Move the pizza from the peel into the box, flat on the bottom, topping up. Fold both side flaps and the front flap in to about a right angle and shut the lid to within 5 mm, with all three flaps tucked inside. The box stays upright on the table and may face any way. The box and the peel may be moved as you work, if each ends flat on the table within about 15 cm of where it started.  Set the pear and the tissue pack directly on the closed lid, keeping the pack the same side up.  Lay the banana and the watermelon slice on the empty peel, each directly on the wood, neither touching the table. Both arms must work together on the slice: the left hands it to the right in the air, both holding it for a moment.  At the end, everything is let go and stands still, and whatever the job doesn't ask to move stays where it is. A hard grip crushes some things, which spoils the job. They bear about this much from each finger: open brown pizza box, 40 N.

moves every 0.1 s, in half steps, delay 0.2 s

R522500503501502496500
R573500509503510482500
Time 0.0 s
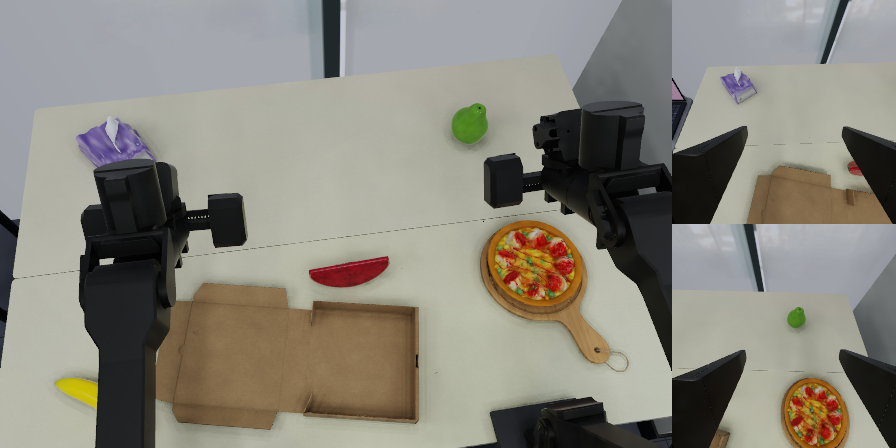C563 R569661358488564576599499517086 L450664340493566575600500510086

R633500506501518470500
R664502496498522461500
R656500485497522463500
R606500484496516475500
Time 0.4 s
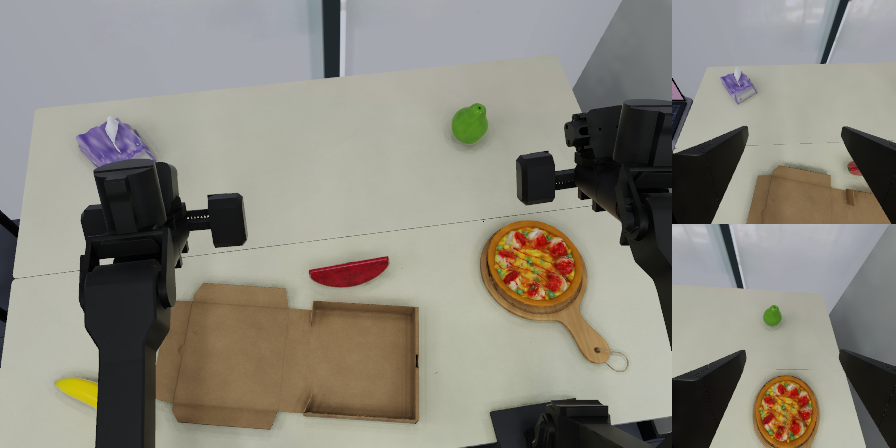C563 R587662359503565576599486508086 L450664340493566575600500510086

R544500490498506490500
R509498497
hold
hold
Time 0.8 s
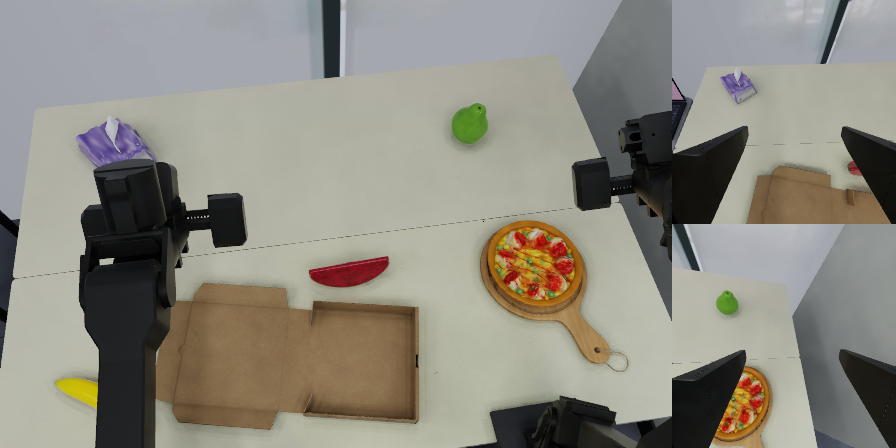C563 R605662356518565574596472501086 L450664340493566575600500510086

hold
L504500503
L513502510499500496500
L525506520498500490500
L540508530496498485500
L557514537495498481500
L572516543493498477500
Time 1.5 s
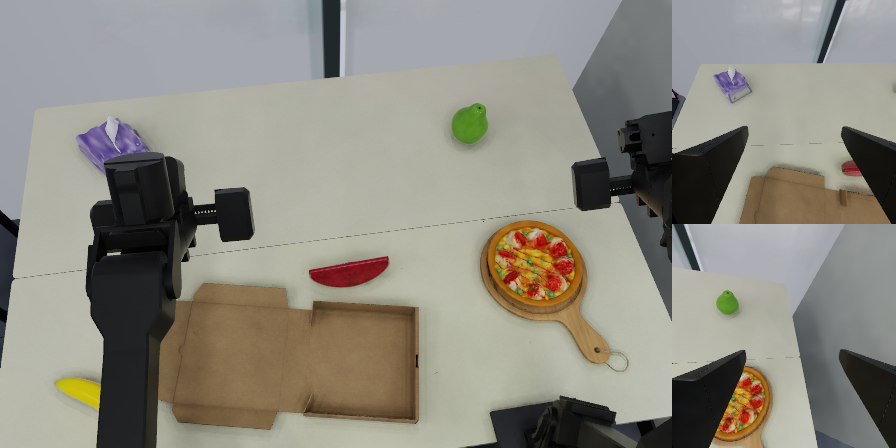C563 R605662356518565574596472501086 L453665343496568573599496509086

L586522547492496474500
L600526547490494474500
L615534544488494474500
L628538539486494472500
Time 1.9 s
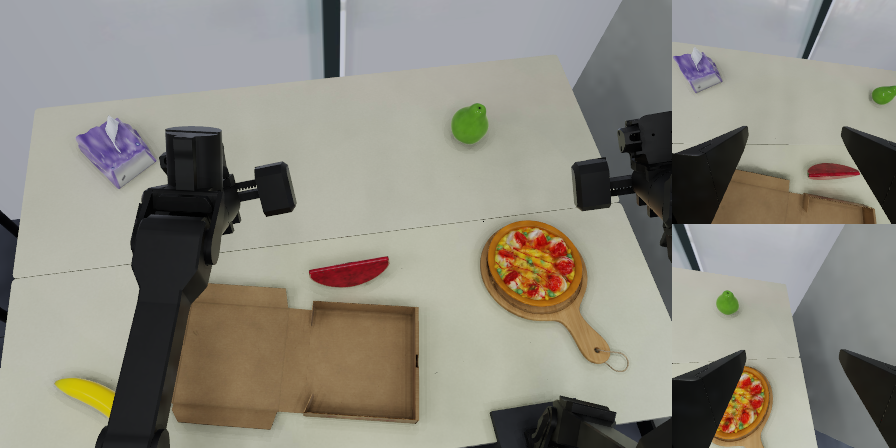C563 R605662356518565574596472501086 L469669351505572569597481512086

L641546531484494471500
L650550523482492473500
L658556510481492477500
L663560494481490477500
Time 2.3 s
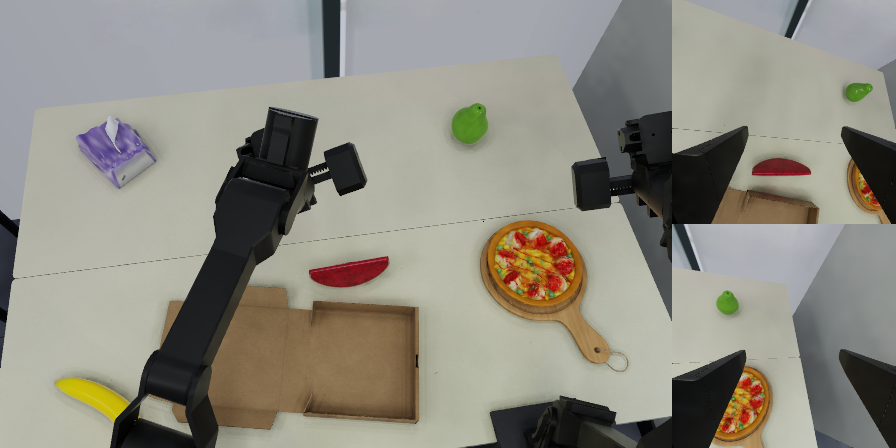C563 R605662356518565574596472501086 L495678358516577561592465520086

L663564480481490479500
L661566468481490481500
L652568458482488485500
L644568447484490487500
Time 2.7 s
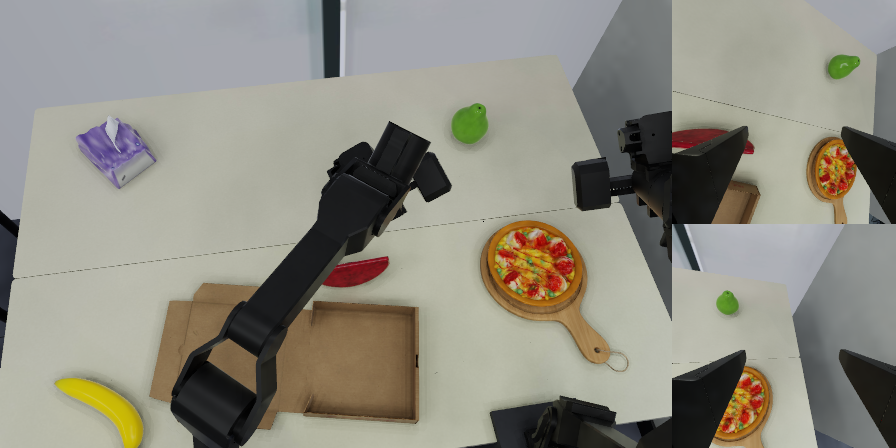C563 R605662356518565574596472501086 L528691355524582551584456531086

L630566441483490489500
L617560437485490490500
L600554438487492492500
L582548442491494495500
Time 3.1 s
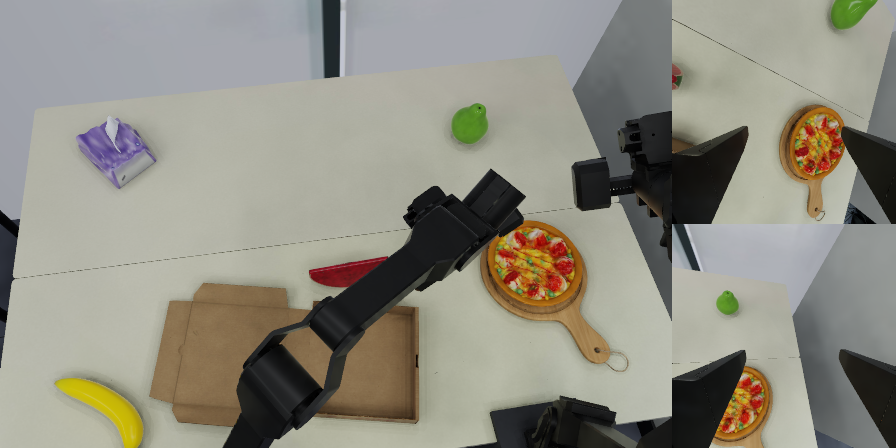C563 R605662356518565574596472501086 L555705344527586543578455543086

L564538451493494495500
L546528462495494495500
L528518478
L511506494
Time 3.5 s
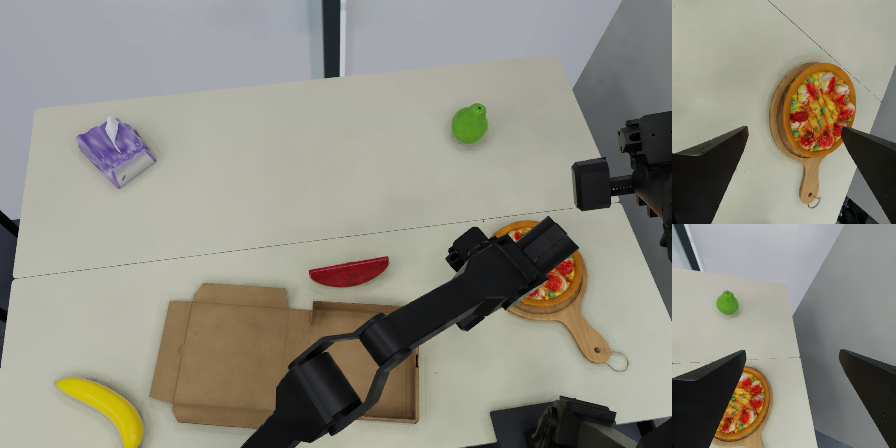C563 R605662356518565574596472501086 L570715333528588538575455549086

hold
hold
hold
hold
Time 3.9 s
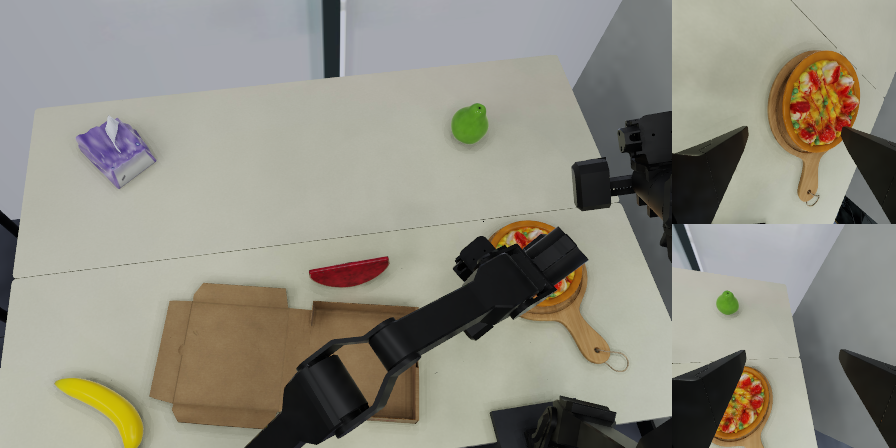C563 R605662356518565574596472501086 L572717331528588538574455551086

hold
R500500500500500500466 L503510505500498500460
R500500500500500500466 L509518509500498500460
R500500500500500500480 L510524512498496500474
L511522510
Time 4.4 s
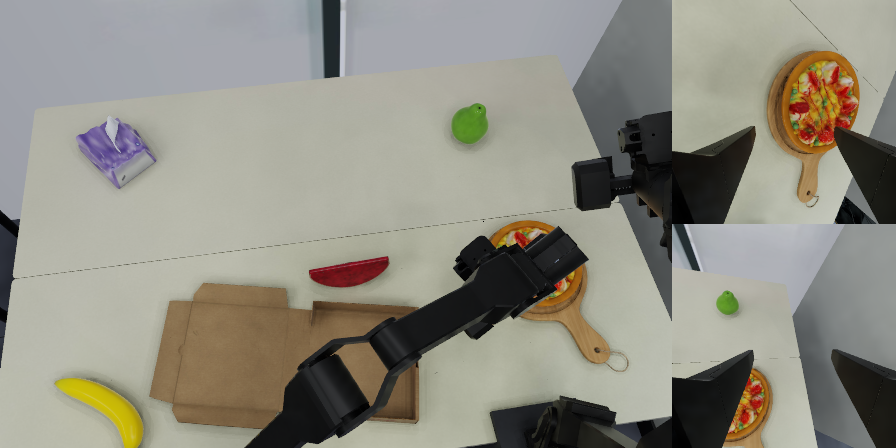C563 R605662356518565574596472501061 L573717331528588538574455551061

L508518511500496500510
L509516507
L505514507
L505512507
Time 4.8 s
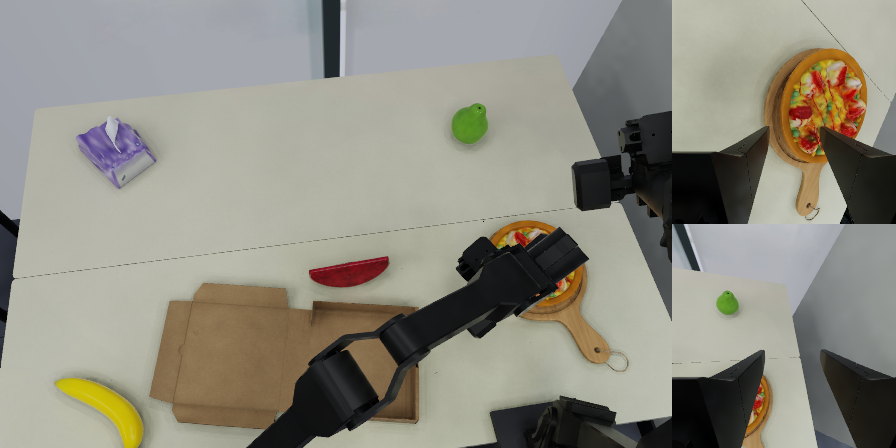C563 R605662356518565574596472501051 L575722333527588538573455552046

L505512505
L503512507
L503512505
L505508505
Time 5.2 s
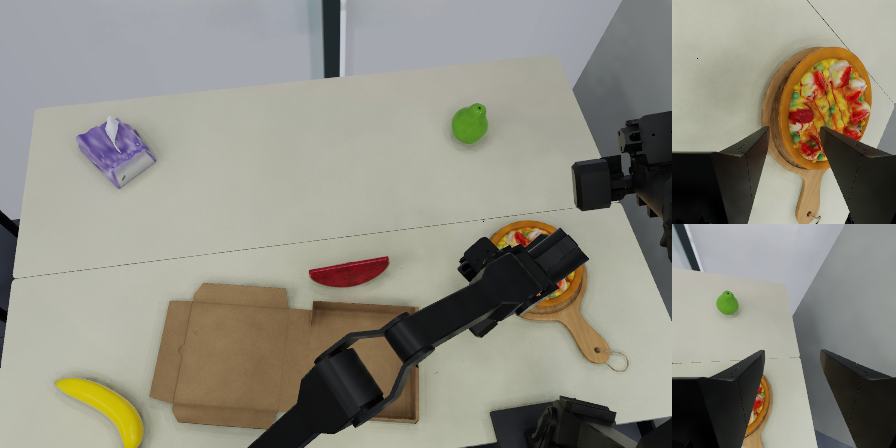C563 R605662356518565574596472501051 L576724335526588538572455553046

L503510505
L503508505
L501508504
L504508503
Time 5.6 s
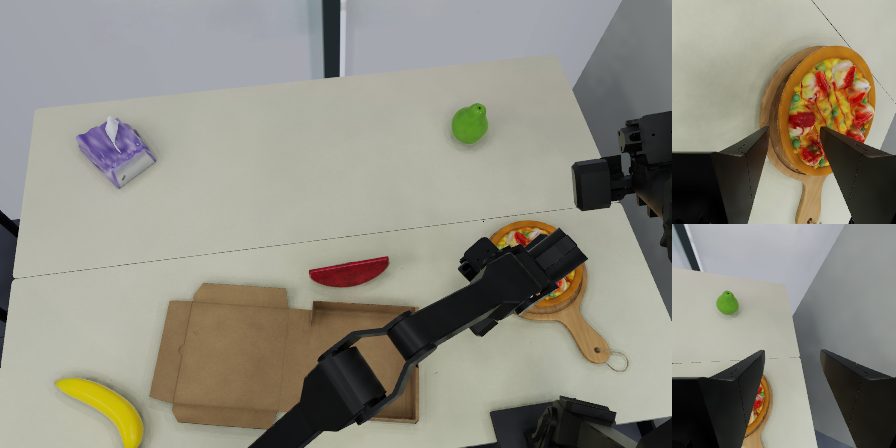C563 R605662356518565574596472501051 L576726335526588539572455553046

L504506503
L501508504
L503510505
L503508505
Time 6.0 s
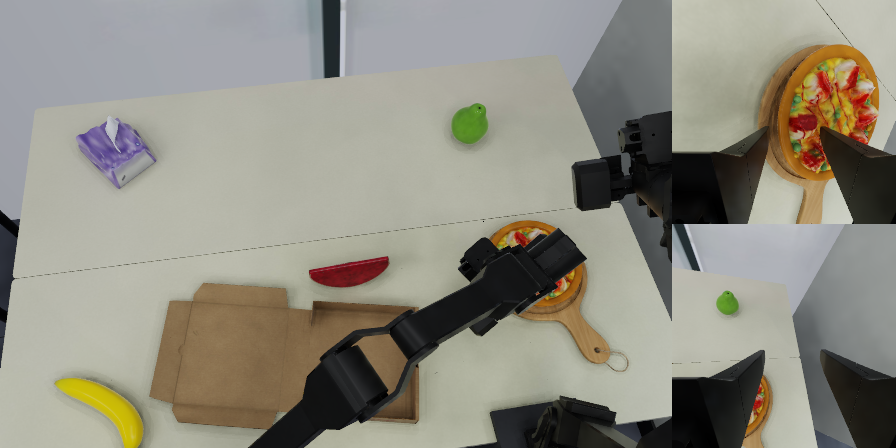C563 R605662356518565574596472501051 L577728336526588539572455553046

L503508505
L504508503
L502508502
hold
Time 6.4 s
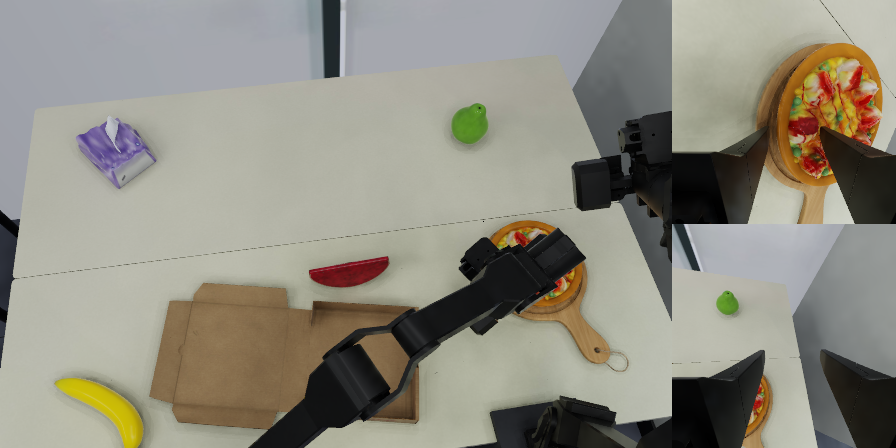C563 R605662356518565574596472501051 L577729337526588539572455553046

hold
hold
hold
L500500500500500500460
L500500500500500498460
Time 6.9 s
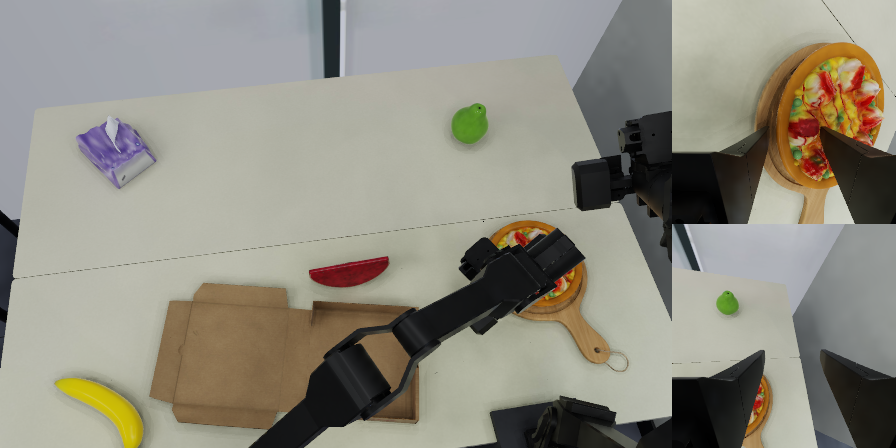C563 R605662356518565574596472501051 L578730337526588539572455553046

L498502498500500500464
L498502500500500500465
L500500500500500500465
L500500500500498500465
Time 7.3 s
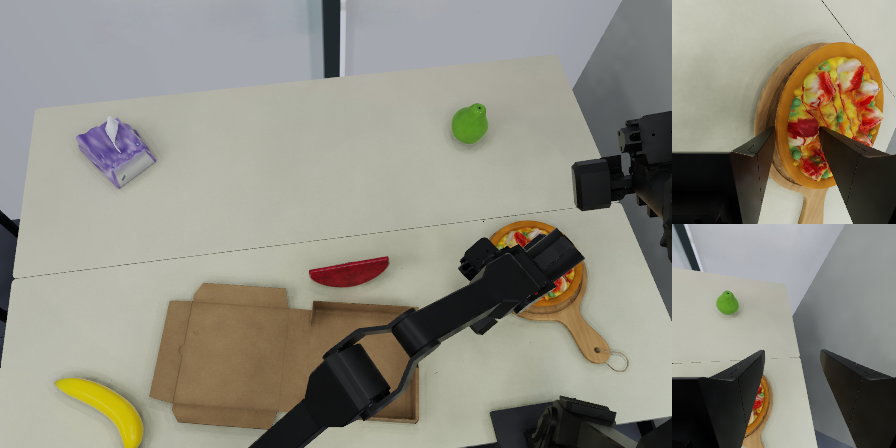C563 R605662356518565574596472501051 L578730337527588539572455553035

hold
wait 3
L494482499
L483450491
L479438491
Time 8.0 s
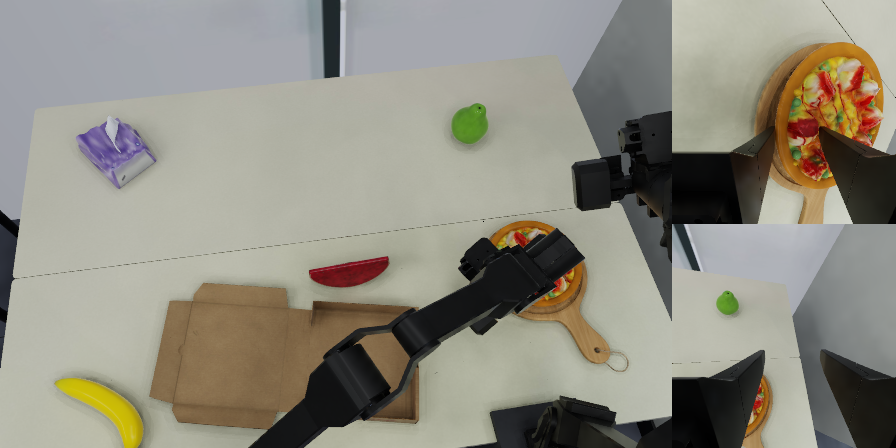C563 R605662356518565574596472501051 L577730337527588539572455553035

L491456495
L496488499
hold
hold
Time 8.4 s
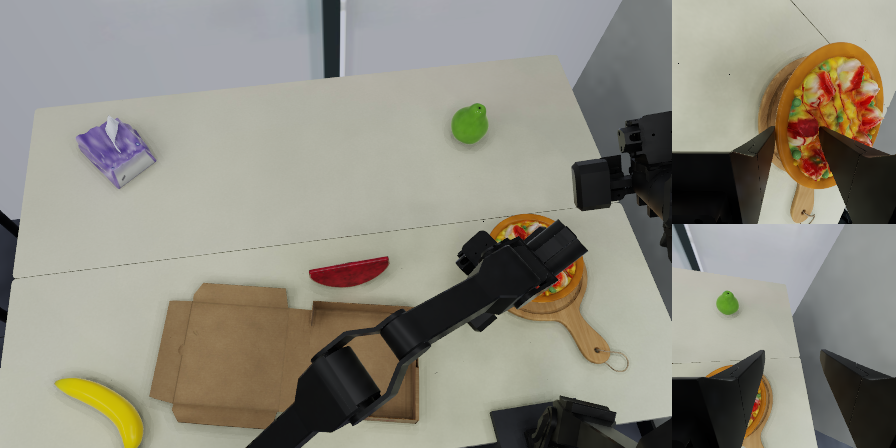C563 R605662356518565574596472501051 L575721336526588539572455553035

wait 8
L496498501
L483494506500504502490
L465488507497506504490
L442482509497510504490
L426476507495512503490
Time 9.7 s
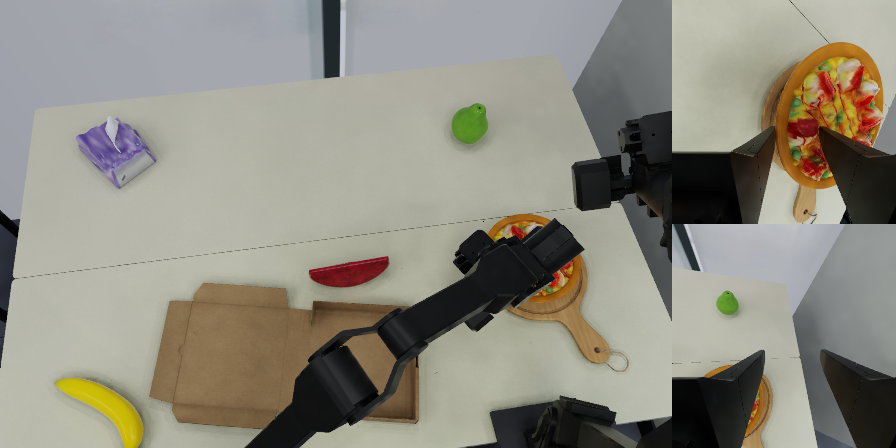C563 R605662356518565574596472501051 L573721336526589538573456553035

L411476503495514503490
L399476497495516503490
L389478487495518503490
L382480478496520501490
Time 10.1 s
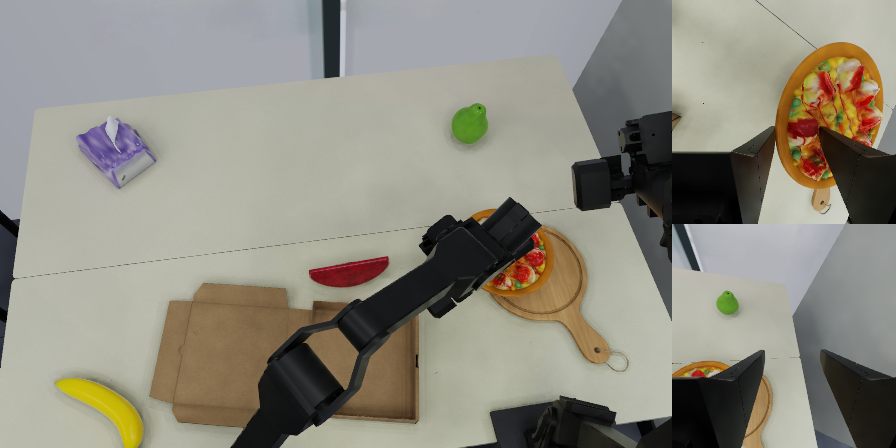C563 R605662356518565574596472501051 L557715338528590533578459547035

L380484466498520500490
L379492455498520500490
L383498446498522498490
L390506437498522498490
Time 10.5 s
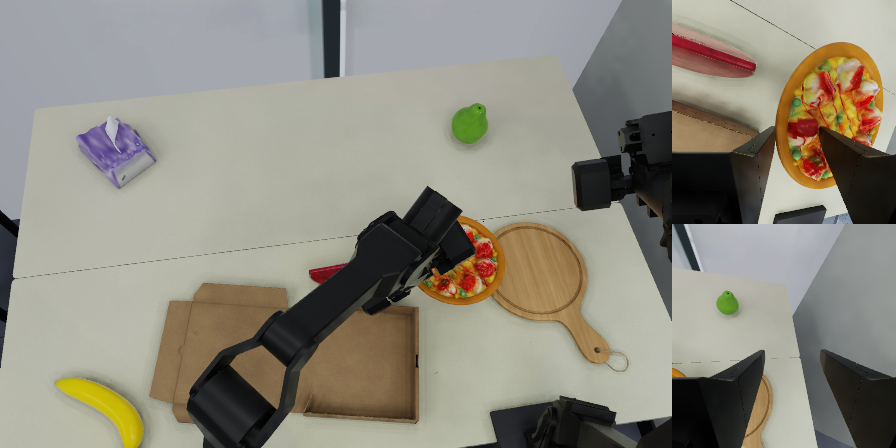C563 R605662356518565574596472501051 L533711333531591527583460538035

L399512430501520496490
L410518428503518494490
L422524428503518494490
L435528432505516495490
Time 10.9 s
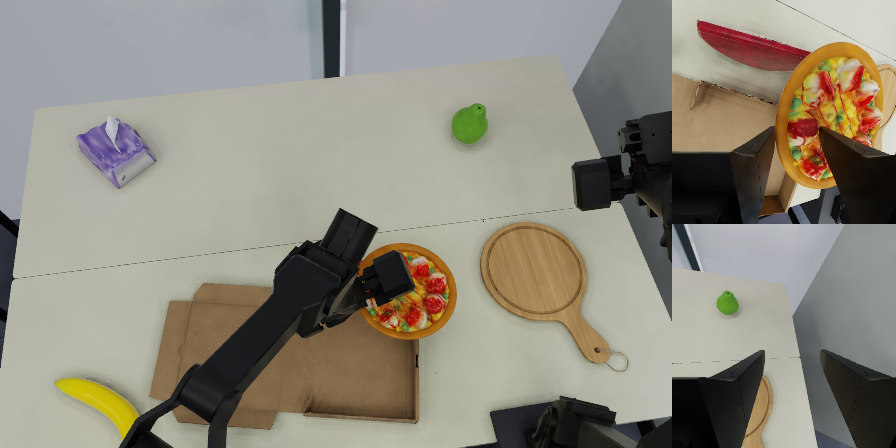C563 R605662356518565574596472501051 L512711321538590522587457525035

L447530435505514495490
L458526443505512495490
L471522453505512497490
L481518467503508496490
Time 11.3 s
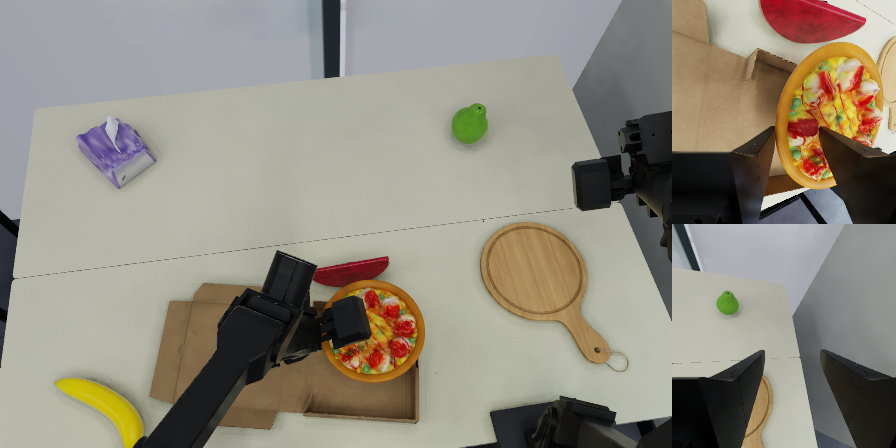C563 R605662356518565574596472501051 L499716308544587521587453515035

L489512480
L495506491
hold
hold
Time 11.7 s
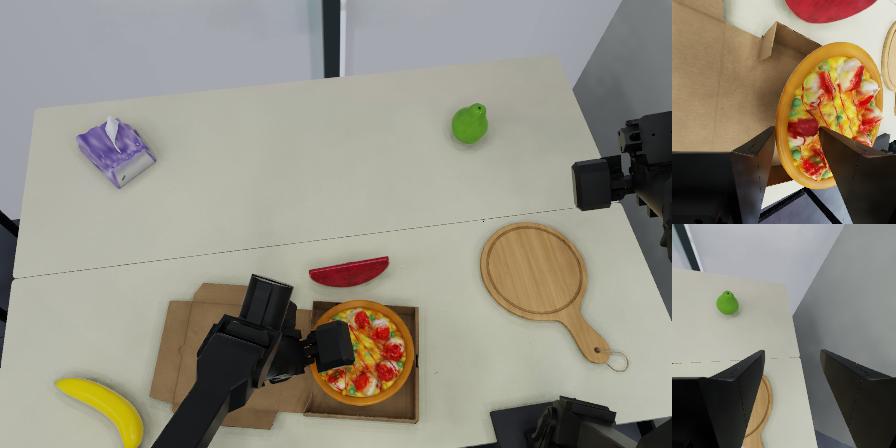C563 R605662356518565574596472501051 L496719302547586521586451510035

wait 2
L500510500499500504490
L500518500499500506490
L498524498499500508490
L498522498499500506490
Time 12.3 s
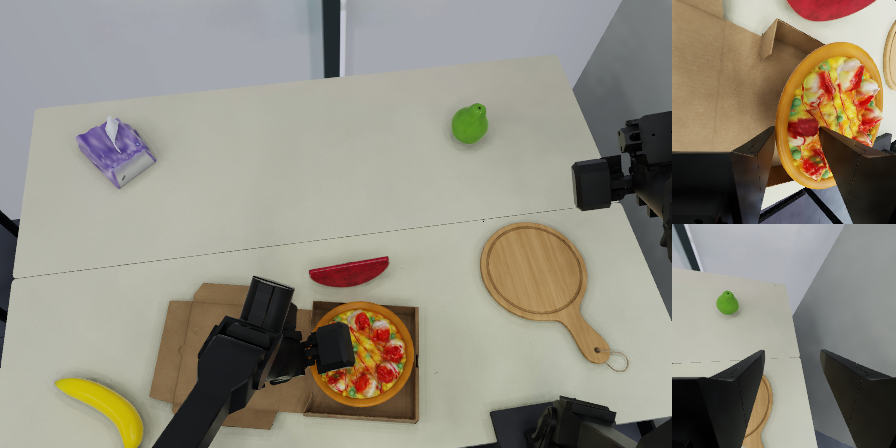C563 R605662356518565574596472501051 L496720302546586521587452510035

L498516500
L500514500
L500514500
L500516500
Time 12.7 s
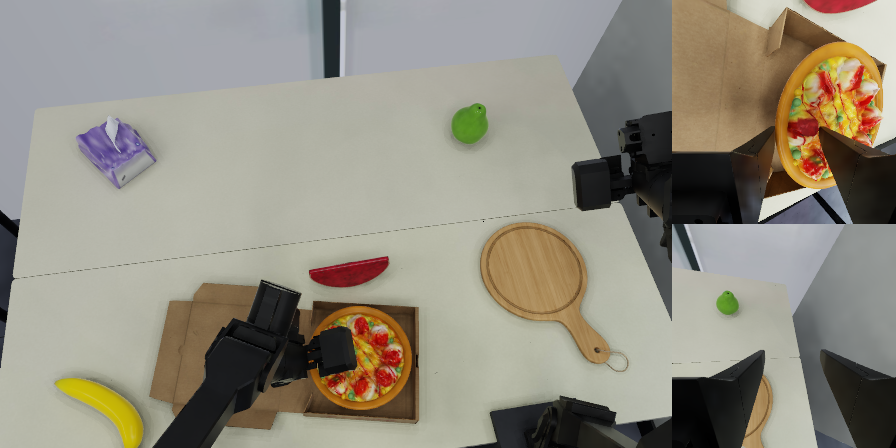C563 R605662356518565574596472501051 L495724301543588520588454510035

L498514500
L498514500
L500512500
L500510500
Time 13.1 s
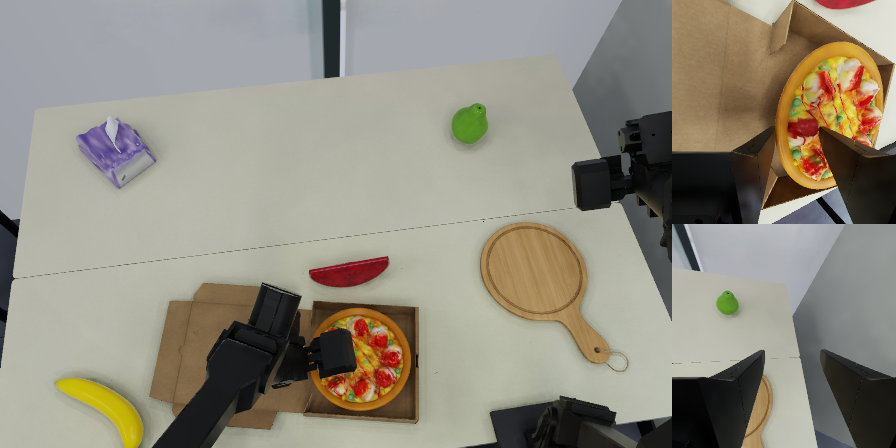C563 R605662356518565574596472501051 L495726301543588520588454510035

L500510500
L500510500
L500510498
L500510500
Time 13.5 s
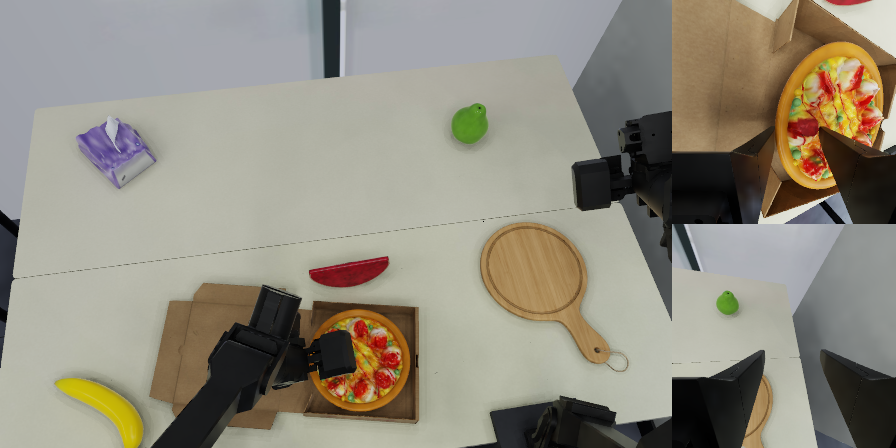C563 R605662356518565574596472501051 L495728301543588520588454510035

L500510500
L500508500
L498510498
L500510500
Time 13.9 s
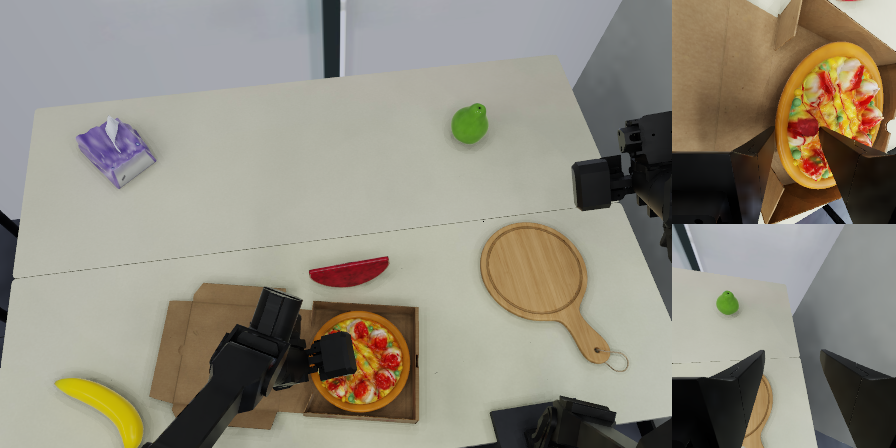C563 R605662356518565574596472501051 L496730301543588520588454510035

L500508500
L500504500
hold
hold
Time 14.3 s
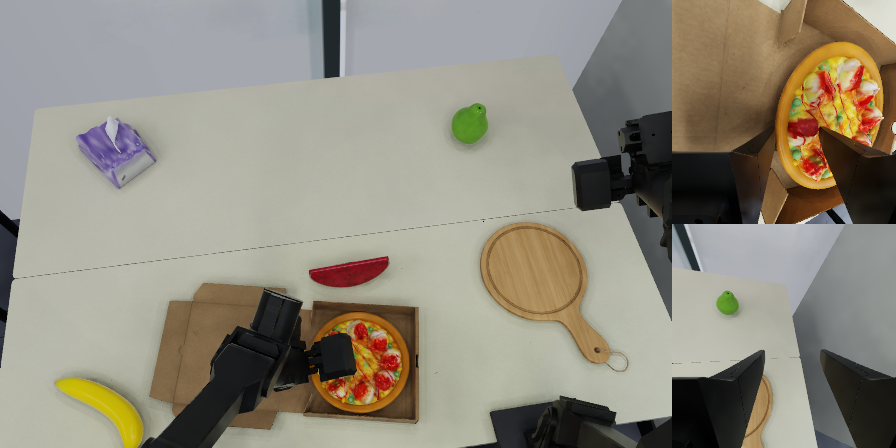C563 R605662356518565574596472501051 L496731301543588520588454510035

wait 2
L498498500500500502514
L498492500502500502514
L500494502500500500514
L502496502
hold
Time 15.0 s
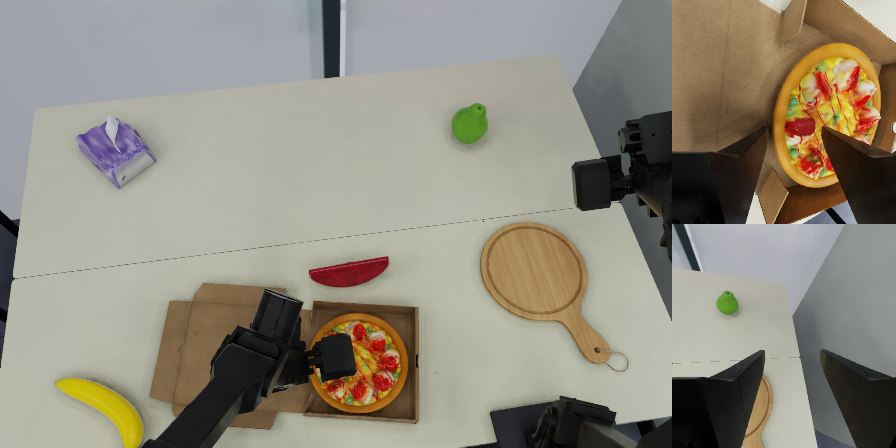C563 R605662356518565574596472501051 L495731301542588520589455510049

hold
hold
L496492501
L486474502
L474454500
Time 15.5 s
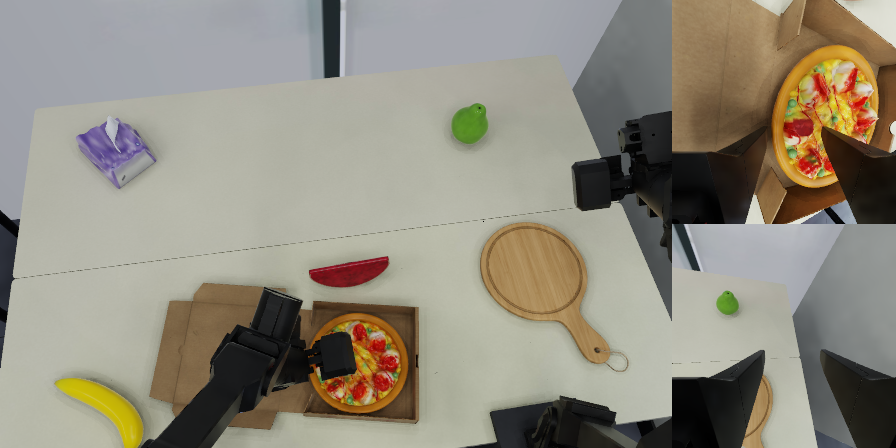C563 R605662356518565574596472501051 L495730301543588520589455510049

L468442497
L471444492
L481462493
L490484497
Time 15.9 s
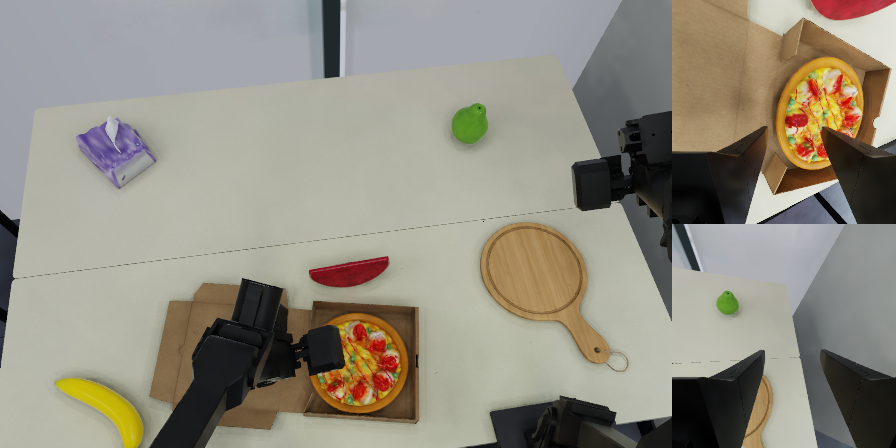C563 R605662356518565574596472501051 L490722301543588520589455511049

L498496498
hold
hold
hold
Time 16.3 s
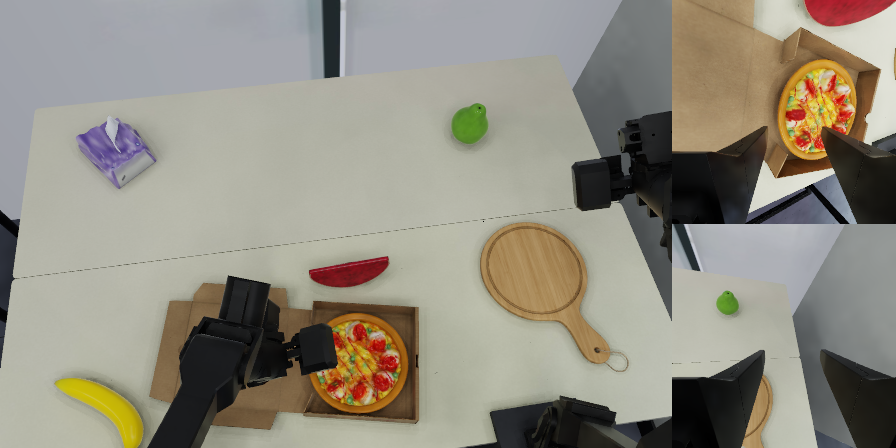C563 R605662356518565574596472501051 L489718301543588520589455510049

hold
L494500501502498502500
L478502509503492505500
L457502516507484507500
L436502519511476510500
L416502522512470514500
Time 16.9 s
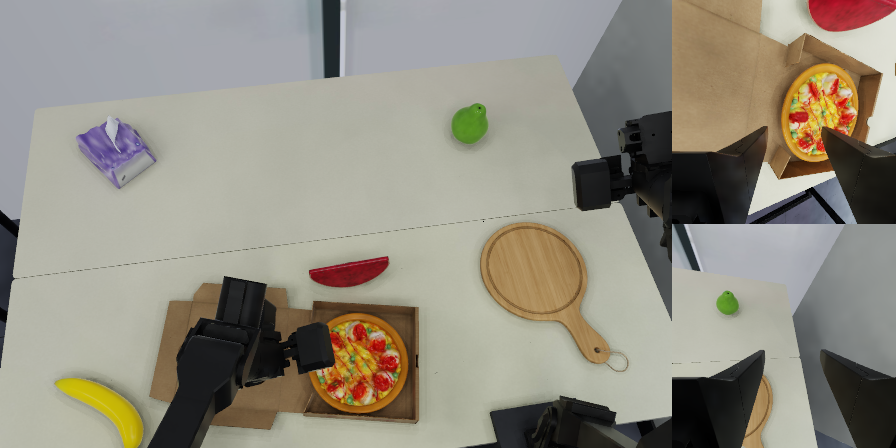C563 R605662356518565574596472501051 L486718302540588523589456513049

L398504517511464518500
L385504509513460520500
L377504496511458522500
L373502483508454526500
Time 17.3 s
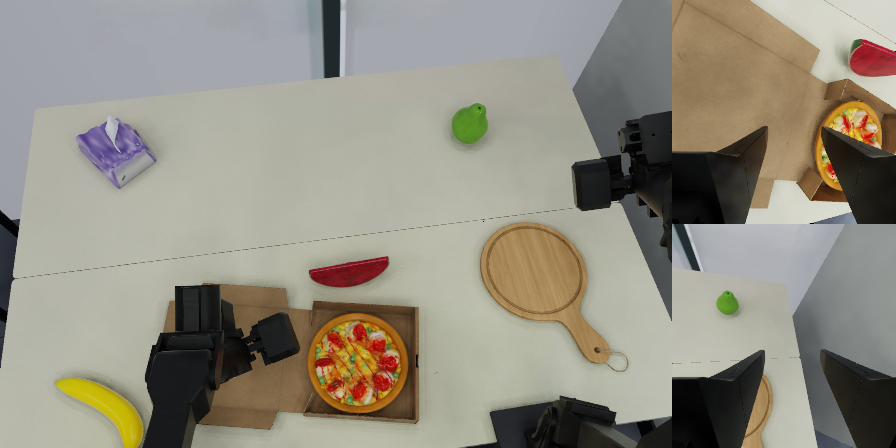C563 R605662356518565574596472501051 L469719306525589538588463529049

L373502469506452527500
L380502454504452527500
L387502443500454526500
L402502437496456526500
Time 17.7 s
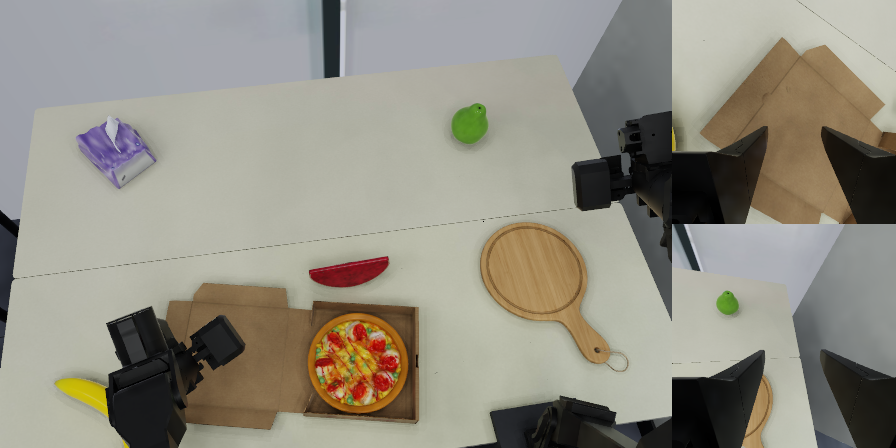C563 R605662356518565574596472501051 L444719302495588547580475555049

L417502433495460521500
L433502435495464518500
L450502444496470516500
L466500456494480511500
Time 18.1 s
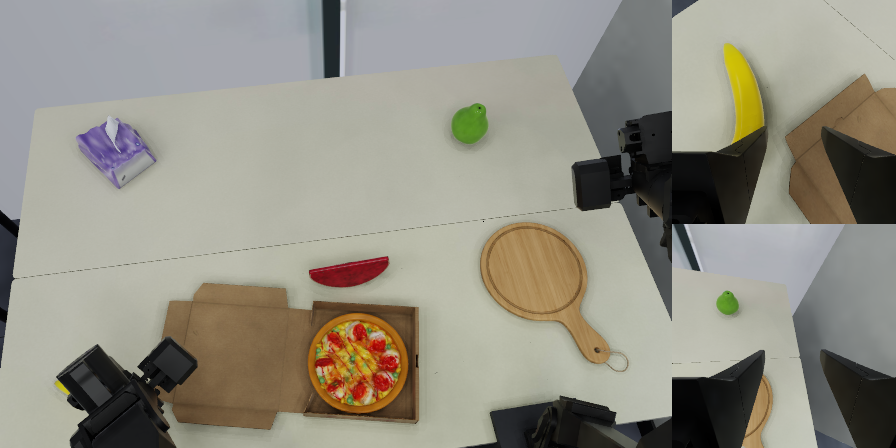C563 R605662356518565574596472501051 L426719291470586541565487575049

L480500473497488506500
L492500489
hold
hold
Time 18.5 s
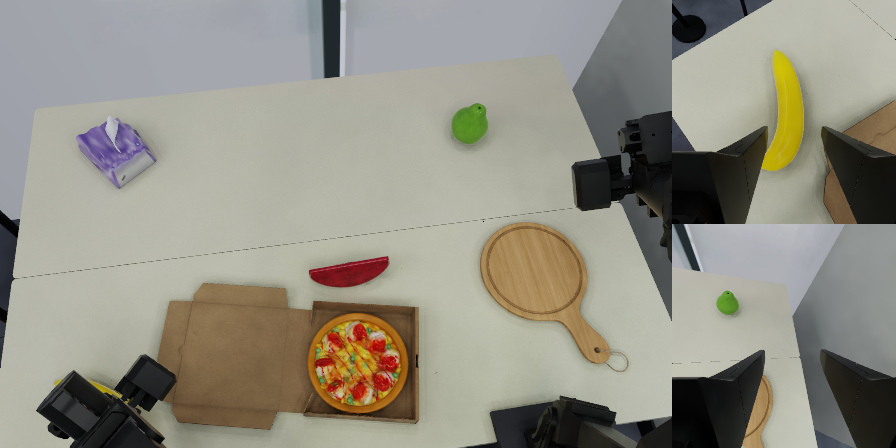C563 R605662356518565574596472501051 L418719282458584533554495584049

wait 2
L497504504
L489514508
L480526515
L475538518
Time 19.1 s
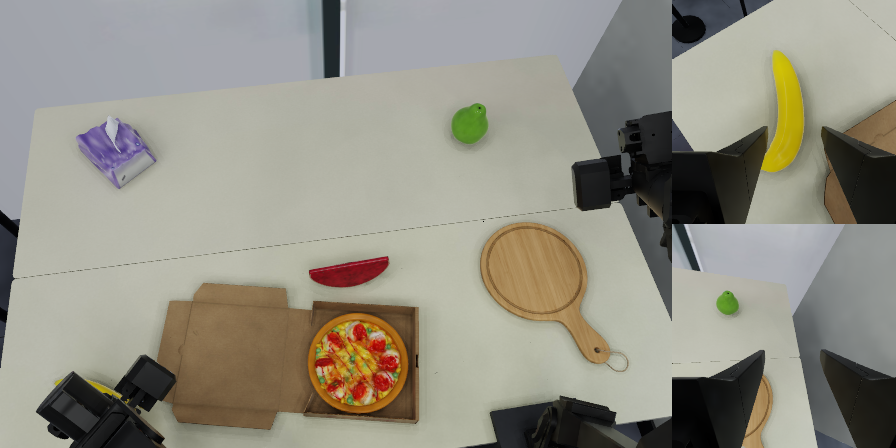C563 R605662356518565574596472501051 L418719282458584533554494584049

L473542520
L475544518
L478542513
L485536508
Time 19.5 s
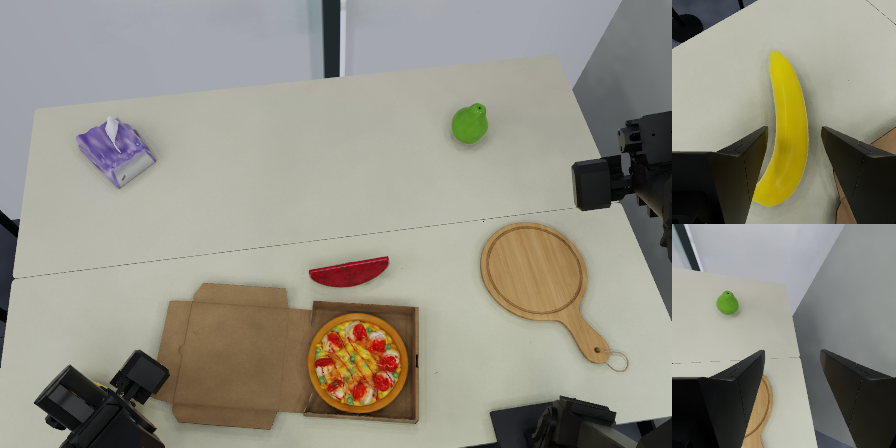C563 R605662356518565574596472501051 L413727286458584533554494584049

L493524505
L497510504
hold
hold
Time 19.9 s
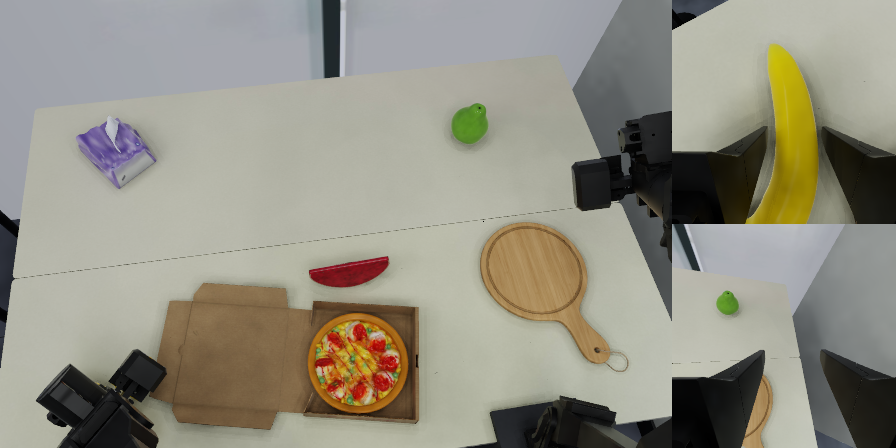C563 R605662356518565574596472501051 L410733288457584533554494584049

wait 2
L500500500498500502492
L500500500498500502492
L500500500500500500485
L500500500500500500485
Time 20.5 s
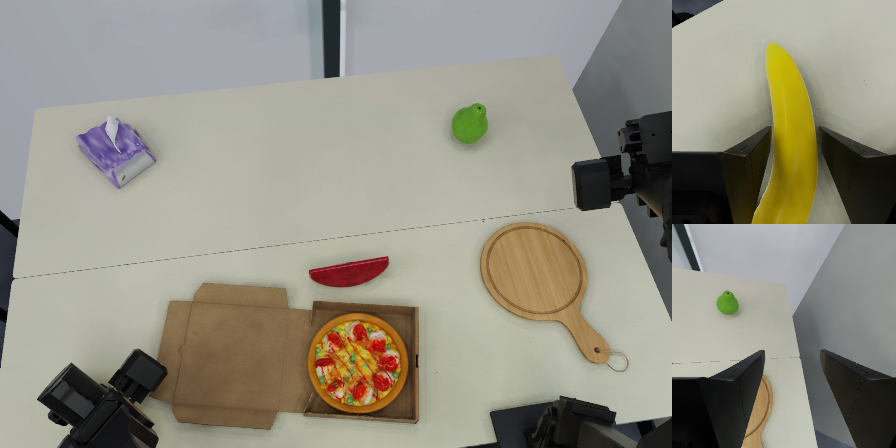C563 R605662356518565574596472501051 L411733288457584533554495584041

L500500500500500500485
L500500500500500500485
L500500500500500500485
L500500500500500500485
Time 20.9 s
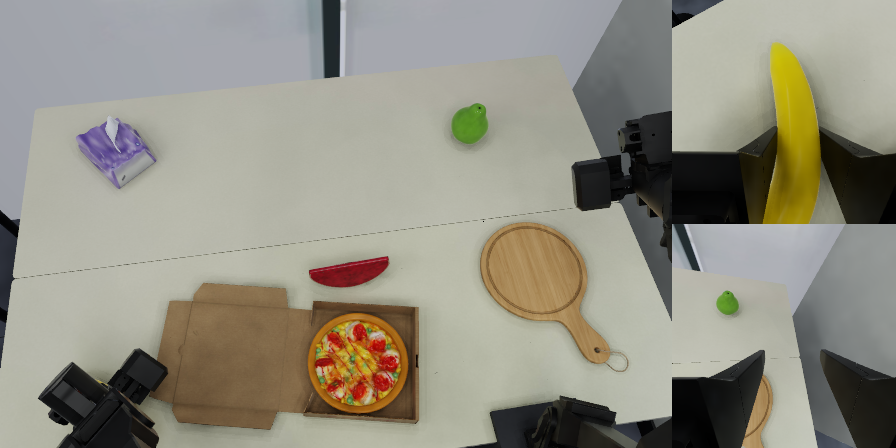C563 R605662356518565574596472501051 L411733288457584533554495584029

L500500500500500500492
L500500500500500500492
L500500500500500500492
hold
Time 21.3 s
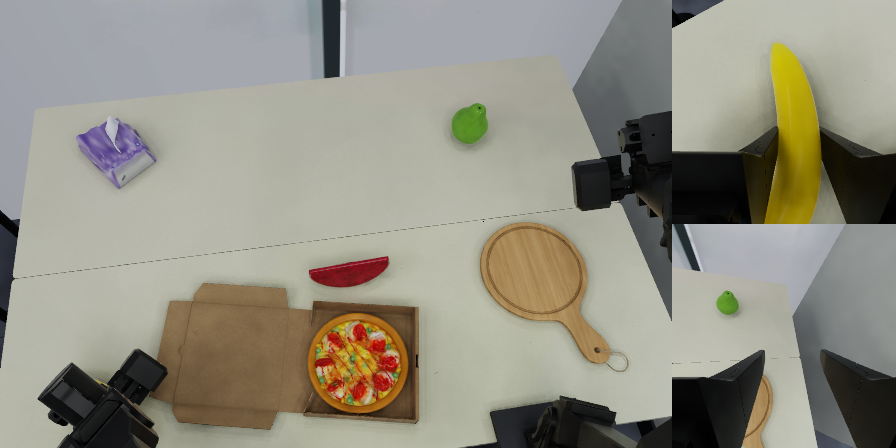C563 R605662356518565574596472501051 L411733288457584533554495584028

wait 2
L502490502
L509466505
L517444507
L518450505
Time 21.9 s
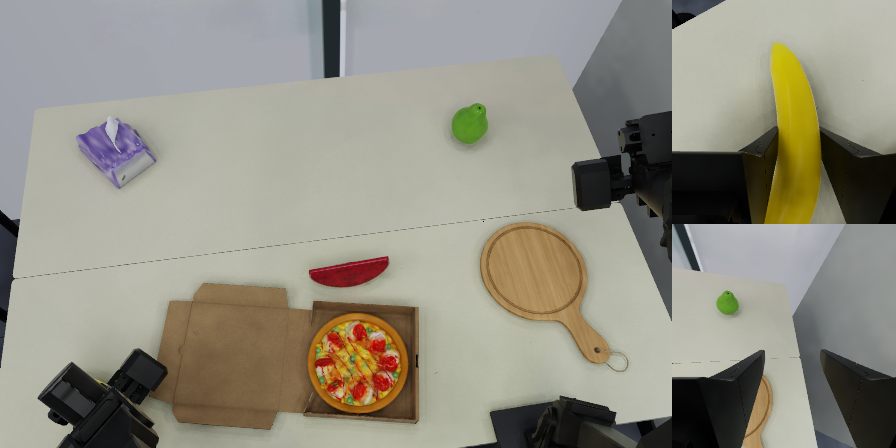C563 R605662356518565574596472501051 L411732288458584533554495584028

L510476501
L502494500
hold
hold
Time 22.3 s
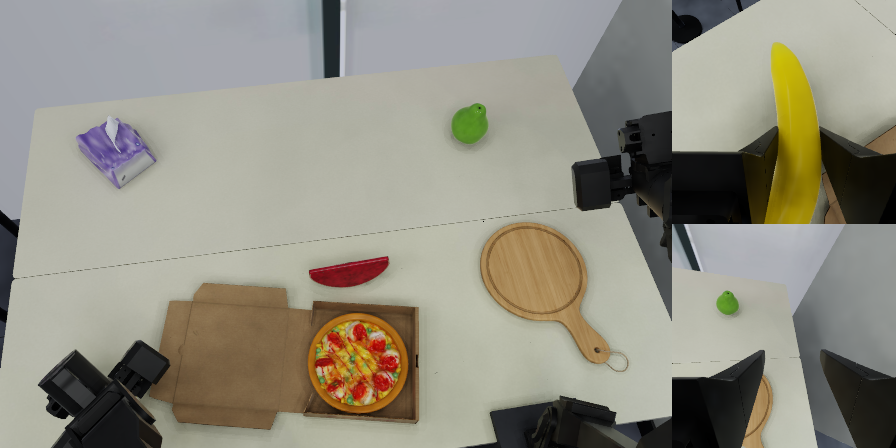C563 R605662356518565574596472501051 L414725289458585533554495584028

hold
L499496504
L499490518500506500490
L499480536500512500490
L500472555500518500490
L505466574500522500490
L512460593500528500490
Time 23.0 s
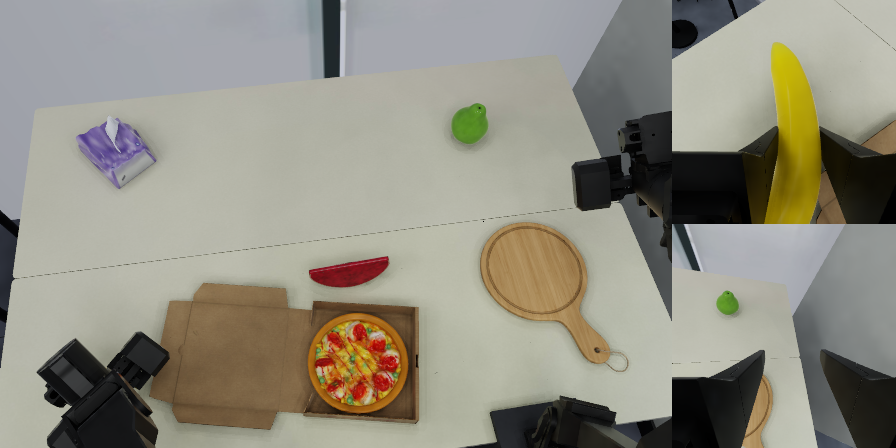C563 R605662356518565574596472501051 L413723292459584534557495582028

L524458611500532500490
L537456627500536502490
L556458640502540500490
L577460649502542500490
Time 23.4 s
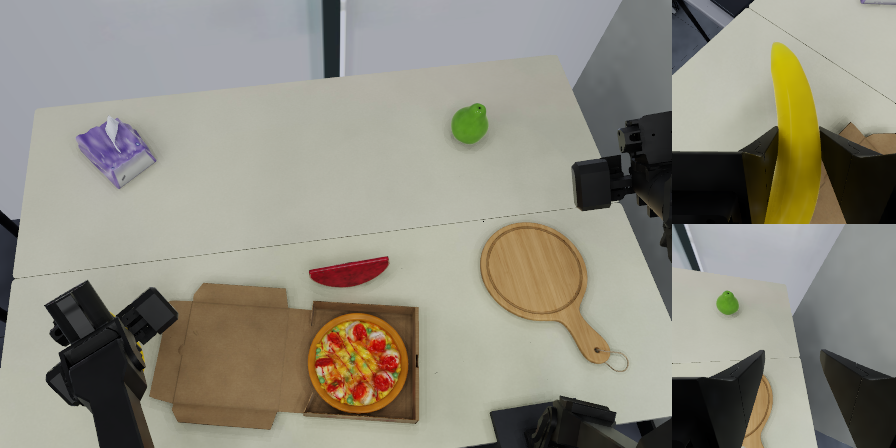C563 R605662356518565574596472501051 L417714313467584542574495567028

L604466655500544500490
L630472655500546500490
L660480647500548500490
L686488635500548500490
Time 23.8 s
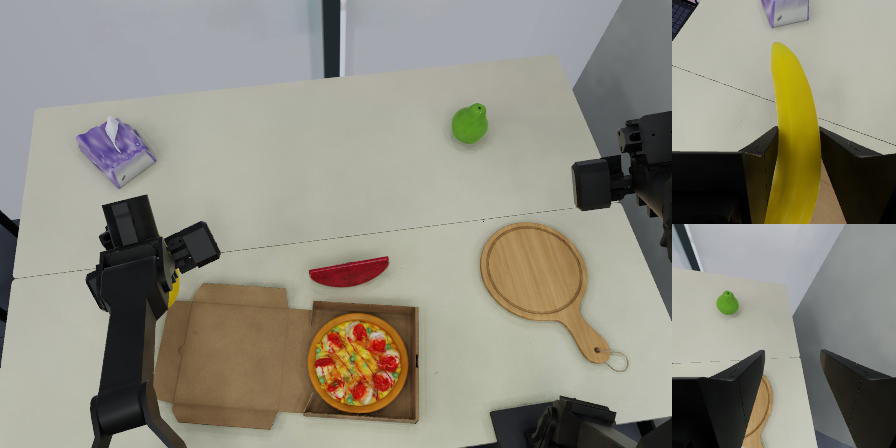C563 R605662356518565574596472501051 L435707343481584550590495542028

L709496616502548500490
L729506593502548500490
L745516565500550500490
L751522536500548500490
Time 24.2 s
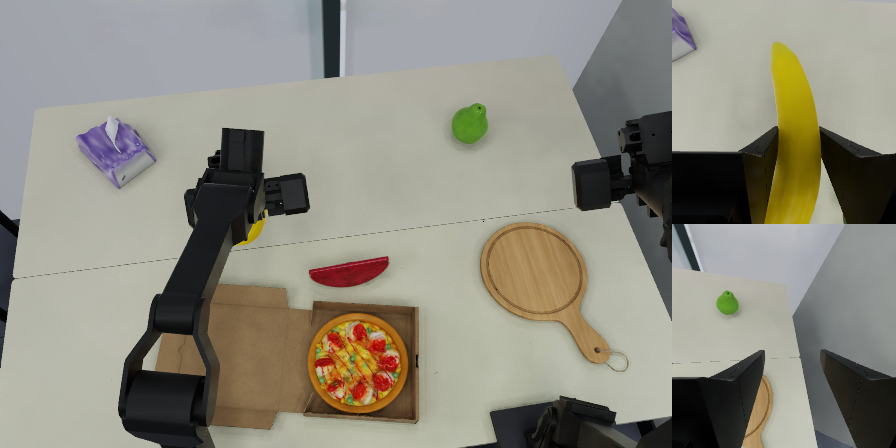C563 R605662356518565574596472501051 L473706368499584554599495510028

L752528506500546500490
L744534478500544500490
L733538454500542500490
L712540435500538500490
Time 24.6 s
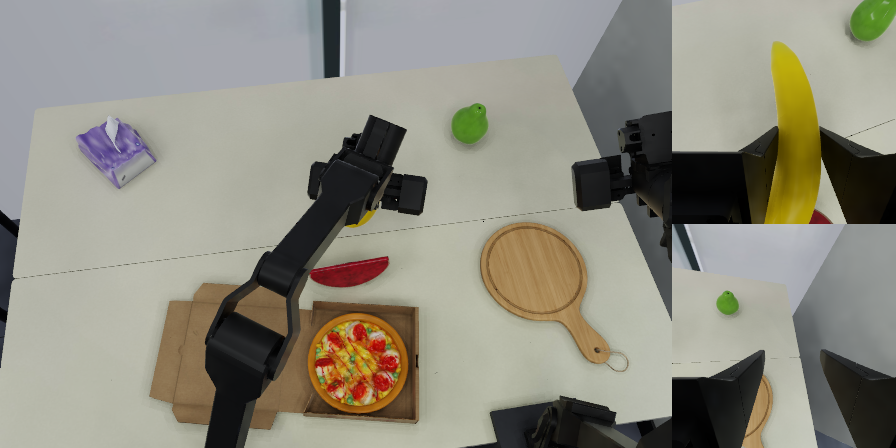C563 R605662356518565574596472501051 L523712373517584551597495476028

L688538423500534500490
L660536419500528498490
L631532423500524498490
L601528432500520500490
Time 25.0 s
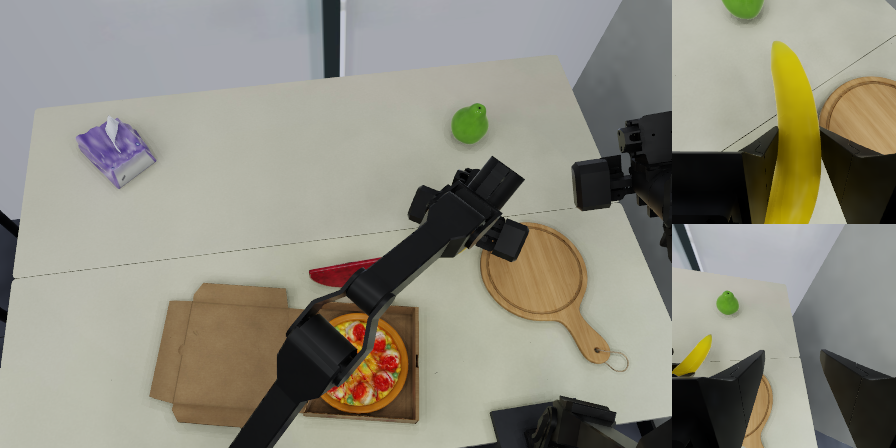C563 R605662356518565574596472501051 L564720359529584545588495452028

L571520448502514500490
L539510469502508500490
L514506488
hold
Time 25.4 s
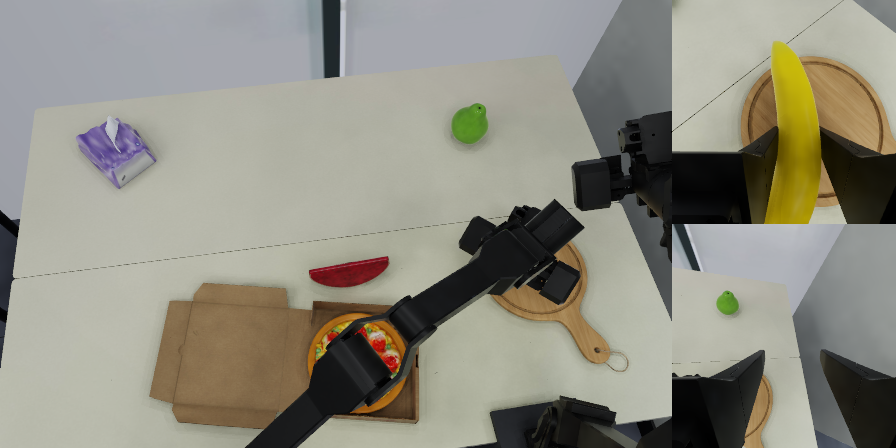C563 R605662356518565574596472501051 L583725347535584541581495441028

hold
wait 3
L500510500
L499526504
L499534504
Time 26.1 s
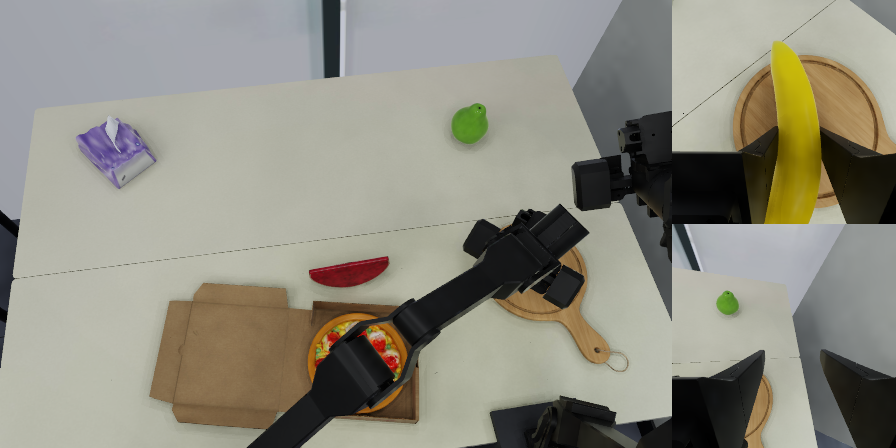C563 R605662356518565574596472501051 L584726346535584541581495441028

L500522502
L500506500
hold
hold
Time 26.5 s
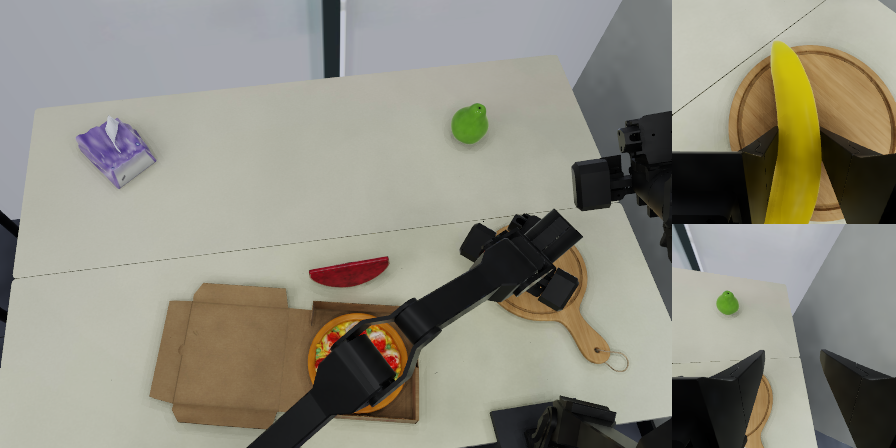C563 R605662356518565574596472501051 L583730347535584541581495441028

hold
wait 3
L498500500498500500526
L498500500498500500526
L500498500500500500518
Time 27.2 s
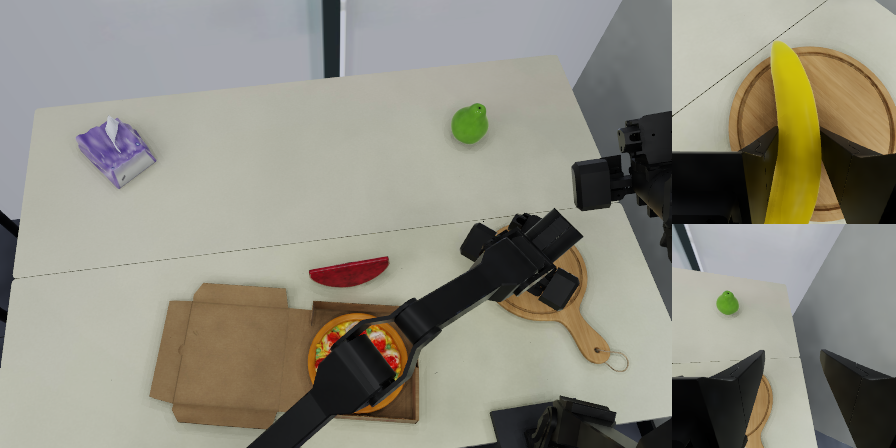C563 R605662356518565574596472501051 L583730347535584541581495441032

hold
hold
hold
hold
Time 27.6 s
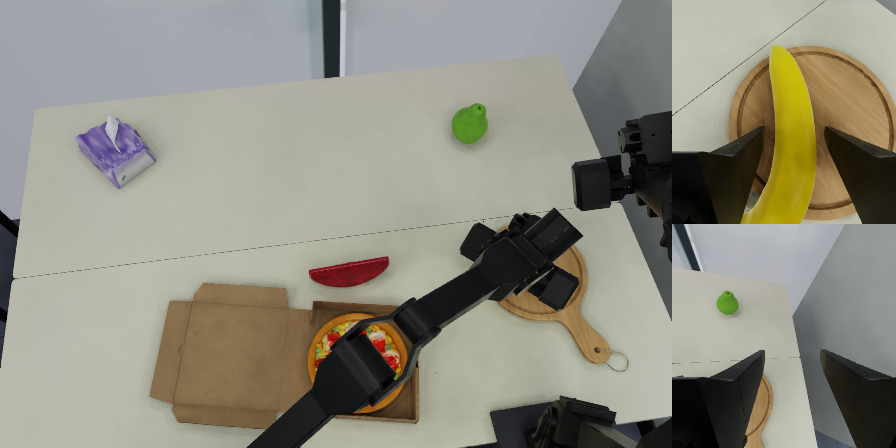C563 R605662356518565574596472501051 L583730347535584541581495441054

L491482493
L467448475
L444428455
L447440460
L475472480
L493498495
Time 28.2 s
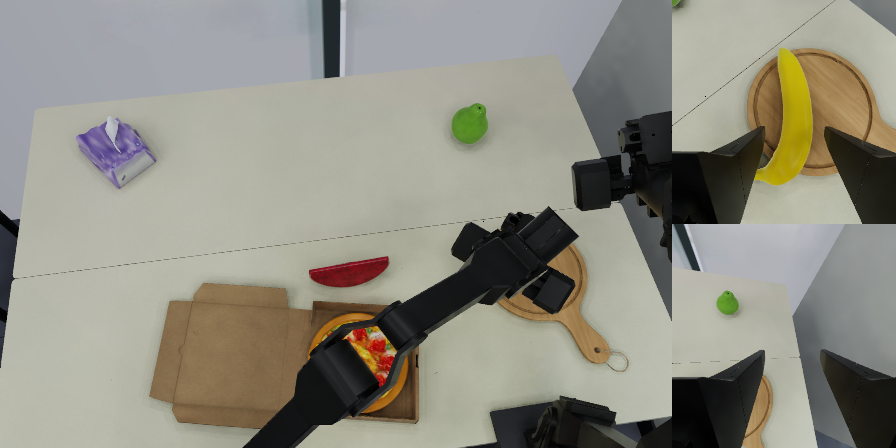C563 R605662356518565574596472501051 L576720341535584541581495441054

hold
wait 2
L498500502498498500500
L489500504496492499500
L478498509491486495500
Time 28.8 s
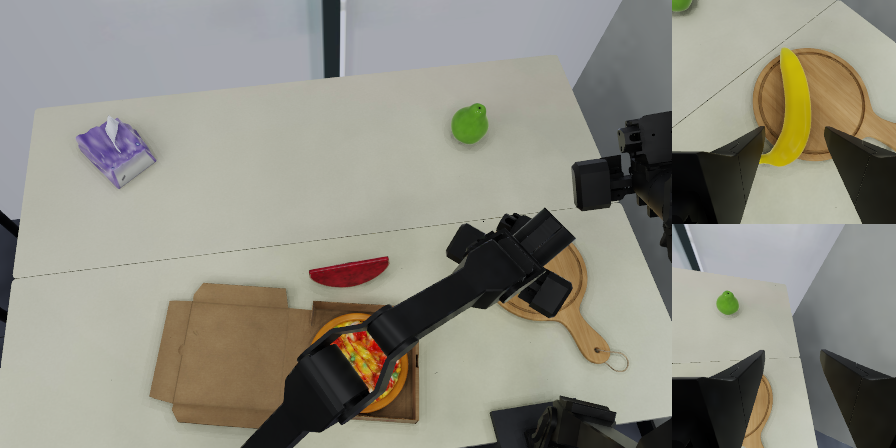C563 R605662356518565574596472501051 L575717340535584541581495441054

L465498515487478492500
L453498519483470491500
L442498520479464491500
L436498519475458488500
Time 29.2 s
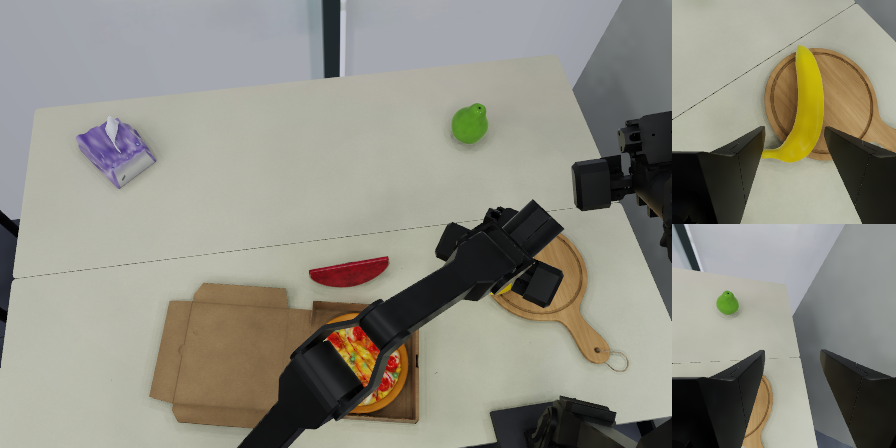C563 R605662356518565574596472501051 L570717342533586539587489451054

L428494522474452486500
L420494520472448484500
L417494516470444483500
L413494513468440483500
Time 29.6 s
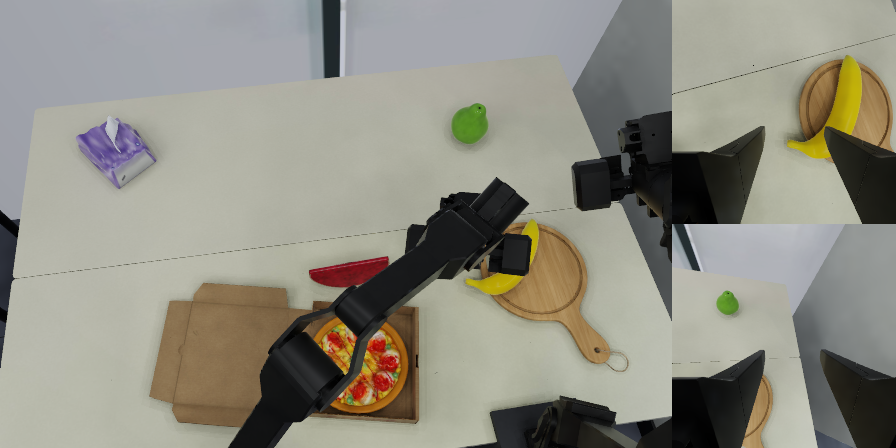C563 R605662356518565574596472501051 L556716346529589535596476483054

L410492509466436483500
L410490505466434483500
L409492500468432483500
L412490495468430483500
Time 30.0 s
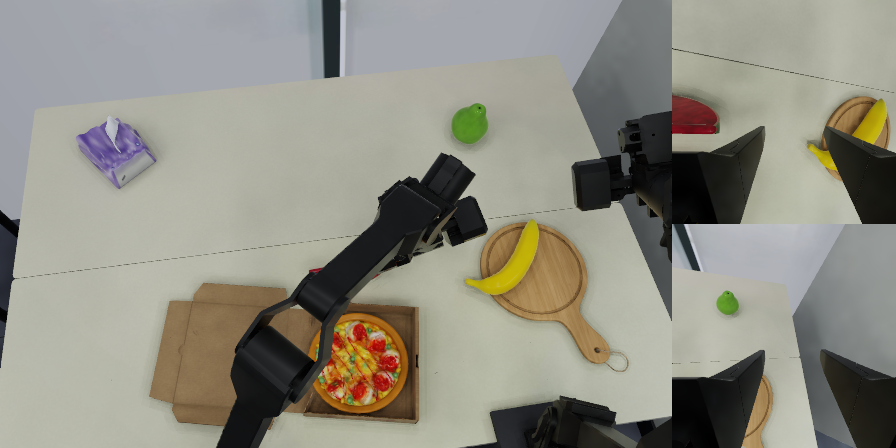C563 R605662356518565574596472501051 L539714349526593527589467530054

L412490491468430483500
L417490487468432483500
L421490484470434485500
L428490483470436485500
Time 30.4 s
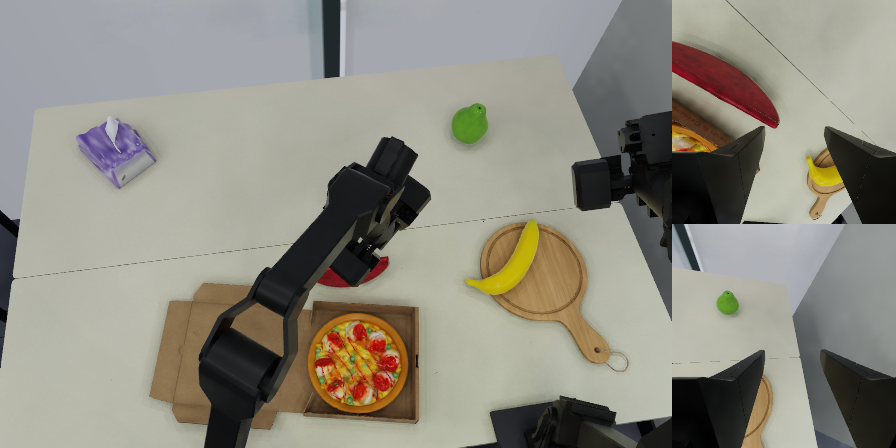C563 R605662356518565574596472501051 L521712348525595518560470574054

L436490480472440488500
L442490479474442488500
L446492480477448490500
L457492479479454491500
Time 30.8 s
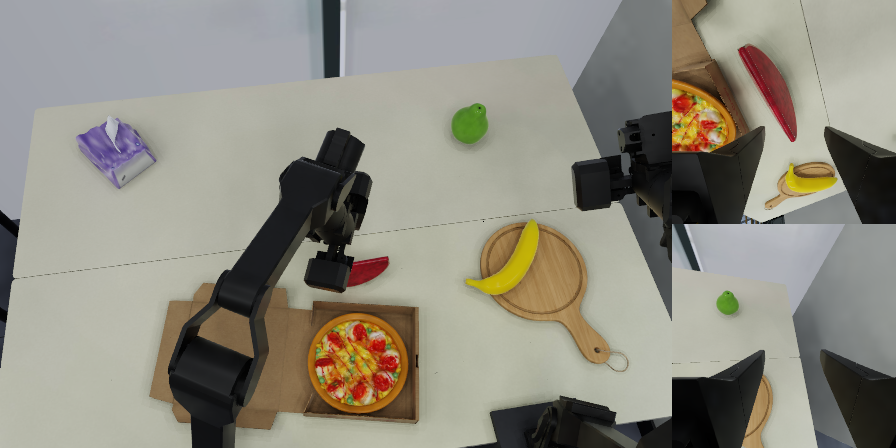C563 R605662356518565574596472501051 L507709345527596511519484597054

L464492482483462493500
L472494486485468494500
L479496489490478497500
L489498492494486497500
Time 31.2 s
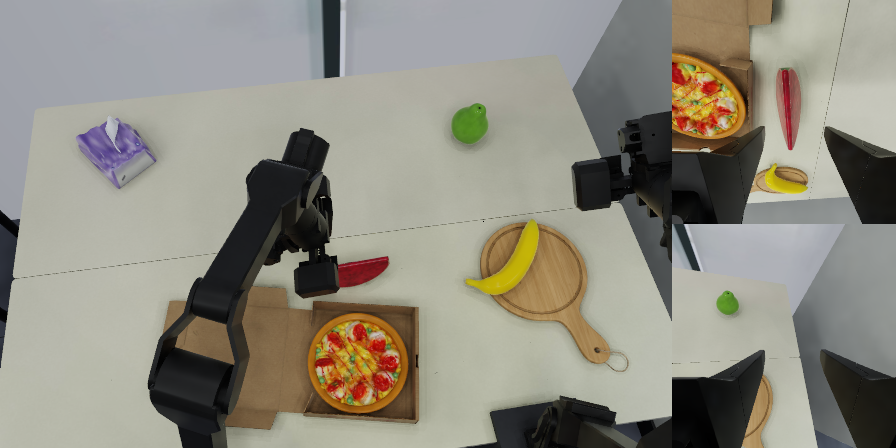C563 R605662356518565574596472501051 L499707342529595506489497599054

L494498499498494500500
hold
hold
hold
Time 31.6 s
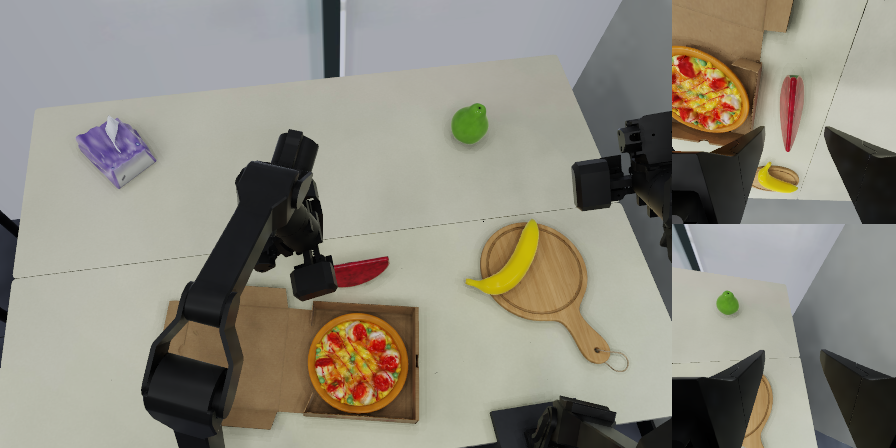C563 R605662356518565574596472501051 L497707340530595506481500598054

hold
L506514503
L517544509500502498500
L528578512500504498500
L535600509500506500500
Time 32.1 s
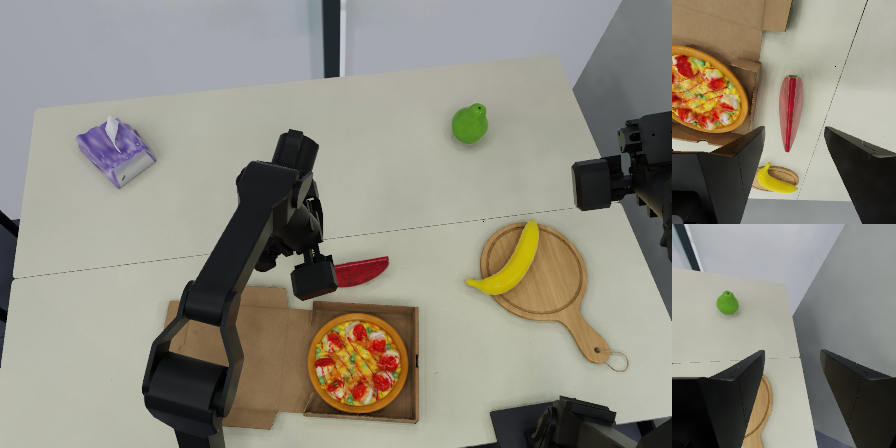C563 R605662356518565574596472501051 L497708341530595506481500598054

L532592505
L520564501500504500500
L508526501
L502506500
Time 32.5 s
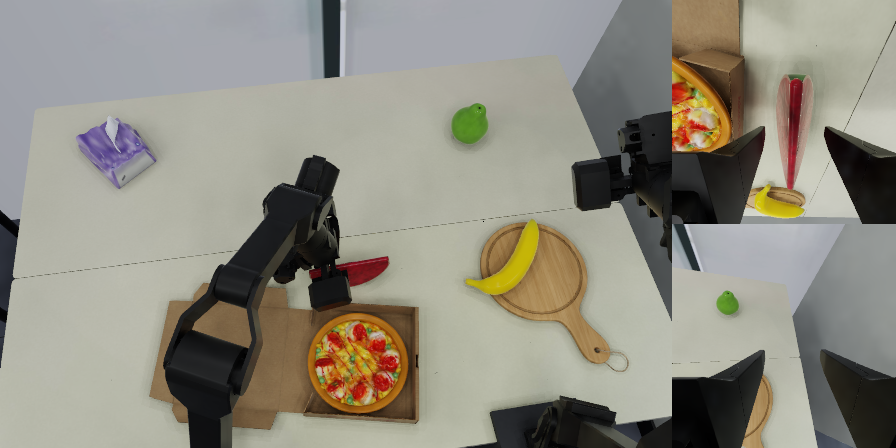C563 R605662356518565574596472501051 L504726342530595505484500599054

hold
hold
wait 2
L500500500500500500460
L500500500500500500460
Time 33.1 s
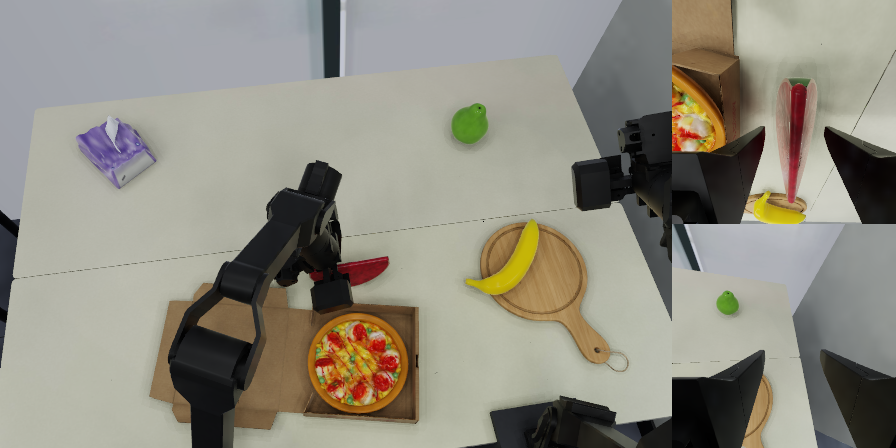C563 R605662356518565574596472501051 L504728342530595504484500599054

L500498500500500500461
L500498500500500500481
L500498502500500500483
L500500500500500500483
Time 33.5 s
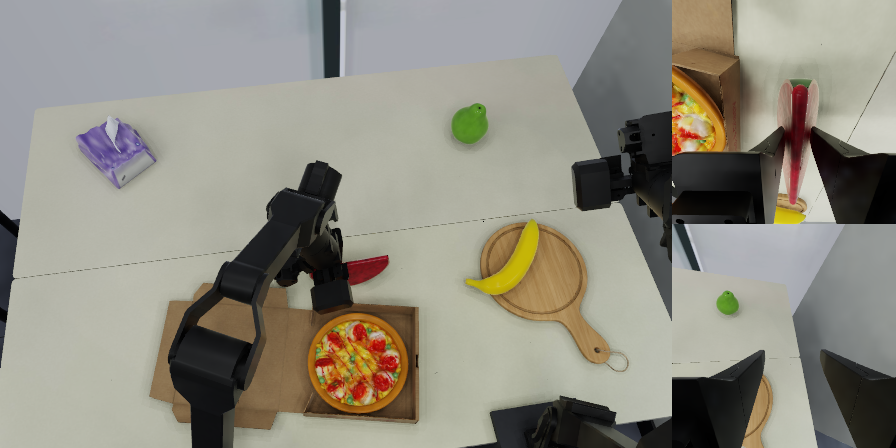C563 R605662356518565574596472501051 L504728342530595504484500599018

L502500500500500500483
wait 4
L500472500501500496490
L502406498502500486490
L503350492503500478490
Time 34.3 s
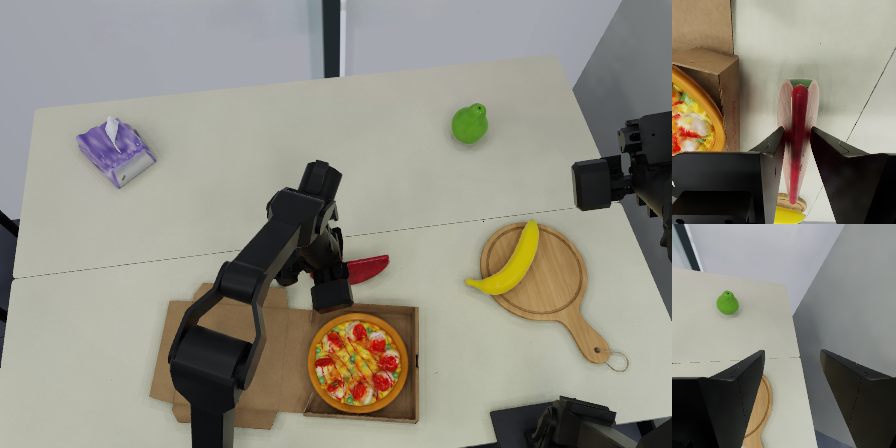C563 R605662356518565574596472501051 L504727342531595504484500599018

L502366488505502481490
L501436490503502490490
L501488496
hold
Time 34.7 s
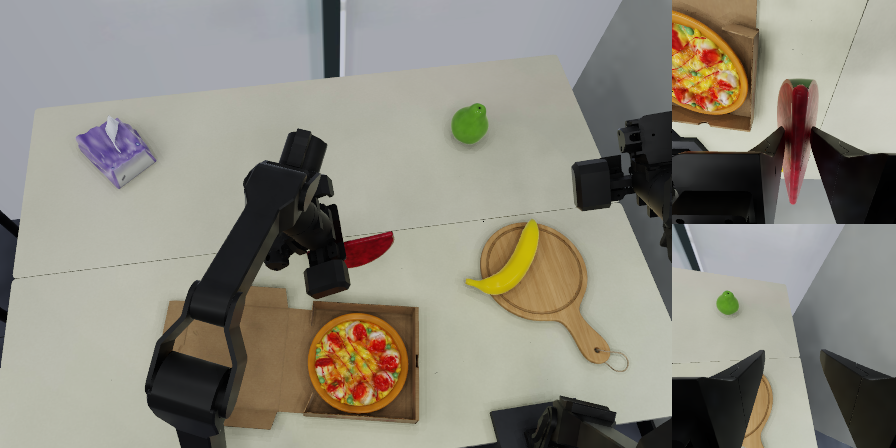C563 R605662356518565574596472501051 L505705341542591506485500599018

hold
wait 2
R489502504498494500500
R459514516488478496500
R415528528479454493500
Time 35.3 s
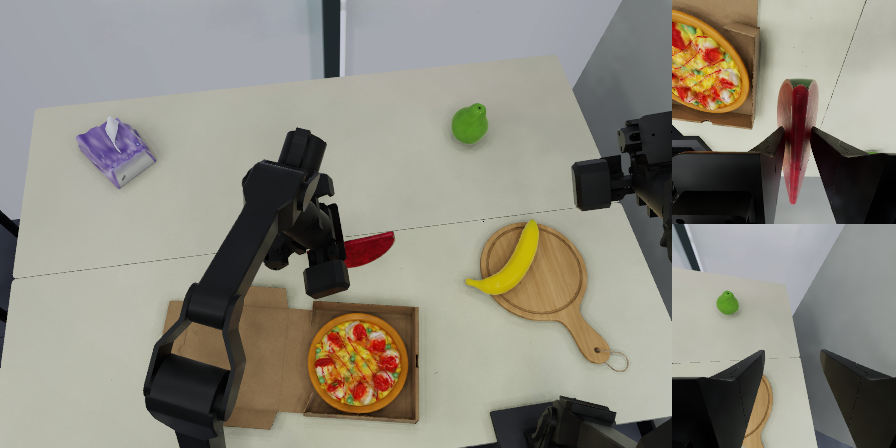C563 R605662356518565574596472501051 L505704341542591506485500599018

R374542532471432492500
R341552524465414491500
R317556509463402488500
R304560485463396488500
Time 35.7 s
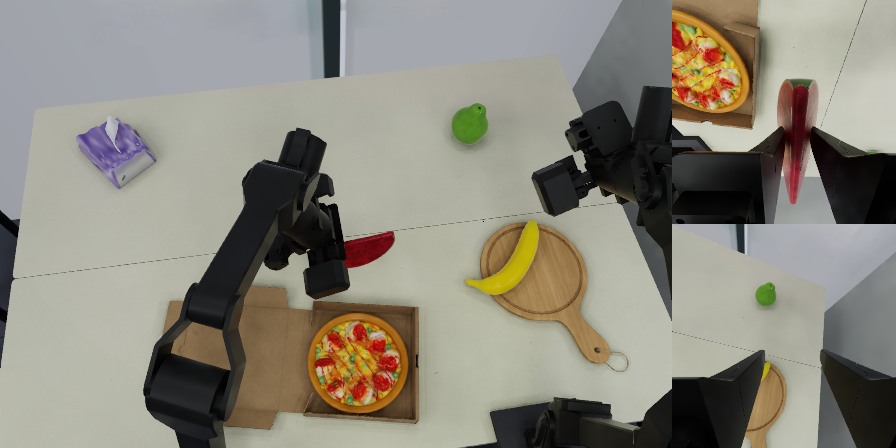C563 R586668362496576565588471539051 L505704341542591506485500599018

R305556463467396491500
R315554442470398496500
R337546429474408498500
R367538427476422498500
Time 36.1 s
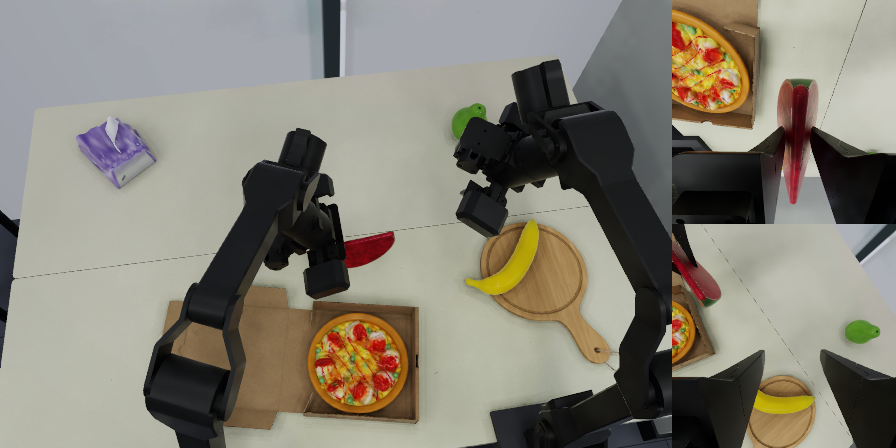C563 R548680357465589529537484591051 L505704341542591506485500599018

R404526439482442499500
R443516461490466500500
R478506485496486501500
R496500497
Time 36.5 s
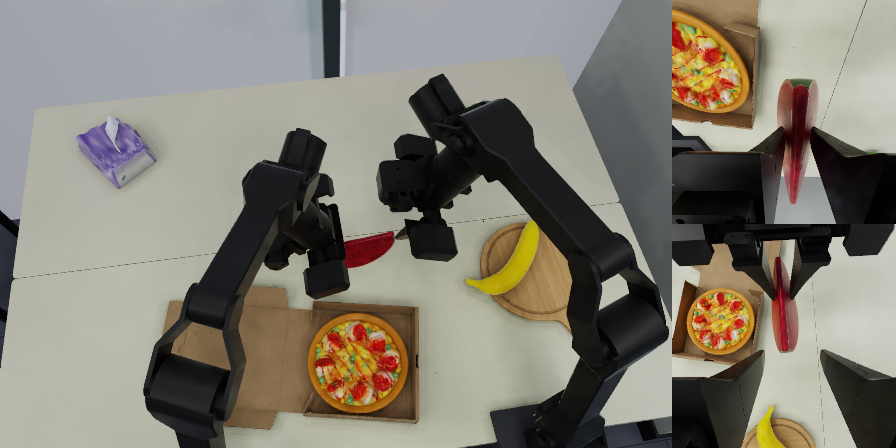C563 R525687345459591498491499600051 L505704341542591506485500599018

hold
hold
hold
hold
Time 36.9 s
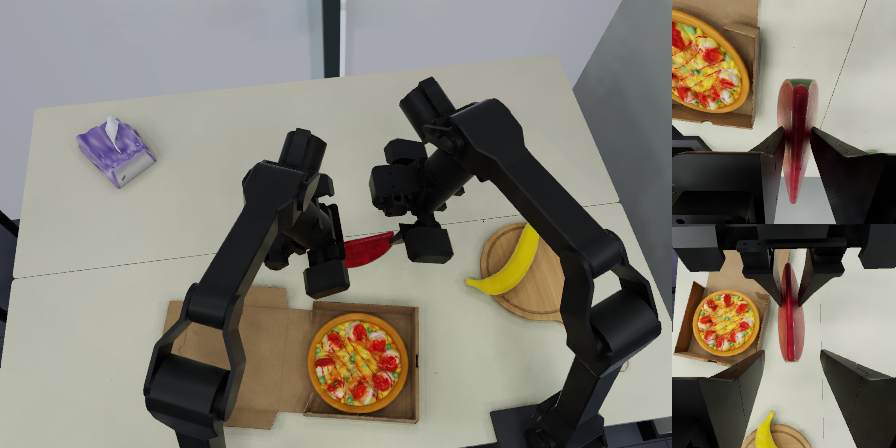C563 R522687343459591494486500599051 L505704341542591506485500599018

R490520500
R467562501
R454596499
R460586496
R482542497
R498508502
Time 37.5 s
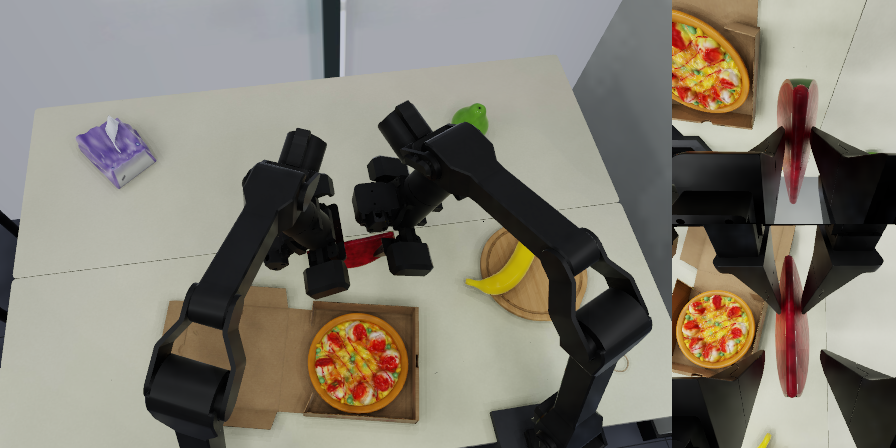C563 R516700343459591493485500599051 L505704341542591506485500599018

hold
hold
hold
hold
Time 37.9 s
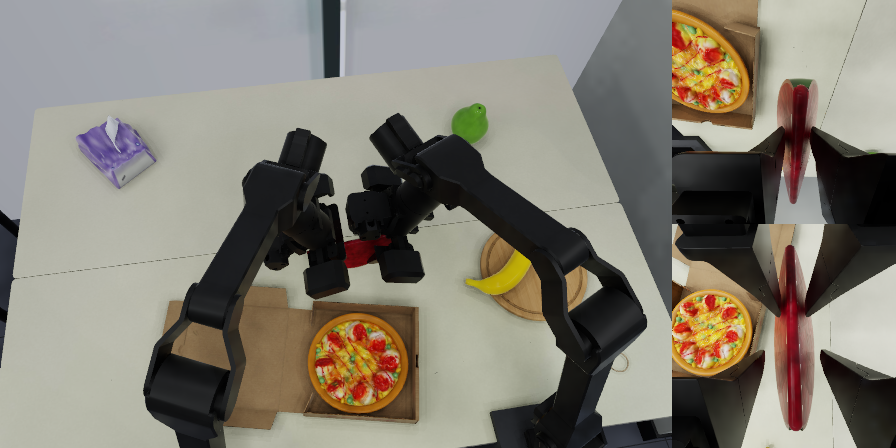C563 R514703343459591493485500599051 L505704341542591506485500599018

R500500500502500500460
R500500500502500500460
R500500500500500500463
R500500500498500500477
R500500500500500500477
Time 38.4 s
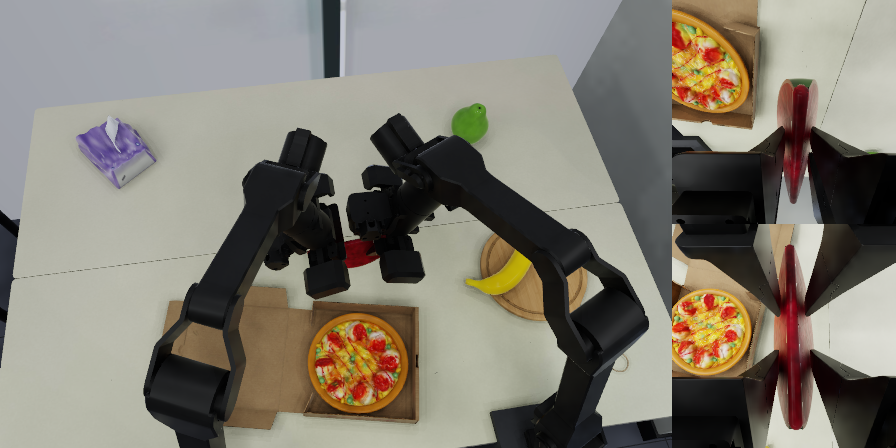C563 R515703343459591494485500599024 L505704341542591506485500599017

R500500500500500500477
hold
hold
hold
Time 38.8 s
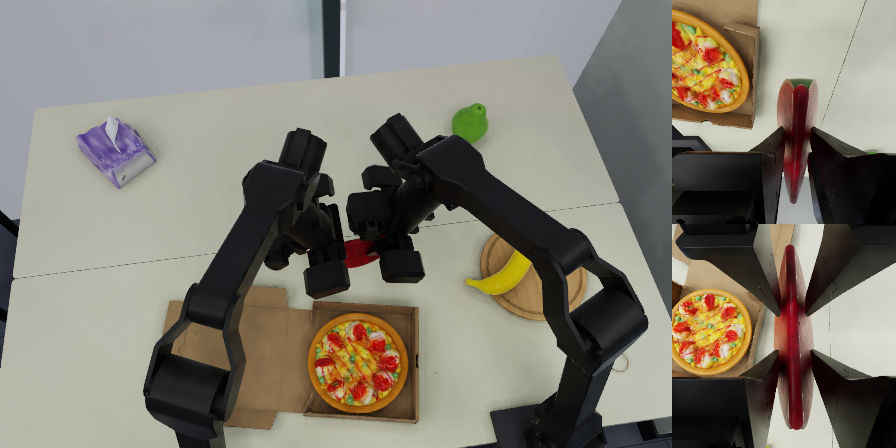C563 R515703343459591494485500599024 L505704341542591506485500599017

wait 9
L498500502498500500527
L500498500498500500527
L500498502500500500524
hold
hold
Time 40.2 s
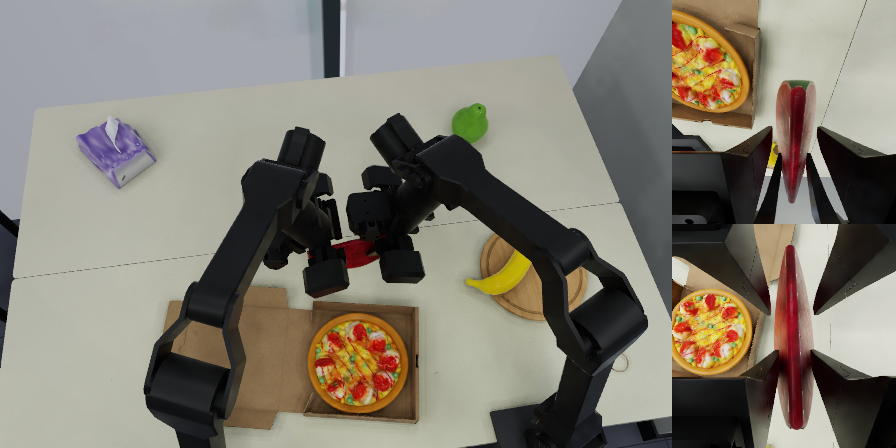C563 R515703342459591494485500599024 L505704341542591506485501599043

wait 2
L496490499
L484464502
L470434499
L462418494
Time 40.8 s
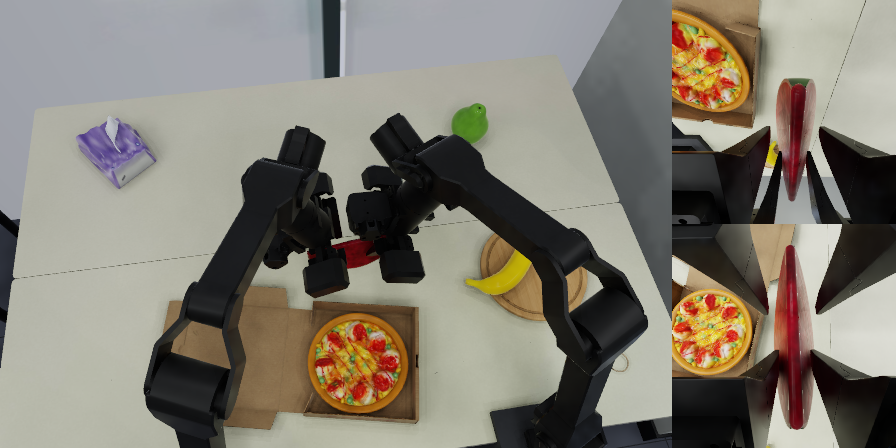C563 R515703342459591494485500599024 L504703341542591506485501599044

L465424489
L475448490
L489478494
L498496498
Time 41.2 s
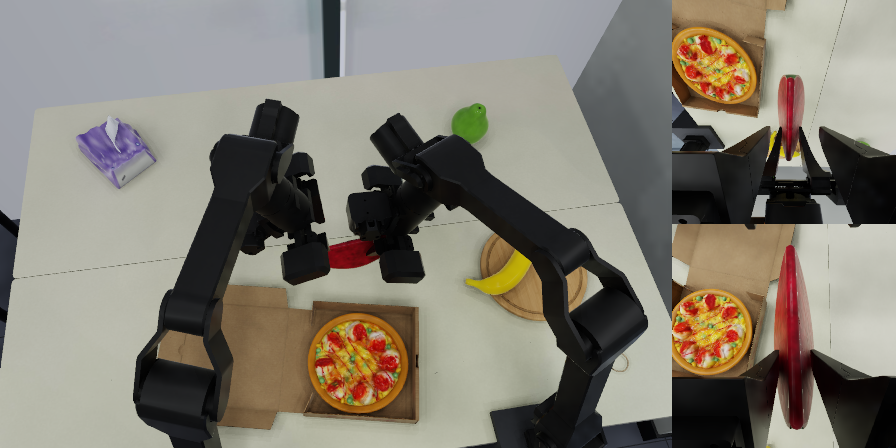C563 R515703342459591494485500599024 L497688340542591506485500599044

hold
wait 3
L487512504499500506500
L451540517495502518500
L403574526489508531500
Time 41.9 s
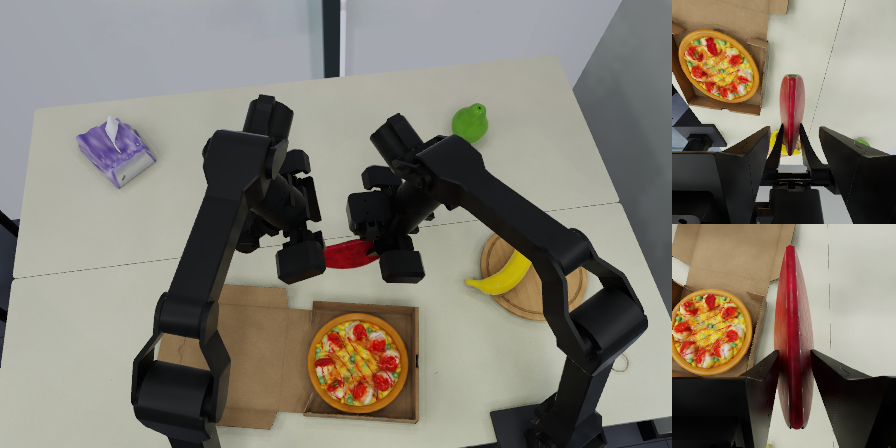C563 R515703342459591494485500599024 L496687340542591506485501599044

L363600526484514542500
L338610512475520547500
L333606495469524544500
L345592481466524535500
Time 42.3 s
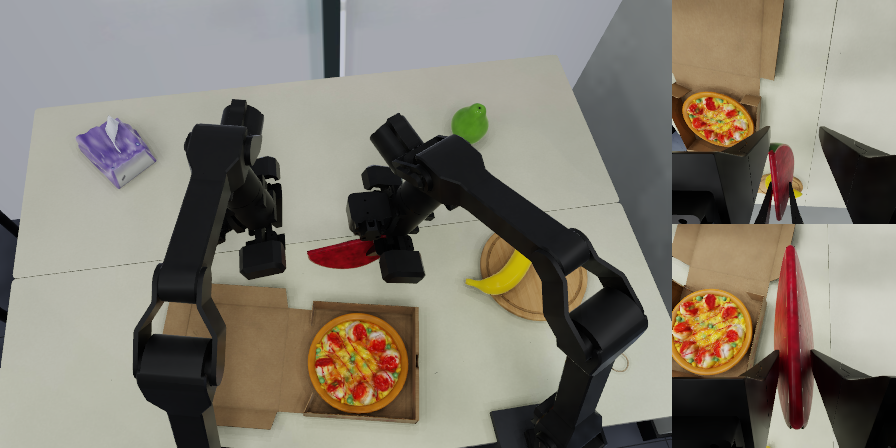C563 R515703342459591494485500599024 L476702344521598496491506599044

L376568475470522524500
L424540480480514513500
L469516491491506507500
L494502499
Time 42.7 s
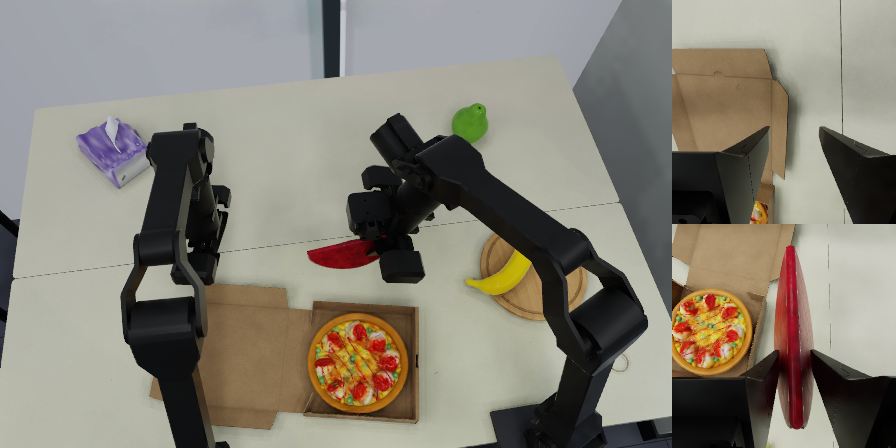C563 R515703342459591494485500599024 L448719341498597475504525597044

hold
hold
hold
hold
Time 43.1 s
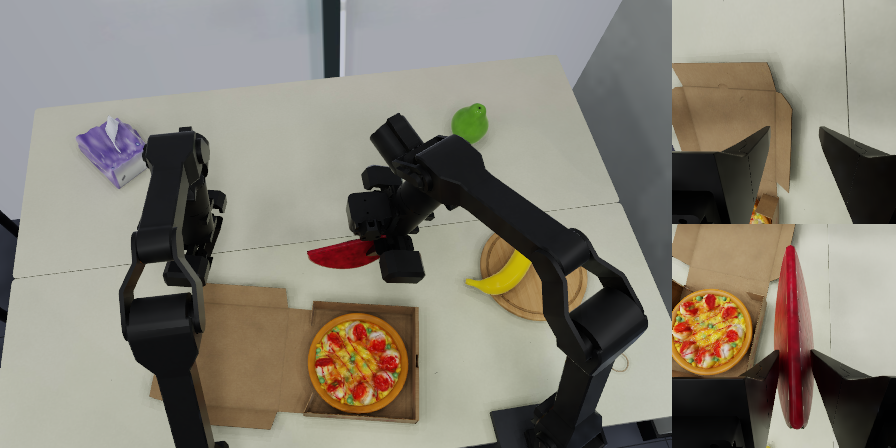C563 R515703342459591494485500599024 L446720340496596473505527596044

R506500503502504500490
R523500511502516500490
R547500521502530498490
R572502529501546496490
R595502530503560496490
R613504529504570499490
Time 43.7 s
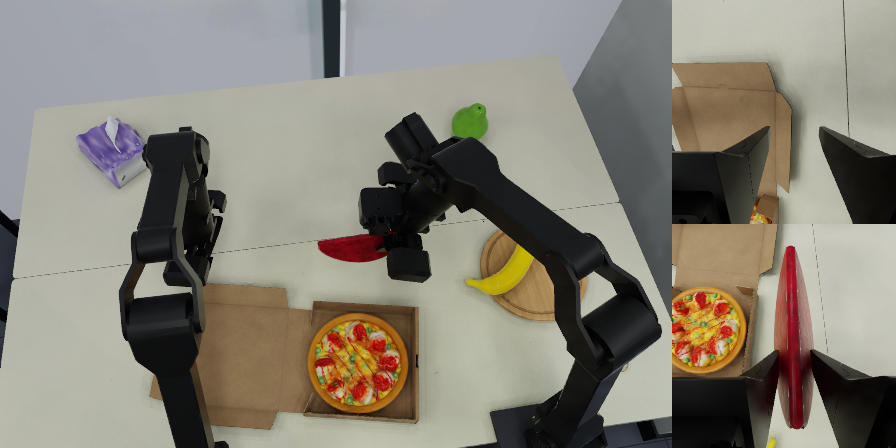C563 R521703345459591500499499600024 L446720340496596473505527596044

R628506525504580499490
R637510517506586501490
R643514505508590503490
R643516493509592505490
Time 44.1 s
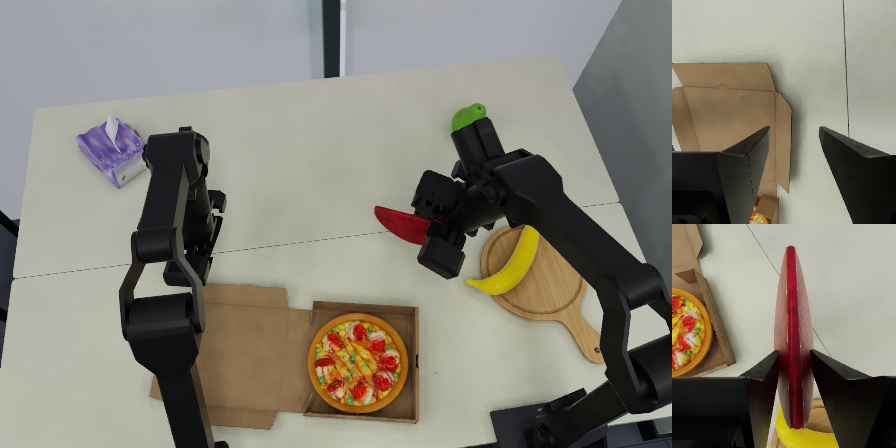C563 R544704351467592522547496588024 L446720340496596473505527596044

R640518483511592508490
R631522473513590510490
R620524466515586510490
R607524462515578508490
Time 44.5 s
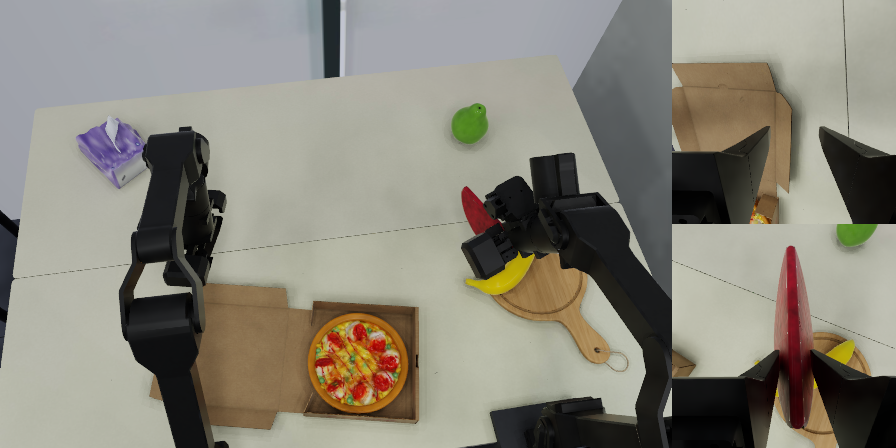C563 R572707349486589544591493542024 L446720340496596473505527596044

R591520461515566508490
R570518464513554508490
R551516471509540505490
R529510484506524503490
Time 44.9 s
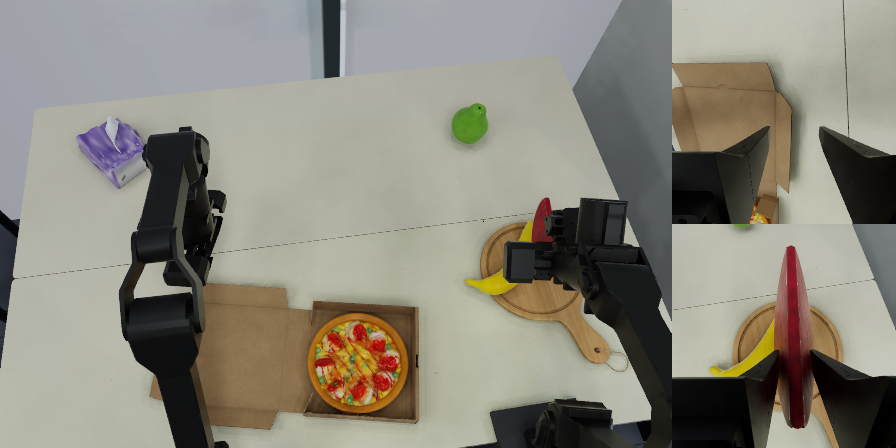C563 R592711341507583555600497491024 L446720340496596473505527596044

R511504494504510503490
hold
hold
hold
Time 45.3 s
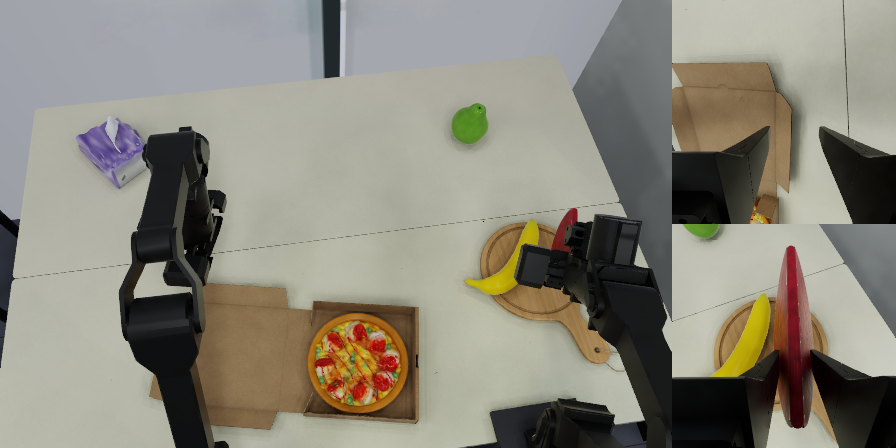C563 R597713338514581556597499476024 L446720340496596473505527596044

hold
R500510500
R501528504
R503552507
R501564504
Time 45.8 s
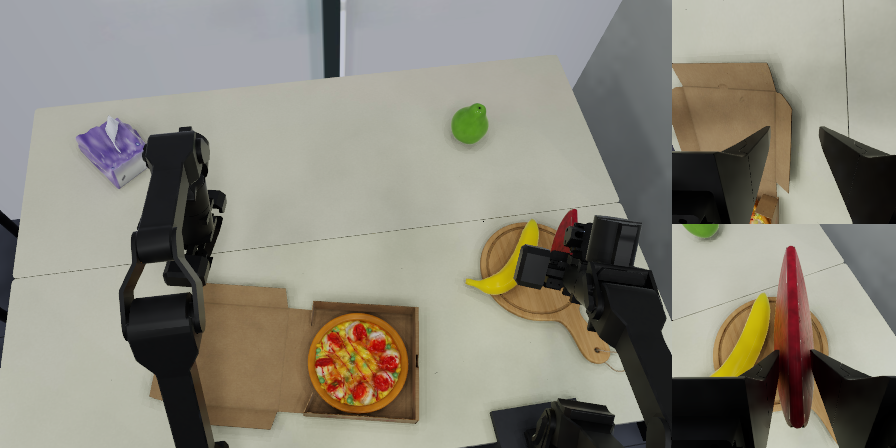C563 R597714338514581557597500476024 L446720340496596473505527596044

R502560498
R501540496
R500516498
R500504500
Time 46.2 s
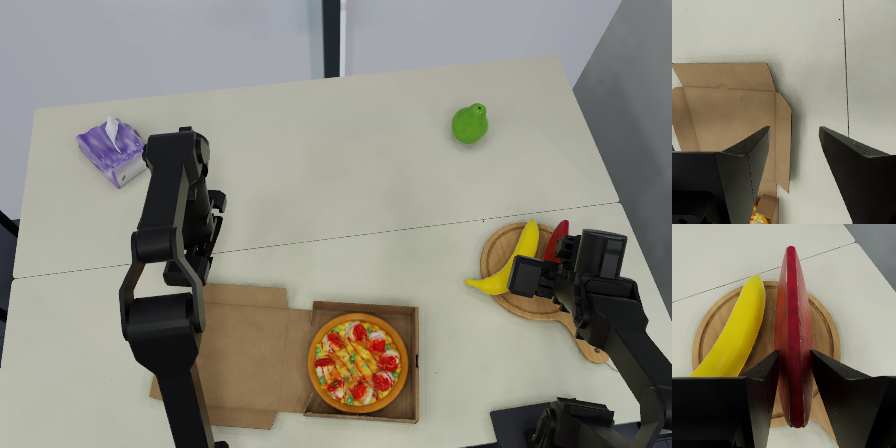C563 R597725339514581557597500476024 L446720340496596473505527596044

hold
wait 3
R500500500500500500528
R500500500500498500528
R500500500500500500525
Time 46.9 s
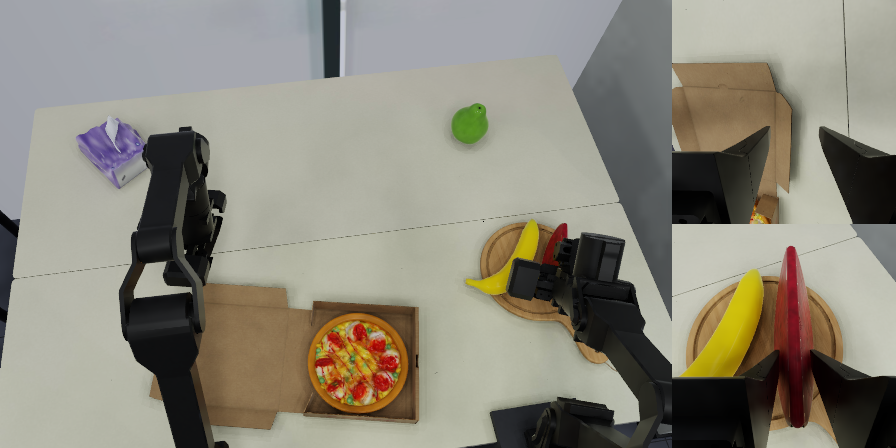C563 R597726339514581557597500476024 L446720340496596473505527596044

R500498500500500500505
hold
hold
hold
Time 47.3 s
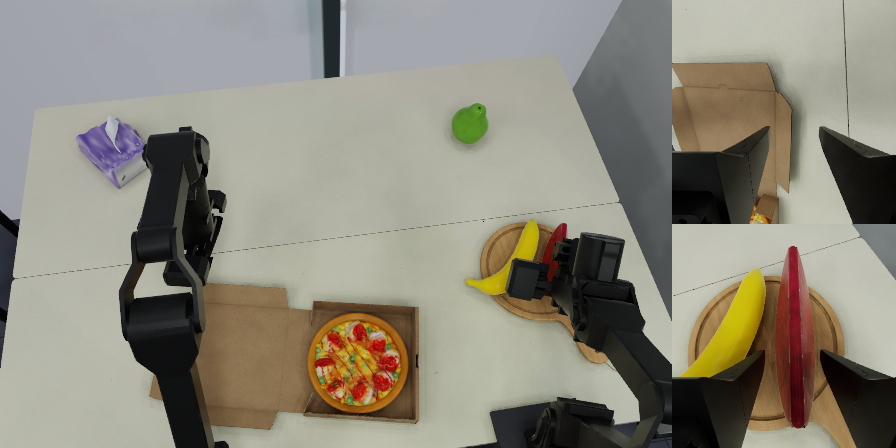C563 R597726339514581557597500477051 L446720340496596473505527596044

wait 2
R500492502
R501470504
R501442504
R500428498
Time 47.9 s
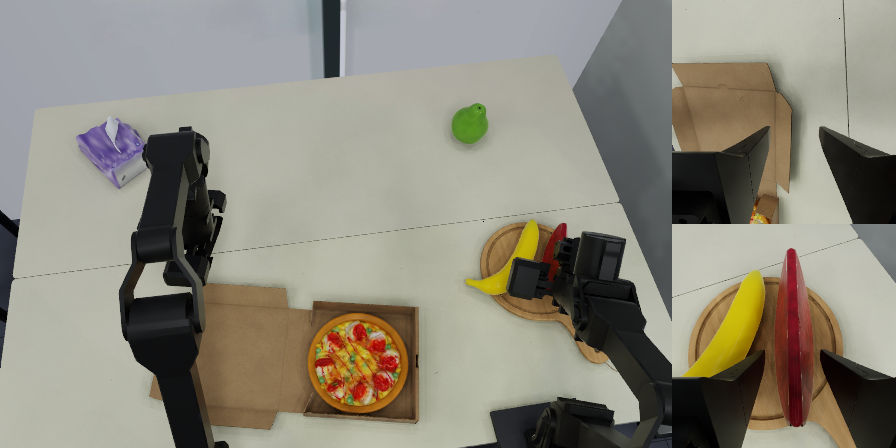C563 R597725339514581557597500477051 L446720340496596473505527596044

R497432491
R497452493
R501478496
R500496498
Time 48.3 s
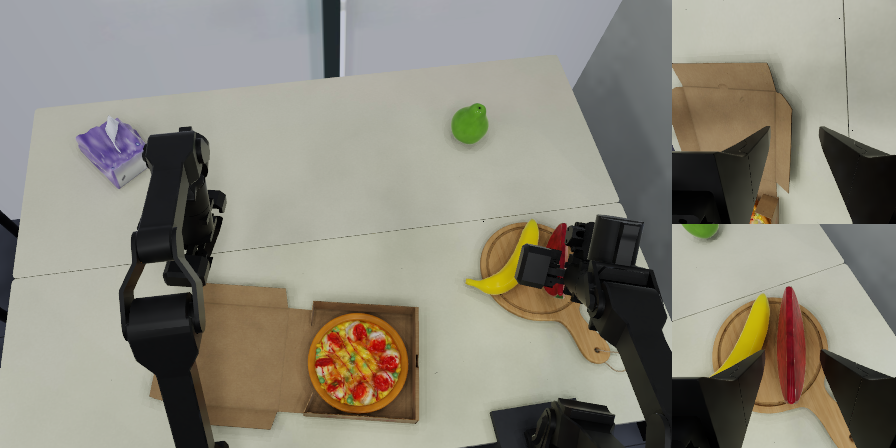C563 R597712339514581557597500477051 L446720340496596473505527596044

hold
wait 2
R496502501
R487502506500494498500
R474500512501486496500
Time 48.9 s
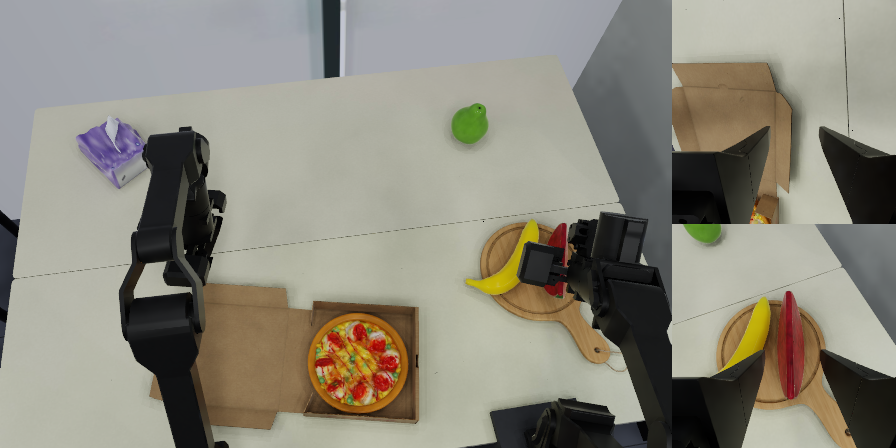C563 R597711338514581557597500476051 L446720340496596473505527596044

R459500518501482496500
R444498524501476496500
R429498526501470494500
R416498524501464492500
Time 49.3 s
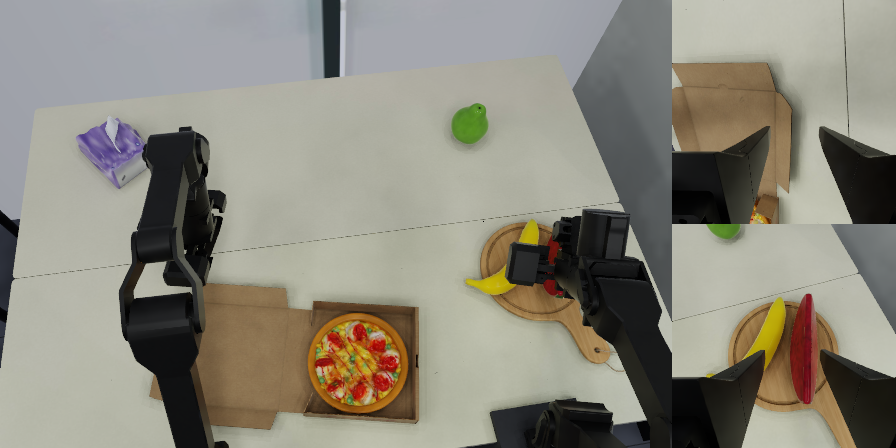C563 R591711341509581558599498487051 L446720340496596473505527596044

R402498520501462492500
R388498516503458492500
R375500508503454492500
R367500498505452491500
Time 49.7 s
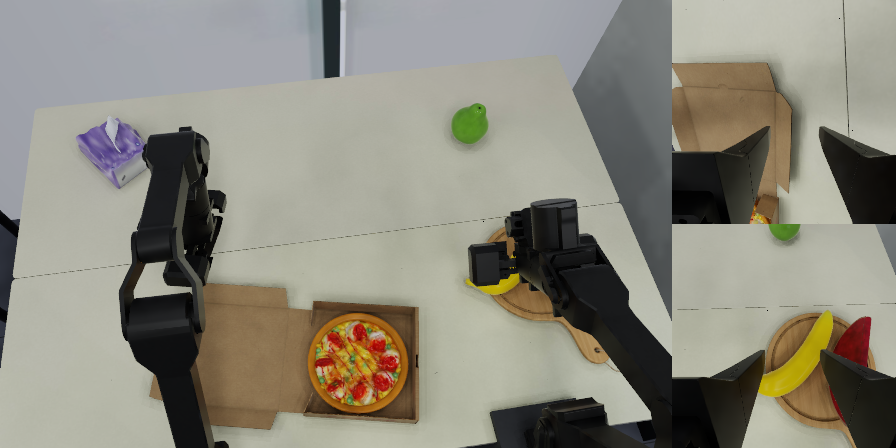C563 R573711345498580560599494511051 L446720340496596473505527596044

R359500483505450491500
R353502468507448493500
R351504453507448493500
R352506437507448493500
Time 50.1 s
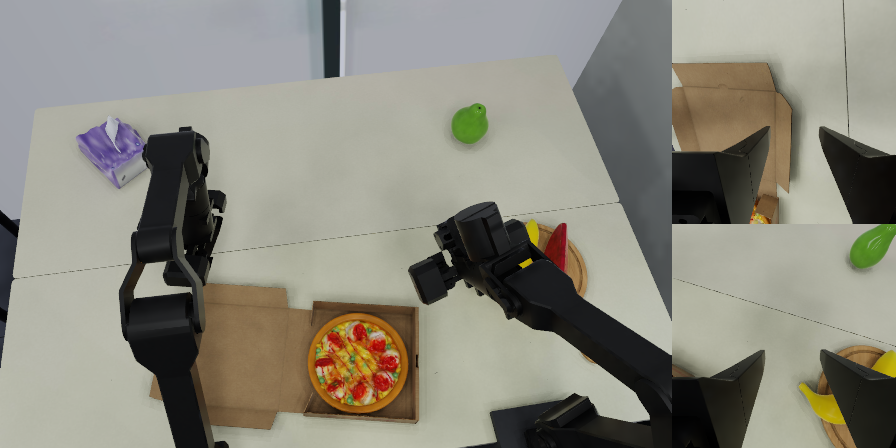C563 R546711344482579559589487544051 L446720340496596473505527596044

R356504422509448493500
R362506406509448495500
R372506398509450495500
R384508385509450495500
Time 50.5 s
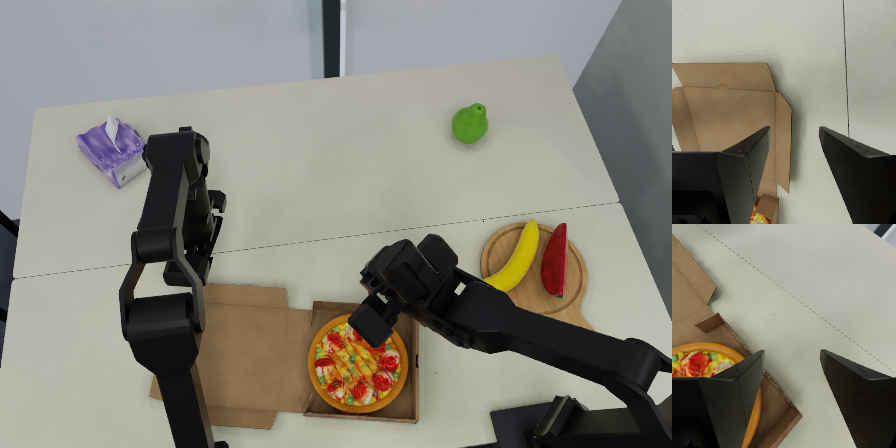C563 R517712330465577553566481572051 L446720340496596473505527596044

R399508380509454497500
R411506377508456499500
R427508380508460499500
R442508386508464499500
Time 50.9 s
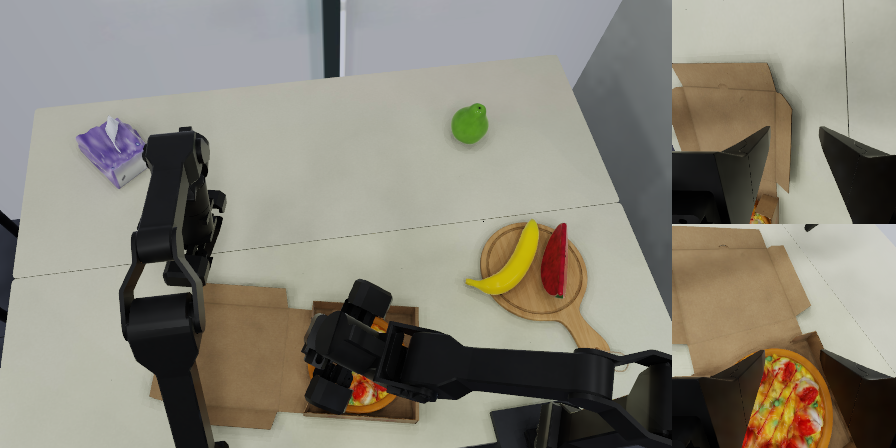C563 R495714307450575543538474589051 L446720340496596473505527596044

R453508396506468499500
R465506410506474501500
R475504427504478501500
R484504445504484501500
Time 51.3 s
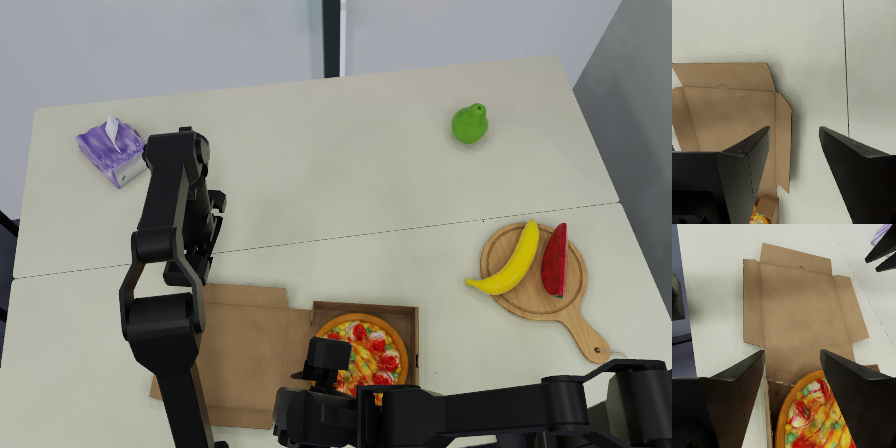C563 R484716285441574533515470594051 L446720340496596473505527596044

R491502468502492500500
R496502487
hold
hold
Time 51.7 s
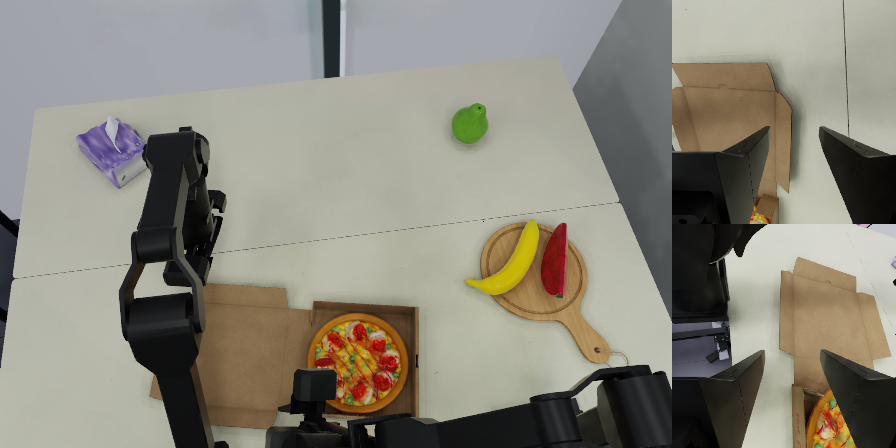C563 R481716276438573529506468595051 L446720340496596473505527596044

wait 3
R495512503500500500495 L500500500500500498495
R491522505500500500495 L500500500500500500495
R489528506500500500490 L500500500500500500490
R489528504500500500490 L500502500500500500492
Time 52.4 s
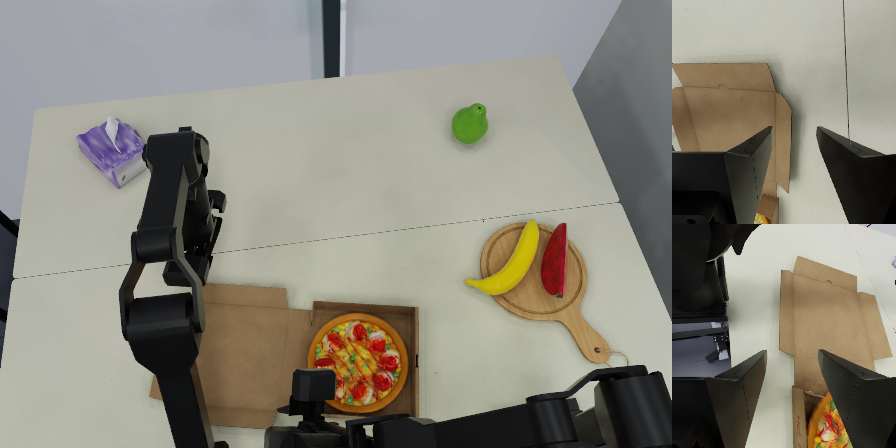C563 R480717276438573529506468594045 L446720340496596473504527596038

R493518503500500500490
R493518503 L499512494496500499500
R489522504 L500522488492500499500
R487526506 L500528486490500499500
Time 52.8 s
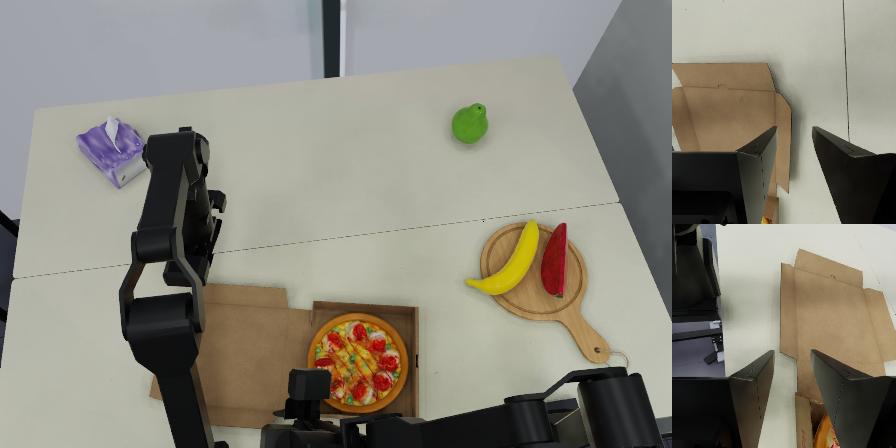C563 R479722277438573529507468594031 L446720340496596473505528596031

R489526504 L500526488492500499500
R491518503500502500500 L500518490
R489516504 L500520490494500499500
R485516506 L500524490490502497500
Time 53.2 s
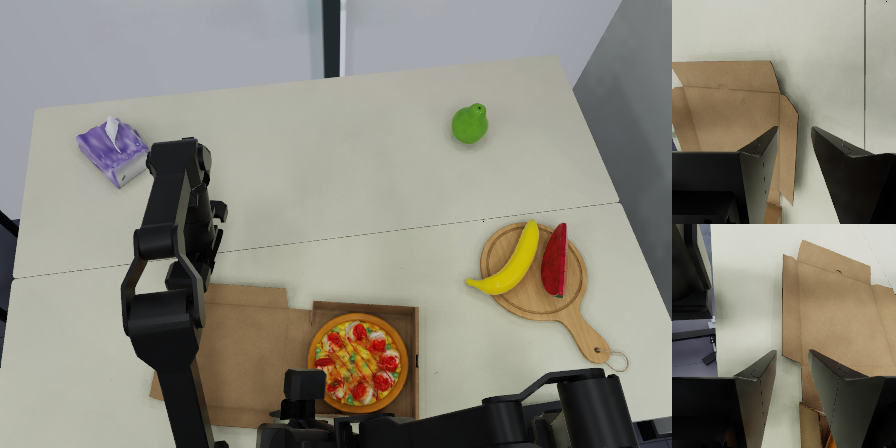C563 R477727278438573529507468594029 L446725337497594467504533594030

R482518509 L500526488490502497500
R485518508 L500524490490500499500
R487516506 L499520492492500499500
R493506509496498499500 L502508488500500498500
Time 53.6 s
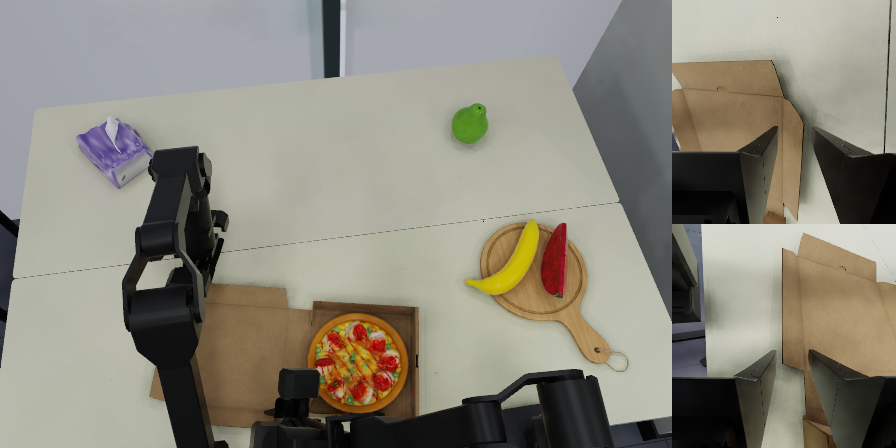C563 R474730280438573530508468594029 L446730335498592462505538592030

R498496512494498499500 L500498486508500499500
R500494512 L498494488508500499500
R501492508488498502500 L500494490518500499500
R500492510479500503500 L499496492529500498500
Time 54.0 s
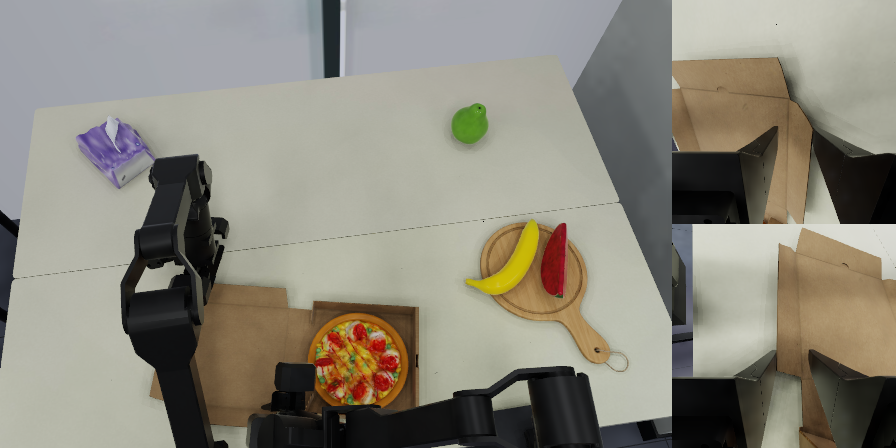C563 R473732282438574528508470595029 L446731333498593463505537593030

R501494508480500501500 L501498492524500500500
R501494506484500502500 L501498494522500499500
R501494506484500502500 L501498492523500497500
R501496506484500502500 L499500492525500498500
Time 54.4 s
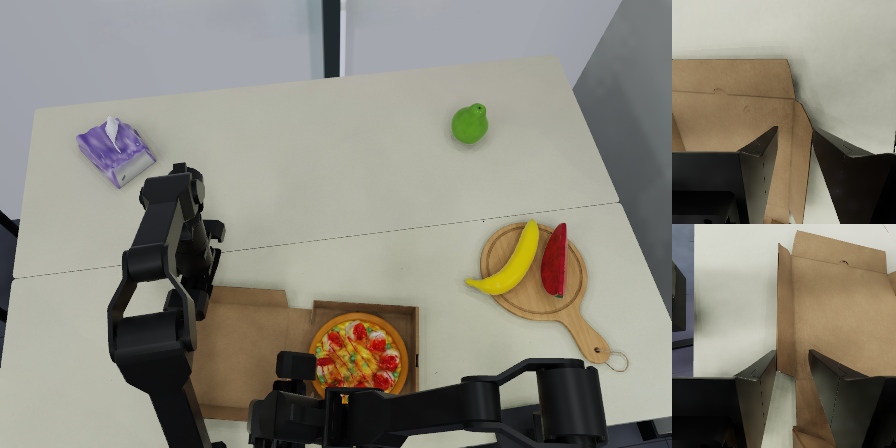C563 R473730283438576520508481598030 L446730331499597477505523597030

R499496506488500500500 L501500496518502499500
R499498504488498500500 L501500496516502500500
R501496508486498502500 L501498496518500499500
R499496506483498504500 L499498492520500499500
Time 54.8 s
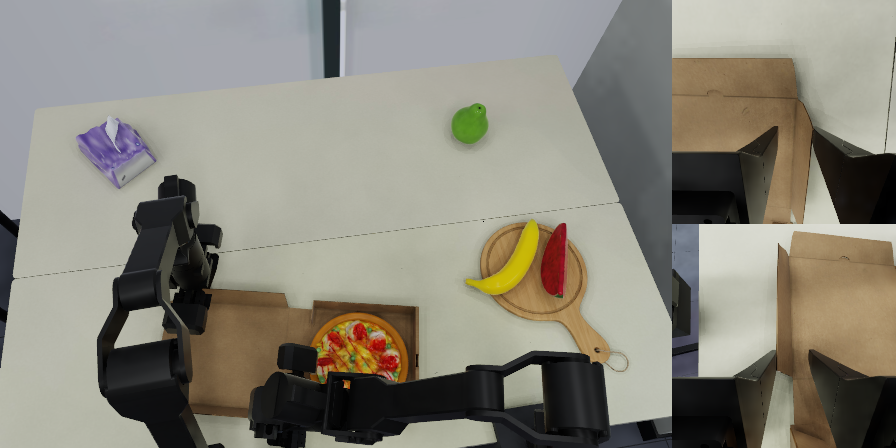C563 R473730285437577512508491599030 L446730330500600492505508599030

R499496506486500502500 L499500494520500499500
R500502500492500501500 L502504498512500498500
R498504498 L502506502
R499508496 L501506506
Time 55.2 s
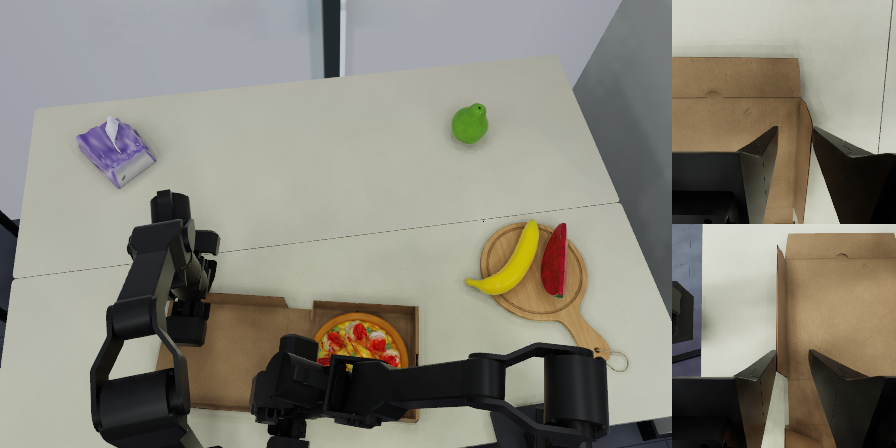C563 R473729286436577505508501600030 L445730328501600504505496600030

R501510494 L499508504
R501508494 L499506504
R501504496 L502504502
hold
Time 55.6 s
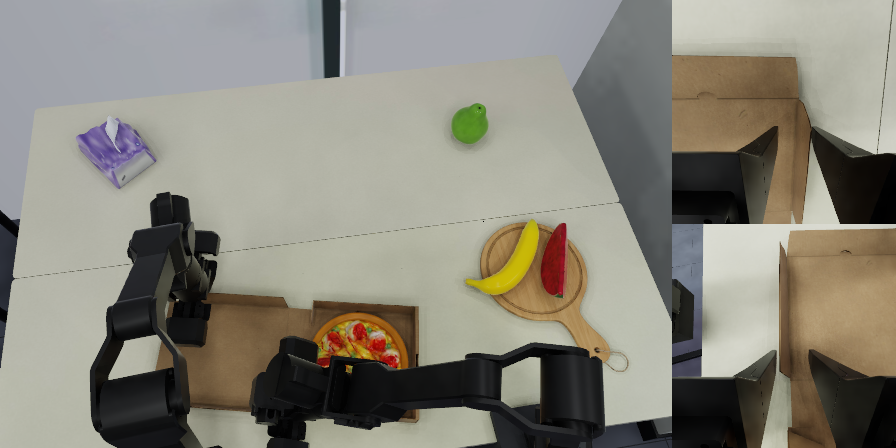C563 R473730285436577504508501600030 L445731329501600505505495600030

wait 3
R500500500500500500495 L500500500500502500495
R500500500500500500495 L500500502500502500495
R500500500500500500490 L500500500500500500490
R500500500500500500490 L500500502500500500490
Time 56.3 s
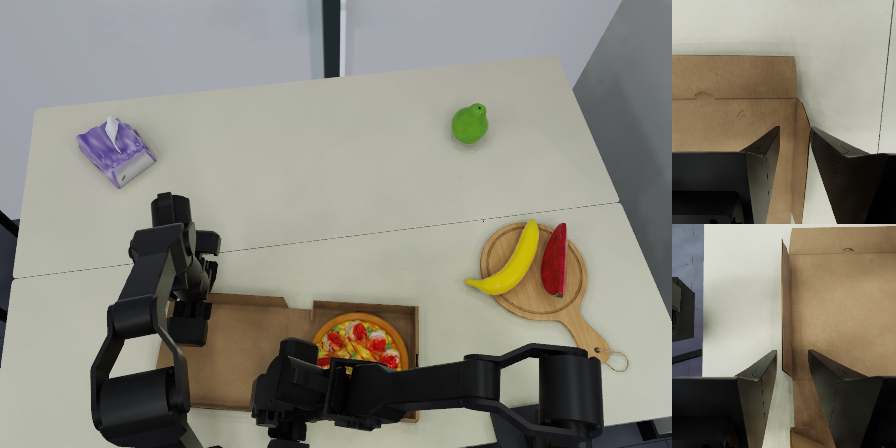C563 R473731285436577504508502600024 L446731329501600505506495600025

R500500500500500500490 L500500500500500500490
R500500500500500500496 L500498500500500500494
R500500500500500500495 L500498500500500500494
hold
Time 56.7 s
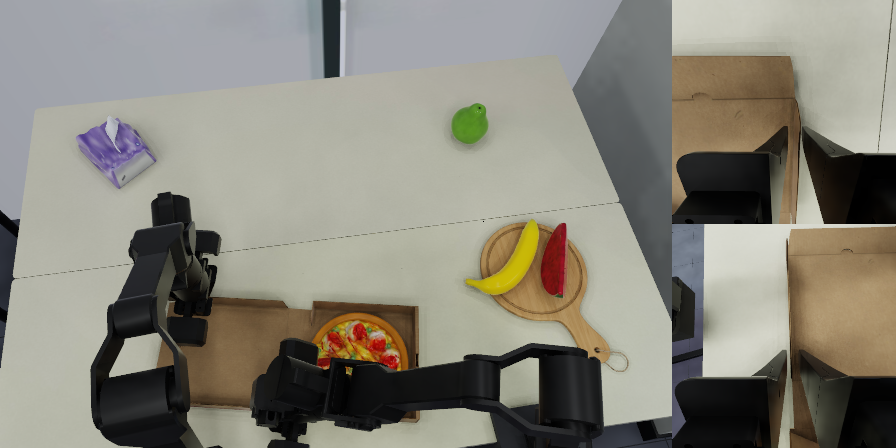C563 R473731285436577504508502600007 L446731329501600505506495600007

R500500500500500500505
hold
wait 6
R500500500500500500540 L500502500500500500528
R500500500500500500540 L500500500500500500528
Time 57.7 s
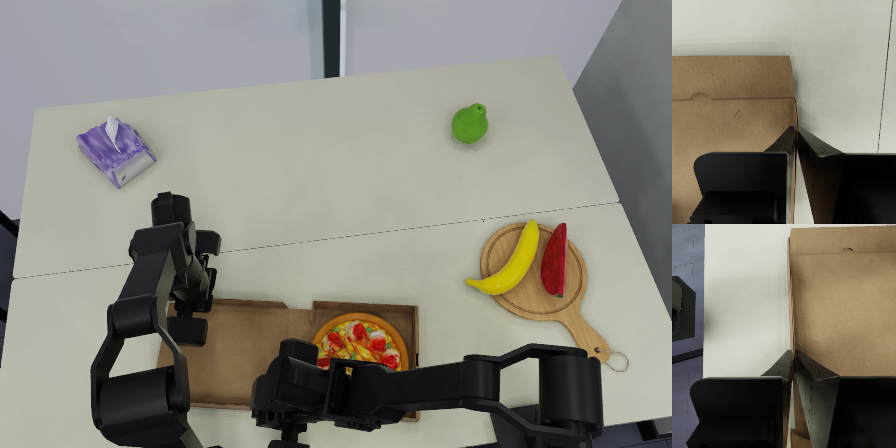C563 R473731285436577504508502600002 L446731329501600505506495600002

R500500500500500500540 L500500500500500500514
R500500500500500500540
R500500500500500500537
R500500500500500500518
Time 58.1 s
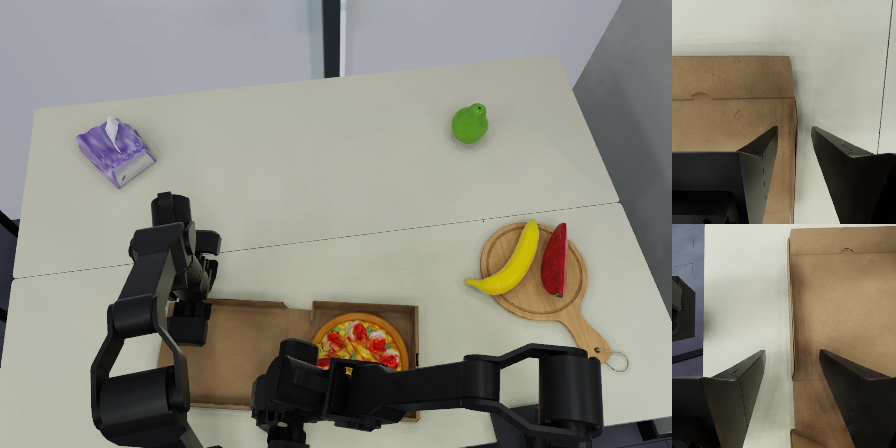C563 R473731285436577504508502600059 L446731329501600505506495600030

hold
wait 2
R504488501 L500490498
R510478500 L500480498
R512472500 L500476498
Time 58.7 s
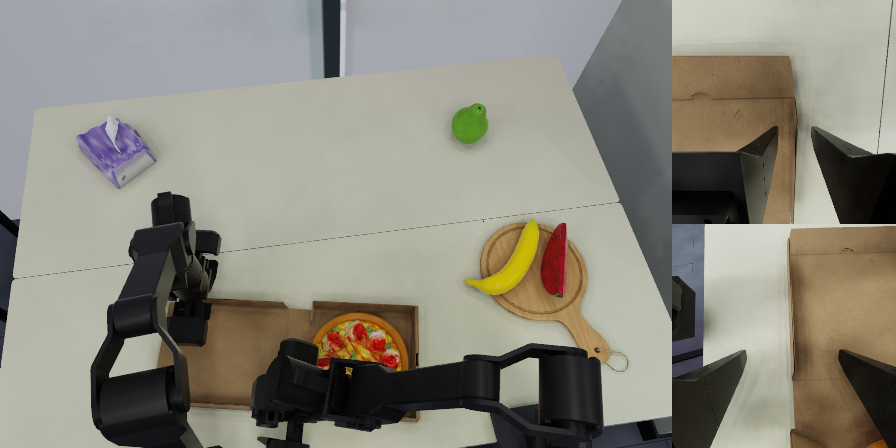C563 R473731285436577504508502600085 L446731329501600505506495600030

R512472500 L500476498
R512472498 L498474500
R514472498 L498474498
R514472500 L500476498
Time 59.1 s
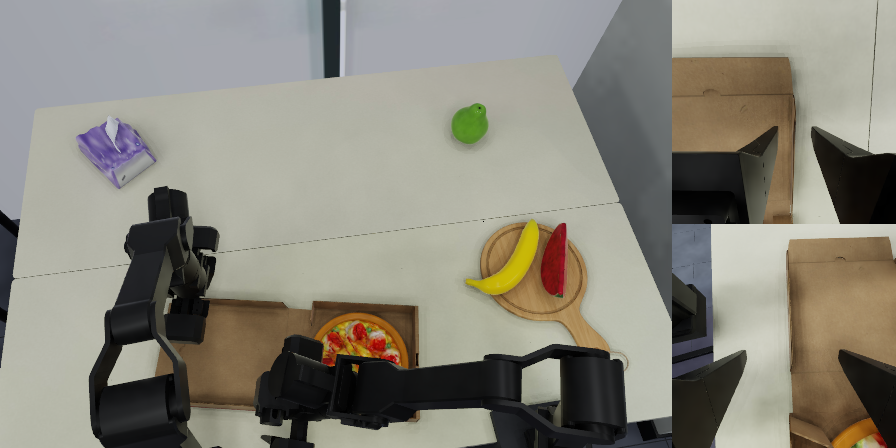C563 R475726285436577504508502600085 L446726329501600505506495600030

R512474498 L500476498
R506484499 L500486500
R502494500 L500496500
hold
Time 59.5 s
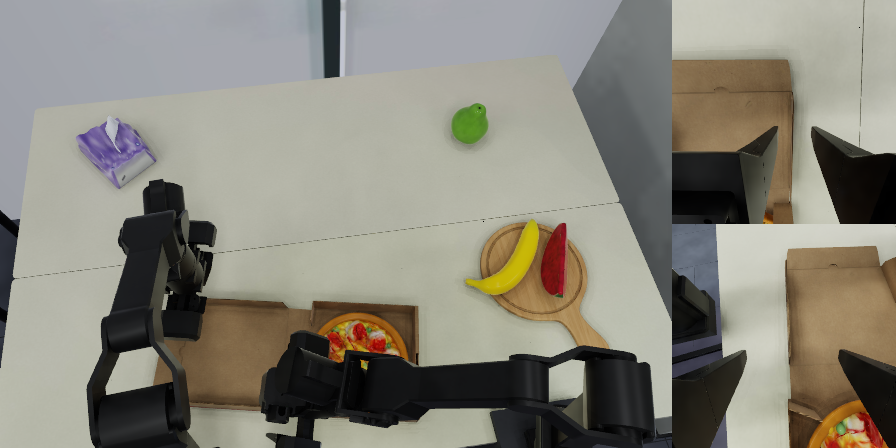C563 R478721285437577504508502600085 L445721329501600505506495600030

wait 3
R499498508500502500500
R498498530500508500500
R494494564500518500500
R496492596500526498500
R501488626500532498500
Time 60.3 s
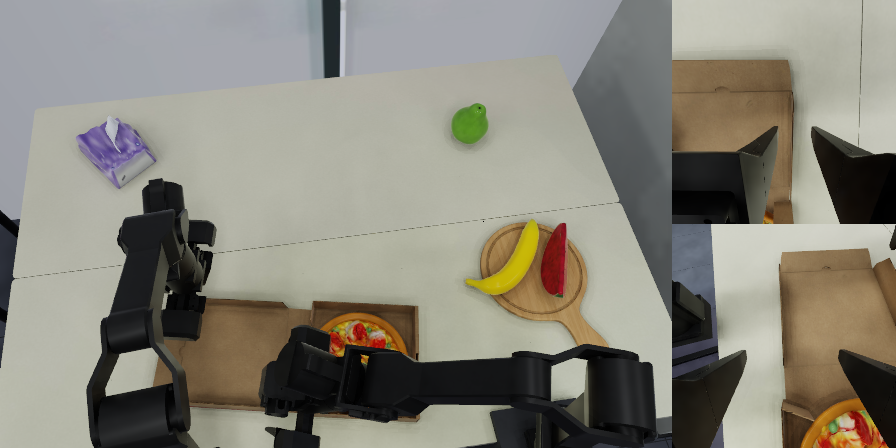C563 R477720289437577506512502599085 L446721329501600505506495600030

R511486653500540498500
R528486676498544498500
R548486693498548498500
R571486703498552498500
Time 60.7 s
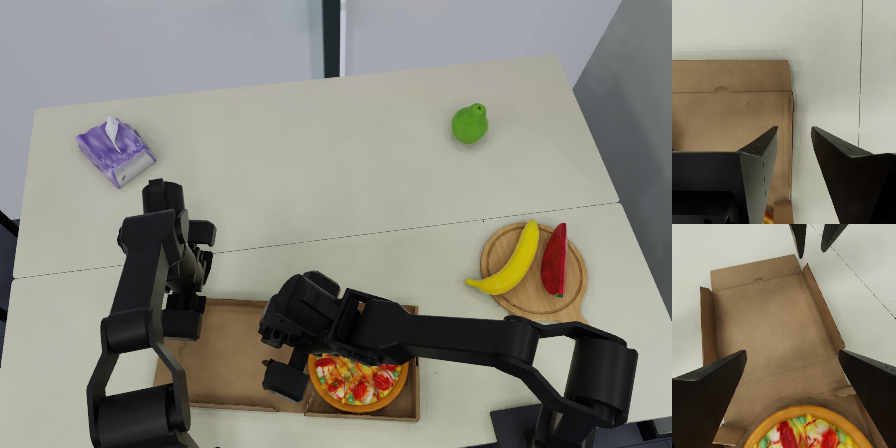C563 R478717315441578521535501594085 L446721329501600505506495600030

R596484709498556498500
R621484704499556496500
R644486696499556496500
R663488678498556498500
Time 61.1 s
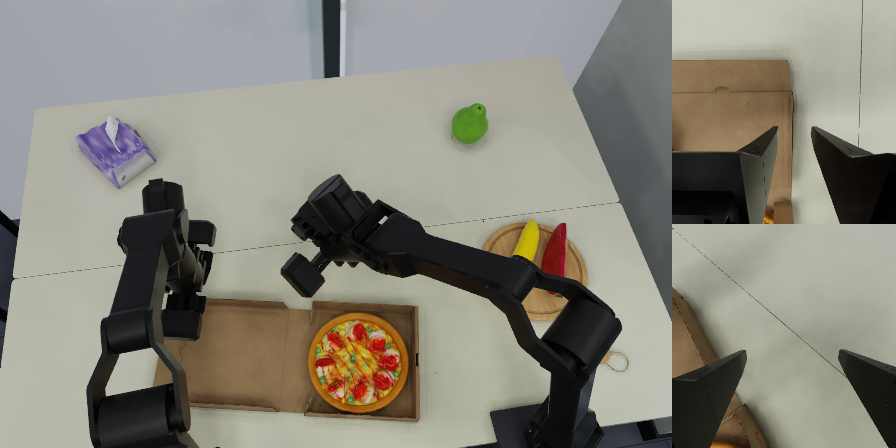C563 R494715355454579540566501575085 L446721329501600505506495600030

R678488660498554500500
R686488637498552500500
R684492611496548497500
R671494586496542497500
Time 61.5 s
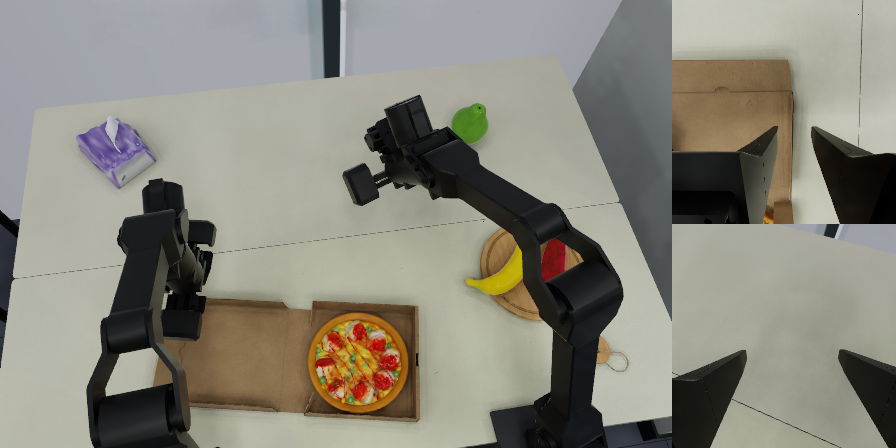C563 R522713387471580552588501548085 L446721329501600505506495600030

R654494566498536500500
R631496546498530500500
R597498529500522500500
R556500515500512500500
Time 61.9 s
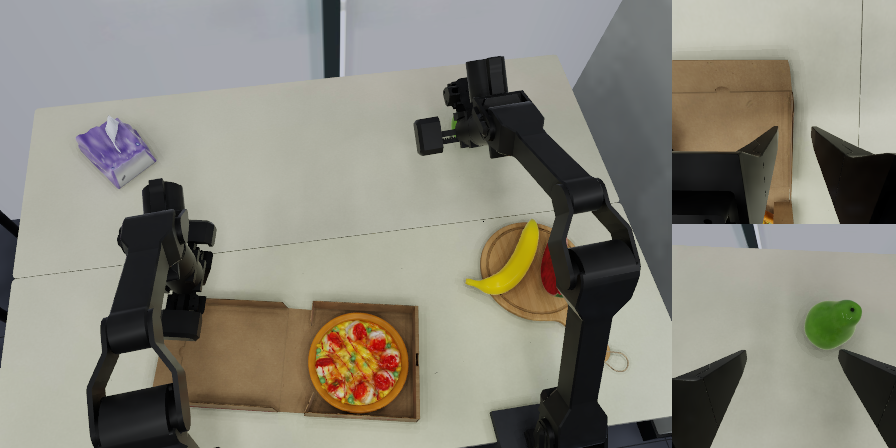C563 R560711406490582557598500517085 L446721329501600505506495600030

R521500507
R504500503
hold
hold
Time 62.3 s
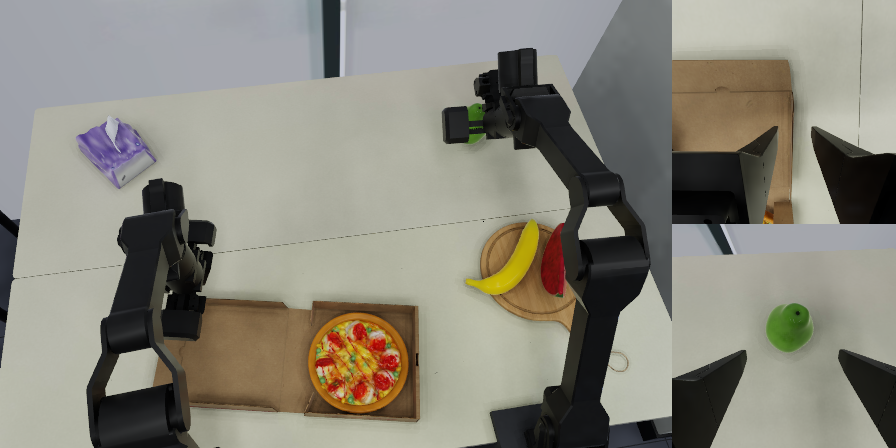C563 R570711409495582557600500509085 L446721329501600505506495600030

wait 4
L498498500498504500500
L496500497498508500500
L494502497498514498500
L493502495497518495500
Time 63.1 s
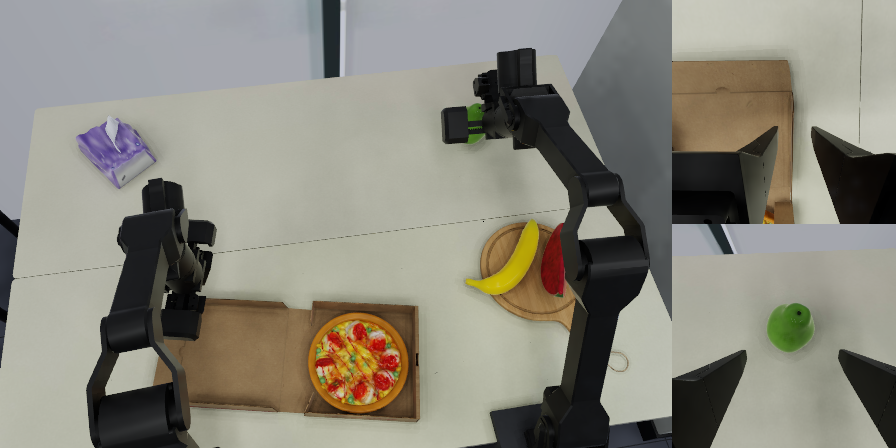C563 R570712409495582557600500510085 L445721329501600505507495600030

L489502494495522495500
L489502494495524495500
L489504492495528493500
L487502492495532491500
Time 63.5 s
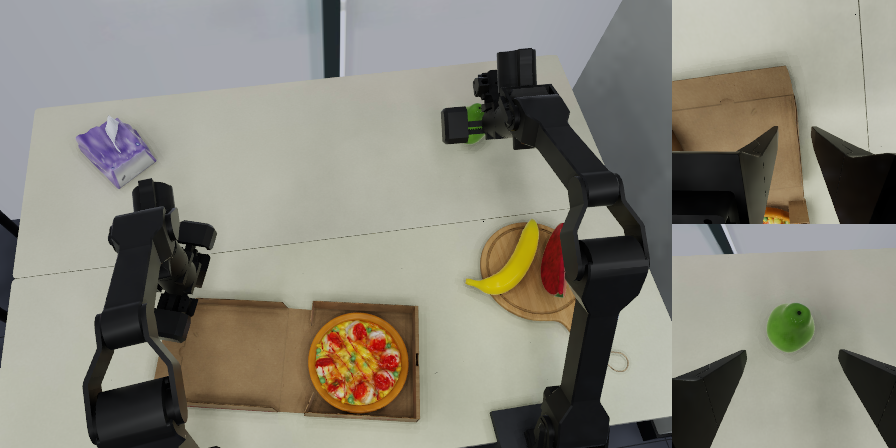C563 R570712409495582557600500510085 L443722328505600502520497598030

L485502492498534490500
L483502491498536490500
L483502489500536488500
L483502489500538486500
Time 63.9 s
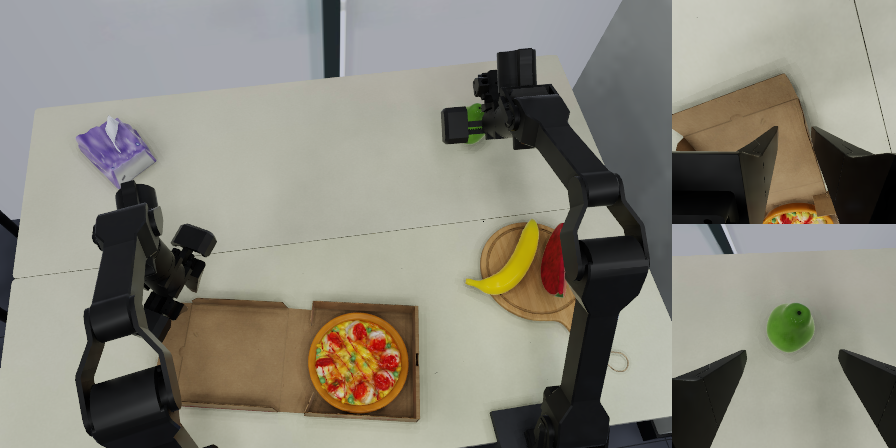C563 R570712409495582557600500510085 L441722326511599498540497591030

L483502489500540486500
L483502489502540484500
L483500489505542482500
L483500489507540483500
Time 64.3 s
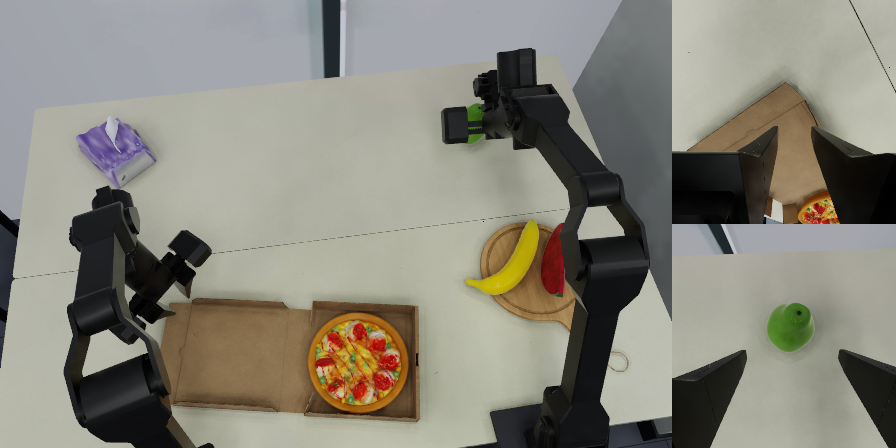C563 R570712409495582557600500510085 L437723324519598495562492578030

L481500489509540483500
L484498487509540483500
L483498489511538481500
L483498491513536482500
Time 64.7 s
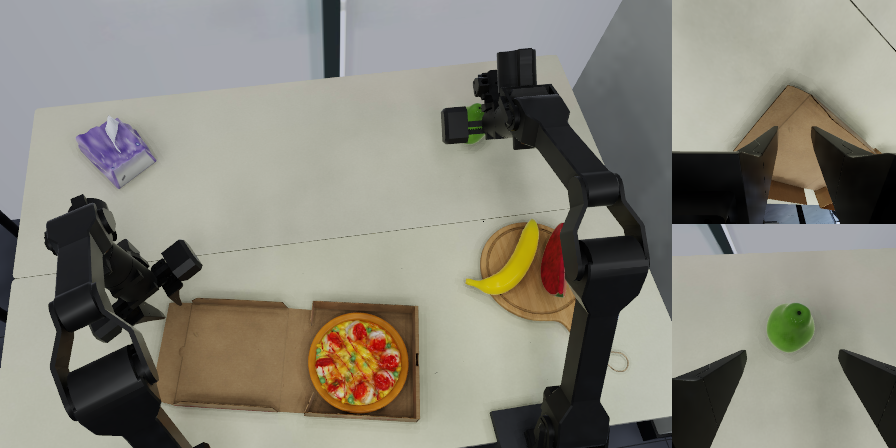C563 R570712409495582557600500509085 L433723322529595493579480557030

L483498491515534484500
L485498490515534484500
L487498492515530484500
L487498492517528484500
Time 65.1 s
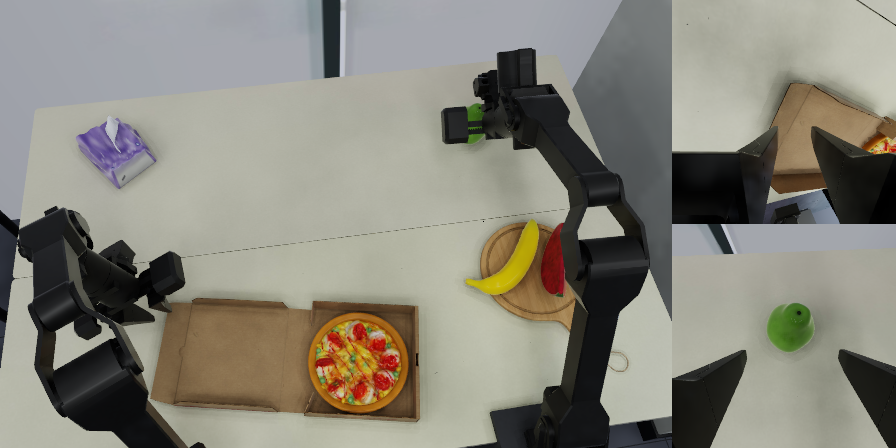C563 R570712409495582557600500509085 L430723320539592493587466534030

L485498492516526486500
L487496494514524488500
L489496494514520490500
L493498495514518490500
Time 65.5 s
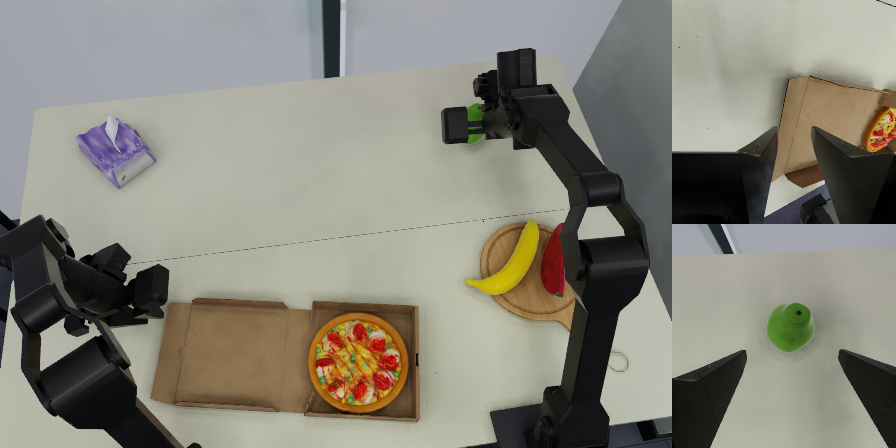C563 R570712409495582557600500509085 L427722319547588495588454513030

L493498495511516492500
L494498497509512493500
L496498497507508495500
L498500500504504499500
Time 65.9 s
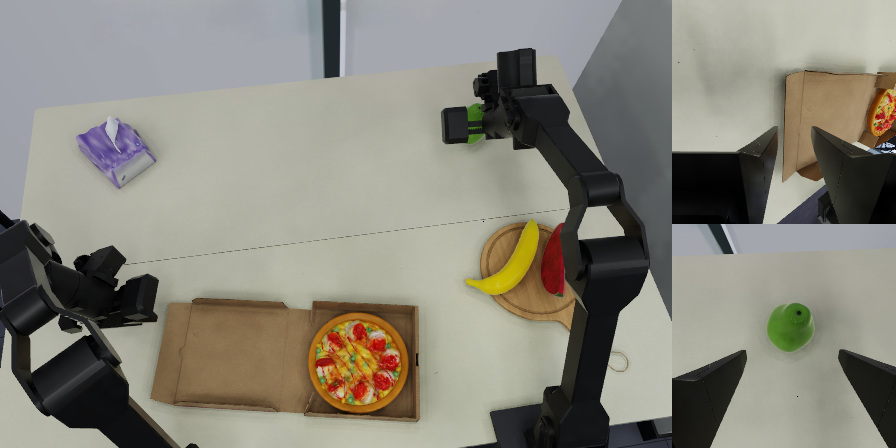C563 R570712409495582557600500509085 L425722318552585496585448498030

hold
hold
hold
hold
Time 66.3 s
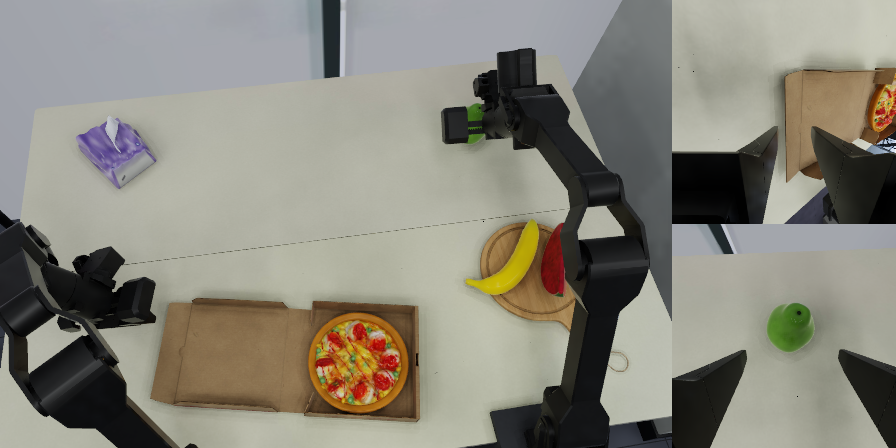C563 R570712409495582557600500509085 L425722317553585497585447495030

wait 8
L506510499
L510520498
L515526496
L515528496
L510520498
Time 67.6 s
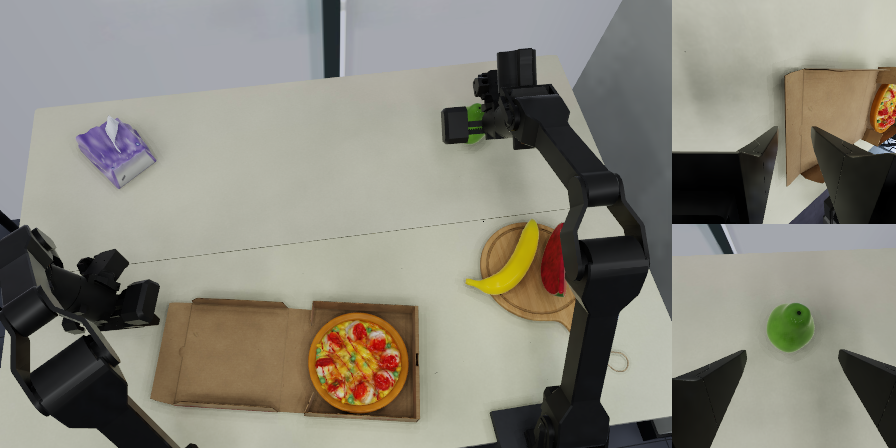C563 R570712409495582557600500509085 L426724317553585497585447495030

L512518500
L514522500
L516526498
L514524498
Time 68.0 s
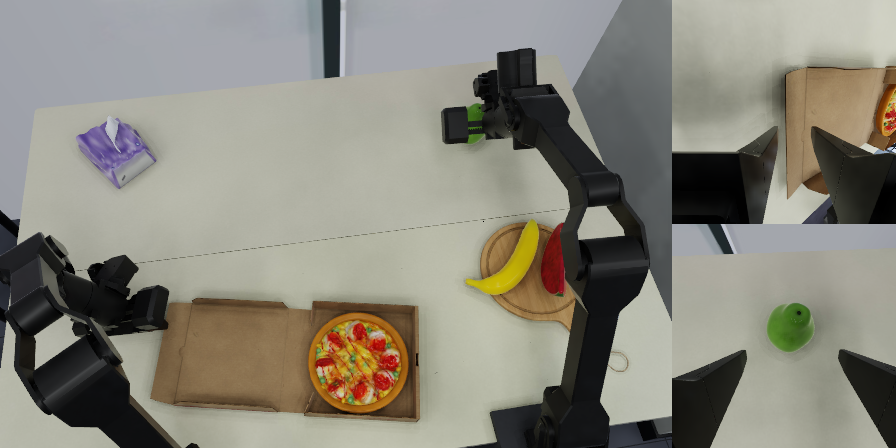C563 R570712409495582557600500509085 L429729317553585497585447495030

L512518500
L512504498499500506500
L516494498500500514500
L512492498501500522500
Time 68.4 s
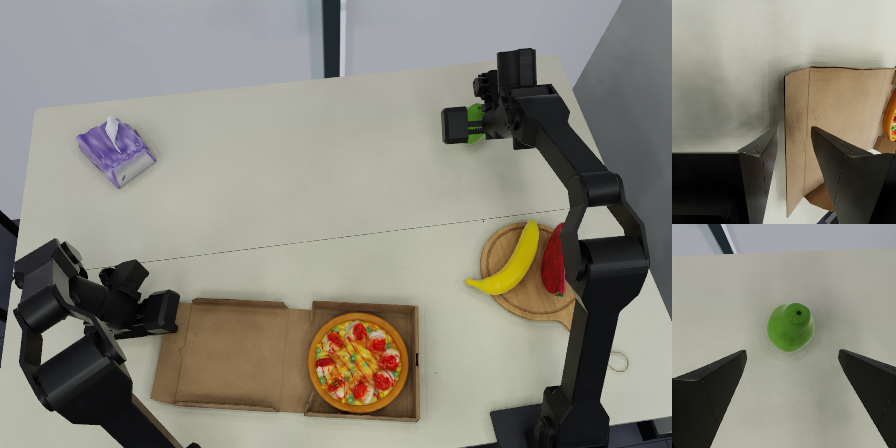C563 R570712409495582557600500509085 L432732316552585497585448495030

L508494499500500528500
L506496499500500528500
L506494499502500529500
L506496499502500529500
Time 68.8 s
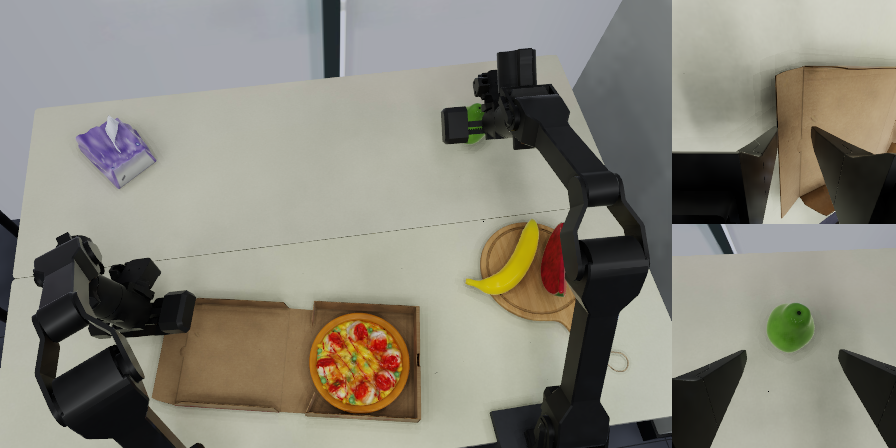C563 R570712409495582557600500509085 L434731316538592497592461494030

L506496499502500529500
L509498497502498529500
L508498499502498527500
L506500499500500516500
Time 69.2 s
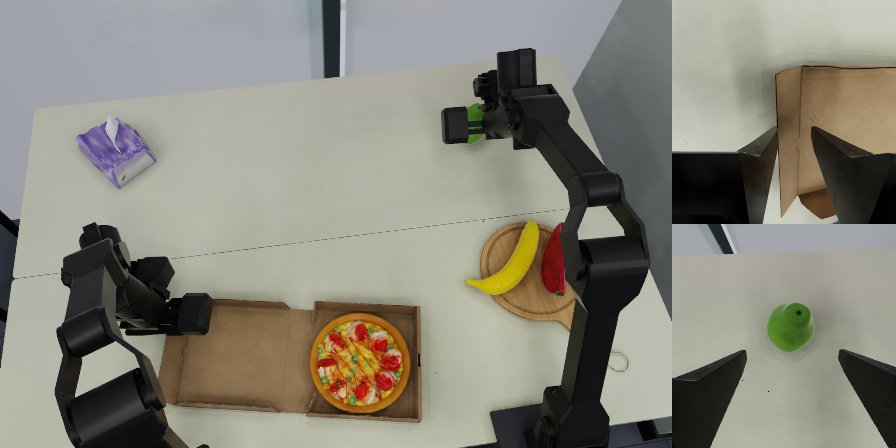C563 R570712409495582557600500509085 L436730316520598498598480494030

L504500501500500516500
L504500499501500518500
L506500499501500518500
L504500499501500518500
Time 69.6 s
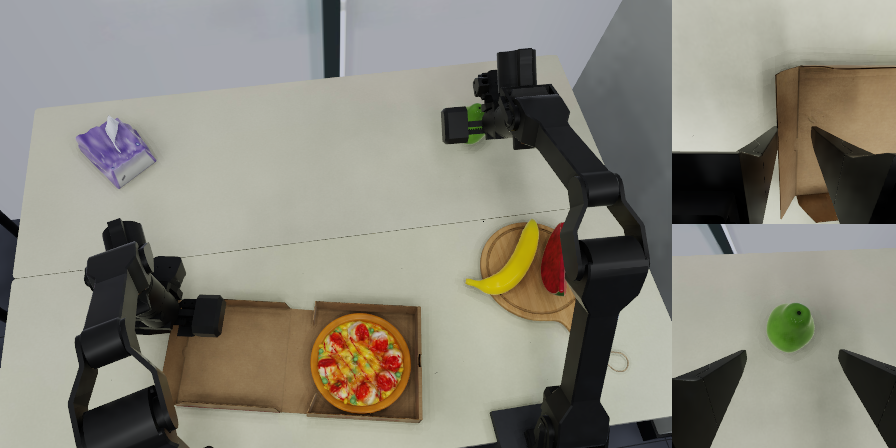C563 R570712409495582557600500509085 L437729316506600499600493494030

L506500499501500520500
L506500499501500518500
L500502498500500510500
L496506499
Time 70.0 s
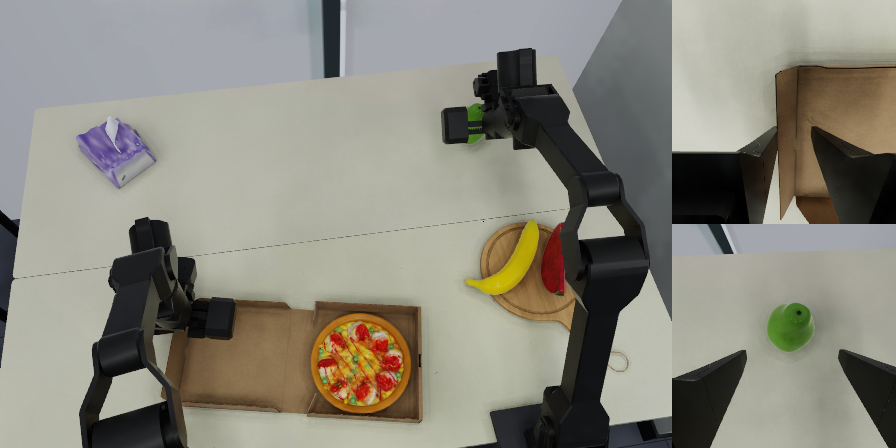C563 R570712409495582557600500509085 L438729316493600500600507494030

L496508499
L496510499
L496510499
L496506499
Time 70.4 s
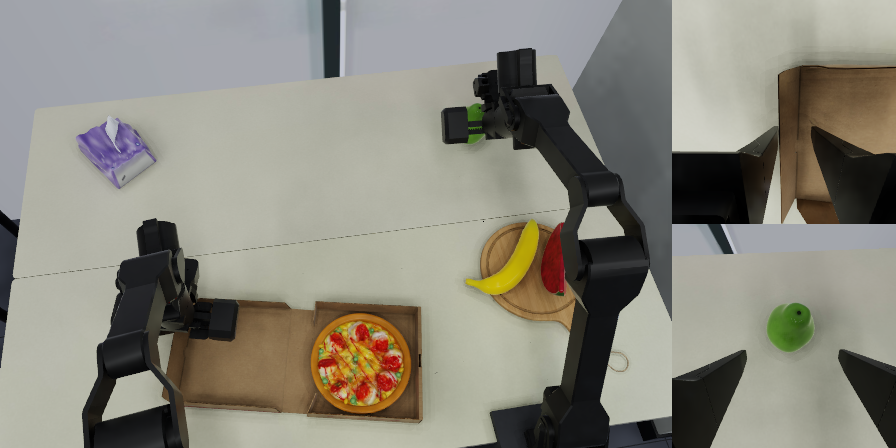C563 R570712409495582557600500509085 L438730316490599500599510494030

hold
hold
hold
hold
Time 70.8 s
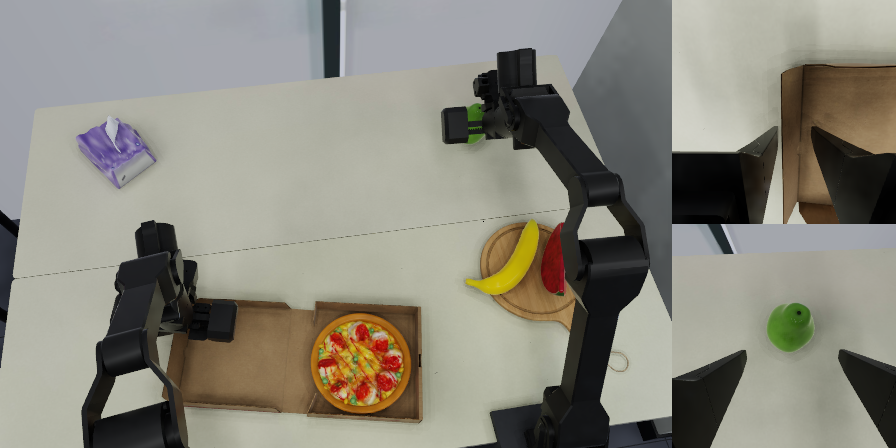C563 R570712409495582557600500509085 L437731316490599500599510494030

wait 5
L500500500500498500495
L502500500500500500495
L500500500500500500490
L500498500500500500490
L500500500500500500490
L500500502500500500495
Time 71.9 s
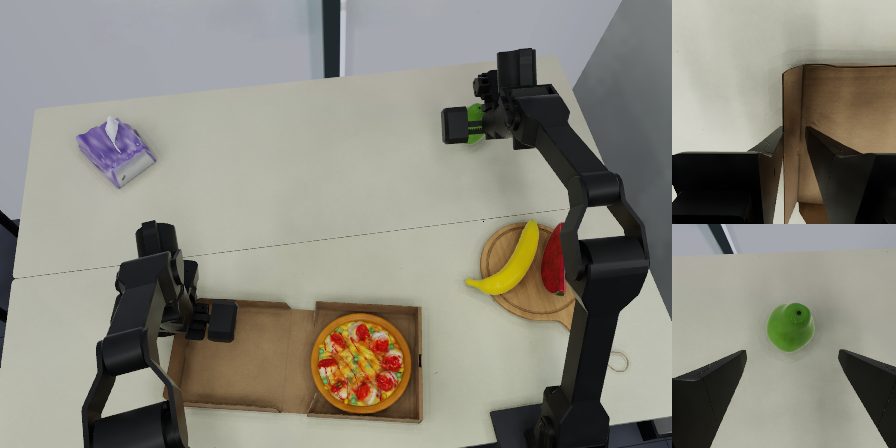C563 R570712409495582557600500509085 L437731316490599500599510494015

L500498502500500500495
hold
hold
hold
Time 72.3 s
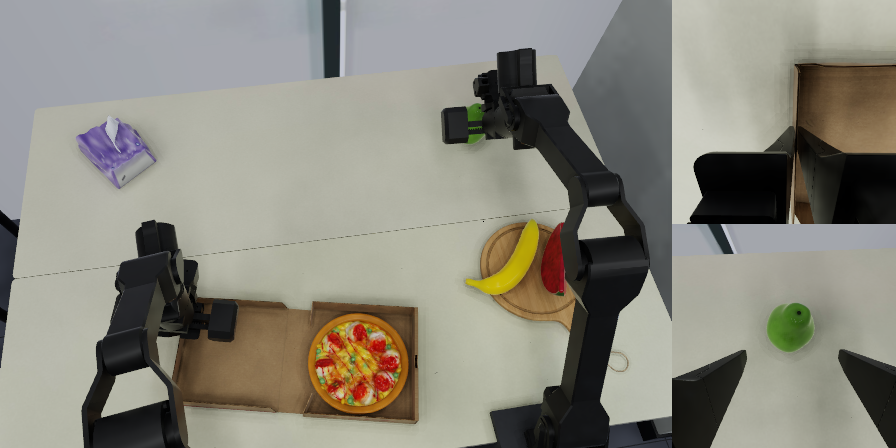C563 R570712409495582557600500509085 L438731316490600500599510494002

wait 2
L502488500501500508500
L504476499500500516500
L504470499501500518500
L504482499500500510500
L504482501502500512500
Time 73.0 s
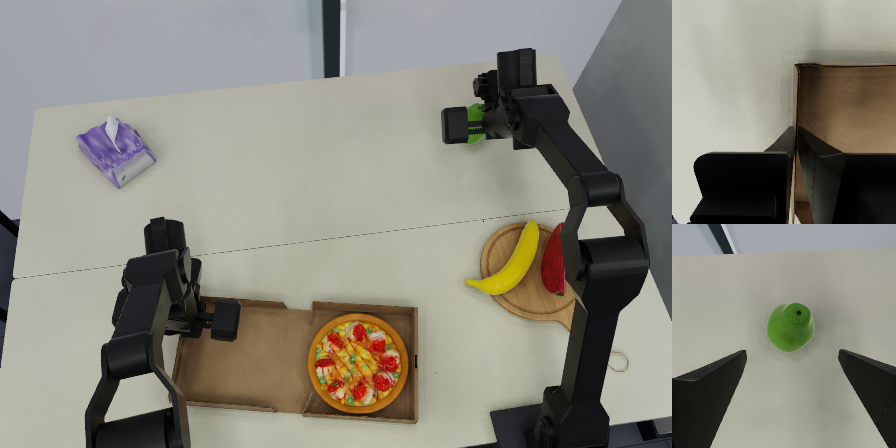C563 R570712409495582557600500509085 L438728316483599500598517493002

L504476499502500516500
L508470499501500520500
L508470499501498520500
L510470501503500521500
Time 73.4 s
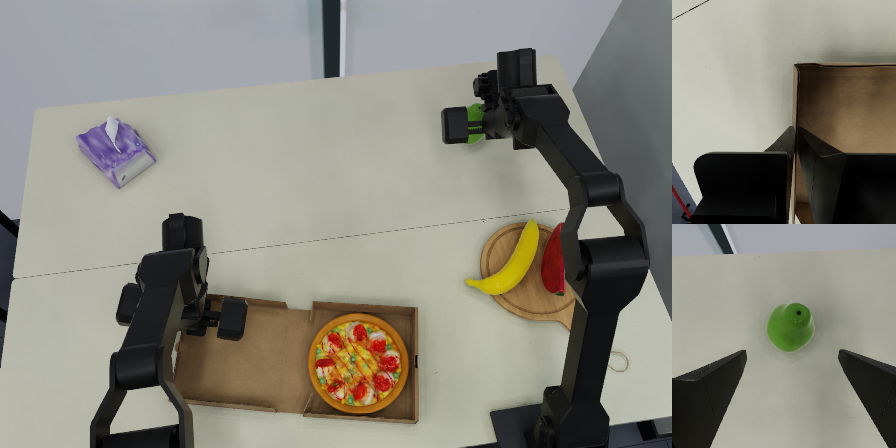C563 R570712409495582557600500509085 L439724316474596501596526493002

L506478499502500516500
L502490498501500508500
hold
hold
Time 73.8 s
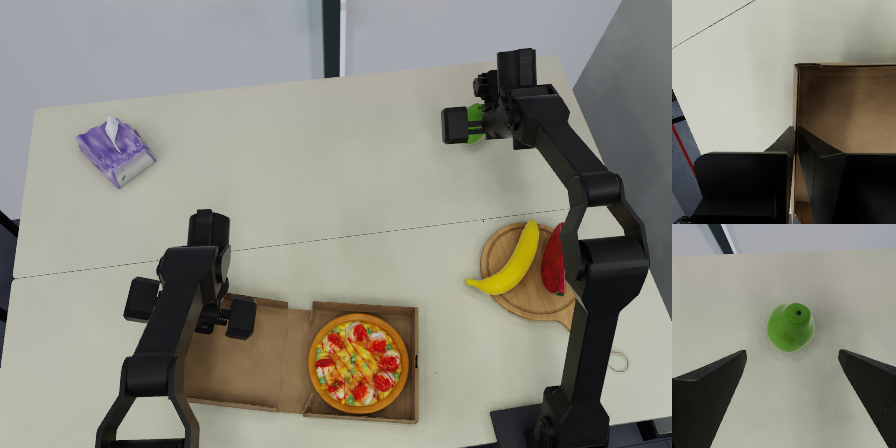C563 R570712409495582557600500509085 L440719316462592502592538494002

hold
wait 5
L502500502500500500540
L500500502500500500540
L500500500500500500540
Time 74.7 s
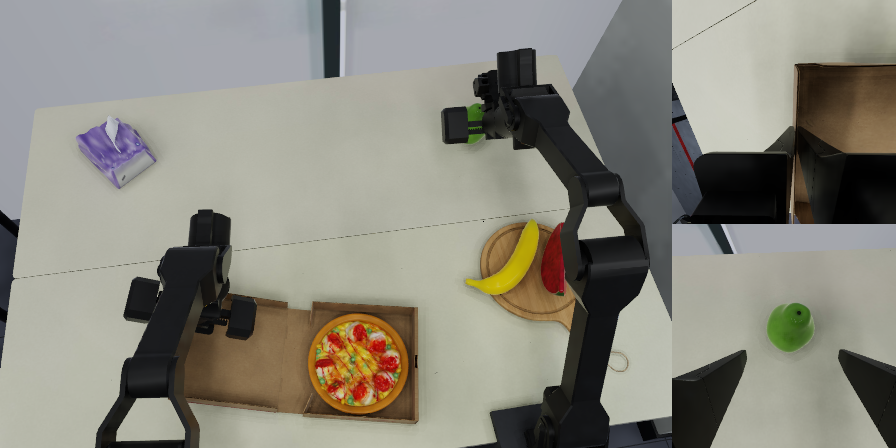C563 R570712409495582557600500509085 L440719316461592502592539494002

L500500498498500500533
L502500500500500500519
hold
hold
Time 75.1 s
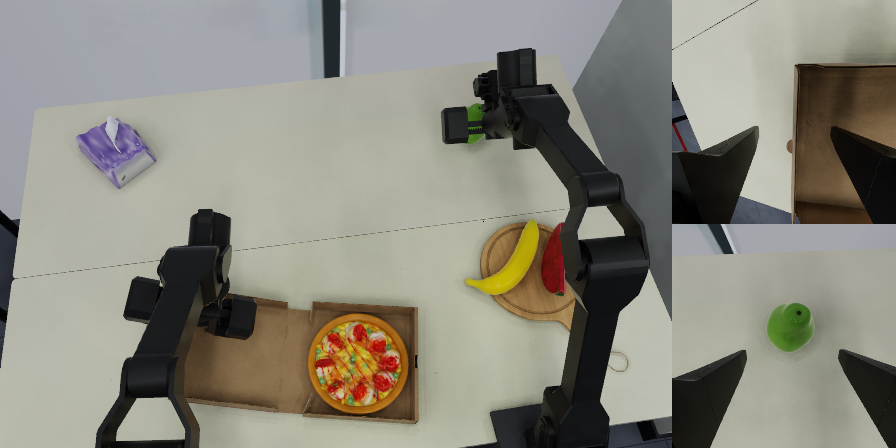C563 R570712409495582557600500509085 L440719316461592502592539494069

hold
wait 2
L502504498498500484500
L508506499499500469500
L510508500497500463500
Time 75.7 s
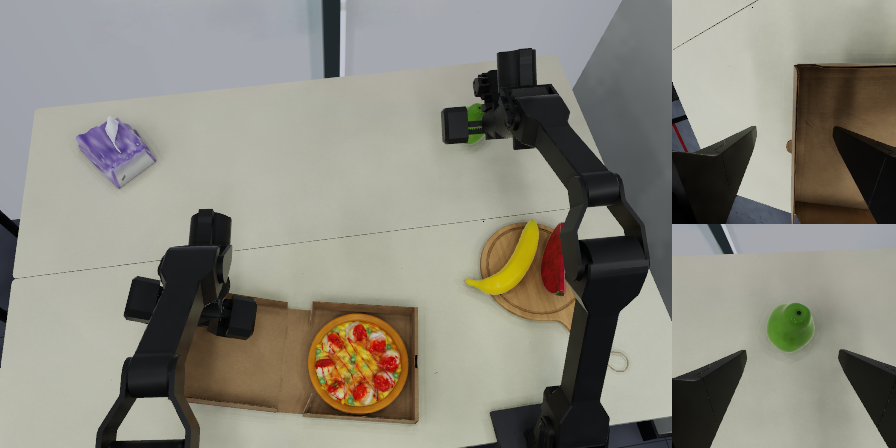C563 R570712409495582557600500509085 L441719316461592502592539494070

L512508502497500463500
L510506501499502464500
L510508500499502464500
L512508500497500463500
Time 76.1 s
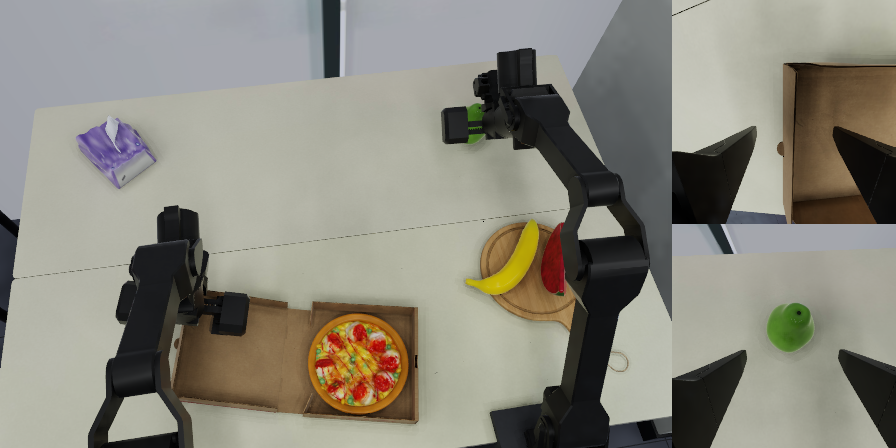C563 R570712409495582557600500509085 L442720315486599500599514494070

L510506500497500463500
L510506500497502463500
L510508500497502463500
L510506500497500463500
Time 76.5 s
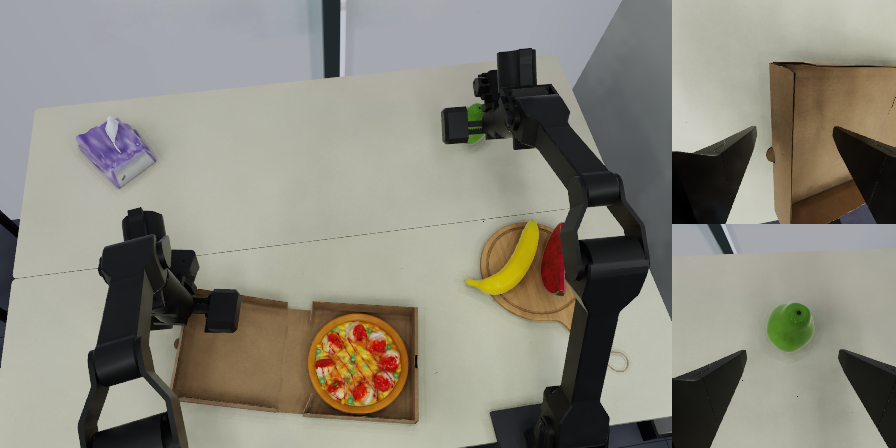C563 R570712409495582557600500509085 L444722315511599498599489494070

L512506500497500463500
L512502500499500464500
L512500500499500465500
L514488500499500480500
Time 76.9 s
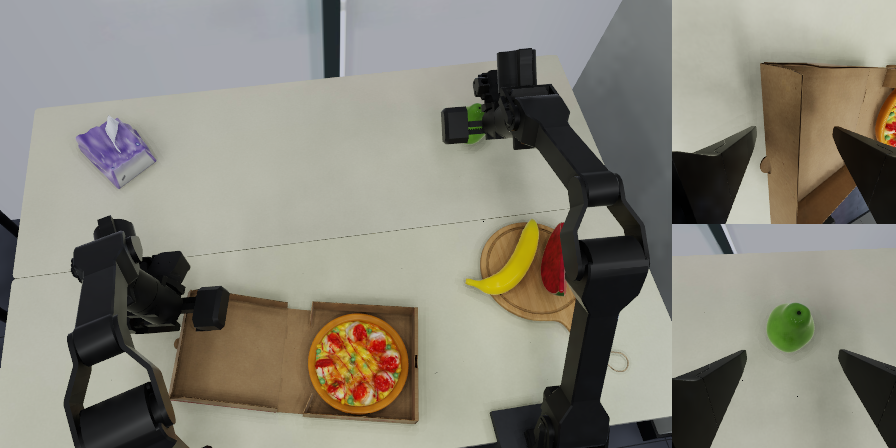C563 R570712409495582557600500509085 L446723315535594497593465494070

L512478500
L512472500500500502500
L512472502
L514472502501500504500
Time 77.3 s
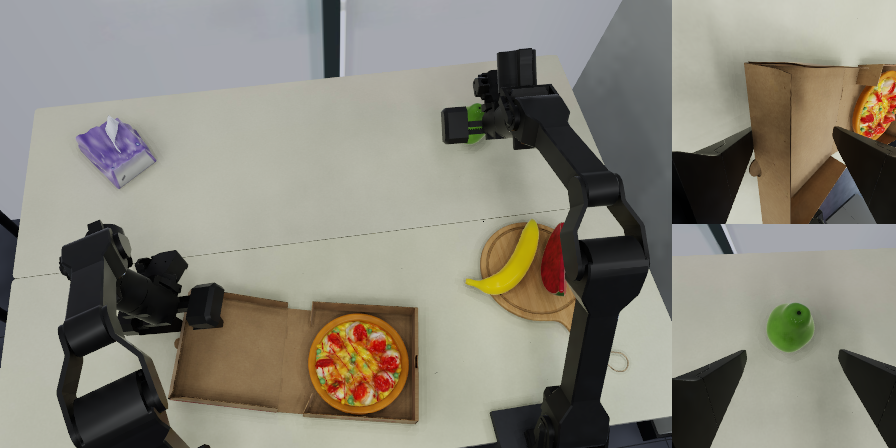C563 R570712409495582557600500509085 L448721315546589496588454494070

L514472500
L512472500
L508484499500500502500
L502494500
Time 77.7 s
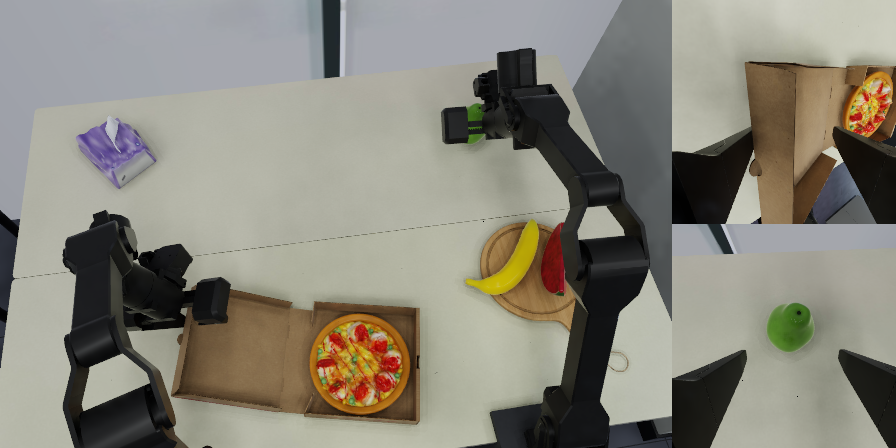C563 R570712409495582557600500509085 L451716315545589497589455495070

hold
hold
hold
L508494503
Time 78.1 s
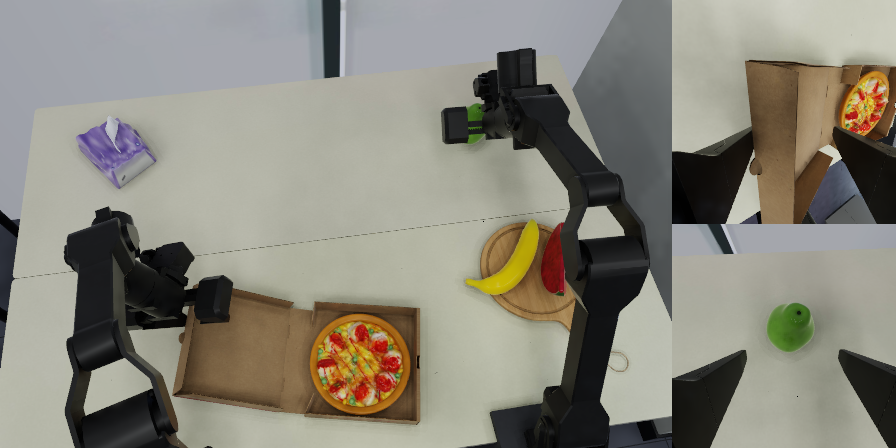C563 R570712409495582557600500509085 L452714315544590496590456495070

L529478510502502502500
L560460517501502506500
L586442517499500506500
L606430510499498506500
L616424497
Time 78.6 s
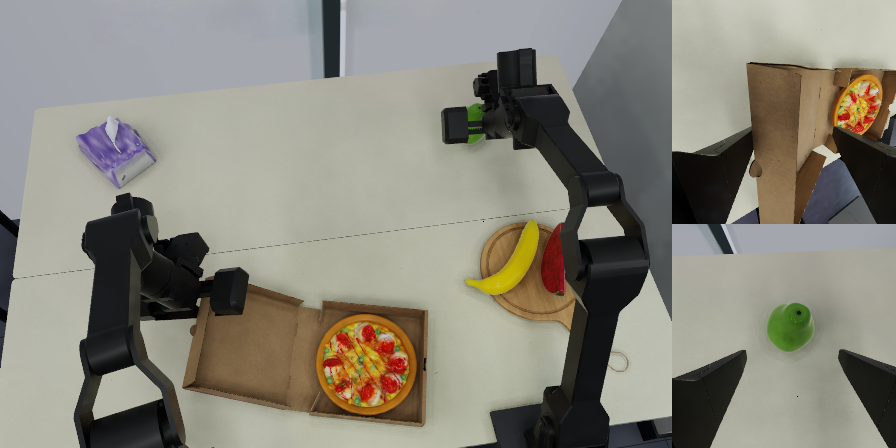C563 R570712409495582557600500509085 L460708317541591496591458493070

L614424483502500502500
L601430475
L577446471
L548466479
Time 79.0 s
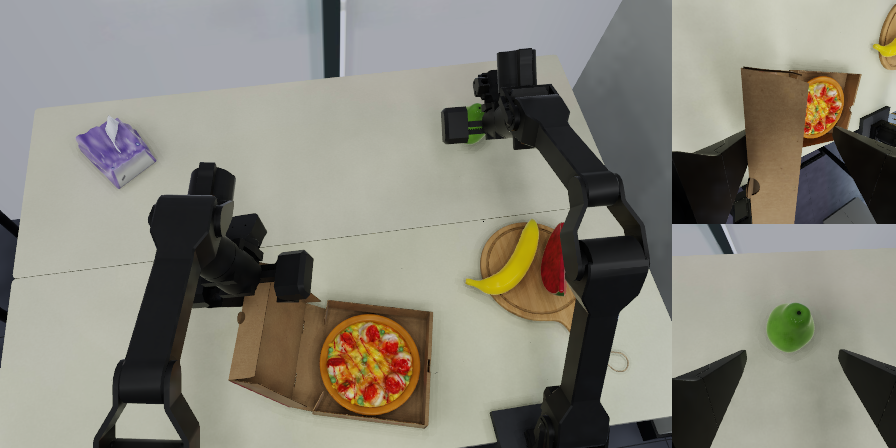C563 R570712409495582557600500509085 L482694316539592496592461494070

L518486491
L504496499
hold
hold
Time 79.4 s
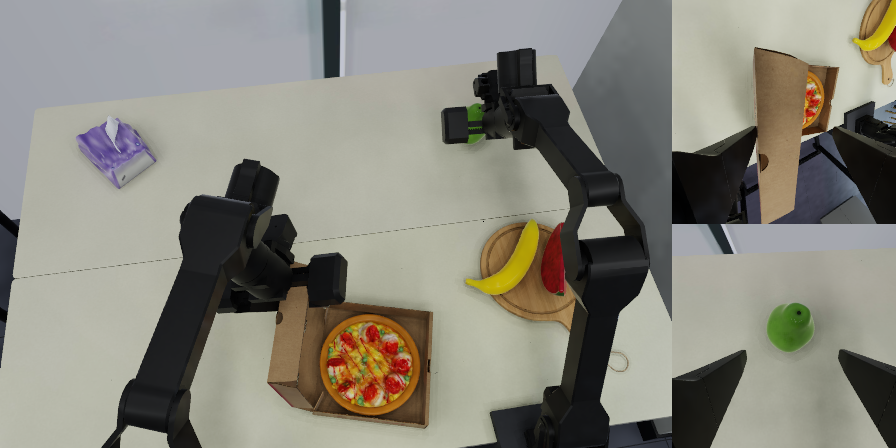C563 R570712409495582557600500509085 L491688312539592496592461494070

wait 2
L510506503
L537518512502502500500
L573534515
L607550512500504500500
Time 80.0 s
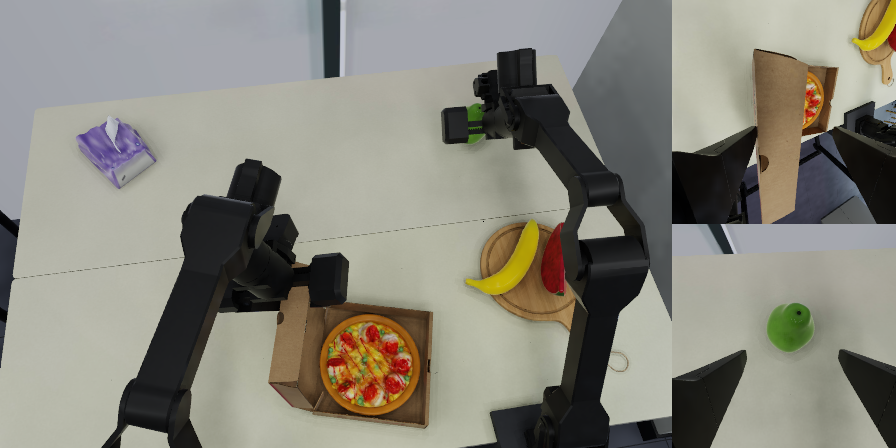C563 R570712409495582557600500509085 L492688313538592496592461493070

L629556503500504498500
L640558487501504496500
L631554473501504496500
L608544468499504496500
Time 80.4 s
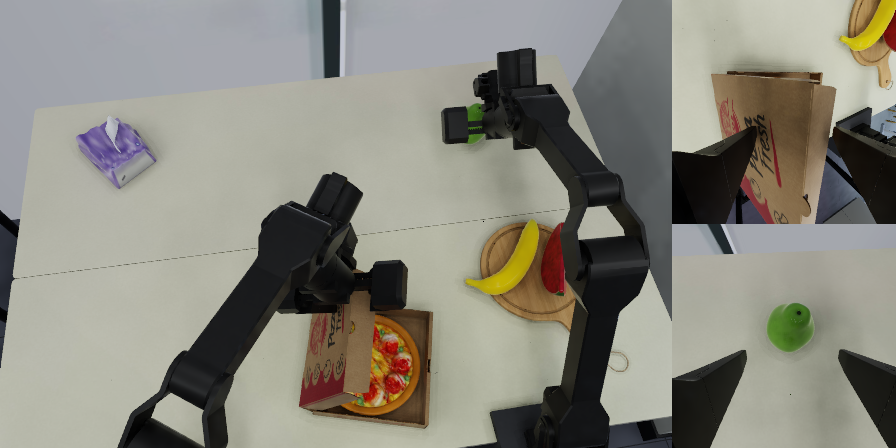C563 R570712409495582557600500509085 L514698314539592496592461491070

L566528476
L526512490
L504502499
hold
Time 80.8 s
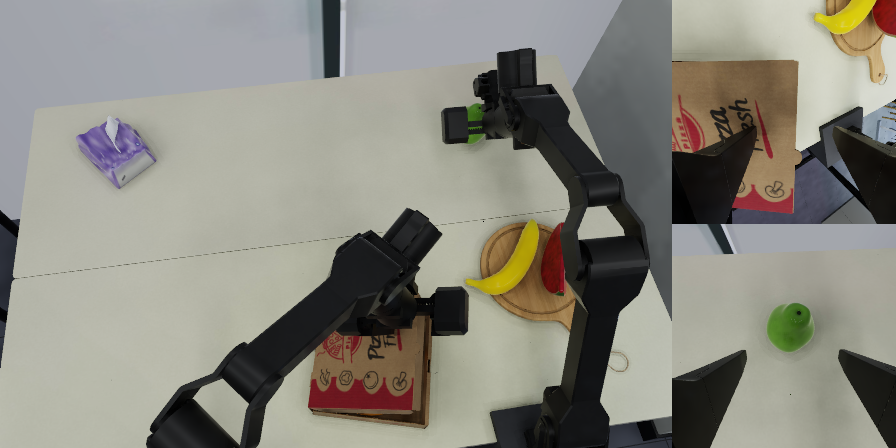C563 R570712409495582557600500509085 L532705308540591494591459489070

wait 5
L502512500
L506524499
L506530499
L506530499
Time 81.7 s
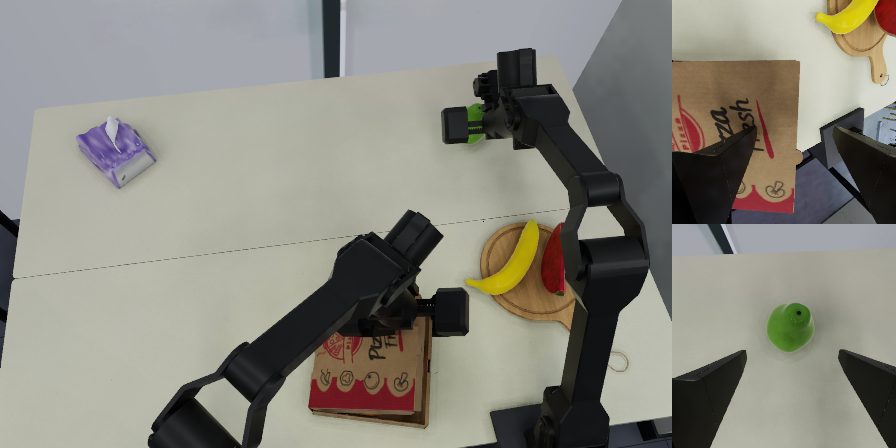C563 R570712409495582557600500509085 L532707308540591494591460489070

L506528499
L506526499
L504522499
L504518501
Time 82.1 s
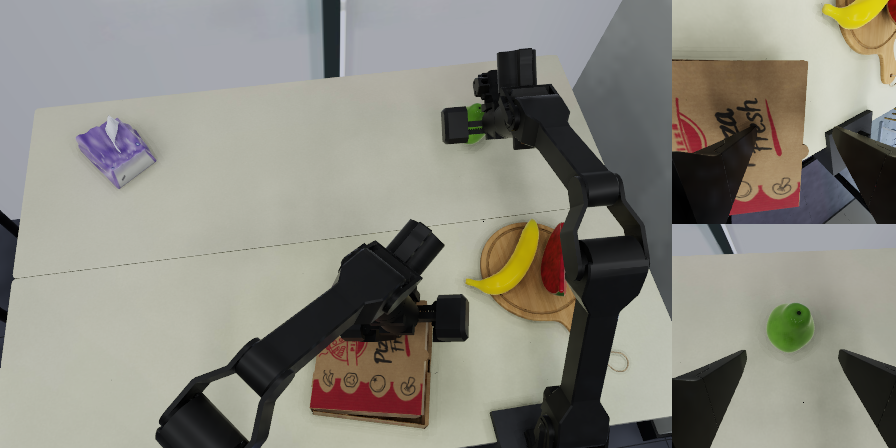C563 R570712409495582557600500509085 L534713308540591494591460489070

L502518500
L504516499
L504516499
L504512501
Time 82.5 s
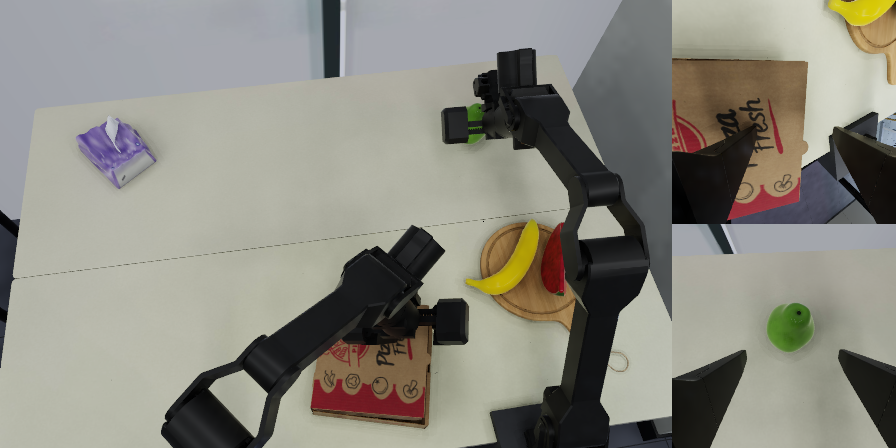C563 R570712409495582557600500509085 L534716308540591494591460489070

L502512500
L502510500
L502510500
L502510500
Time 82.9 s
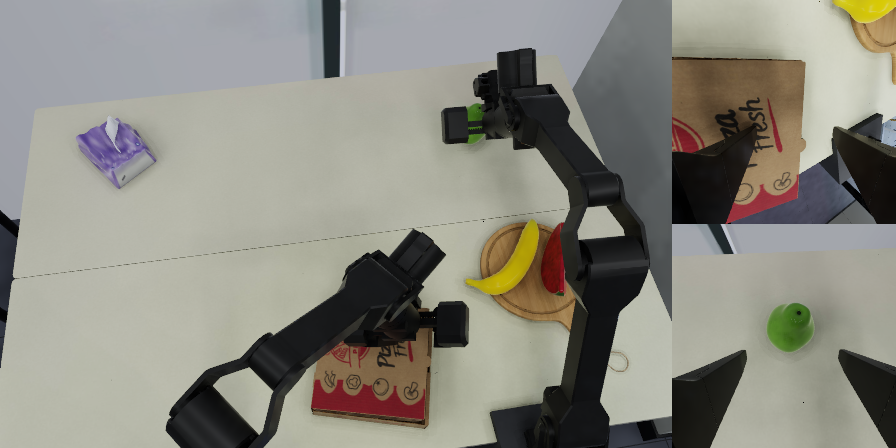C563 R570712409495582557600500509085 L535719308540591494591460489070

L502508500
L502508500
L502510500
L502510500
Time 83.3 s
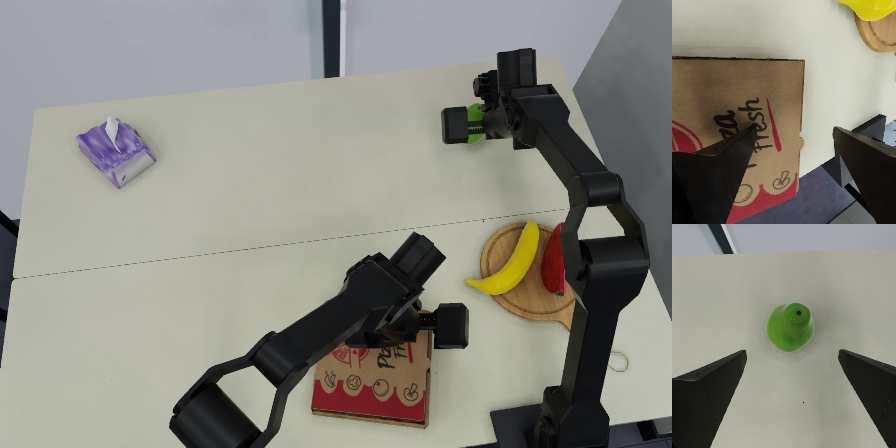C563 R570712409495582557600500509085 L535721308540591494591460489070

L502510500
L502510500
L502510498
L500514498
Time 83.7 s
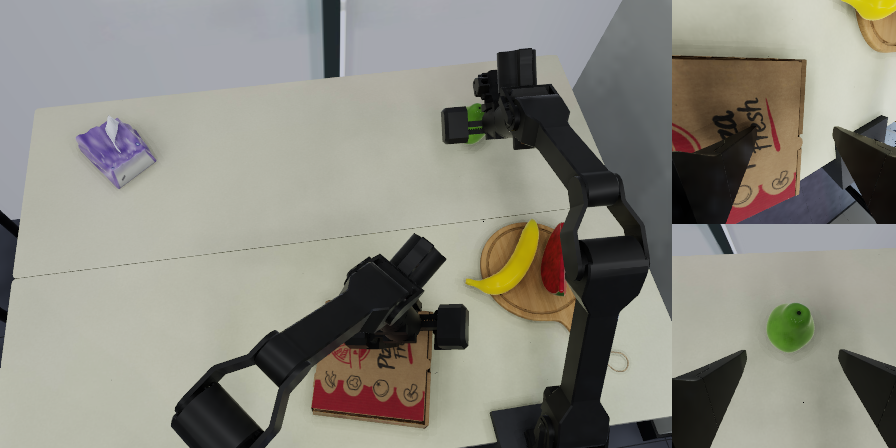C563 R570712409495582557600500509085 L535722308540591495591459489070

L500512498
L498512498
L498510498
L499510496
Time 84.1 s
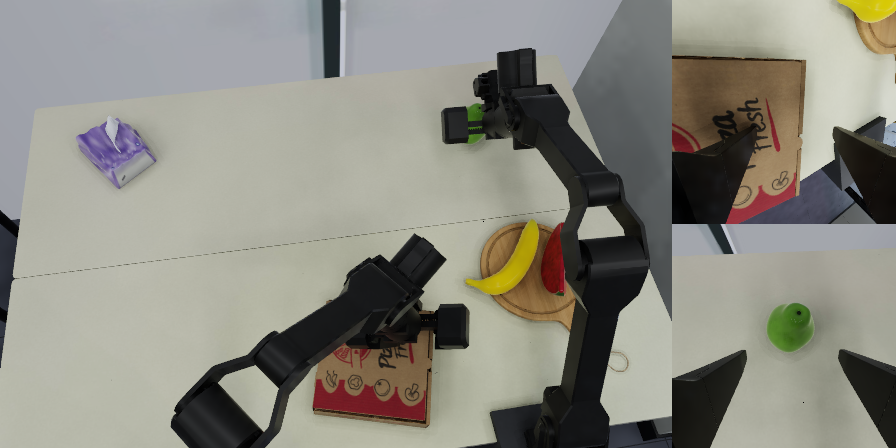C563 R570712409495582557600500509085 L536722308541591495590459489070

L499510496
L499510496
L498510498
L498510498
L499510496
L498510498
L498510498
L500508498
L498510498
L494488497
L482448495
L479434495
L488454498
L500488500
hold
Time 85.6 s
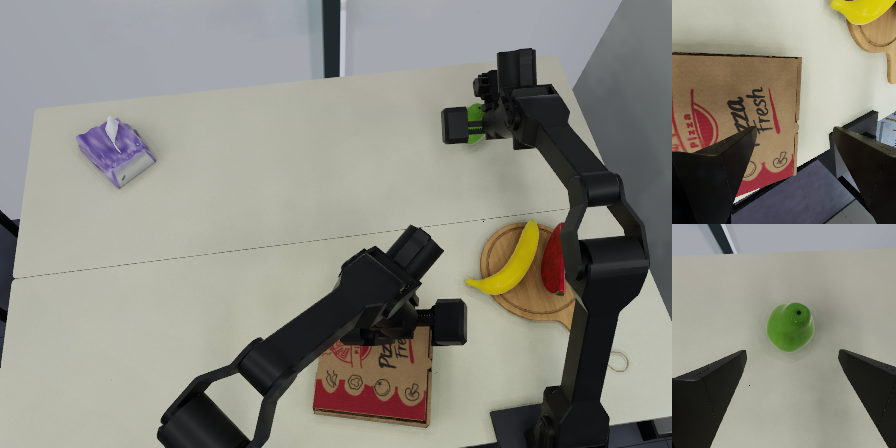C563 R570712409495582557600500509085 L533714308540592494591460489070

hold
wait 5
L496500516502498500500
L483502556510490503500
L465502612519478507500
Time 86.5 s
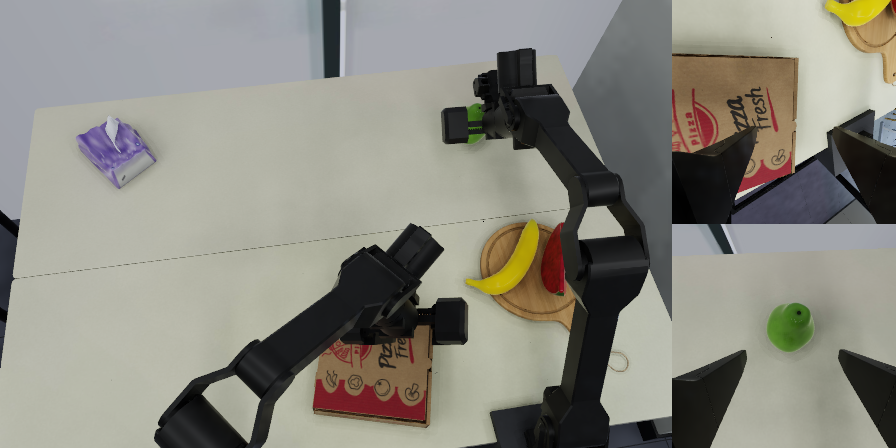C563 R570712409495582557600500509085 L533713308540592495591460489070

L435502662527468510500
L397502699532458515500
L352502718535452521500
L305502723536446528500
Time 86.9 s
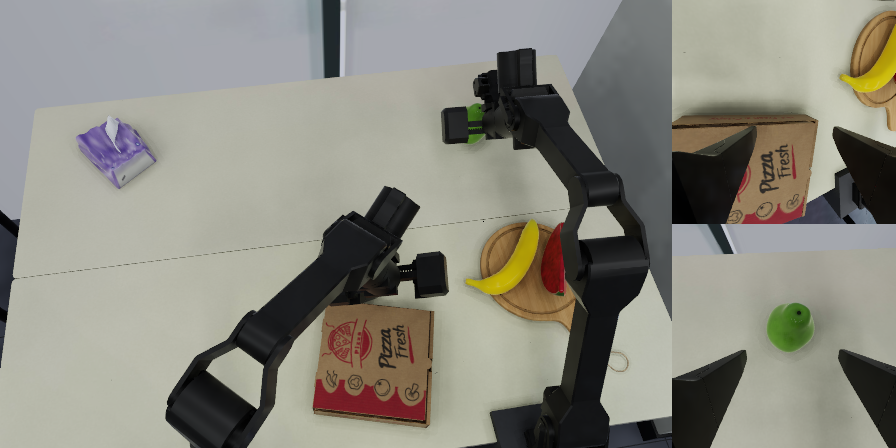C563 R570712409495582557600500509085 L524714332535593513594465500070

L260502709534442531500
L226502679529440535500
L208500638525440536500
L207498593521442536500
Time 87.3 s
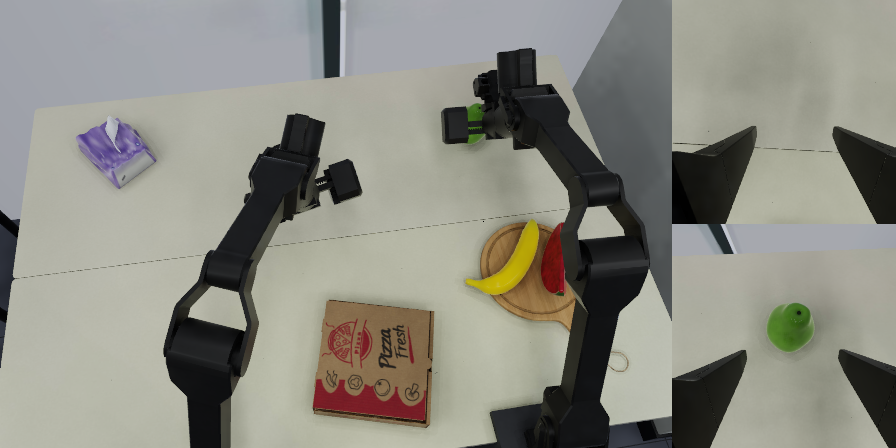C563 R570712409495582557600500509085 L484716375506590543594480528070

L225498552515446533500
L264496521510454528500
L322498501505466521500
L395500496502480512500
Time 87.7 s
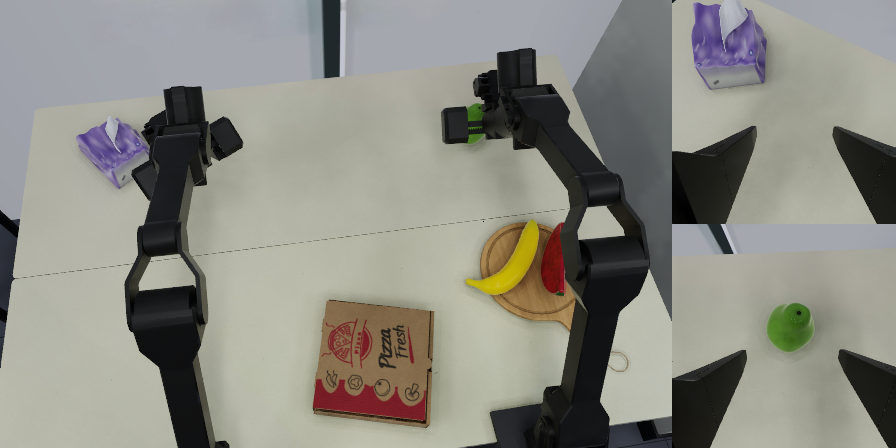C563 R570712409495582557600500509085 L428717392468581549579495561070

L460498498501492504500
L494498499
hold
hold
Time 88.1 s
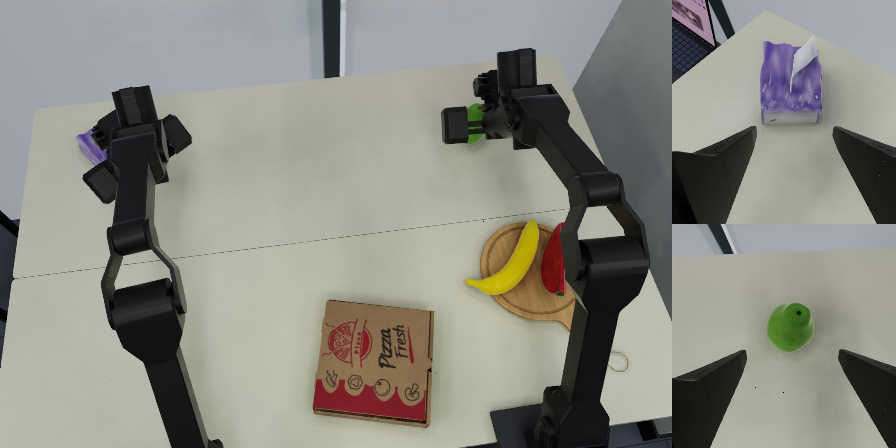C563 R570712409495582557600500509085 L409717392455577545571500570070

hold
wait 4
R497518518
R497562558
R495600584
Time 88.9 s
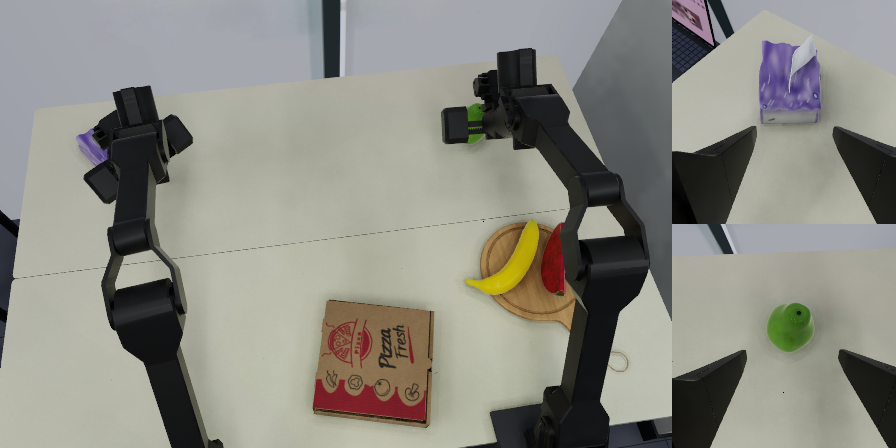C563 R570712410495582557600500509085 L409717392456577546571500570070

R496592568
R497542532
R499506510
R500496502
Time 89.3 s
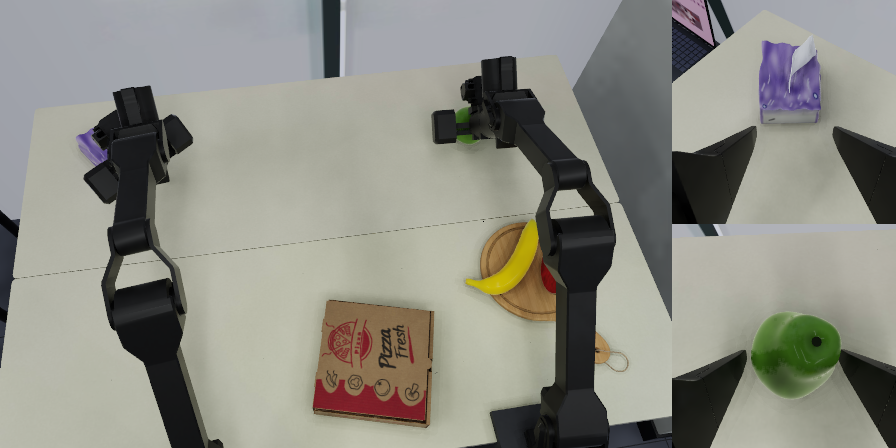C563 R569729421495583556600500509085 L409717392456577546571500570070

hold
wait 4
R500500500500500500492
R502500500500502500492
R500500500500500500485
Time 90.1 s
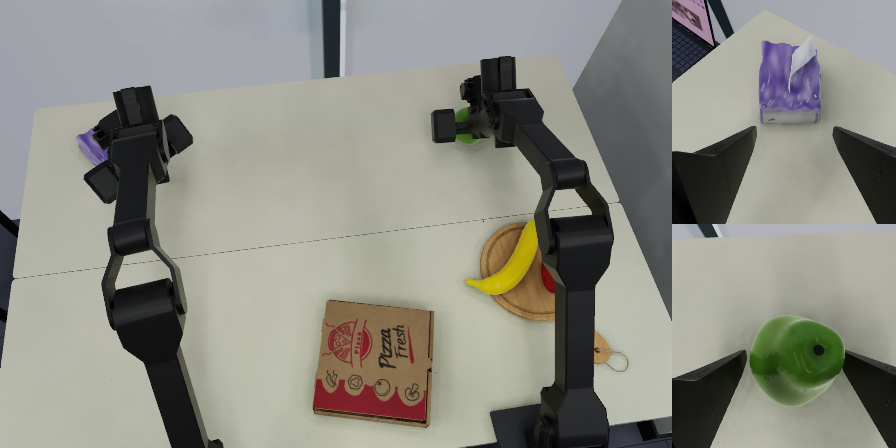C563 R569729422495582556600500509083 L409717392456577546571500570070

R500500500500500500485
R500500500500500500485
R498498502500500500485
R500498500500500500485
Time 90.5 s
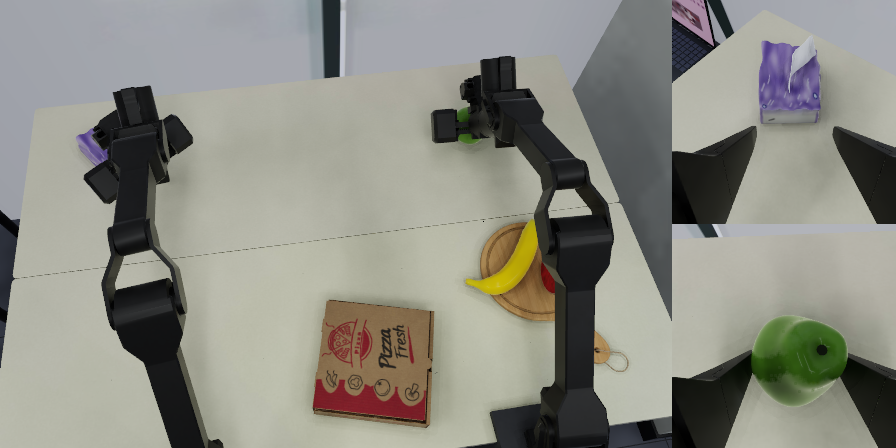C563 R569729422495582556600500509068 L409717392456577546571500570070

R500498500502500500485
R502502498500500500492
R500500502500500500492
R500500500500500500492
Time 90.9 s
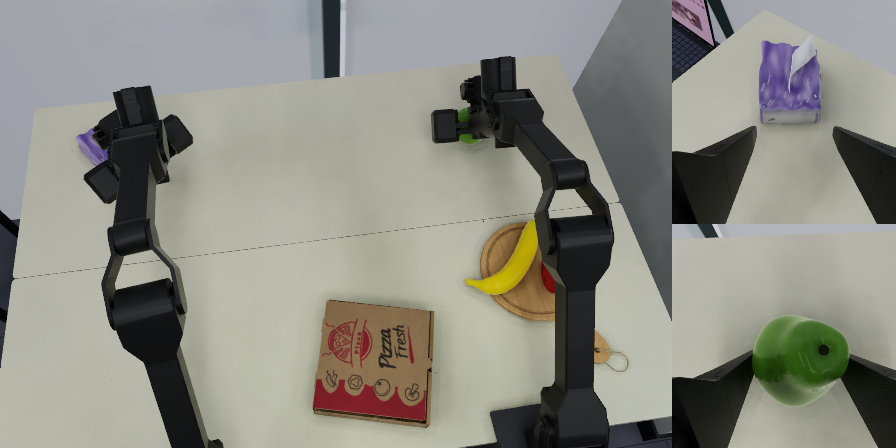C563 R569729422495582557600500509066 L409717392456577546571500570070

R500502500
hold
hold
hold
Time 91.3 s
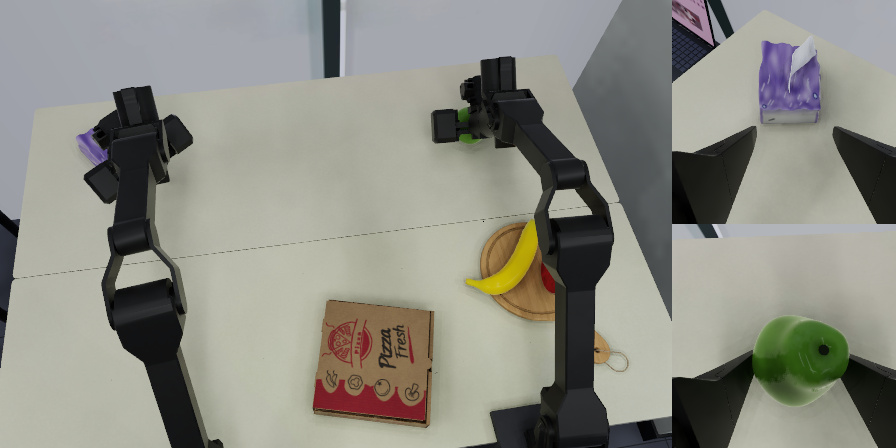C563 R569729422495582557600500509066 L409717392456577546571500570070

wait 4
R499482494
R495448481
R493442477
R494464487
R499494496
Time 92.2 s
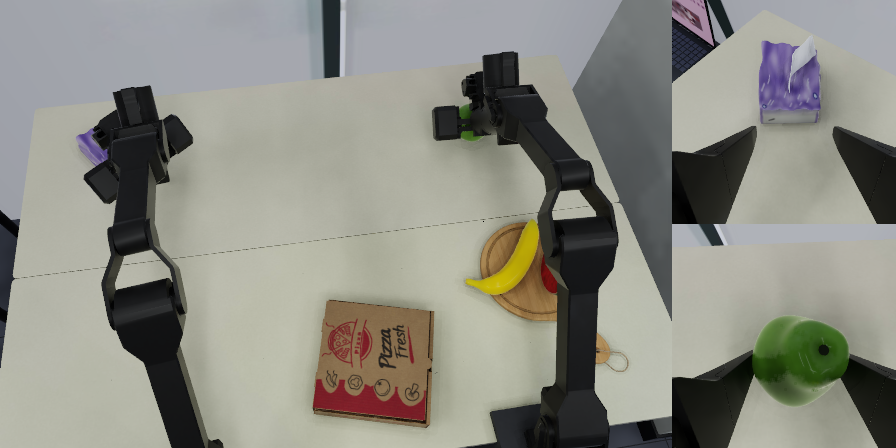C563 R569723420494582557600500510066 L409717392456577546571500570070

R502504498
hold
hold
hold
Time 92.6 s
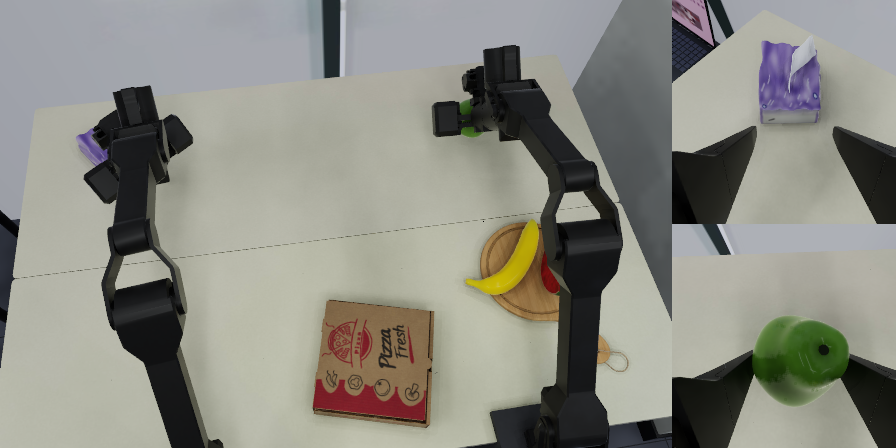C563 R568720419494582557600500510066 L409717392456577546571500570070

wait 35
R495496495
R480492485500496500490
R458478469500492500490
R436468452500486500490
R423462434500484500490
R414460414500480500490
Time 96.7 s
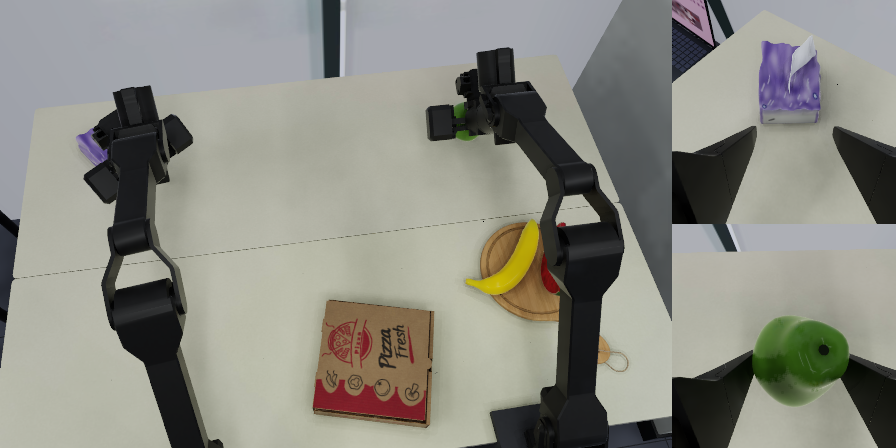C563 R563717415492582556599500513066 L409717392456577546571500570070

R411460395498476500490
R409460377498474500490
R415464364500472500490
R425474351500472500490
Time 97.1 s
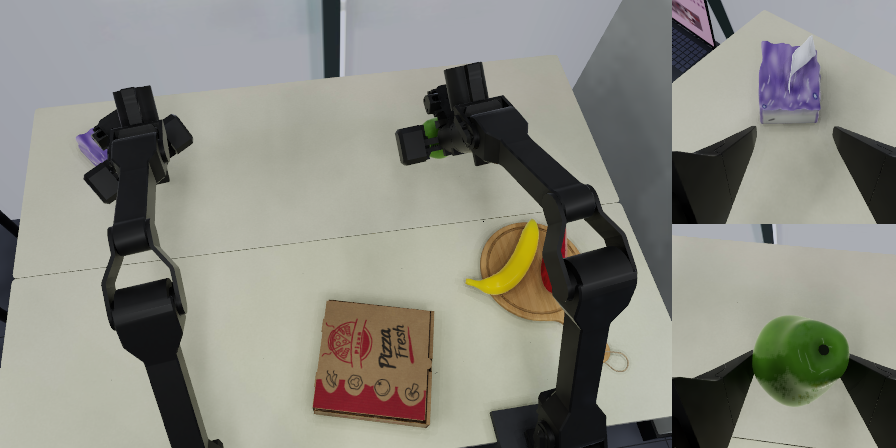C563 R548710400486582555597500525066 L409717392456577546571500570070

R435484343500470500490
R449492339500470500490
R466504339498468500490
R479512345500470500490
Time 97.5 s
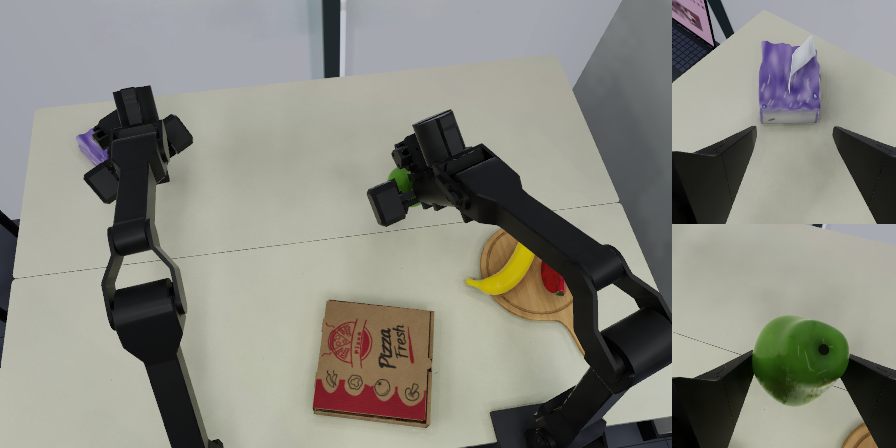C563 R531703367474582550589500546066 L409717392456577546571500570070

R490524353500472500490
R500530365500472500490
R510534382500474500490
R513536399498478500490
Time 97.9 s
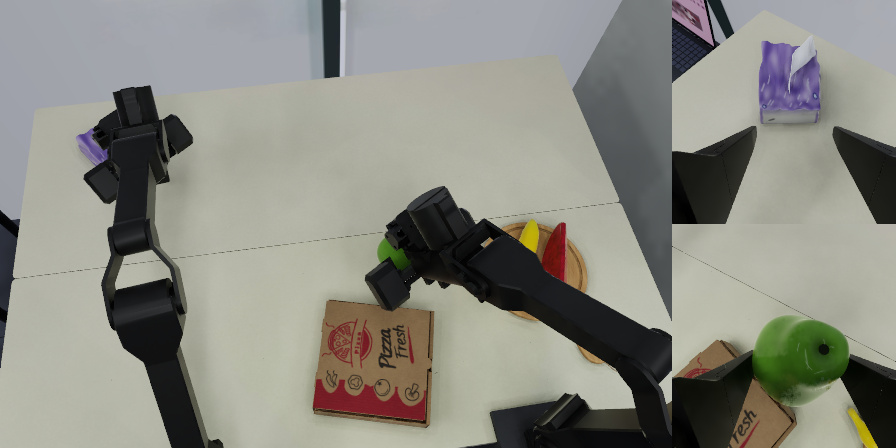C563 R527705337464582544577500564066 L409717392456577546571500570070

R515534415500482500490
R514530433500484500490
R511526453500488498490
R506514473500492500490
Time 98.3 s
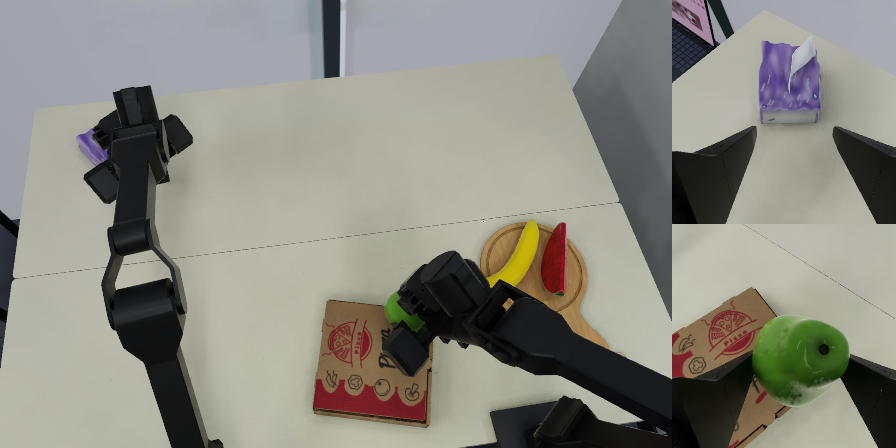C563 R530712317458582538567500574066 L409717392456577546571500570070

R504506488
R500500500
hold
hold
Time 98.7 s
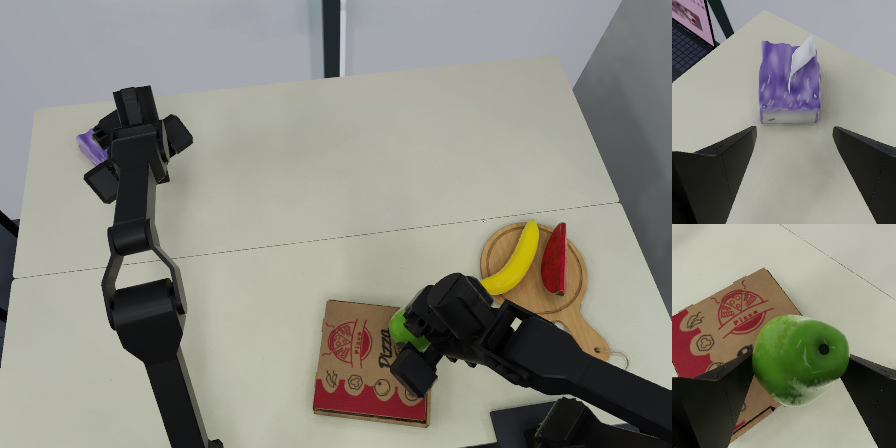C563 R532714312456582536564500577066 L409717392456577546571500570070

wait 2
R500508500
R499526496
R501532496
R500518498
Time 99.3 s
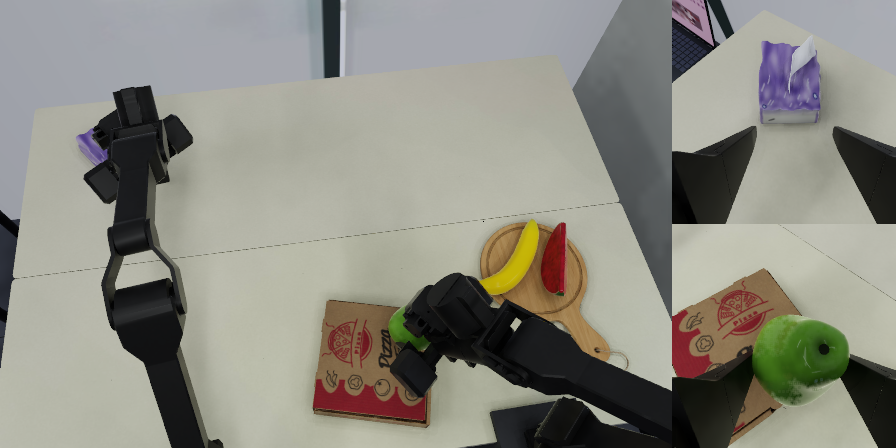C563 R532715313456582536564500577066 L409717392456577546571500570070

R500504500
hold
hold
hold
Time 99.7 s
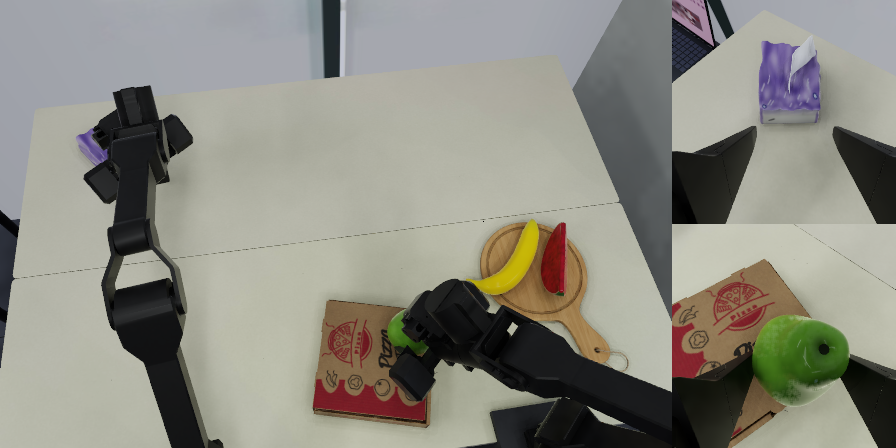C563 R531718312456582536563500577066 L409717392456577546571500570070

R500500500500500500522
R500500498500500500522
R502500500500500500515
hold
hold
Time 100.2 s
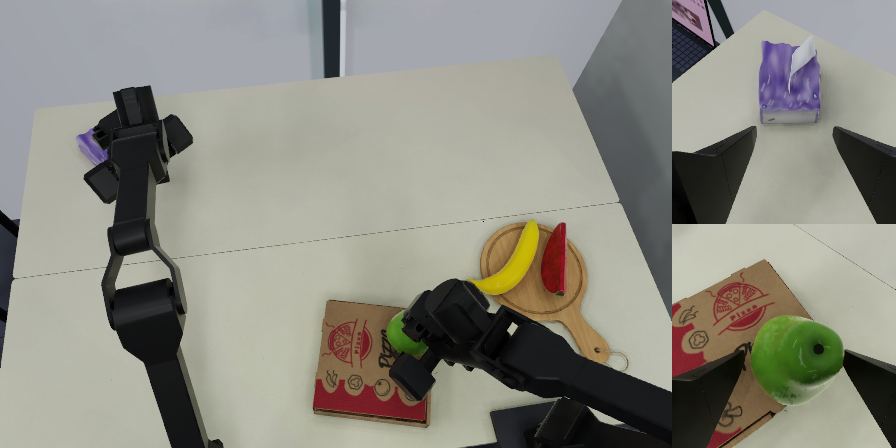C563 R531718312456582536564500577088 L409717392456577546571500570070

hold
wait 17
R498488500
R496460501
R495428503
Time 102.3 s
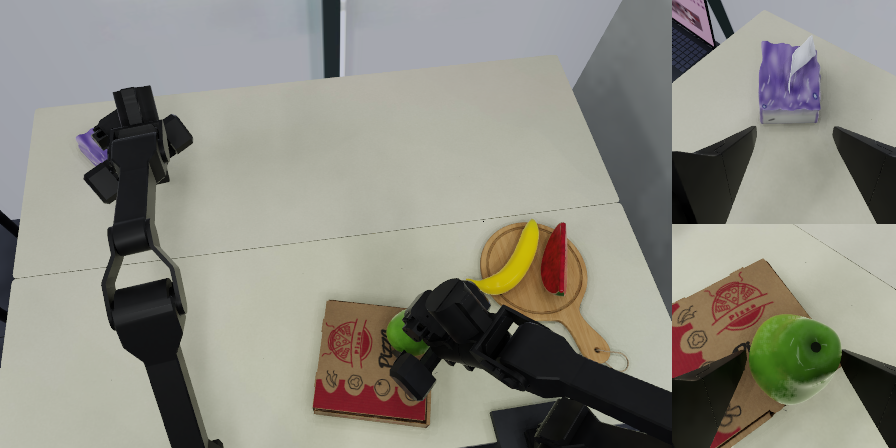C563 R532718312456582536564500577086 L409717392456577546571500570070

R500408500
R505412497
R507440495
R503474496
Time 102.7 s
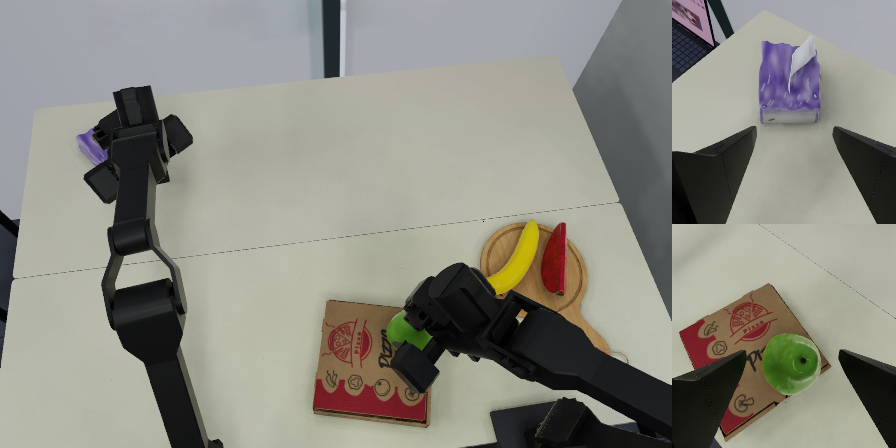C563 R531704312456582536564500577086 L409717392456577546571500570070

R500494500
hold
hold
hold
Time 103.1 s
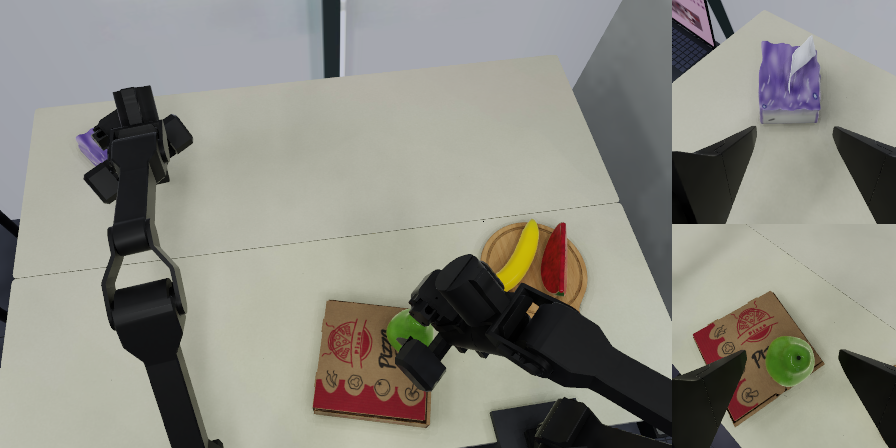C563 R532699312456582536564500577086 L409717392456577546571500570070

hold
R505498507500504500500
R524492528500514500500
R547488552500528500500
R569486565500540500500
R585484567500546500500
R596482563500548500500
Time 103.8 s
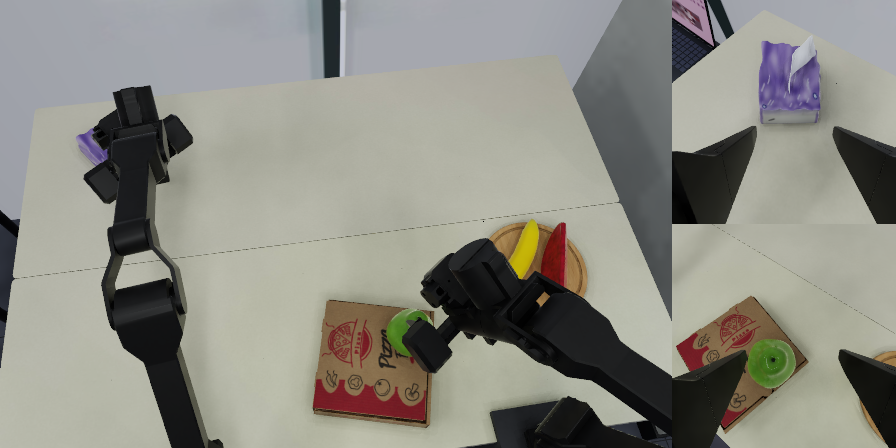C563 R538697319461582542574500568086 L409717392456577546571500570070

R591482552500544500500
R577486538500536500500
R548492519500524500500
R521498507500510500500
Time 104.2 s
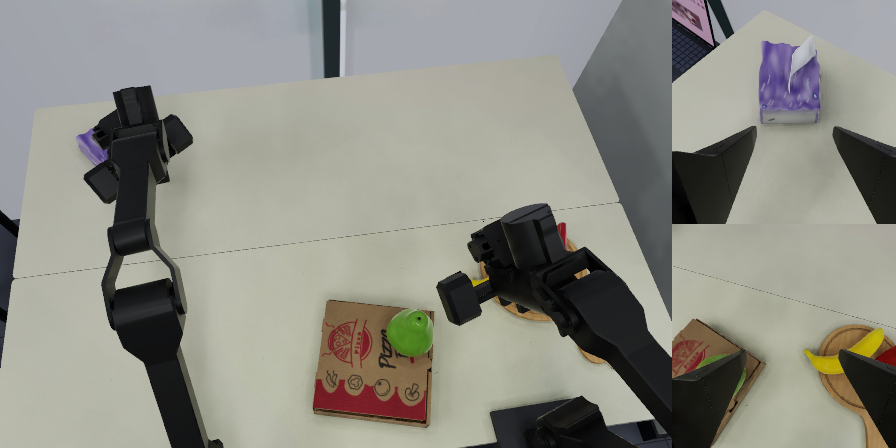C563 R556694331476582552591500541086 L409717392456577546571500570070

R504500501
hold
hold
hold
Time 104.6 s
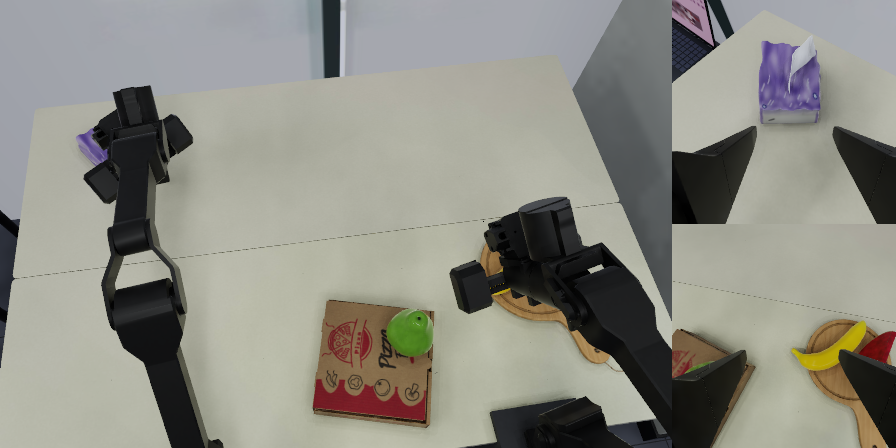C563 R560693332480582553594501535086 L409717392456577546571500570070

hold
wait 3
L493508507500502500516
L486516512500504500516
L484520514500502500507
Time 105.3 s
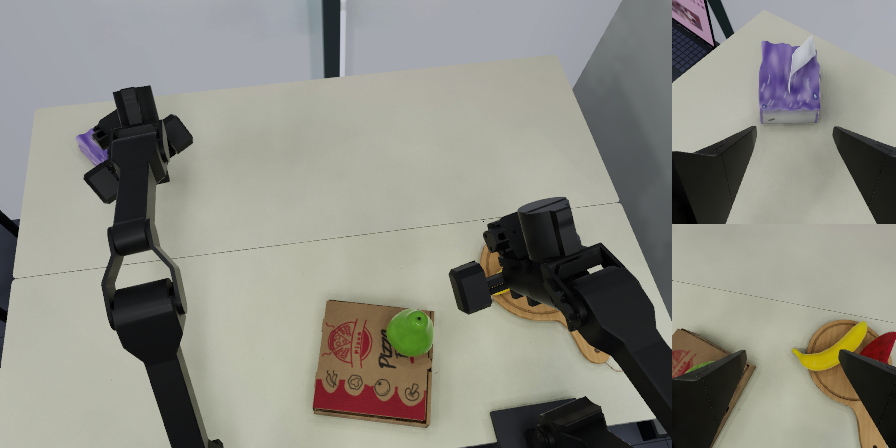C563 R560693332479582553594501535086 L409717392456577546571500570074

L484518512
L486516512500502500500
L488514512
L489514506
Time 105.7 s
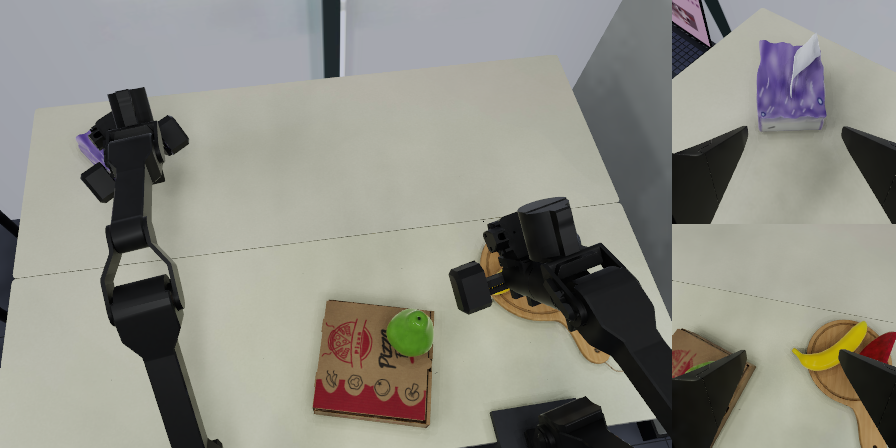C563 R560693332479582553594501535086 L406720395456577546572500569086

L493512507
L493512507
L493512507
L495510505
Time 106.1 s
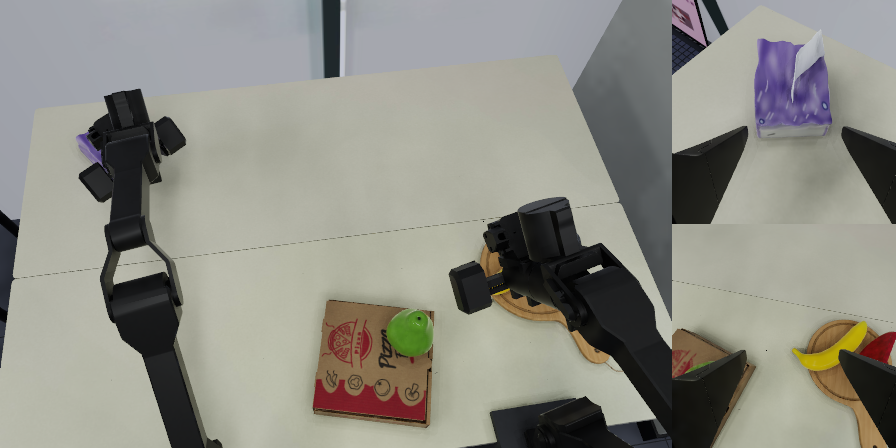C563 R560693332479582553594501535086 L404723396457577547573499569086

L495510505
L493510505
L493508505
L493506503
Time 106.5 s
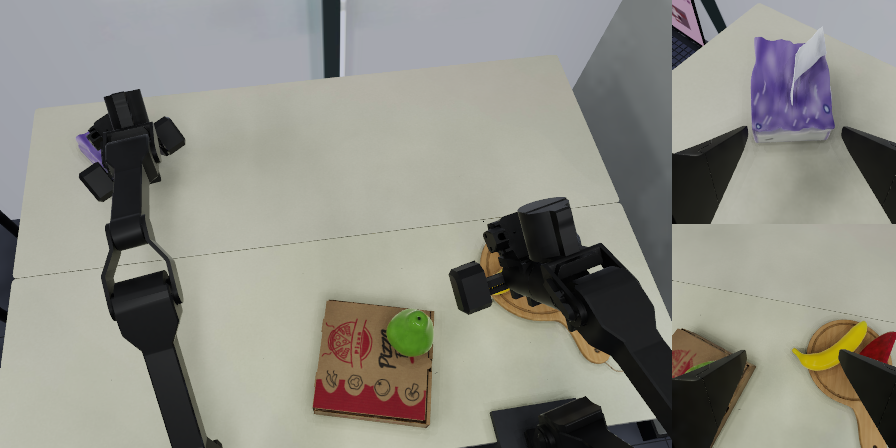C563 R560693332479582553594501535086 L403725398457577547573499568086

L497508506
L495508503
L497510504500502500500
L495508503
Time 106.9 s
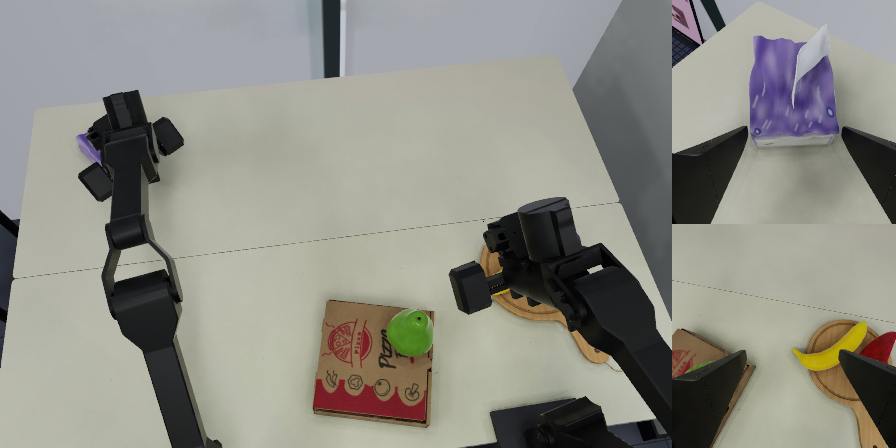C563 R560693332479582553594501535086 L402726398457577547573499569086

L495510503
L493508503
L495508505
L495506503
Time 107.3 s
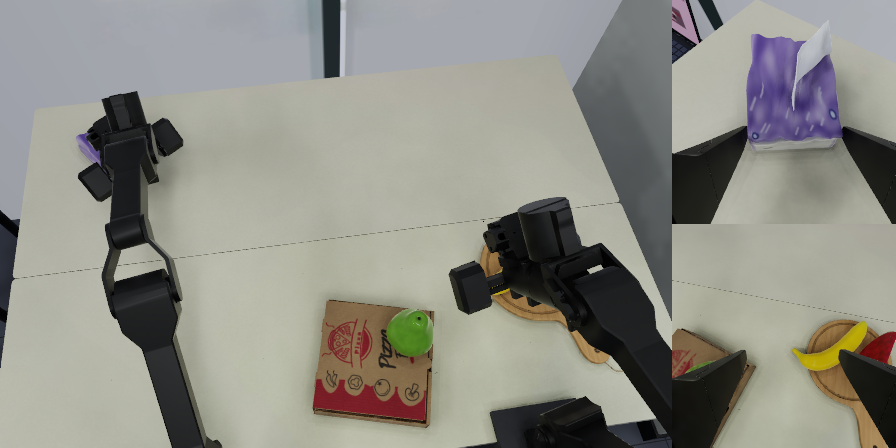C563 R560693332479582553594501535086 L401728399457577547573499568086

L498504502
L498504500
hold
hold
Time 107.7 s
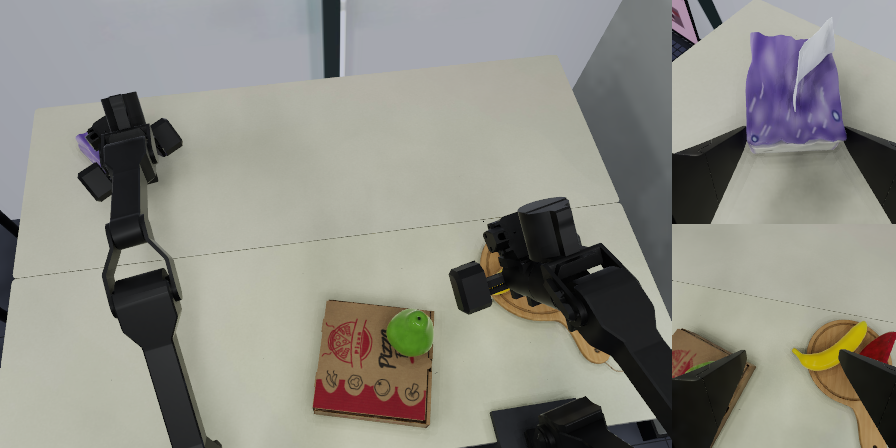C563 R560693332479582553594501535086 L401728400457577547573499568086

hold
L500502500500500500492
L500500500500500502492
L498502500500500500485
L502502500500500500485
L500500500500500500485
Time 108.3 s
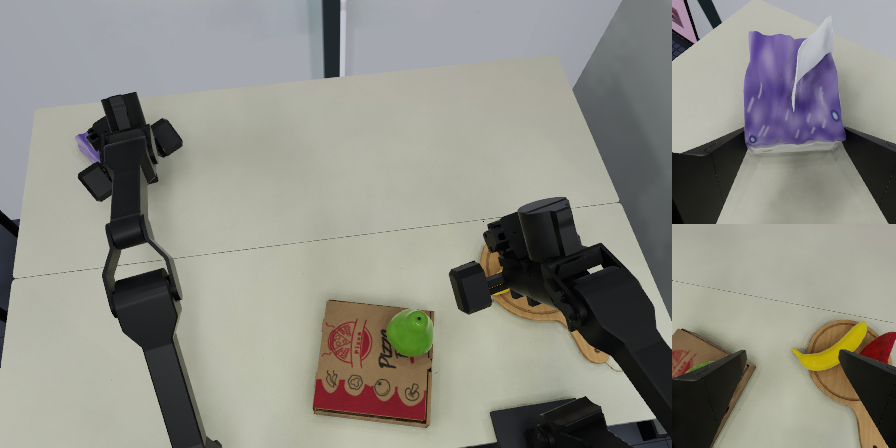C563 R560693332479582553594501535086 L401729400457577547573499568079

L500502498498500500485
L502500500500500500485
L502500500500500500492
L500502500500500500492
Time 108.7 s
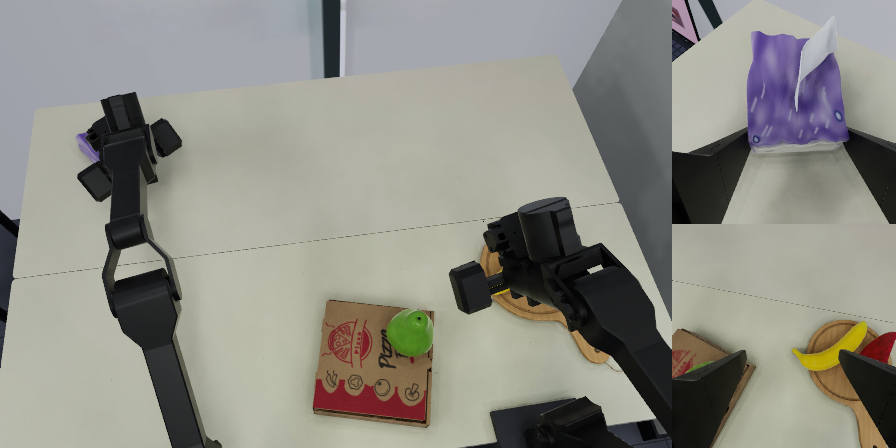C563 R560693332479582553594501535086 L400729400457577547573499568075

L500500500500500500492
hold
hold
hold
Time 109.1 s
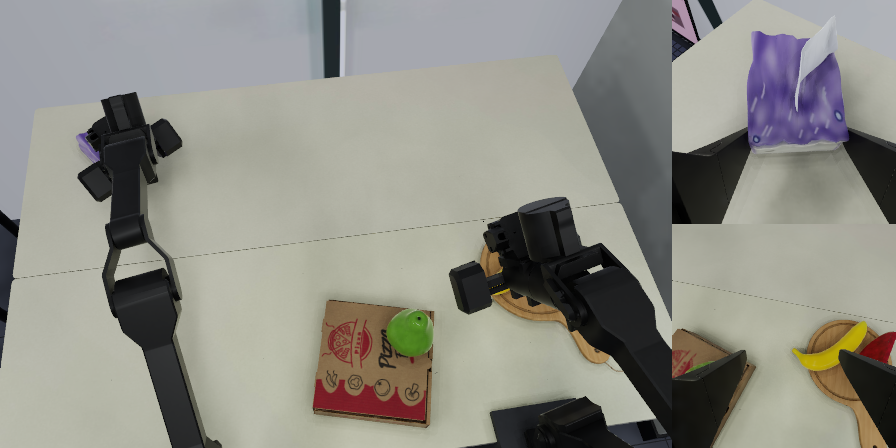C563 R560693332479582553594501535086 L400729400457577547573499568074

L505482497
L512448486
L515438482
L507458491
L500486498
hold
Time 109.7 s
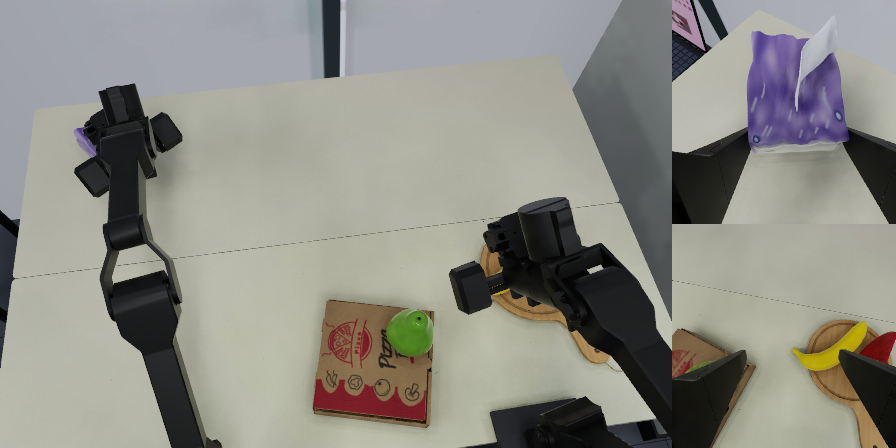C563 R560693332479582553594501535086 L403721398457577547574500567074

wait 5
L508496501
L528486502500504500490
L557476500500510500490
L585464497500514500490
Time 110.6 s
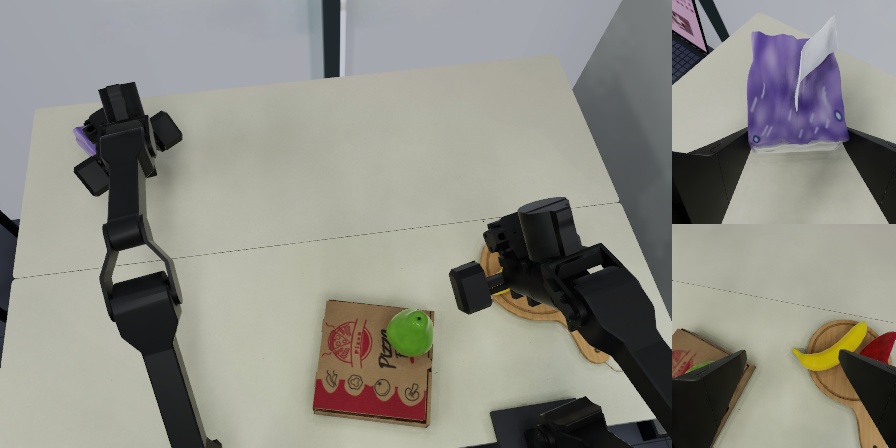C563 R560693332479582553594501535086 L404720398457577547574500567074

L611456490498518500490
L634446482500522500490
L650442468500526500490
L661440449500528500490
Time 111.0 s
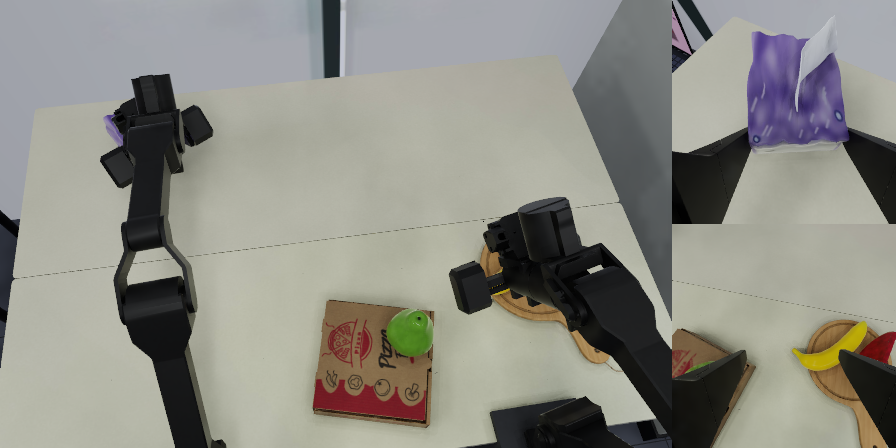C563 R560693332479582553594501535086 L422712397462577551581500559074

L668438432500530500490
L671444411498534500490
L666450392498536500490
L653460373498536500490
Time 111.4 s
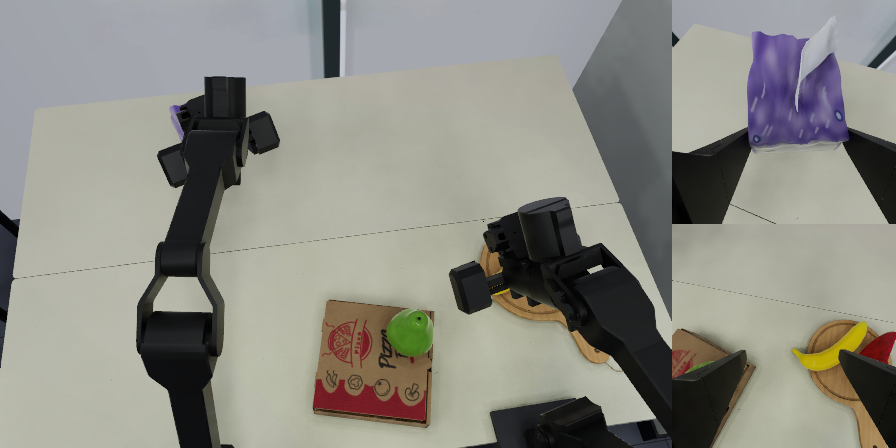C563 R560693332479582553594501535086 L454699386474577558591500541074

L638468361500536500490
L620478350500536500490
L601490341498538500490
L579502340498538502490
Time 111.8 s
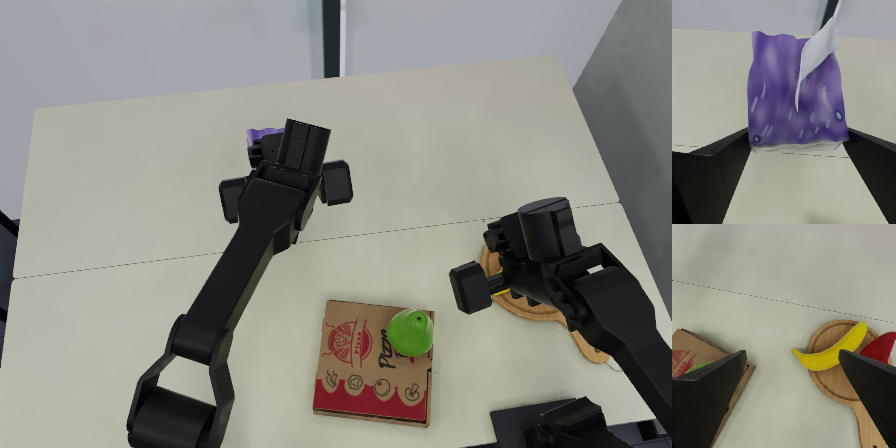C563 R560693332479582553594501535086 L484690360489577563599500517074

L558512345500538502490
L540524354500536500490
L525534364500534500490
L512538378500532502490
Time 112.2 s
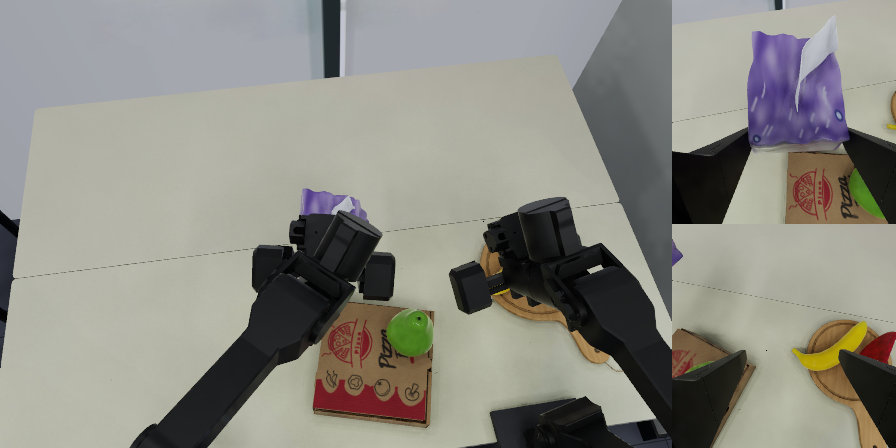C563 R560693332479582553594501535086 L499690328506577563600500490074

L504542391500530502490
L498544409498526500490
L493544424500522500490
L491538440500520500490
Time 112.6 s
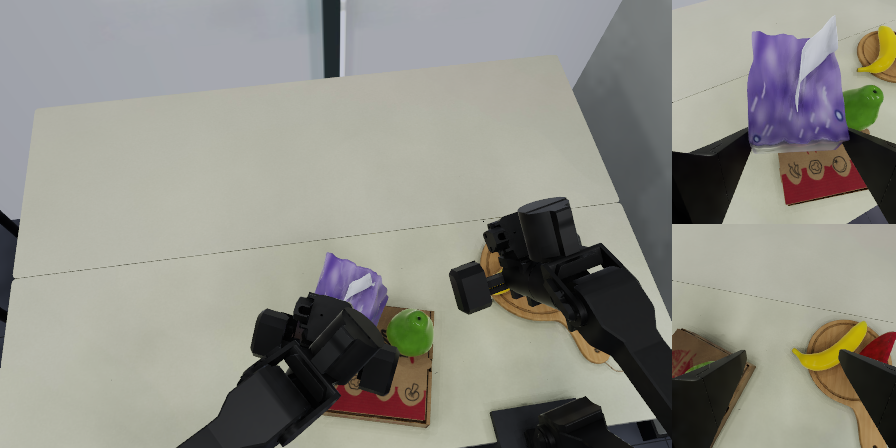C563 R560693332479582553594501535086 L501697304520577560595500469074

L493534452500516500490
L495524469500512500490
L497516481500508502490
L497506493
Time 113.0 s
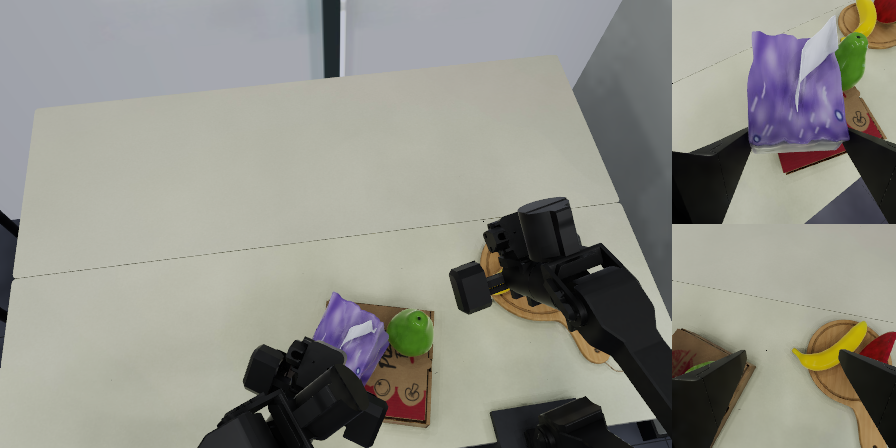C563 R560693332479582553594501535086 L500704293527577557590500457074

hold
hold
hold
hold
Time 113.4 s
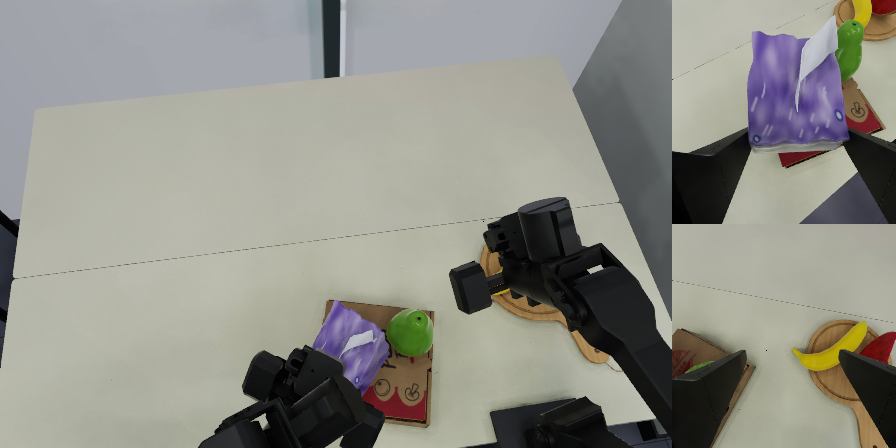C563 R560693332479582553594501535086 L500705291528577557589500455074

hold
L500516500
L502550502
L500580500
L496572499
L498534500
L500506500
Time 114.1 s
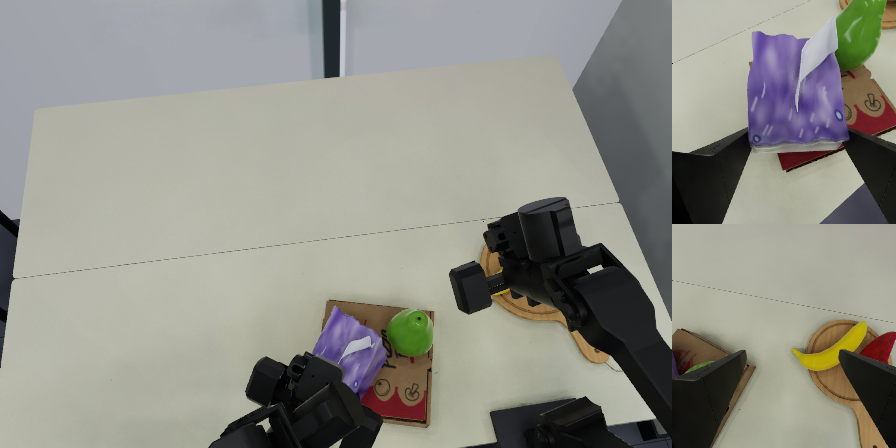C563 R560693332479582553594501535086 L499715291528577557589500455074

hold
hold
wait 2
L500500500500500500514
L500500500500500500513
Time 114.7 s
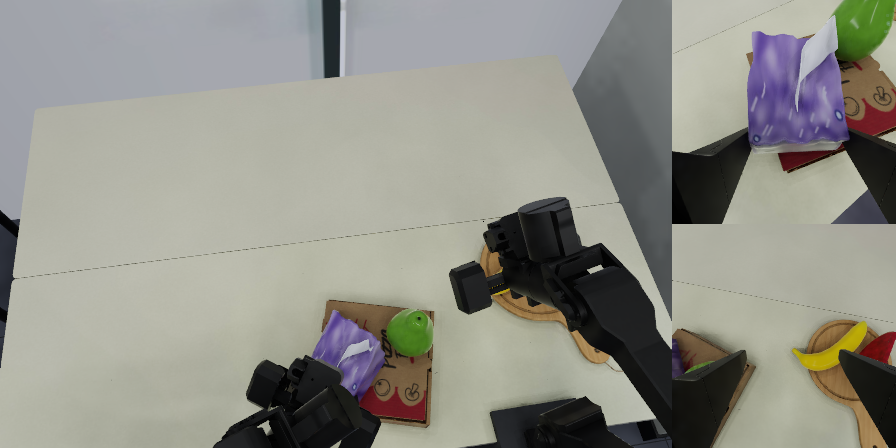C563 R560693332479582553594501535086 L499718291528577557589501455074

L500500500500500500508
hold
hold
hold
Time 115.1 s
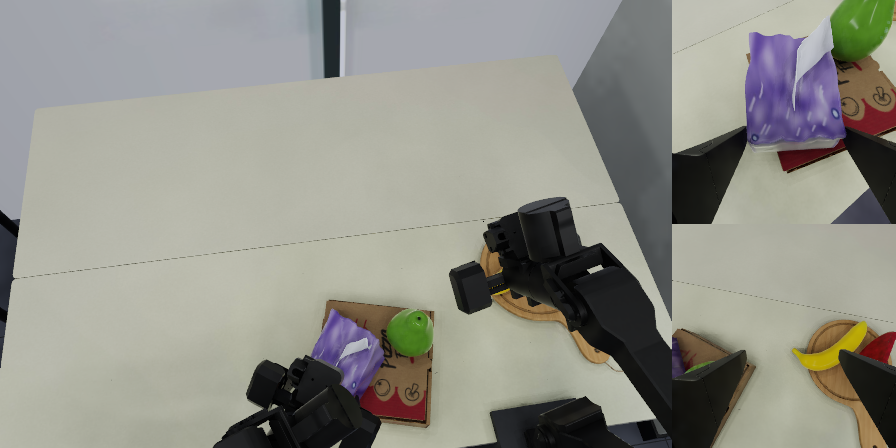C563 R560693332479582553594501535086 L499718291528577557589501455085

L502488500
L504460503
L504428503
L500410500
L496414497
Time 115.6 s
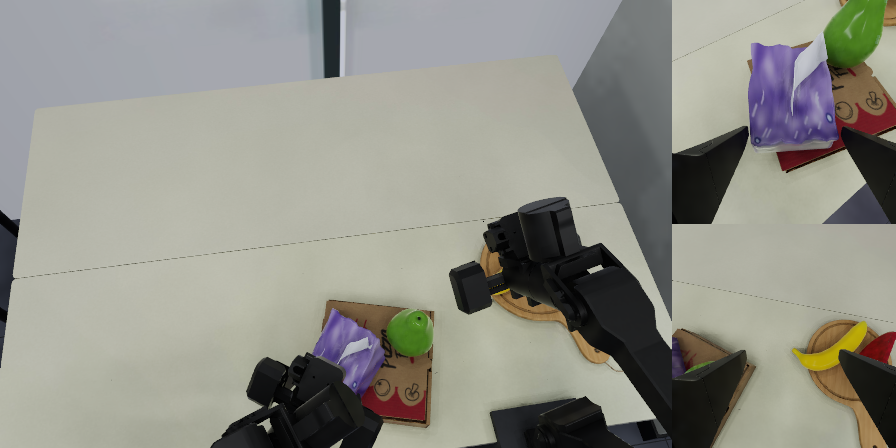C563 R560693332479582553594501535086 L500712292528577557589501455085

L494440497
L496474499
L498496500
hold
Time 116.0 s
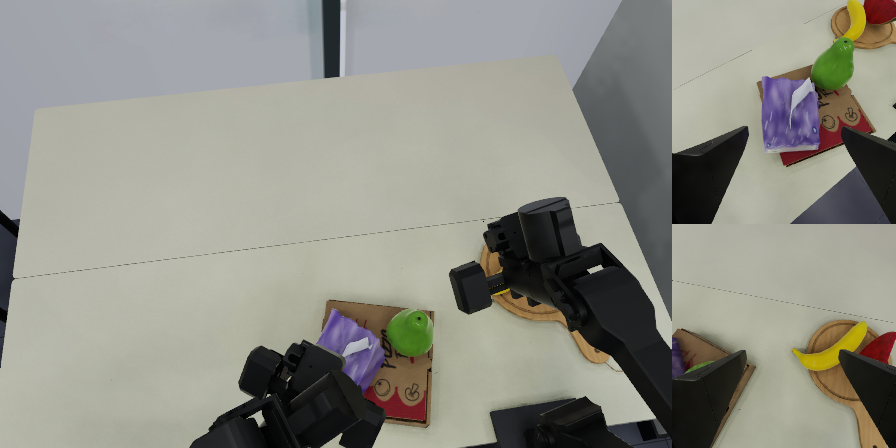C563 R560693332479582553594501535086 L499698291528577557589501455085

hold
hold
L495500503498496500500
L481496517500486500500
L463494531500476500500
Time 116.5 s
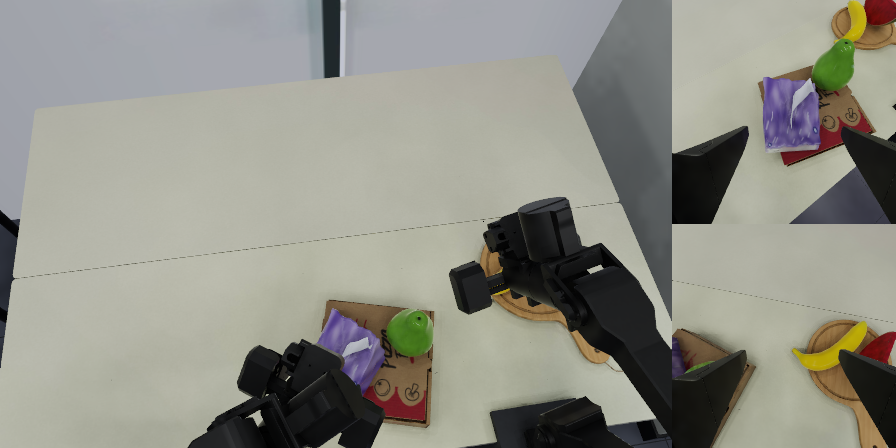C563 R560693332479582553594501535086 L499698292528577557589500455085

L445492542500464500500
L426488548500456500500
L414488546500452500500
L407486541500448500500
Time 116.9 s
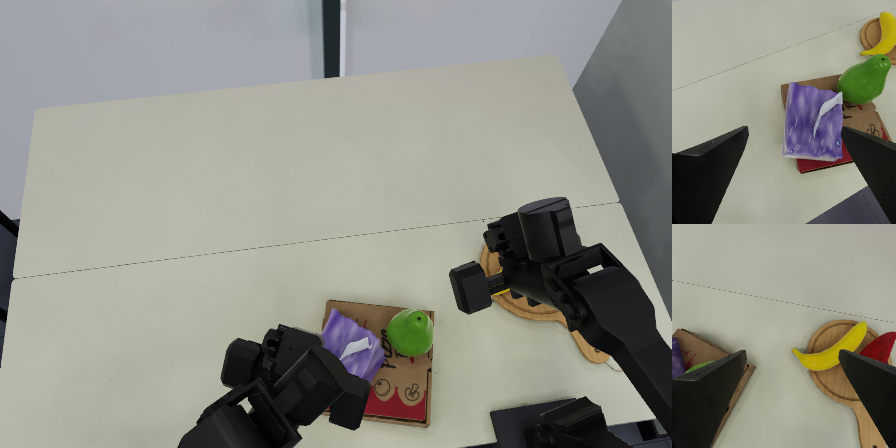C563 R560693332479582553594501535086 L491697298517577561596500473085

L406486530500450500500
L410488521500454500500
L421490512500460500500
L438490507500468500500
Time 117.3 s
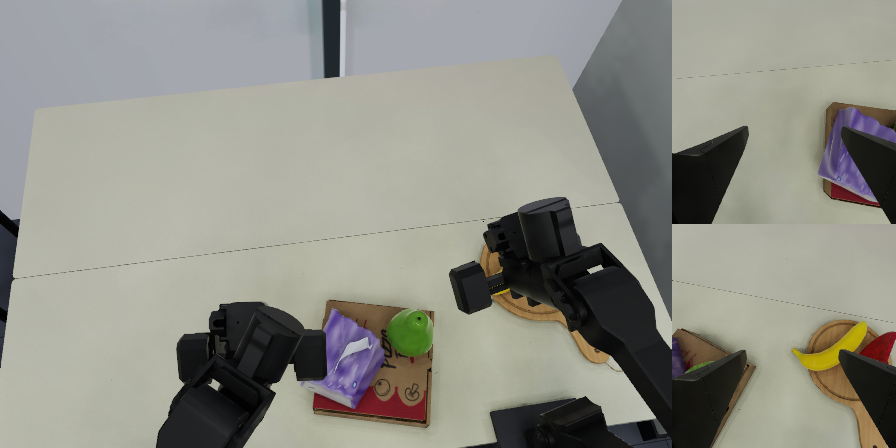C563 R560693332479582553594501535086 L473694306495577563600500507085

L461494502498480500500
L484498500498492500500
hold
hold
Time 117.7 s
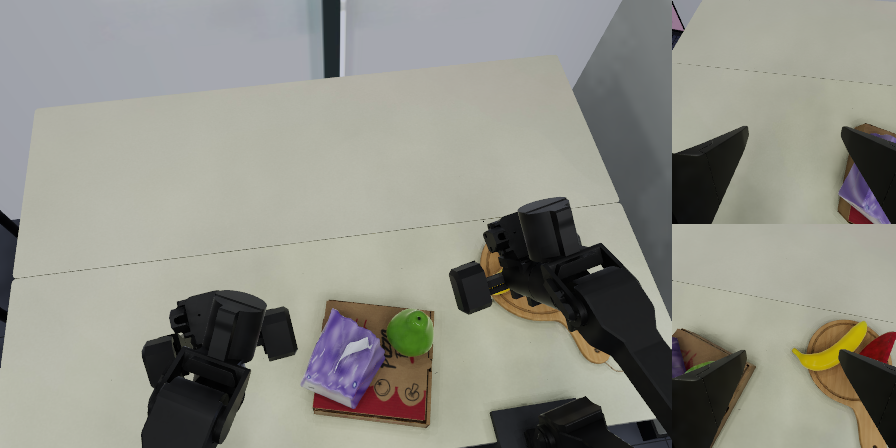C563 R560693332479582553594501535086 L462693307483577561596500526085

hold
hold
hold
hold
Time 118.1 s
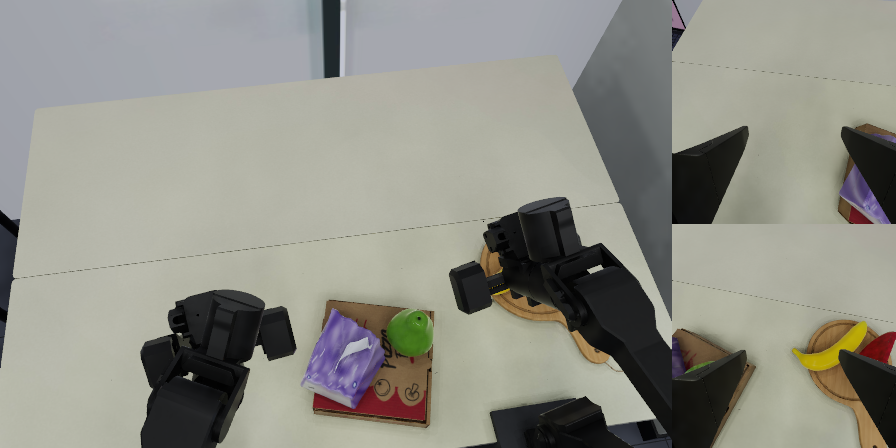C563 R560693332479582553594501535086 L462693307483577561596500527085

hold
hold
hold
hold
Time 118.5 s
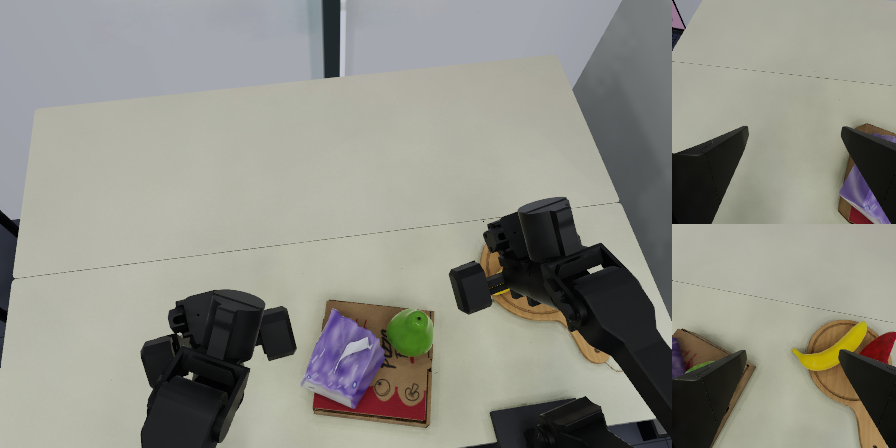C563 R560693332479582553594501535086 L462693307483578561596500527085

hold
hold
hold
hold
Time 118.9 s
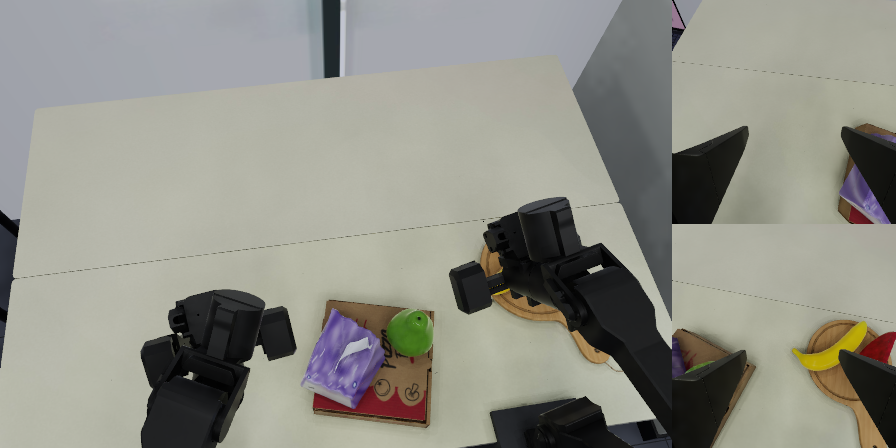C563 R560693332479582553594501535086 L462693307483578561596500527085

done
